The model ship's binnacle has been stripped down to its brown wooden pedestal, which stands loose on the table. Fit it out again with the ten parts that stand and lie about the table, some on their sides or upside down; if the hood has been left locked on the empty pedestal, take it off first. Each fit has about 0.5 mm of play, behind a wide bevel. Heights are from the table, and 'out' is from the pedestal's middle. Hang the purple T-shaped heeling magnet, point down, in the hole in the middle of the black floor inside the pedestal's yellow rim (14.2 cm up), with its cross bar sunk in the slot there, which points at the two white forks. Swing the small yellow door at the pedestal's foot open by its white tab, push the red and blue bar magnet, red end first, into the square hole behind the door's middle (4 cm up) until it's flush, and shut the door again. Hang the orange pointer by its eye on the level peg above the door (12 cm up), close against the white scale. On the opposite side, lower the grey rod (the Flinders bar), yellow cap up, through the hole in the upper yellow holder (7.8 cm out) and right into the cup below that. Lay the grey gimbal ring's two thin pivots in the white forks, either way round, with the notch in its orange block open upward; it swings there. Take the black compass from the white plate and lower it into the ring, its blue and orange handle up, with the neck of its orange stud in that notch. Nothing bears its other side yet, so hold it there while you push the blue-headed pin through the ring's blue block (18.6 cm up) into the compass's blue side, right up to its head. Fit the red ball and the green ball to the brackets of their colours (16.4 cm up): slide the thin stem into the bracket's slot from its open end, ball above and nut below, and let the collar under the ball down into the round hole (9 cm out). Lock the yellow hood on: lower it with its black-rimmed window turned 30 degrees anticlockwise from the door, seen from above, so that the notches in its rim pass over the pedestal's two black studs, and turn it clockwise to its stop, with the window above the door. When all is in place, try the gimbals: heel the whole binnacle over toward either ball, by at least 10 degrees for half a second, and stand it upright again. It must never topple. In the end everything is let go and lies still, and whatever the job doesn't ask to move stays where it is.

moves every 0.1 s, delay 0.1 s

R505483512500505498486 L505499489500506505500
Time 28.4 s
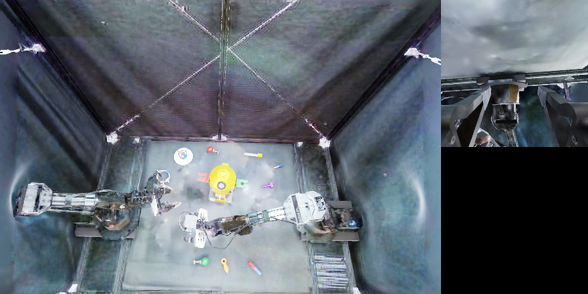C563 R464787290421561504491495401062 L458777327589540523462536585063

R509467523500510497486 L511497479500512510500
R518443533498516495492 L513490469502518515500
R523426538496519494500 L512486463504522518500
R529421541495520492500 L504483466506522521500
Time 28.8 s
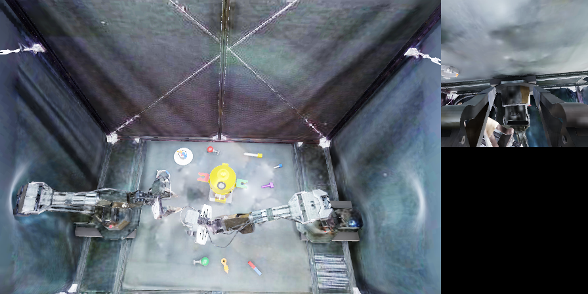C563 R470777298430569515476498403049 L461777317583555508471530591063

R531423542495521492500 L497481471508522522500
R532427540495521491500 L488477480509519523500
R532431538496520491500 L483474486510517522500
R520452526497513495500 L479472493511514520500
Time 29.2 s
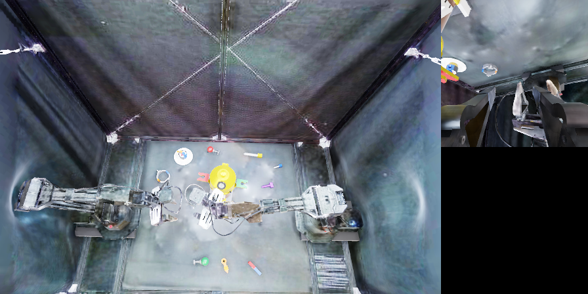C563 R481755311446580527453498412049 L456772309563578496487515598063

R509471514498506499500 L477471498511512519500
R501483505 L480474502509508514500
R499485503500501503500 L483478503507506510500
R498486502500501503500 L492484502504503504500
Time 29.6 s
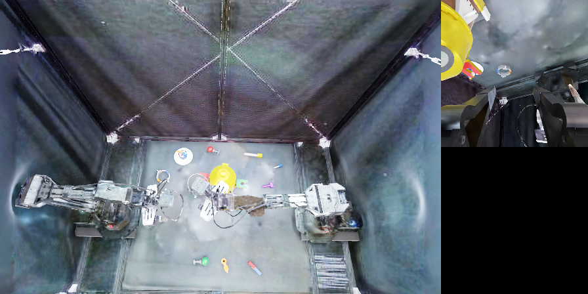C563 R484751314450582528449499414049 L447766309545590499496503600063

R498488502500501503500 L499488500
R498490502500501503500 L503490499
R499492502 L503491499
R500495502 L504491499
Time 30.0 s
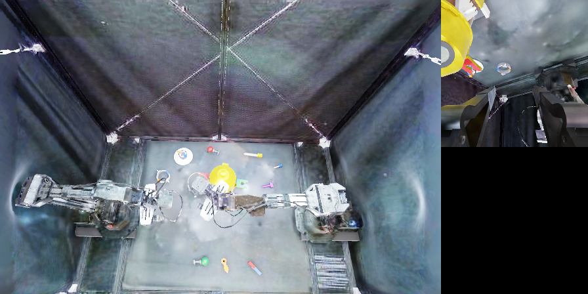C563 R483749314449581529449498414049 L446765309542591500497501600063

R500497502 L504491499
L503494499
L502496499
L501498500
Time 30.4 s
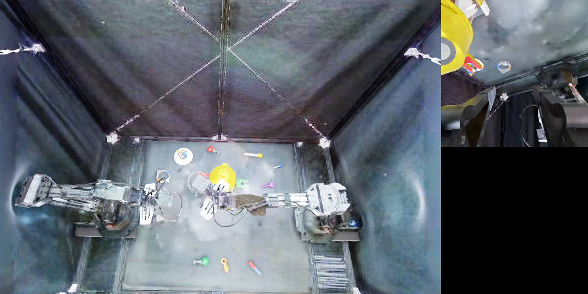C563 R483748314448581529448497415049 L447764309544590500497501600063

hold
hold
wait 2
R514494515497505495494
R528490531494510489494
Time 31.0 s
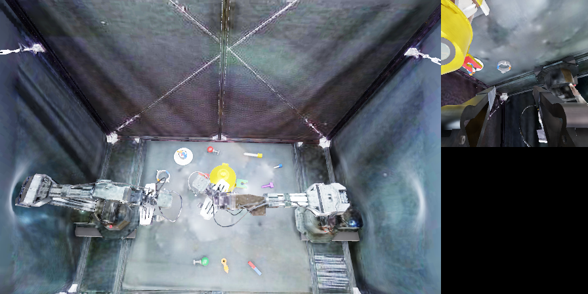C563 R484747315450581529447497415046 L447763309544590500498501600063

R537486543492514485500
R539484545491515484500
R537487540490514485500
R536491537490513485500
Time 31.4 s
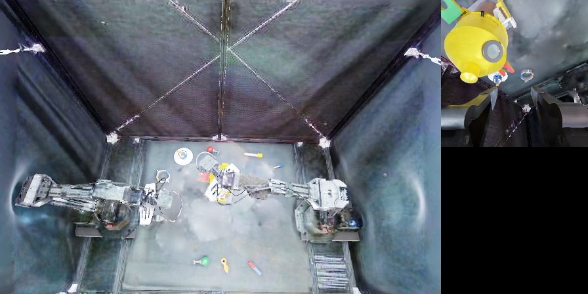C563 R497740331469591527432499427044 L447763309544590500498501600063

R527504529492510486500
R520513522494507488500
R508522512496503493500
R501527507498501497500
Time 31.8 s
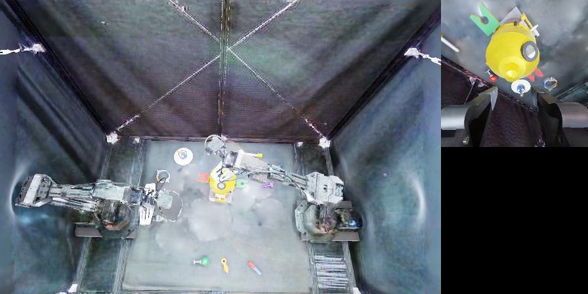C563 R505739341482595524424502436044 L447763309544590500498501600063

R497529503
R499527502498499497500
R500517501499499498500
R502512500499499499500
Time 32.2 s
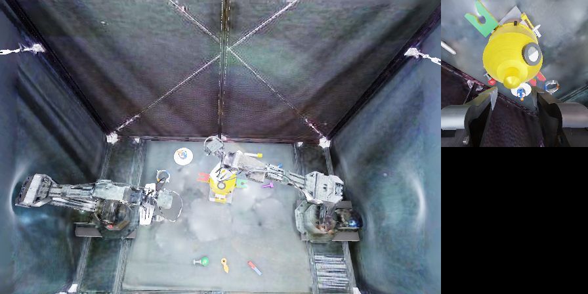C563 R503745342482596523424501435044 L447763309544590500498501600063

R502508499
R502506499
R503505499
R503505499
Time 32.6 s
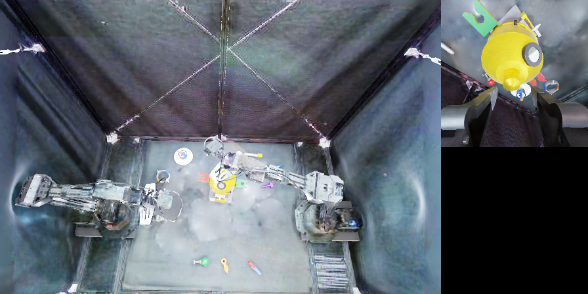C563 R503746342481595523424501435044 L447763309544590500498501600063

R503505499
R502504499
R502503500
hold
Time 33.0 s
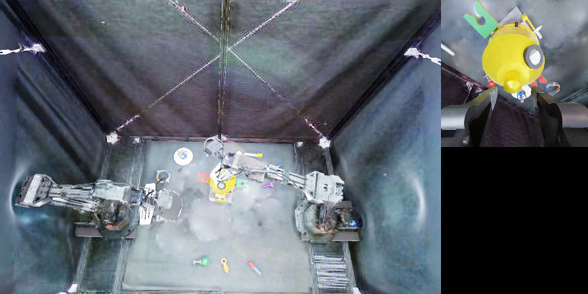C563 R504748342482596522424501434043 L447763309544590500498501600063

hold
hold
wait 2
R501499500501500501500
R500500500
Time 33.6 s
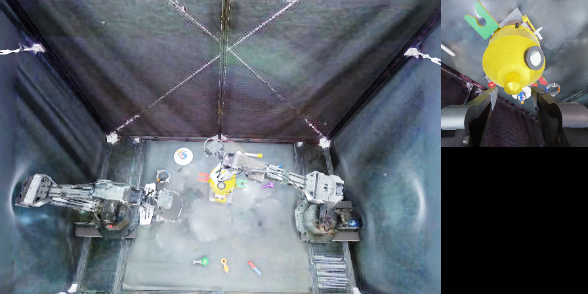C563 R504748341482596522425501434043 L447763309544590500498501600063

R500502500
R500505500
R499505500
R499504500
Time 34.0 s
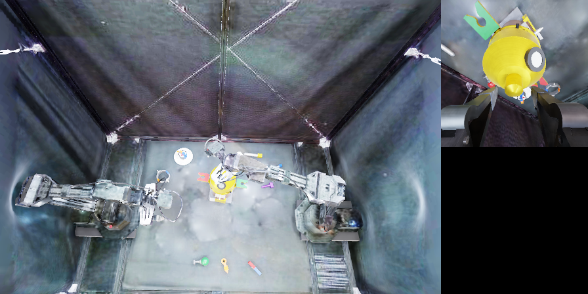C563 R504749341482596523425501434043 L447763309544590500498501600063

R499505500
R499505500
R499505500
R500504500
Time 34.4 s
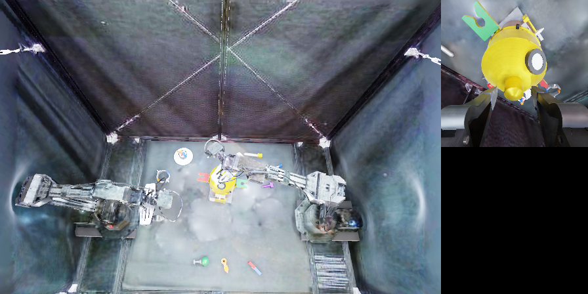C563 R504751341482596523425501434043 L447763309544590500498501600063

R500505500
R499504500
R499505500
R499505500
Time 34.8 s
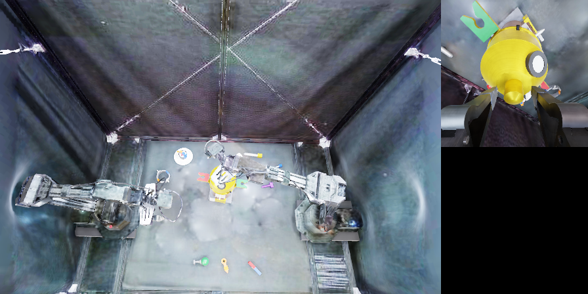C563 R504752341482596523425501434043 L447763309544590500498501600063

R500505500
R499505500
R500505500
R499505500
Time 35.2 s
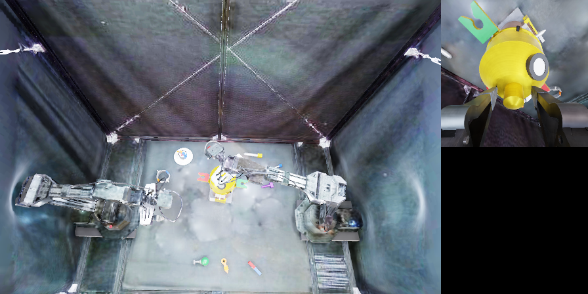C563 R504754341482596523425501434043 L447763309544590500498501600063

R499504500
R499506500
R500500500
hold
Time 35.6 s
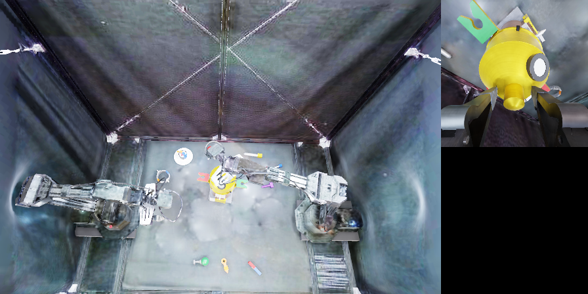C563 R504754342481595523425501434043 L447763309544590500498501600063

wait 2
R499500500
R499496500
R498497501
R497499501
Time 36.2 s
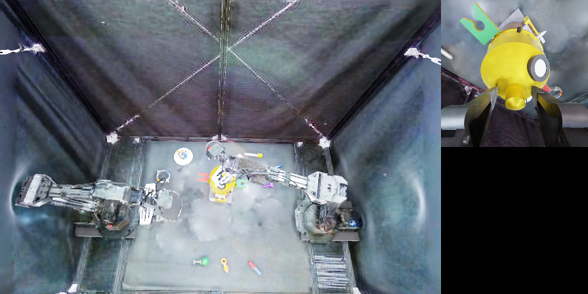C563 R505753341482596523425501434043 L447763309544590500498501600063

R497500501
R497501501
R498501500
R498501501
R498502500
R498501500
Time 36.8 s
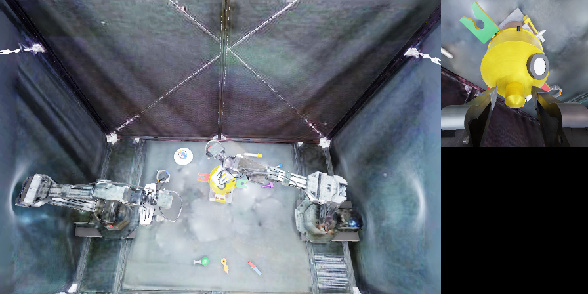C563 R505753342482596523425501434043 L447763309544590500498501600063

hold
hold
hold
hold
R500500500500499501460
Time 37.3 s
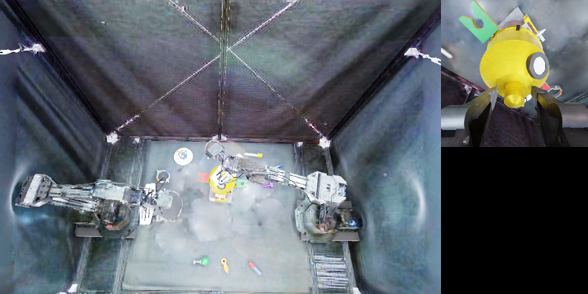C563 R504753342482596523425501434043 L447763309544590500498501600063

R500500499500499501460
R501501500500500500471
R501501499500500500476
R501501499500500500476
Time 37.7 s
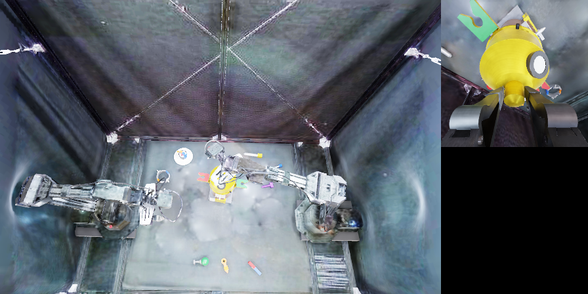C563 R504753342481595523425501434025 L447763309544590500498501600063

R502500500500500500476
hold
hold
hold
hold
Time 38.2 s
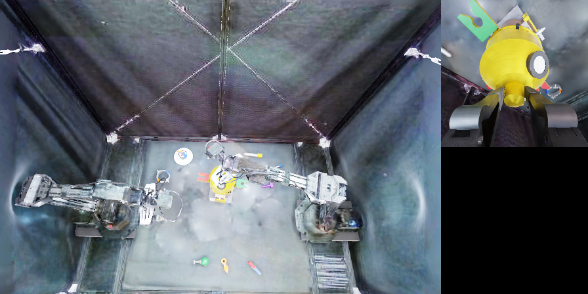C563 R504753342481595523425501434025 L447763309544590500498501600063

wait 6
R500498499500492500490
R501495500500485501490
R501496500500481501490
R499495499500480501490
R500496500500481501490
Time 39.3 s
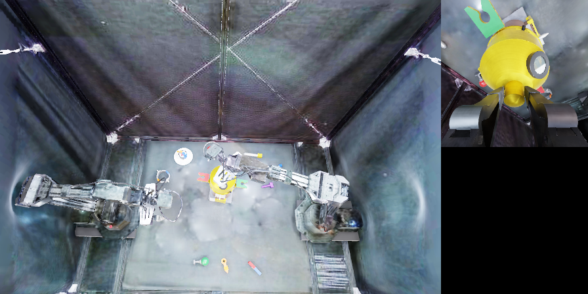C563 R505753342477595519441501420025 L447763309544590500498501600063

R499496499500481501490
R499496499500482501490
R499496499500483501490
R499496499500485501490
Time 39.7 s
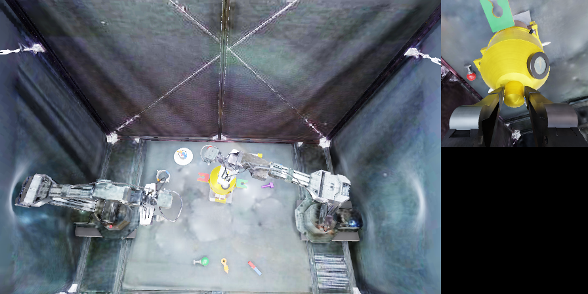C563 R505753341474596513461502408025 L447763309544590500498501600063

R499496499500488502490
R499498499499494501490
R499501500
R498502500
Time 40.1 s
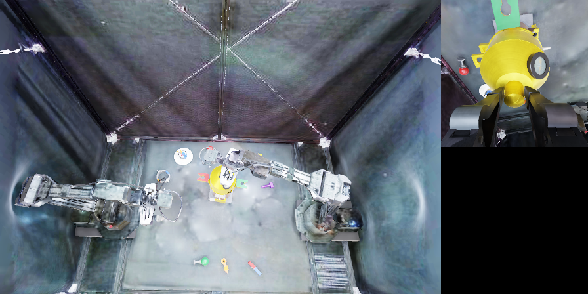C563 R506753341472596510470501405025 L447763309544590500498501600063

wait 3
R498498500
R496497500
R496494500
R495491500499500500490
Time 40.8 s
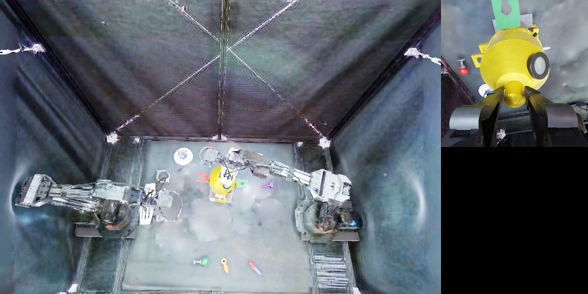C563 R506753341473596509470501405025 L447763309544590500498501600063

R496491501
R496488500
R496486501
R495486501
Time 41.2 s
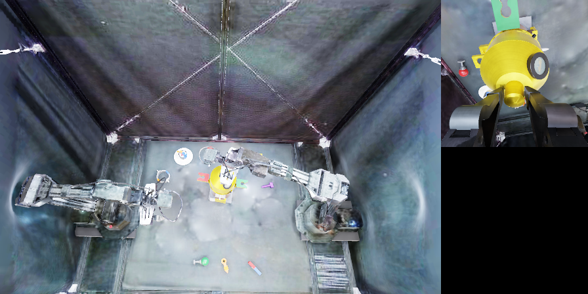C563 R506752341474596508470500405025 L447763309544590500498501600063

R496487500
R498488501501500503490
R497489501501500503490
R497490501501500503490
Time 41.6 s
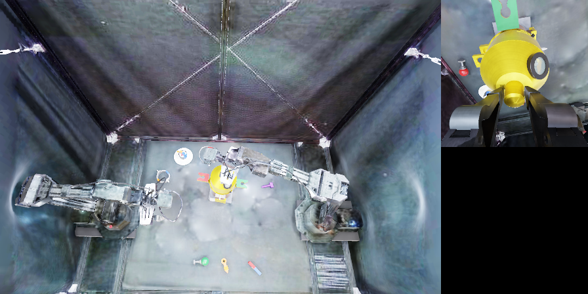C563 R506750341474596508470500404025 L447763309544590500498501600063

R497491501501500503490
R497490501501500503490
R497491501501500503490
R497490501501501503490
R497491501
R498491501
R499493500
R499495500
R500497500
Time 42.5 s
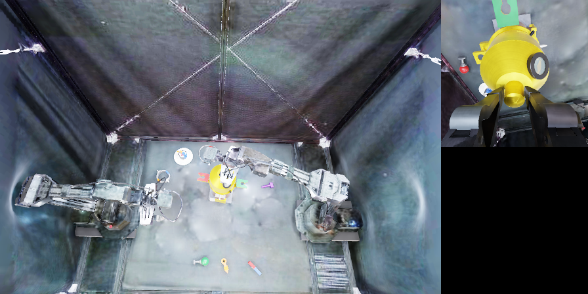C563 R506749341473596509470500405025 L447763309544590500498501600063

hold
hold
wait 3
R499493499
R500485499
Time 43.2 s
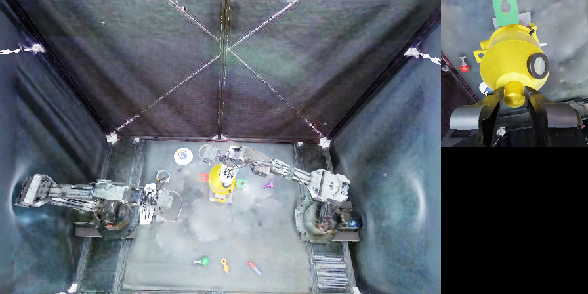C563 R505748341472596509470500405025 L447763309544590500498501600063

R500477496500498499490
R500473493500497499490
R505472485500494499490
R509474478500491499490
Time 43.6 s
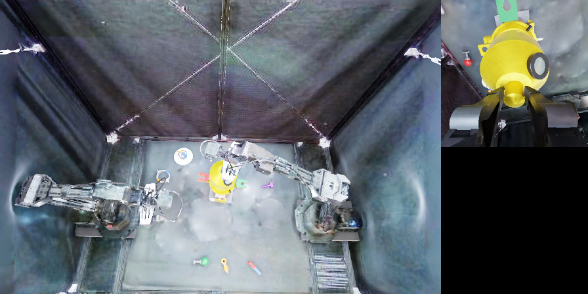C563 R507737341470595510470500405025 L447763309544590500498501600063

R518483464500485498490
R525487455500481498490
R535498448500477497490
R540506446499476497490
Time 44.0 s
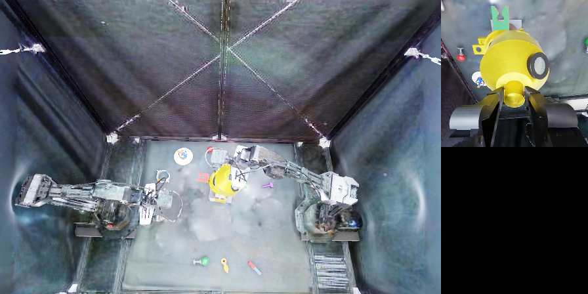C563 R516729327469595504491502400025 L447763309544590500498501600063

R544512447499475497490
R547516449499475497490
R549523453499476497490
R549527455499476497490
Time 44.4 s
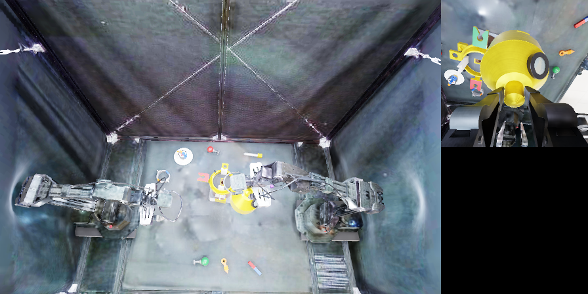C563 R533731311469595496520502402025 L447763309544590500498501600063

R544537459499478496490
R540544461500479496490
R533554463499481496490
R529559464499482496490
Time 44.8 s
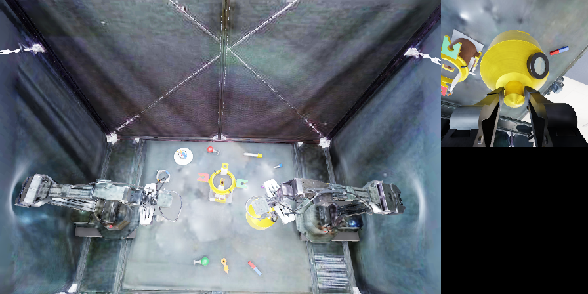C563 R547739299470595489541503409025 L447763309544590500498501600063

R526565466500484495490
R526567468500485495490
R528568472500486495490
R529566476500487495490
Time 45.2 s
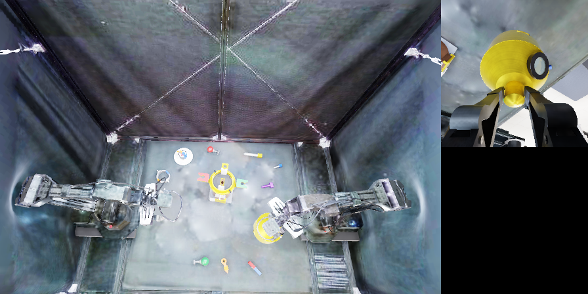C563 R558760288473595483559503419025 L447763309544590500498501600063

R527562482501489495490
R525558486501491495490
R519552491501494495490
R515548495501496493490
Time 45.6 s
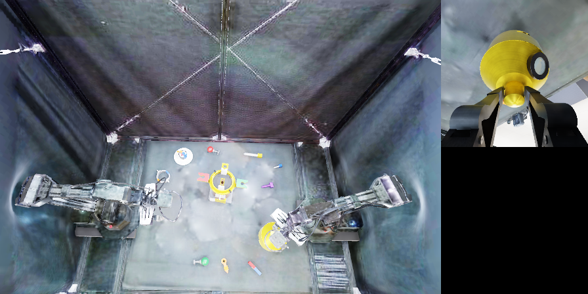C563 R565777283474595481567503426025 L447763309544590500498501600063

R509537498501498494490
R506528499501499494490
R505519499501499495490
R506516499501499494490
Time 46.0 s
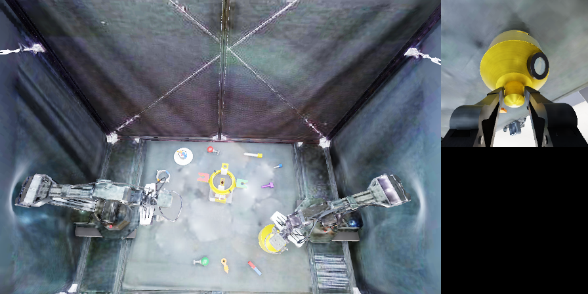C563 R565783283474595481567503426025 L447763309544590500498501600063

R507515499501499494490
R507515499501499494490
R507514499501499494490
R507514499501499494490
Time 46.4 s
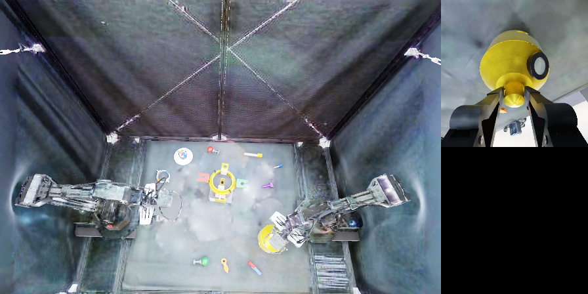C563 R565784283475595481567503426025 L447763309544590500498501600063

R506510499501499495490
R504506499
R503503500
R502502500
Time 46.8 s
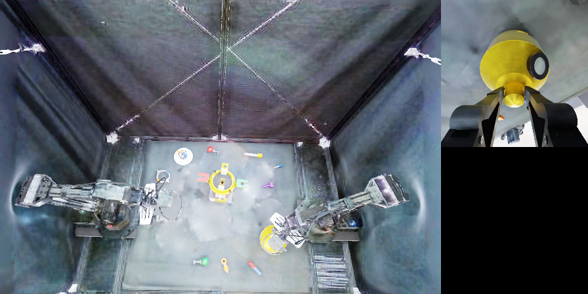C563 R566786283479596481568501427025 L447763309544590500498501600063

hold
hold
R500503500
R500506501501501500490
R500505501
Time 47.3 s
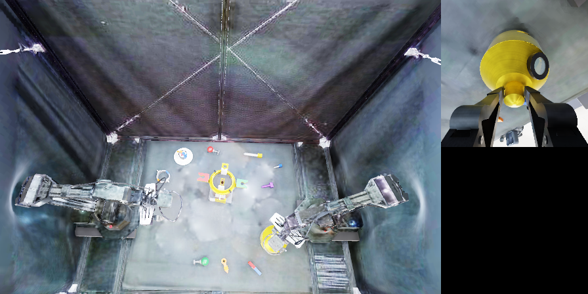C563 R567787283480596482568500427025 L447763309544590500498501600063

R500505501
R499505501
R499505500
R500506501
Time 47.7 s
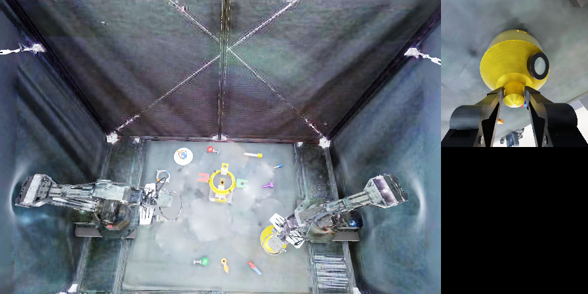C563 R566788283479596482568501426025 L447763309544590500498501600063

R500506501
R502508501
R500500500500500500490
R500500500
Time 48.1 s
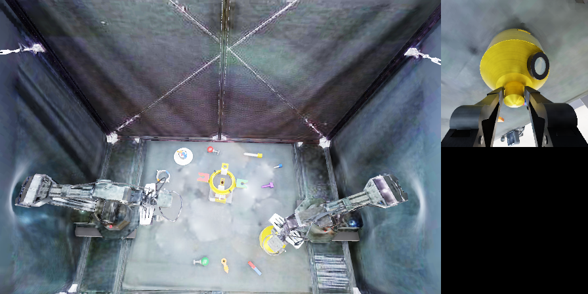C563 R566788282478596481568502426025 L447763309544590500498501600063

R501502501
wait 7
R500501500500500500524
R501501500500500500524
R501501501500501500519
hold
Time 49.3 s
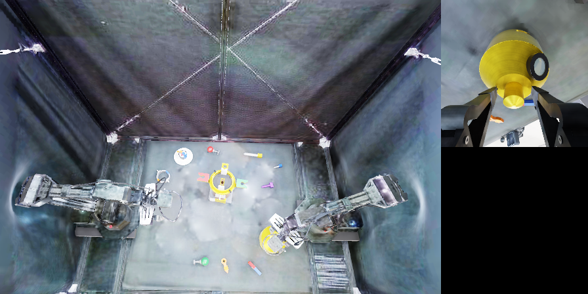C563 R566789282478596481568501426047 L447763309544590500498501600063

hold
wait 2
R498487504
R497475507500501503500
R498466515500503503500
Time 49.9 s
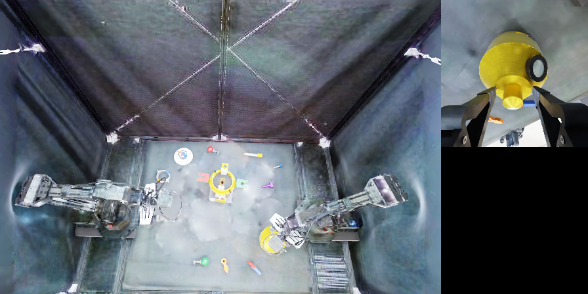C563 R567787283479596482568501426047 L447763309544590500498501600063

R497461521499505503500
R497466535500508501500
R495473544500510501500
R494491555499513500487
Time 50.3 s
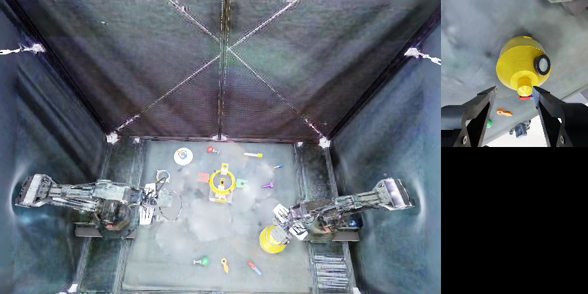C563 R567777294477596484562502422047 L447763309544590500498501600063

R495506561499515498487
R494520565499517498492
R494529565499517499500
R496522541499511500500
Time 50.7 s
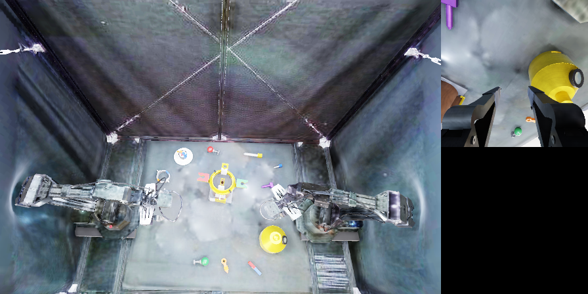C563 R565782316475596488547501412035 L447763309544590500498501600063

R499511518499506500500
R499503501
hold
hold
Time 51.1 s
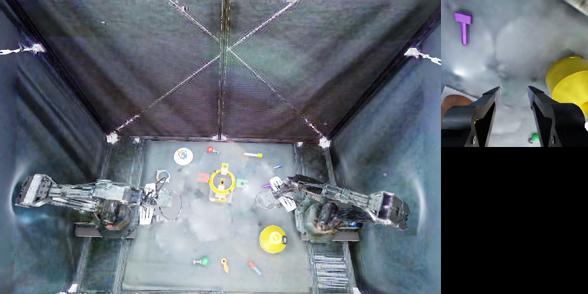C563 R565784320475596488543500410035 L447763309544590500498501600063

hold
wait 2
R500508513500503500500
R499515526500506500500
R500518531500508500500
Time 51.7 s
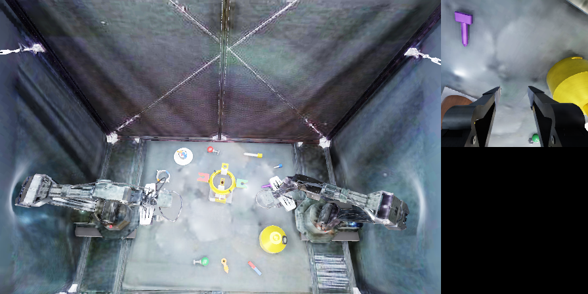C563 R564787323475596489541500409035 L447763309544590500498501600063

R498517534501509501500
R497517536501509501500
R497516536501509501500
R497517536501509501500
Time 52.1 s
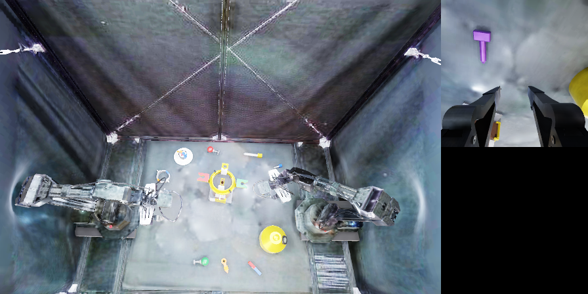C563 R564793333474596491533500405035 L447763309544590500498501600063

R495517537501508502500
R496513532501507502500
R496516523501506501500
R496517515501504501500
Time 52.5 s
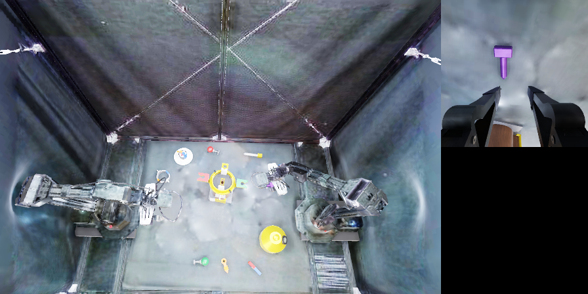C563 R564801344473596493523499403035 L447763309544590500498501600063

R496514511501503501500
R496512506
R495511501501500500500
R495510499
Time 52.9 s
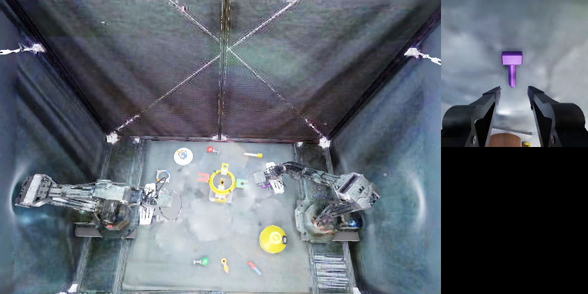C563 R562807346473596495520500402035 L447763309544590500498501600063

R496508497
R497507497
R497507497
R497507497
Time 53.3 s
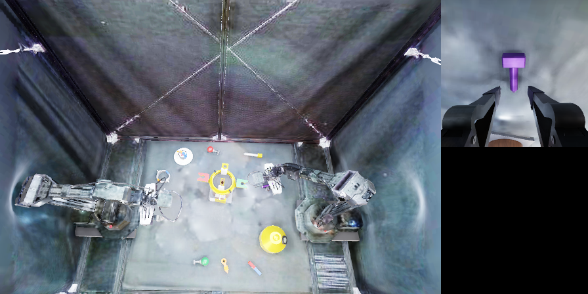C563 R561810346473596495521500402035 L447763309544590500498501600063

R498505497
R499502498
R501500500
hold
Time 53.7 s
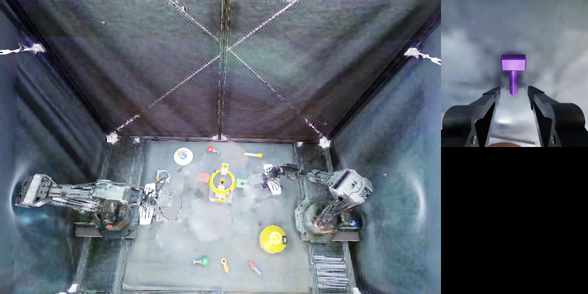C563 R561812346473596495521500402035 L447763309544590500498501600063

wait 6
R499498501
R499498501
hold
hold
R500501501500501501500
R501503503
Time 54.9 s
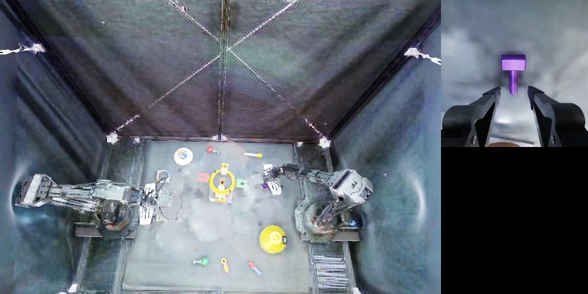C563 R561812346473596494522501402035 L447763309544590500498501600063

R502505502
R502507501
R501508500
R502509499
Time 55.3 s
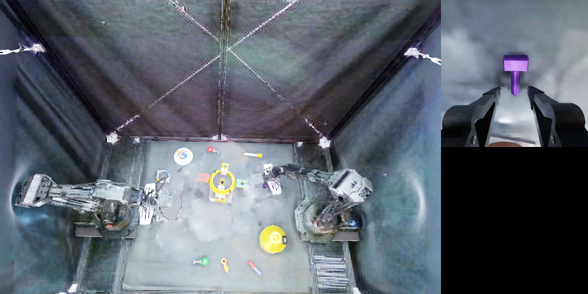C563 R561812347471596495521501402035 L447763309544590500498501600063

R502509500
R502508499
R500500500500500500500
R500500500
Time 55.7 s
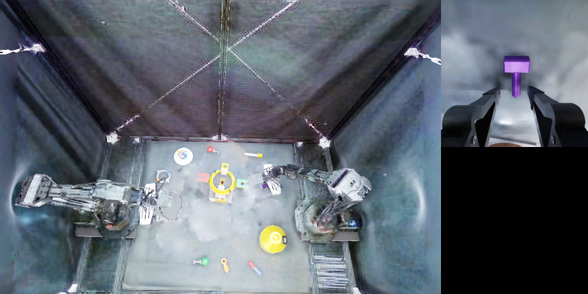C563 R560813347471595495521502402035 L447763309544590500498501600063

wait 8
R501499499
R500496498501501501500
R501498497
R502501496499500500500
R501502496
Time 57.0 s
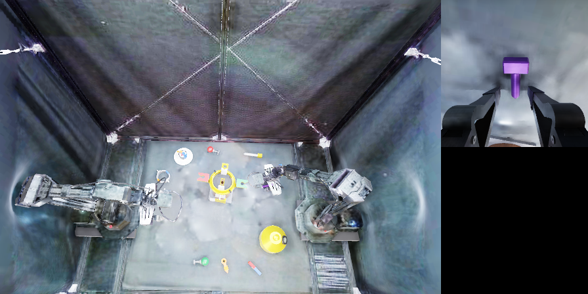C563 R561813347471596496521502402035 L447763309544590500498501600063

R500501497
hold
hold
R500501498500500500465
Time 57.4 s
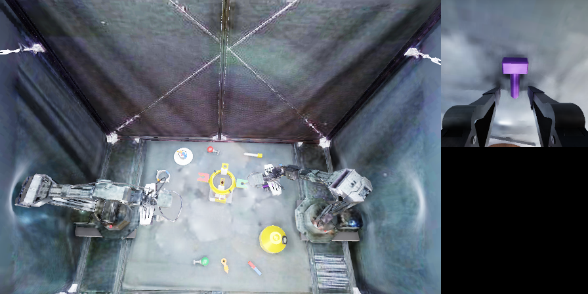C563 R561813346471596496521502402035 L447763309544590500498501600063

R500500498500500500465
R500501499500500500480
R500500499500500500490
R500501499500500500490
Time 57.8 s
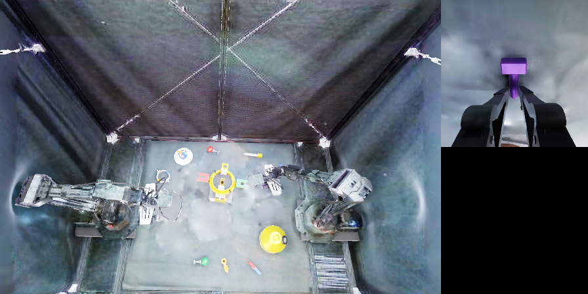C563 R561813346471595496521502402011 L447763309544590500498501600063

R500500499500500500490
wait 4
R497491501501498500490 L515494504497495499471
R495482502502497500490 L529489508494490498471
R493470501504492499490 L550482516490485496483
R490463502507488499490 L562478520488482494500
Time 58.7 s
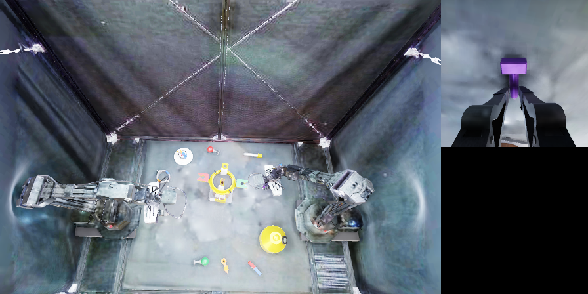C563 R562810345473596495524502403011 L456761311546589499489507599035

R489461499512480497490 L569476524488481493500
R488462498515475495490 L570475525488481493500
R486463497518469494490 L570474524487481493500
R484463497520465493490 L570474525487481493500
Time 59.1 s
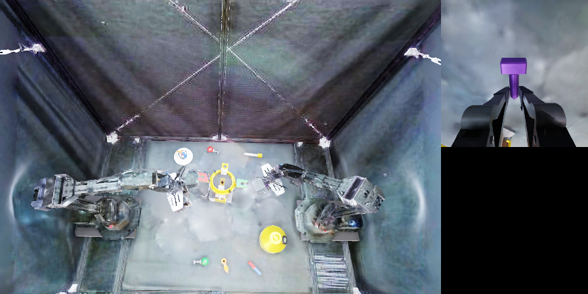C563 R560799344481598502552512415011 L480754320552585497466524591035

R483463497522463493490 L569474524488481493500
R482462496522463493490 L568474524488481493500
R482462496522463492490 L568473523488482493500
R482461496522463493490 L567471524488482493500
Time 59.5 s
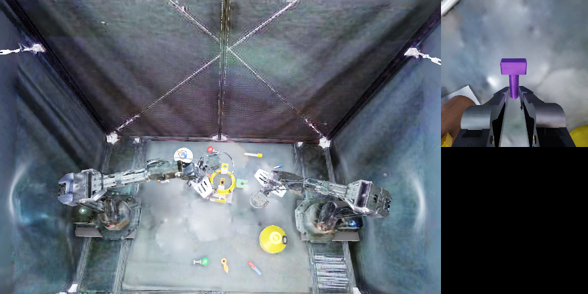C563 R557788342487597519585520452011 L504748328558582497448540575035

R482462495522463493490 L560473523490484493500
R482461495522463493490 L555474521491485493500
R482461494522463493490 L541478514494490494500
R481460494522463494490 L531481508496493495500
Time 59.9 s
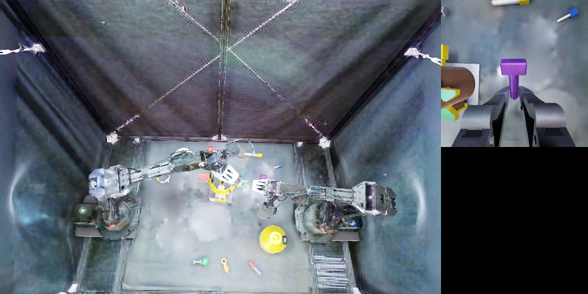C563 R552777340485592536599515502010 L524743335562578499437551559035

R482460494522463493490 L516484504498497497500
R481460493521463493490 L505485501
R481460493521464494490 L499486500
R482460493521464494490 L498487500
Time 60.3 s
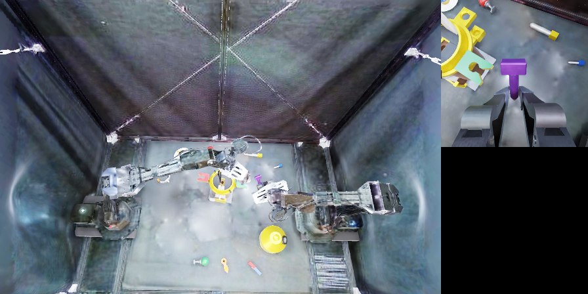C563 R547766338475584549587497549010 L529743335563578498436552556035

R483462492520466494490 L498487500
R483464492518469495490 L498487500
R487473494514476497490 L499488499
R491480495511482498490 L498490500
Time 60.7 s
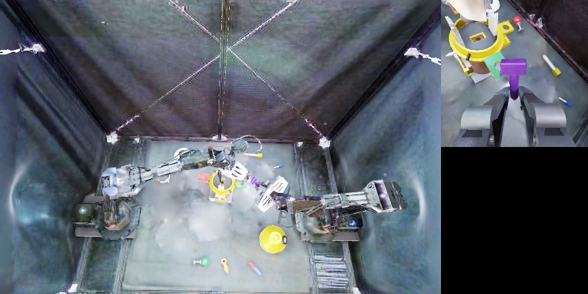C563 R543757335463576553561476576010 L529742335563578499436553556035

R494486498506491500490 L498490499
R496492500503496500490 L498493501
R497494501 L499496501
R497494501 L499498501
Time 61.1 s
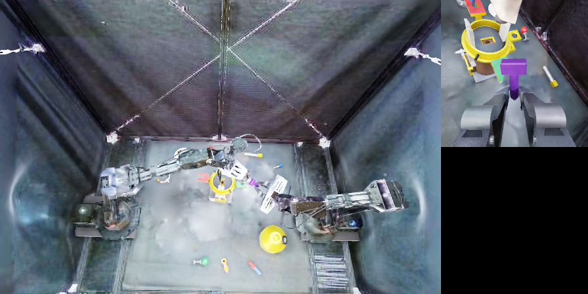C563 R542755334460575553554472579010 L528740335564577499437553556035

R497494501
R497494502
R497494501
R497495501
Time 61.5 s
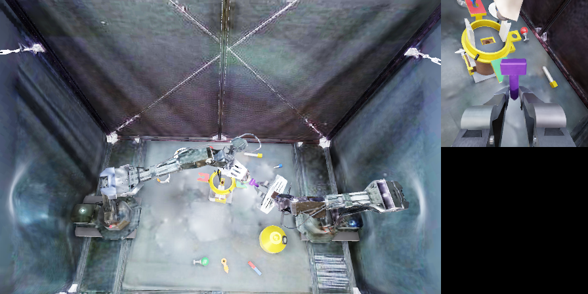C563 R542754334460574553554472580010 L528739335564577499437554556035

R498496501
R498497500
R499498500
hold
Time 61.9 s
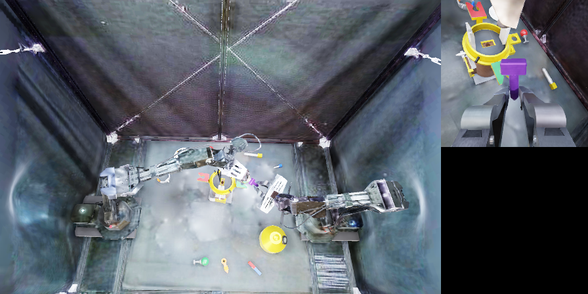C563 R541753334459574554554472580010 L528739335564577499437554556035

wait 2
L505509496500500499500
L509516495500501498500
L510521492
L510522492
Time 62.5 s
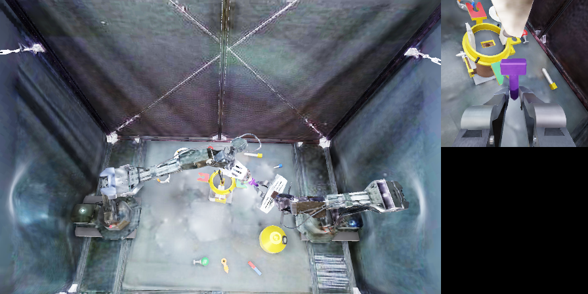C563 R541753334459574554554472579010 L530741336567574500438556555035

L511521491500503501500
L510523492500503502500
L508520493500503502500
L508519493500502502500
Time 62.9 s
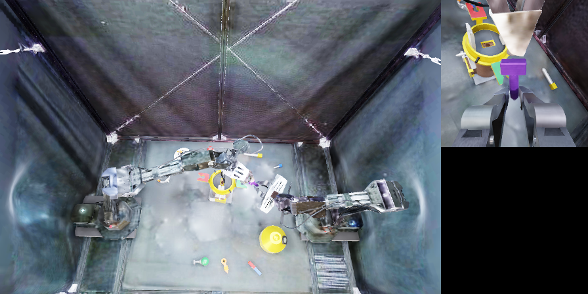C563 R541753334459574554554472579010 L533743336568573499440557556035

L509517493
L508516493500502502500
L506513496
L504510499500500502500
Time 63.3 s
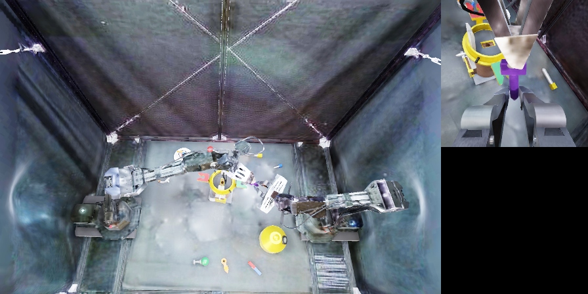C563 R541753334459574554554472580010 L534745335568573499439557556035

L503509499
L503508498
L503508498
L503507498
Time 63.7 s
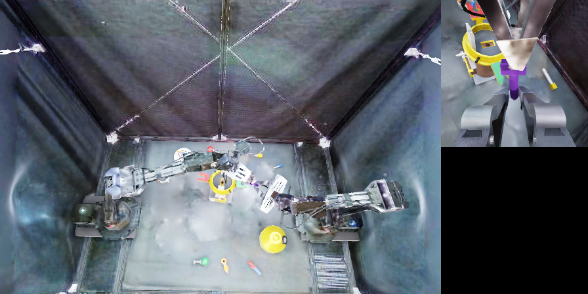C563 R541753334459574554554472580010 L534746336568574499439556556035

L503508498
L503508497
L502505496
L502503497
L501501497
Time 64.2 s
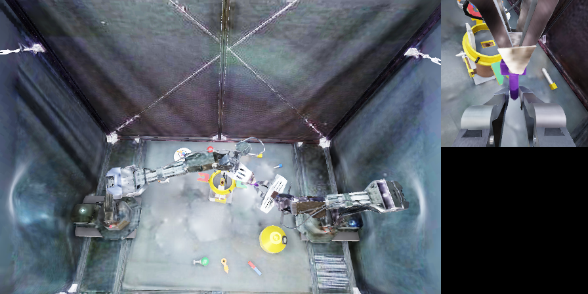C563 R541753334459574554554472580010 L535748336567575499438556556035

hold
L500499498
hold
hold
L500501500500500500466
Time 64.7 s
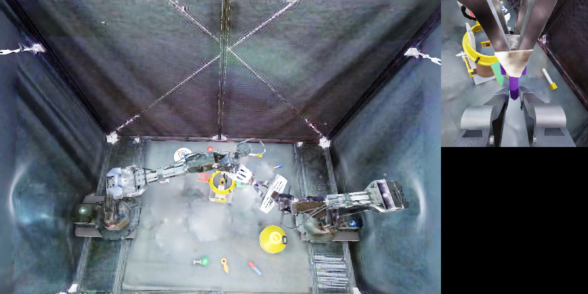C563 R541753334459574554554472580010 L535748335567575499439555556035

L500501500500500500466
L500501500500500500480
L500501501500500500490
L500501501500500500490
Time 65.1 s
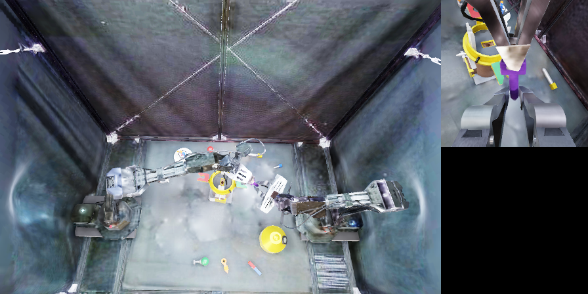C563 R541753334459574554554472579010 L535748335567574499439556556011

L500501501500500500490
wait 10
R499500501500500500520
R500500501501500500520
R500500500500500500515
hold
hold
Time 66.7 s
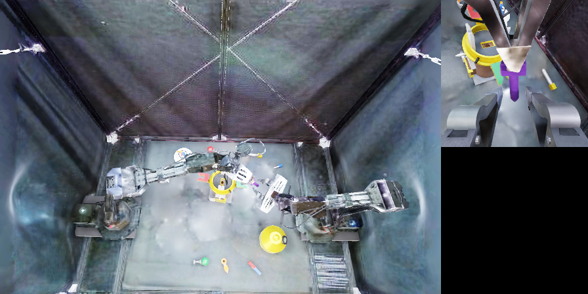C563 R541753335459574554554472579029 L535748335567574499439556556011

L499502500
hold
R503495494
R507489489499502500500
R511482478496503501500 L490505502499496508490
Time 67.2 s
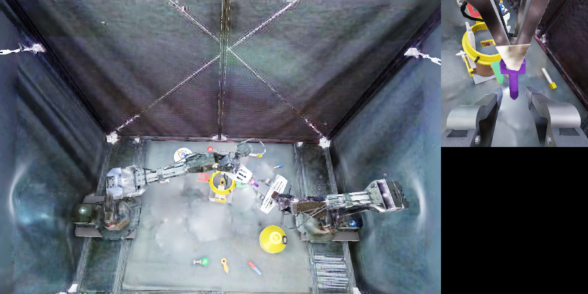C563 R542752333460574554554472579029 L535748335567574499439556556011

R513477470493504502500 L479509505498491516490
R512481457486508501500 L466510511498483524490
R512487448480512501500 L458508515499478529490
R512493436473516500500 L454507518500476531490
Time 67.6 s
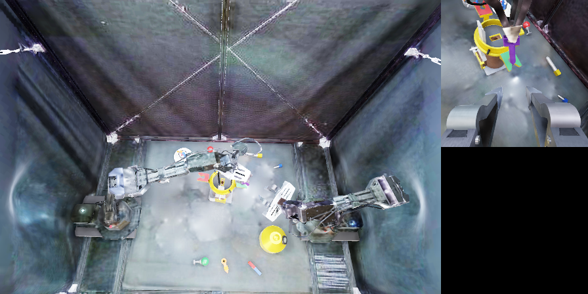C563 R547746320463581546563485576029 L523753339543590506417537541011

R512495428468517500500 L453506519501476530490
R513495423466519500500 L461507517501479524490
R514495421464520500500 L467508515501482520490
R514495418463520500500 L479510510501488513490
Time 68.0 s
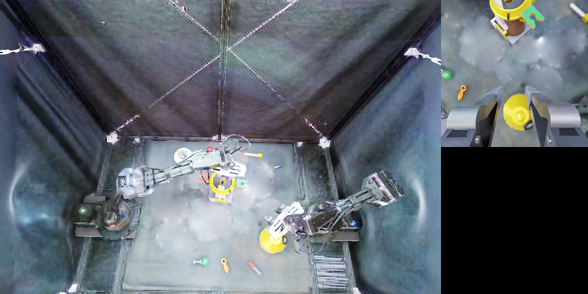C563 R552746295470594518580514558029 L507757343508599513402506519011

R513494418463520500500 L486513509501492508490
R514494424465518500500 L495509505501495503490
R515493431467516500500 L498506501501497501490
R512491446474513500500 L499504500
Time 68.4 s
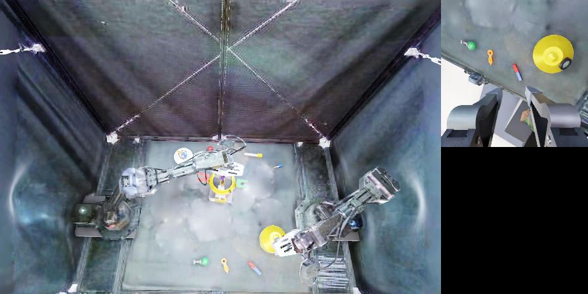C563 R557745269470594486591533526029 L504760344502599514401500514011

R510490458479509500500
R506493475488505500500
R504497488494502500500 L499498501
R503499495 L499497501
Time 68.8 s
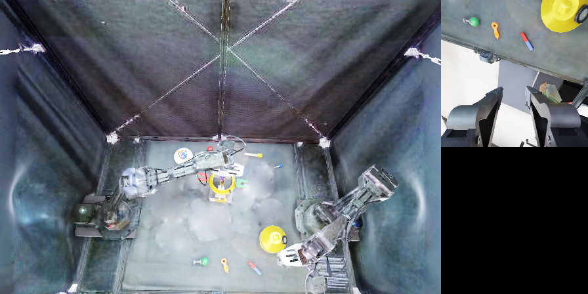C563 R558743259467591473592537513029 L504761344501599514401499513011

R502499497 L499497501
R502499497 L499498501
R503499497 L499498499
R502499497 L499498500
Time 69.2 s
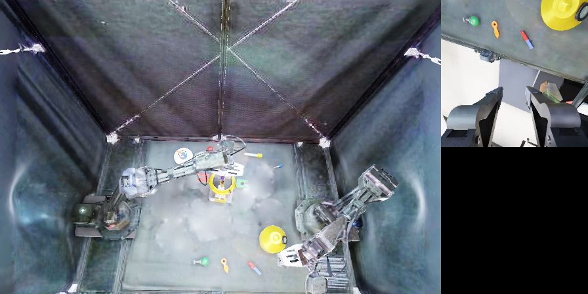C563 R559743258467590472592537512029 L504761345501599514401499512011

L500497500
L500497499
L500497500
L500497499
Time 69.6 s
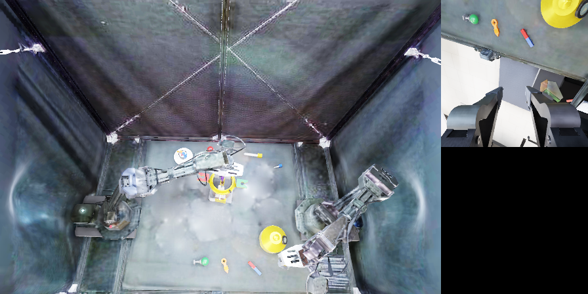C563 R559743258467590472592537512029 L504761345501599514401499512011

hold
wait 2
L501502499499500500508
L502504497
L502507498
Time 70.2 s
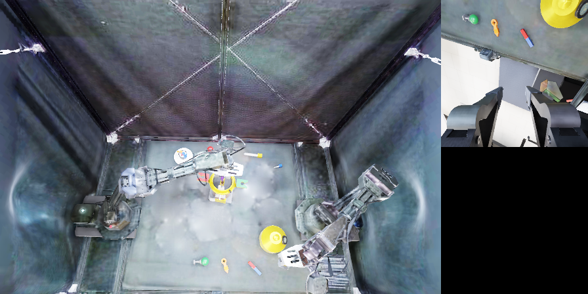C563 R559743258467590472592537512029 L504761344501599514401499512011

L501509497
L501511497499501500500
L501509496
L501508495
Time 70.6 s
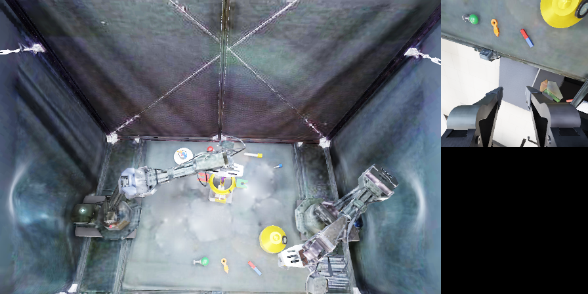C563 R559743258467590472592537512029 L505763344502599514401500512011

L501509496
L501508496
L499506499
L499504502500500500500
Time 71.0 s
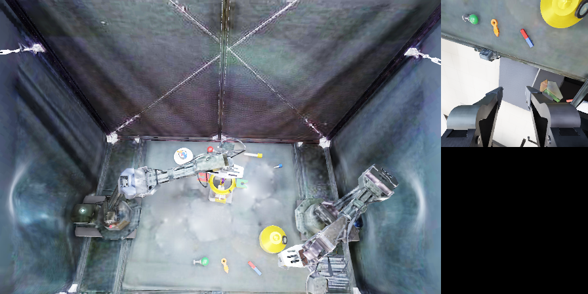C563 R559743258467590472592537512029 L505765344502599514401500513011

L498502501
L499502502
L498502502
L499502501
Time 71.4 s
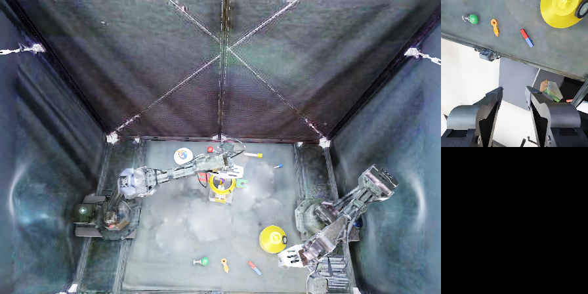C563 R559743258467590472592537512029 L505765344502599514401501513011

L499505501
L499508501
L499509501
L499509501
L499509500
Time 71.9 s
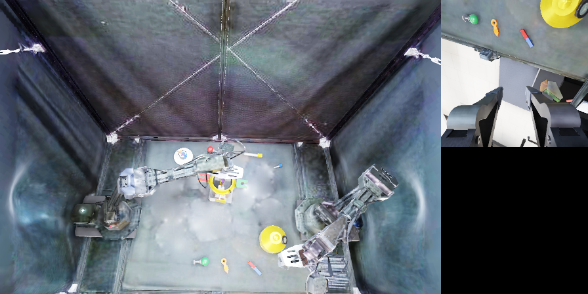C563 R559743258467590472592537512029 L505767344502599514401500513011

L500509500
L500510500
L500512500
L501511500
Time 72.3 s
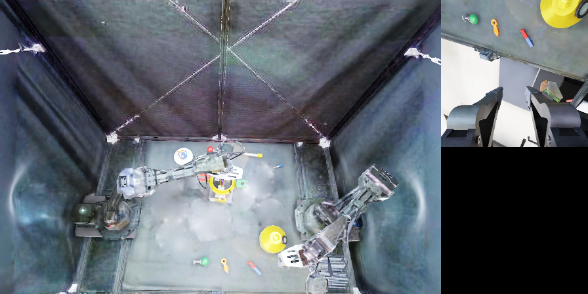C563 R559743258467590472592537512029 L504769344503599514401501513012

L501513498
L500517499
L500518499
L500517499
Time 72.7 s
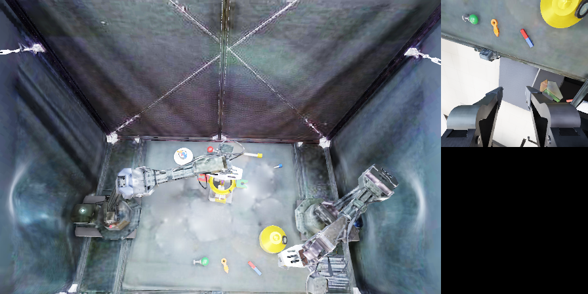C563 R559743258467590472592537512029 L505771344503599515401502513012

L500516499
L500517499
L500515499
L500518498498500503500
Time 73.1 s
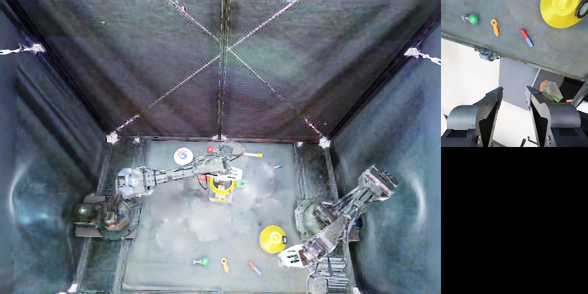C563 R559743258467590472592537512029 L505772344504599515401502513012

L499520498498500503500
L499522498498500503500
L499522499499500503500
L500522498499500504500
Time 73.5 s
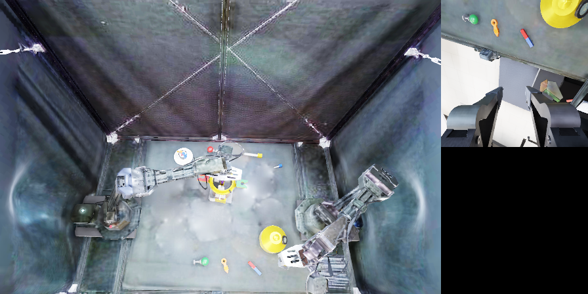C563 R559743258467590472592537512029 L505774345504599515401502512012

L500523497498500504500
L500521497498500503500
L500520497498500503500
L500520498499500503500
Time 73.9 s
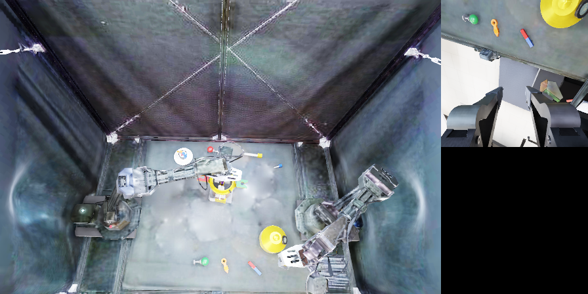C563 R559743258467590472592537512029 L505777345503599515401501512012

L500520497
L500514498499500501500
L500507497
L500504497
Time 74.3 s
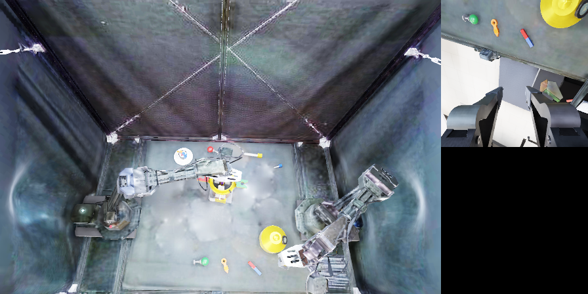C563 R559743258467590472592537512029 L504779345502599515401501512012

L500504497
L500504498
L500504498
L501504497
L500504497
L501504497
L500503498
L501504499
L501504499
L501503498
L501503498
L501502499
L500502501
L499501503499499499500
L500502502
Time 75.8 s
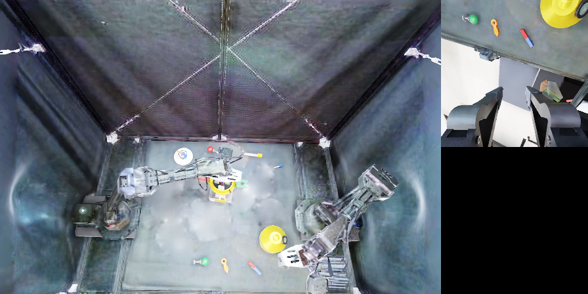C563 R559743258467590472592537512029 L504779345502599514401500511012

L500502499500500500500
L500502500
L500503500
L500503500
L500502499
hold
L500503500
L500502499
L500502499
L500502499
hold
L500502499500501500514
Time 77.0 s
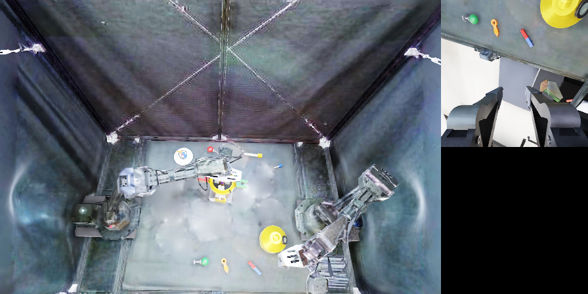C563 R559743258467590472592537512029 L504779345502599514401500511012

L500502499500501500513
L500500500500500500508
L499500503
L498500501
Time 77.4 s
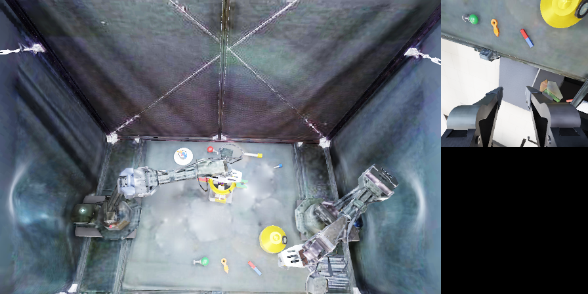C563 R559743258467590472592537512029 L505780344502599514401501512024

L499499502
L500486499500501499500
L502472496501502498500
L503460496502502497500
L502453497502502496500
L499456499504504494500
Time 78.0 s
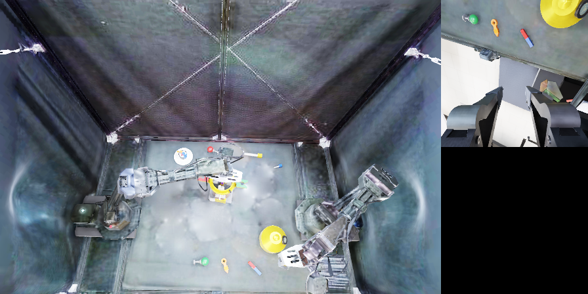C563 R559743258467590472592537512029 L504773343501599513401499513024

L497460501505505493500
L494468503508509490500
L490477506511512489500
L486486506514516487482
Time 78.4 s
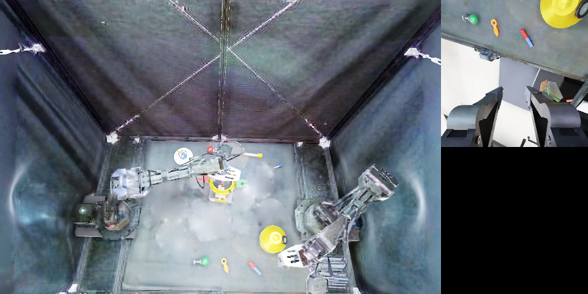C563 R559743258467590472592537512029 L503765343509598519402505520024

L482492506516519486482
L478497503517522486491
L474501500517524486500
L471506495517526486500
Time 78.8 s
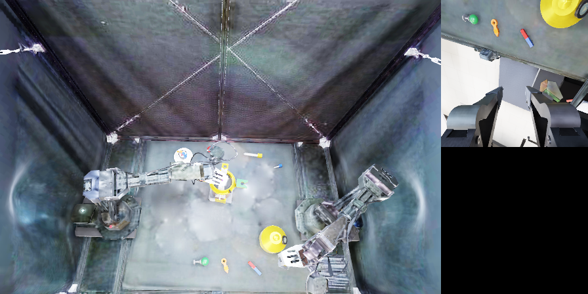C563 R559743258467590472592537512029 L495764345532589532413513548001

L469509490517527487500
L468515484516528487500
L468520481515528488500
L476526482514528489500
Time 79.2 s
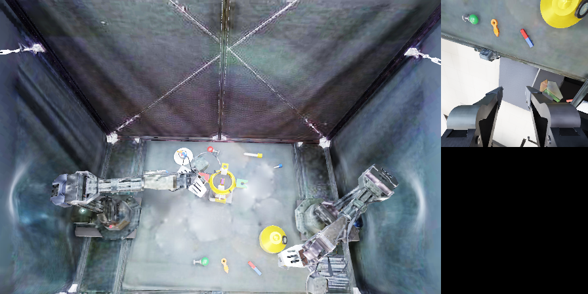C563 R559743258467590472592537512029 L484769341556576534436513576001

L483531484513527489500
L499543489511528489500
L512552495510529489500
L515548501507523490500
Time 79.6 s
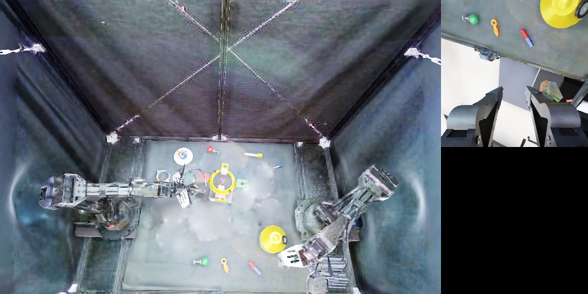C563 R559743258467590472592537512029 L483782335575563521469506595001

L513540501505518491500
L511532502503515489500
L508531503502512488500
L504524505501508489500
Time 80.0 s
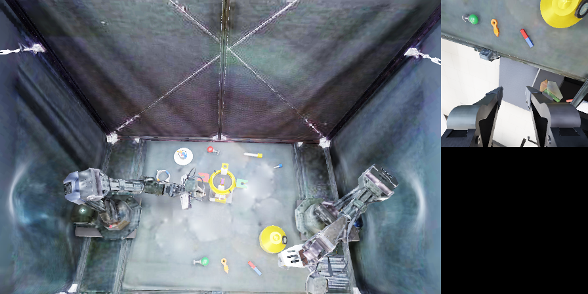C563 R559743258467590472592537512029 L489795335585552506492502600001

L501517505500505491500
L499509504499501495500
L498505504
L498503503
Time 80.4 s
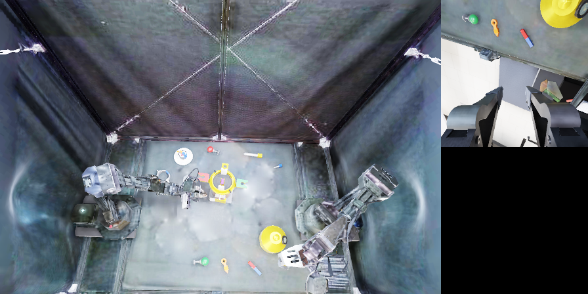C563 R559743258467590472592537512029 L489798335589545502497502600001

L498503503
L497503503
L497503504
L498502503
L499501502
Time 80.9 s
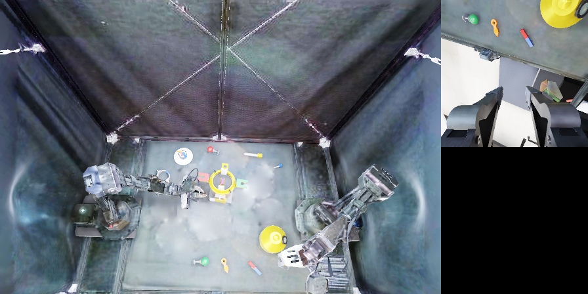C563 R559743258467590472592537512029 L489798336589545502496503600001

hold
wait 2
L510502499500501499500
L521503499
L526504497
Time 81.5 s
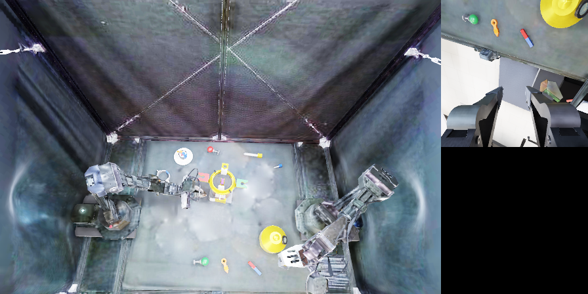C563 R559743258467590472592537512029 L490800337589546503495503600001

L526504495
L516504488
L508503483500501500500
L505497476500501499500
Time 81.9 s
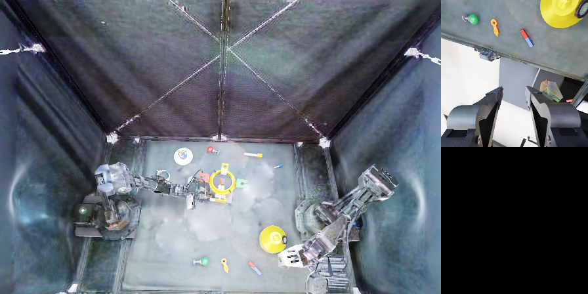C563 R559743258467590472592537512029 L495803334589545503495503600001

L504493472500501498500
L504498469500502499505
L505501468500502500505
L511499471
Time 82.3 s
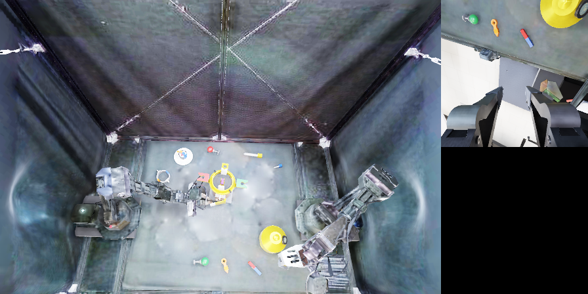C563 R559743258467590472592537512029 L496803326589545503495503600001

L515498471500501499500
L519496473
L523494474
L525494477
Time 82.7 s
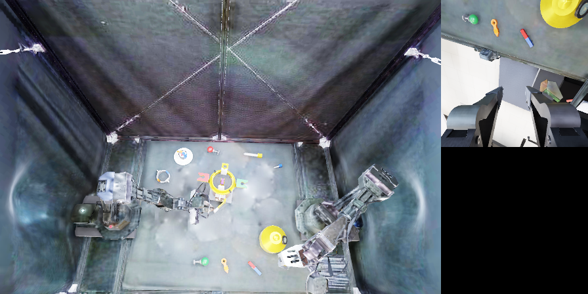C563 R559743258467590472592537512029 L500804318589545504495503600001

L527495479
L528494483
L527494485
L522494489
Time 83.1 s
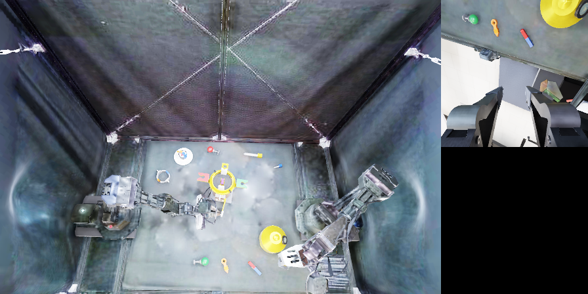C563 R559743258467590472592537512029 L508804314589546504494503600001

L519494491
L519493492
L517493492
L516493493
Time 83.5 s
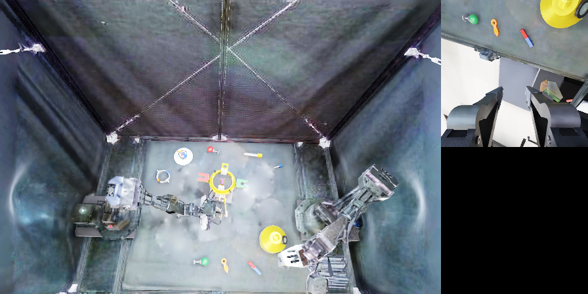C563 R559743258467590472592537512029 L512804313589546504494503600001

L515492493
L513492493
L507494494
L504495496500502499500
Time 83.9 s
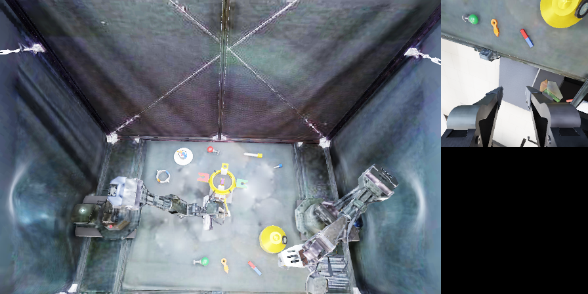C563 R559743258467590472592537512029 L514805313589546504494503600001

L503495496
L503495496
L504494497
L503495497
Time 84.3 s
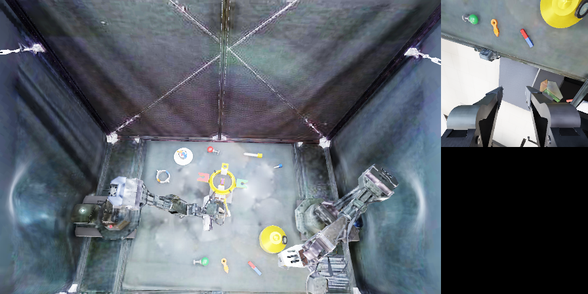C563 R559743258467590472592537512029 L514805313589546503496502600001

L503495497
L503495498
L504494498
L504494499
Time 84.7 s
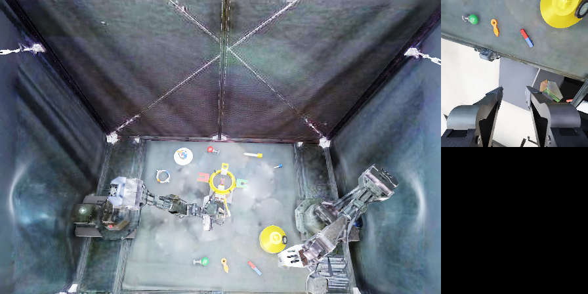C563 R559743258467590472592537512029 L514805313589546502496503600001

L503495498
L502496499
L502496500
L501497500
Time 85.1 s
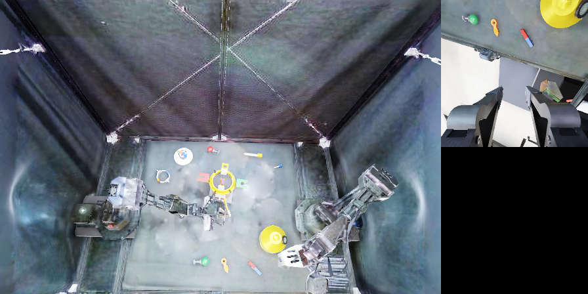C563 R559743258467590472592537512029 L515804312589546502496503600001

hold
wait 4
R497519497507497500505 L491495498
R494538495514494499505 L482490497
R493559491523489499500 L472487496500500502500
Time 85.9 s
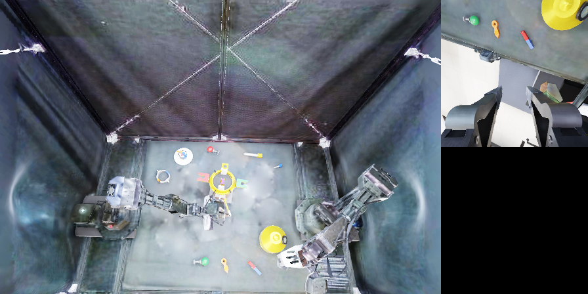C563 R558748257468592477592536517033 L514801313590544502496503600001

R493570490528487500500 L466488495500501505500
R494574489530484501500 L466485493500501509500
R494575490531484501500 L466485494500501512500
R492572489531484501500 L469482494500502514500
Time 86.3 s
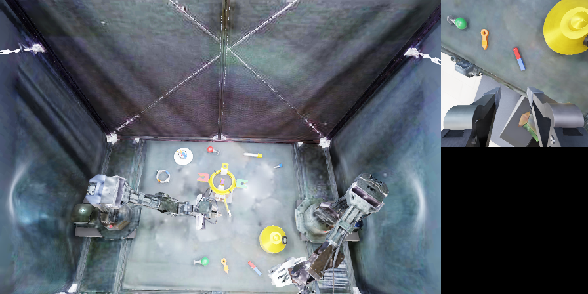C563 R555769254470595501587527540033 L505793311588548502495504600001

R491569487530483502500 L472480495500502514500
R492565489528484502500 L460474495500502518500
R492559490525485503500 L449466495500502521500
R494543493519488503500 L442464496501502521500
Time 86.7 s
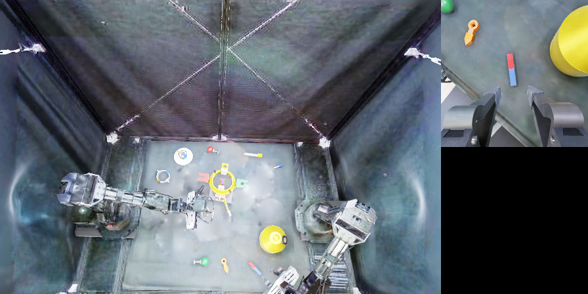C563 R552797250466588532576506565033 L491781310576565500496505600001

R496531496514490502500 L439468498501502521500
R497513496507494502500 L435473498501501520500
R497502497503498502500 L433475499501501519500
R497497498 L436479499501501517500
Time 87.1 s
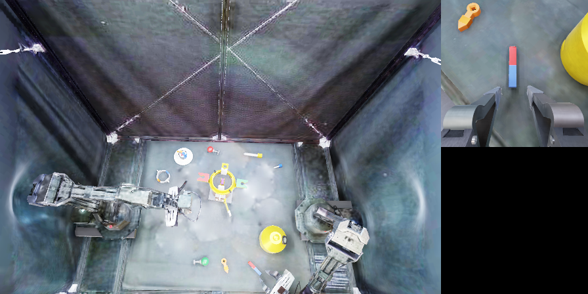C563 R552805249462584539570498571033 L468768309561580500497503600001

R497495498 L439483501501501516500
R498495498 L452492500501501514500
R498495498 L463498499501501513500
R499496499 L481503498500501509500
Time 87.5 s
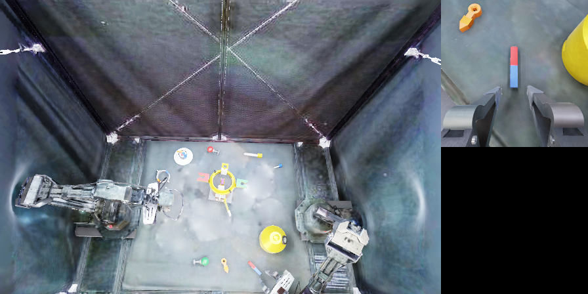C563 R551805248461583540570499571033 L449762310549587500497502600001

R500497499 L493504499500501506500
R499497499 L500506499500501504500
R499498500 L501505499500501503500
R499498500 L502505499500501503500
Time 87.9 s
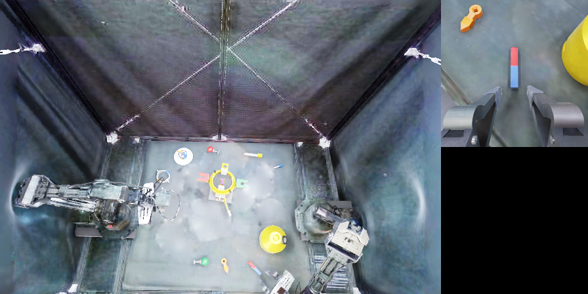C563 R551805248461583540570499571033 L447762309547588499497502600001

R499498499 L502505500501500503500
R499498499 L502505500501500503500
L501504500
hold
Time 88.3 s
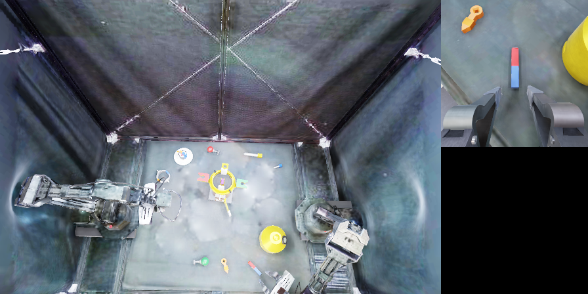C563 R551805248461583540570499571033 L447763309545589500497501600001

hold
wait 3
R497507508
R494513513500501499500
R493517518
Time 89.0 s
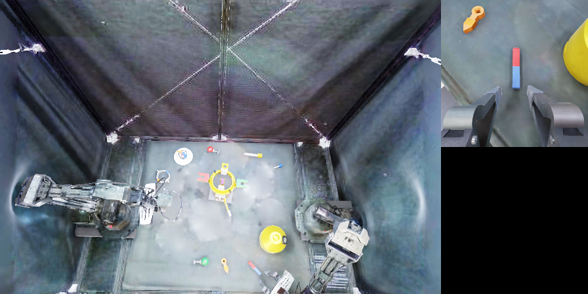C563 R550805248460583538569500572033 L447763309544590500497501600001

R495515517502502498500
R497516516503501498500
R499517513503500498500
R499517513502501498500
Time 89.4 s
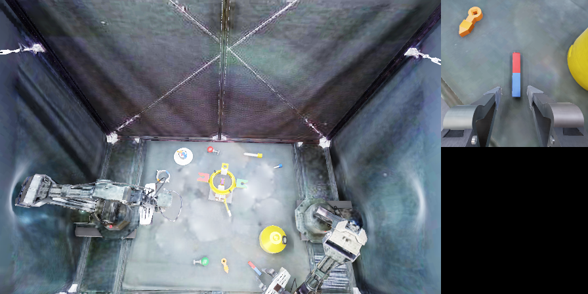C563 R548808251460584538570501572033 L447763309544590500497501600001

R500514512502501498500
R500514511503501498500
R500515512503501498500
R500513511
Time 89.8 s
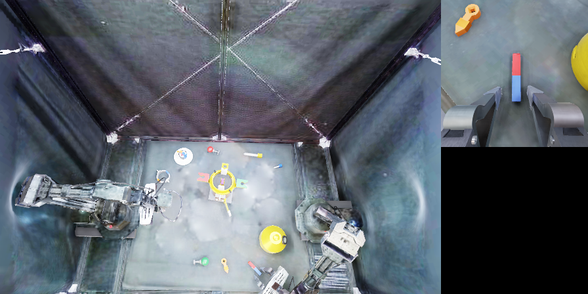C563 R547810252461584538570500572033 L447763309544590500497501600001

R501510508502501499500
R502508504502500499500
R502507503
R502507504
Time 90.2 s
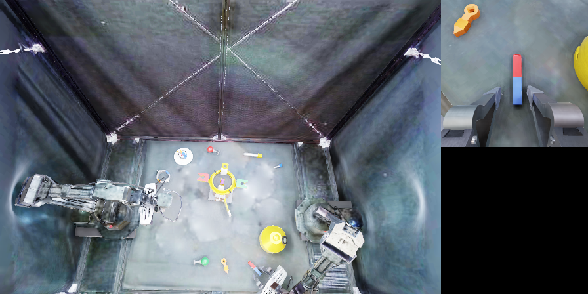C563 R546811252460584538570500572033 L447763309544590500497501600001

R502507504
R502506503
R502506504
R502505503
R501504503
R501502502
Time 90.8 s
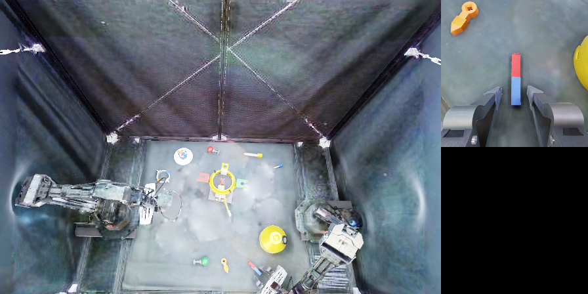C563 R546812253461583539570499572033 L447763309544590500497501600001

R501502502
R501502502500500500466
R502503502500500500466
R502501502500501500480
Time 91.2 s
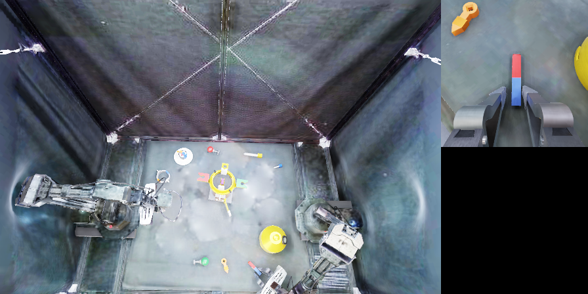C563 R546812253460583539570500572011 L447763309544590500497501600001

R502502502500501499489
R502502502500501499489
R502502502500500499490
R502502502
hold
R502502501
R502501501
R501501501
R502501501
R502501501
R502502501
R501501501
R502501500
R502501501
R502501501
hold
R498491499499501500490
R494480498498502501490
R486472502498506501490
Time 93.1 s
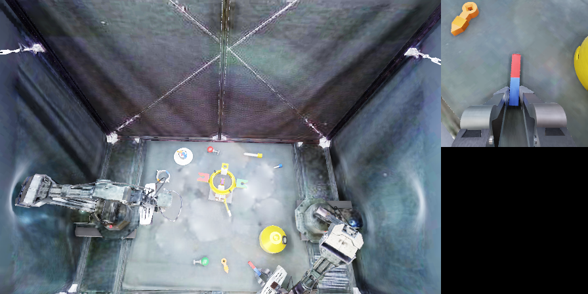C563 R547812253462583540570498571011 L447763309544590500497501600001

R476466504498509503490
R463473513498515503490
R455480520499519502490
R445486532499523502490
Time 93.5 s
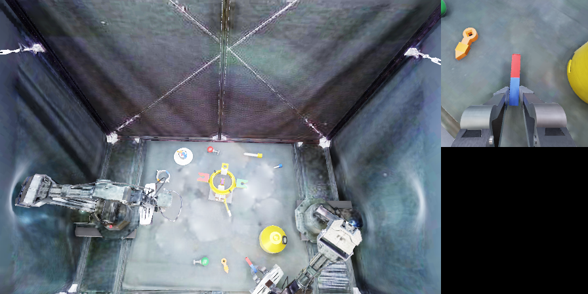C563 R538804258468583545581499559011 L447763309544590500497501600001

R442490540500525502490
R443493548500526502490
R444493552499527502490
R449494557499526502490
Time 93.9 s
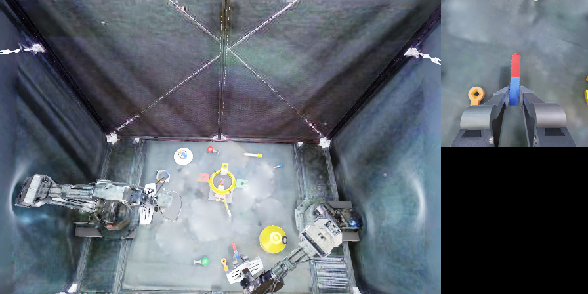C563 R520804273484583554595498530011 L447763309544590500497501600001

R453494560499526502490
R460495561499524502490
R466494560499522502490
R474493555499518502490
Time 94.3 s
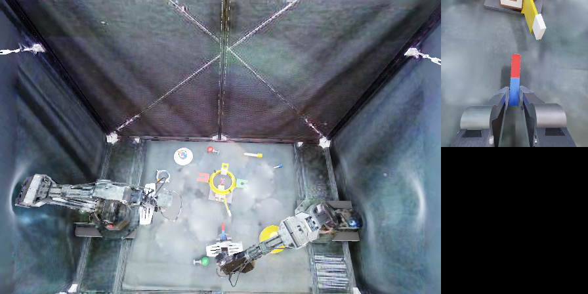C563 R507805294502583556600498500011 L447763309544590500497501600001

R480493548499514502490
R487489537500509503490
R491486528500505504490
R494490518500502503490
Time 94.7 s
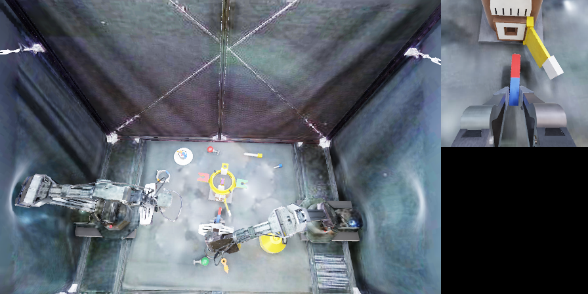C563 R504806308510583555599497486011 L447763309544590500497501600001

R495494512
R496494508
R496492505
R497491504
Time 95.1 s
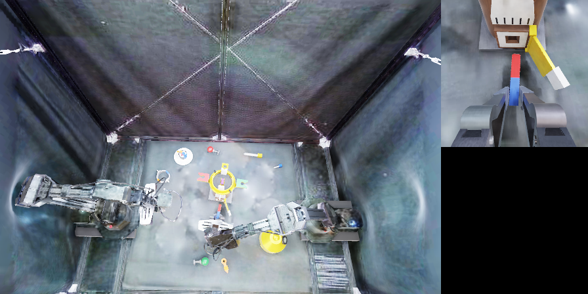C563 R504807311510583554599498485011 L447763309544590500497501600001

R496490502
R496490502
R495490502
R496490502
R497492501
R497492501
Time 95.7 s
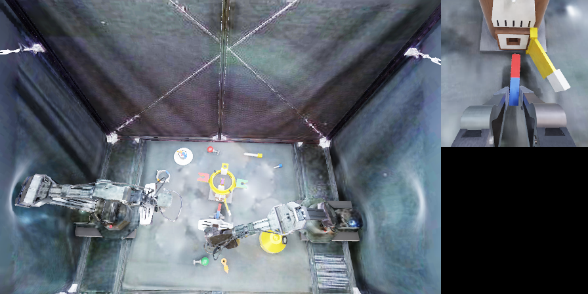C563 R503806312509583555599498486011 L447763309544590500497501600001

R498495500
R499497499
R499498500
hold
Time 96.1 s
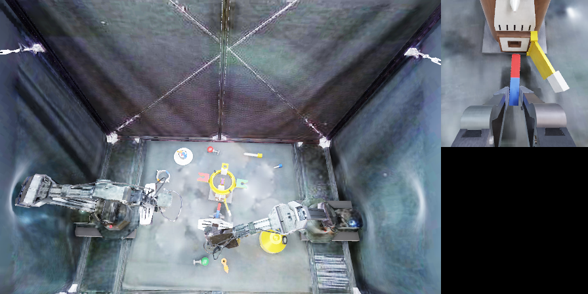C563 R503805312509583555599499486011 L447763309544590500497501600001

hold
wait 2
R500500503500500500508
R500499506500499500500
R500500507
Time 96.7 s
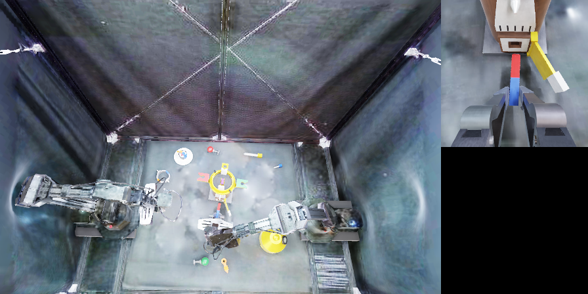C563 R503804312508583555599500486011 L447763309544590500497501600001

R502501508501498500500
R502502509
R503502507
R503502505
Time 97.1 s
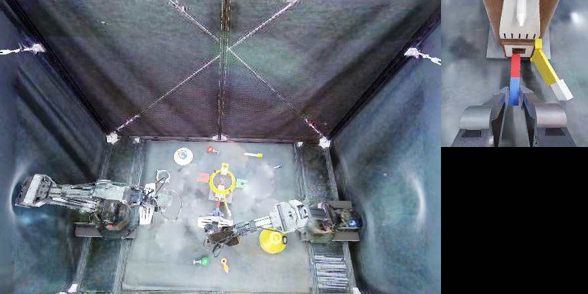C563 R502804315506583555599501488011 L447763309544590500497501600001

R503502503
R503502501
R503503500
R502502500
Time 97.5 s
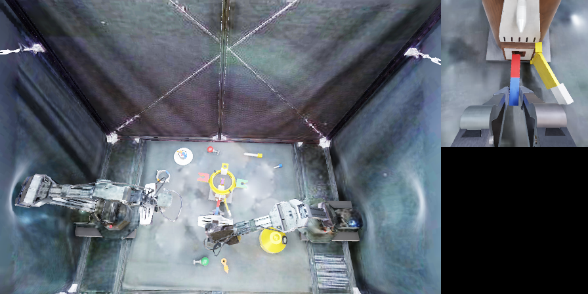C563 R503804316506583555599501488011 L447763309544590500497501600001

hold
R501501502
R501501505
R501500507
R500498508
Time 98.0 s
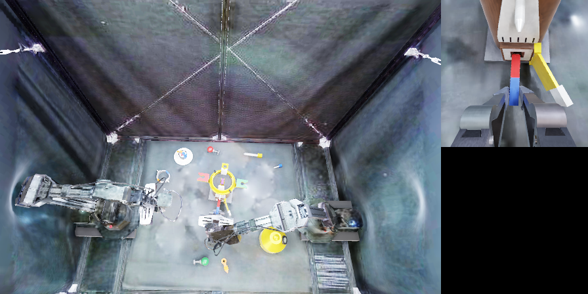C563 R503805316507583555599500488011 L447763309544590500497501600001

R500498508
R500498510
R501499513
R501498515
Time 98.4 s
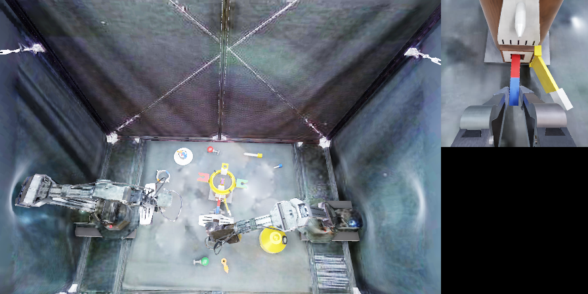C563 R503804317506583555599500489011 L447763309544590500497501600001

R501498516
R501499518
R500500500500500500500
hold
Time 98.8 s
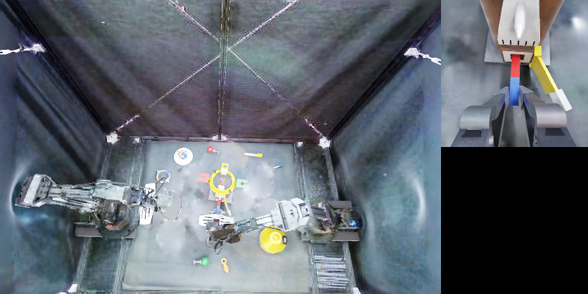C563 R503804317506584555600500490011 L447763309544590500497501600001

hold
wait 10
R498501495500500500490
R498503491
R497504488
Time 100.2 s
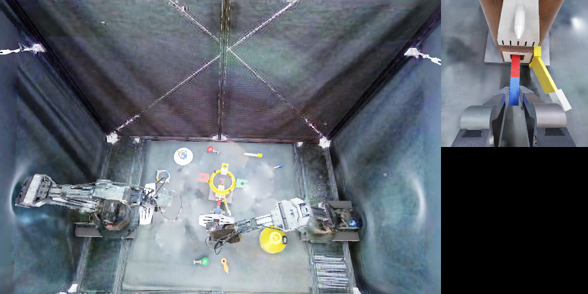C563 R503804317506583555599500490011 L447763309544590500497501600001

R498505488
R498505487500500500490
R498505484
R499504484
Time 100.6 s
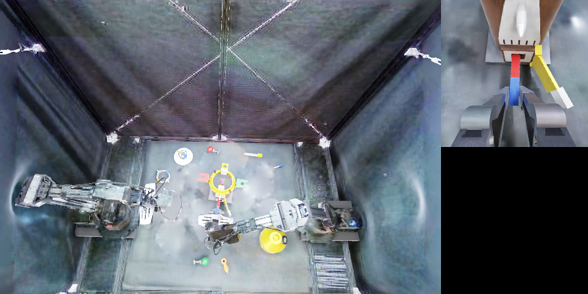C563 R503804316507583555599500488011 L447763309544590500497501600001

R500502488
R501500492
R500500494
R500500494
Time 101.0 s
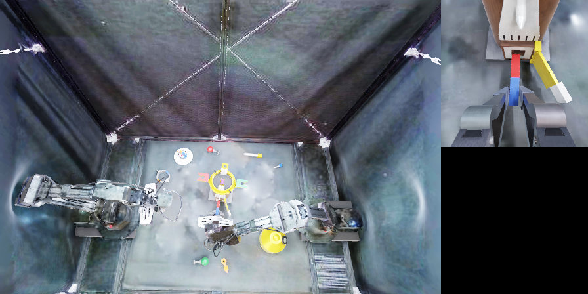C563 R503804315507583555599500488011 L447763309544590500497501600001

R500501494
R500501493
R500501493
R500501494
R500500494
R500500496
R500501497
hold
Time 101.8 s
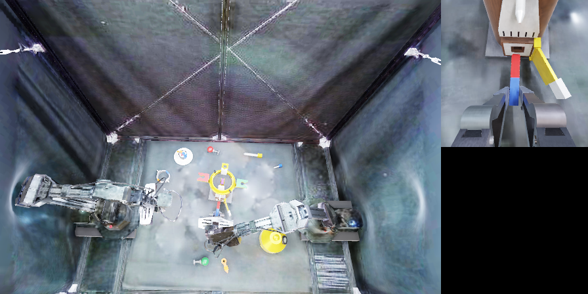C563 R503804314506583555599500489011 L447763309544590500497501600001

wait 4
R500499503500500501508
R501497506
R502496508
R503495509
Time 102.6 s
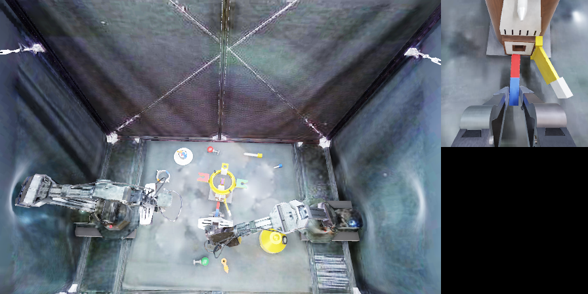C563 R502804313505583555599500490011 L447763309544590500497501600001

R503495510500501500500
R503496513
R502498510
R501500505500502499500
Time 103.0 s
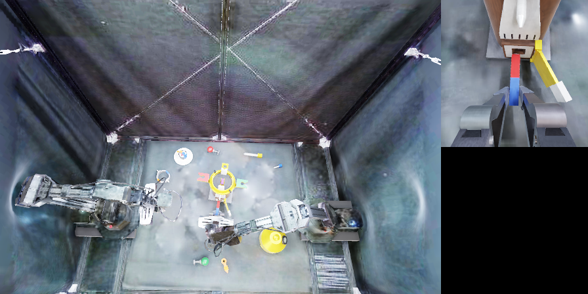C563 R503804315505583555599500490011 L447763309544590500497501600001

R501500503
R500500502
R500500503
R500500503
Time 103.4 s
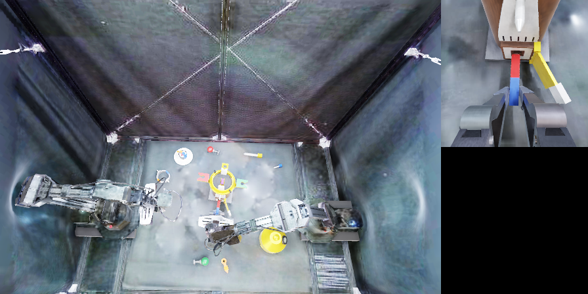C563 R503804315506584555599500489011 L447763309544590500497501600001

R500501504
R500500506
R500499508
R501500509
R501499509
R500499509
R501498510
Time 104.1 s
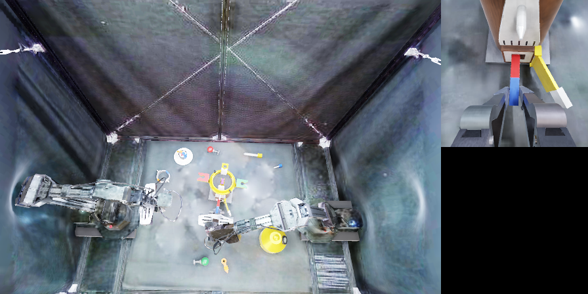C563 R503804316507584555599500488011 L447763309544590500497501600001

R501498513
R502497515
R502497518
R503498518
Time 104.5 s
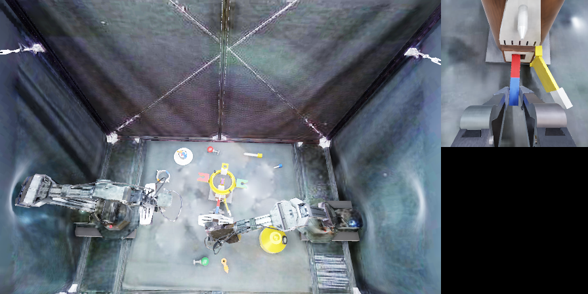C563 R503804317506584554599499489011 L447763309544590500497501600001

R500500500500500500500
hold
hold
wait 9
R500502496500500500490
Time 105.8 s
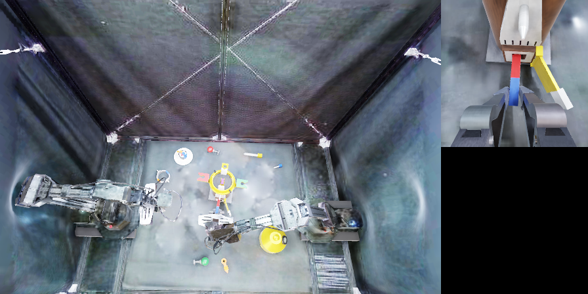C563 R503804317506584554599499490011 L447763309544590500497501600001

R500503493
R499504491
R500504492
R500504489501500500490
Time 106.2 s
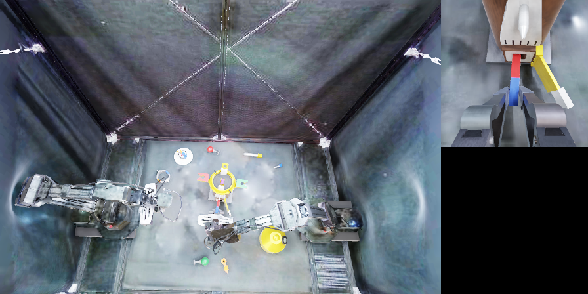C563 R502804316506584554599500489011 L447763309544590500497501600001

R501505487
R502505487
R502502491
R502500496
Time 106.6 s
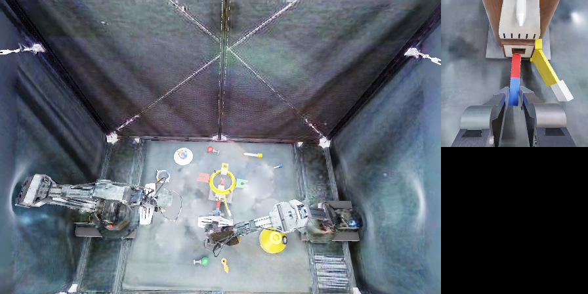C563 R502804314506583555599501488011 L447763309544590500497501600001

R502500497
R502500497
R502500497
R502500497
R502500497
R502500497
R502501497
R502500497
R502501497
R502501498
R501500499
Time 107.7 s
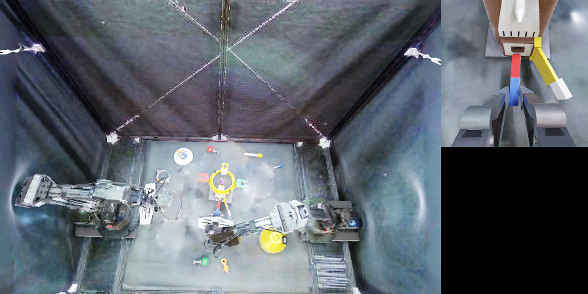C563 R503804314506583555599500489011 L447763309544590500497501600001

hold
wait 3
R500498503500500500508
R500496505
R502496508
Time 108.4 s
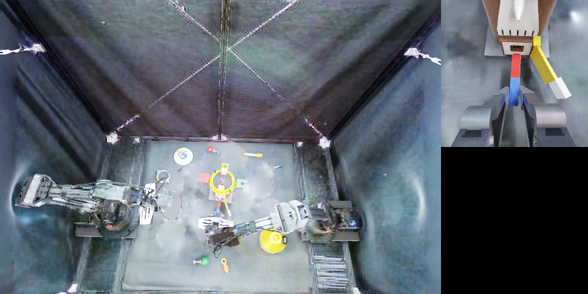C563 R503804314506583555599500489011 L447763309544590500497501600001

R502496508
R501498510
R501499511500499500500
R500501508
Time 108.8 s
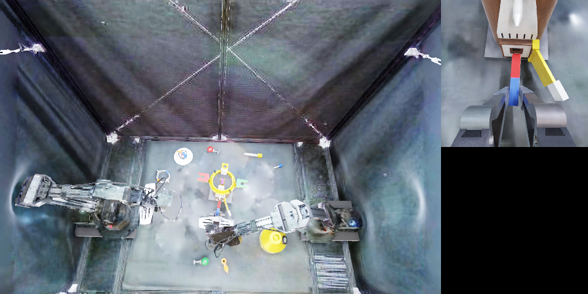C563 R503804315506583555599500490011 L447763309544590500497501600001

R499503503
R500503501
R500503502
R500503503
R500503503
R500502503
R500502505
R501502509
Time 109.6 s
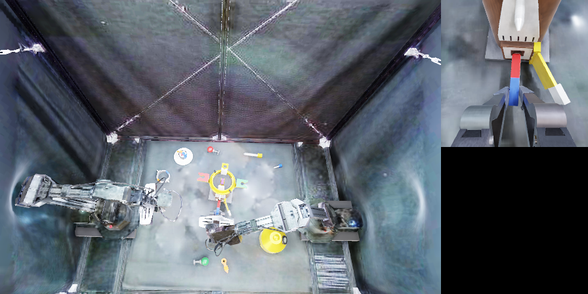C563 R503804315505583555600500491011 L447763309544590500497501600001

R502501508
R502501509
R502501509
R502501510
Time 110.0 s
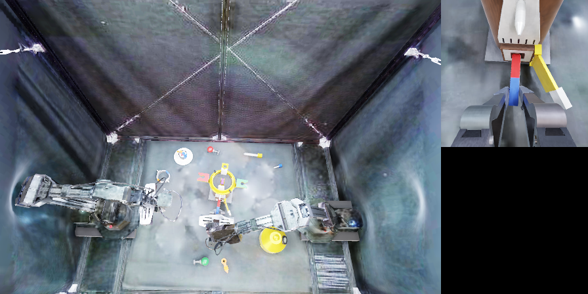C563 R503805317505583555600500490011 L447763309544590500497501600001

R502500511
R503500513
R503499515
R502499515
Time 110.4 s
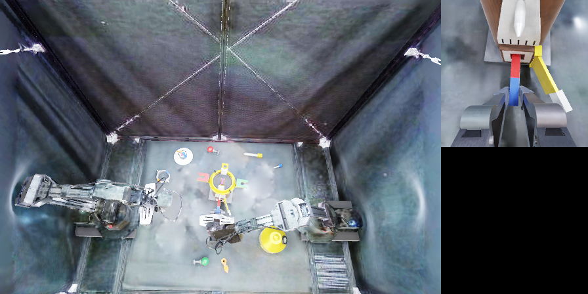C563 R504805317504584555600500492011 L447763309544590500497501600001

R503498519
R503498522
R502498522501503500500
R500500500500500500500
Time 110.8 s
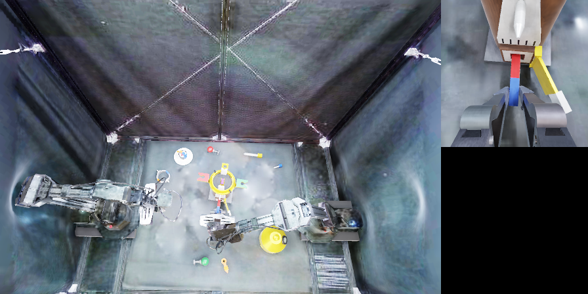C563 R504805317504584554600500493011 L447763309544590500497501600001

R500500500
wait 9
R498500500
R498501499500502500500
R498500499
R498500499501502500500
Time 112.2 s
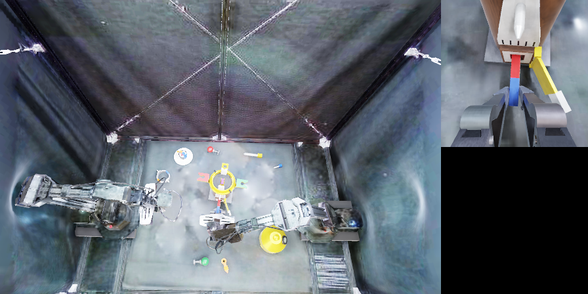C563 R503804317505584554600499492011 L447763309544590500497501600001

R499500501501503500500
R500499504500503500500
R500498506
R501497508500501501500
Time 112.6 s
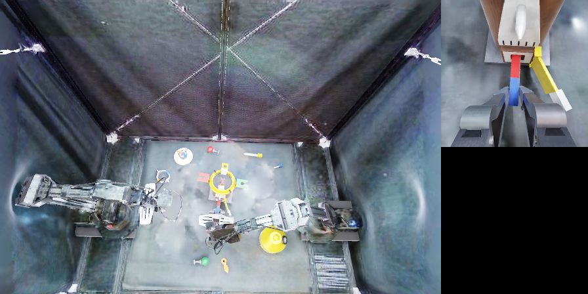C563 R503804317506584555600499490011 L447763309544590500497501600001

R501496509
R502496512
R503496515
R503496515
R503496517
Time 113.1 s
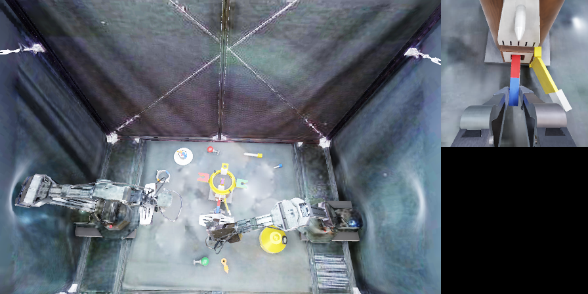C563 R503804317505584554600500491011 L447763309544590500497501600001

R503496520
R503496521
R500500500500500500500
hold
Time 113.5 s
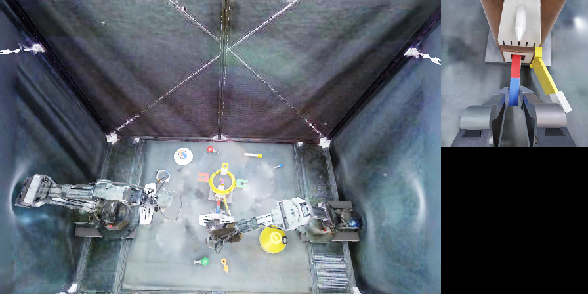C563 R503804317505584554600500491011 L447763309544590500497501600001

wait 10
R500502500
R501503498501502499500
R502503500
R503502504
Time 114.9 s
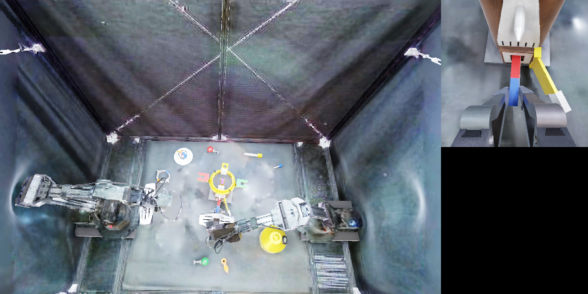C563 R504804317506584555599499490011 L447763309544590500497501600001

R503502505501501500500
R504502505
R503500507
R504500509
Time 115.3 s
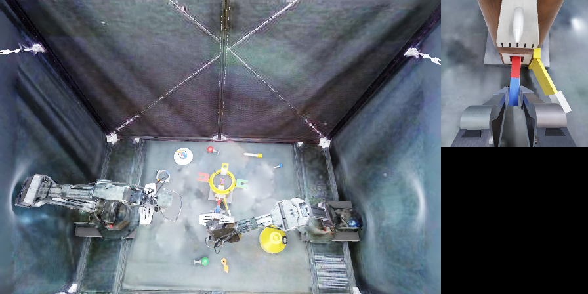C563 R503804318506583555599500489011 L447763309544590500497501600001

R505500512
R505500515
R500500500500500500500
R500500500
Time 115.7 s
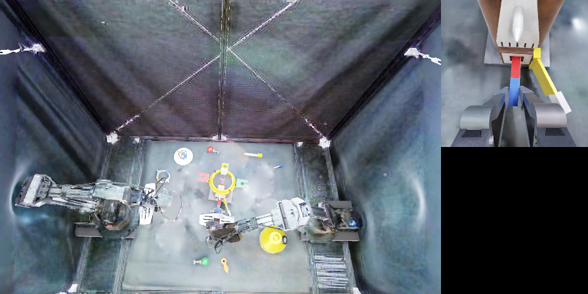C563 R503804318505583555600500490011 L447763309544590500497501600001

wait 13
R499502502
R498503502500501498500
R499504504
R500502506
R500500509
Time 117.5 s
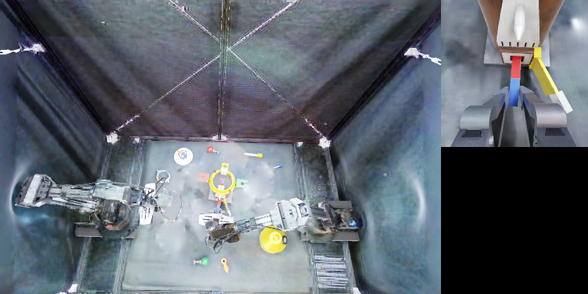C563 R503805318507583555599499489011 L447763309544590500497501600001

R500499511
R500498512
R501498515
R502497519
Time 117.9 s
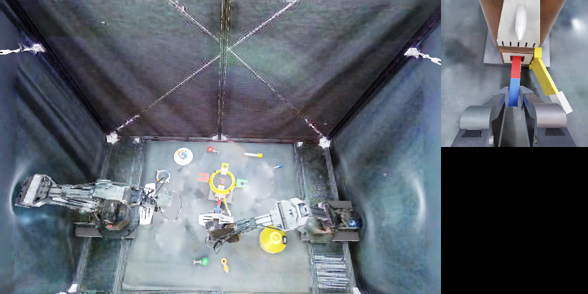C563 R503805318507583555600499490011 L447763309544590500497501600001

R503498519
R503497519
R504496521
R505496523
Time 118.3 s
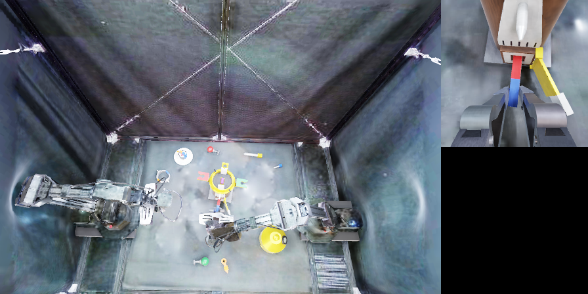C563 R503805319506584555600499491011 L447763309544590500497501600001

R505495524
R505495525
R506495524
R505495520
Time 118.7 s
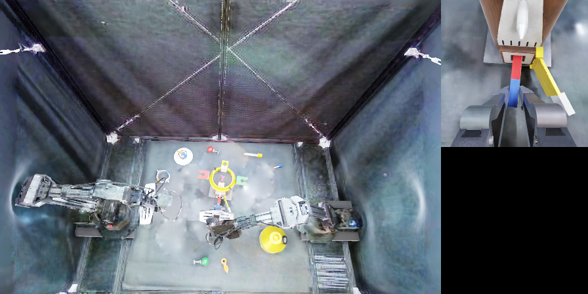C563 R504806322506584554600499491012 L447763309544590500497501600001

R503495516
R503495514
R503494513
R503494513
R502495513
R502495513
R503494514
R503494513
R503495513
R503495513
R503494513
R502494513
R503495513
R503494513
R502494513501502501514
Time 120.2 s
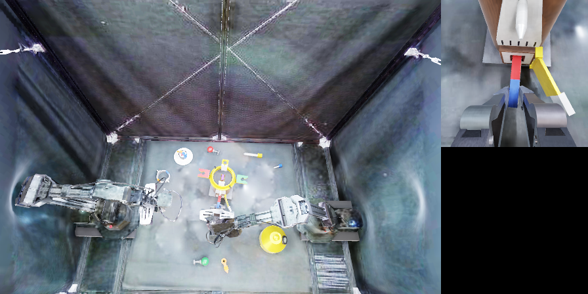C563 R504806323506584555600498491011 L447763309544590500497501600001

R502495513501501501512
R503496509500501500506
R500497494
R499498488
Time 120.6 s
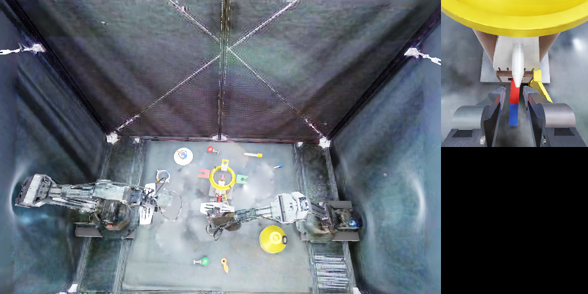C563 R505805330508583556599499487022 L447763309544590500497501600001

R498499489
R498502482
R496503476
R495503472
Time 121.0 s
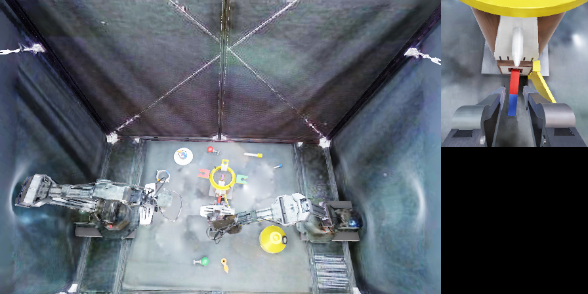C563 R505804324507583555599498489022 L447763309544590500497501600001

R493503473
R495505475
R495504476
R497503487
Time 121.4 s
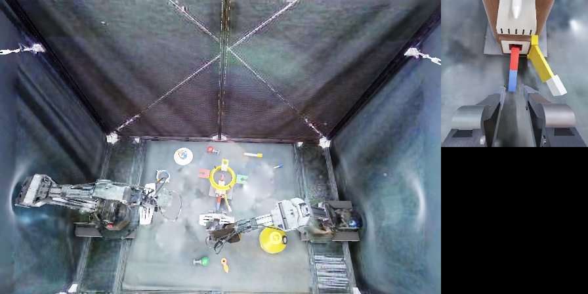C563 R504804315507583555599499490022 L447763309544590500497501600001

R499502498
R499502503
R499503503
R499503502500501501483
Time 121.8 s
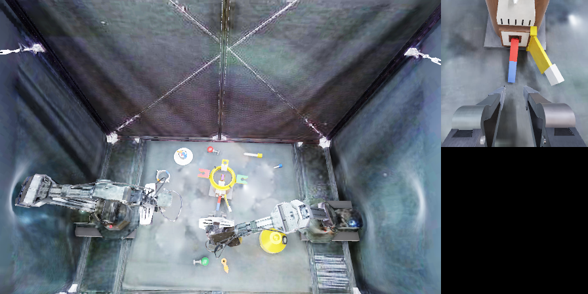C563 R504803314507583555600499490022 L447763309544590500497501600001

R499503503500501500483
R498501502500501501492
R499502503
R499502502
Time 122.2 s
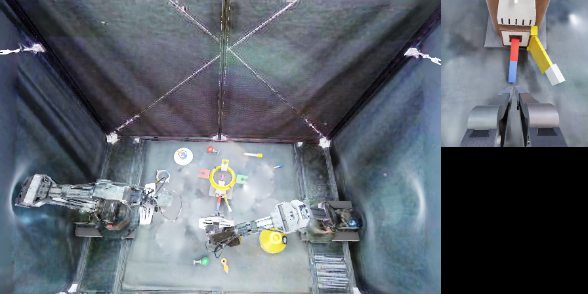C563 R503804314506583555599499490001 L447763309544590500497501600001

R499502502
hold
R500498507
R502496513
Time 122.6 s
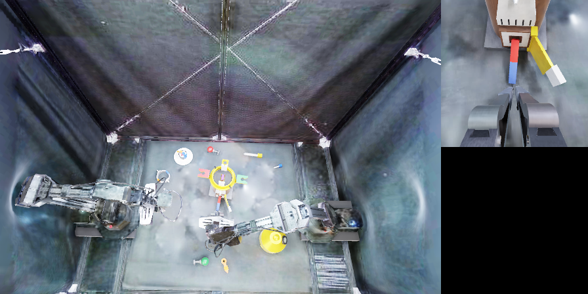C563 R503804314506583555599499489001 L447763309544590500497501600001

R503496518
R505496518
R504494516
R504494514
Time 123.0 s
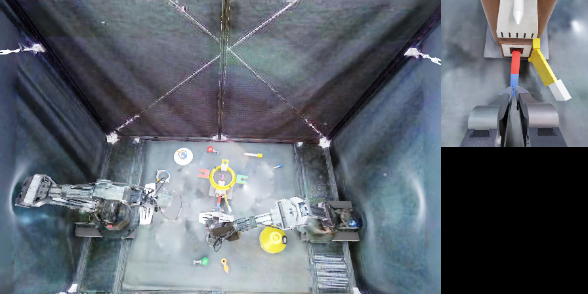C563 R504804320507583555599499488001 L447763309544590500497501600001

R504494515
R505494515
R504494510
R504494509
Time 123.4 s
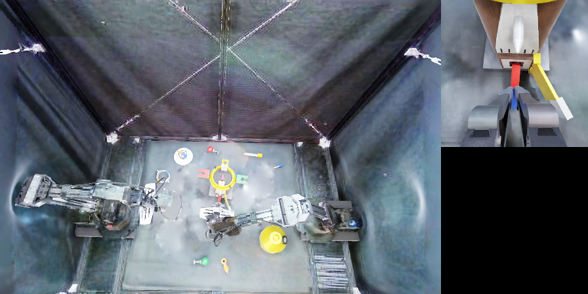C563 R504804325507583555599500488001 L447763309544590500497501600001

R504495508
R504495508
R504495509
R504495508
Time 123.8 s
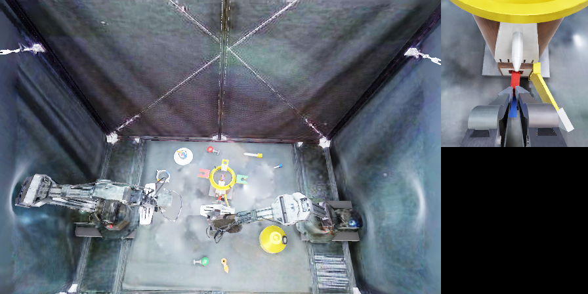C563 R505804328507583555599500488001 L447763309544590500497501600001

R503495506
R502496501
R502499498
R501498498
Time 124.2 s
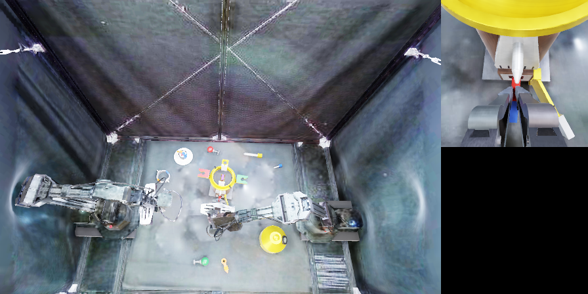C563 R505804329507583555599500488001 L447763309544590500497501600001

R502498498
R501498498
R501498498
R501498498
R501498498
R502498499
R502498499
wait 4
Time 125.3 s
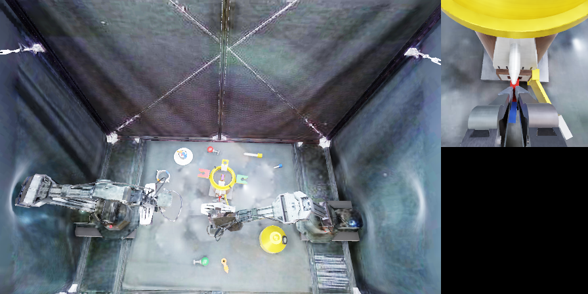C563 R505804329507583555599500489001 L447763309544590500497501600001

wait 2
R497494486
R494488473500500501500
R500480469
R507476470500500501500
R517469477
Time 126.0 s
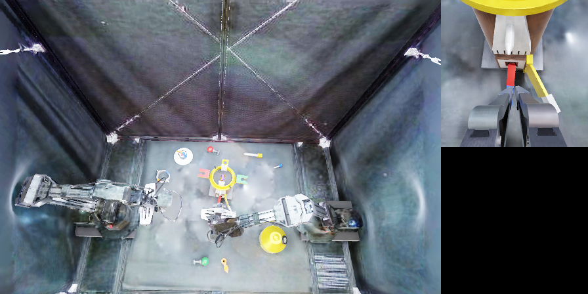C563 R506798320506583555599500490001 L447763309544590500497501600001

R526466481
R530479483
R531495482
R530515483
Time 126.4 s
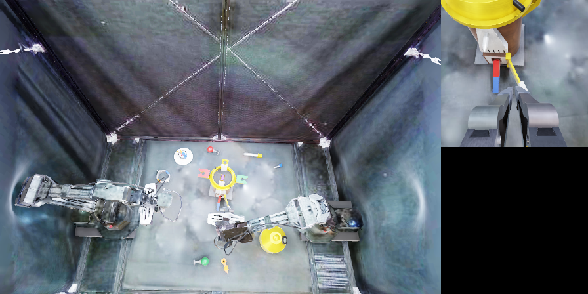C563 R515790315506583556599500489001 L447763309544590500497501600001

R528525484
R520522491
R513523501
R510527510500501498500
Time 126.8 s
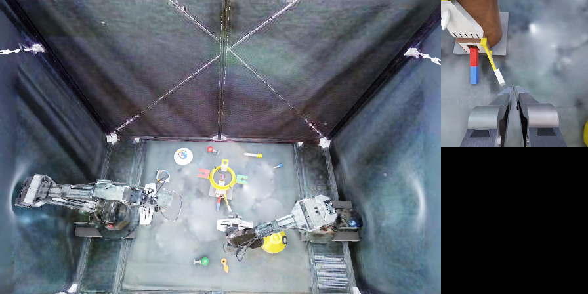C563 R523796311506583555599500489001 L447763309544590500497501600001

R506527513
R504526515
R497520510
R490514505
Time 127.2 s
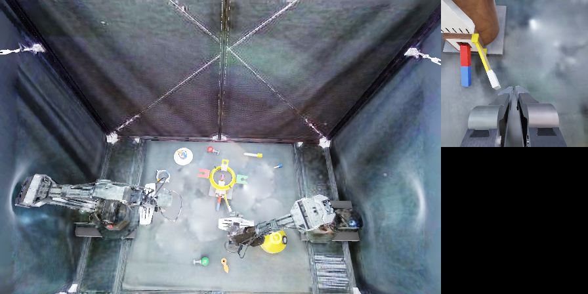C563 R524802313506583555599499490001 L447763309544590500497501600001

R482509496500501499500
R477507491500500500500
R475506493
R474507497500501499500
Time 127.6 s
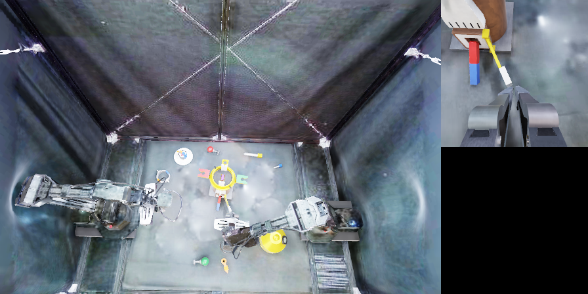C563 R518803312506583555599500489001 L447763309544590500497501600001

R473506500
R472506503
R472506507
R474506512
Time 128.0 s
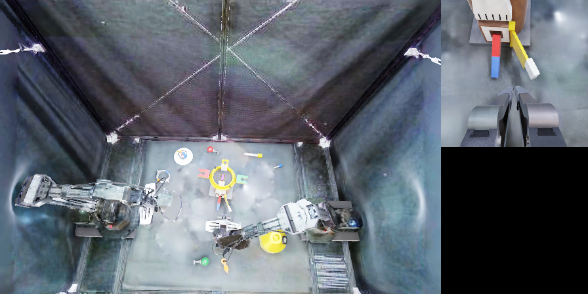C563 R508803311506583555600499490001 L447763309544590500497501600001

R475505517
R477505520
R480505523
R484506524
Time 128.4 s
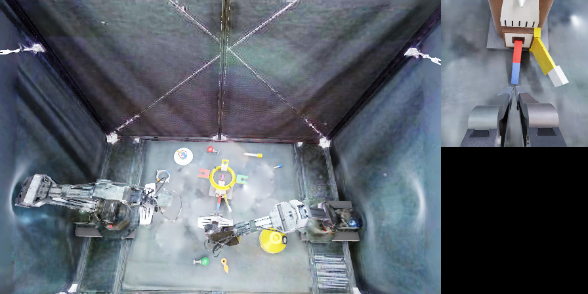C563 R501803316507583555599499490001 L447763309544590500497501600001

R489505519
R491505517
R492505516
R493506517
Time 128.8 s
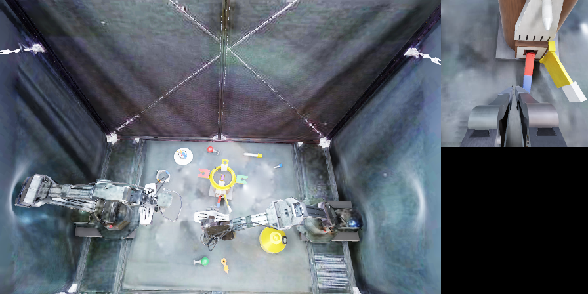C563 R498804321507583555599499489001 L447763309544590500497501600001

R495505514
R497503509
R499500505
R499501504
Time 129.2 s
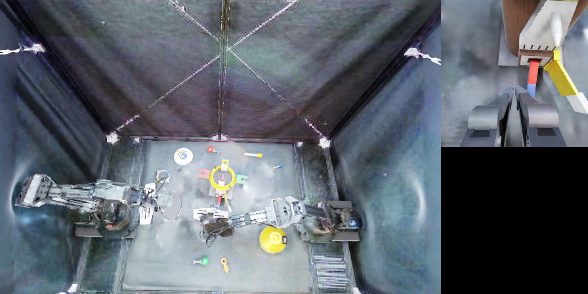C563 R497804324508583555599498489001 L447763309544590500497501600001

R498501504
R498501504
R498501504
R498501506
R497502509
R497502510
R497502510
R498502507
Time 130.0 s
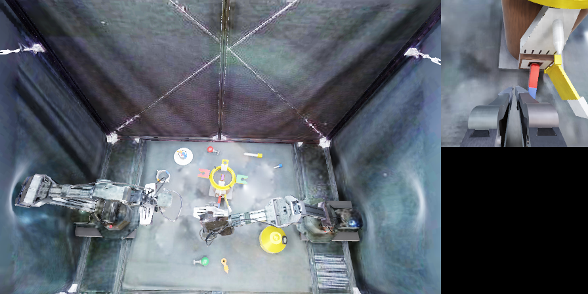C563 R497804326508583555599498489001 L447763309544590500497501600001

R498501505
R498502503
R498502503
R498501503
R498502503
R498502503
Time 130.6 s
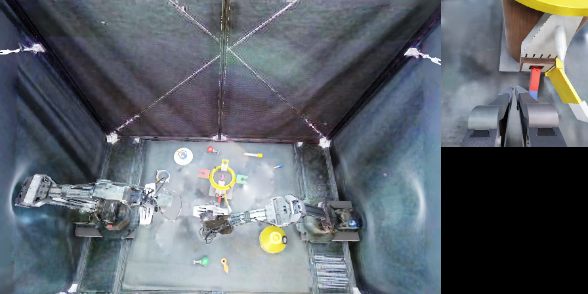C563 R497803326508583555599499489001 L447763309544590500497501600001

R499502502
R500502500
hold
hold
R504498491500500501533
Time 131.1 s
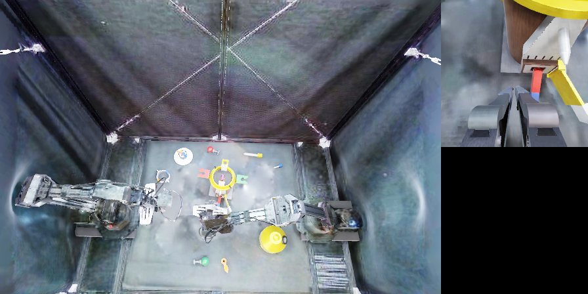C563 R497804327508583555599499488001 L447763309544590500497501600001

R507494482500500501533
R512493475500501500520
R513489467
R514489468500501501500
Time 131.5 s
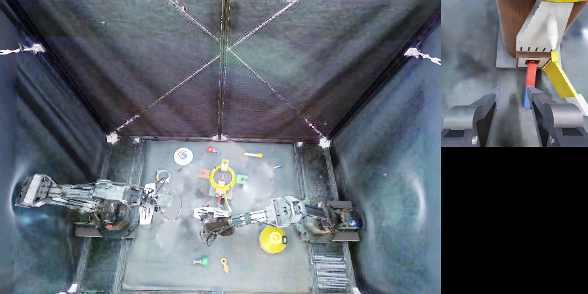C563 R499803322508583555599499487033 L447763309544590500497501600001

R514490471
R510493480
R507495487
R505496493
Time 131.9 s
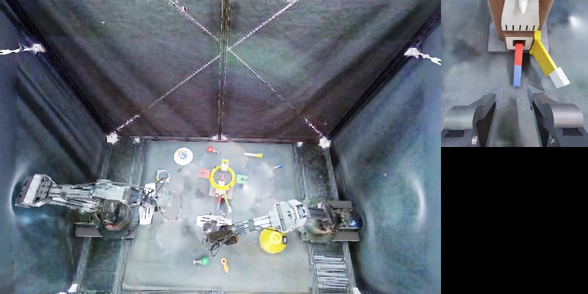C563 R502802315508583555599499486033 L447763309544590500497501600001

R504496495
R504495495
R504495495
R504495496
R503495496
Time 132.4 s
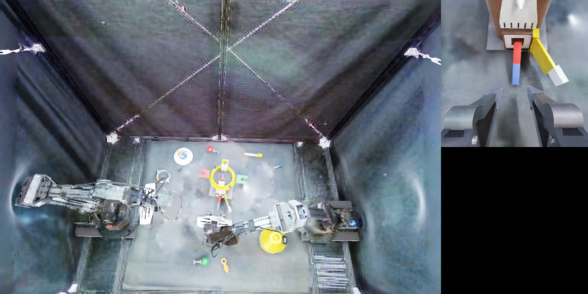C563 R502802314508583555599499486033 L447763309544590500497501600001

R502496496
R501498497
R501498499
hold
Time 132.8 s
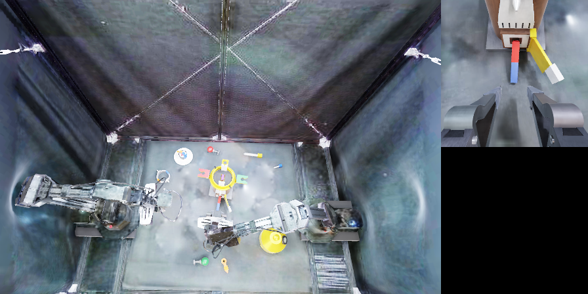C563 R503801313508583555599500486033 L447763309544590500497501600001

hold
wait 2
R499509510504503498500
R498516518506505498500
R497517517506505498500
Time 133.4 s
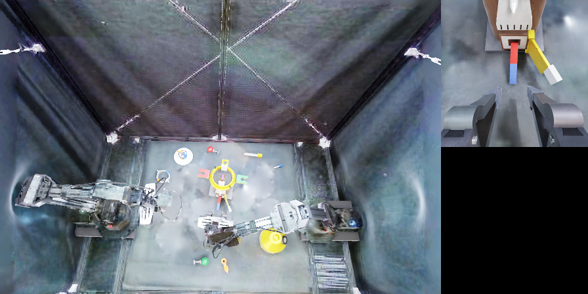C563 R503803314510581557599499484033 L447763309544590500497501600001

R500518518504503498500
R501517517503502498500
R503517515502502498500
R504518515502502498500
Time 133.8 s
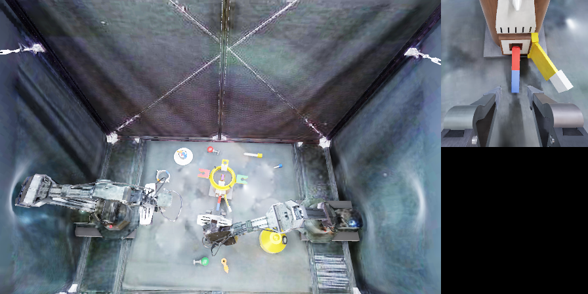C563 R503806318511579560598500482033 L447763309544590500497501600001

R505517513
R505517512
R504516511
R504516510
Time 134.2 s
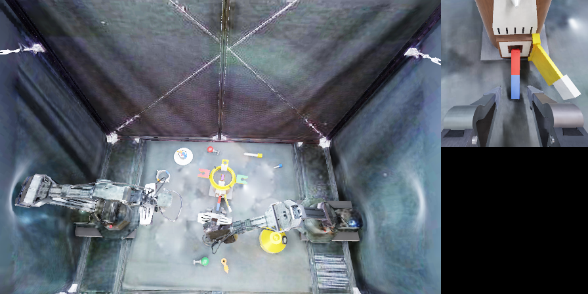C563 R503809320511579561598500481033 L447763309544590500497501600001

R503513507
R502509503500500499500
R502508503
R502508503
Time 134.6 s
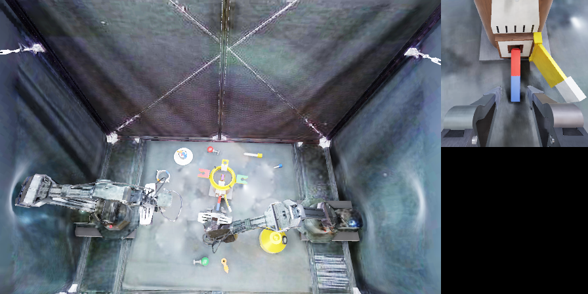C563 R503810321511579560598500481033 L447763309544590500497501600001

R502506504
R502507503
R502507503
R501506503
R501506503
R502505503
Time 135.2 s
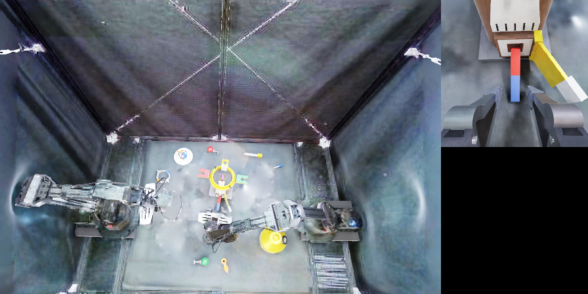C563 R503811321512579561598500482033 L447763309544590500497501600001

R500502502
hold
hold
hold
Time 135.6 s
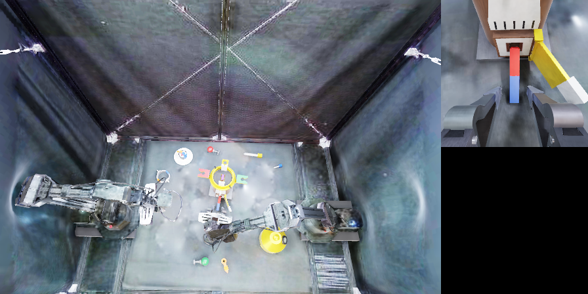C563 R504812321512579561598499481033 L447763309544590500497501600001

hold
hold
R499499500500500500467
R500500500500500500467
R500499500500500500481
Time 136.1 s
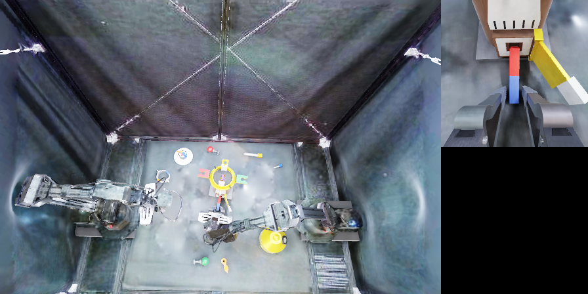C563 R504812322512579561598499481011 L447763309544590500497501600001

R500499500500500500490
R500499500500500500490
R500499500500500500490
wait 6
R498493496492499502490
R498486492483498504490
R498482492478498506490
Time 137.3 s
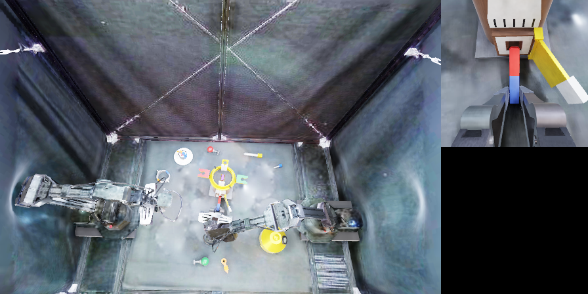C563 R503811320511584554599498483011 L447763309544590500497501600001

R500481493477499506490
R501483495475499506490
R501483495474498506490
R501491497482500504490
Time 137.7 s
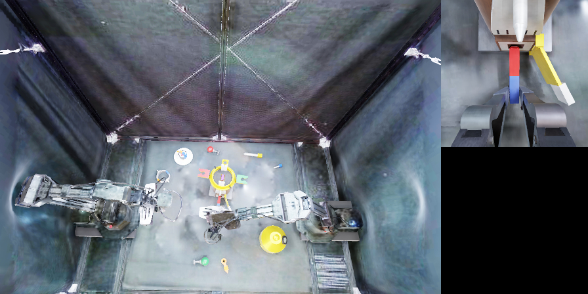C563 R503805319505596527599499487011 L447763309544590500497501600001

R502500498492502502490
R503503497
R503502496
R502501496
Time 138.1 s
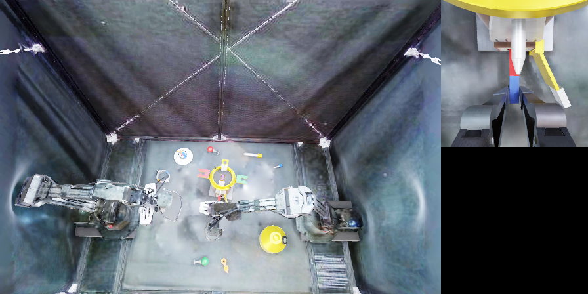C563 R504805320504598521599499485011 L447763309544590500497501600001

R502501495
R502500496
R502500496
R500499497
R500498498
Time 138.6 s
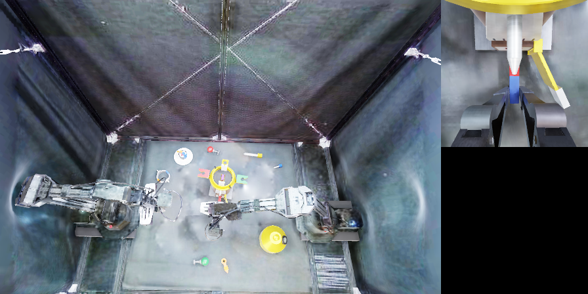C563 R504806320504598520599499485011 L447763309544590500497501600001

R500499498
R500499498
hold
hold
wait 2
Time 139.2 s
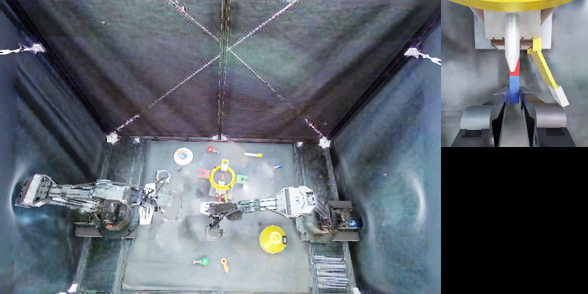C563 R504805319504598520599499485011 L447763309544590500497501600001

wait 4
R499502502
R498504504500500499490
R499503504
R501503506
R500501506
R499499505
R499499504
R499500504
R498500505
R499500504
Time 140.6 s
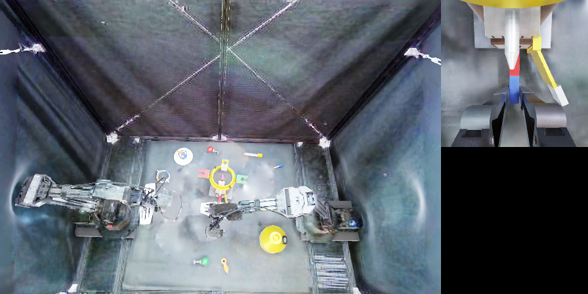C563 R504805319504598520599499485011 L447763309544590500497501600001

R499500505
R498500503
hold
hold
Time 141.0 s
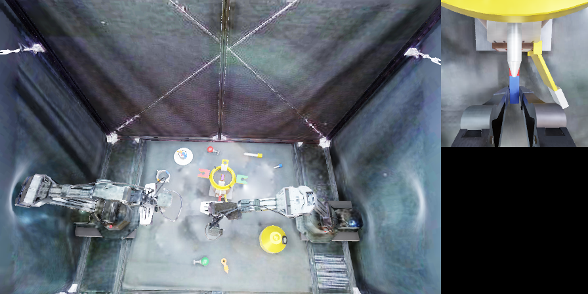C563 R504805320504598520599499485011 L447763309544590500497501600001

hold
hold
R500502501
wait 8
R500498502500499501508
R500497504
R501497505
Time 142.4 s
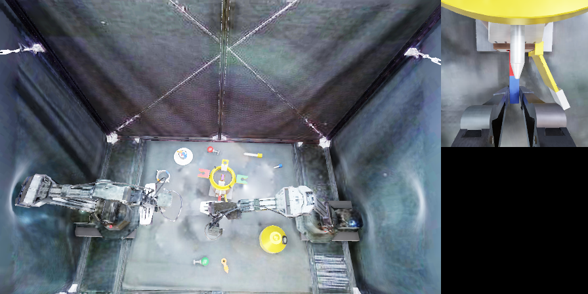C563 R504805321504598520599499486011 L447763309544590500497501600001

R501497506
R502497509
R502496511
R503496514
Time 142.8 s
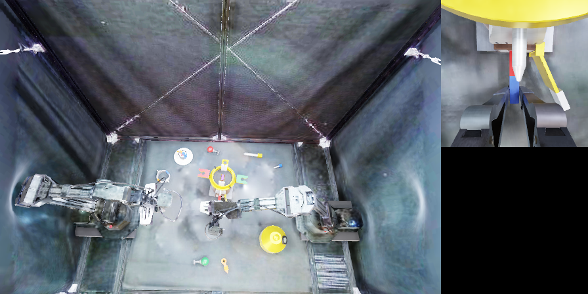C563 R504805321504598519599498486011 L447763309544590500497501600001

R503497517
R500500500500500500500
hold
hold
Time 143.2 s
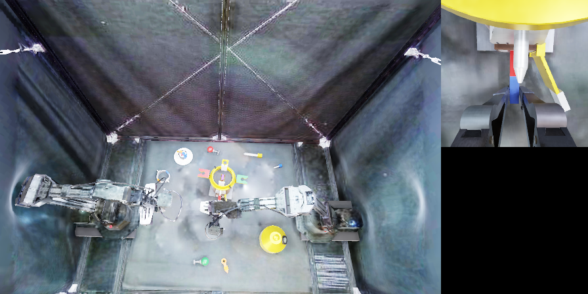C563 R504805321504598519599498487011 L447763309544590500497501600001

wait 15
R500498498500499501490
R500497495
R500497495501499501490
R500497494
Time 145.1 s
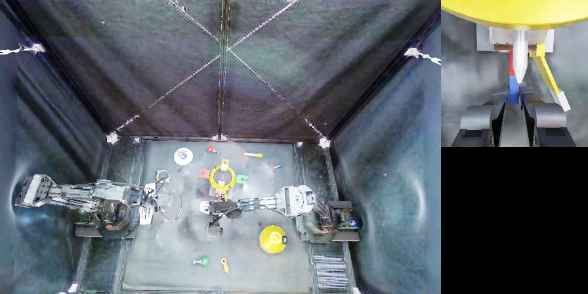C563 R504805321504598519599499486011 L447763309544590500497501600001

R500497493501499501490
R502498495
R502500497
R502500497
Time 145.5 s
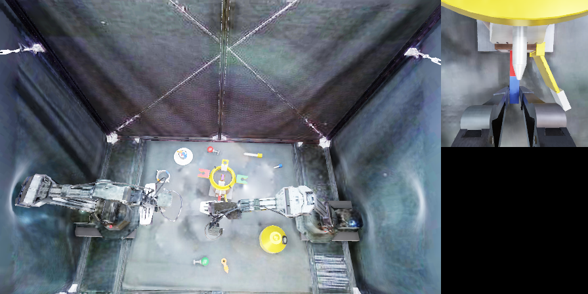C563 R504805321503598520599499486011 L447763309544590500497501600001

R502500496
R502500496
R502500496
R502500497
R502500497
R502500496
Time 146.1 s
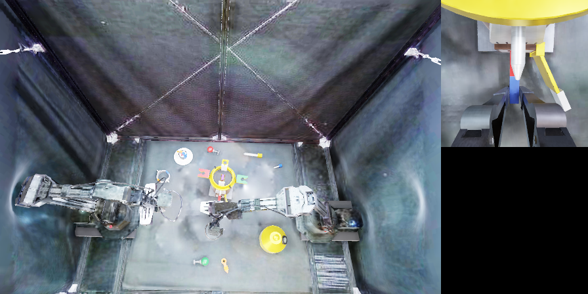C563 R504805321503598520599500486011 L447763309544590500497501600001

R502500496
R501499496
R501500498
R501500498
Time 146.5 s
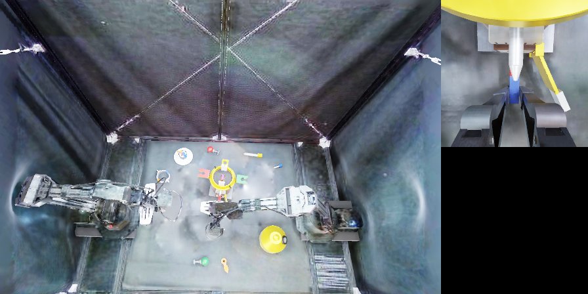C563 R504805321503598520599500487011 L447763309544590500497501600001

R501499498
hold
R500500498
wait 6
R501500502500501499490
R502499505
R501500506
R499498505
R497496505500501501490
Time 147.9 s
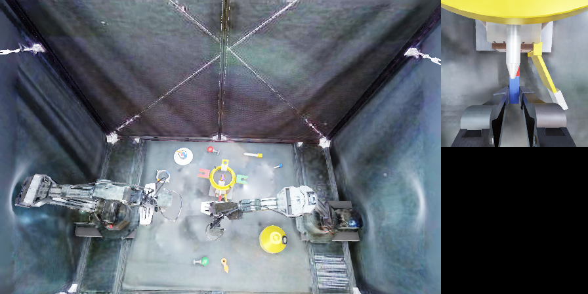C563 R505805320503598520599499487011 L447763309544590500497501600001

R497498505
R497502506500502500490
R497502506
R497503506
R496504506
R496504507
R498506507
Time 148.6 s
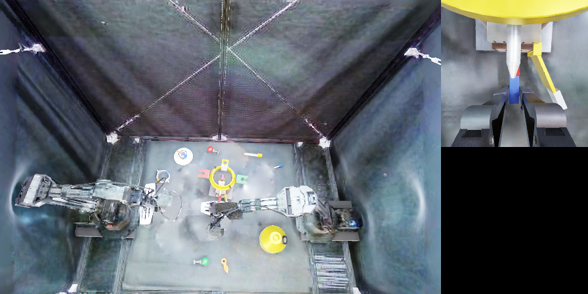C563 R504805320503598520599499487011 L447763309544590500497501600001

R501509507500501498490
R502508508
R501505508500502499490
R500502507500502500490
R500502507
R500502508
R501501507
R501501507
R502500508
R499498508
R497496507500501501490
R498497508
R497498508
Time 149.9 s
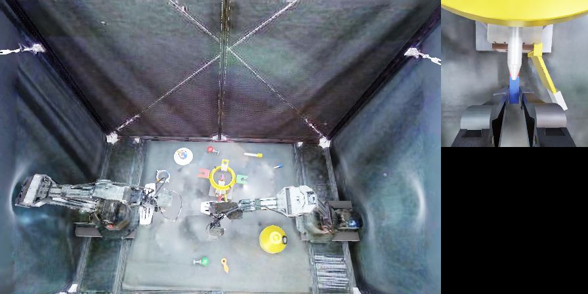C563 R505805321504598520599499488011 L447763309544590500497501600001

R498501509500502500490
R497502509
R497503509
R497503510
R496504510
R499506510
R502509510
R502508510500502499490
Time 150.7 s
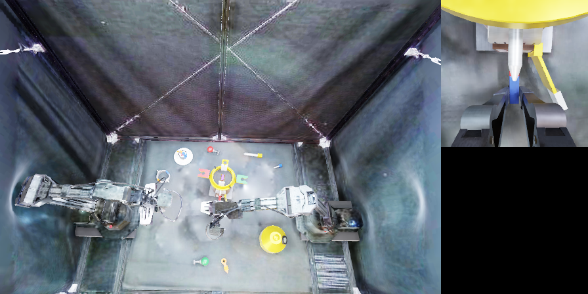C563 R504805321503598520599499488011 L447763309544590500497501600001

R502505509
R502501508500502500490
R501500509
R501500509
R502500509
R500498510
R497496511
R498497511
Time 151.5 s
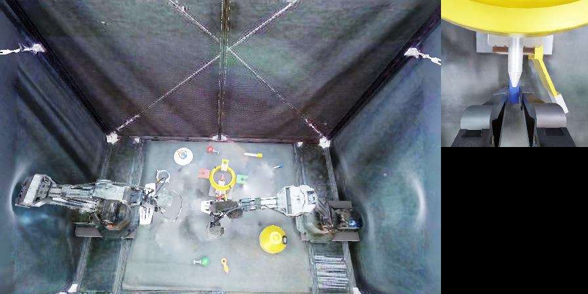C563 R504805321503598520599499488011 L447763309544590500497501600001

R500498513
R500499511
R500500508
R501500507
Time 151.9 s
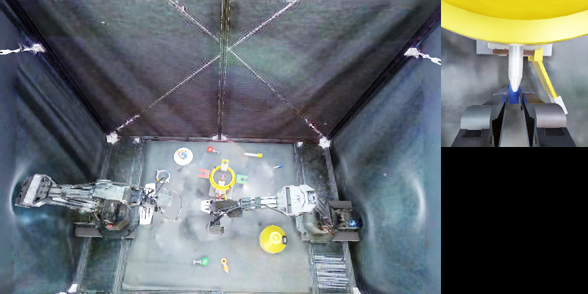C563 R505805322504598519599499488011 L447763309544590500497501600001

R500500506
R500500507
R500500506
R500500506
R500500506
R500500506
R500499505
R500500502
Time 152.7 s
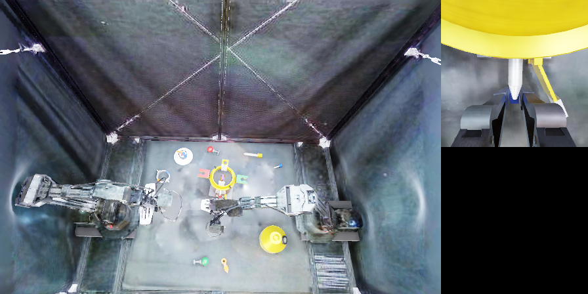C563 R505805324503598520599499486011 L447763309544590500497501600001

hold
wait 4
R501500503500499500508
R502501506
R503501506
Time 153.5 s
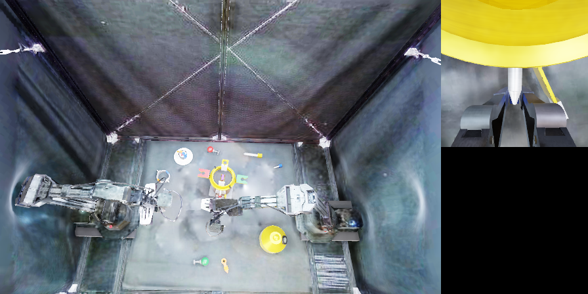C563 R505805324503598520599500486011 L447763309544590500497501600001

R503501508
R502500510
R502501511
R503501511
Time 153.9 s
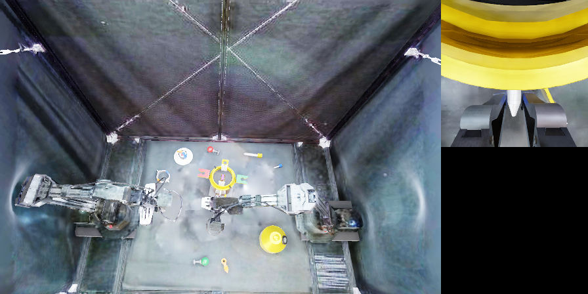C563 R505805326503598519599500487011 L447763309544590500497501600001

R502500510
R501500509
R502500509
R502501509
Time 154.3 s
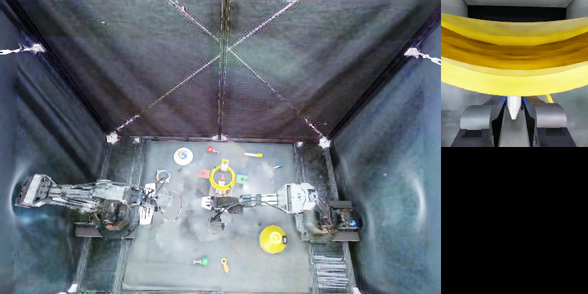C563 R505805326503598519599500487011 L447763309544590500497501600001

R501500509
R501500509
R501500509
R501500509
R500500500500500500500
R500500500
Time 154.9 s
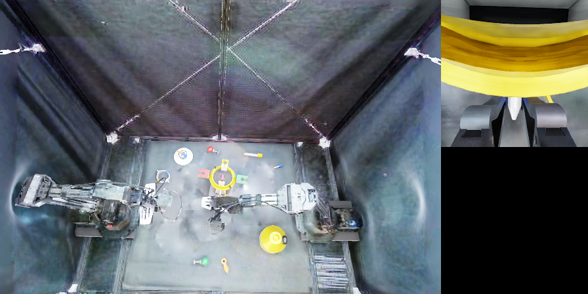C563 R505805326503598519599500488011 L447763309544590500497501600001

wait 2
R500500501500500500514
R500500501500500500512
R500500498500500500506
R499500491
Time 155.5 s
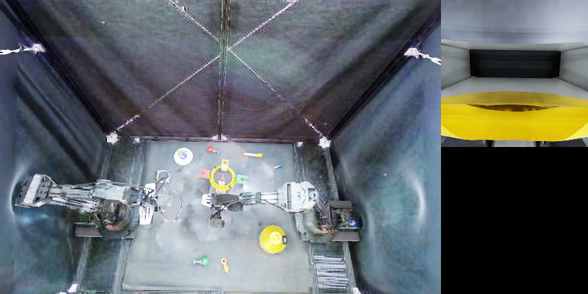C563 R506805329503598520599499486022 L447763309544590500497501600001

R498500489
R498500490
R497502483511499498500
R496504477522500496500
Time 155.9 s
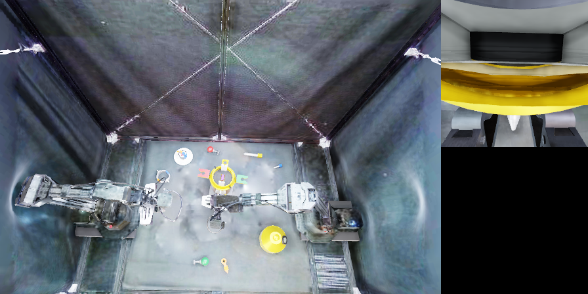C563 R506804327504597523599500486022 L447763309544590500497501600001

R494504472529499495500
R493503473531499494500
R495499488521500497500
R498498501510500499500
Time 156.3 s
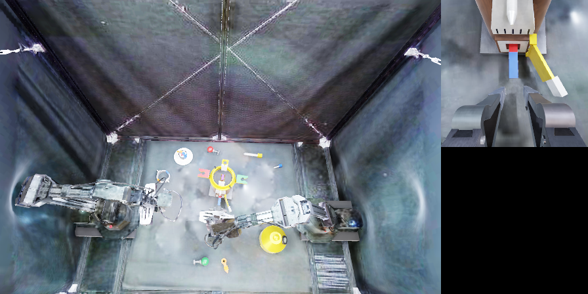C563 R504804316508585553599499486022 L447763309544590500497501600001

R498499509503500500500
R499502508
R499502507501501500483
R499501505501501500483
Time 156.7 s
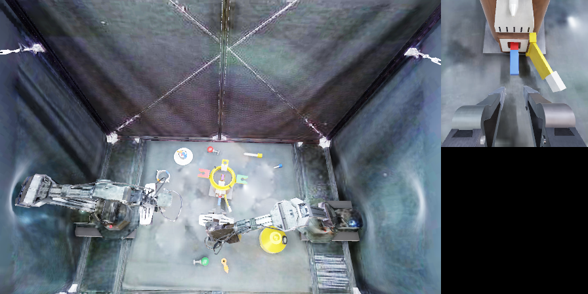C563 R504803316508583554599500487018 L447763309544590500497501600001

R499501506501501500492
R499501506
R500503505
R500502503
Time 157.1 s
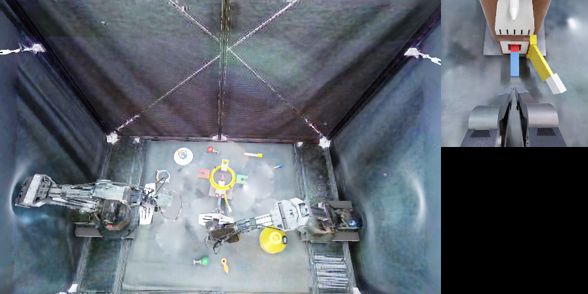C563 R504803318508583555599500486001 L447763309544590500497501600001

R499502501500500500505
R501501506
R503498512
R504497516
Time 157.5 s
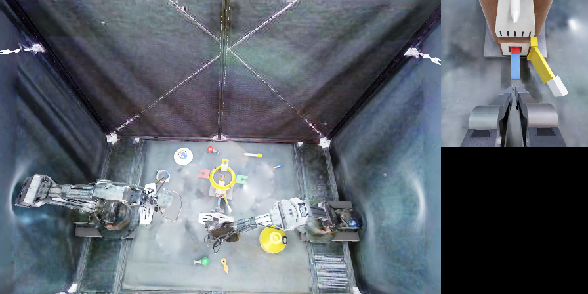C563 R503804319508583555599500486001 L447763309544590500497501600001

R505497516
R504495515
R505495517
R505494516
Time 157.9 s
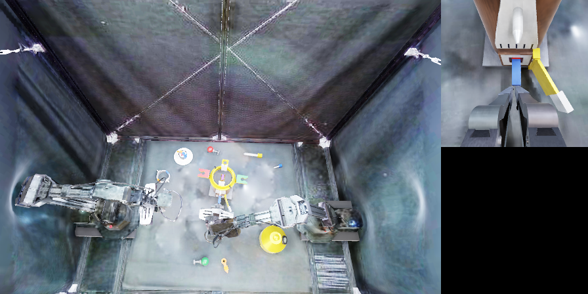C563 R504805324508583555599499486001 L447763309544590500497501600001

R505494515
R505495514
R504494514
R505495514
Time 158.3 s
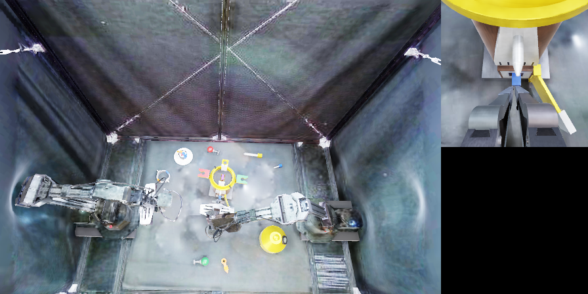C563 R505804329508583555599499486001 L447763309544590500497501600001

R505494513
R505495510
R505495509
R503496504
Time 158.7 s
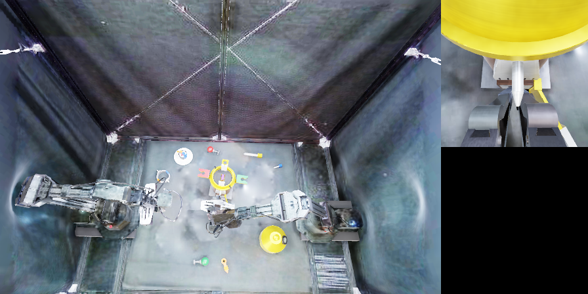C563 R505804332508583555599500486001 L447763309544590500497501600001

R501497503
R502497503
R502497503
R502498503
R501497503
R501497503
R501497503
R501498503
R501497502
R501498503
R502499503
R502499503
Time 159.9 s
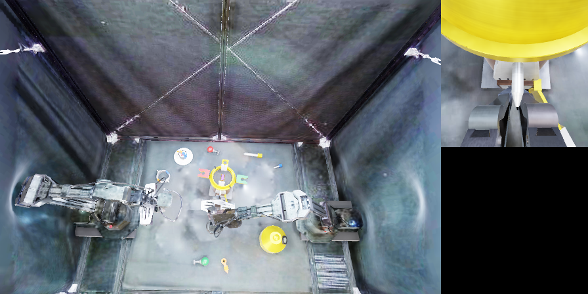C563 R505804332508583555599500487001 L447763309544590500497501600001

R501498502
R501499502
R500499502
R501500502
R501500502
R501500502
R500499502
hold
R501500502
hold
R498494488
R495487475500501501500
R501480469
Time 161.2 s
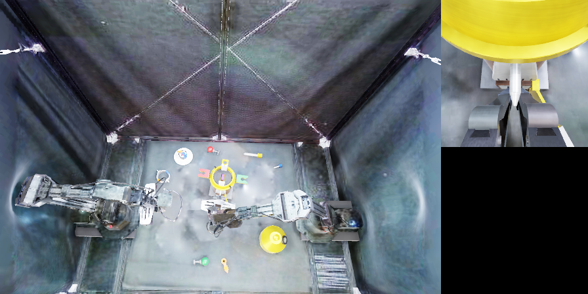C563 R507802332510583555599498484001 L447763309544590500497501600001

R506475464499499501500
R515469462498497501500
R524468461498496500500
R527482463498496501500
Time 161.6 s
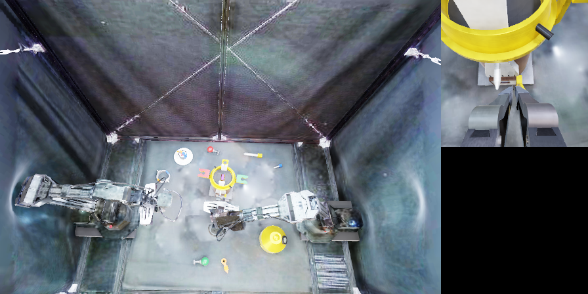C563 R512791326511583555598499482001 L447763309544590500497501600001

R529500464499496500500
R529519467499496500500
R527530469499496500500
R517525474499496500500
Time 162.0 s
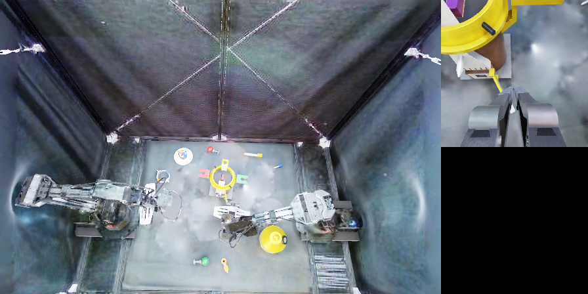C563 R523793321510582556598500482001 L447763309544590500497501600001

R511526485499496499500
R509529494499497498500
R505529497499498498500
R503529498499498498500
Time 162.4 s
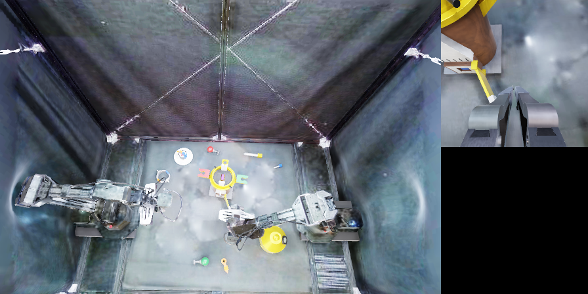C563 R526799321509582556599501483001 L447763309544590500497501600001

R494522491499497498500
R487516482498496498500
R480512476498496499500
R475509474498497499500
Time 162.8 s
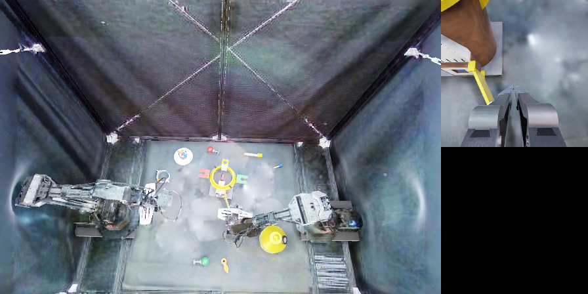C563 R523802322510582556599500483001 L447763309544590500497501600001

R473510474499497499500
R471510474499496499500
R471509479498496499500
R470509484498497499500
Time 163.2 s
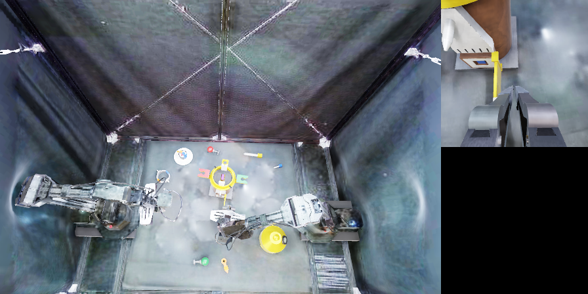C563 R514802320510582556599499483001 L447763309544590500497501600001

R471509489
R471510493
R472509498
R474508501
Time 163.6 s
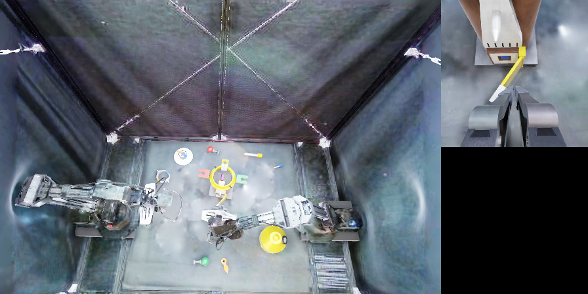C563 R505803322511583555599499483001 L447763309544590500497501600001

R477508504
R480508506
R486508500
R489508500
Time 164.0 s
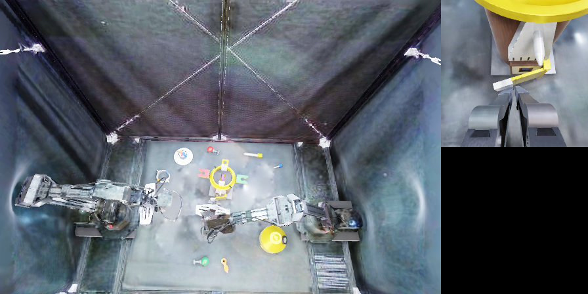C563 R500803328511583555598499482001 L447763309544590500497501600001

R489508497499496501500
R490509498499497501500
R491508495499497501500
R494505492
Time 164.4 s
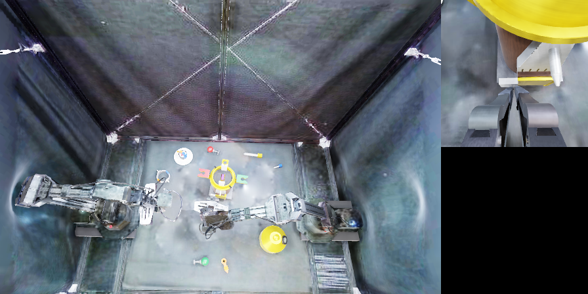C563 R498803331510583555599499483001 L447763309544590500497501600001

R496503492
R497504492
R496503492
R496503492
R496503492
R496505494
R495504497
R495505499
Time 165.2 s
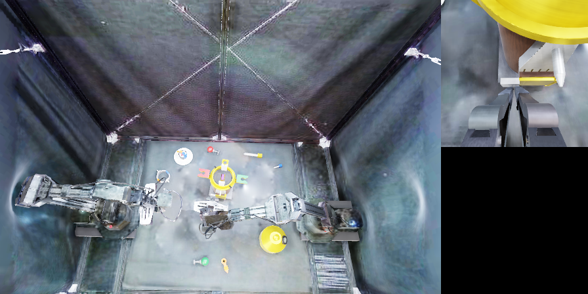C563 R498803331509583555599499485001 L447763309544590500497501600001

R496504501
R496503501
R497503501
R497503501
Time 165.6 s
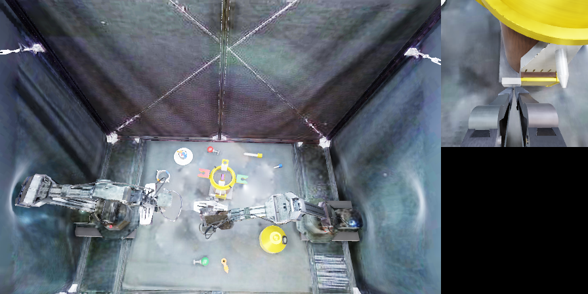C563 R498803331509583555599499486001 L447763309544590500497501600001

R497503501
R497503501
R497504501
R498503500
R499503501
R500503500
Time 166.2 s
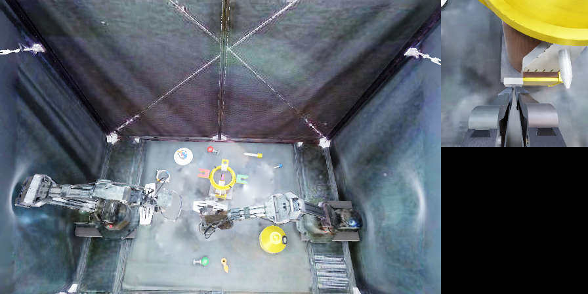C563 R497803331508583555599500486001 L447763309544590500497501600001

R500503500
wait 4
R500499494
R500499489
R499494482
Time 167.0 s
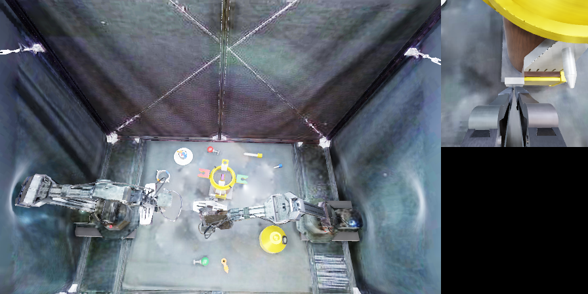C563 R497804331509583555599499485001 L447763309544590500497501600001

R497490474498499500500
R497486461494496500500
R497486451489494500500
R502490436480491499500
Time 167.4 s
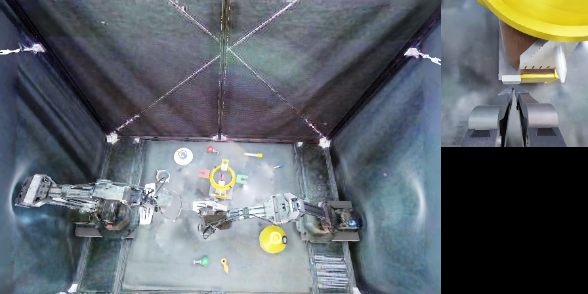C563 R498803327512586550599496484001 L447763309544590500497501600001

R506492428472489499500
R511496424464488499538
R515498421459488498538
R516499418456488498524
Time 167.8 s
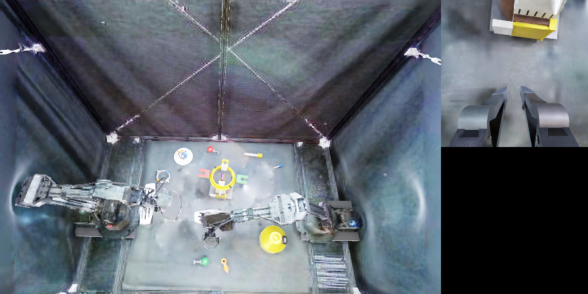C563 R501803307511598516599489500033 L447763309544590500497501600001

R518499419456488498506
R520502418455488497500
R521503417455489495500
R520501422457490495500
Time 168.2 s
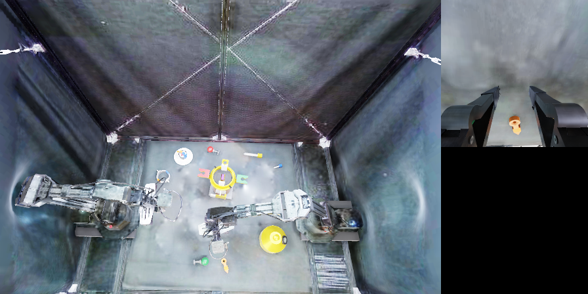C563 R505805288515595472598490518038 L447763309544590500497501600001

R519501427460491495500
R513498440468493497500
R508495451475495499500
R506496467485497499500
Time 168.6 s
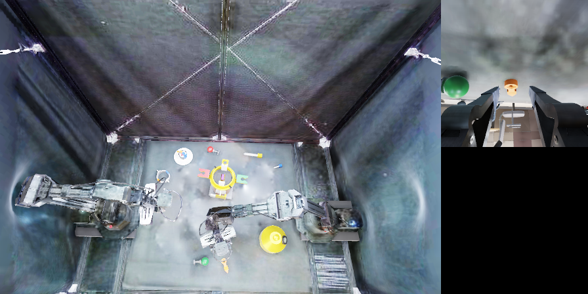C563 R508806269522573435595499532038 L447763309544590500497501600001

R506497477492498499500
R507498482496498499500
R506497484497499499500
R507498484498499498500
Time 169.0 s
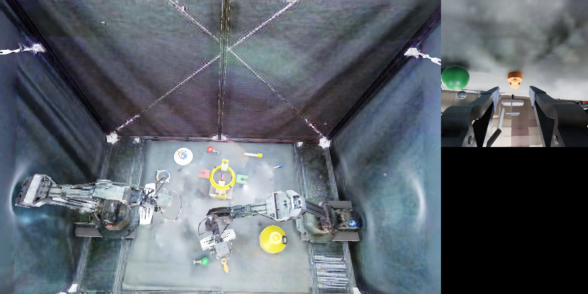C563 R508806267522570432595501532038 L447763309544590500497501600001

R507498484498498498500
R506498487
R505498489
R503499492
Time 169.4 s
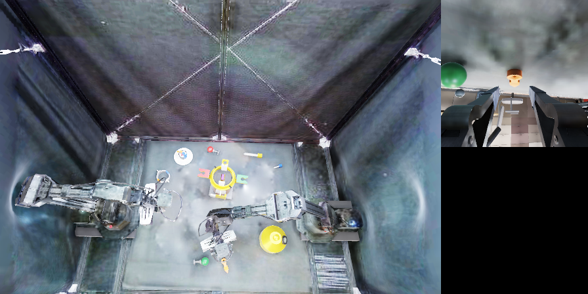C563 R509806265523568431595501532038 L447763309544590500497501600001

R502500496
hold
hold
hold
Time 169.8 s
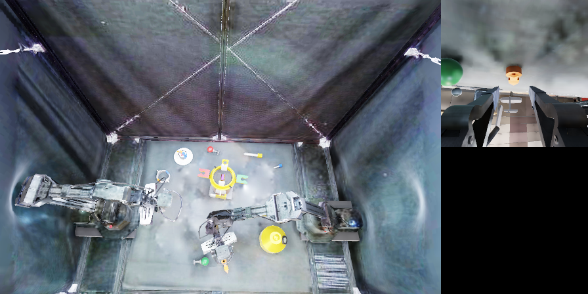C563 R510806264524568431594500533038 L447763309544590500497501600001

R502506493
R504511487
R505513483
R504510486
R503509490
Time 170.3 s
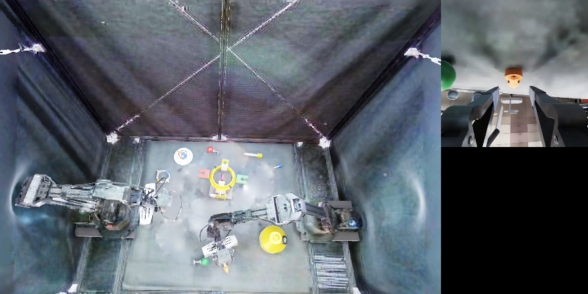C563 R511809259524568431594500533038 L447763309544590500497501600001

R503509493
R502510493
R502508494
R503508493
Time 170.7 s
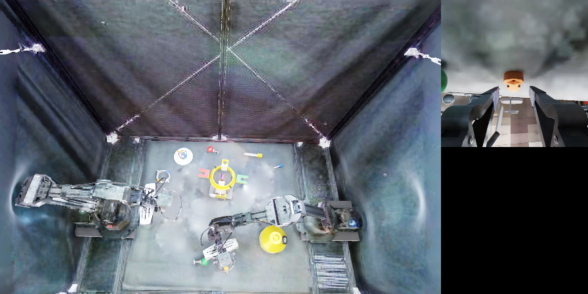C563 R512811257524568431595500533038 L447763309544590500497501600001

R502507494
R502507495
R501504499
R500502502
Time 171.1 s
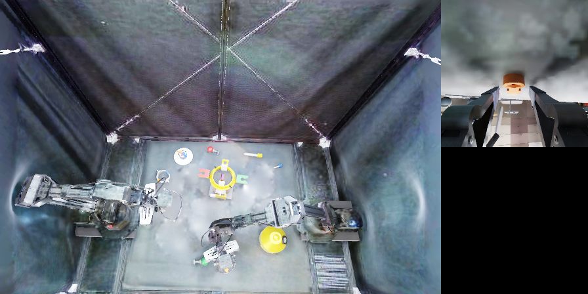C563 R513812255524568431594500533038 L447763309544590500497501600001

R500502502
R500502502
R500502502
R499502502
R499501502
R500502502
R500501502
R500501502
R500501502
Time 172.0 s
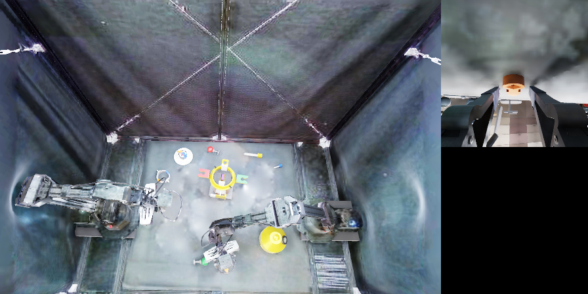C563 R513812256524568431594500533038 L447763309544590500497501600001

hold
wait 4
R500501501500501500461
R501501500500501500461
R500501501500500500476
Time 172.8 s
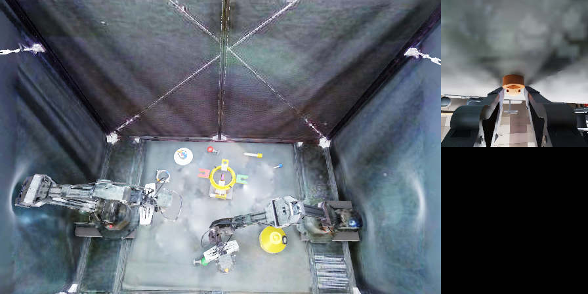C563 R513812256524567430594501533017 L447763309544590500497501600001

R500500501500500500484
R501501500500500500484
R500500500500500500484
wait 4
R498489502502500501490
R495477503503500502490
R495468509508501502490
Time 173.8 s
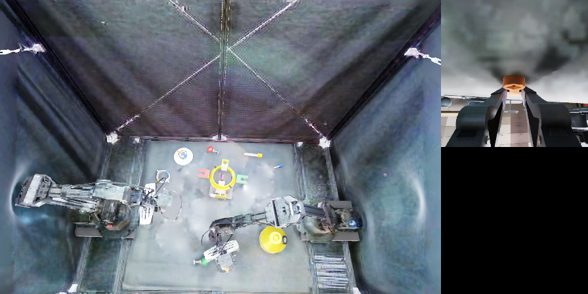C563 R513812257525569432594499533017 L447763309544590500497501600001

R494462513511502503490
R490464525520504506490
R487469535527505507490
R484473546534507508490
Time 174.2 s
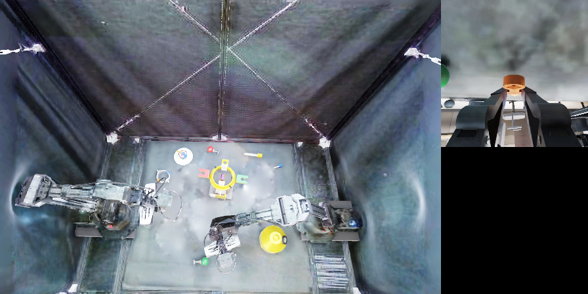C563 R513805267522583449596491526017 L447763309544590500497501600001

R484474552538508508490
R483474554541508508490
R482473555542508509490
R483476556542508508490
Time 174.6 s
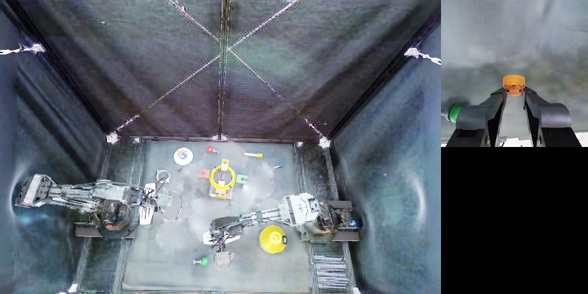C563 R510800287515599494599485508017 L447763309544590500497501600001

R483478557542507507490
R483478555541507507490
R483480552539507507490
R485480548533506507490
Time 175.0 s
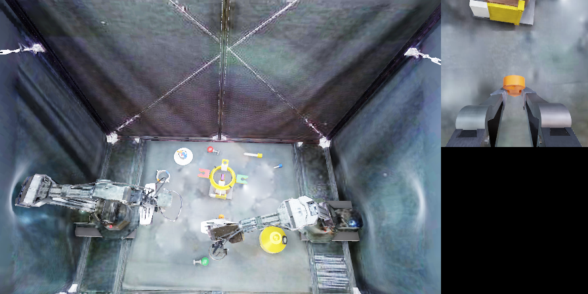C563 R507795308512590542599491490017 L447763309544590500497501600001

R487481544527505506490
R491484534518503505490
R494486526511502504490
R496492517506500502490
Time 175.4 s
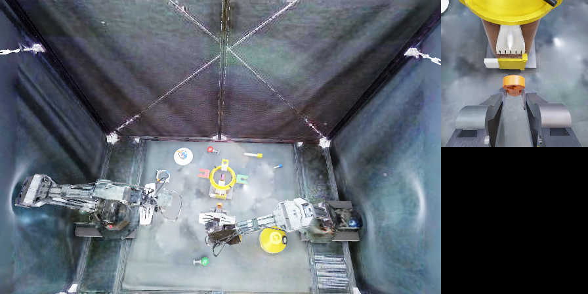C563 R505792319511578562599498485017 L447763309544590500497501600001

R498498510503499500490
R499499504
R498498501
R497496500
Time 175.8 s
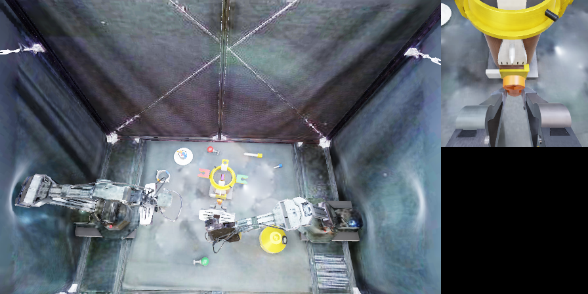C563 R505792322511576564599498485017 L447763309544590500497501600001

R496497500
R496496500
R497496500
R497497500
R498497500
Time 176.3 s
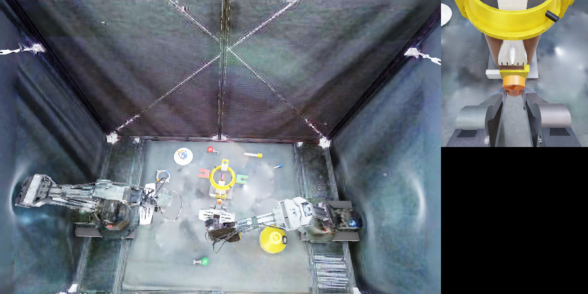C563 R505792322511575565599498485017 L447763309544590500497501600001

R498497500
R498497499
R498498499
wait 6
R500498503
R500497505
R500497508500500501490
R501496509
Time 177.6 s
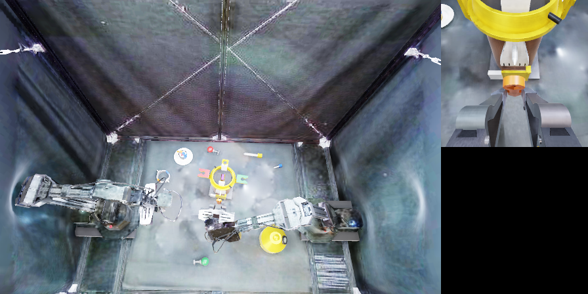C563 R504791323510575565599499486017 L447763309544590500497501600001

R502496507
R503497504500500501490
R503499502
R504500501
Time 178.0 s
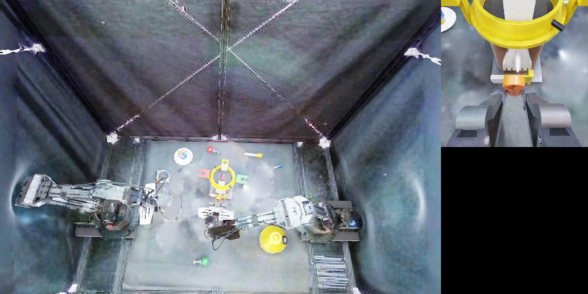C563 R504791325509576565599500486017 L447763309544590500497501600001

R504499501
R504499502
R503499504
R502500506
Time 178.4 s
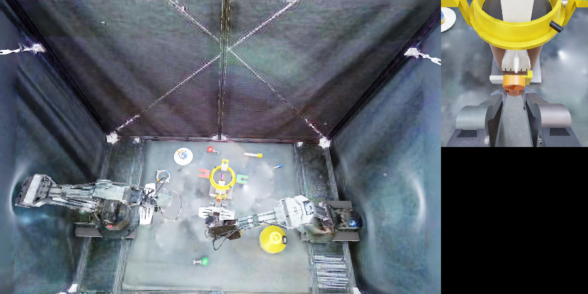C563 R504790325509576565599500486017 L447763309544590500497501600001

R502500508
R502500508
R502500508
R502499507
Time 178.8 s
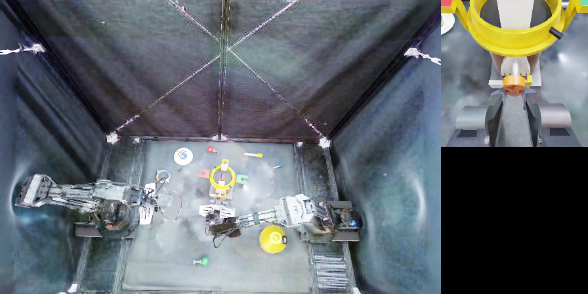C563 R505790327509576565599501486017 L447763309544590500497501600001

R501500506
R501499508
R502499511
R502499513
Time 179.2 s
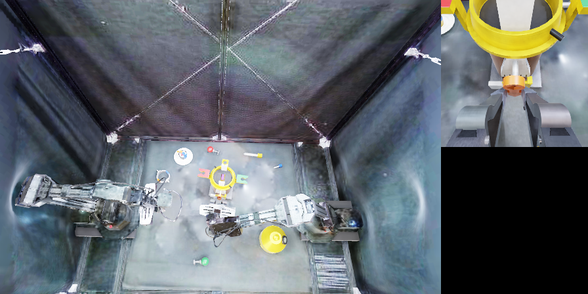C563 R505791327509576565599500486017 L447763309544590500497501600001

R502499515
R502498516
R501497512
R502497513
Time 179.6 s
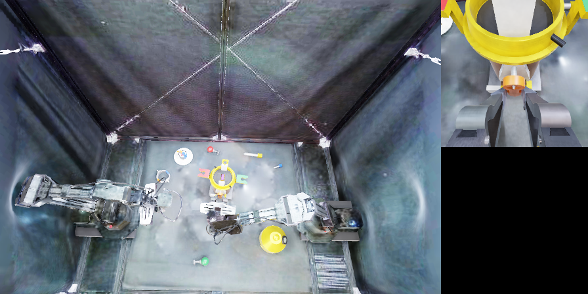C563 R506791330509576564599500486017 L447763309544590500497501600001

R501497511
R501497507
R500497505
R500497503
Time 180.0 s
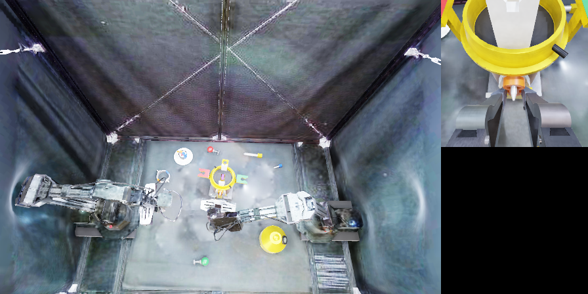C563 R506791333509576564599500486017 L447763309544590500497501600001

R500497503
R500497503
R500497503
R500497503
R500497503
R500498503
R500497503
R500500500
R500500500
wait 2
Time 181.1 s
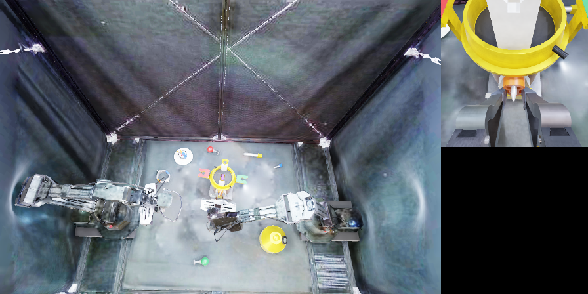C563 R506791333509576565599500486017 L447763309544590500497501600001

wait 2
R500500500500500500516
R500500499500500500516
R500501499499500499512
R501505497
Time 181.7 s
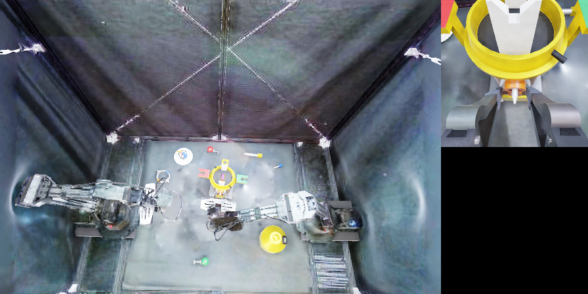C563 R506790333508575565599501486030 L447763309544590500497501600001

R501506499
R500504498
R500504498
R497495490
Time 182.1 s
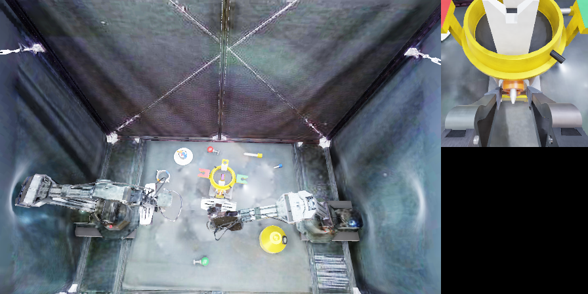C563 R506790333509576565599500486031 L447763309544590500497501600001

R495485482500499500500
R497472476
R501462471
R508444473499498502500
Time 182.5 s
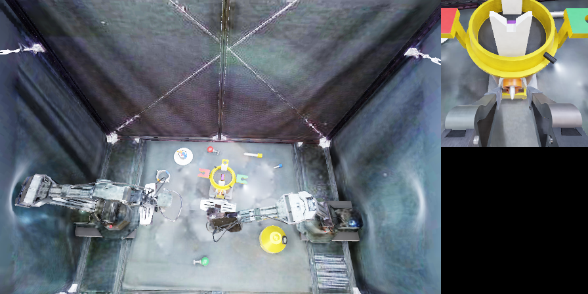C563 R507783329512575565599498484031 L447763309544590500497501600001

R513433478499498503500
R520425485499500503509
R525423489499500502509
R529427495497503503505
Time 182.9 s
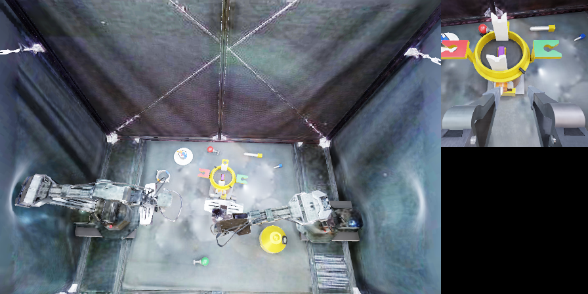C563 R514760326512576564599499484039 L447763309544590500497501600001

R532431501496506504500
R536445512494513507500
R540458522491519509500
R544476535488528511500
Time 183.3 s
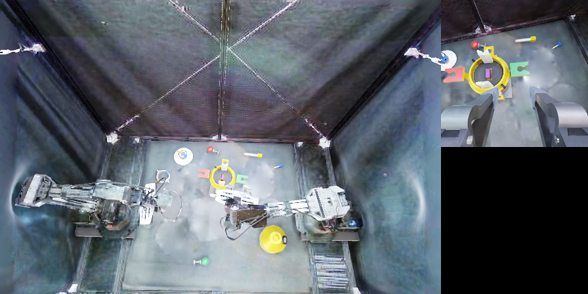C563 R526740329515581557595503470039 L447763309544590500497501600001

R547489541486533512500
R547498545484536513500
R547504546483537513500
R543510544484536514500
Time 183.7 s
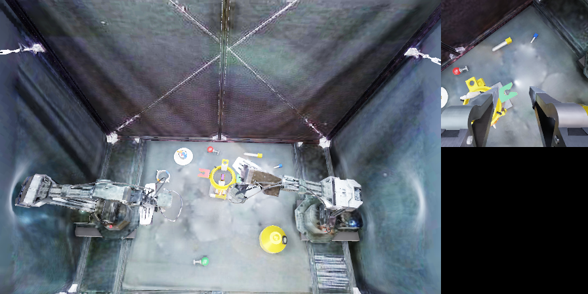C563 R543736345521592533572509431039 L447763309544590500497501600001

R540515543485535514500
R529531540487530512500
R520544538489527511500
R511560535492522509500
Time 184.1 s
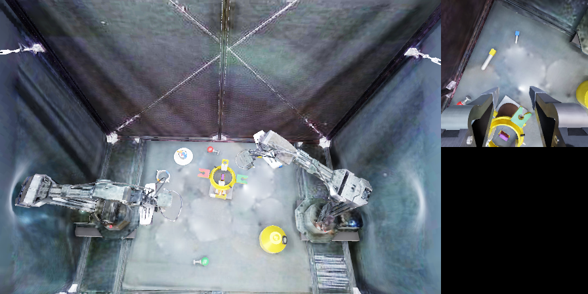C563 R556744361514598512536506407039 L447763309544590500497501600001

R505571533493519507500
R501579531494517507500
R501581531495517506500
R502582530495517506500
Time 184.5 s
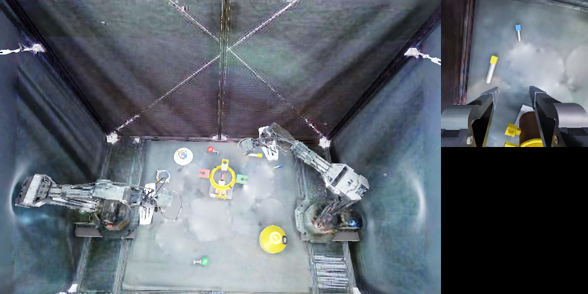C563 R558767374506600504514503401039 L447763309544590500497501600001

R502582530496517507500
R502577526496516506500
R502571524496515506500
R501553518497511505500
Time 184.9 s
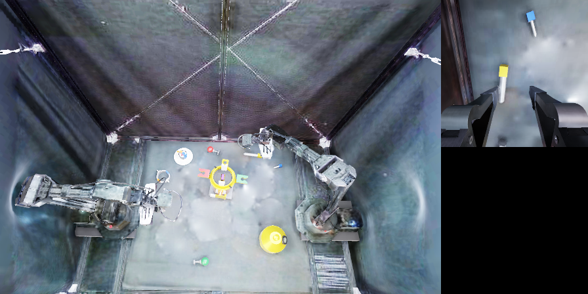C563 R559792385499600501495501400039 L447763309544590500497501600001

R501539513499508504500
R499523505499504502500
R497514498
R497508495
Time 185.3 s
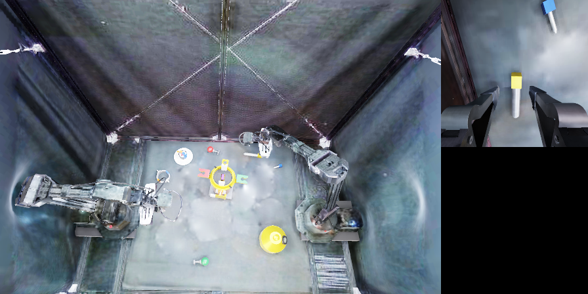C563 R560800390496600501488501401039 L447763309544590500497501600001

R497507495
R497507494
R497507494
R497505495
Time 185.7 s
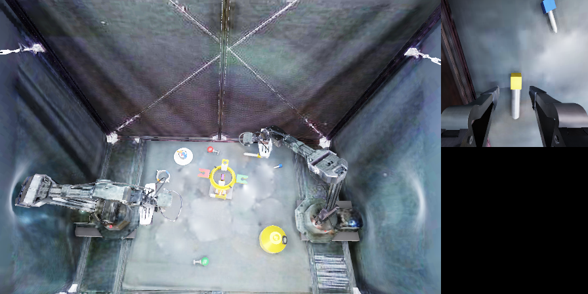C563 R560801390496600501488500401039 L447763309544590500497501600001

R499504497
R498501499
R498501498
hold
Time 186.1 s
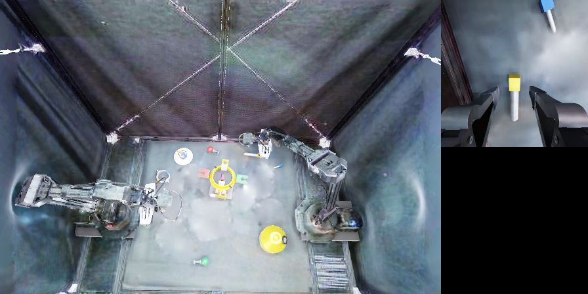C563 R559802389496600500487499401039 L447763309544590500497501600001

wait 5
R499509499
R497516498501499500500
R497518498
R498512499
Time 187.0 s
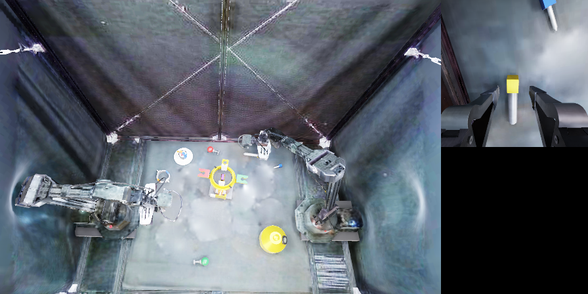C563 R559806388496600500488500401039 L447763309544590500497501600001

R499510500
R501509501
R500509500
R501508500
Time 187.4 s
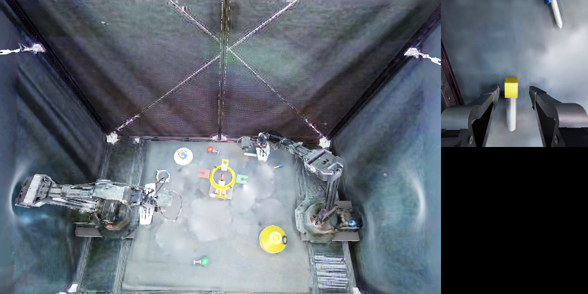C563 R558810388496600500488500401039 L447763309544590500497501600001

R501508500
R501508500
R500506500
R501503501
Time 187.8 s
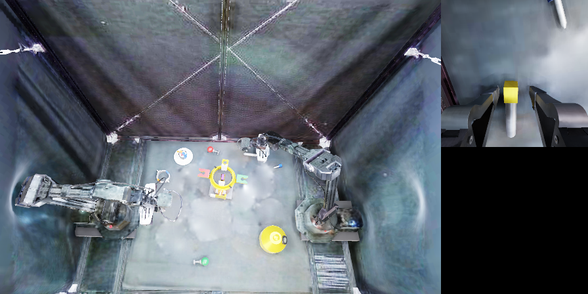C563 R558812388496600500488500401039 L447763309544590500497501600001

R502500502
R503500502
R502500502
R502500502
R502500502
R502500502
R502499502
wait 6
R501500501500501500461
R500499501500501500461
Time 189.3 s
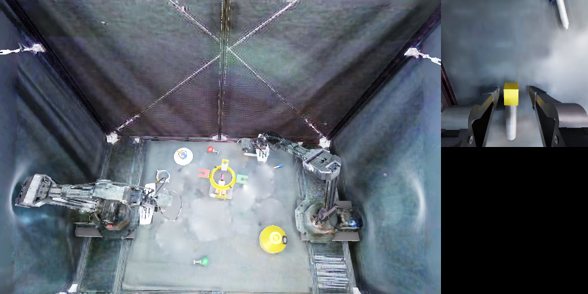C563 R558813388496600500488500401025 L447763309544590500497501600001

R500500500500501500475
R499500500500500500483
R499500500500500500483
R500500500500500500483
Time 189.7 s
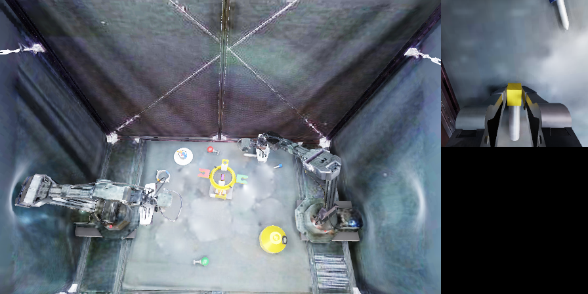C563 R558813388496600500488500401017 L447763309544590500497501600001

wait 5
R497486503500502501490
R495473505501503502490
R491458505499509504490
R489449504497514505490
R484445499490522506490
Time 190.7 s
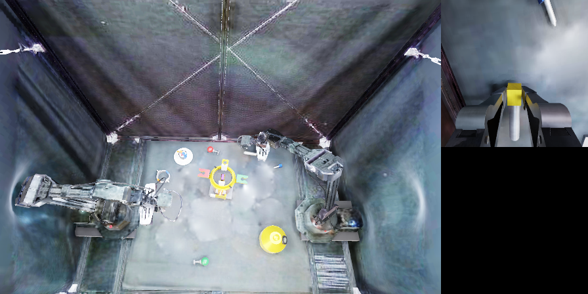C563 R557804388495600497479496402017 L447763309544590500497501600001

R479442495486528507490
R474444491482533508490
R471444489480535508490
R469446487476534506490
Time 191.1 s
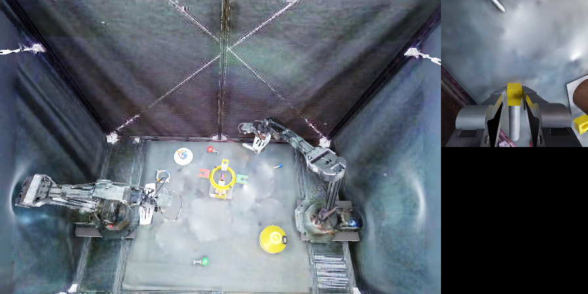C563 R549786385484597479443474422017 L447763309544590500497501600001

R467448487473532505490
R466454486469529501490
R465459485466525499490
R463463482464521497490
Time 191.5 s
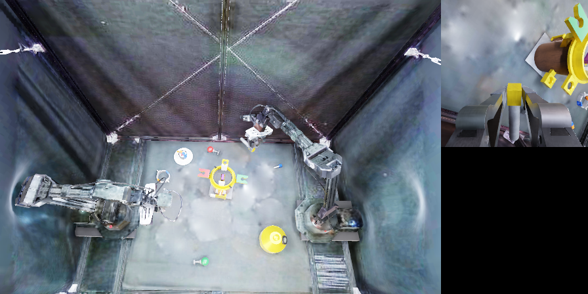C563 R537770380471584454418454466017 L447763309544590500497501600001

R462466479463518496490
R463467479462517496490
R464467480462516496490
R463467479461516496490
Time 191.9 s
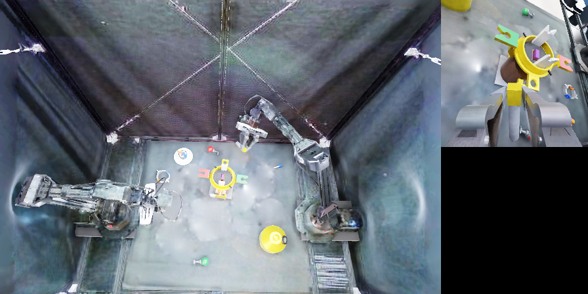C563 R527761377463563431411456507017 L447763309544590500497501600001

R463468478460517496490
R464465479462516497490
R466462480464516497490
R471472483469514497490
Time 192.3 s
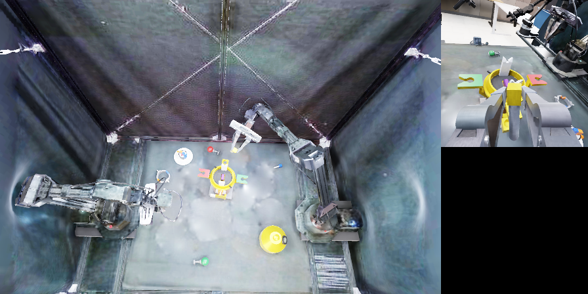C563 R514751372447526419415480549017 L447763309544590500497501600001

R476478486474512498490
R483489489483508500490
R489498492490505501490
R494501494495502501490
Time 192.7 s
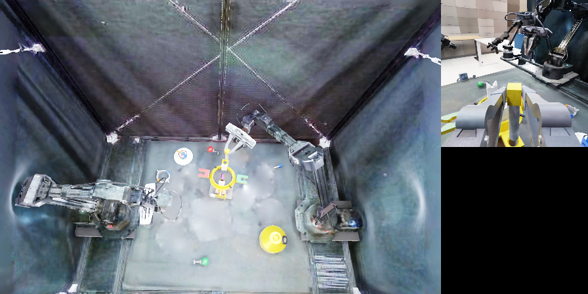C563 R508751370439510422421497561017 L447763309544590500497501600001

R496500494497500501490
R497498495
R497497495
R497498495
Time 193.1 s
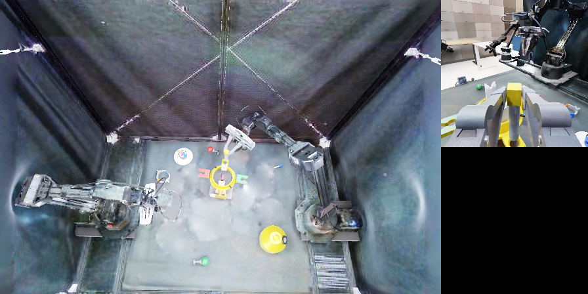C563 R507752370437508422422500563017 L447763309544590500497501600001

R497497495
R497498495
R498498496
R499499498
hold
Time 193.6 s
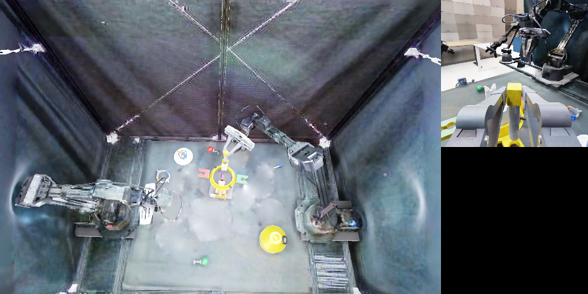C563 R506752369438507422422500562017 L447763309544590500497501600001

hold
hold
R502502501500500500508
R503505502
R504507503
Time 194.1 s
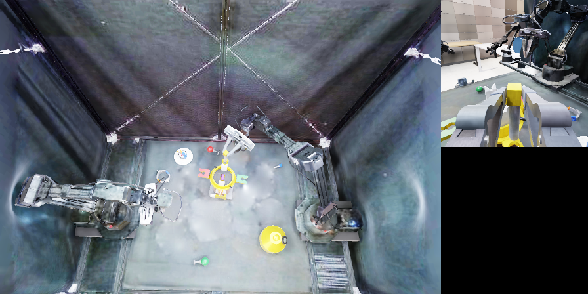C563 R507752368438506422421499562018 L447763309544590500497501600001

R504508503
R505509504
R504509503
R502505503
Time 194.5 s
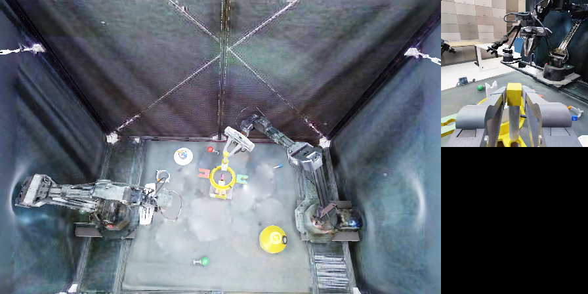C563 R507754368439506421421499561018 L447763309544590500497501600001

R500502502500501500500
R500501502
R501502502
R501502503
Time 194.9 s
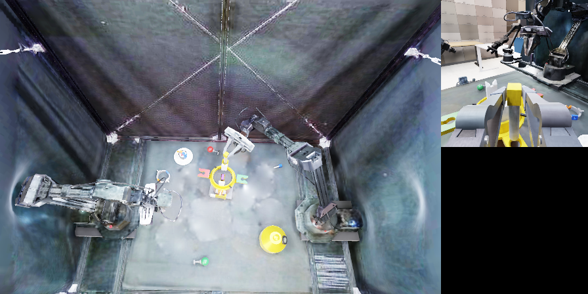C563 R507755368439506421421499561018 L447763309544590500497501600001

R501500503
R501503504
R501506504
R501507503
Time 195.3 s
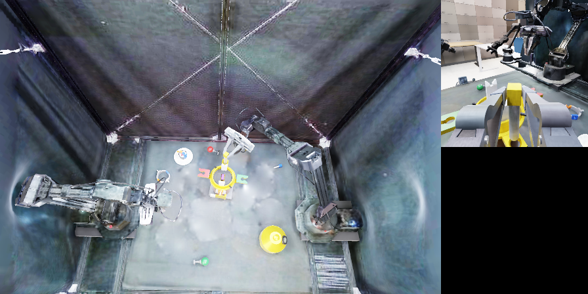C563 R507756368439505421421499561018 L447763309544590500497501600001

R501508502
R501510502
R501510502
R501507502
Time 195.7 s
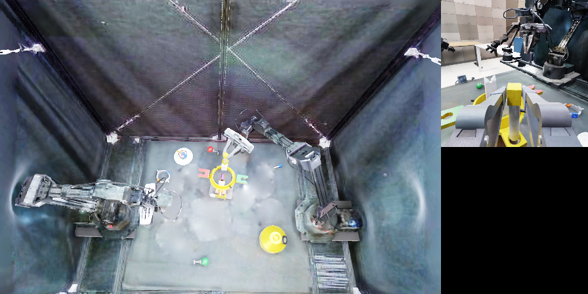C563 R507758369438505421421499562018 L447763309544590500497501600001

R502507501
R502508501
R501509502
R501509502
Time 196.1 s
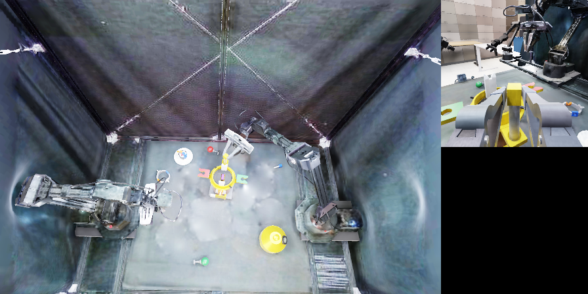C563 R507760369438505421421499562018 L447763309544590500497501600001

R502509502
R502508501
R502508501
R501509502
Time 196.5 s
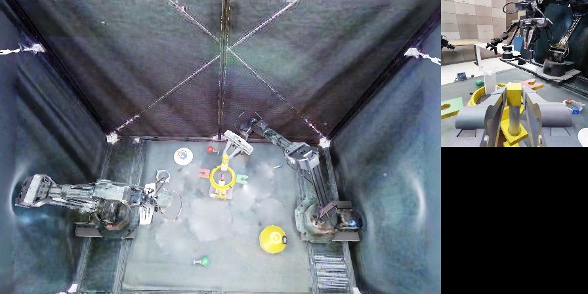C563 R507763368438505421421498562018 L447763309544590500497501600001

R501509502
R501509502
R502508502
R501508501
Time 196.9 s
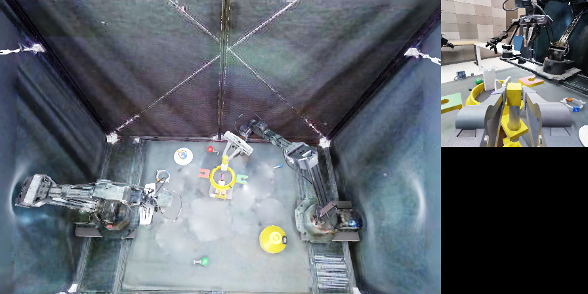C563 R507765369438505421421499562018 L447763309544590500497501600001

R501509501
R501510501
R502508502
R502508502
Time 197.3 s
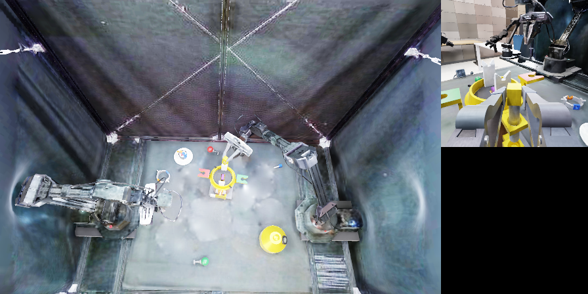C563 R507768369438505421421499562018 L447763309544590500497501600001

R502508502
R501509501
R501508501
R501508501
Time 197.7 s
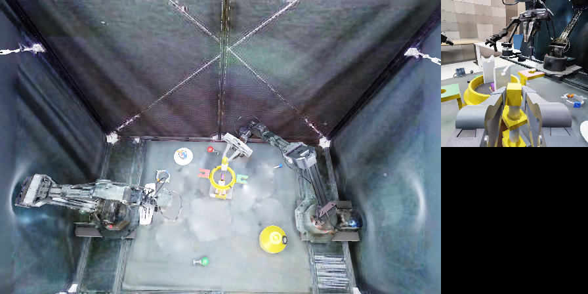C563 R507770369438505421421499562018 L447763309544590500497501600001

R502508501
R501508501
R501508501
R502506501
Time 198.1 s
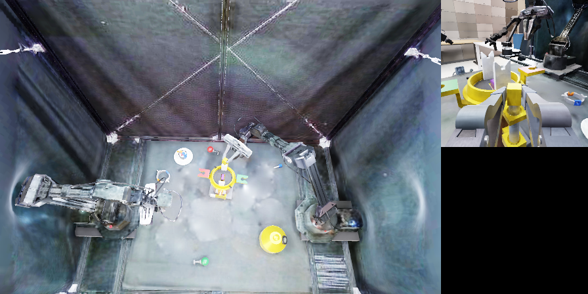C563 R507772369438505422421499562018 L447763309544590500497501600001

R502503501
R502502501
R501503500
R501503501
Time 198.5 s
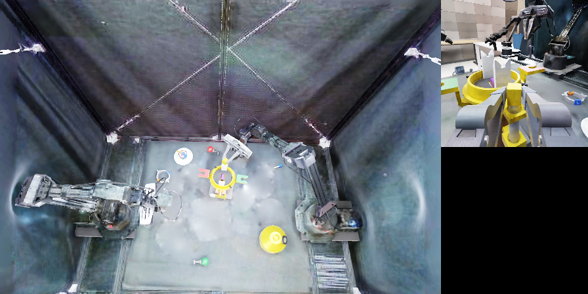C563 R507773369438505422422499562018 L447763309544590500497501600001

R501503501
R501502500
R501503500
R501501500
R501501501
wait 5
R500500499500499500514
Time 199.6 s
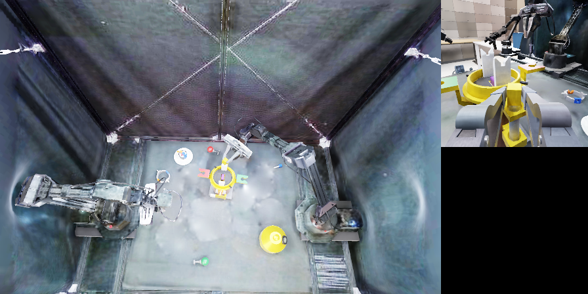C563 R507773369438506422422499562018 L447763309544590500497501600001

R501500499500499500514
R500499501500500500509
R499498501
R499498501
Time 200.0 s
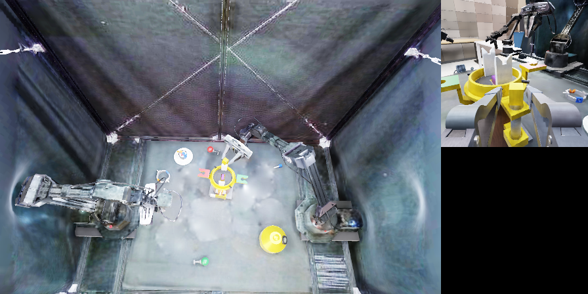C563 R507774369439506421421499561031 L447763309544590500497501600001

R499498501
R499498501
R505496508 L502507512505507503527
R511494516 L504515523510513505527
R520490522505500499500 L504512521508509504516
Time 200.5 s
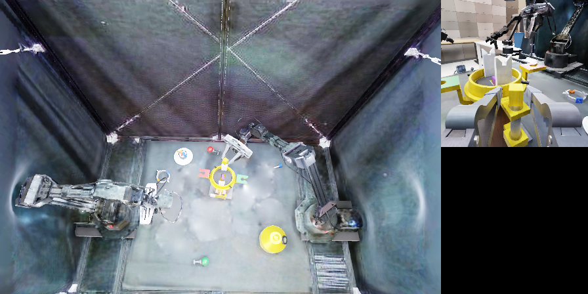C563 R508773370439506421421499561031 L448765312542591501507496600026

R528487526508500497500 L502507511503502502500
R537484520513499493500 L500503503
R542479514518498489500 L499502502
R548474507526497484500 L499502501
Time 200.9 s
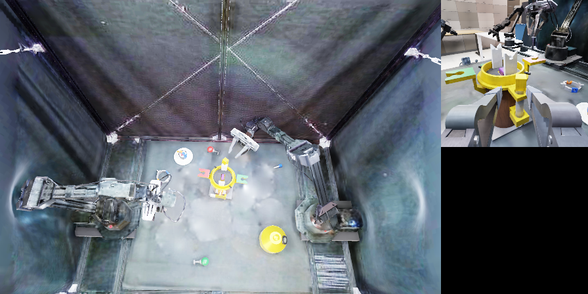C563 R519769377441520422420498560031 L449766314541591503509493599028

R552472503530497481500 L499502502
R556471500533498478500 L499502502
R559472499534498477500 L499501501
R559473498535497476500 L500501501
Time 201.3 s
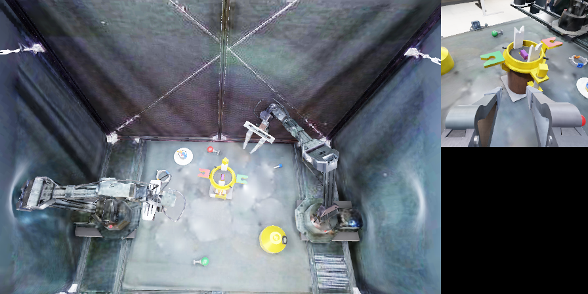C563 R537759377454561436417496555031 L448766315541591503508493599028

R558473497536496476500 L500501501
R559473499536497476500
R560472500536497476500
R556474500533497477500
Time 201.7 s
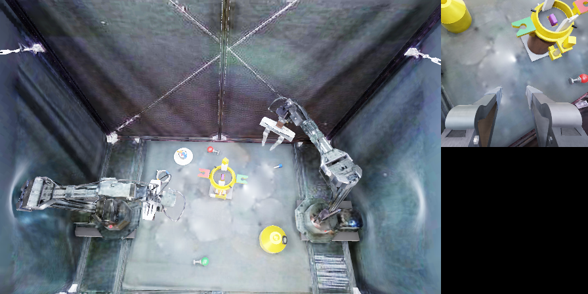C563 R555750376475590464414497552031 L448767315541591503508493599028

R552475501530497479500
R542483503523498483500
R534490505517499486500
R520498504509499490500
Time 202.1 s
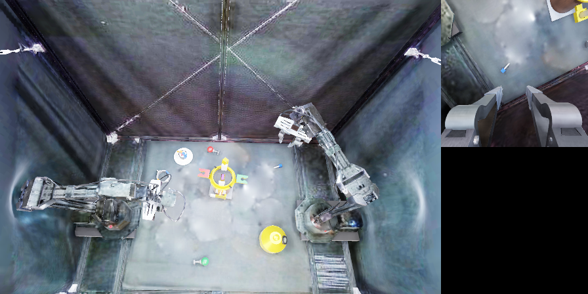C563 R571742376496600495413499549031 L448767315541591503508493599028

R509502503504499494500
R503504502502499497500
R501504501
R501503501
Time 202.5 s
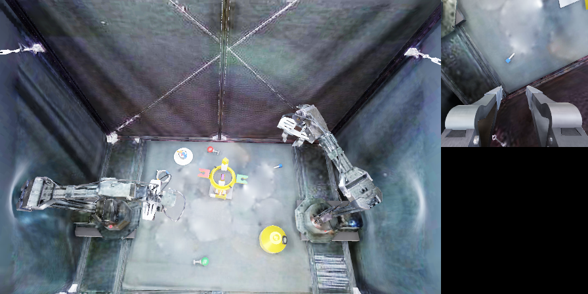C563 R574741376501600501413500549031 L448767315541591503508493599028

R502503502
R501503501
R500502501
hold
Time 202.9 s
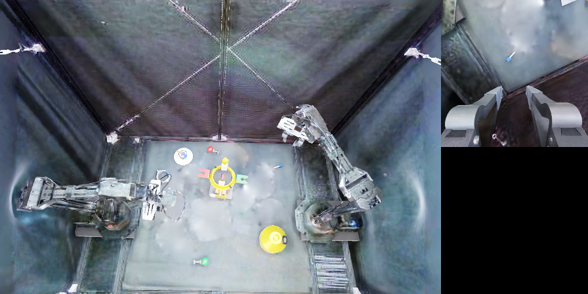C563 R575741377502600502413501549031 L448767315541591503508493599028

hold
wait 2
L500512518507511505500
L501524536513522510500
L497532548514526513500
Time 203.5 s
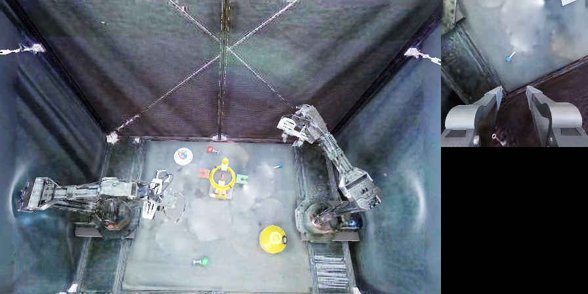C563 R575741377502600502412501548031 L449770320536593505524486596028

L493534549513526514500
L487534548510527514500
L483534546507527514500
L477534544504527513500
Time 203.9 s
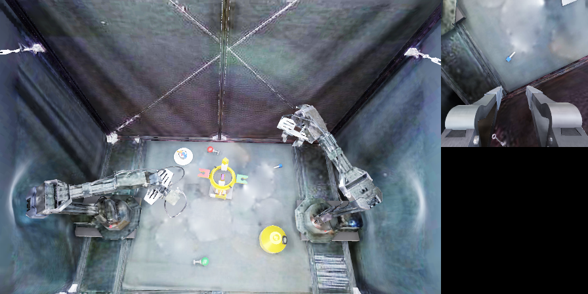C563 R575742377502600502412501548031 L446781336523597508556480580028

L473535541503528513500
L469534537500528512500
L466534534498529511500
L466533528496525509500
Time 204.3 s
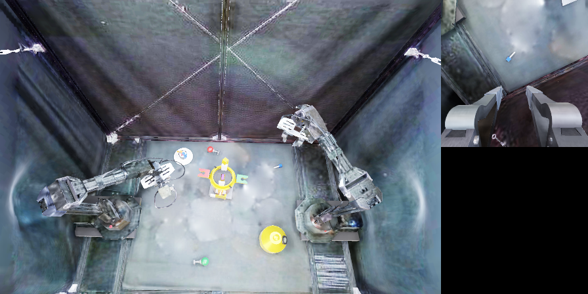C563 R575742377502600502412501548031 L435796352509600504588491547028

L466533523495523507500
L476532512496515505500
L485530505497508503500
L494525500499504501500
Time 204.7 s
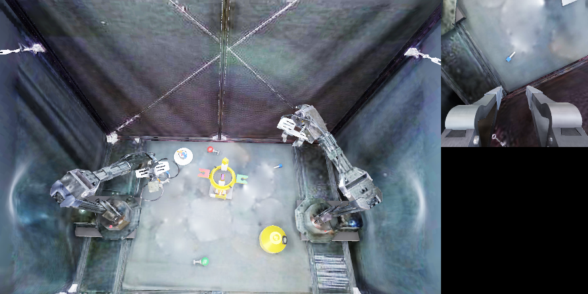C563 R575742377502600502412501548031 L427806358502600498596498528028

L496521499
L498516498
L498512497
L498506498
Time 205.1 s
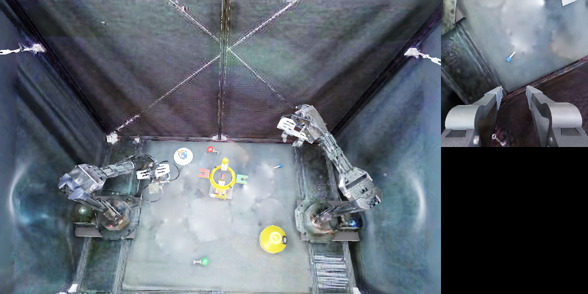C563 R575742377502600502412501548031 L426814358502600498597498526028

L498502497
L497500497
L498500497
L498500497
L498500497
L499499498
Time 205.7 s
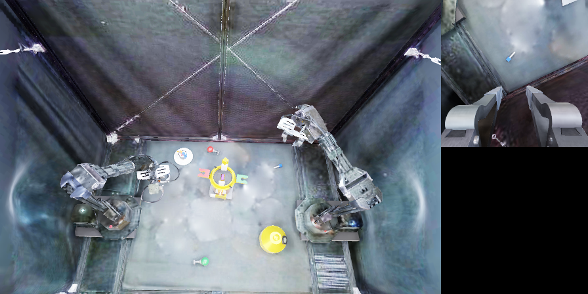C563 R575742377502600502412501548031 L426815358502600498597499526028

L499499499
hold
hold
hold
hold
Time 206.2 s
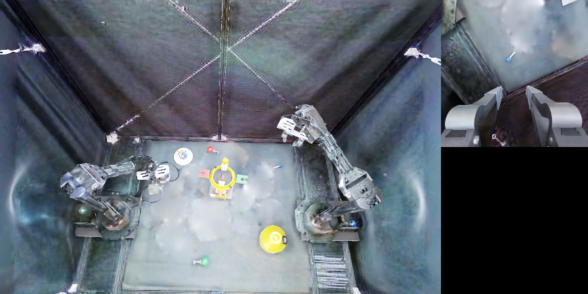C563 R575742377502600502412501548031 L425815358502600498597499526028

hold
hold
L500500500500500500472
L501500500500500500472
L500500500500500501485
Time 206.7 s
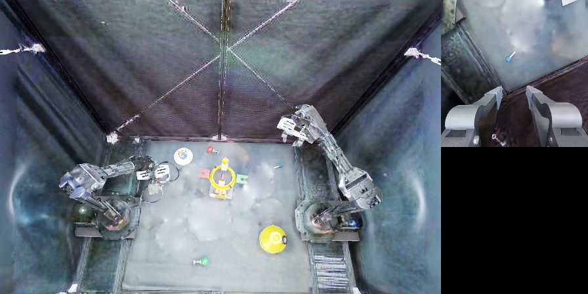C563 R575742377502600502412501548031 L425815358502600498597499526006

L500500500500500501495
L501500500500500500495
L501500500500500500495
hold
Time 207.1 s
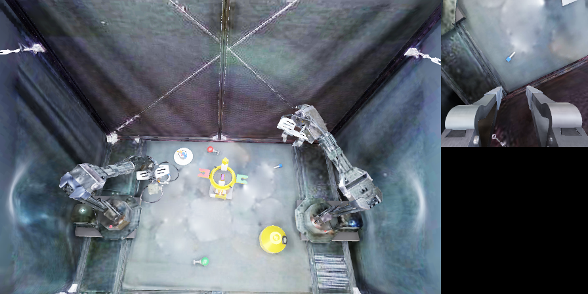C563 R575742377502600502412501548031 L425815358501600498597499526006

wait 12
L505488502501501499495
L510476504502502498495
L516462505502504498495
L518455503502505499495
L526447501501509499495
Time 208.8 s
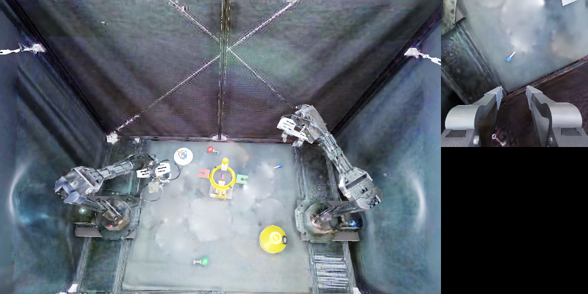C563 R575742377502600502412501548031 L429804358502600498598498522006

L533442500501512499495
L541440498500514500495
L545439497500516500495
L547437496500518500495
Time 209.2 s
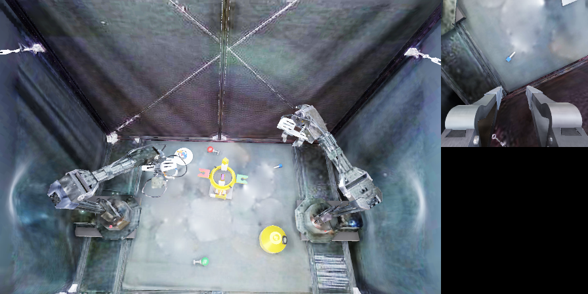C563 R575742377502600502412501548031 L442784357501600498600499507006

L548436496500518500495
L551438496500519499495
L552442496500519499495
L558452496500521499495
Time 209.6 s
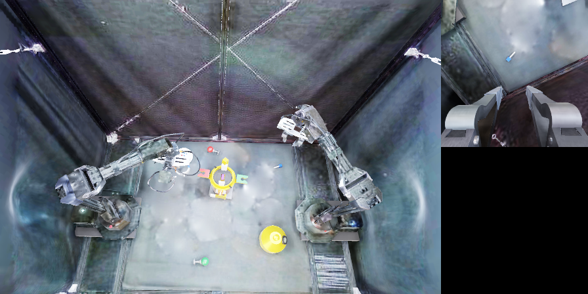C563 R575742377502600502412501548031 L459764355500600498599500484006

L562461496500522499495
L566475495500524499495
L569483494500525498495
L564490494501523498495
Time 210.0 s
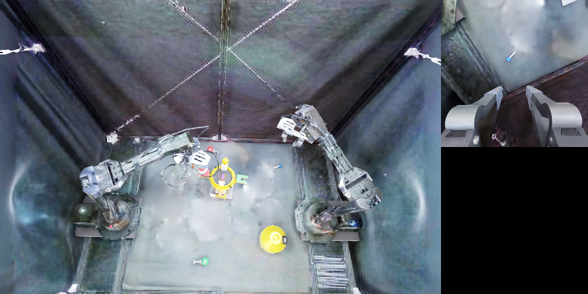C563 R575742377502600502412501548031 L478755353499600497592500460006

L558494494501521498495
L545499495501517498495
L534501496500513498495
L520506498500508499495
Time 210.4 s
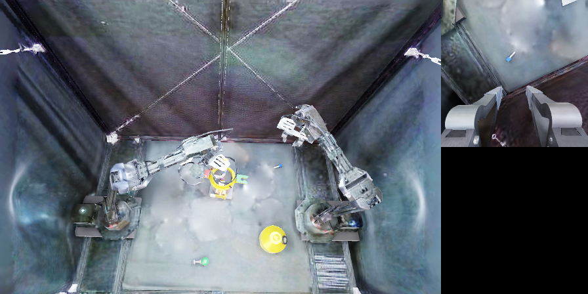C563 R575742377502600502412501548031 L498757351498600497579500438006

L511508499500505499495
L505506502501503498495
L502503504
L500500503
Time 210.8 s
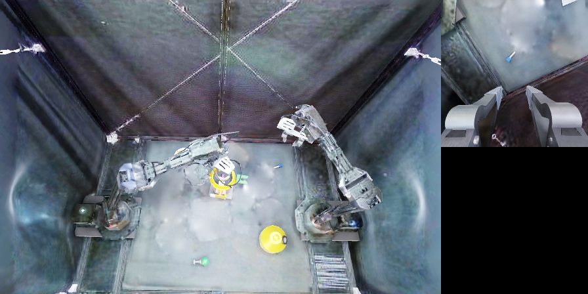C563 R575742377502600502412501548031 L501761351498600497576500435006

L498497502
L497496502
L498494502
L498493502
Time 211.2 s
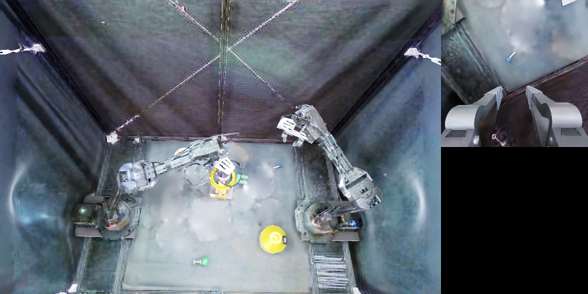C563 R575742377502600502412501548031 L501762351498600497576500435006

L498493502
L498493502
L498494502
L499495501
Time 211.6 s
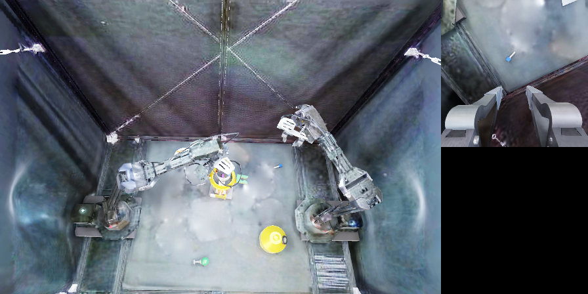C563 R575742377502600502412501548031 L501761351498600497575499434006

L499497501
L500498501
L500498501
hold
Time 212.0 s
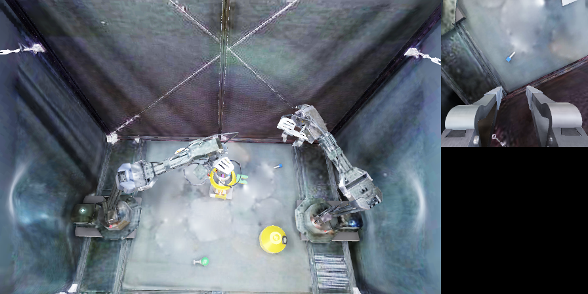C563 R575742377502600502412501548031 L501761350499600497575499434006

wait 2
L500502502501495500495
L500505501502492500495
L500507501503490500495
L500508500503490500495
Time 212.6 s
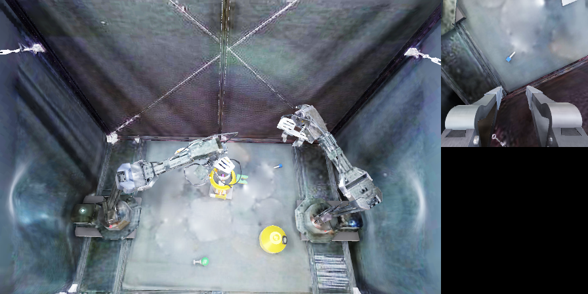C563 R575742377502600502412501548031 L501761352499600499579500439006

L500505498502494501495
L500503495
L501502493
L502502494
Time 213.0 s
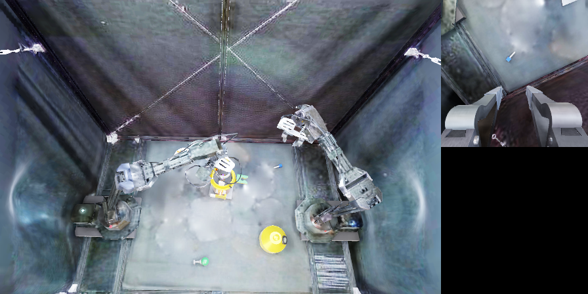C563 R575742377502600502412501548031 L501762353499600501584501445006

L502502494
L501501494
L502505494
L502507495
L501507498
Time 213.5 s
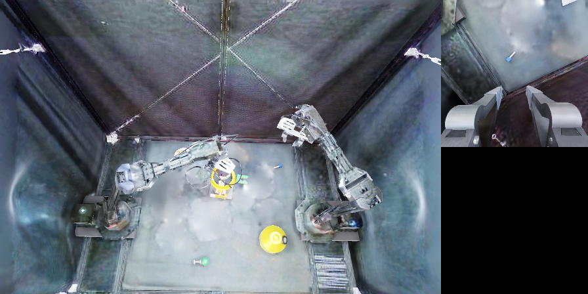C563 R575742377502600502412501548031 L501763352499600501583502445006

L500508499
L500509499
L500507499
L500507499
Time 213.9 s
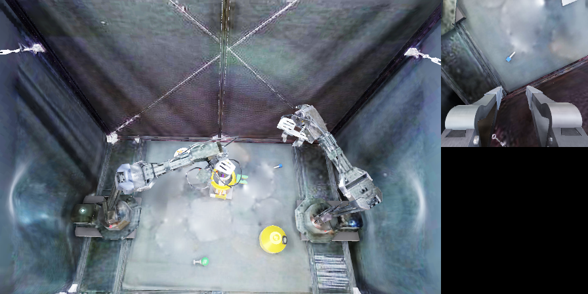C563 R575742377502600502412501548031 L501766352499600501583502445006

L500508499
L499506499
L500505499
L500505499
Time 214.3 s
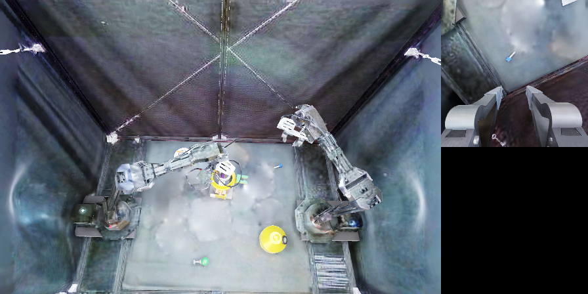C563 R575742377502600502412501548031 L501768352498600501583502445006

L499506499
L499505499
L500506499
L500505499
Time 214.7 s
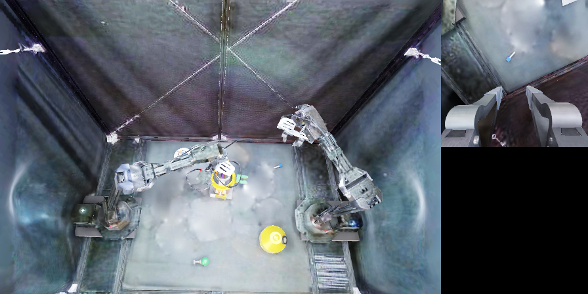C563 R575742377502600502412501548031 L501769352498600502583502445006

L500505499
L500504499
L500504499
L499504498
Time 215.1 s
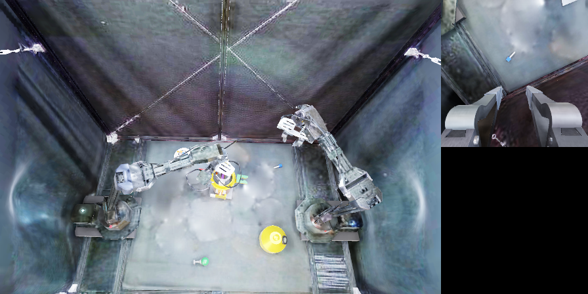C563 R575742377502600502412501548031 L501770352499600502583502445006

L500504499
L499503499
L500502499
L500502499
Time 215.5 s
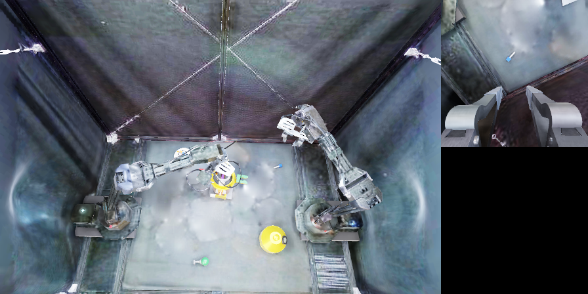C563 R575742377502600502412501548031 L501770352499600502584502445006

hold
hold
hold
L500502499
L500502499
L500502499
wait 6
L500501499499501500514
L500501499500501500514
L500500501500501499510
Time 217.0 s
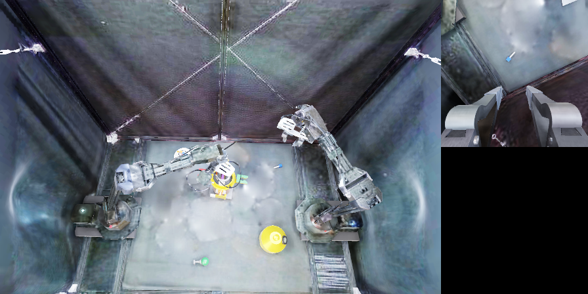C563 R575742377502600502412501548031 L501771351498600501583502445017

L500499503
L499498505
L499497504
R504516502497505503505 L499487502
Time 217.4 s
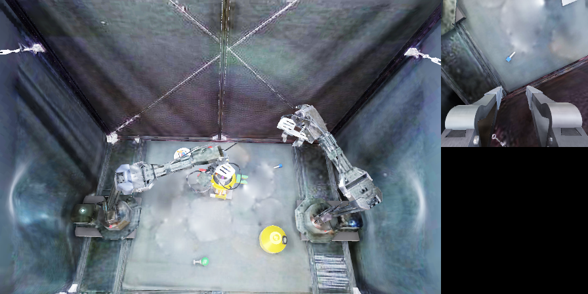C563 R575742377502600502412501548031 L501771350498600501583502444018

R508532504494511506505 L499476502500498499500
R514556505490518510500 L495466497500495498500
R518572506487523511500 L490461492500491497500
R518577503487525513500 L478463480500485497500
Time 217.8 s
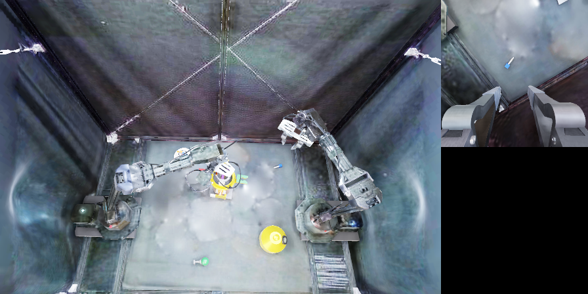C563 R577754378494600494419498559035 L499766350497600500584502446018

R517577501487525514500 L468466472500479497500
R516575500487525514500 L456473459499474499500
R517574500488525514500 L449478452499471499500
R516569499489524513500 L443481449499469499500
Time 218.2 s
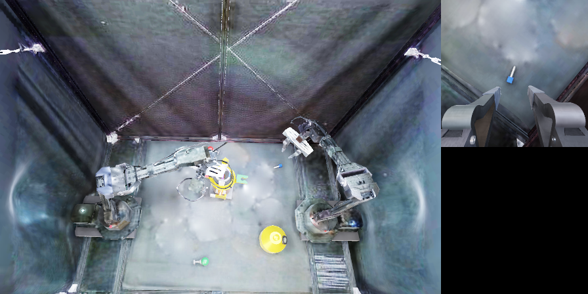C563 R583784381472594483443498582035 L485754338499600499598501478018

R516563498490523512500 L441483449499468499500
R511547497492518509500 L440485448499467500500
R509534496495514506500 L440486449498467500500
R504518495497508504500 L445488453498470500500
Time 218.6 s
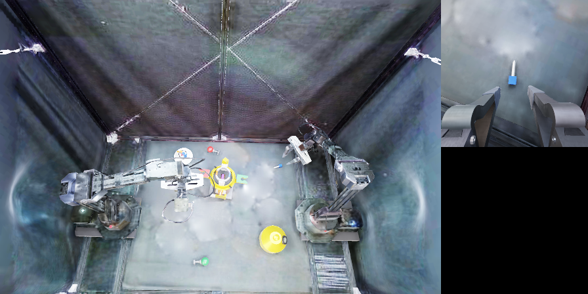C563 R588801382457589483463500593035 L464747321501600498598499522018

R503508496498504502500 L449491458499472501500
R502503496 L461495469499479501500
R502502495 L470498478500484501500
R502502495 L485501488500491501500
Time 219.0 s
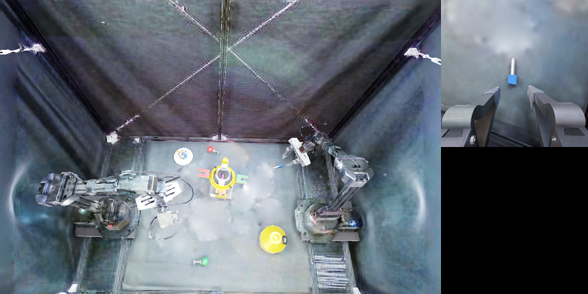C563 R588803382456588484465499594035 L448743309503600498587499550018

R502502496 L495503494500496501500
R501501497 L501504498
L502504499
R500501498 L503504499
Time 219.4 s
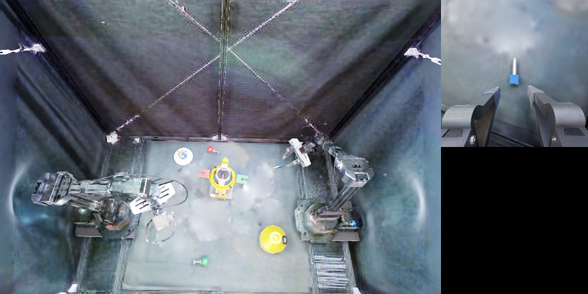C563 R588803381455588483466500594035 L446743308503600498585498552018

L503504499
L503504499
L502502499
hold
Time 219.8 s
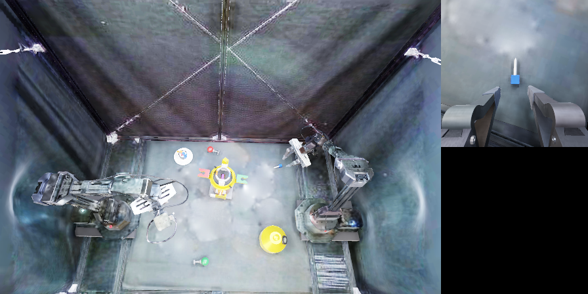C563 R588803381455588483466500594035 L447744308502600498585499553018

hold
hold
R495507499
R491513497
R489515497
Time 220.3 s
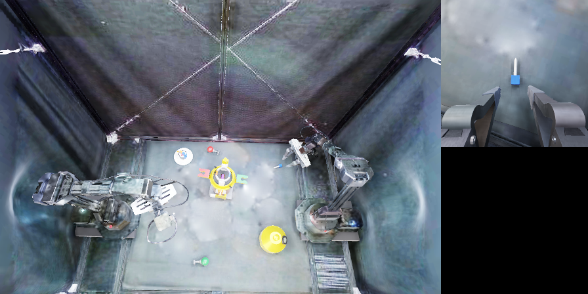C563 R588805381455588484467501594035 L447744308502600498585499553018

R490510497
R491509496
R492509496
R492509497
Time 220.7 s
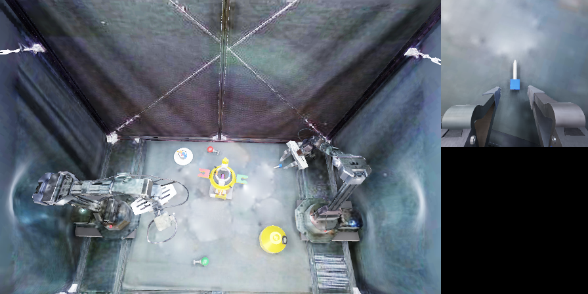C563 R586809380455588484467501594035 L447744308502600498585499553018

R492507497
R493507497
R493508497
R494506497
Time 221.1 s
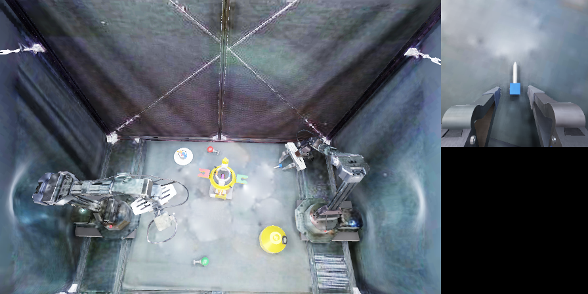C563 R585811380455588484467500594035 L447744308502600498585499553018

R496502499
R498501499
hold
hold
R499501498
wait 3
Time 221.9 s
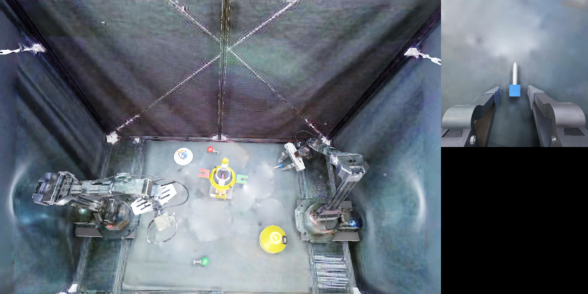C563 R584812379455588484467500594035 L447744308502600498585499553018

hold
hold
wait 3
R500500500500500500465
R500500500500500500465
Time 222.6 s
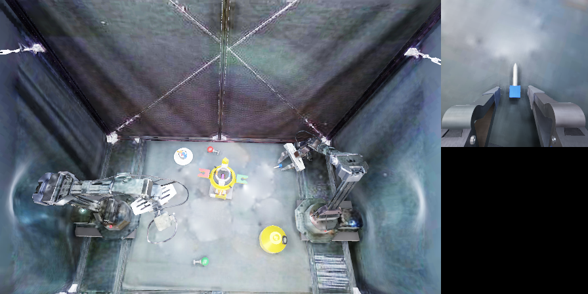C563 R584812379455588483466501594021 L447744308502600498585499553018

R500500500500501500479
R500500500500501500488
R500500500500500500488
R500499500500500500488
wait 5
R498488502501500500490
R497477505502501500490
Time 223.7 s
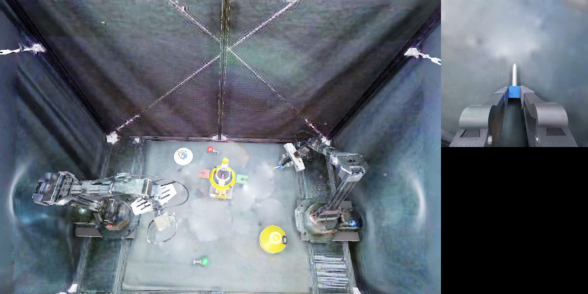C563 R584812379455588483466501594013 L447744308502600498585499553018

R491464503501502500490
R485457499500504500490
R475452492498506500490
R468450487496508501490
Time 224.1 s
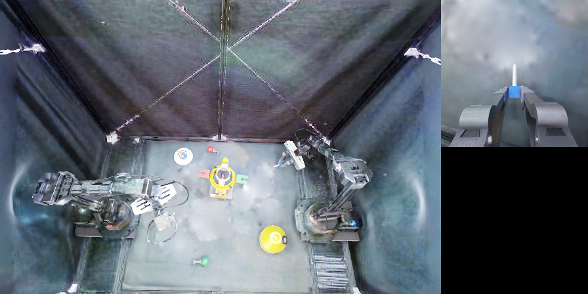C563 R580800377455588483472504596013 L447744308502600498585499553018

R460447481495509501490
R455446477493511501490
R451445475493511502490
R450446473492511502490
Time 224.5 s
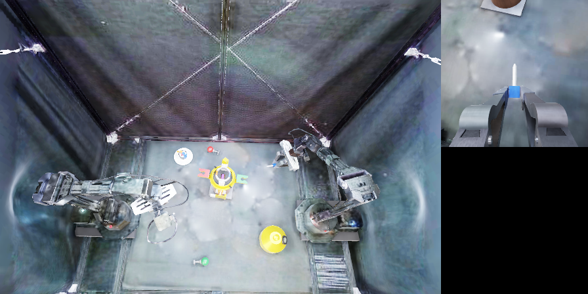C563 R565784367453586480486515598013 L447744308502600498585499553018

R449451471491512502490
R448455470490512502490
R447467471489511501490
R447478472488511501490
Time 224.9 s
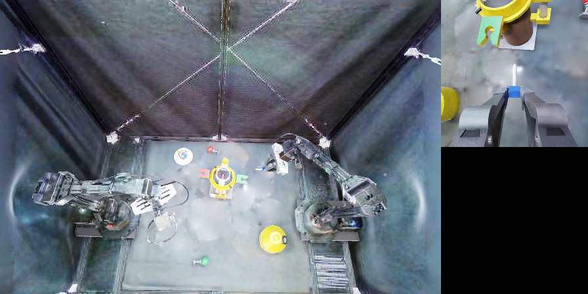C563 R549771356451584476502529596013 L447744308502600498585499553018

R450487477490509502490
R455493482491508502490
R463495491494505501490
R470496497496504501490
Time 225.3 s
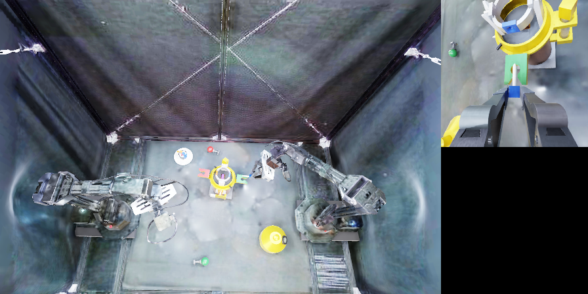C563 R534769347449581471511540591013 L447744308502600498585499553018

R479497501498502501490
R486500500
R491499502
R493497503
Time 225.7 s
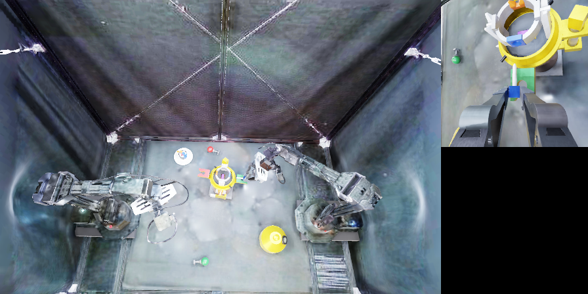C563 R530770346449580470512542590013 L447744308502600498585499553018

R495496503
R495496504
R495495504
R495496503
R497496503
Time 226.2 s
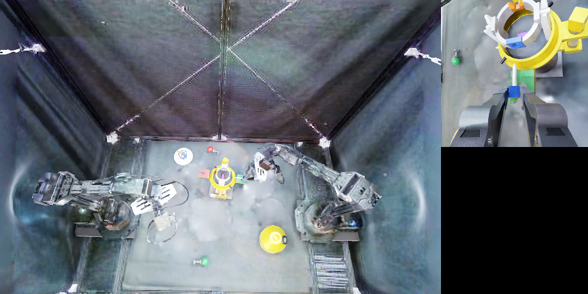C563 R529770347448580470512542590013 L447744308502600498585499553018

R498497502
R499499502
hold
hold
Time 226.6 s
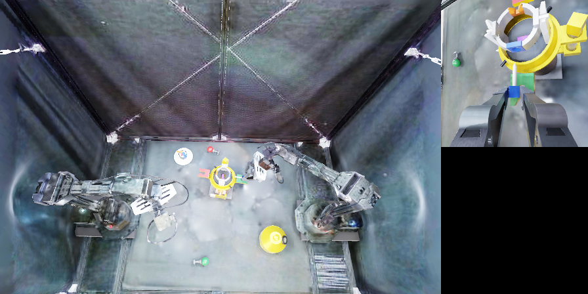C563 R529769347448580470512542590013 L447744308502600498585499553018

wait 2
L503509515498498499514
L506519531496497497514
L507533551493492496508
L506543563491490495500
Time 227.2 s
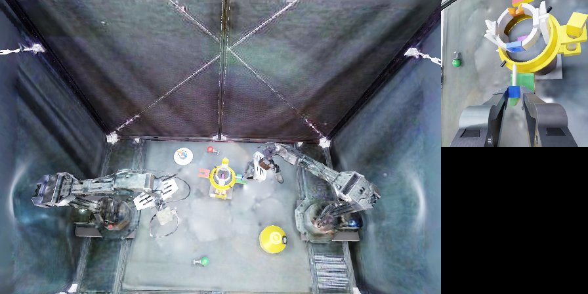C563 R529769347448580470512542590013 L449749317506600494584499554031

L504546568490489494500
L503546569490488493500
L502545568490488492500
L502545568489488492500
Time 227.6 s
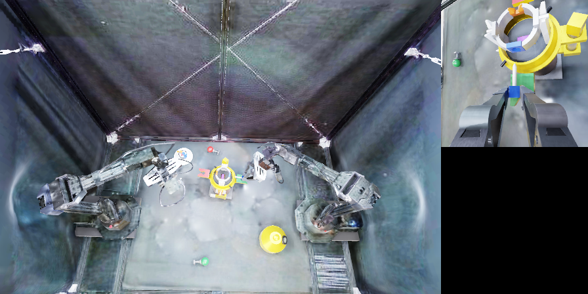C563 R529769347448580470512542590013 L451762339514598485577498563031

L503543569490488491500
L504541570490488491500
L505539572491489490500
L504539572491489490500
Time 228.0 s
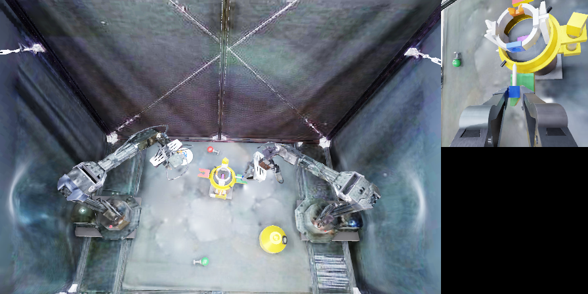C563 R529769347448580470512542590013 L452780367527593475567500574031

L503537566492489491500
L502534561493490491500
L502524545495493493500
L502515531496494494500
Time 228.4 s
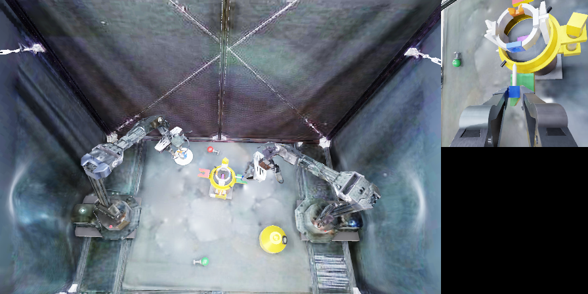C563 R528769347448580470512542590013 L453794388538587470558502581031

L503505516498497496500
L503498506499499497500
L502494503
L501494502
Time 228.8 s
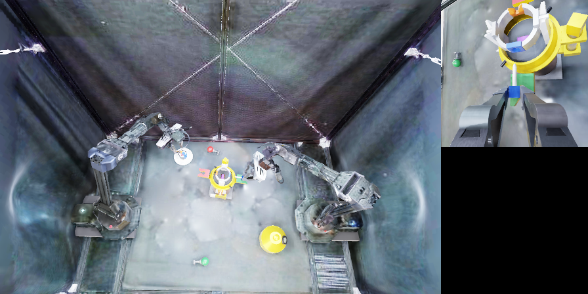C563 R528769347448580470512542590013 L453796391541586469556503583031

L500494502
L500494502
L500495502
L500495501
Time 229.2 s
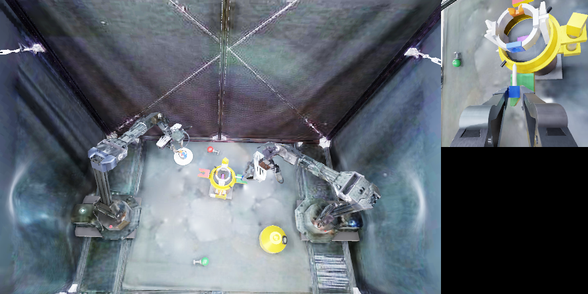C563 R528769347448580470512542590013 L454796392542585469556503583031

L500496501
L500496501
L500496500
L500498500
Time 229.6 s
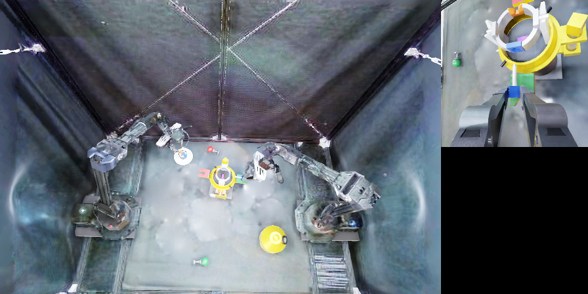C563 R528769347448580470512542590013 L454795392542585469556502583031

hold
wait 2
L504509495500501500500
L507515491500502500500
L508519489499503501500
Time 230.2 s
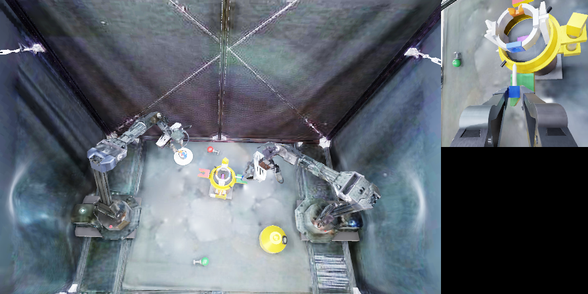C563 R528769347448580470512542590013 L454796393543585471556500583031

L509520486498503502500
L508523486497502502500
L507522486497502502500
L505520488497501502500
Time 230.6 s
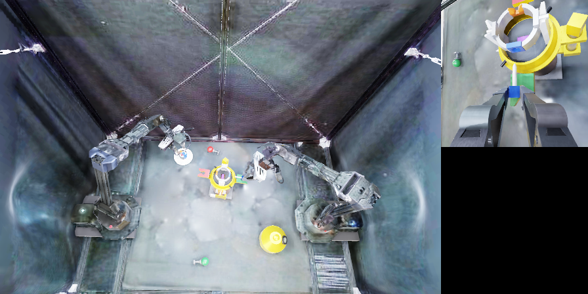C563 R528769347448580470512542590013 L456799391543586470557500582031

L505519488497501501500
L504518488497501501500
L502514492
L501509495
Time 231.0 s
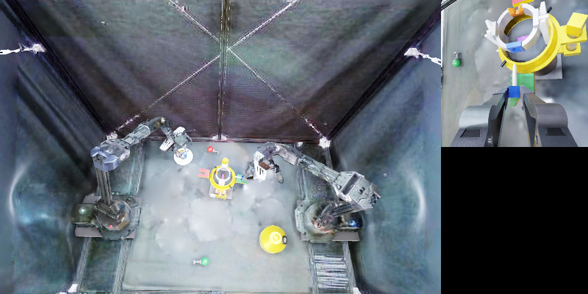C563 R528769347448580470512542590013 L458802390543585471557499582031

L501509495
L501507496
L501508496
L501507496
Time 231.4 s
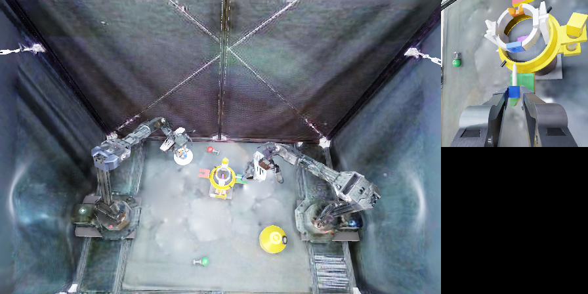C563 R528769347448580470512542590013 L457802390543585470558500582031

L501507497
L501507496
L501505497
L502503497
L502502498
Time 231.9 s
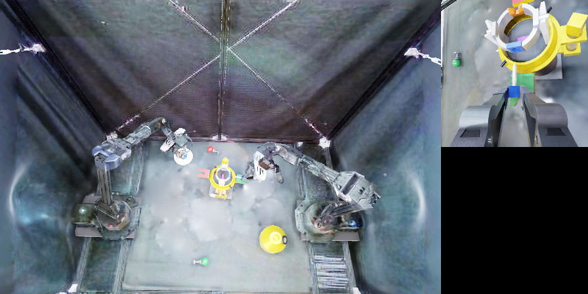C563 R528769347448580470512542590013 L457804389542585468558502581031

hold
hold
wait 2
L500500500501499500469
L500500499500499500469
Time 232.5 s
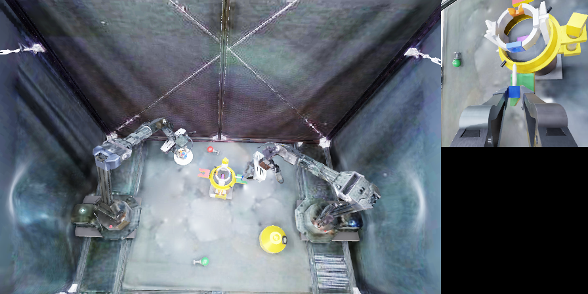C563 R528769347448580470512542590013 L458804389542585468558502581018

L499500499500499500482
L499500499500500500491
L499499499500500500491
L499500498500500500491
L499501498
L499500499
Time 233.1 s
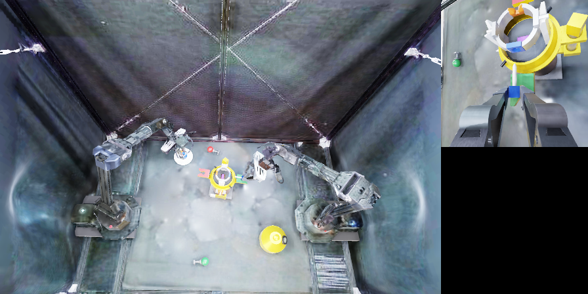C563 R528769347448580470512542590013 L458804389542585469558501582010

hold
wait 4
L502487502501500500491
L504474503502500500491
L511460499503498499491
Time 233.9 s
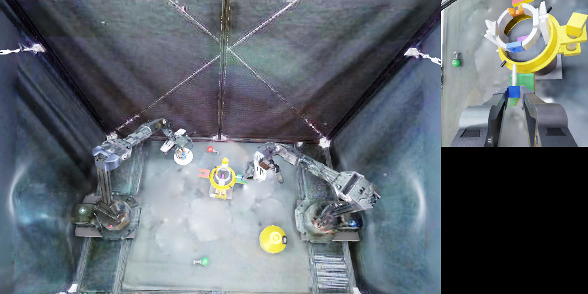C563 R528769347448580470512542590013 L457802388541586468558503582010

L518449498504497498491
L527446490504495499491
L533444485504493499491
L539442479504492499491
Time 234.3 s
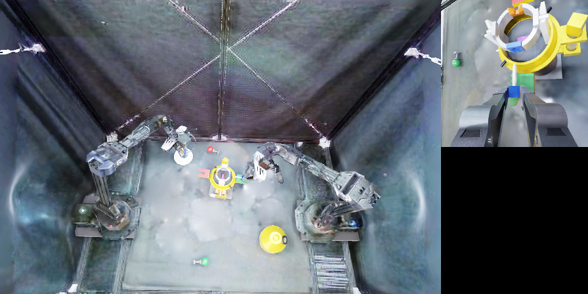C563 R528769347448580470512542590013 L463787384541587472552503585010

L542441476504492499491
L543440474504491499491
L543441473504491499491
L543440474505491498491
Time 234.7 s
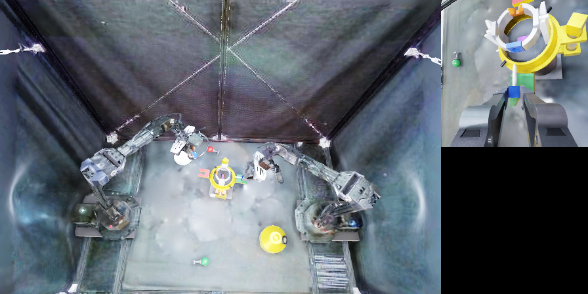C563 R528769347448580470512542590013 L477770374541588478541503591010

L544440473504491498491
L546448472503490498491
L547454472503489497491
L549464471502488495491
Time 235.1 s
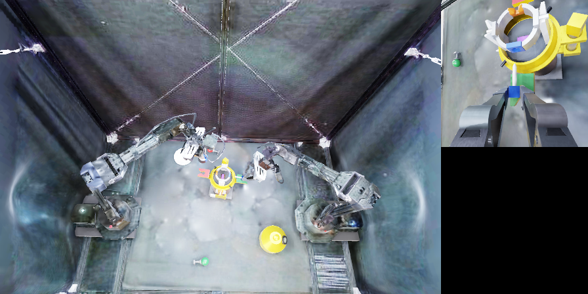C563 R528769347448580470512542590013 L491754363542589486528502596010

L551471470501488493491
L545486473500490494491
L539496476500491494491
L528503486500493495491
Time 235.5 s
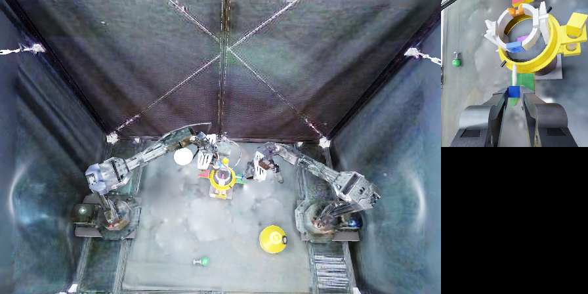C563 R528769347448580470512542590013 L504750351547588490515503599010

L520506493501496495491
L512508498500498497491
L508508500
L506505501
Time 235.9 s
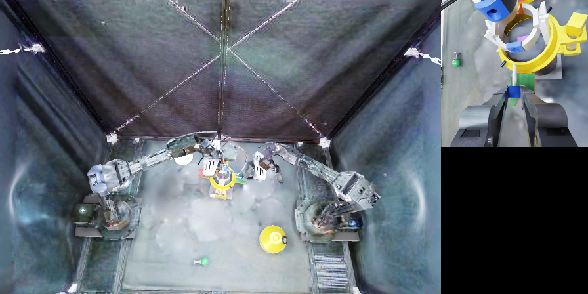C563 R528769347448580470512542590013 L508752349550586492512502599010

L506501500
L506500500
L506499501
L506499501
L505498501
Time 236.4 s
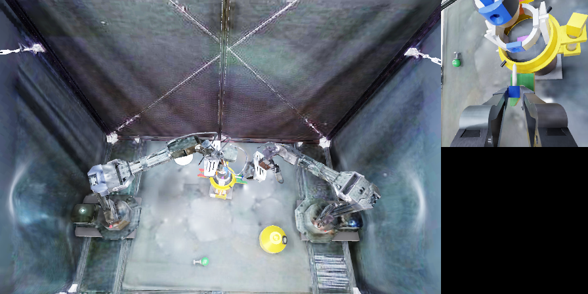C563 R528769347448580470512542590013 L508753349550586492512502599010

L505498501
L503497501
L503498501
L502496501
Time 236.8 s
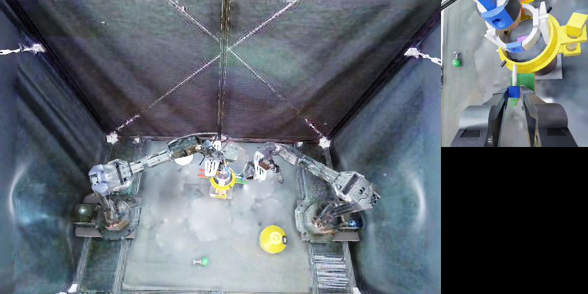C563 R528769347448580470512542590013 L509754349550586492512502599010

L501497500
hold
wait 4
L500501500501500499491
L501502501503500499491
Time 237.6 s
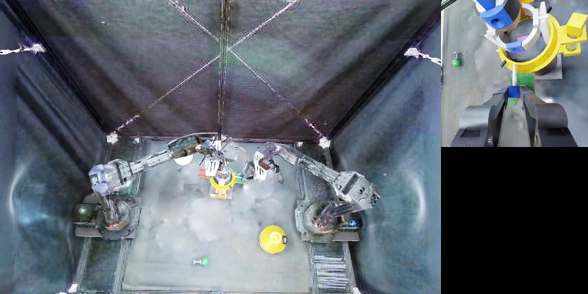C563 R528769347448580470512542590013 L510753349551586492512502599010

L500504500503501500491
L498507498503501501491
L497508499
L497509498500500501491
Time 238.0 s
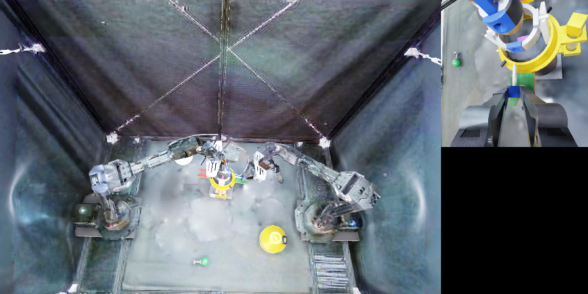C563 R528769347448580470512542590013 L511754350552585495512499599010

L497505499
L496504500
L496506500
L496509499
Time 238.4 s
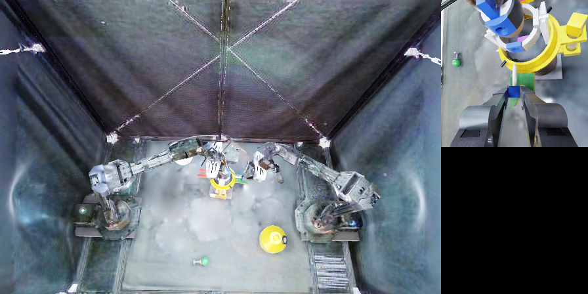C563 R528769347448580470512542590013 L511755349552585495512499599010

L497509500
L497510500
L497512500
L496513499
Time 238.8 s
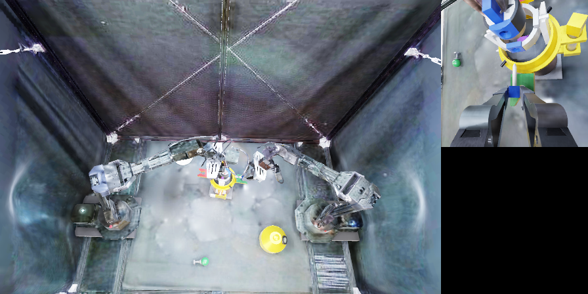C563 R528769347448580470512542590013 L511757349552585495511499599010

L496513499499501502491
L496513500
L496514500
L496513501
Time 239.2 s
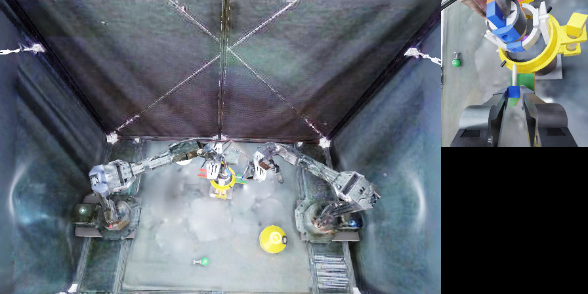C563 R528769347448580470512542590013 L511759349552585494512500599010

L497515501
L497516500
L497515500
L497516500
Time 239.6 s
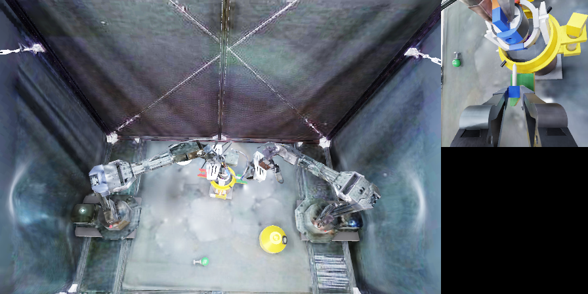C563 R528769347448580470512542590013 L511761349552585495512499599010

L497516500
L500500500500500500491
L500500500
hold
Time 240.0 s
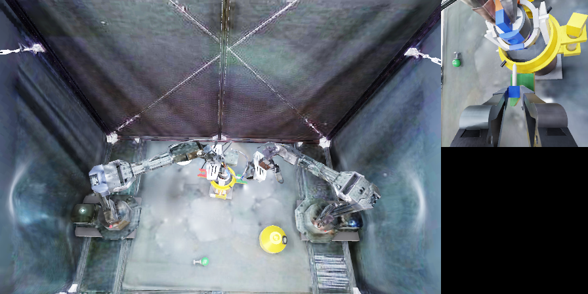C563 R528769347448580470512542590013 L511761350552585495511499599010

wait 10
L500498500
L500494501
L499491501
L499491501500499499491
L499491502
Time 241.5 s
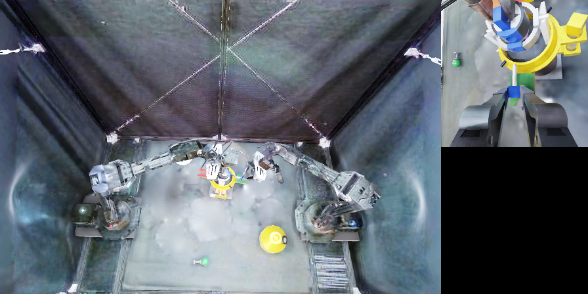C563 R528769347448580470512542590013 L511760350552585494512499599010

L499492502
L498490502
L496488502
L496487503
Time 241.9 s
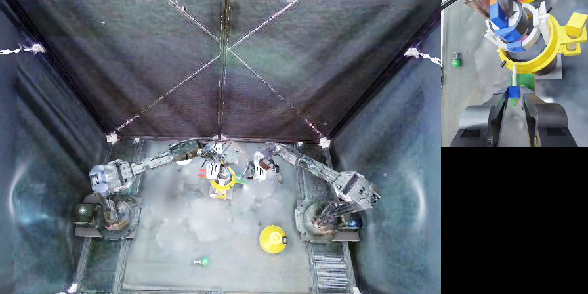C563 R528769347448580470512542590013 L511758349552585494513499599010

L496486504501498500491
L495484504
L495485504
L496489502
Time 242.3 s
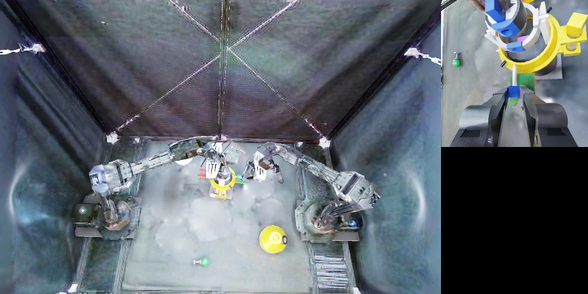C563 R528769347448580470512542590013 L510756350551586495513499599010

L497494501500499499491
L497497500499499500491
L497497500
L498497500
L498500501
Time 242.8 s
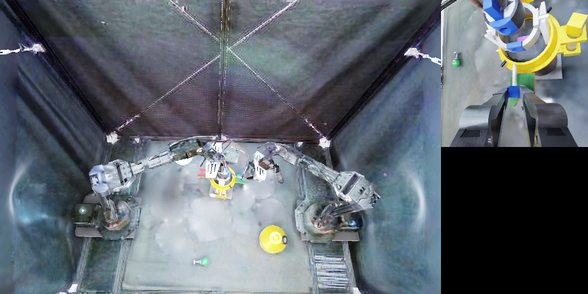C563 R528769347448580470512542590013 L510756349550586494513499599010

L497504501
L497506502
L496506501
L497506502
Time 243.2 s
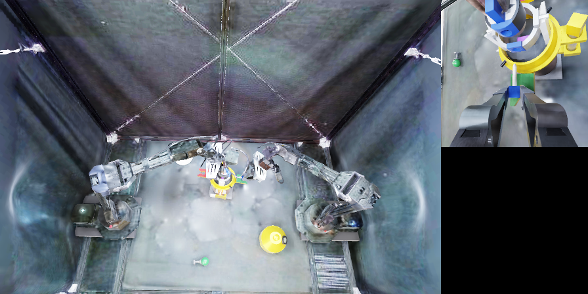C563 R528769347448580470512542590013 L510758349551586494512499599010

L497508502
L496510501
L496509502
L496510501
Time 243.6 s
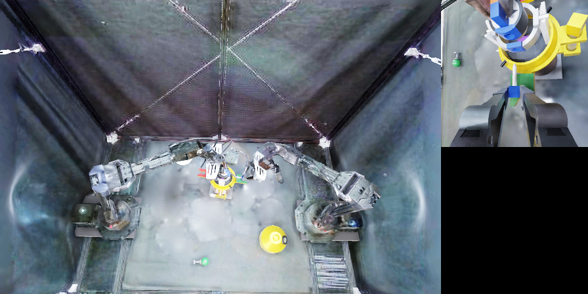C563 R528769347448580470512542590013 L510760349551586494512499599010

L497510502500500501491
L497510502
L496511501
L496513501
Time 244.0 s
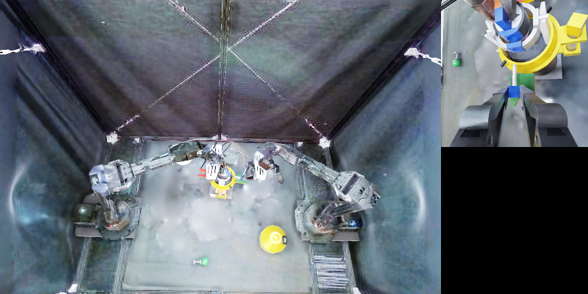C563 R528769347448580470512542590013 L510762350551586495512499599010

L496513501
L497512501
L497512501
L496513501
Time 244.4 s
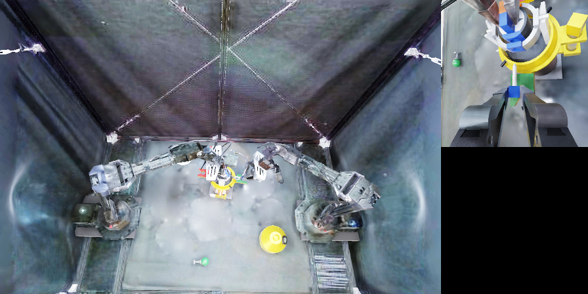C563 R528769347448580470512542590013 L510763350551586495512499599010

L497508501
L497503501
L497500501500499500491
L497501502
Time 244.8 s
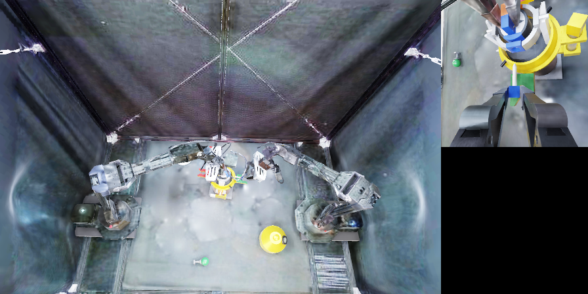C563 R528769347448580470512542590013 L510764349551586494512499599010

L496500503
L495501502
L496500501
L497500501
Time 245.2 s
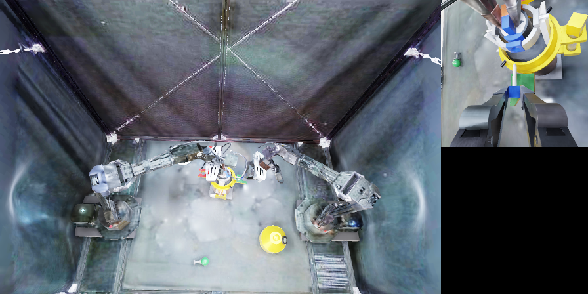C563 R528769347448580470512542590013 L510765349551586495512499599010

L497500501
L497500501
L497500501
L497500501
L496499501
L497498501
L498500501
L498501502
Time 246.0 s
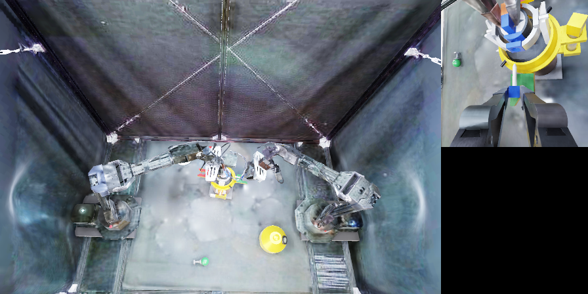C563 R528769347448580470512542590013 L510764349552585495512499599010

hold
hold
hold
hold
L499501501
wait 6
R496499501500500500507
R494499501
R494499502
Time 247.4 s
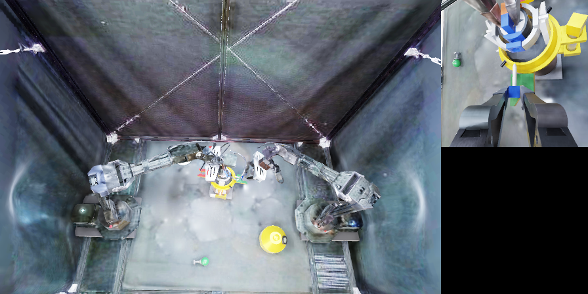C563 R528769347448580470512542590013 L510764349552585495512499599010

R492498501500500501500
R491498501
R492498500
R494498500
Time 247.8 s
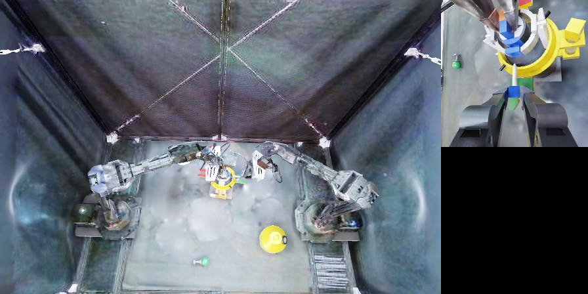C563 R527769348447580470512542590013 L510764349552585495512499599010

R496498499
R497499499
R497499499
R497499499
R497499499
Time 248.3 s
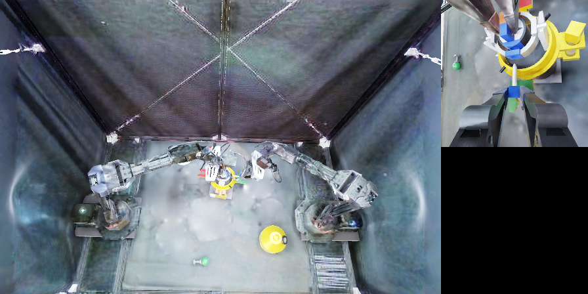C563 R526768348447579470512542590013 L510764349552585495512499599010

R497500500
R495500501
R495500501
R495500501
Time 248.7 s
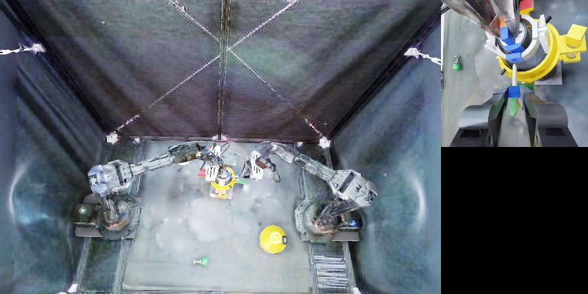C563 R524768348447579470512542590013 L510764349552585495512499599010

R495501501
R494500501
R494500501
R494500501
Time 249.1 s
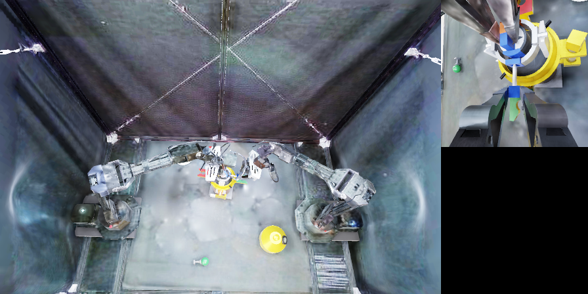C563 R523768348447579470512542590013 L510764349552585495512499599010

R494500501
R494500501
R494499500
R494499500
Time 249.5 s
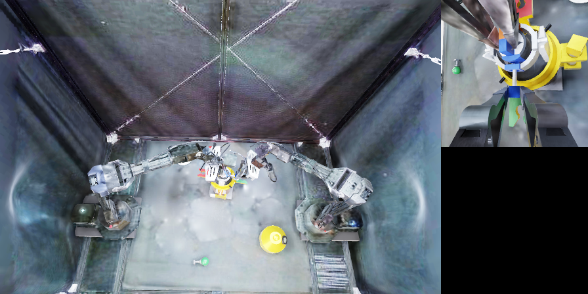C563 R521769349447579470512542590013 L509764349552585495512499599010

R494499501
R493499501
R493500501
R493499501
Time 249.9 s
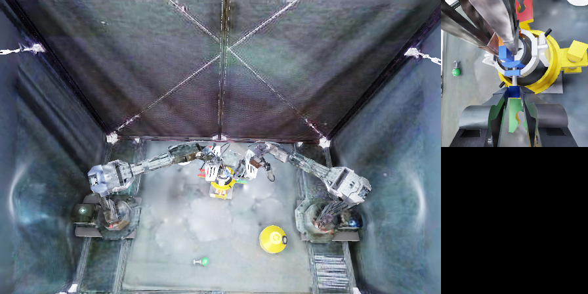C563 R518769349447579470512542590013 L509764349552585495512499599010

R493500501
R494499502
R496500501
R497498500
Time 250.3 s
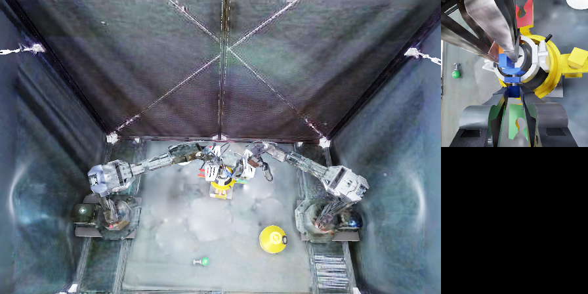C563 R516769349447579470512542590013 L509764349552586495512499599010

R499499500
hold
hold
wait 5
R500499500500501500514 L500501500500500500515
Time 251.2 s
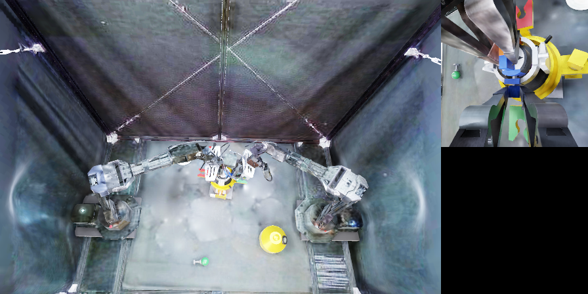C563 R516769349447579470512542590013 L509764349552586495512499599010

R500499500500501500513 L500499501500500500515
R500499500500500500508 L500501499499500500512
L502499497
L503499496
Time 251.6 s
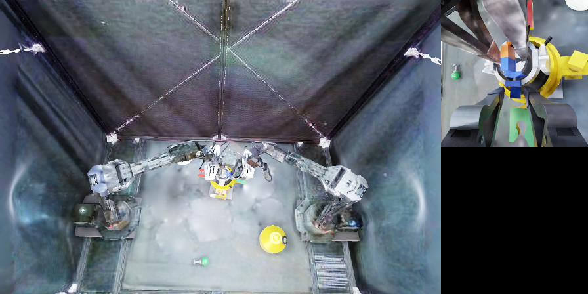C563 R516769349447579470513542590025 L508765351551586495511499599024

L502499497
L502500497
R507490505501500501500 L498491500
R514480510 L495483503501500500500
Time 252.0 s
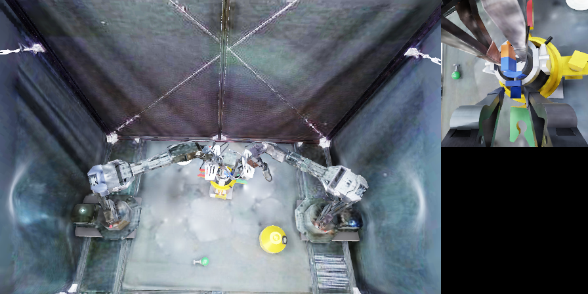C563 R516768349447579470512542590025 L509764350551586495511500599024

R523474515504496501500 L489476507
R531474519506493499500 L484474511501501500500
R540481521510485497500 L482488522501501502500
R546487523514478495500 L483501531501502504500
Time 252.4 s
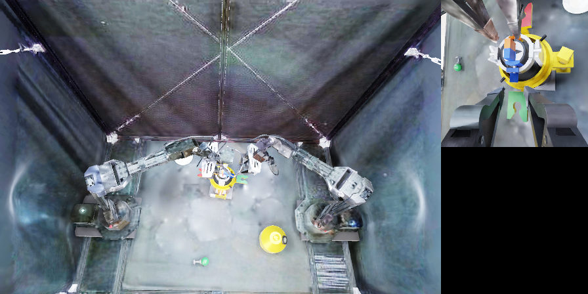C563 R525760354451582470503536593025 L505758353550586494513499599024

R553498526516471492500 L484515542501503505500
R558505529518467489500 L484527550500504507500
R561505530520465489500 L484535555500505507532
R562504530520464489500 L484541558500505507532
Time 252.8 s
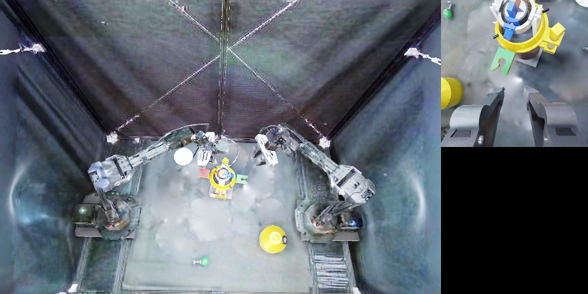C563 R541759361468591472471519594025 L500762366545589494518498598030

R564505530520464488500 L484546556500505507519
R565505529520464488500 L485549553499505506500
R561505527519466489500 L486555548499504505500
R557506525517469489500 L488558545499504504500
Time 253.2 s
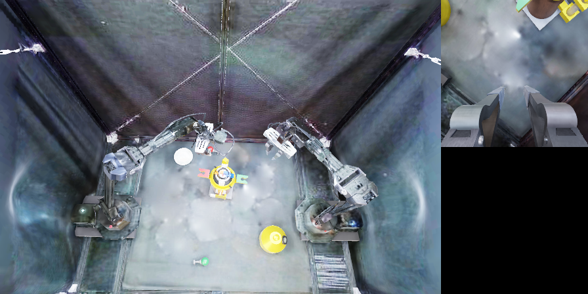C563 R563760371492599489427502569025 L494781387538592491526499596055

R544506521513476491500 L489557539499503503500
R532506517510482492500 L490554533498503503500
R519505509505491494500 L491541524
R511504504502496496500 L492529516
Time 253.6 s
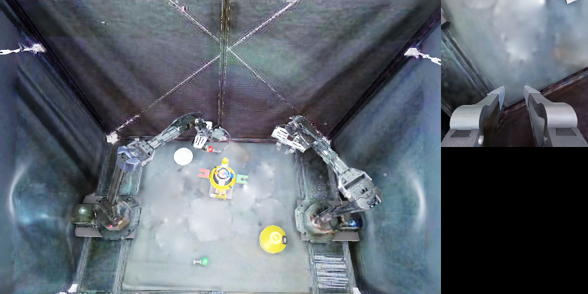C563 R573761377501600501413500549025 L491799399534593489530501595055

R507504501 L494516509
R506504500 L498507503
R505504500 L499503500
R505504500 L498503500
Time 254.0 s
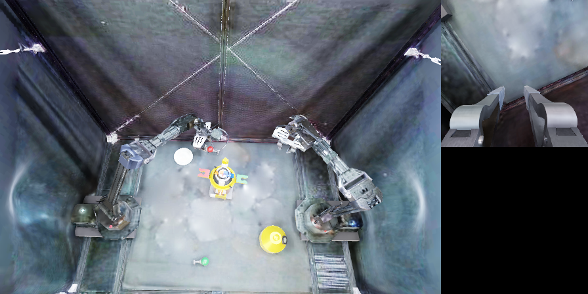C563 R574761377502600501412501548025 L490802401534593489530500595055

R504503499 L498503500
R503501500 L498503500
L498503500
hold
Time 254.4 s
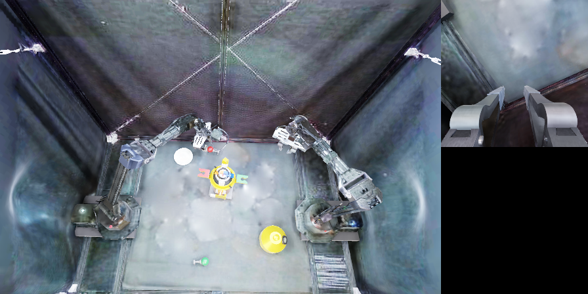C563 R575762377503600501412502548025 L490803401534593488530501595055

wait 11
L503510496500501501500
L506517493
L507518491500502501500
L507518490
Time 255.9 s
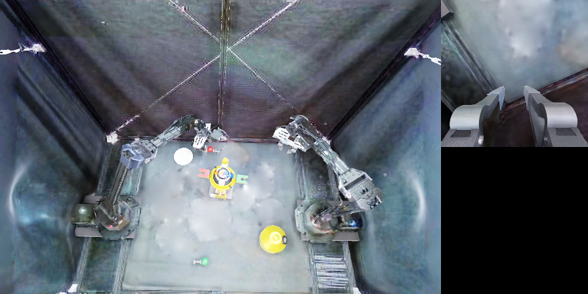C563 R575762377503600501412502548025 L490807401534593488530501595055

L507517490
L507515491
L507511492
L506511492
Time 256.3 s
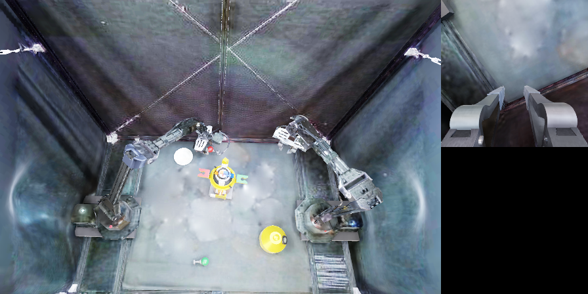C563 R575762377503600501412502548025 L492811400533594488531501595055

L506510492
L505505496
L505500499500500499500
L504498500
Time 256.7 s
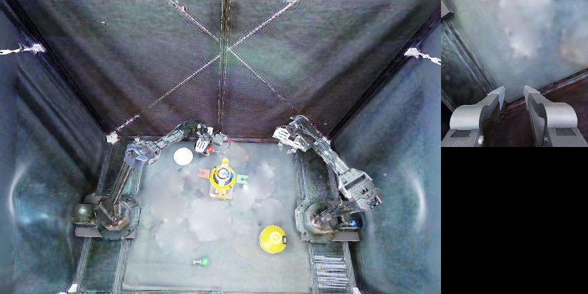C563 R575762377503600501412502548025 L492814400533594488531502595055

L505496500
L504496500
L505496500
L504496501
L504497500
L503497500
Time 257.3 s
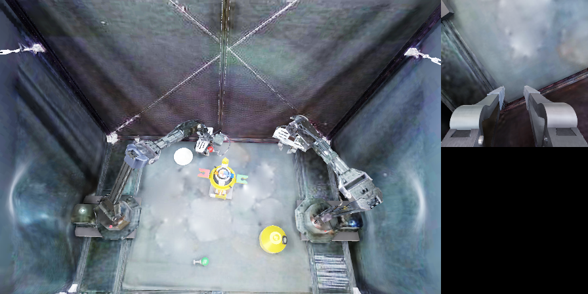C563 R575762377503600501412502548025 L492813400533593488530502595055

L503497499
L502498500
L502499499
L502498500
L501498499
L501499499
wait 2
L500499499500500500460
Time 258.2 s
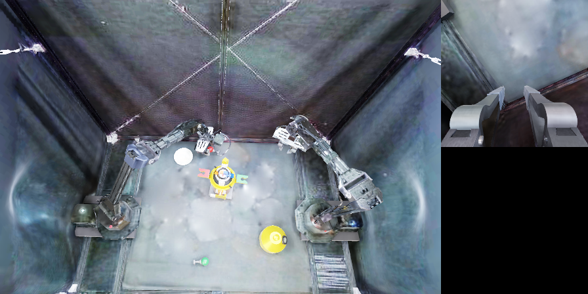C563 R575762377503600501412502548025 L493813400534593488531501595055

L500500499500500500460
L500500500500500500460
L500500500500500500471
L500500500500500500471
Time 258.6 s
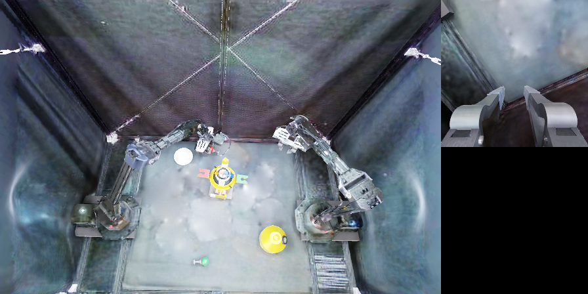C563 R575762377503600501412502548025 L493813400534593488531501595030

L500500500500500500471
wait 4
L500486499502501500490
L502472500503501500490
L495462491505504504490
L489459485506507507490
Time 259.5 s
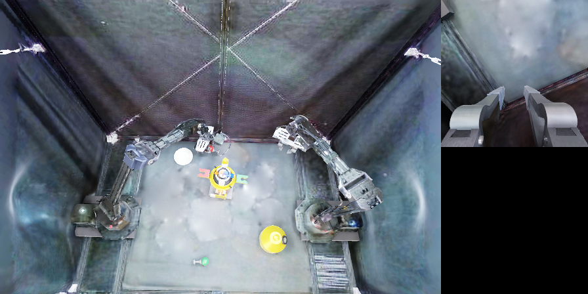C563 R575762377503600501412502548025 L493809399533594489532500595030

L480458473510512512490
L471460464513515516490
L465459457517519520490
L460459454519521523490
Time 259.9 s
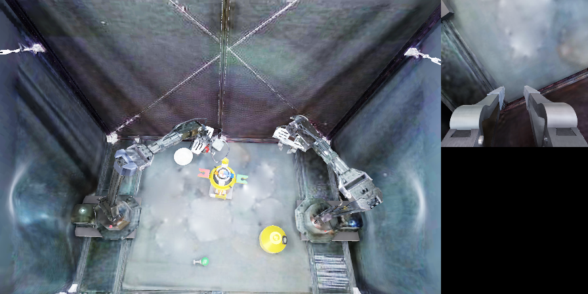C563 R575762377503600501412502548025 L486794390517598498547493588030

L457460454521522524490
L455462456522522524490
L460467463524522523490
L466472469525522521490
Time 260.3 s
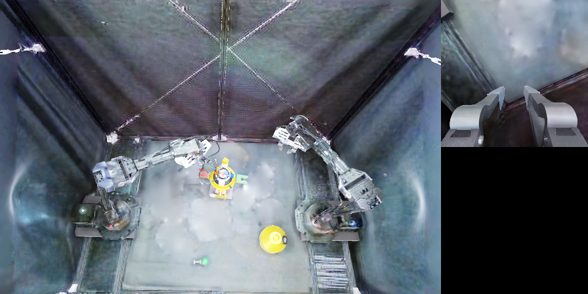C563 R575762377503600501412502548025 L471778371491596526575489566030

L477480478528524518490
L486485483530525515490
L496490487531527513490
L502492490531528512490
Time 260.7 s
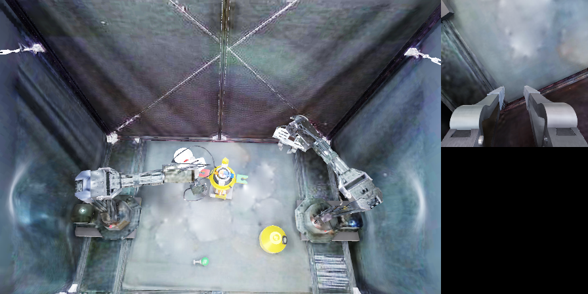C563 R575762377503600501412502548025 L466771362489579560593486535030

L506494490530528511490
L509494490529527509490
L512498491524523508490
L514501492520519508490
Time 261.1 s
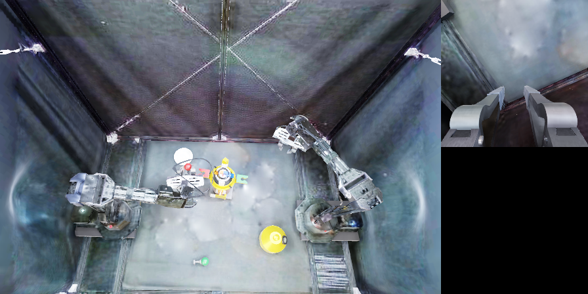C563 R575762377503600501412502548025 L470767358507555583599489500030

L516501495514512506490
L517501497510508505490
L512505499506504504490
L508507500504502504490
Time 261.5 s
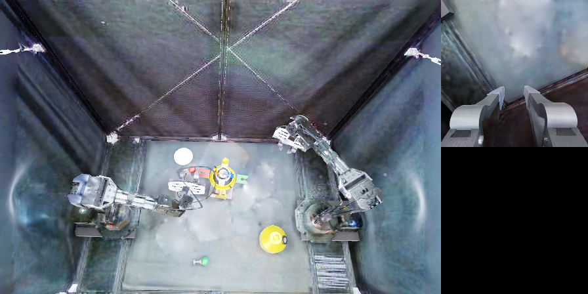C563 R575762377503600501412502548025 L474767355515547587599493487030

L506506501503501503490
L505504501503501503490
L505503501503501502490
L504503502503501502490
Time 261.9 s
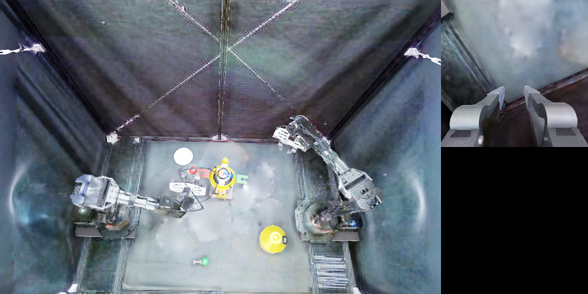C563 R575762377503600501412502548025 L475768355515546588599495486030

L504502502502500502490
L503502502
L501502502
L501502502
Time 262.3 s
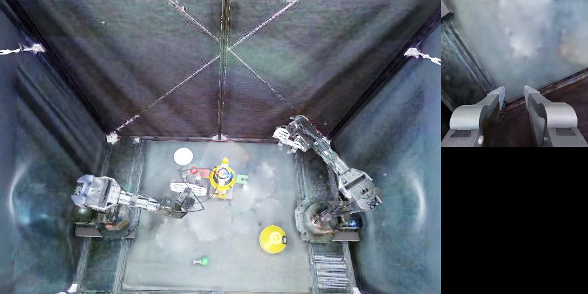C563 R575762377503600501412502548025 L476768355515545588599496486030

hold
hold
hold
hold
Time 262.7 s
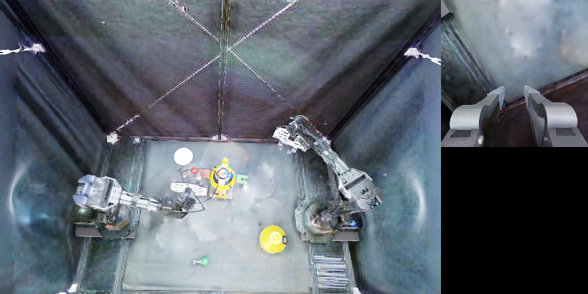C563 R575762377503600501412502548025 L476768355515545588599496486031

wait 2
L501500502500499500506
L503501505499498501500
L503501505
L504501505
L506501504499499501500
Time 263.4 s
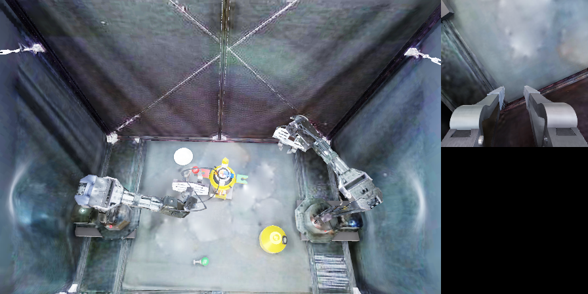C563 R575762377503600501412502548025 L478768356513545588599497487031

L505501502
L505501501
L506501500
L506501499
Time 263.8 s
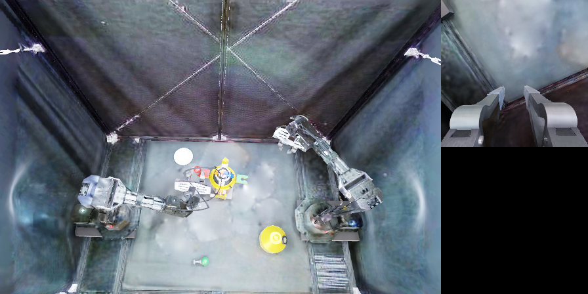C563 R575762377503600501412502548025 L480769356513546588599497487031

L506501498
L507500498499501501500
L508500497
L509500497
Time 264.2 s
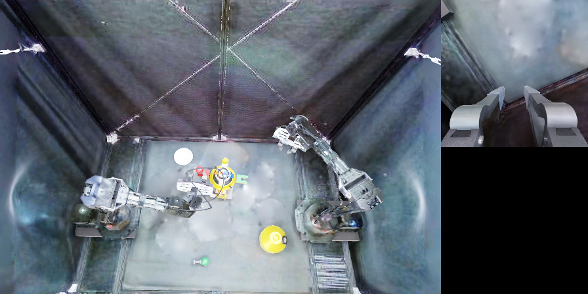C563 R575762377503600501412502548025 L482769356513546588599498487031

L509501497
L507501498
L505503498
L505503498500501499500
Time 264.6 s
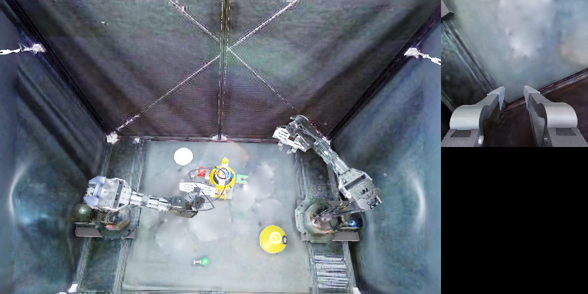C563 R575762377503600501412502548025 L485769356513546588599498487031

L502506498
L500508499500501500500
L497509500500500501500
L496510500
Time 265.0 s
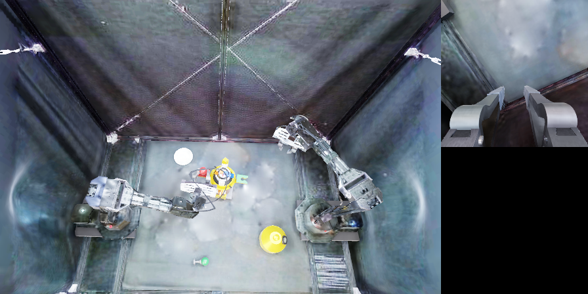C563 R575762377503600501412502548025 L486770355514546588599497486031

L495512500
L500500500500500500500
hold
hold
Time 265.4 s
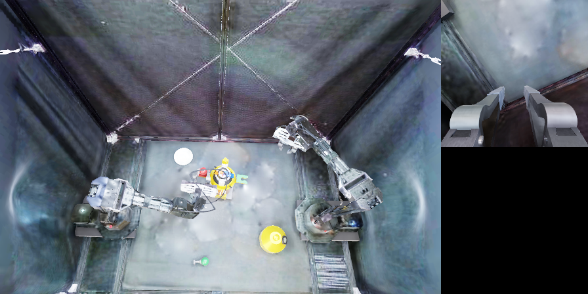C563 R575762377503600501412502548025 L486771355514545588599497486031

hold
hold
L500498501
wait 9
L499503500500500500508
L497506499
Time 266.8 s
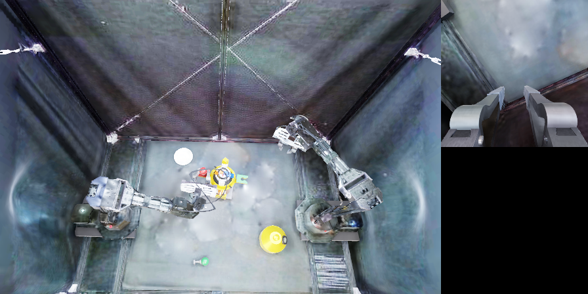C563 R575762377503600501412502548025 L486770355514546588599497486031

L497507499
L496508499
L496509498500500502500
L496509498
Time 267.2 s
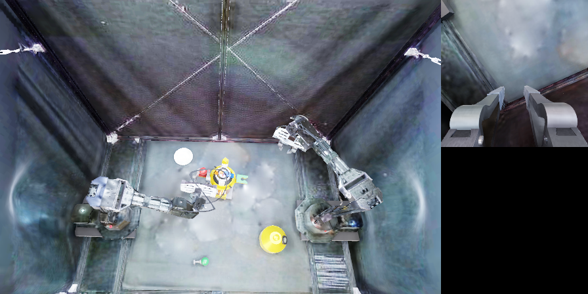C563 R575762377503600501412502548025 L486771355514545588599496486031

L496511498
L497508498
L498506499
L499506499
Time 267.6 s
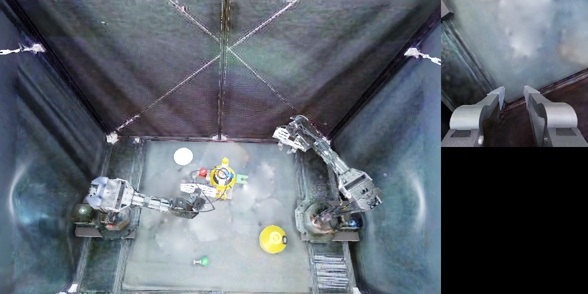C563 R575762377503600501412502548025 L486771355514545588599496486031

L499506498
L499506498
L499506499
L498507499
L499506498
L499506499
L500505499
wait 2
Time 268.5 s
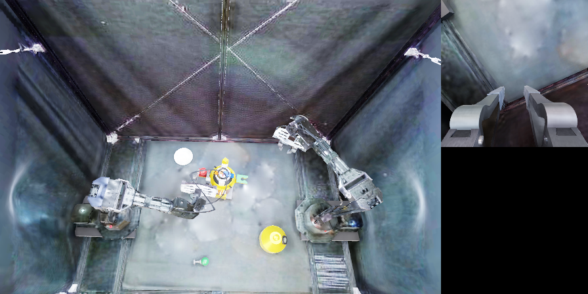C563 R575762377503600501412502548025 L485772355513546588599497486030

hold
hold
L499500500500500500518
L499500500500500500518
L500500500500500500510
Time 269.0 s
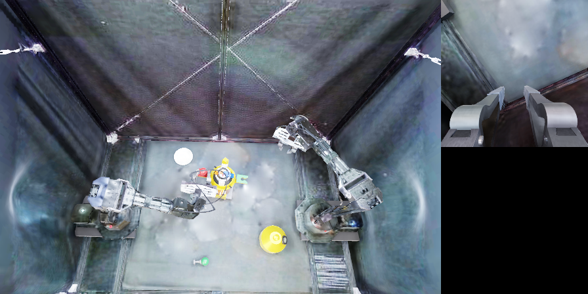C563 R575762377503600501412502548025 L485772355513546588599497487041

hold
hold
hold
R487505487502493502530 L499491493500500499500
R476509474504486503530 L499483485500500497500
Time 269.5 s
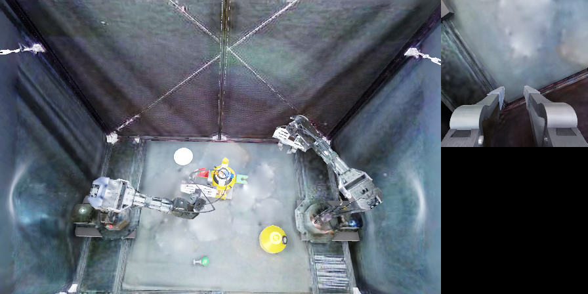C563 R575762376503600502412501547037 L485772355513546588599498487046

R462514456507476504518 L495479475497498497500
R454518445508471505500 L492479467494497496500
R452520440509469506500 L485482464487494495500
R454522439509469506500 L478485463481491494500
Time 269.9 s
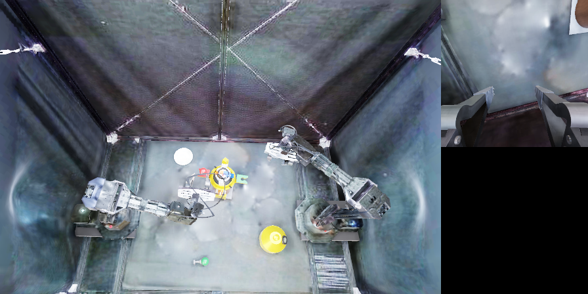C563 R560767359494599511402493518054 L481768346509551585600495492046

R456522440510469505500 L470488464474486492500
R456522440510469505500 L465490464469483491500
R456525439509469504500 L461494461466482492500
R456527439508469504500 L459497459464482492500
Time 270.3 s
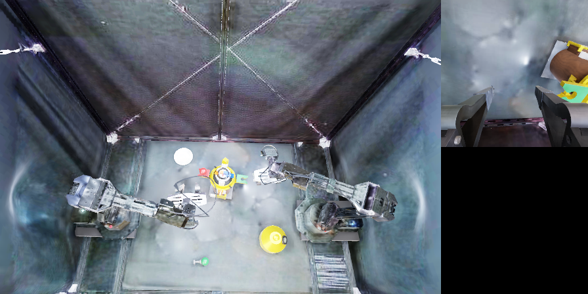C563 R545774337482597518403486479054 L468766333500577564598489514046

R456528438509468504500 L459496458463481491500
R456526439509468505500 L459496458462480491500
R455523437509468505500 L462497460465481493500
R453521437509469506500 L466496463468482494500
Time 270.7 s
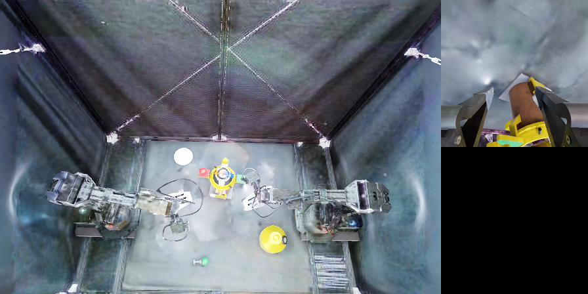C563 R532782318470594519417485447054 L455765319498595530593490536046

R453520436510468507500 L476498469475487495500
R451518435510467507500 L484501473480490497500
R452519434509467507500 L492502483488494498500
R452519434509468507500 L498501491494497499500
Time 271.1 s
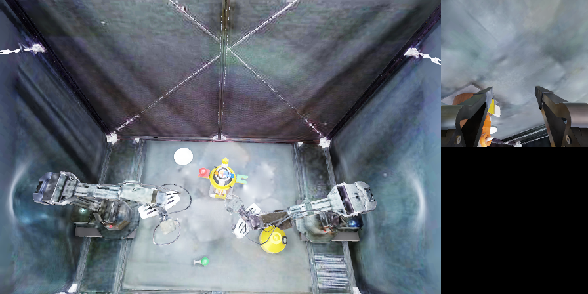C563 R515791293456589515448489415054 L446764309501600501586499551046

R452519434509468507500 L501501496497498500500
R453519433509468507500 L502501498
R457518437508470507500 L502501499
R461516441507472506500 L502501499
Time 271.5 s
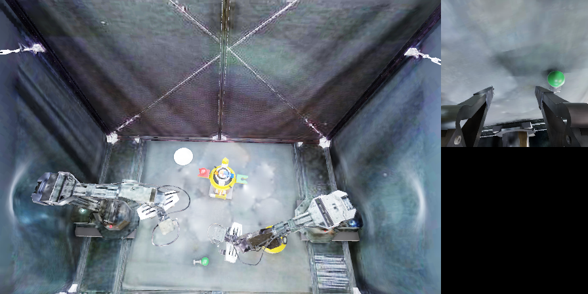C563 R501799272446584506484497401055 L446764308501600499585500552046

R470510454505479505500 L502502499
R478504466503484505500 L502501499
R487499480501491504500
R493496488500496503500
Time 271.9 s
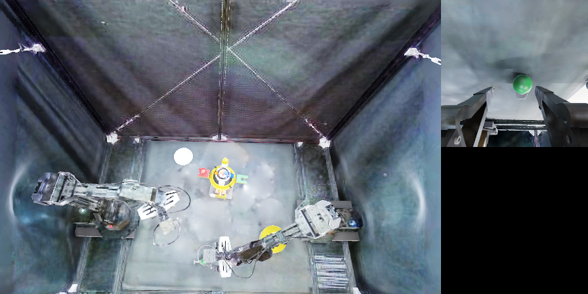C563 R494803262443582499504502400055 L446764308501600498585500553046

R496495492
R497495492
R497495491
R497495491
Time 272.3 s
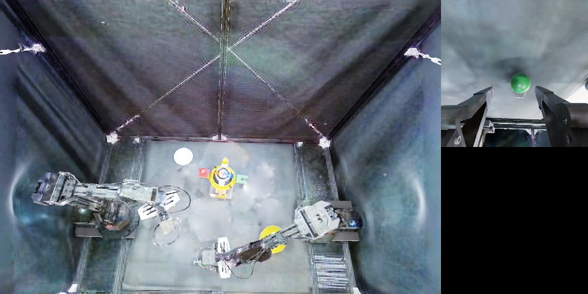C563 R493803261442582499505503400055 L446764308500600498585500553046

R499496493
R499498496
R499498498
R499498500
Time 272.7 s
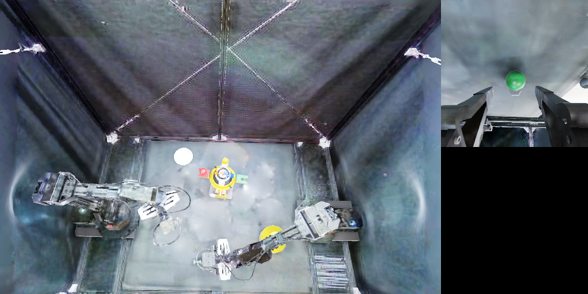C563 R493802260441581498506502400055 L446764308501600498585500553046

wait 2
R494507502
R489513504500501500500
R489514505
R490513506
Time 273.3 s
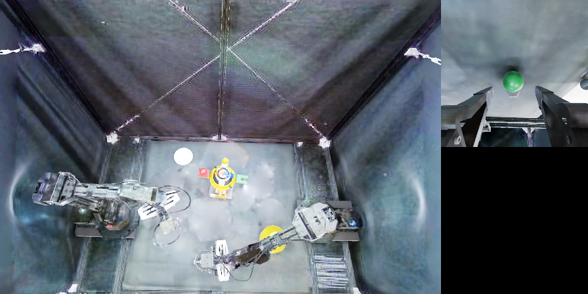C563 R491804259441581498507502400055 L446764308500600498585501553046

R490512508
R491510507500502500500
R493507507
R494506506
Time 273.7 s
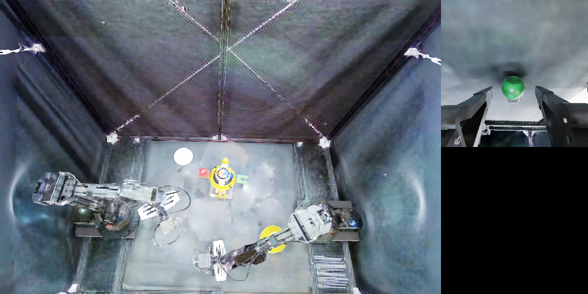C563 R488808259441581498506502400055 L446764308501600498585500553046

R493507507
R493507507
R496505504
R498502502500500500500
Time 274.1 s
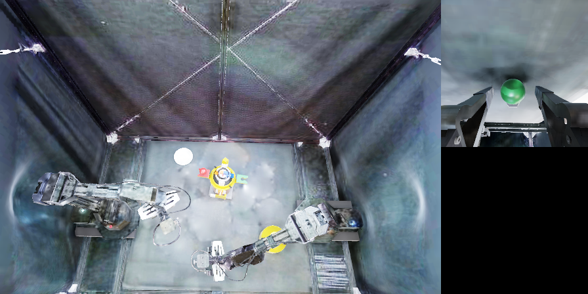C563 R487810259441581498506502400055 L446764308501600498585500553046

R499501502
R499500503
R499501505
R499501505
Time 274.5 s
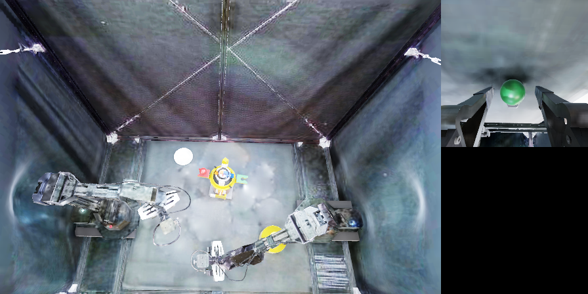C563 R487810258441581497506501400055 L446764308501600498585500553046

R499501504
R499501505
R499501504
R499501504
R499501503
hold
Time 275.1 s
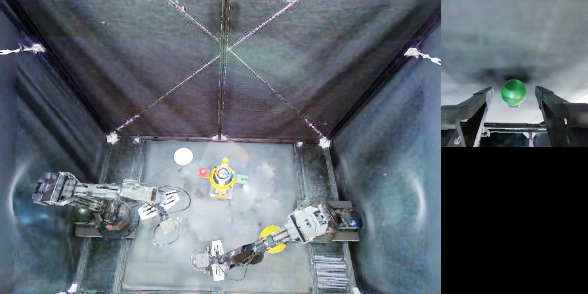C563 R487811259441581498506502400055 L446764308501600498585500553046

hold
hold
hold
R500499499500500500460
R500499499500500500460
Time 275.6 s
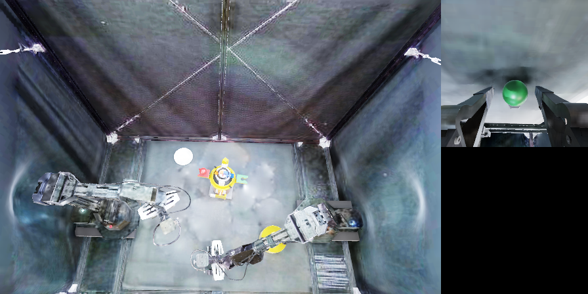C563 R487811259441581498506502400041 L446764308501600498585500553046

R501500500500500500460
R501499500500500500469
R500500500500500500469
R500500499500500500469
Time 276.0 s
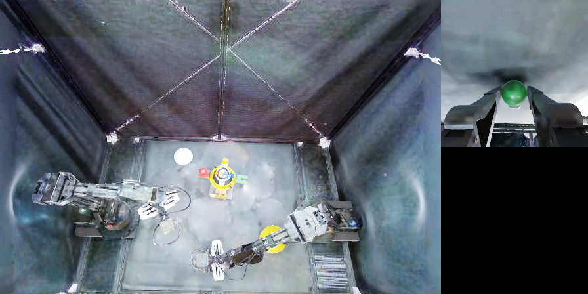C563 R487811259441581498506502400032 L446764308501600498585500553046

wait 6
R501488502
R501477504502500500490
R508467511504498498490
R514460515507496497490
R525459524511492493490
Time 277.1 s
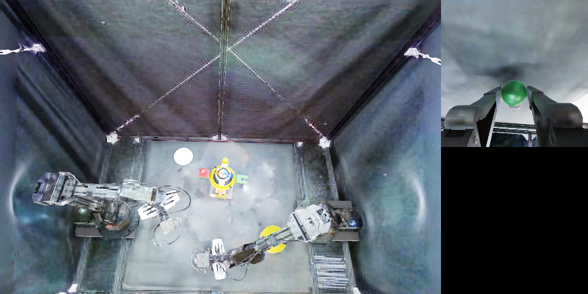C563 R489804262444583501510508401032 L446764308501600498585500553046

R536464533515490490490
R545465541518487487490
R551466545520485484490
R555467548521484483490
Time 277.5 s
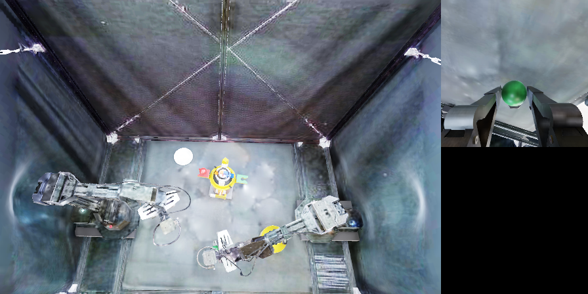C563 R503791274456589511530527409032 L446764308501600498585500553046

R557469550522484483490
R558470550523484483490
R558471551524484482490
R557471551524484482490
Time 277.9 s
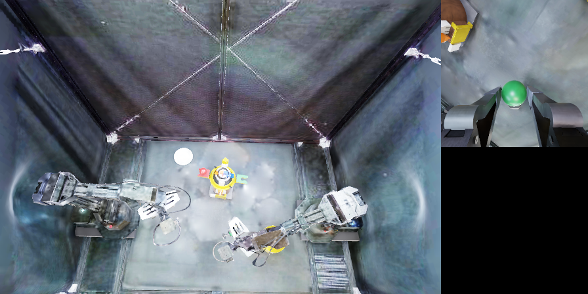C563 R520781289469591526553540425032 L446764308501600498585500553046

R556471551524484482490
R552474553524484481490
R548477554524484480490
R538486558523486475490
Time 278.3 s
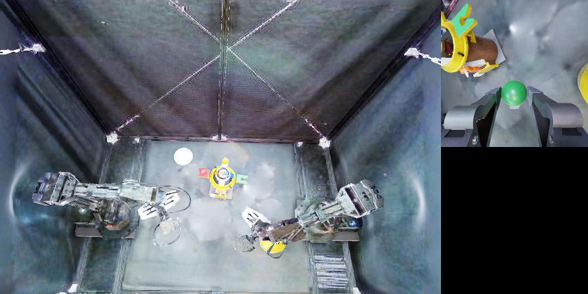C563 R540768309481585549579543456032 L446764308501600498585500553046

R529493561522487471490
R516499562519489469490
R507501561517490469490
R499503552513493473490
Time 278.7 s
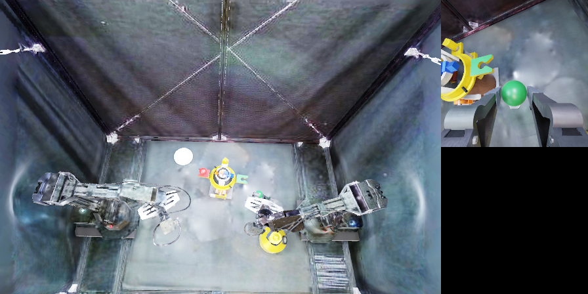C563 R546765330499575566596520479032 L446764308501600498585500553046

R493504544511495477490
R489503530507497484490
R488503520505499490490
R489503511503499495490
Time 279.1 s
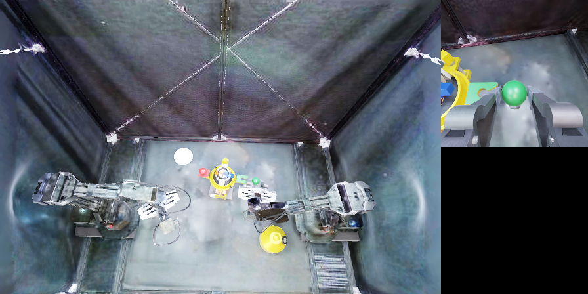C563 R543765342510568573599502485032 L446764308501600498585500553046

R491503507502500497490
R494502505
R497502504
R500503503
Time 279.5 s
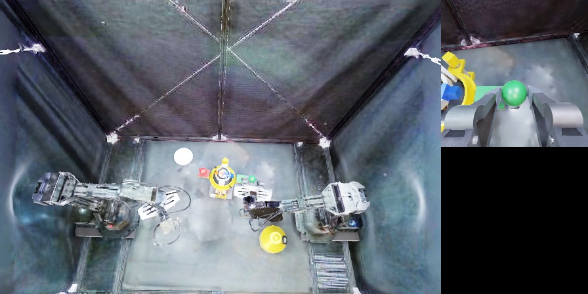C563 R540765343510567574599501485032 L446764308501600498585500553046

R501503503
R501502503
R501502502
R501501501
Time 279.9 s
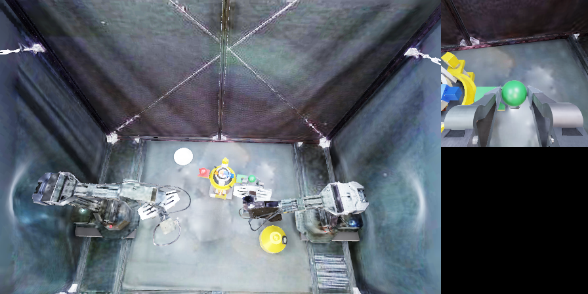C563 R540765344511566574599500485032 L446764308501600498585500553046

hold
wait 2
R497500500499500500506
R495501501
R493501500498500500500
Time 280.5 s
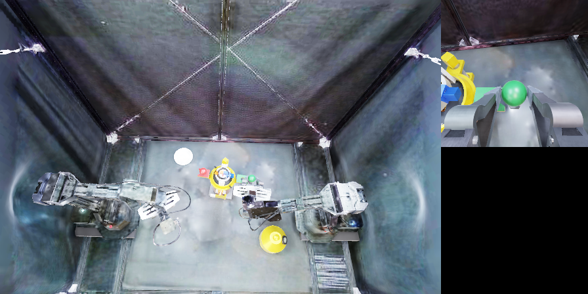C563 R540765344512566574599499485032 L446764308501600498585500553046

R492501500
R492500501498500501500
R492500500
R491499501
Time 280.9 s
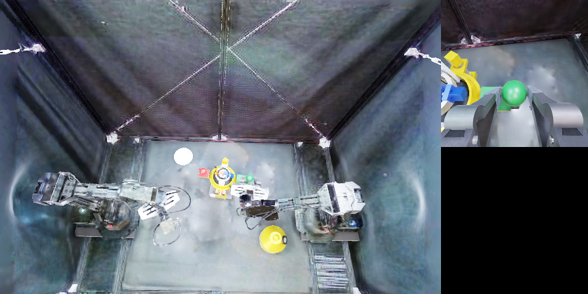C563 R537765344512568573599499485032 L446764308501600498585500553046

R492500501
R493499501
R493500501
R492499501
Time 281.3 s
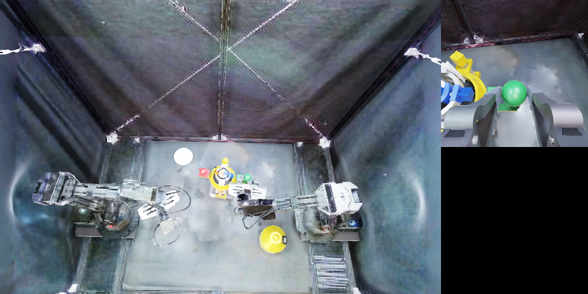C563 R535765345512568573599499485032 L446764308501600498585500553046

R493499501
R492500500
R492499500
R492499499
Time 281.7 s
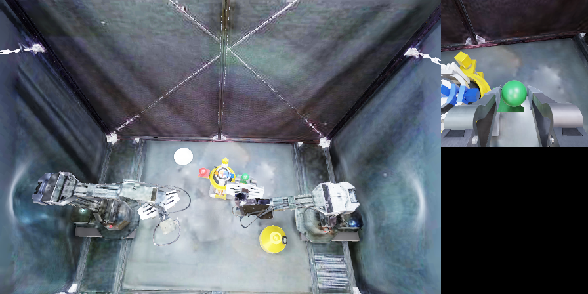C563 R532766345512568573599499485032 L446764308501600498585500553046

R493500499
R495503499
R498505500
R500506500
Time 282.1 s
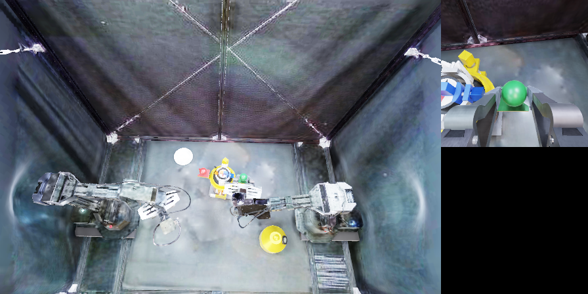C563 R531767345512568573599498485032 L446764308501600498585500553046

R501506500
R503508500
R503509499499500499500
R502506499
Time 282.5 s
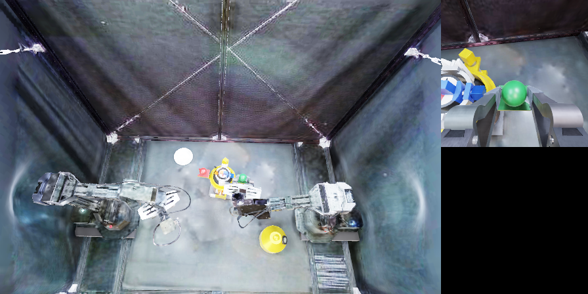C563 R531768346511568572599499485032 L446764308501600498585500553046

R500503499
R500502499
R500500498
hold
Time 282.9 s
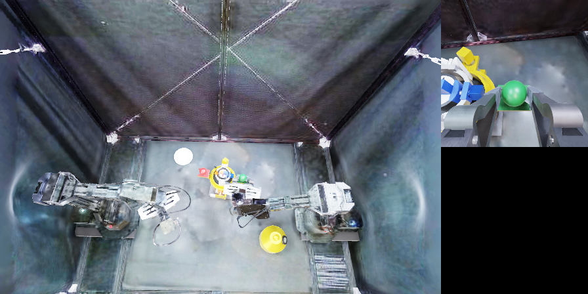C563 R531769346512568572599498485032 L446764308501600498585500553046

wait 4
R500500499500500501515
R499500499500500501515
R500500500500500500510
hold
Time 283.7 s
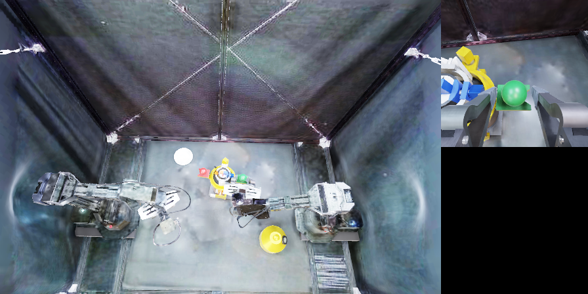C563 R531769346512568572599498485045 L446764308501600498585500553046

hold
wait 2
R498489492500500501500
R496479484499499502500
R501471475497500502500
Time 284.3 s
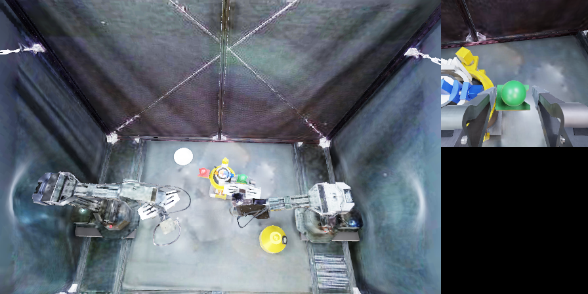C563 R531767345513568572599498484046 L446764308501600498585500553046

R507468472494501501500
R520469480488504499500
R530473489482507498500
R527479499474510503500
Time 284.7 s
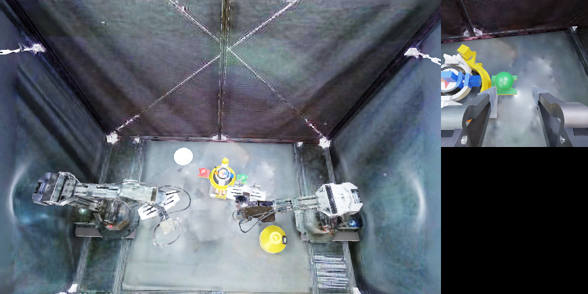C563 R536757336516577562598494482046 L446764308501600498585500553046

R522485508469512507500
R508492516465514513460
R497497519464515517460
R487500522463516521473
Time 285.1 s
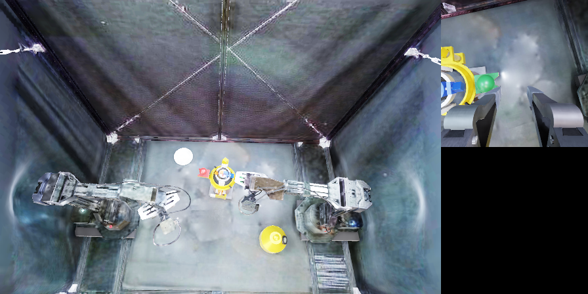C563 R542754341513596524595495468013 L446764308501600498585500553046

R483501524463516522492
R481501525462516522500
R481500525462516523500
R480499525463516523505
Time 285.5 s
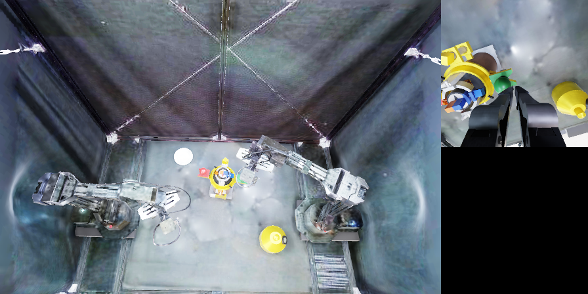C563 R537755350488597479587500451001 L446764308501600498585500553046

R480498526463516524505
R479504526465515523505
R478510528467515522500
R475523528475514520500
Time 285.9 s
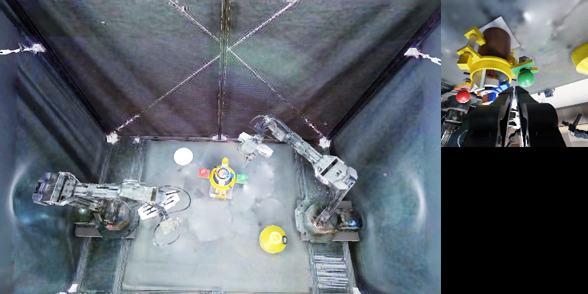C563 R532757358462578450578498438001 L446764308501600498585500553046

R472534529481513518500
R470551527487512514500
R470561526490511512500
R471561524494510510500
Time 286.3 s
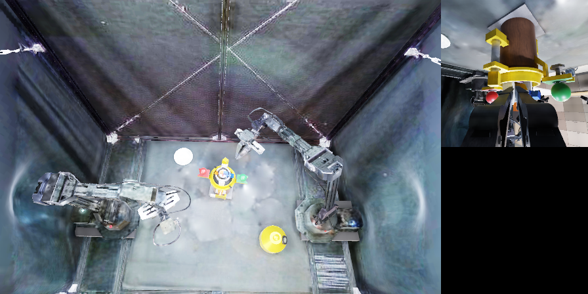C563 R521774369440556443569500427001 L446764308501600498585500553046

R474557524496510508500
R481548517496509506500
R486538512496508504500
R492520507497505503500
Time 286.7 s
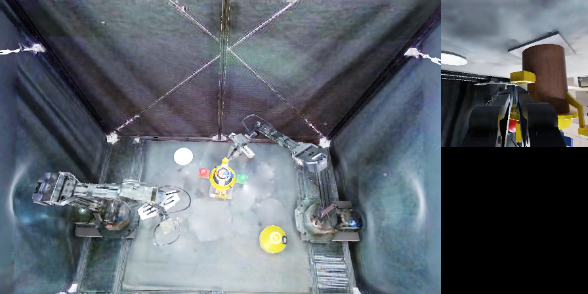C563 R514793375431550447562502421001 L446764308501600498585500553046

R496507503498503502500
R497498502
R498497502
R498497501
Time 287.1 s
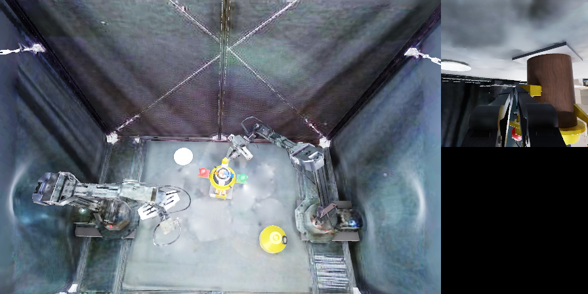C563 R514795375430549448561501420001 L446764308501600498585500553046

R498497501
R499498501
hold
hold
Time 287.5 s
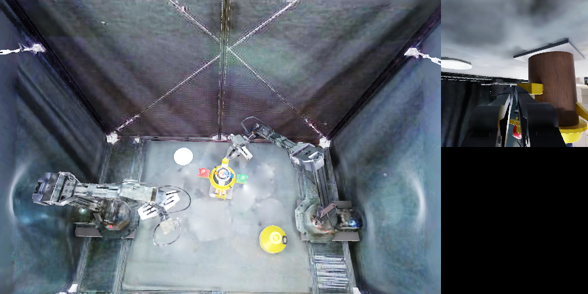C563 R513795375429548448560502420001 L446764308501600498585500553046

hold
hold
R500500496
R499500493
R499499490
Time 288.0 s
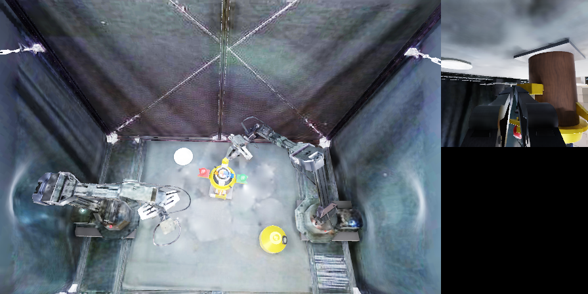C563 R513796375429548448559501419001 L446764308501600498585500553046

R497496488
R496494486
R495494485
R495494487
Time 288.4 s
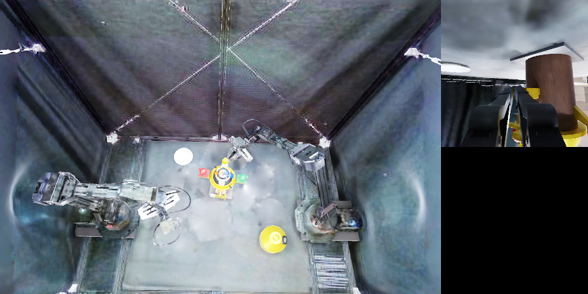C563 R514797373428548449558500419001 L446764308501600498585500553046

R494494487
R494493488
R493493485501497501500
R492494482501497501500
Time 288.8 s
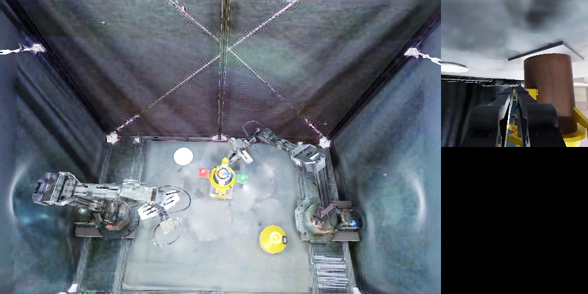C563 R513797372428548450557500418001 L446764308501600498585500553046

R491493479501496501500
R490493477501496500500
R490493474500495500500
R489494471500494500500
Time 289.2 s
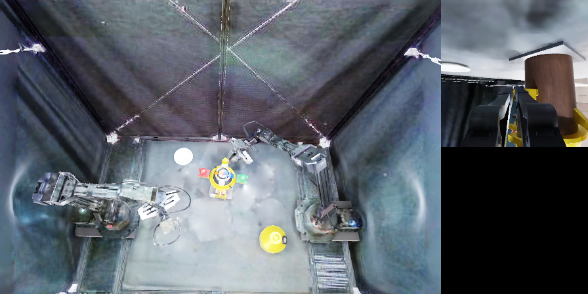C563 R513797372427548452555501417001 L446764308501600498585500553046

R488494469500494501500
R488494467500494501500
R487494464499493500500
R486494462499492500500
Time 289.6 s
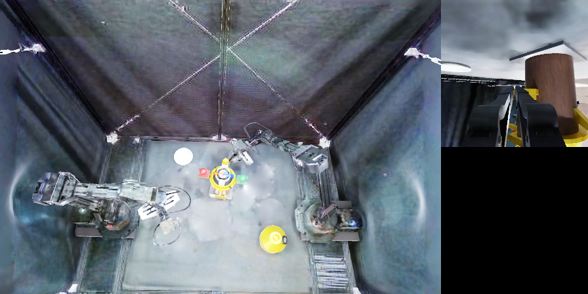C563 R514797371425548454553502415001 L446764308501600498585500553046

R486496467500492501500
R485498470499492501500
R486498472499492500500
R486498472499492500500
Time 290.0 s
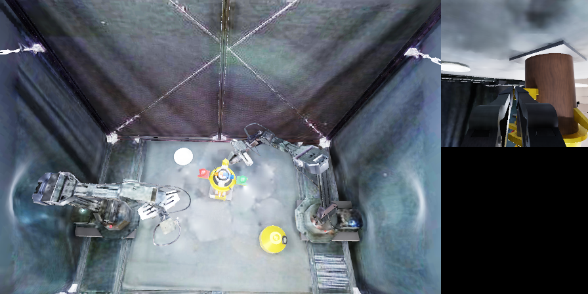C563 R514797370425548454553502415000 L446764308501600498585500553046

R486498471499492500500
R486498471499492500500
R486498471499492500500
R486498471499492500500
R486498471499492500500
R486498471499492500500
R486498471499492500500
R486498471499492500500
R486498472499492500500
R485498472499492500500
R485498468499492500500
R484498466499492500500
R484498465499492500500
R484498462499492500500
R483497461499491500500
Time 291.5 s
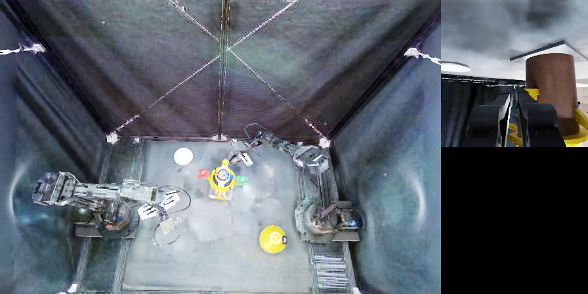C563 R513797369425548455552502415000 L446764308501600498585500553046

R484497461499491500500
R485496463500491500505
R486497465500491500505
R487496466500491500505
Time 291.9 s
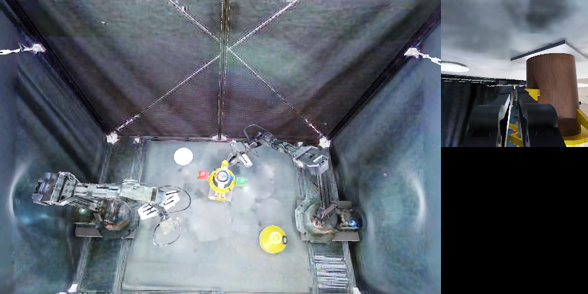C563 R512797368425548455552502415000 L446764308501600498585500553046

R487496467499491500505
R487496467499491500505
R487497467499491500505
R487497467499491500505
R487497467499491500505
R490499473498491500505
R492501480498492500505
R494501486498492499505
R495501492499494499505
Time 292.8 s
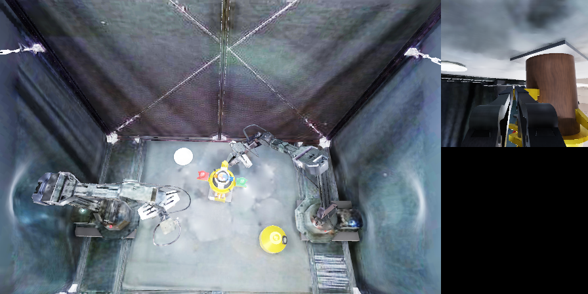C563 R512797368426548453554501416000 L446764308501600498585500553046

R498500498499495500505
R501499505499496500505
R505492511500497500505
R509486515501498500505
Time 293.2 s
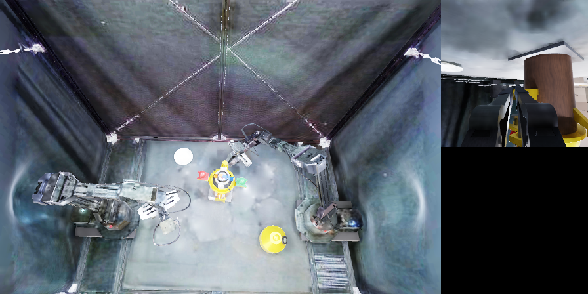C563 R513797368428548449558501418000 L446764308501600498585500553046

R517480511501498498505
R522475501501496497505
R527464487503494496505
R532457475504492495505
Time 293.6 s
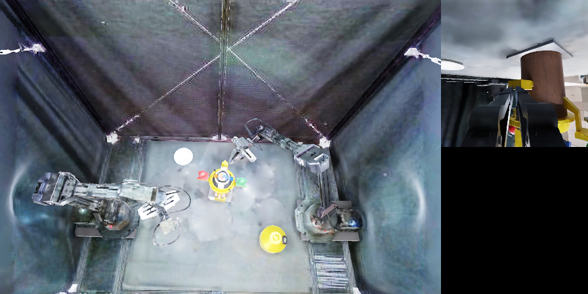C563 R520790370432550447561499421000 L446764308501600498585500553046

R537455460505489493540
R539454452505487493540
R541454448505487492533
R541456448504487491514
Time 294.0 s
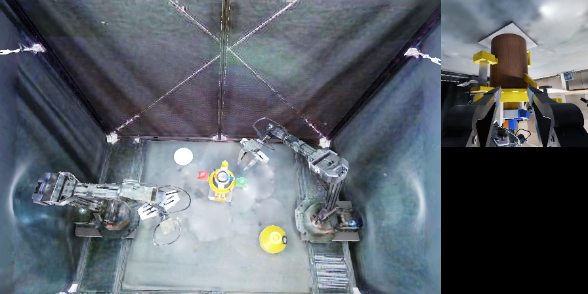C563 R534774357443559442570498429042 L446764308501600498585500553046

R539464444506487491505
R538472441507486491500
R533486437510485491500
R530498435512484491500
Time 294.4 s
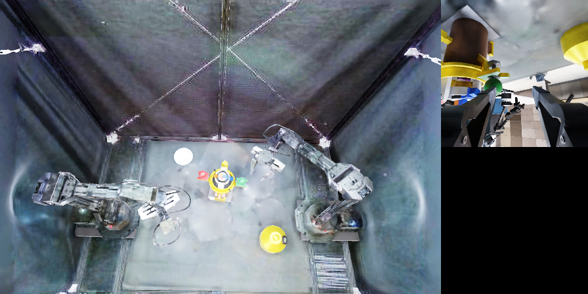C563 R546763341456567441578497438047 L446764308501600498585500553046

R526512432515482491500
R525520432517482491500
R523526434517482492500
R523527437517482493500
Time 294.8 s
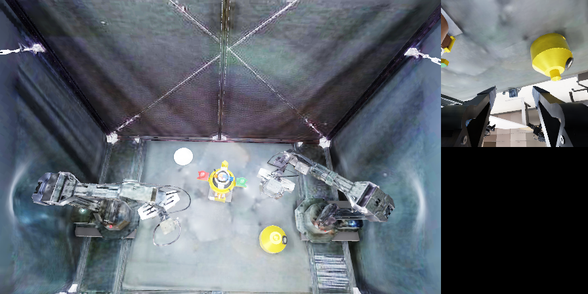C563 R556766315476583450590500457047 L446764308501600498585500553046

R521527441517482494500
R520526444516483495500
R513518465510488497500
R506510485505494498500
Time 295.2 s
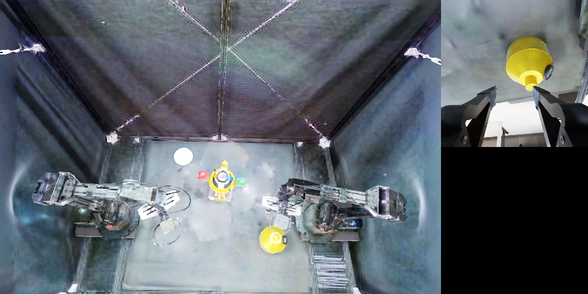C563 R562772298488591461596501474047 L446764308501600498585500553046

R502506500502499497500
R501505500
R501505500
R500504500
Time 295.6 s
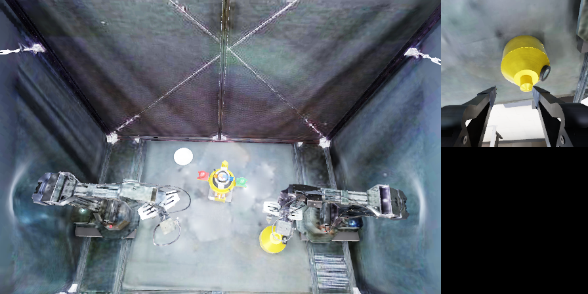C563 R563773296489592463597502476047 L446764308501600498585500553046

R500504499
R500502499
hold
hold
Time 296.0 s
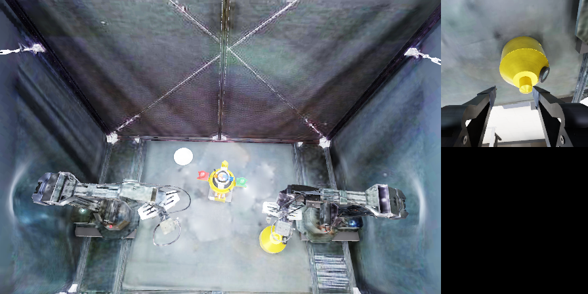C563 R563774296491593463597500477047 L446764308501600498585500553046

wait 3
R504505487503497500500
R507510475507494500500
R508510474507493500500
R508514479505494499500
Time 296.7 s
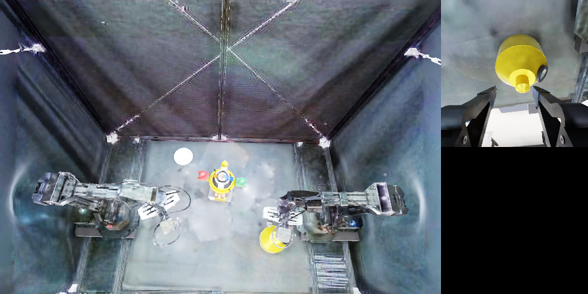C563 R565777289494595468598500482047 L446764308501600498585500553046

R506517485504496498500
R505517489503497498500
R503516492
R501515495
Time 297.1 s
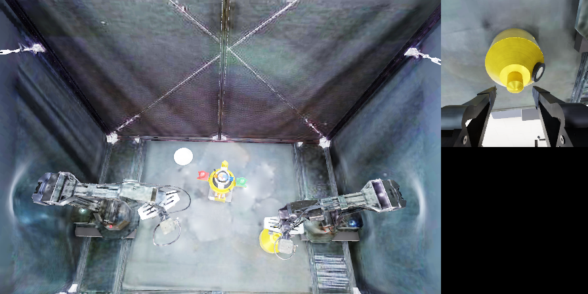C563 R566782285496596472599499485047 L446764308501600498585500553046

R501514497
R501512498
R501507498
R501506498
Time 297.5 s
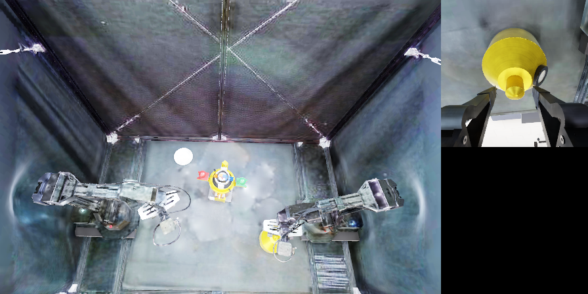C563 R566785284496596472599500486047 L446764308501600498585500553046

R502508498
R502510498
R502508498
R501504500500500501500
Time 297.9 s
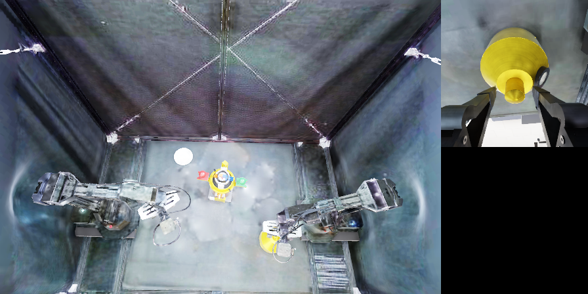C563 R566787283496596472599499485047 L446764308501600498585500553046

R501501501
hold
hold
hold
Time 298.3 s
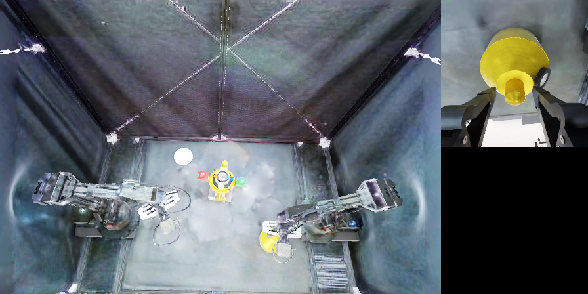C563 R566788283496596472599500485047 L446764308501600498585500553046

hold
hold
hold
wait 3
R500500500500500501460
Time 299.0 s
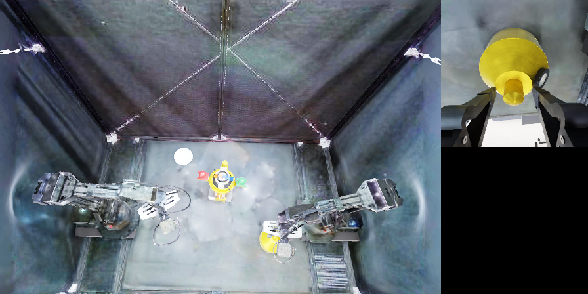C563 R566788283496596472599500485047 L446764308501600498585500553046

R500500500500500501460
R500500500500500500467
R499500500500500500475
R500500500500500500475
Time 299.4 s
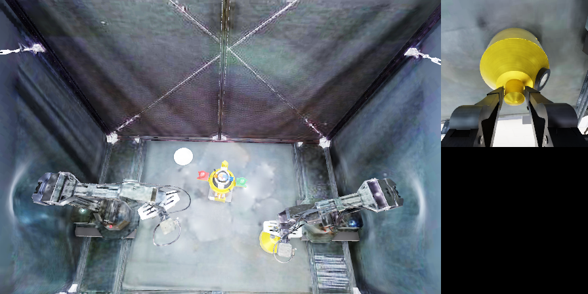C563 R566788284495596472599501485025 L446764308501600498585500553046

R500500500500500500475
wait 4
R496488501500501501490
R492476503500502502490
R485461505500504503490
R479453506499506503490
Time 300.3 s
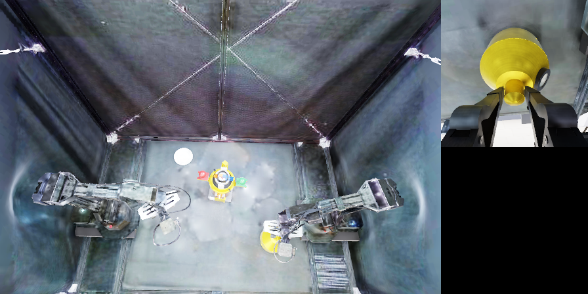C563 R565783284495596472599500484025 L446764308501600498585500553046

R472450511499509502490
R466449515500511501490
R462447521500513501490
R460444525499514501490
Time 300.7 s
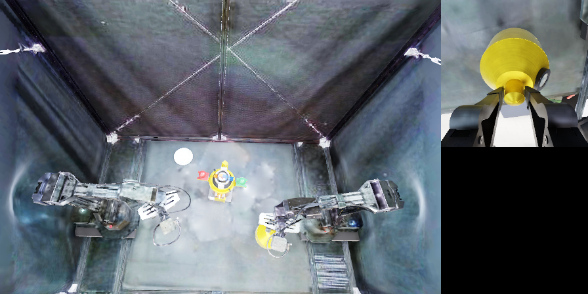C563 R556767288492596473596500473025 L446764308501600498585500553046

R461442530499515501490
R464441534500516502490
R468442537500516502490
R471442540500516502490
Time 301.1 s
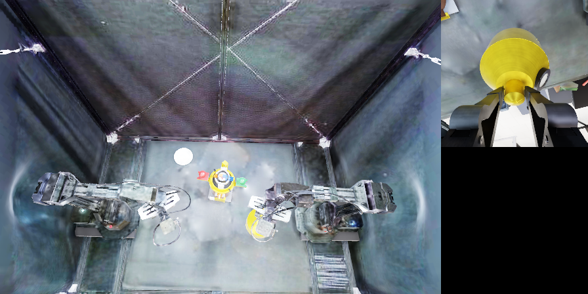C563 R544749299488596474590499456025 L446764308501600498585500553046

R473445543501518502490
R474448544501519502490
R470456545502520502490
R465464546502521502490
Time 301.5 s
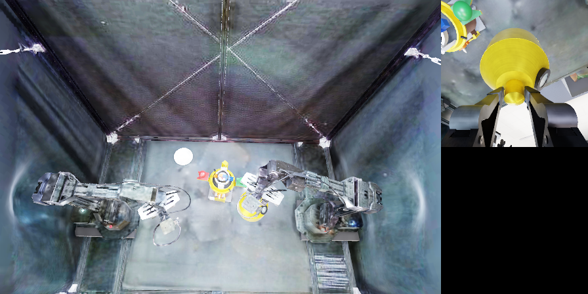C563 R535734311485596477579498439025 L446764308501600498585500553046

R460474549502523503490
R457481550502523503490
R458489551502524503490
R460495550501524503490
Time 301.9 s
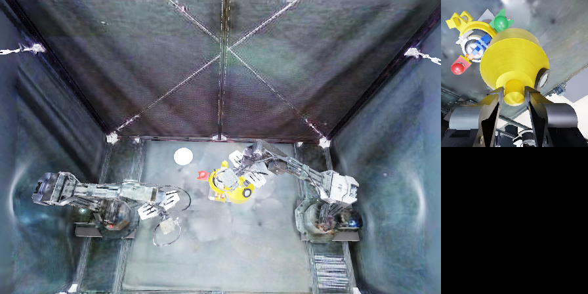C563 R518729329480597484557499418025 L446764308501600498585500553046

R468500544501521504490
R475502538502517505490
R486500525502511505490
R494498514502507505490
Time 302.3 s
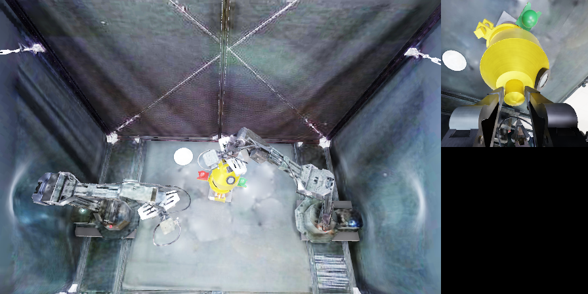C563 R508734342477597489538499408025 L446764308501600498585500553046

R497499505502504504490
R498503500501502502490
R500497498
R501491499501501503490
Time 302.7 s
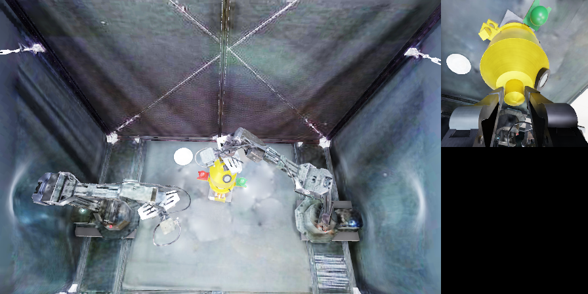C563 R506739344476597490536499407025 L446764308501600498585500553046

R501489498501501503490
R502487498502501503490
R502487498502501503490
R502488498501500503490
R502488498501500503490
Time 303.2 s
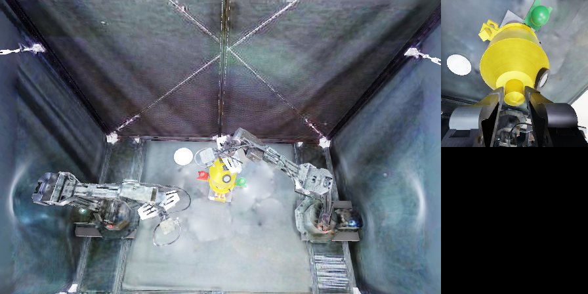C563 R506739344476597490535499406025 L446764308501600498585500553046

R502489497
R501491498
R501496499
hold
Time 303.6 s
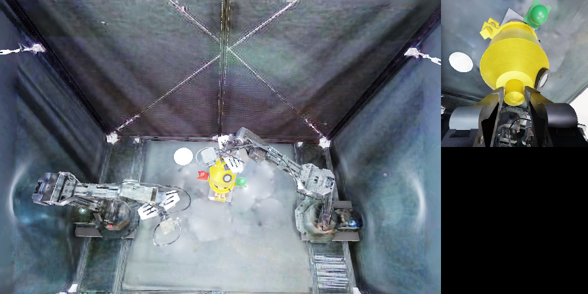C563 R506736344474596491535501406025 L446764308501600498585500553046

hold
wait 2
R500503499500500500507
R499506499
R499507500
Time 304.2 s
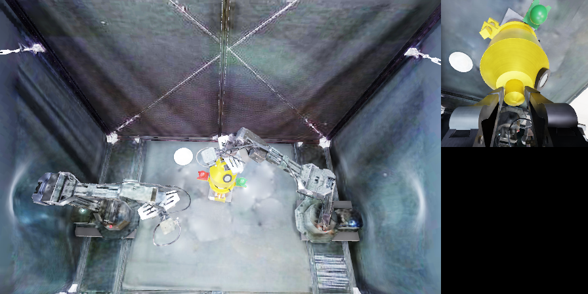C563 R506737343474596491535501406025 L446764308501600498585500553046

R499507500
R500507500
R500507501
R499507500
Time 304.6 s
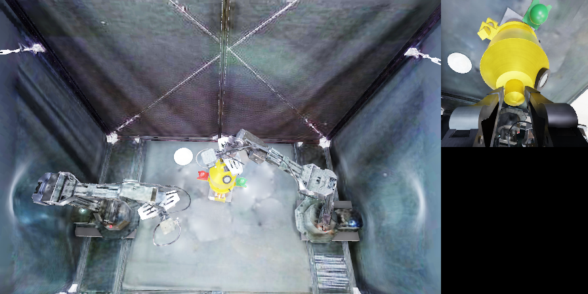C563 R506739343474596491535500406026 L446764308501600498585500553046

R499509501
R499507499
R500507500501498500500
R500507500
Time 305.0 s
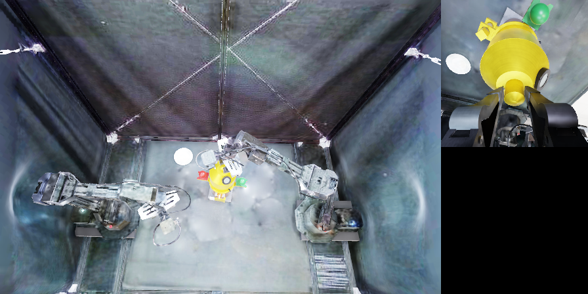C563 R506742343474596490535500406026 L446764308501600498585500553046

R500508501
R500508501
R500509500
R500508500
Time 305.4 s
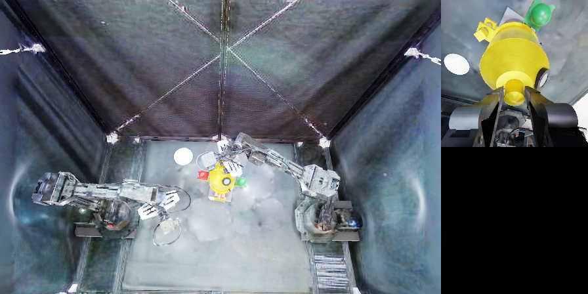C563 R506744343474596491536501407026 L446764308501600498585500553046

R500506500
R500508500
R499508501
R500504503
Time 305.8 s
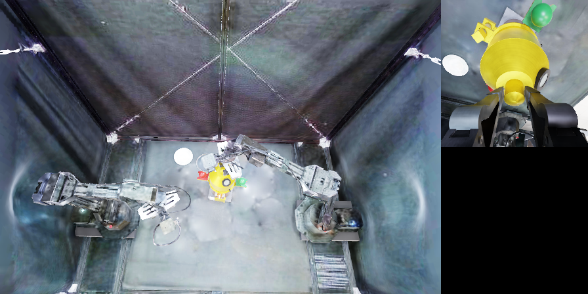C563 R506747342474596491536501407026 L446764308501600498585500553046

R501501504
R501501504
R500501503
R501500504
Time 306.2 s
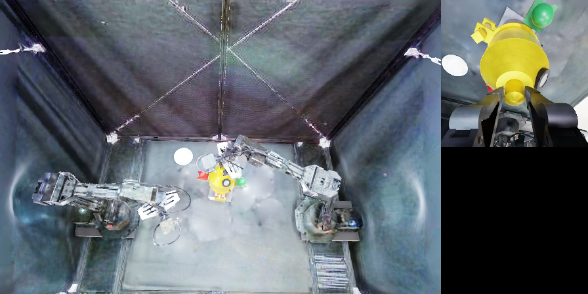C563 R506747342474596490537501407026 L446764308501600498585500553046

R501500504
R501503503
R500506503
R500507502
R500507502
R501507502
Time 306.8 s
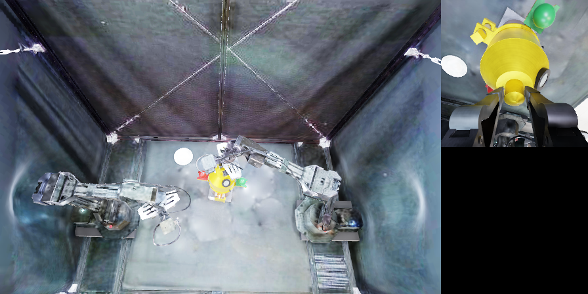C563 R506749342474596491537501407026 L446764308501600498585500553046

R501507502
R501507502
R501506502
R501506502
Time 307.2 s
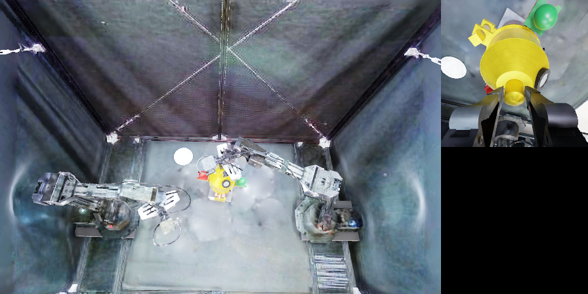C563 R506751342474596491537501407026 L446764308501600498585500553046

R500505501
R500505501
R500505501
R500503501
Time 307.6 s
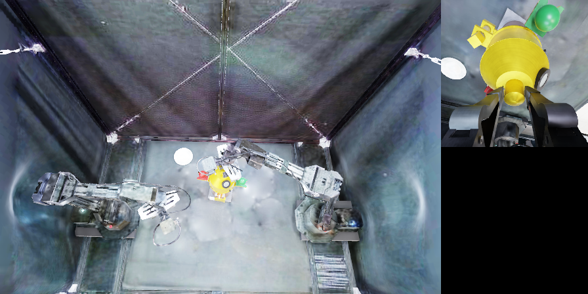C563 R506753343474596491537501407026 L446764308501600498585500553046

R500503502
R500503502
R500503502
R500503501
R500503501
R500503501
R500503501
R500503500
R500503501
R501502501
R500502501
R500503500
hold
R500502500
hold
hold
hold
R500502501
hold
R500500500
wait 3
R499500499500507500490
R498500498500513500490
R499500499500517500490
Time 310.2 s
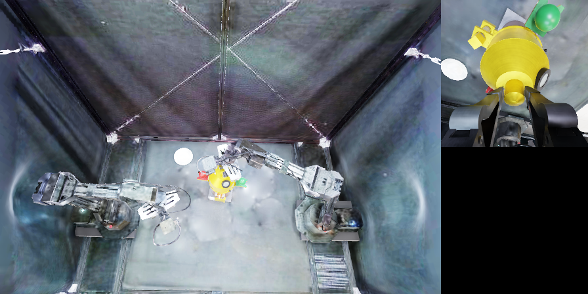C563 R506753343473596493530501405025 L446764308501600498585500553046

R499500498500518500490
R500500498500519501490
R500500499501519501490
R500500499501518500490
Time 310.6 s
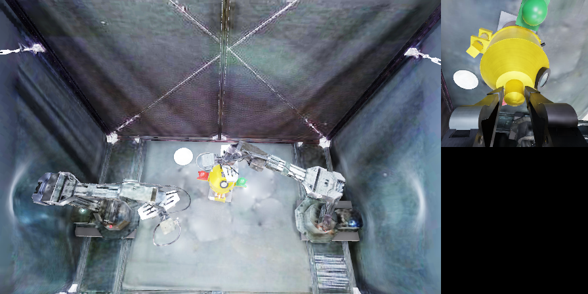C563 R505753343472596499507501400025 L446764308501600498585500553046

R500500499500518500490
R500500498500515500490
R500499498500513501490
R500500498500511500490
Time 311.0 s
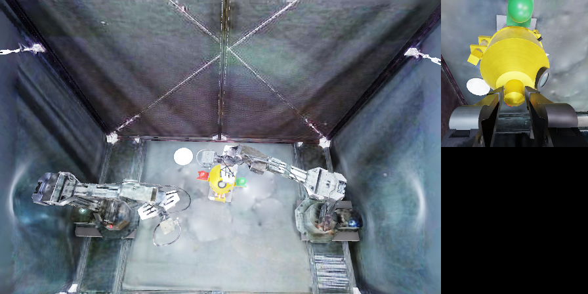C563 R505753343472596504490501401025 L446764308501600498585500553046

R500500498501510500490
R500500499501506500490
R500500500
hold
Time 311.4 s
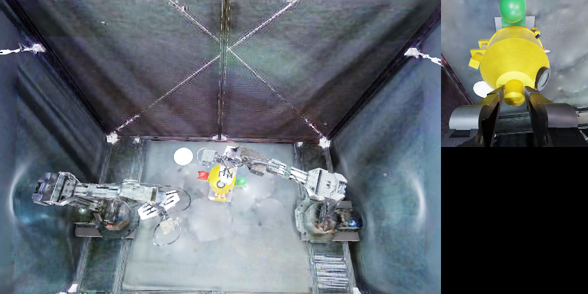C563 R505753343473596507480502402025 L446764308501600498585500553046

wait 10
R501500499500503500490
R500500499500505500490
R500500499500504500490
R500499499500503501490
hold
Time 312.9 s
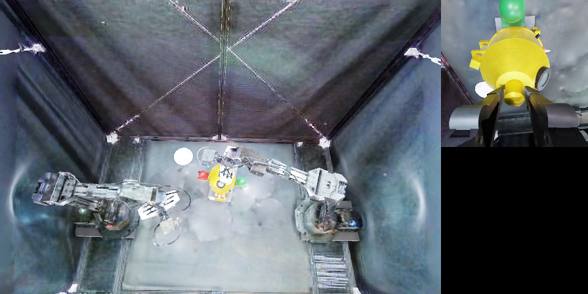C563 R505753343473596508478502402025 L446764308501600498585500553046

R500500498
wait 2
R507498499500502503490
R513496501501501506490
R518495499501501508490
R522495497501501508490
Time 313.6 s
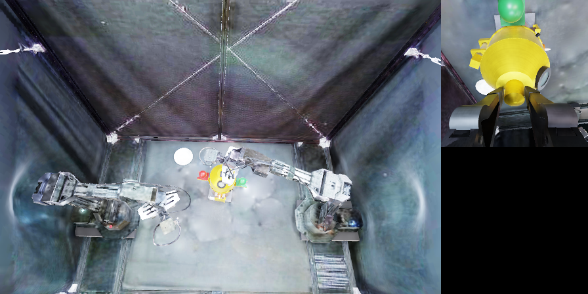C563 R507753342467594509478502402025 L446764308501600498585500553046

R523495498501501508490
R523495497501501508490
R522497497501501507490
R520496497501501507490
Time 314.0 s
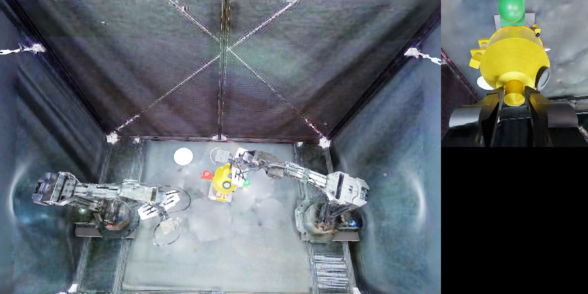C563 R513752341459591510478501402025 L446764308501600498585500553046

R516497498501501506490
R513497499501501505490
R512498499501501504490
R512498498500501504490
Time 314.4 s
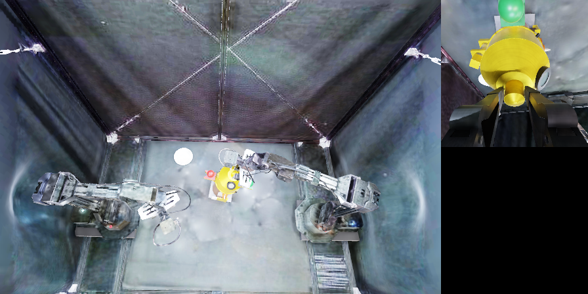C563 R517752340452587512478501402025 L446764308501600498585500553046

R512498498500501504490
R510498499500501503490
R506498498
R503498498
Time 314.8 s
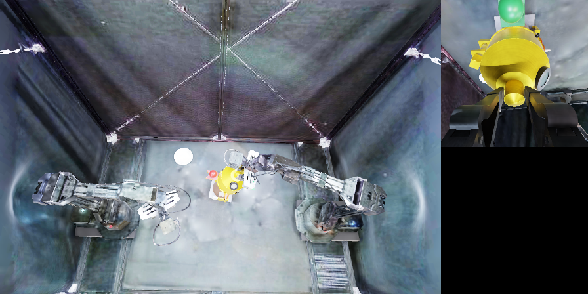C563 R520752340450585512478501403025 L446764308501600498585500553046

R502498498
R502498498
R501498498
R502498500
R502498499
R501498500
R501498499
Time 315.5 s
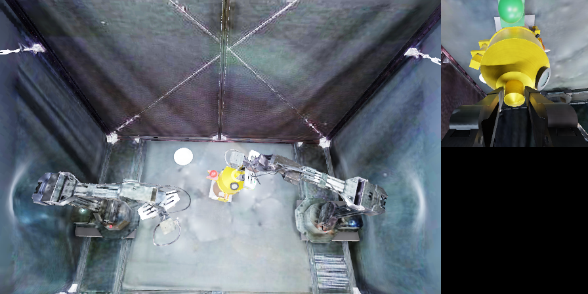C563 R520752340449585512477501403025 L446764308501600498585500553046

hold
hold
R499498500
R499498500
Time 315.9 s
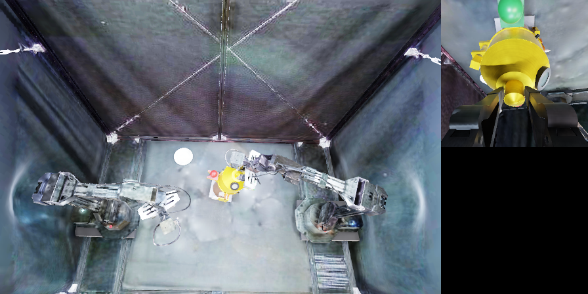C563 R521752340450586512477500403025 L446764308501600498585500553046

R499498500
hold
R499498500
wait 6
R491500500500499497490
R483501500499499493490
R477502501499499492490
R476503501499499491490
R476503501499499491490
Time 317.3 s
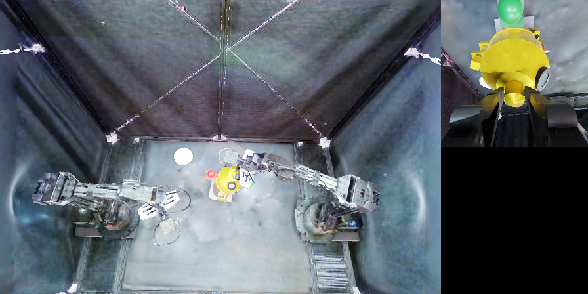C563 R516752341458590511476501403025 L446764308501600498585500553046

R477504501499499491490
R479506501499498491490
R482505501499499493490
R487504499499498495490
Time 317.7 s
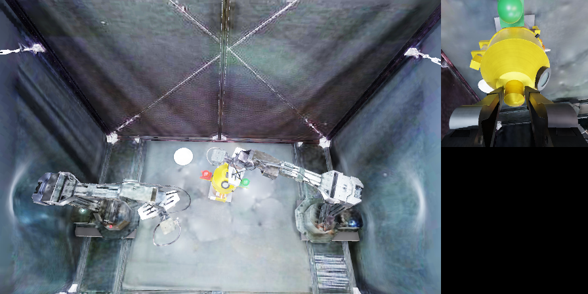C563 R509752342465593510476502403025 L446764308501600498585500553046

R489504499499498495490
R490504498499499495490
R492505498499499496490
R492504498500499496490
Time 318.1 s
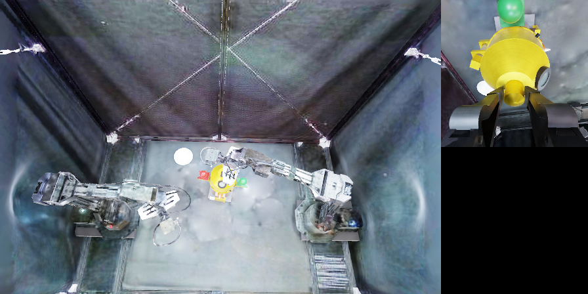C563 R506753343470595509476502403025 L446764308501600498585500553046

R492504498500499496490
R496502499
R499500499500498500490
hold
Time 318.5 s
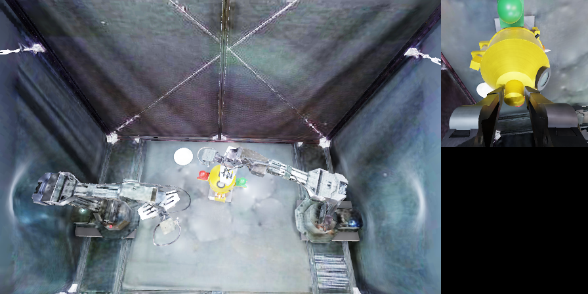C563 R505753343474596509476502403025 L446764308501600498585500553046

hold
hold
hold
hold
hold
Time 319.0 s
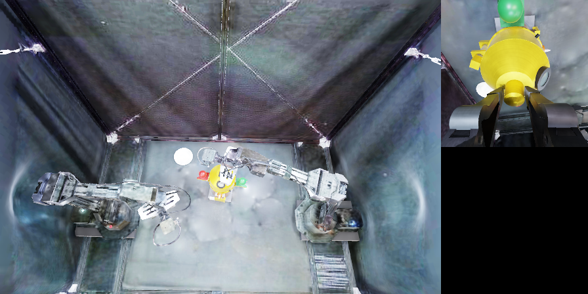C563 R505753343473596509477502403025 L446764308501600498585500553046

hold
R499501500500500499523
R499501500500500500523
R500500500500500499516
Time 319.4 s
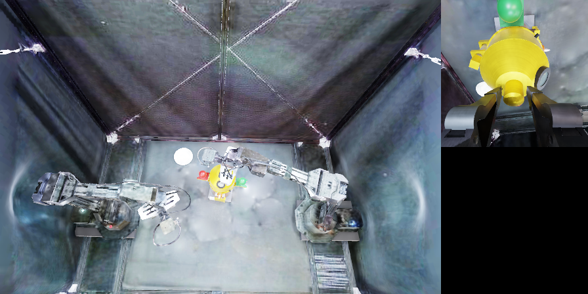C563 R505753342473596508477502403045 L446764308501600498585500553046

hold
hold
hold
hold
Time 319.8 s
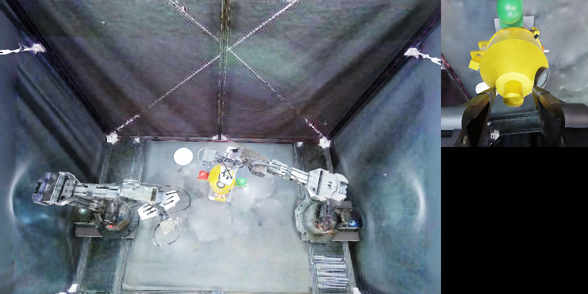C563 R505753342473596508477502403047 L446764308501600498585500553046

R502491500500500501500
R506480500
R515472499500501500500
R523466499500502500500
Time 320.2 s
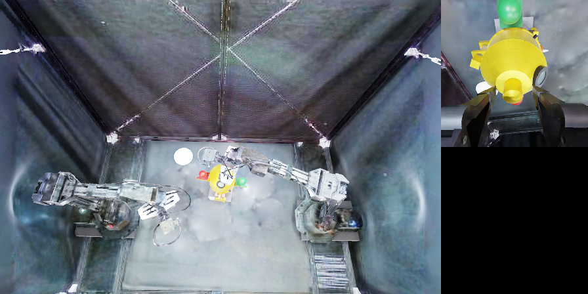C563 R507749342474596508477502403047 L446764308501600498585500553046

R536473496499504497500
R547482493498505495500
R560492491497507492500
R568497489497508491500
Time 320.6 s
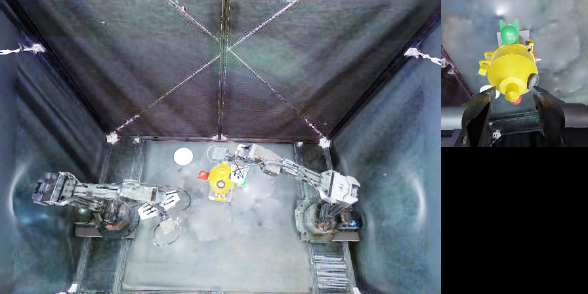C563 R518741339477597507475501403047 L446764308501600498585500553046

R574502488496508489500
R576504486496508489500
R571506486496508489500
R566507488496508490500
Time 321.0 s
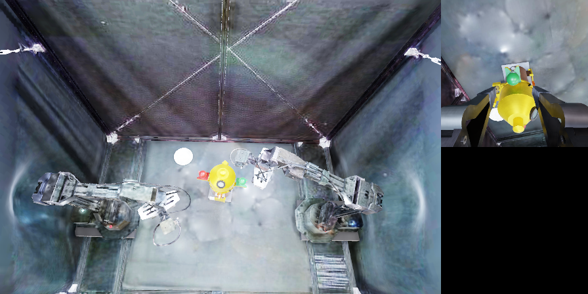C563 R544739333489599505467501406047 L446764308501600498585500553046

R550509490496506491500
R536509492497505492500
R520509496498503494500
R511508499498503496500
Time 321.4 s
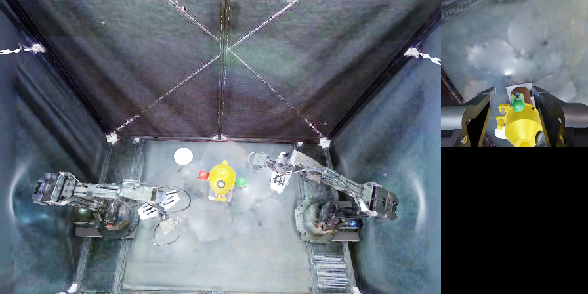C563 R557740329495600503463501407047 L446764308501600498585500553046

R505507501498502497500
R504507502499502497500
R503507502499502497500
R503507501499502497500
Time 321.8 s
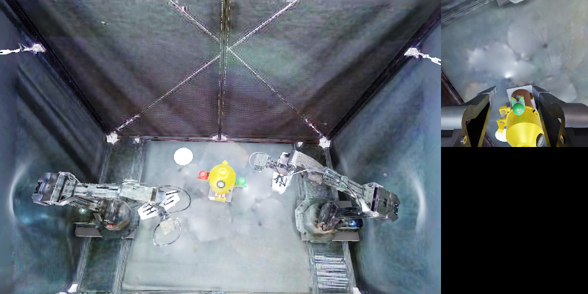C563 R558740329496600503463501407047 L446764308501600498585500553046

R503505502
R502504501
R501503501
hold
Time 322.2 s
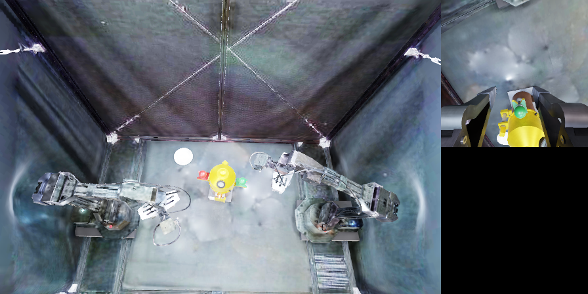C563 R559741329498600502461501408047 L446764308501600498585500553046

hold
hold
hold
hold
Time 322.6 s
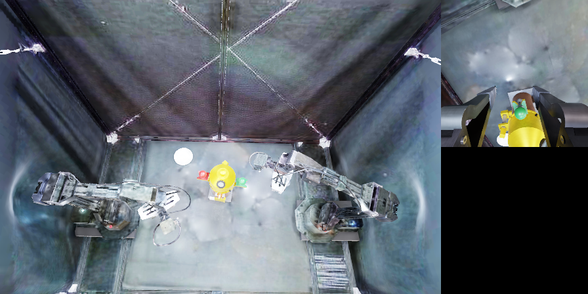C563 R559742329498600502461501408047 L446764308501600498585500553046

hold
hold
hold
hold
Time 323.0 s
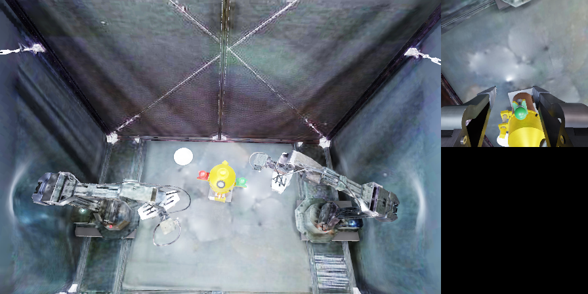C563 R559742329498600502461501408047 L446764308501600498585500553046

hold
hold
hold
hold
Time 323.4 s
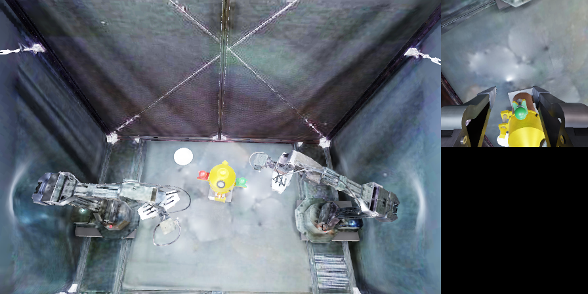C563 R559742329498600502461501408047 L446764308501600498585500553046

hold
hold
hold
hold
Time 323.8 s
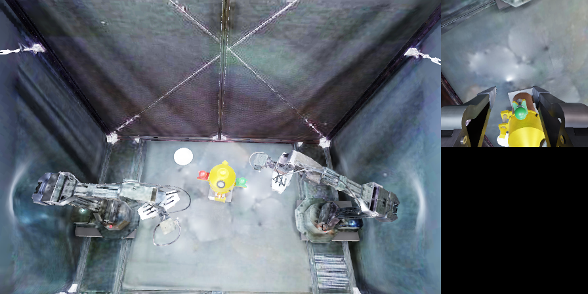C563 R559742329498600502461501408047 L446764308501600498585500553046

done
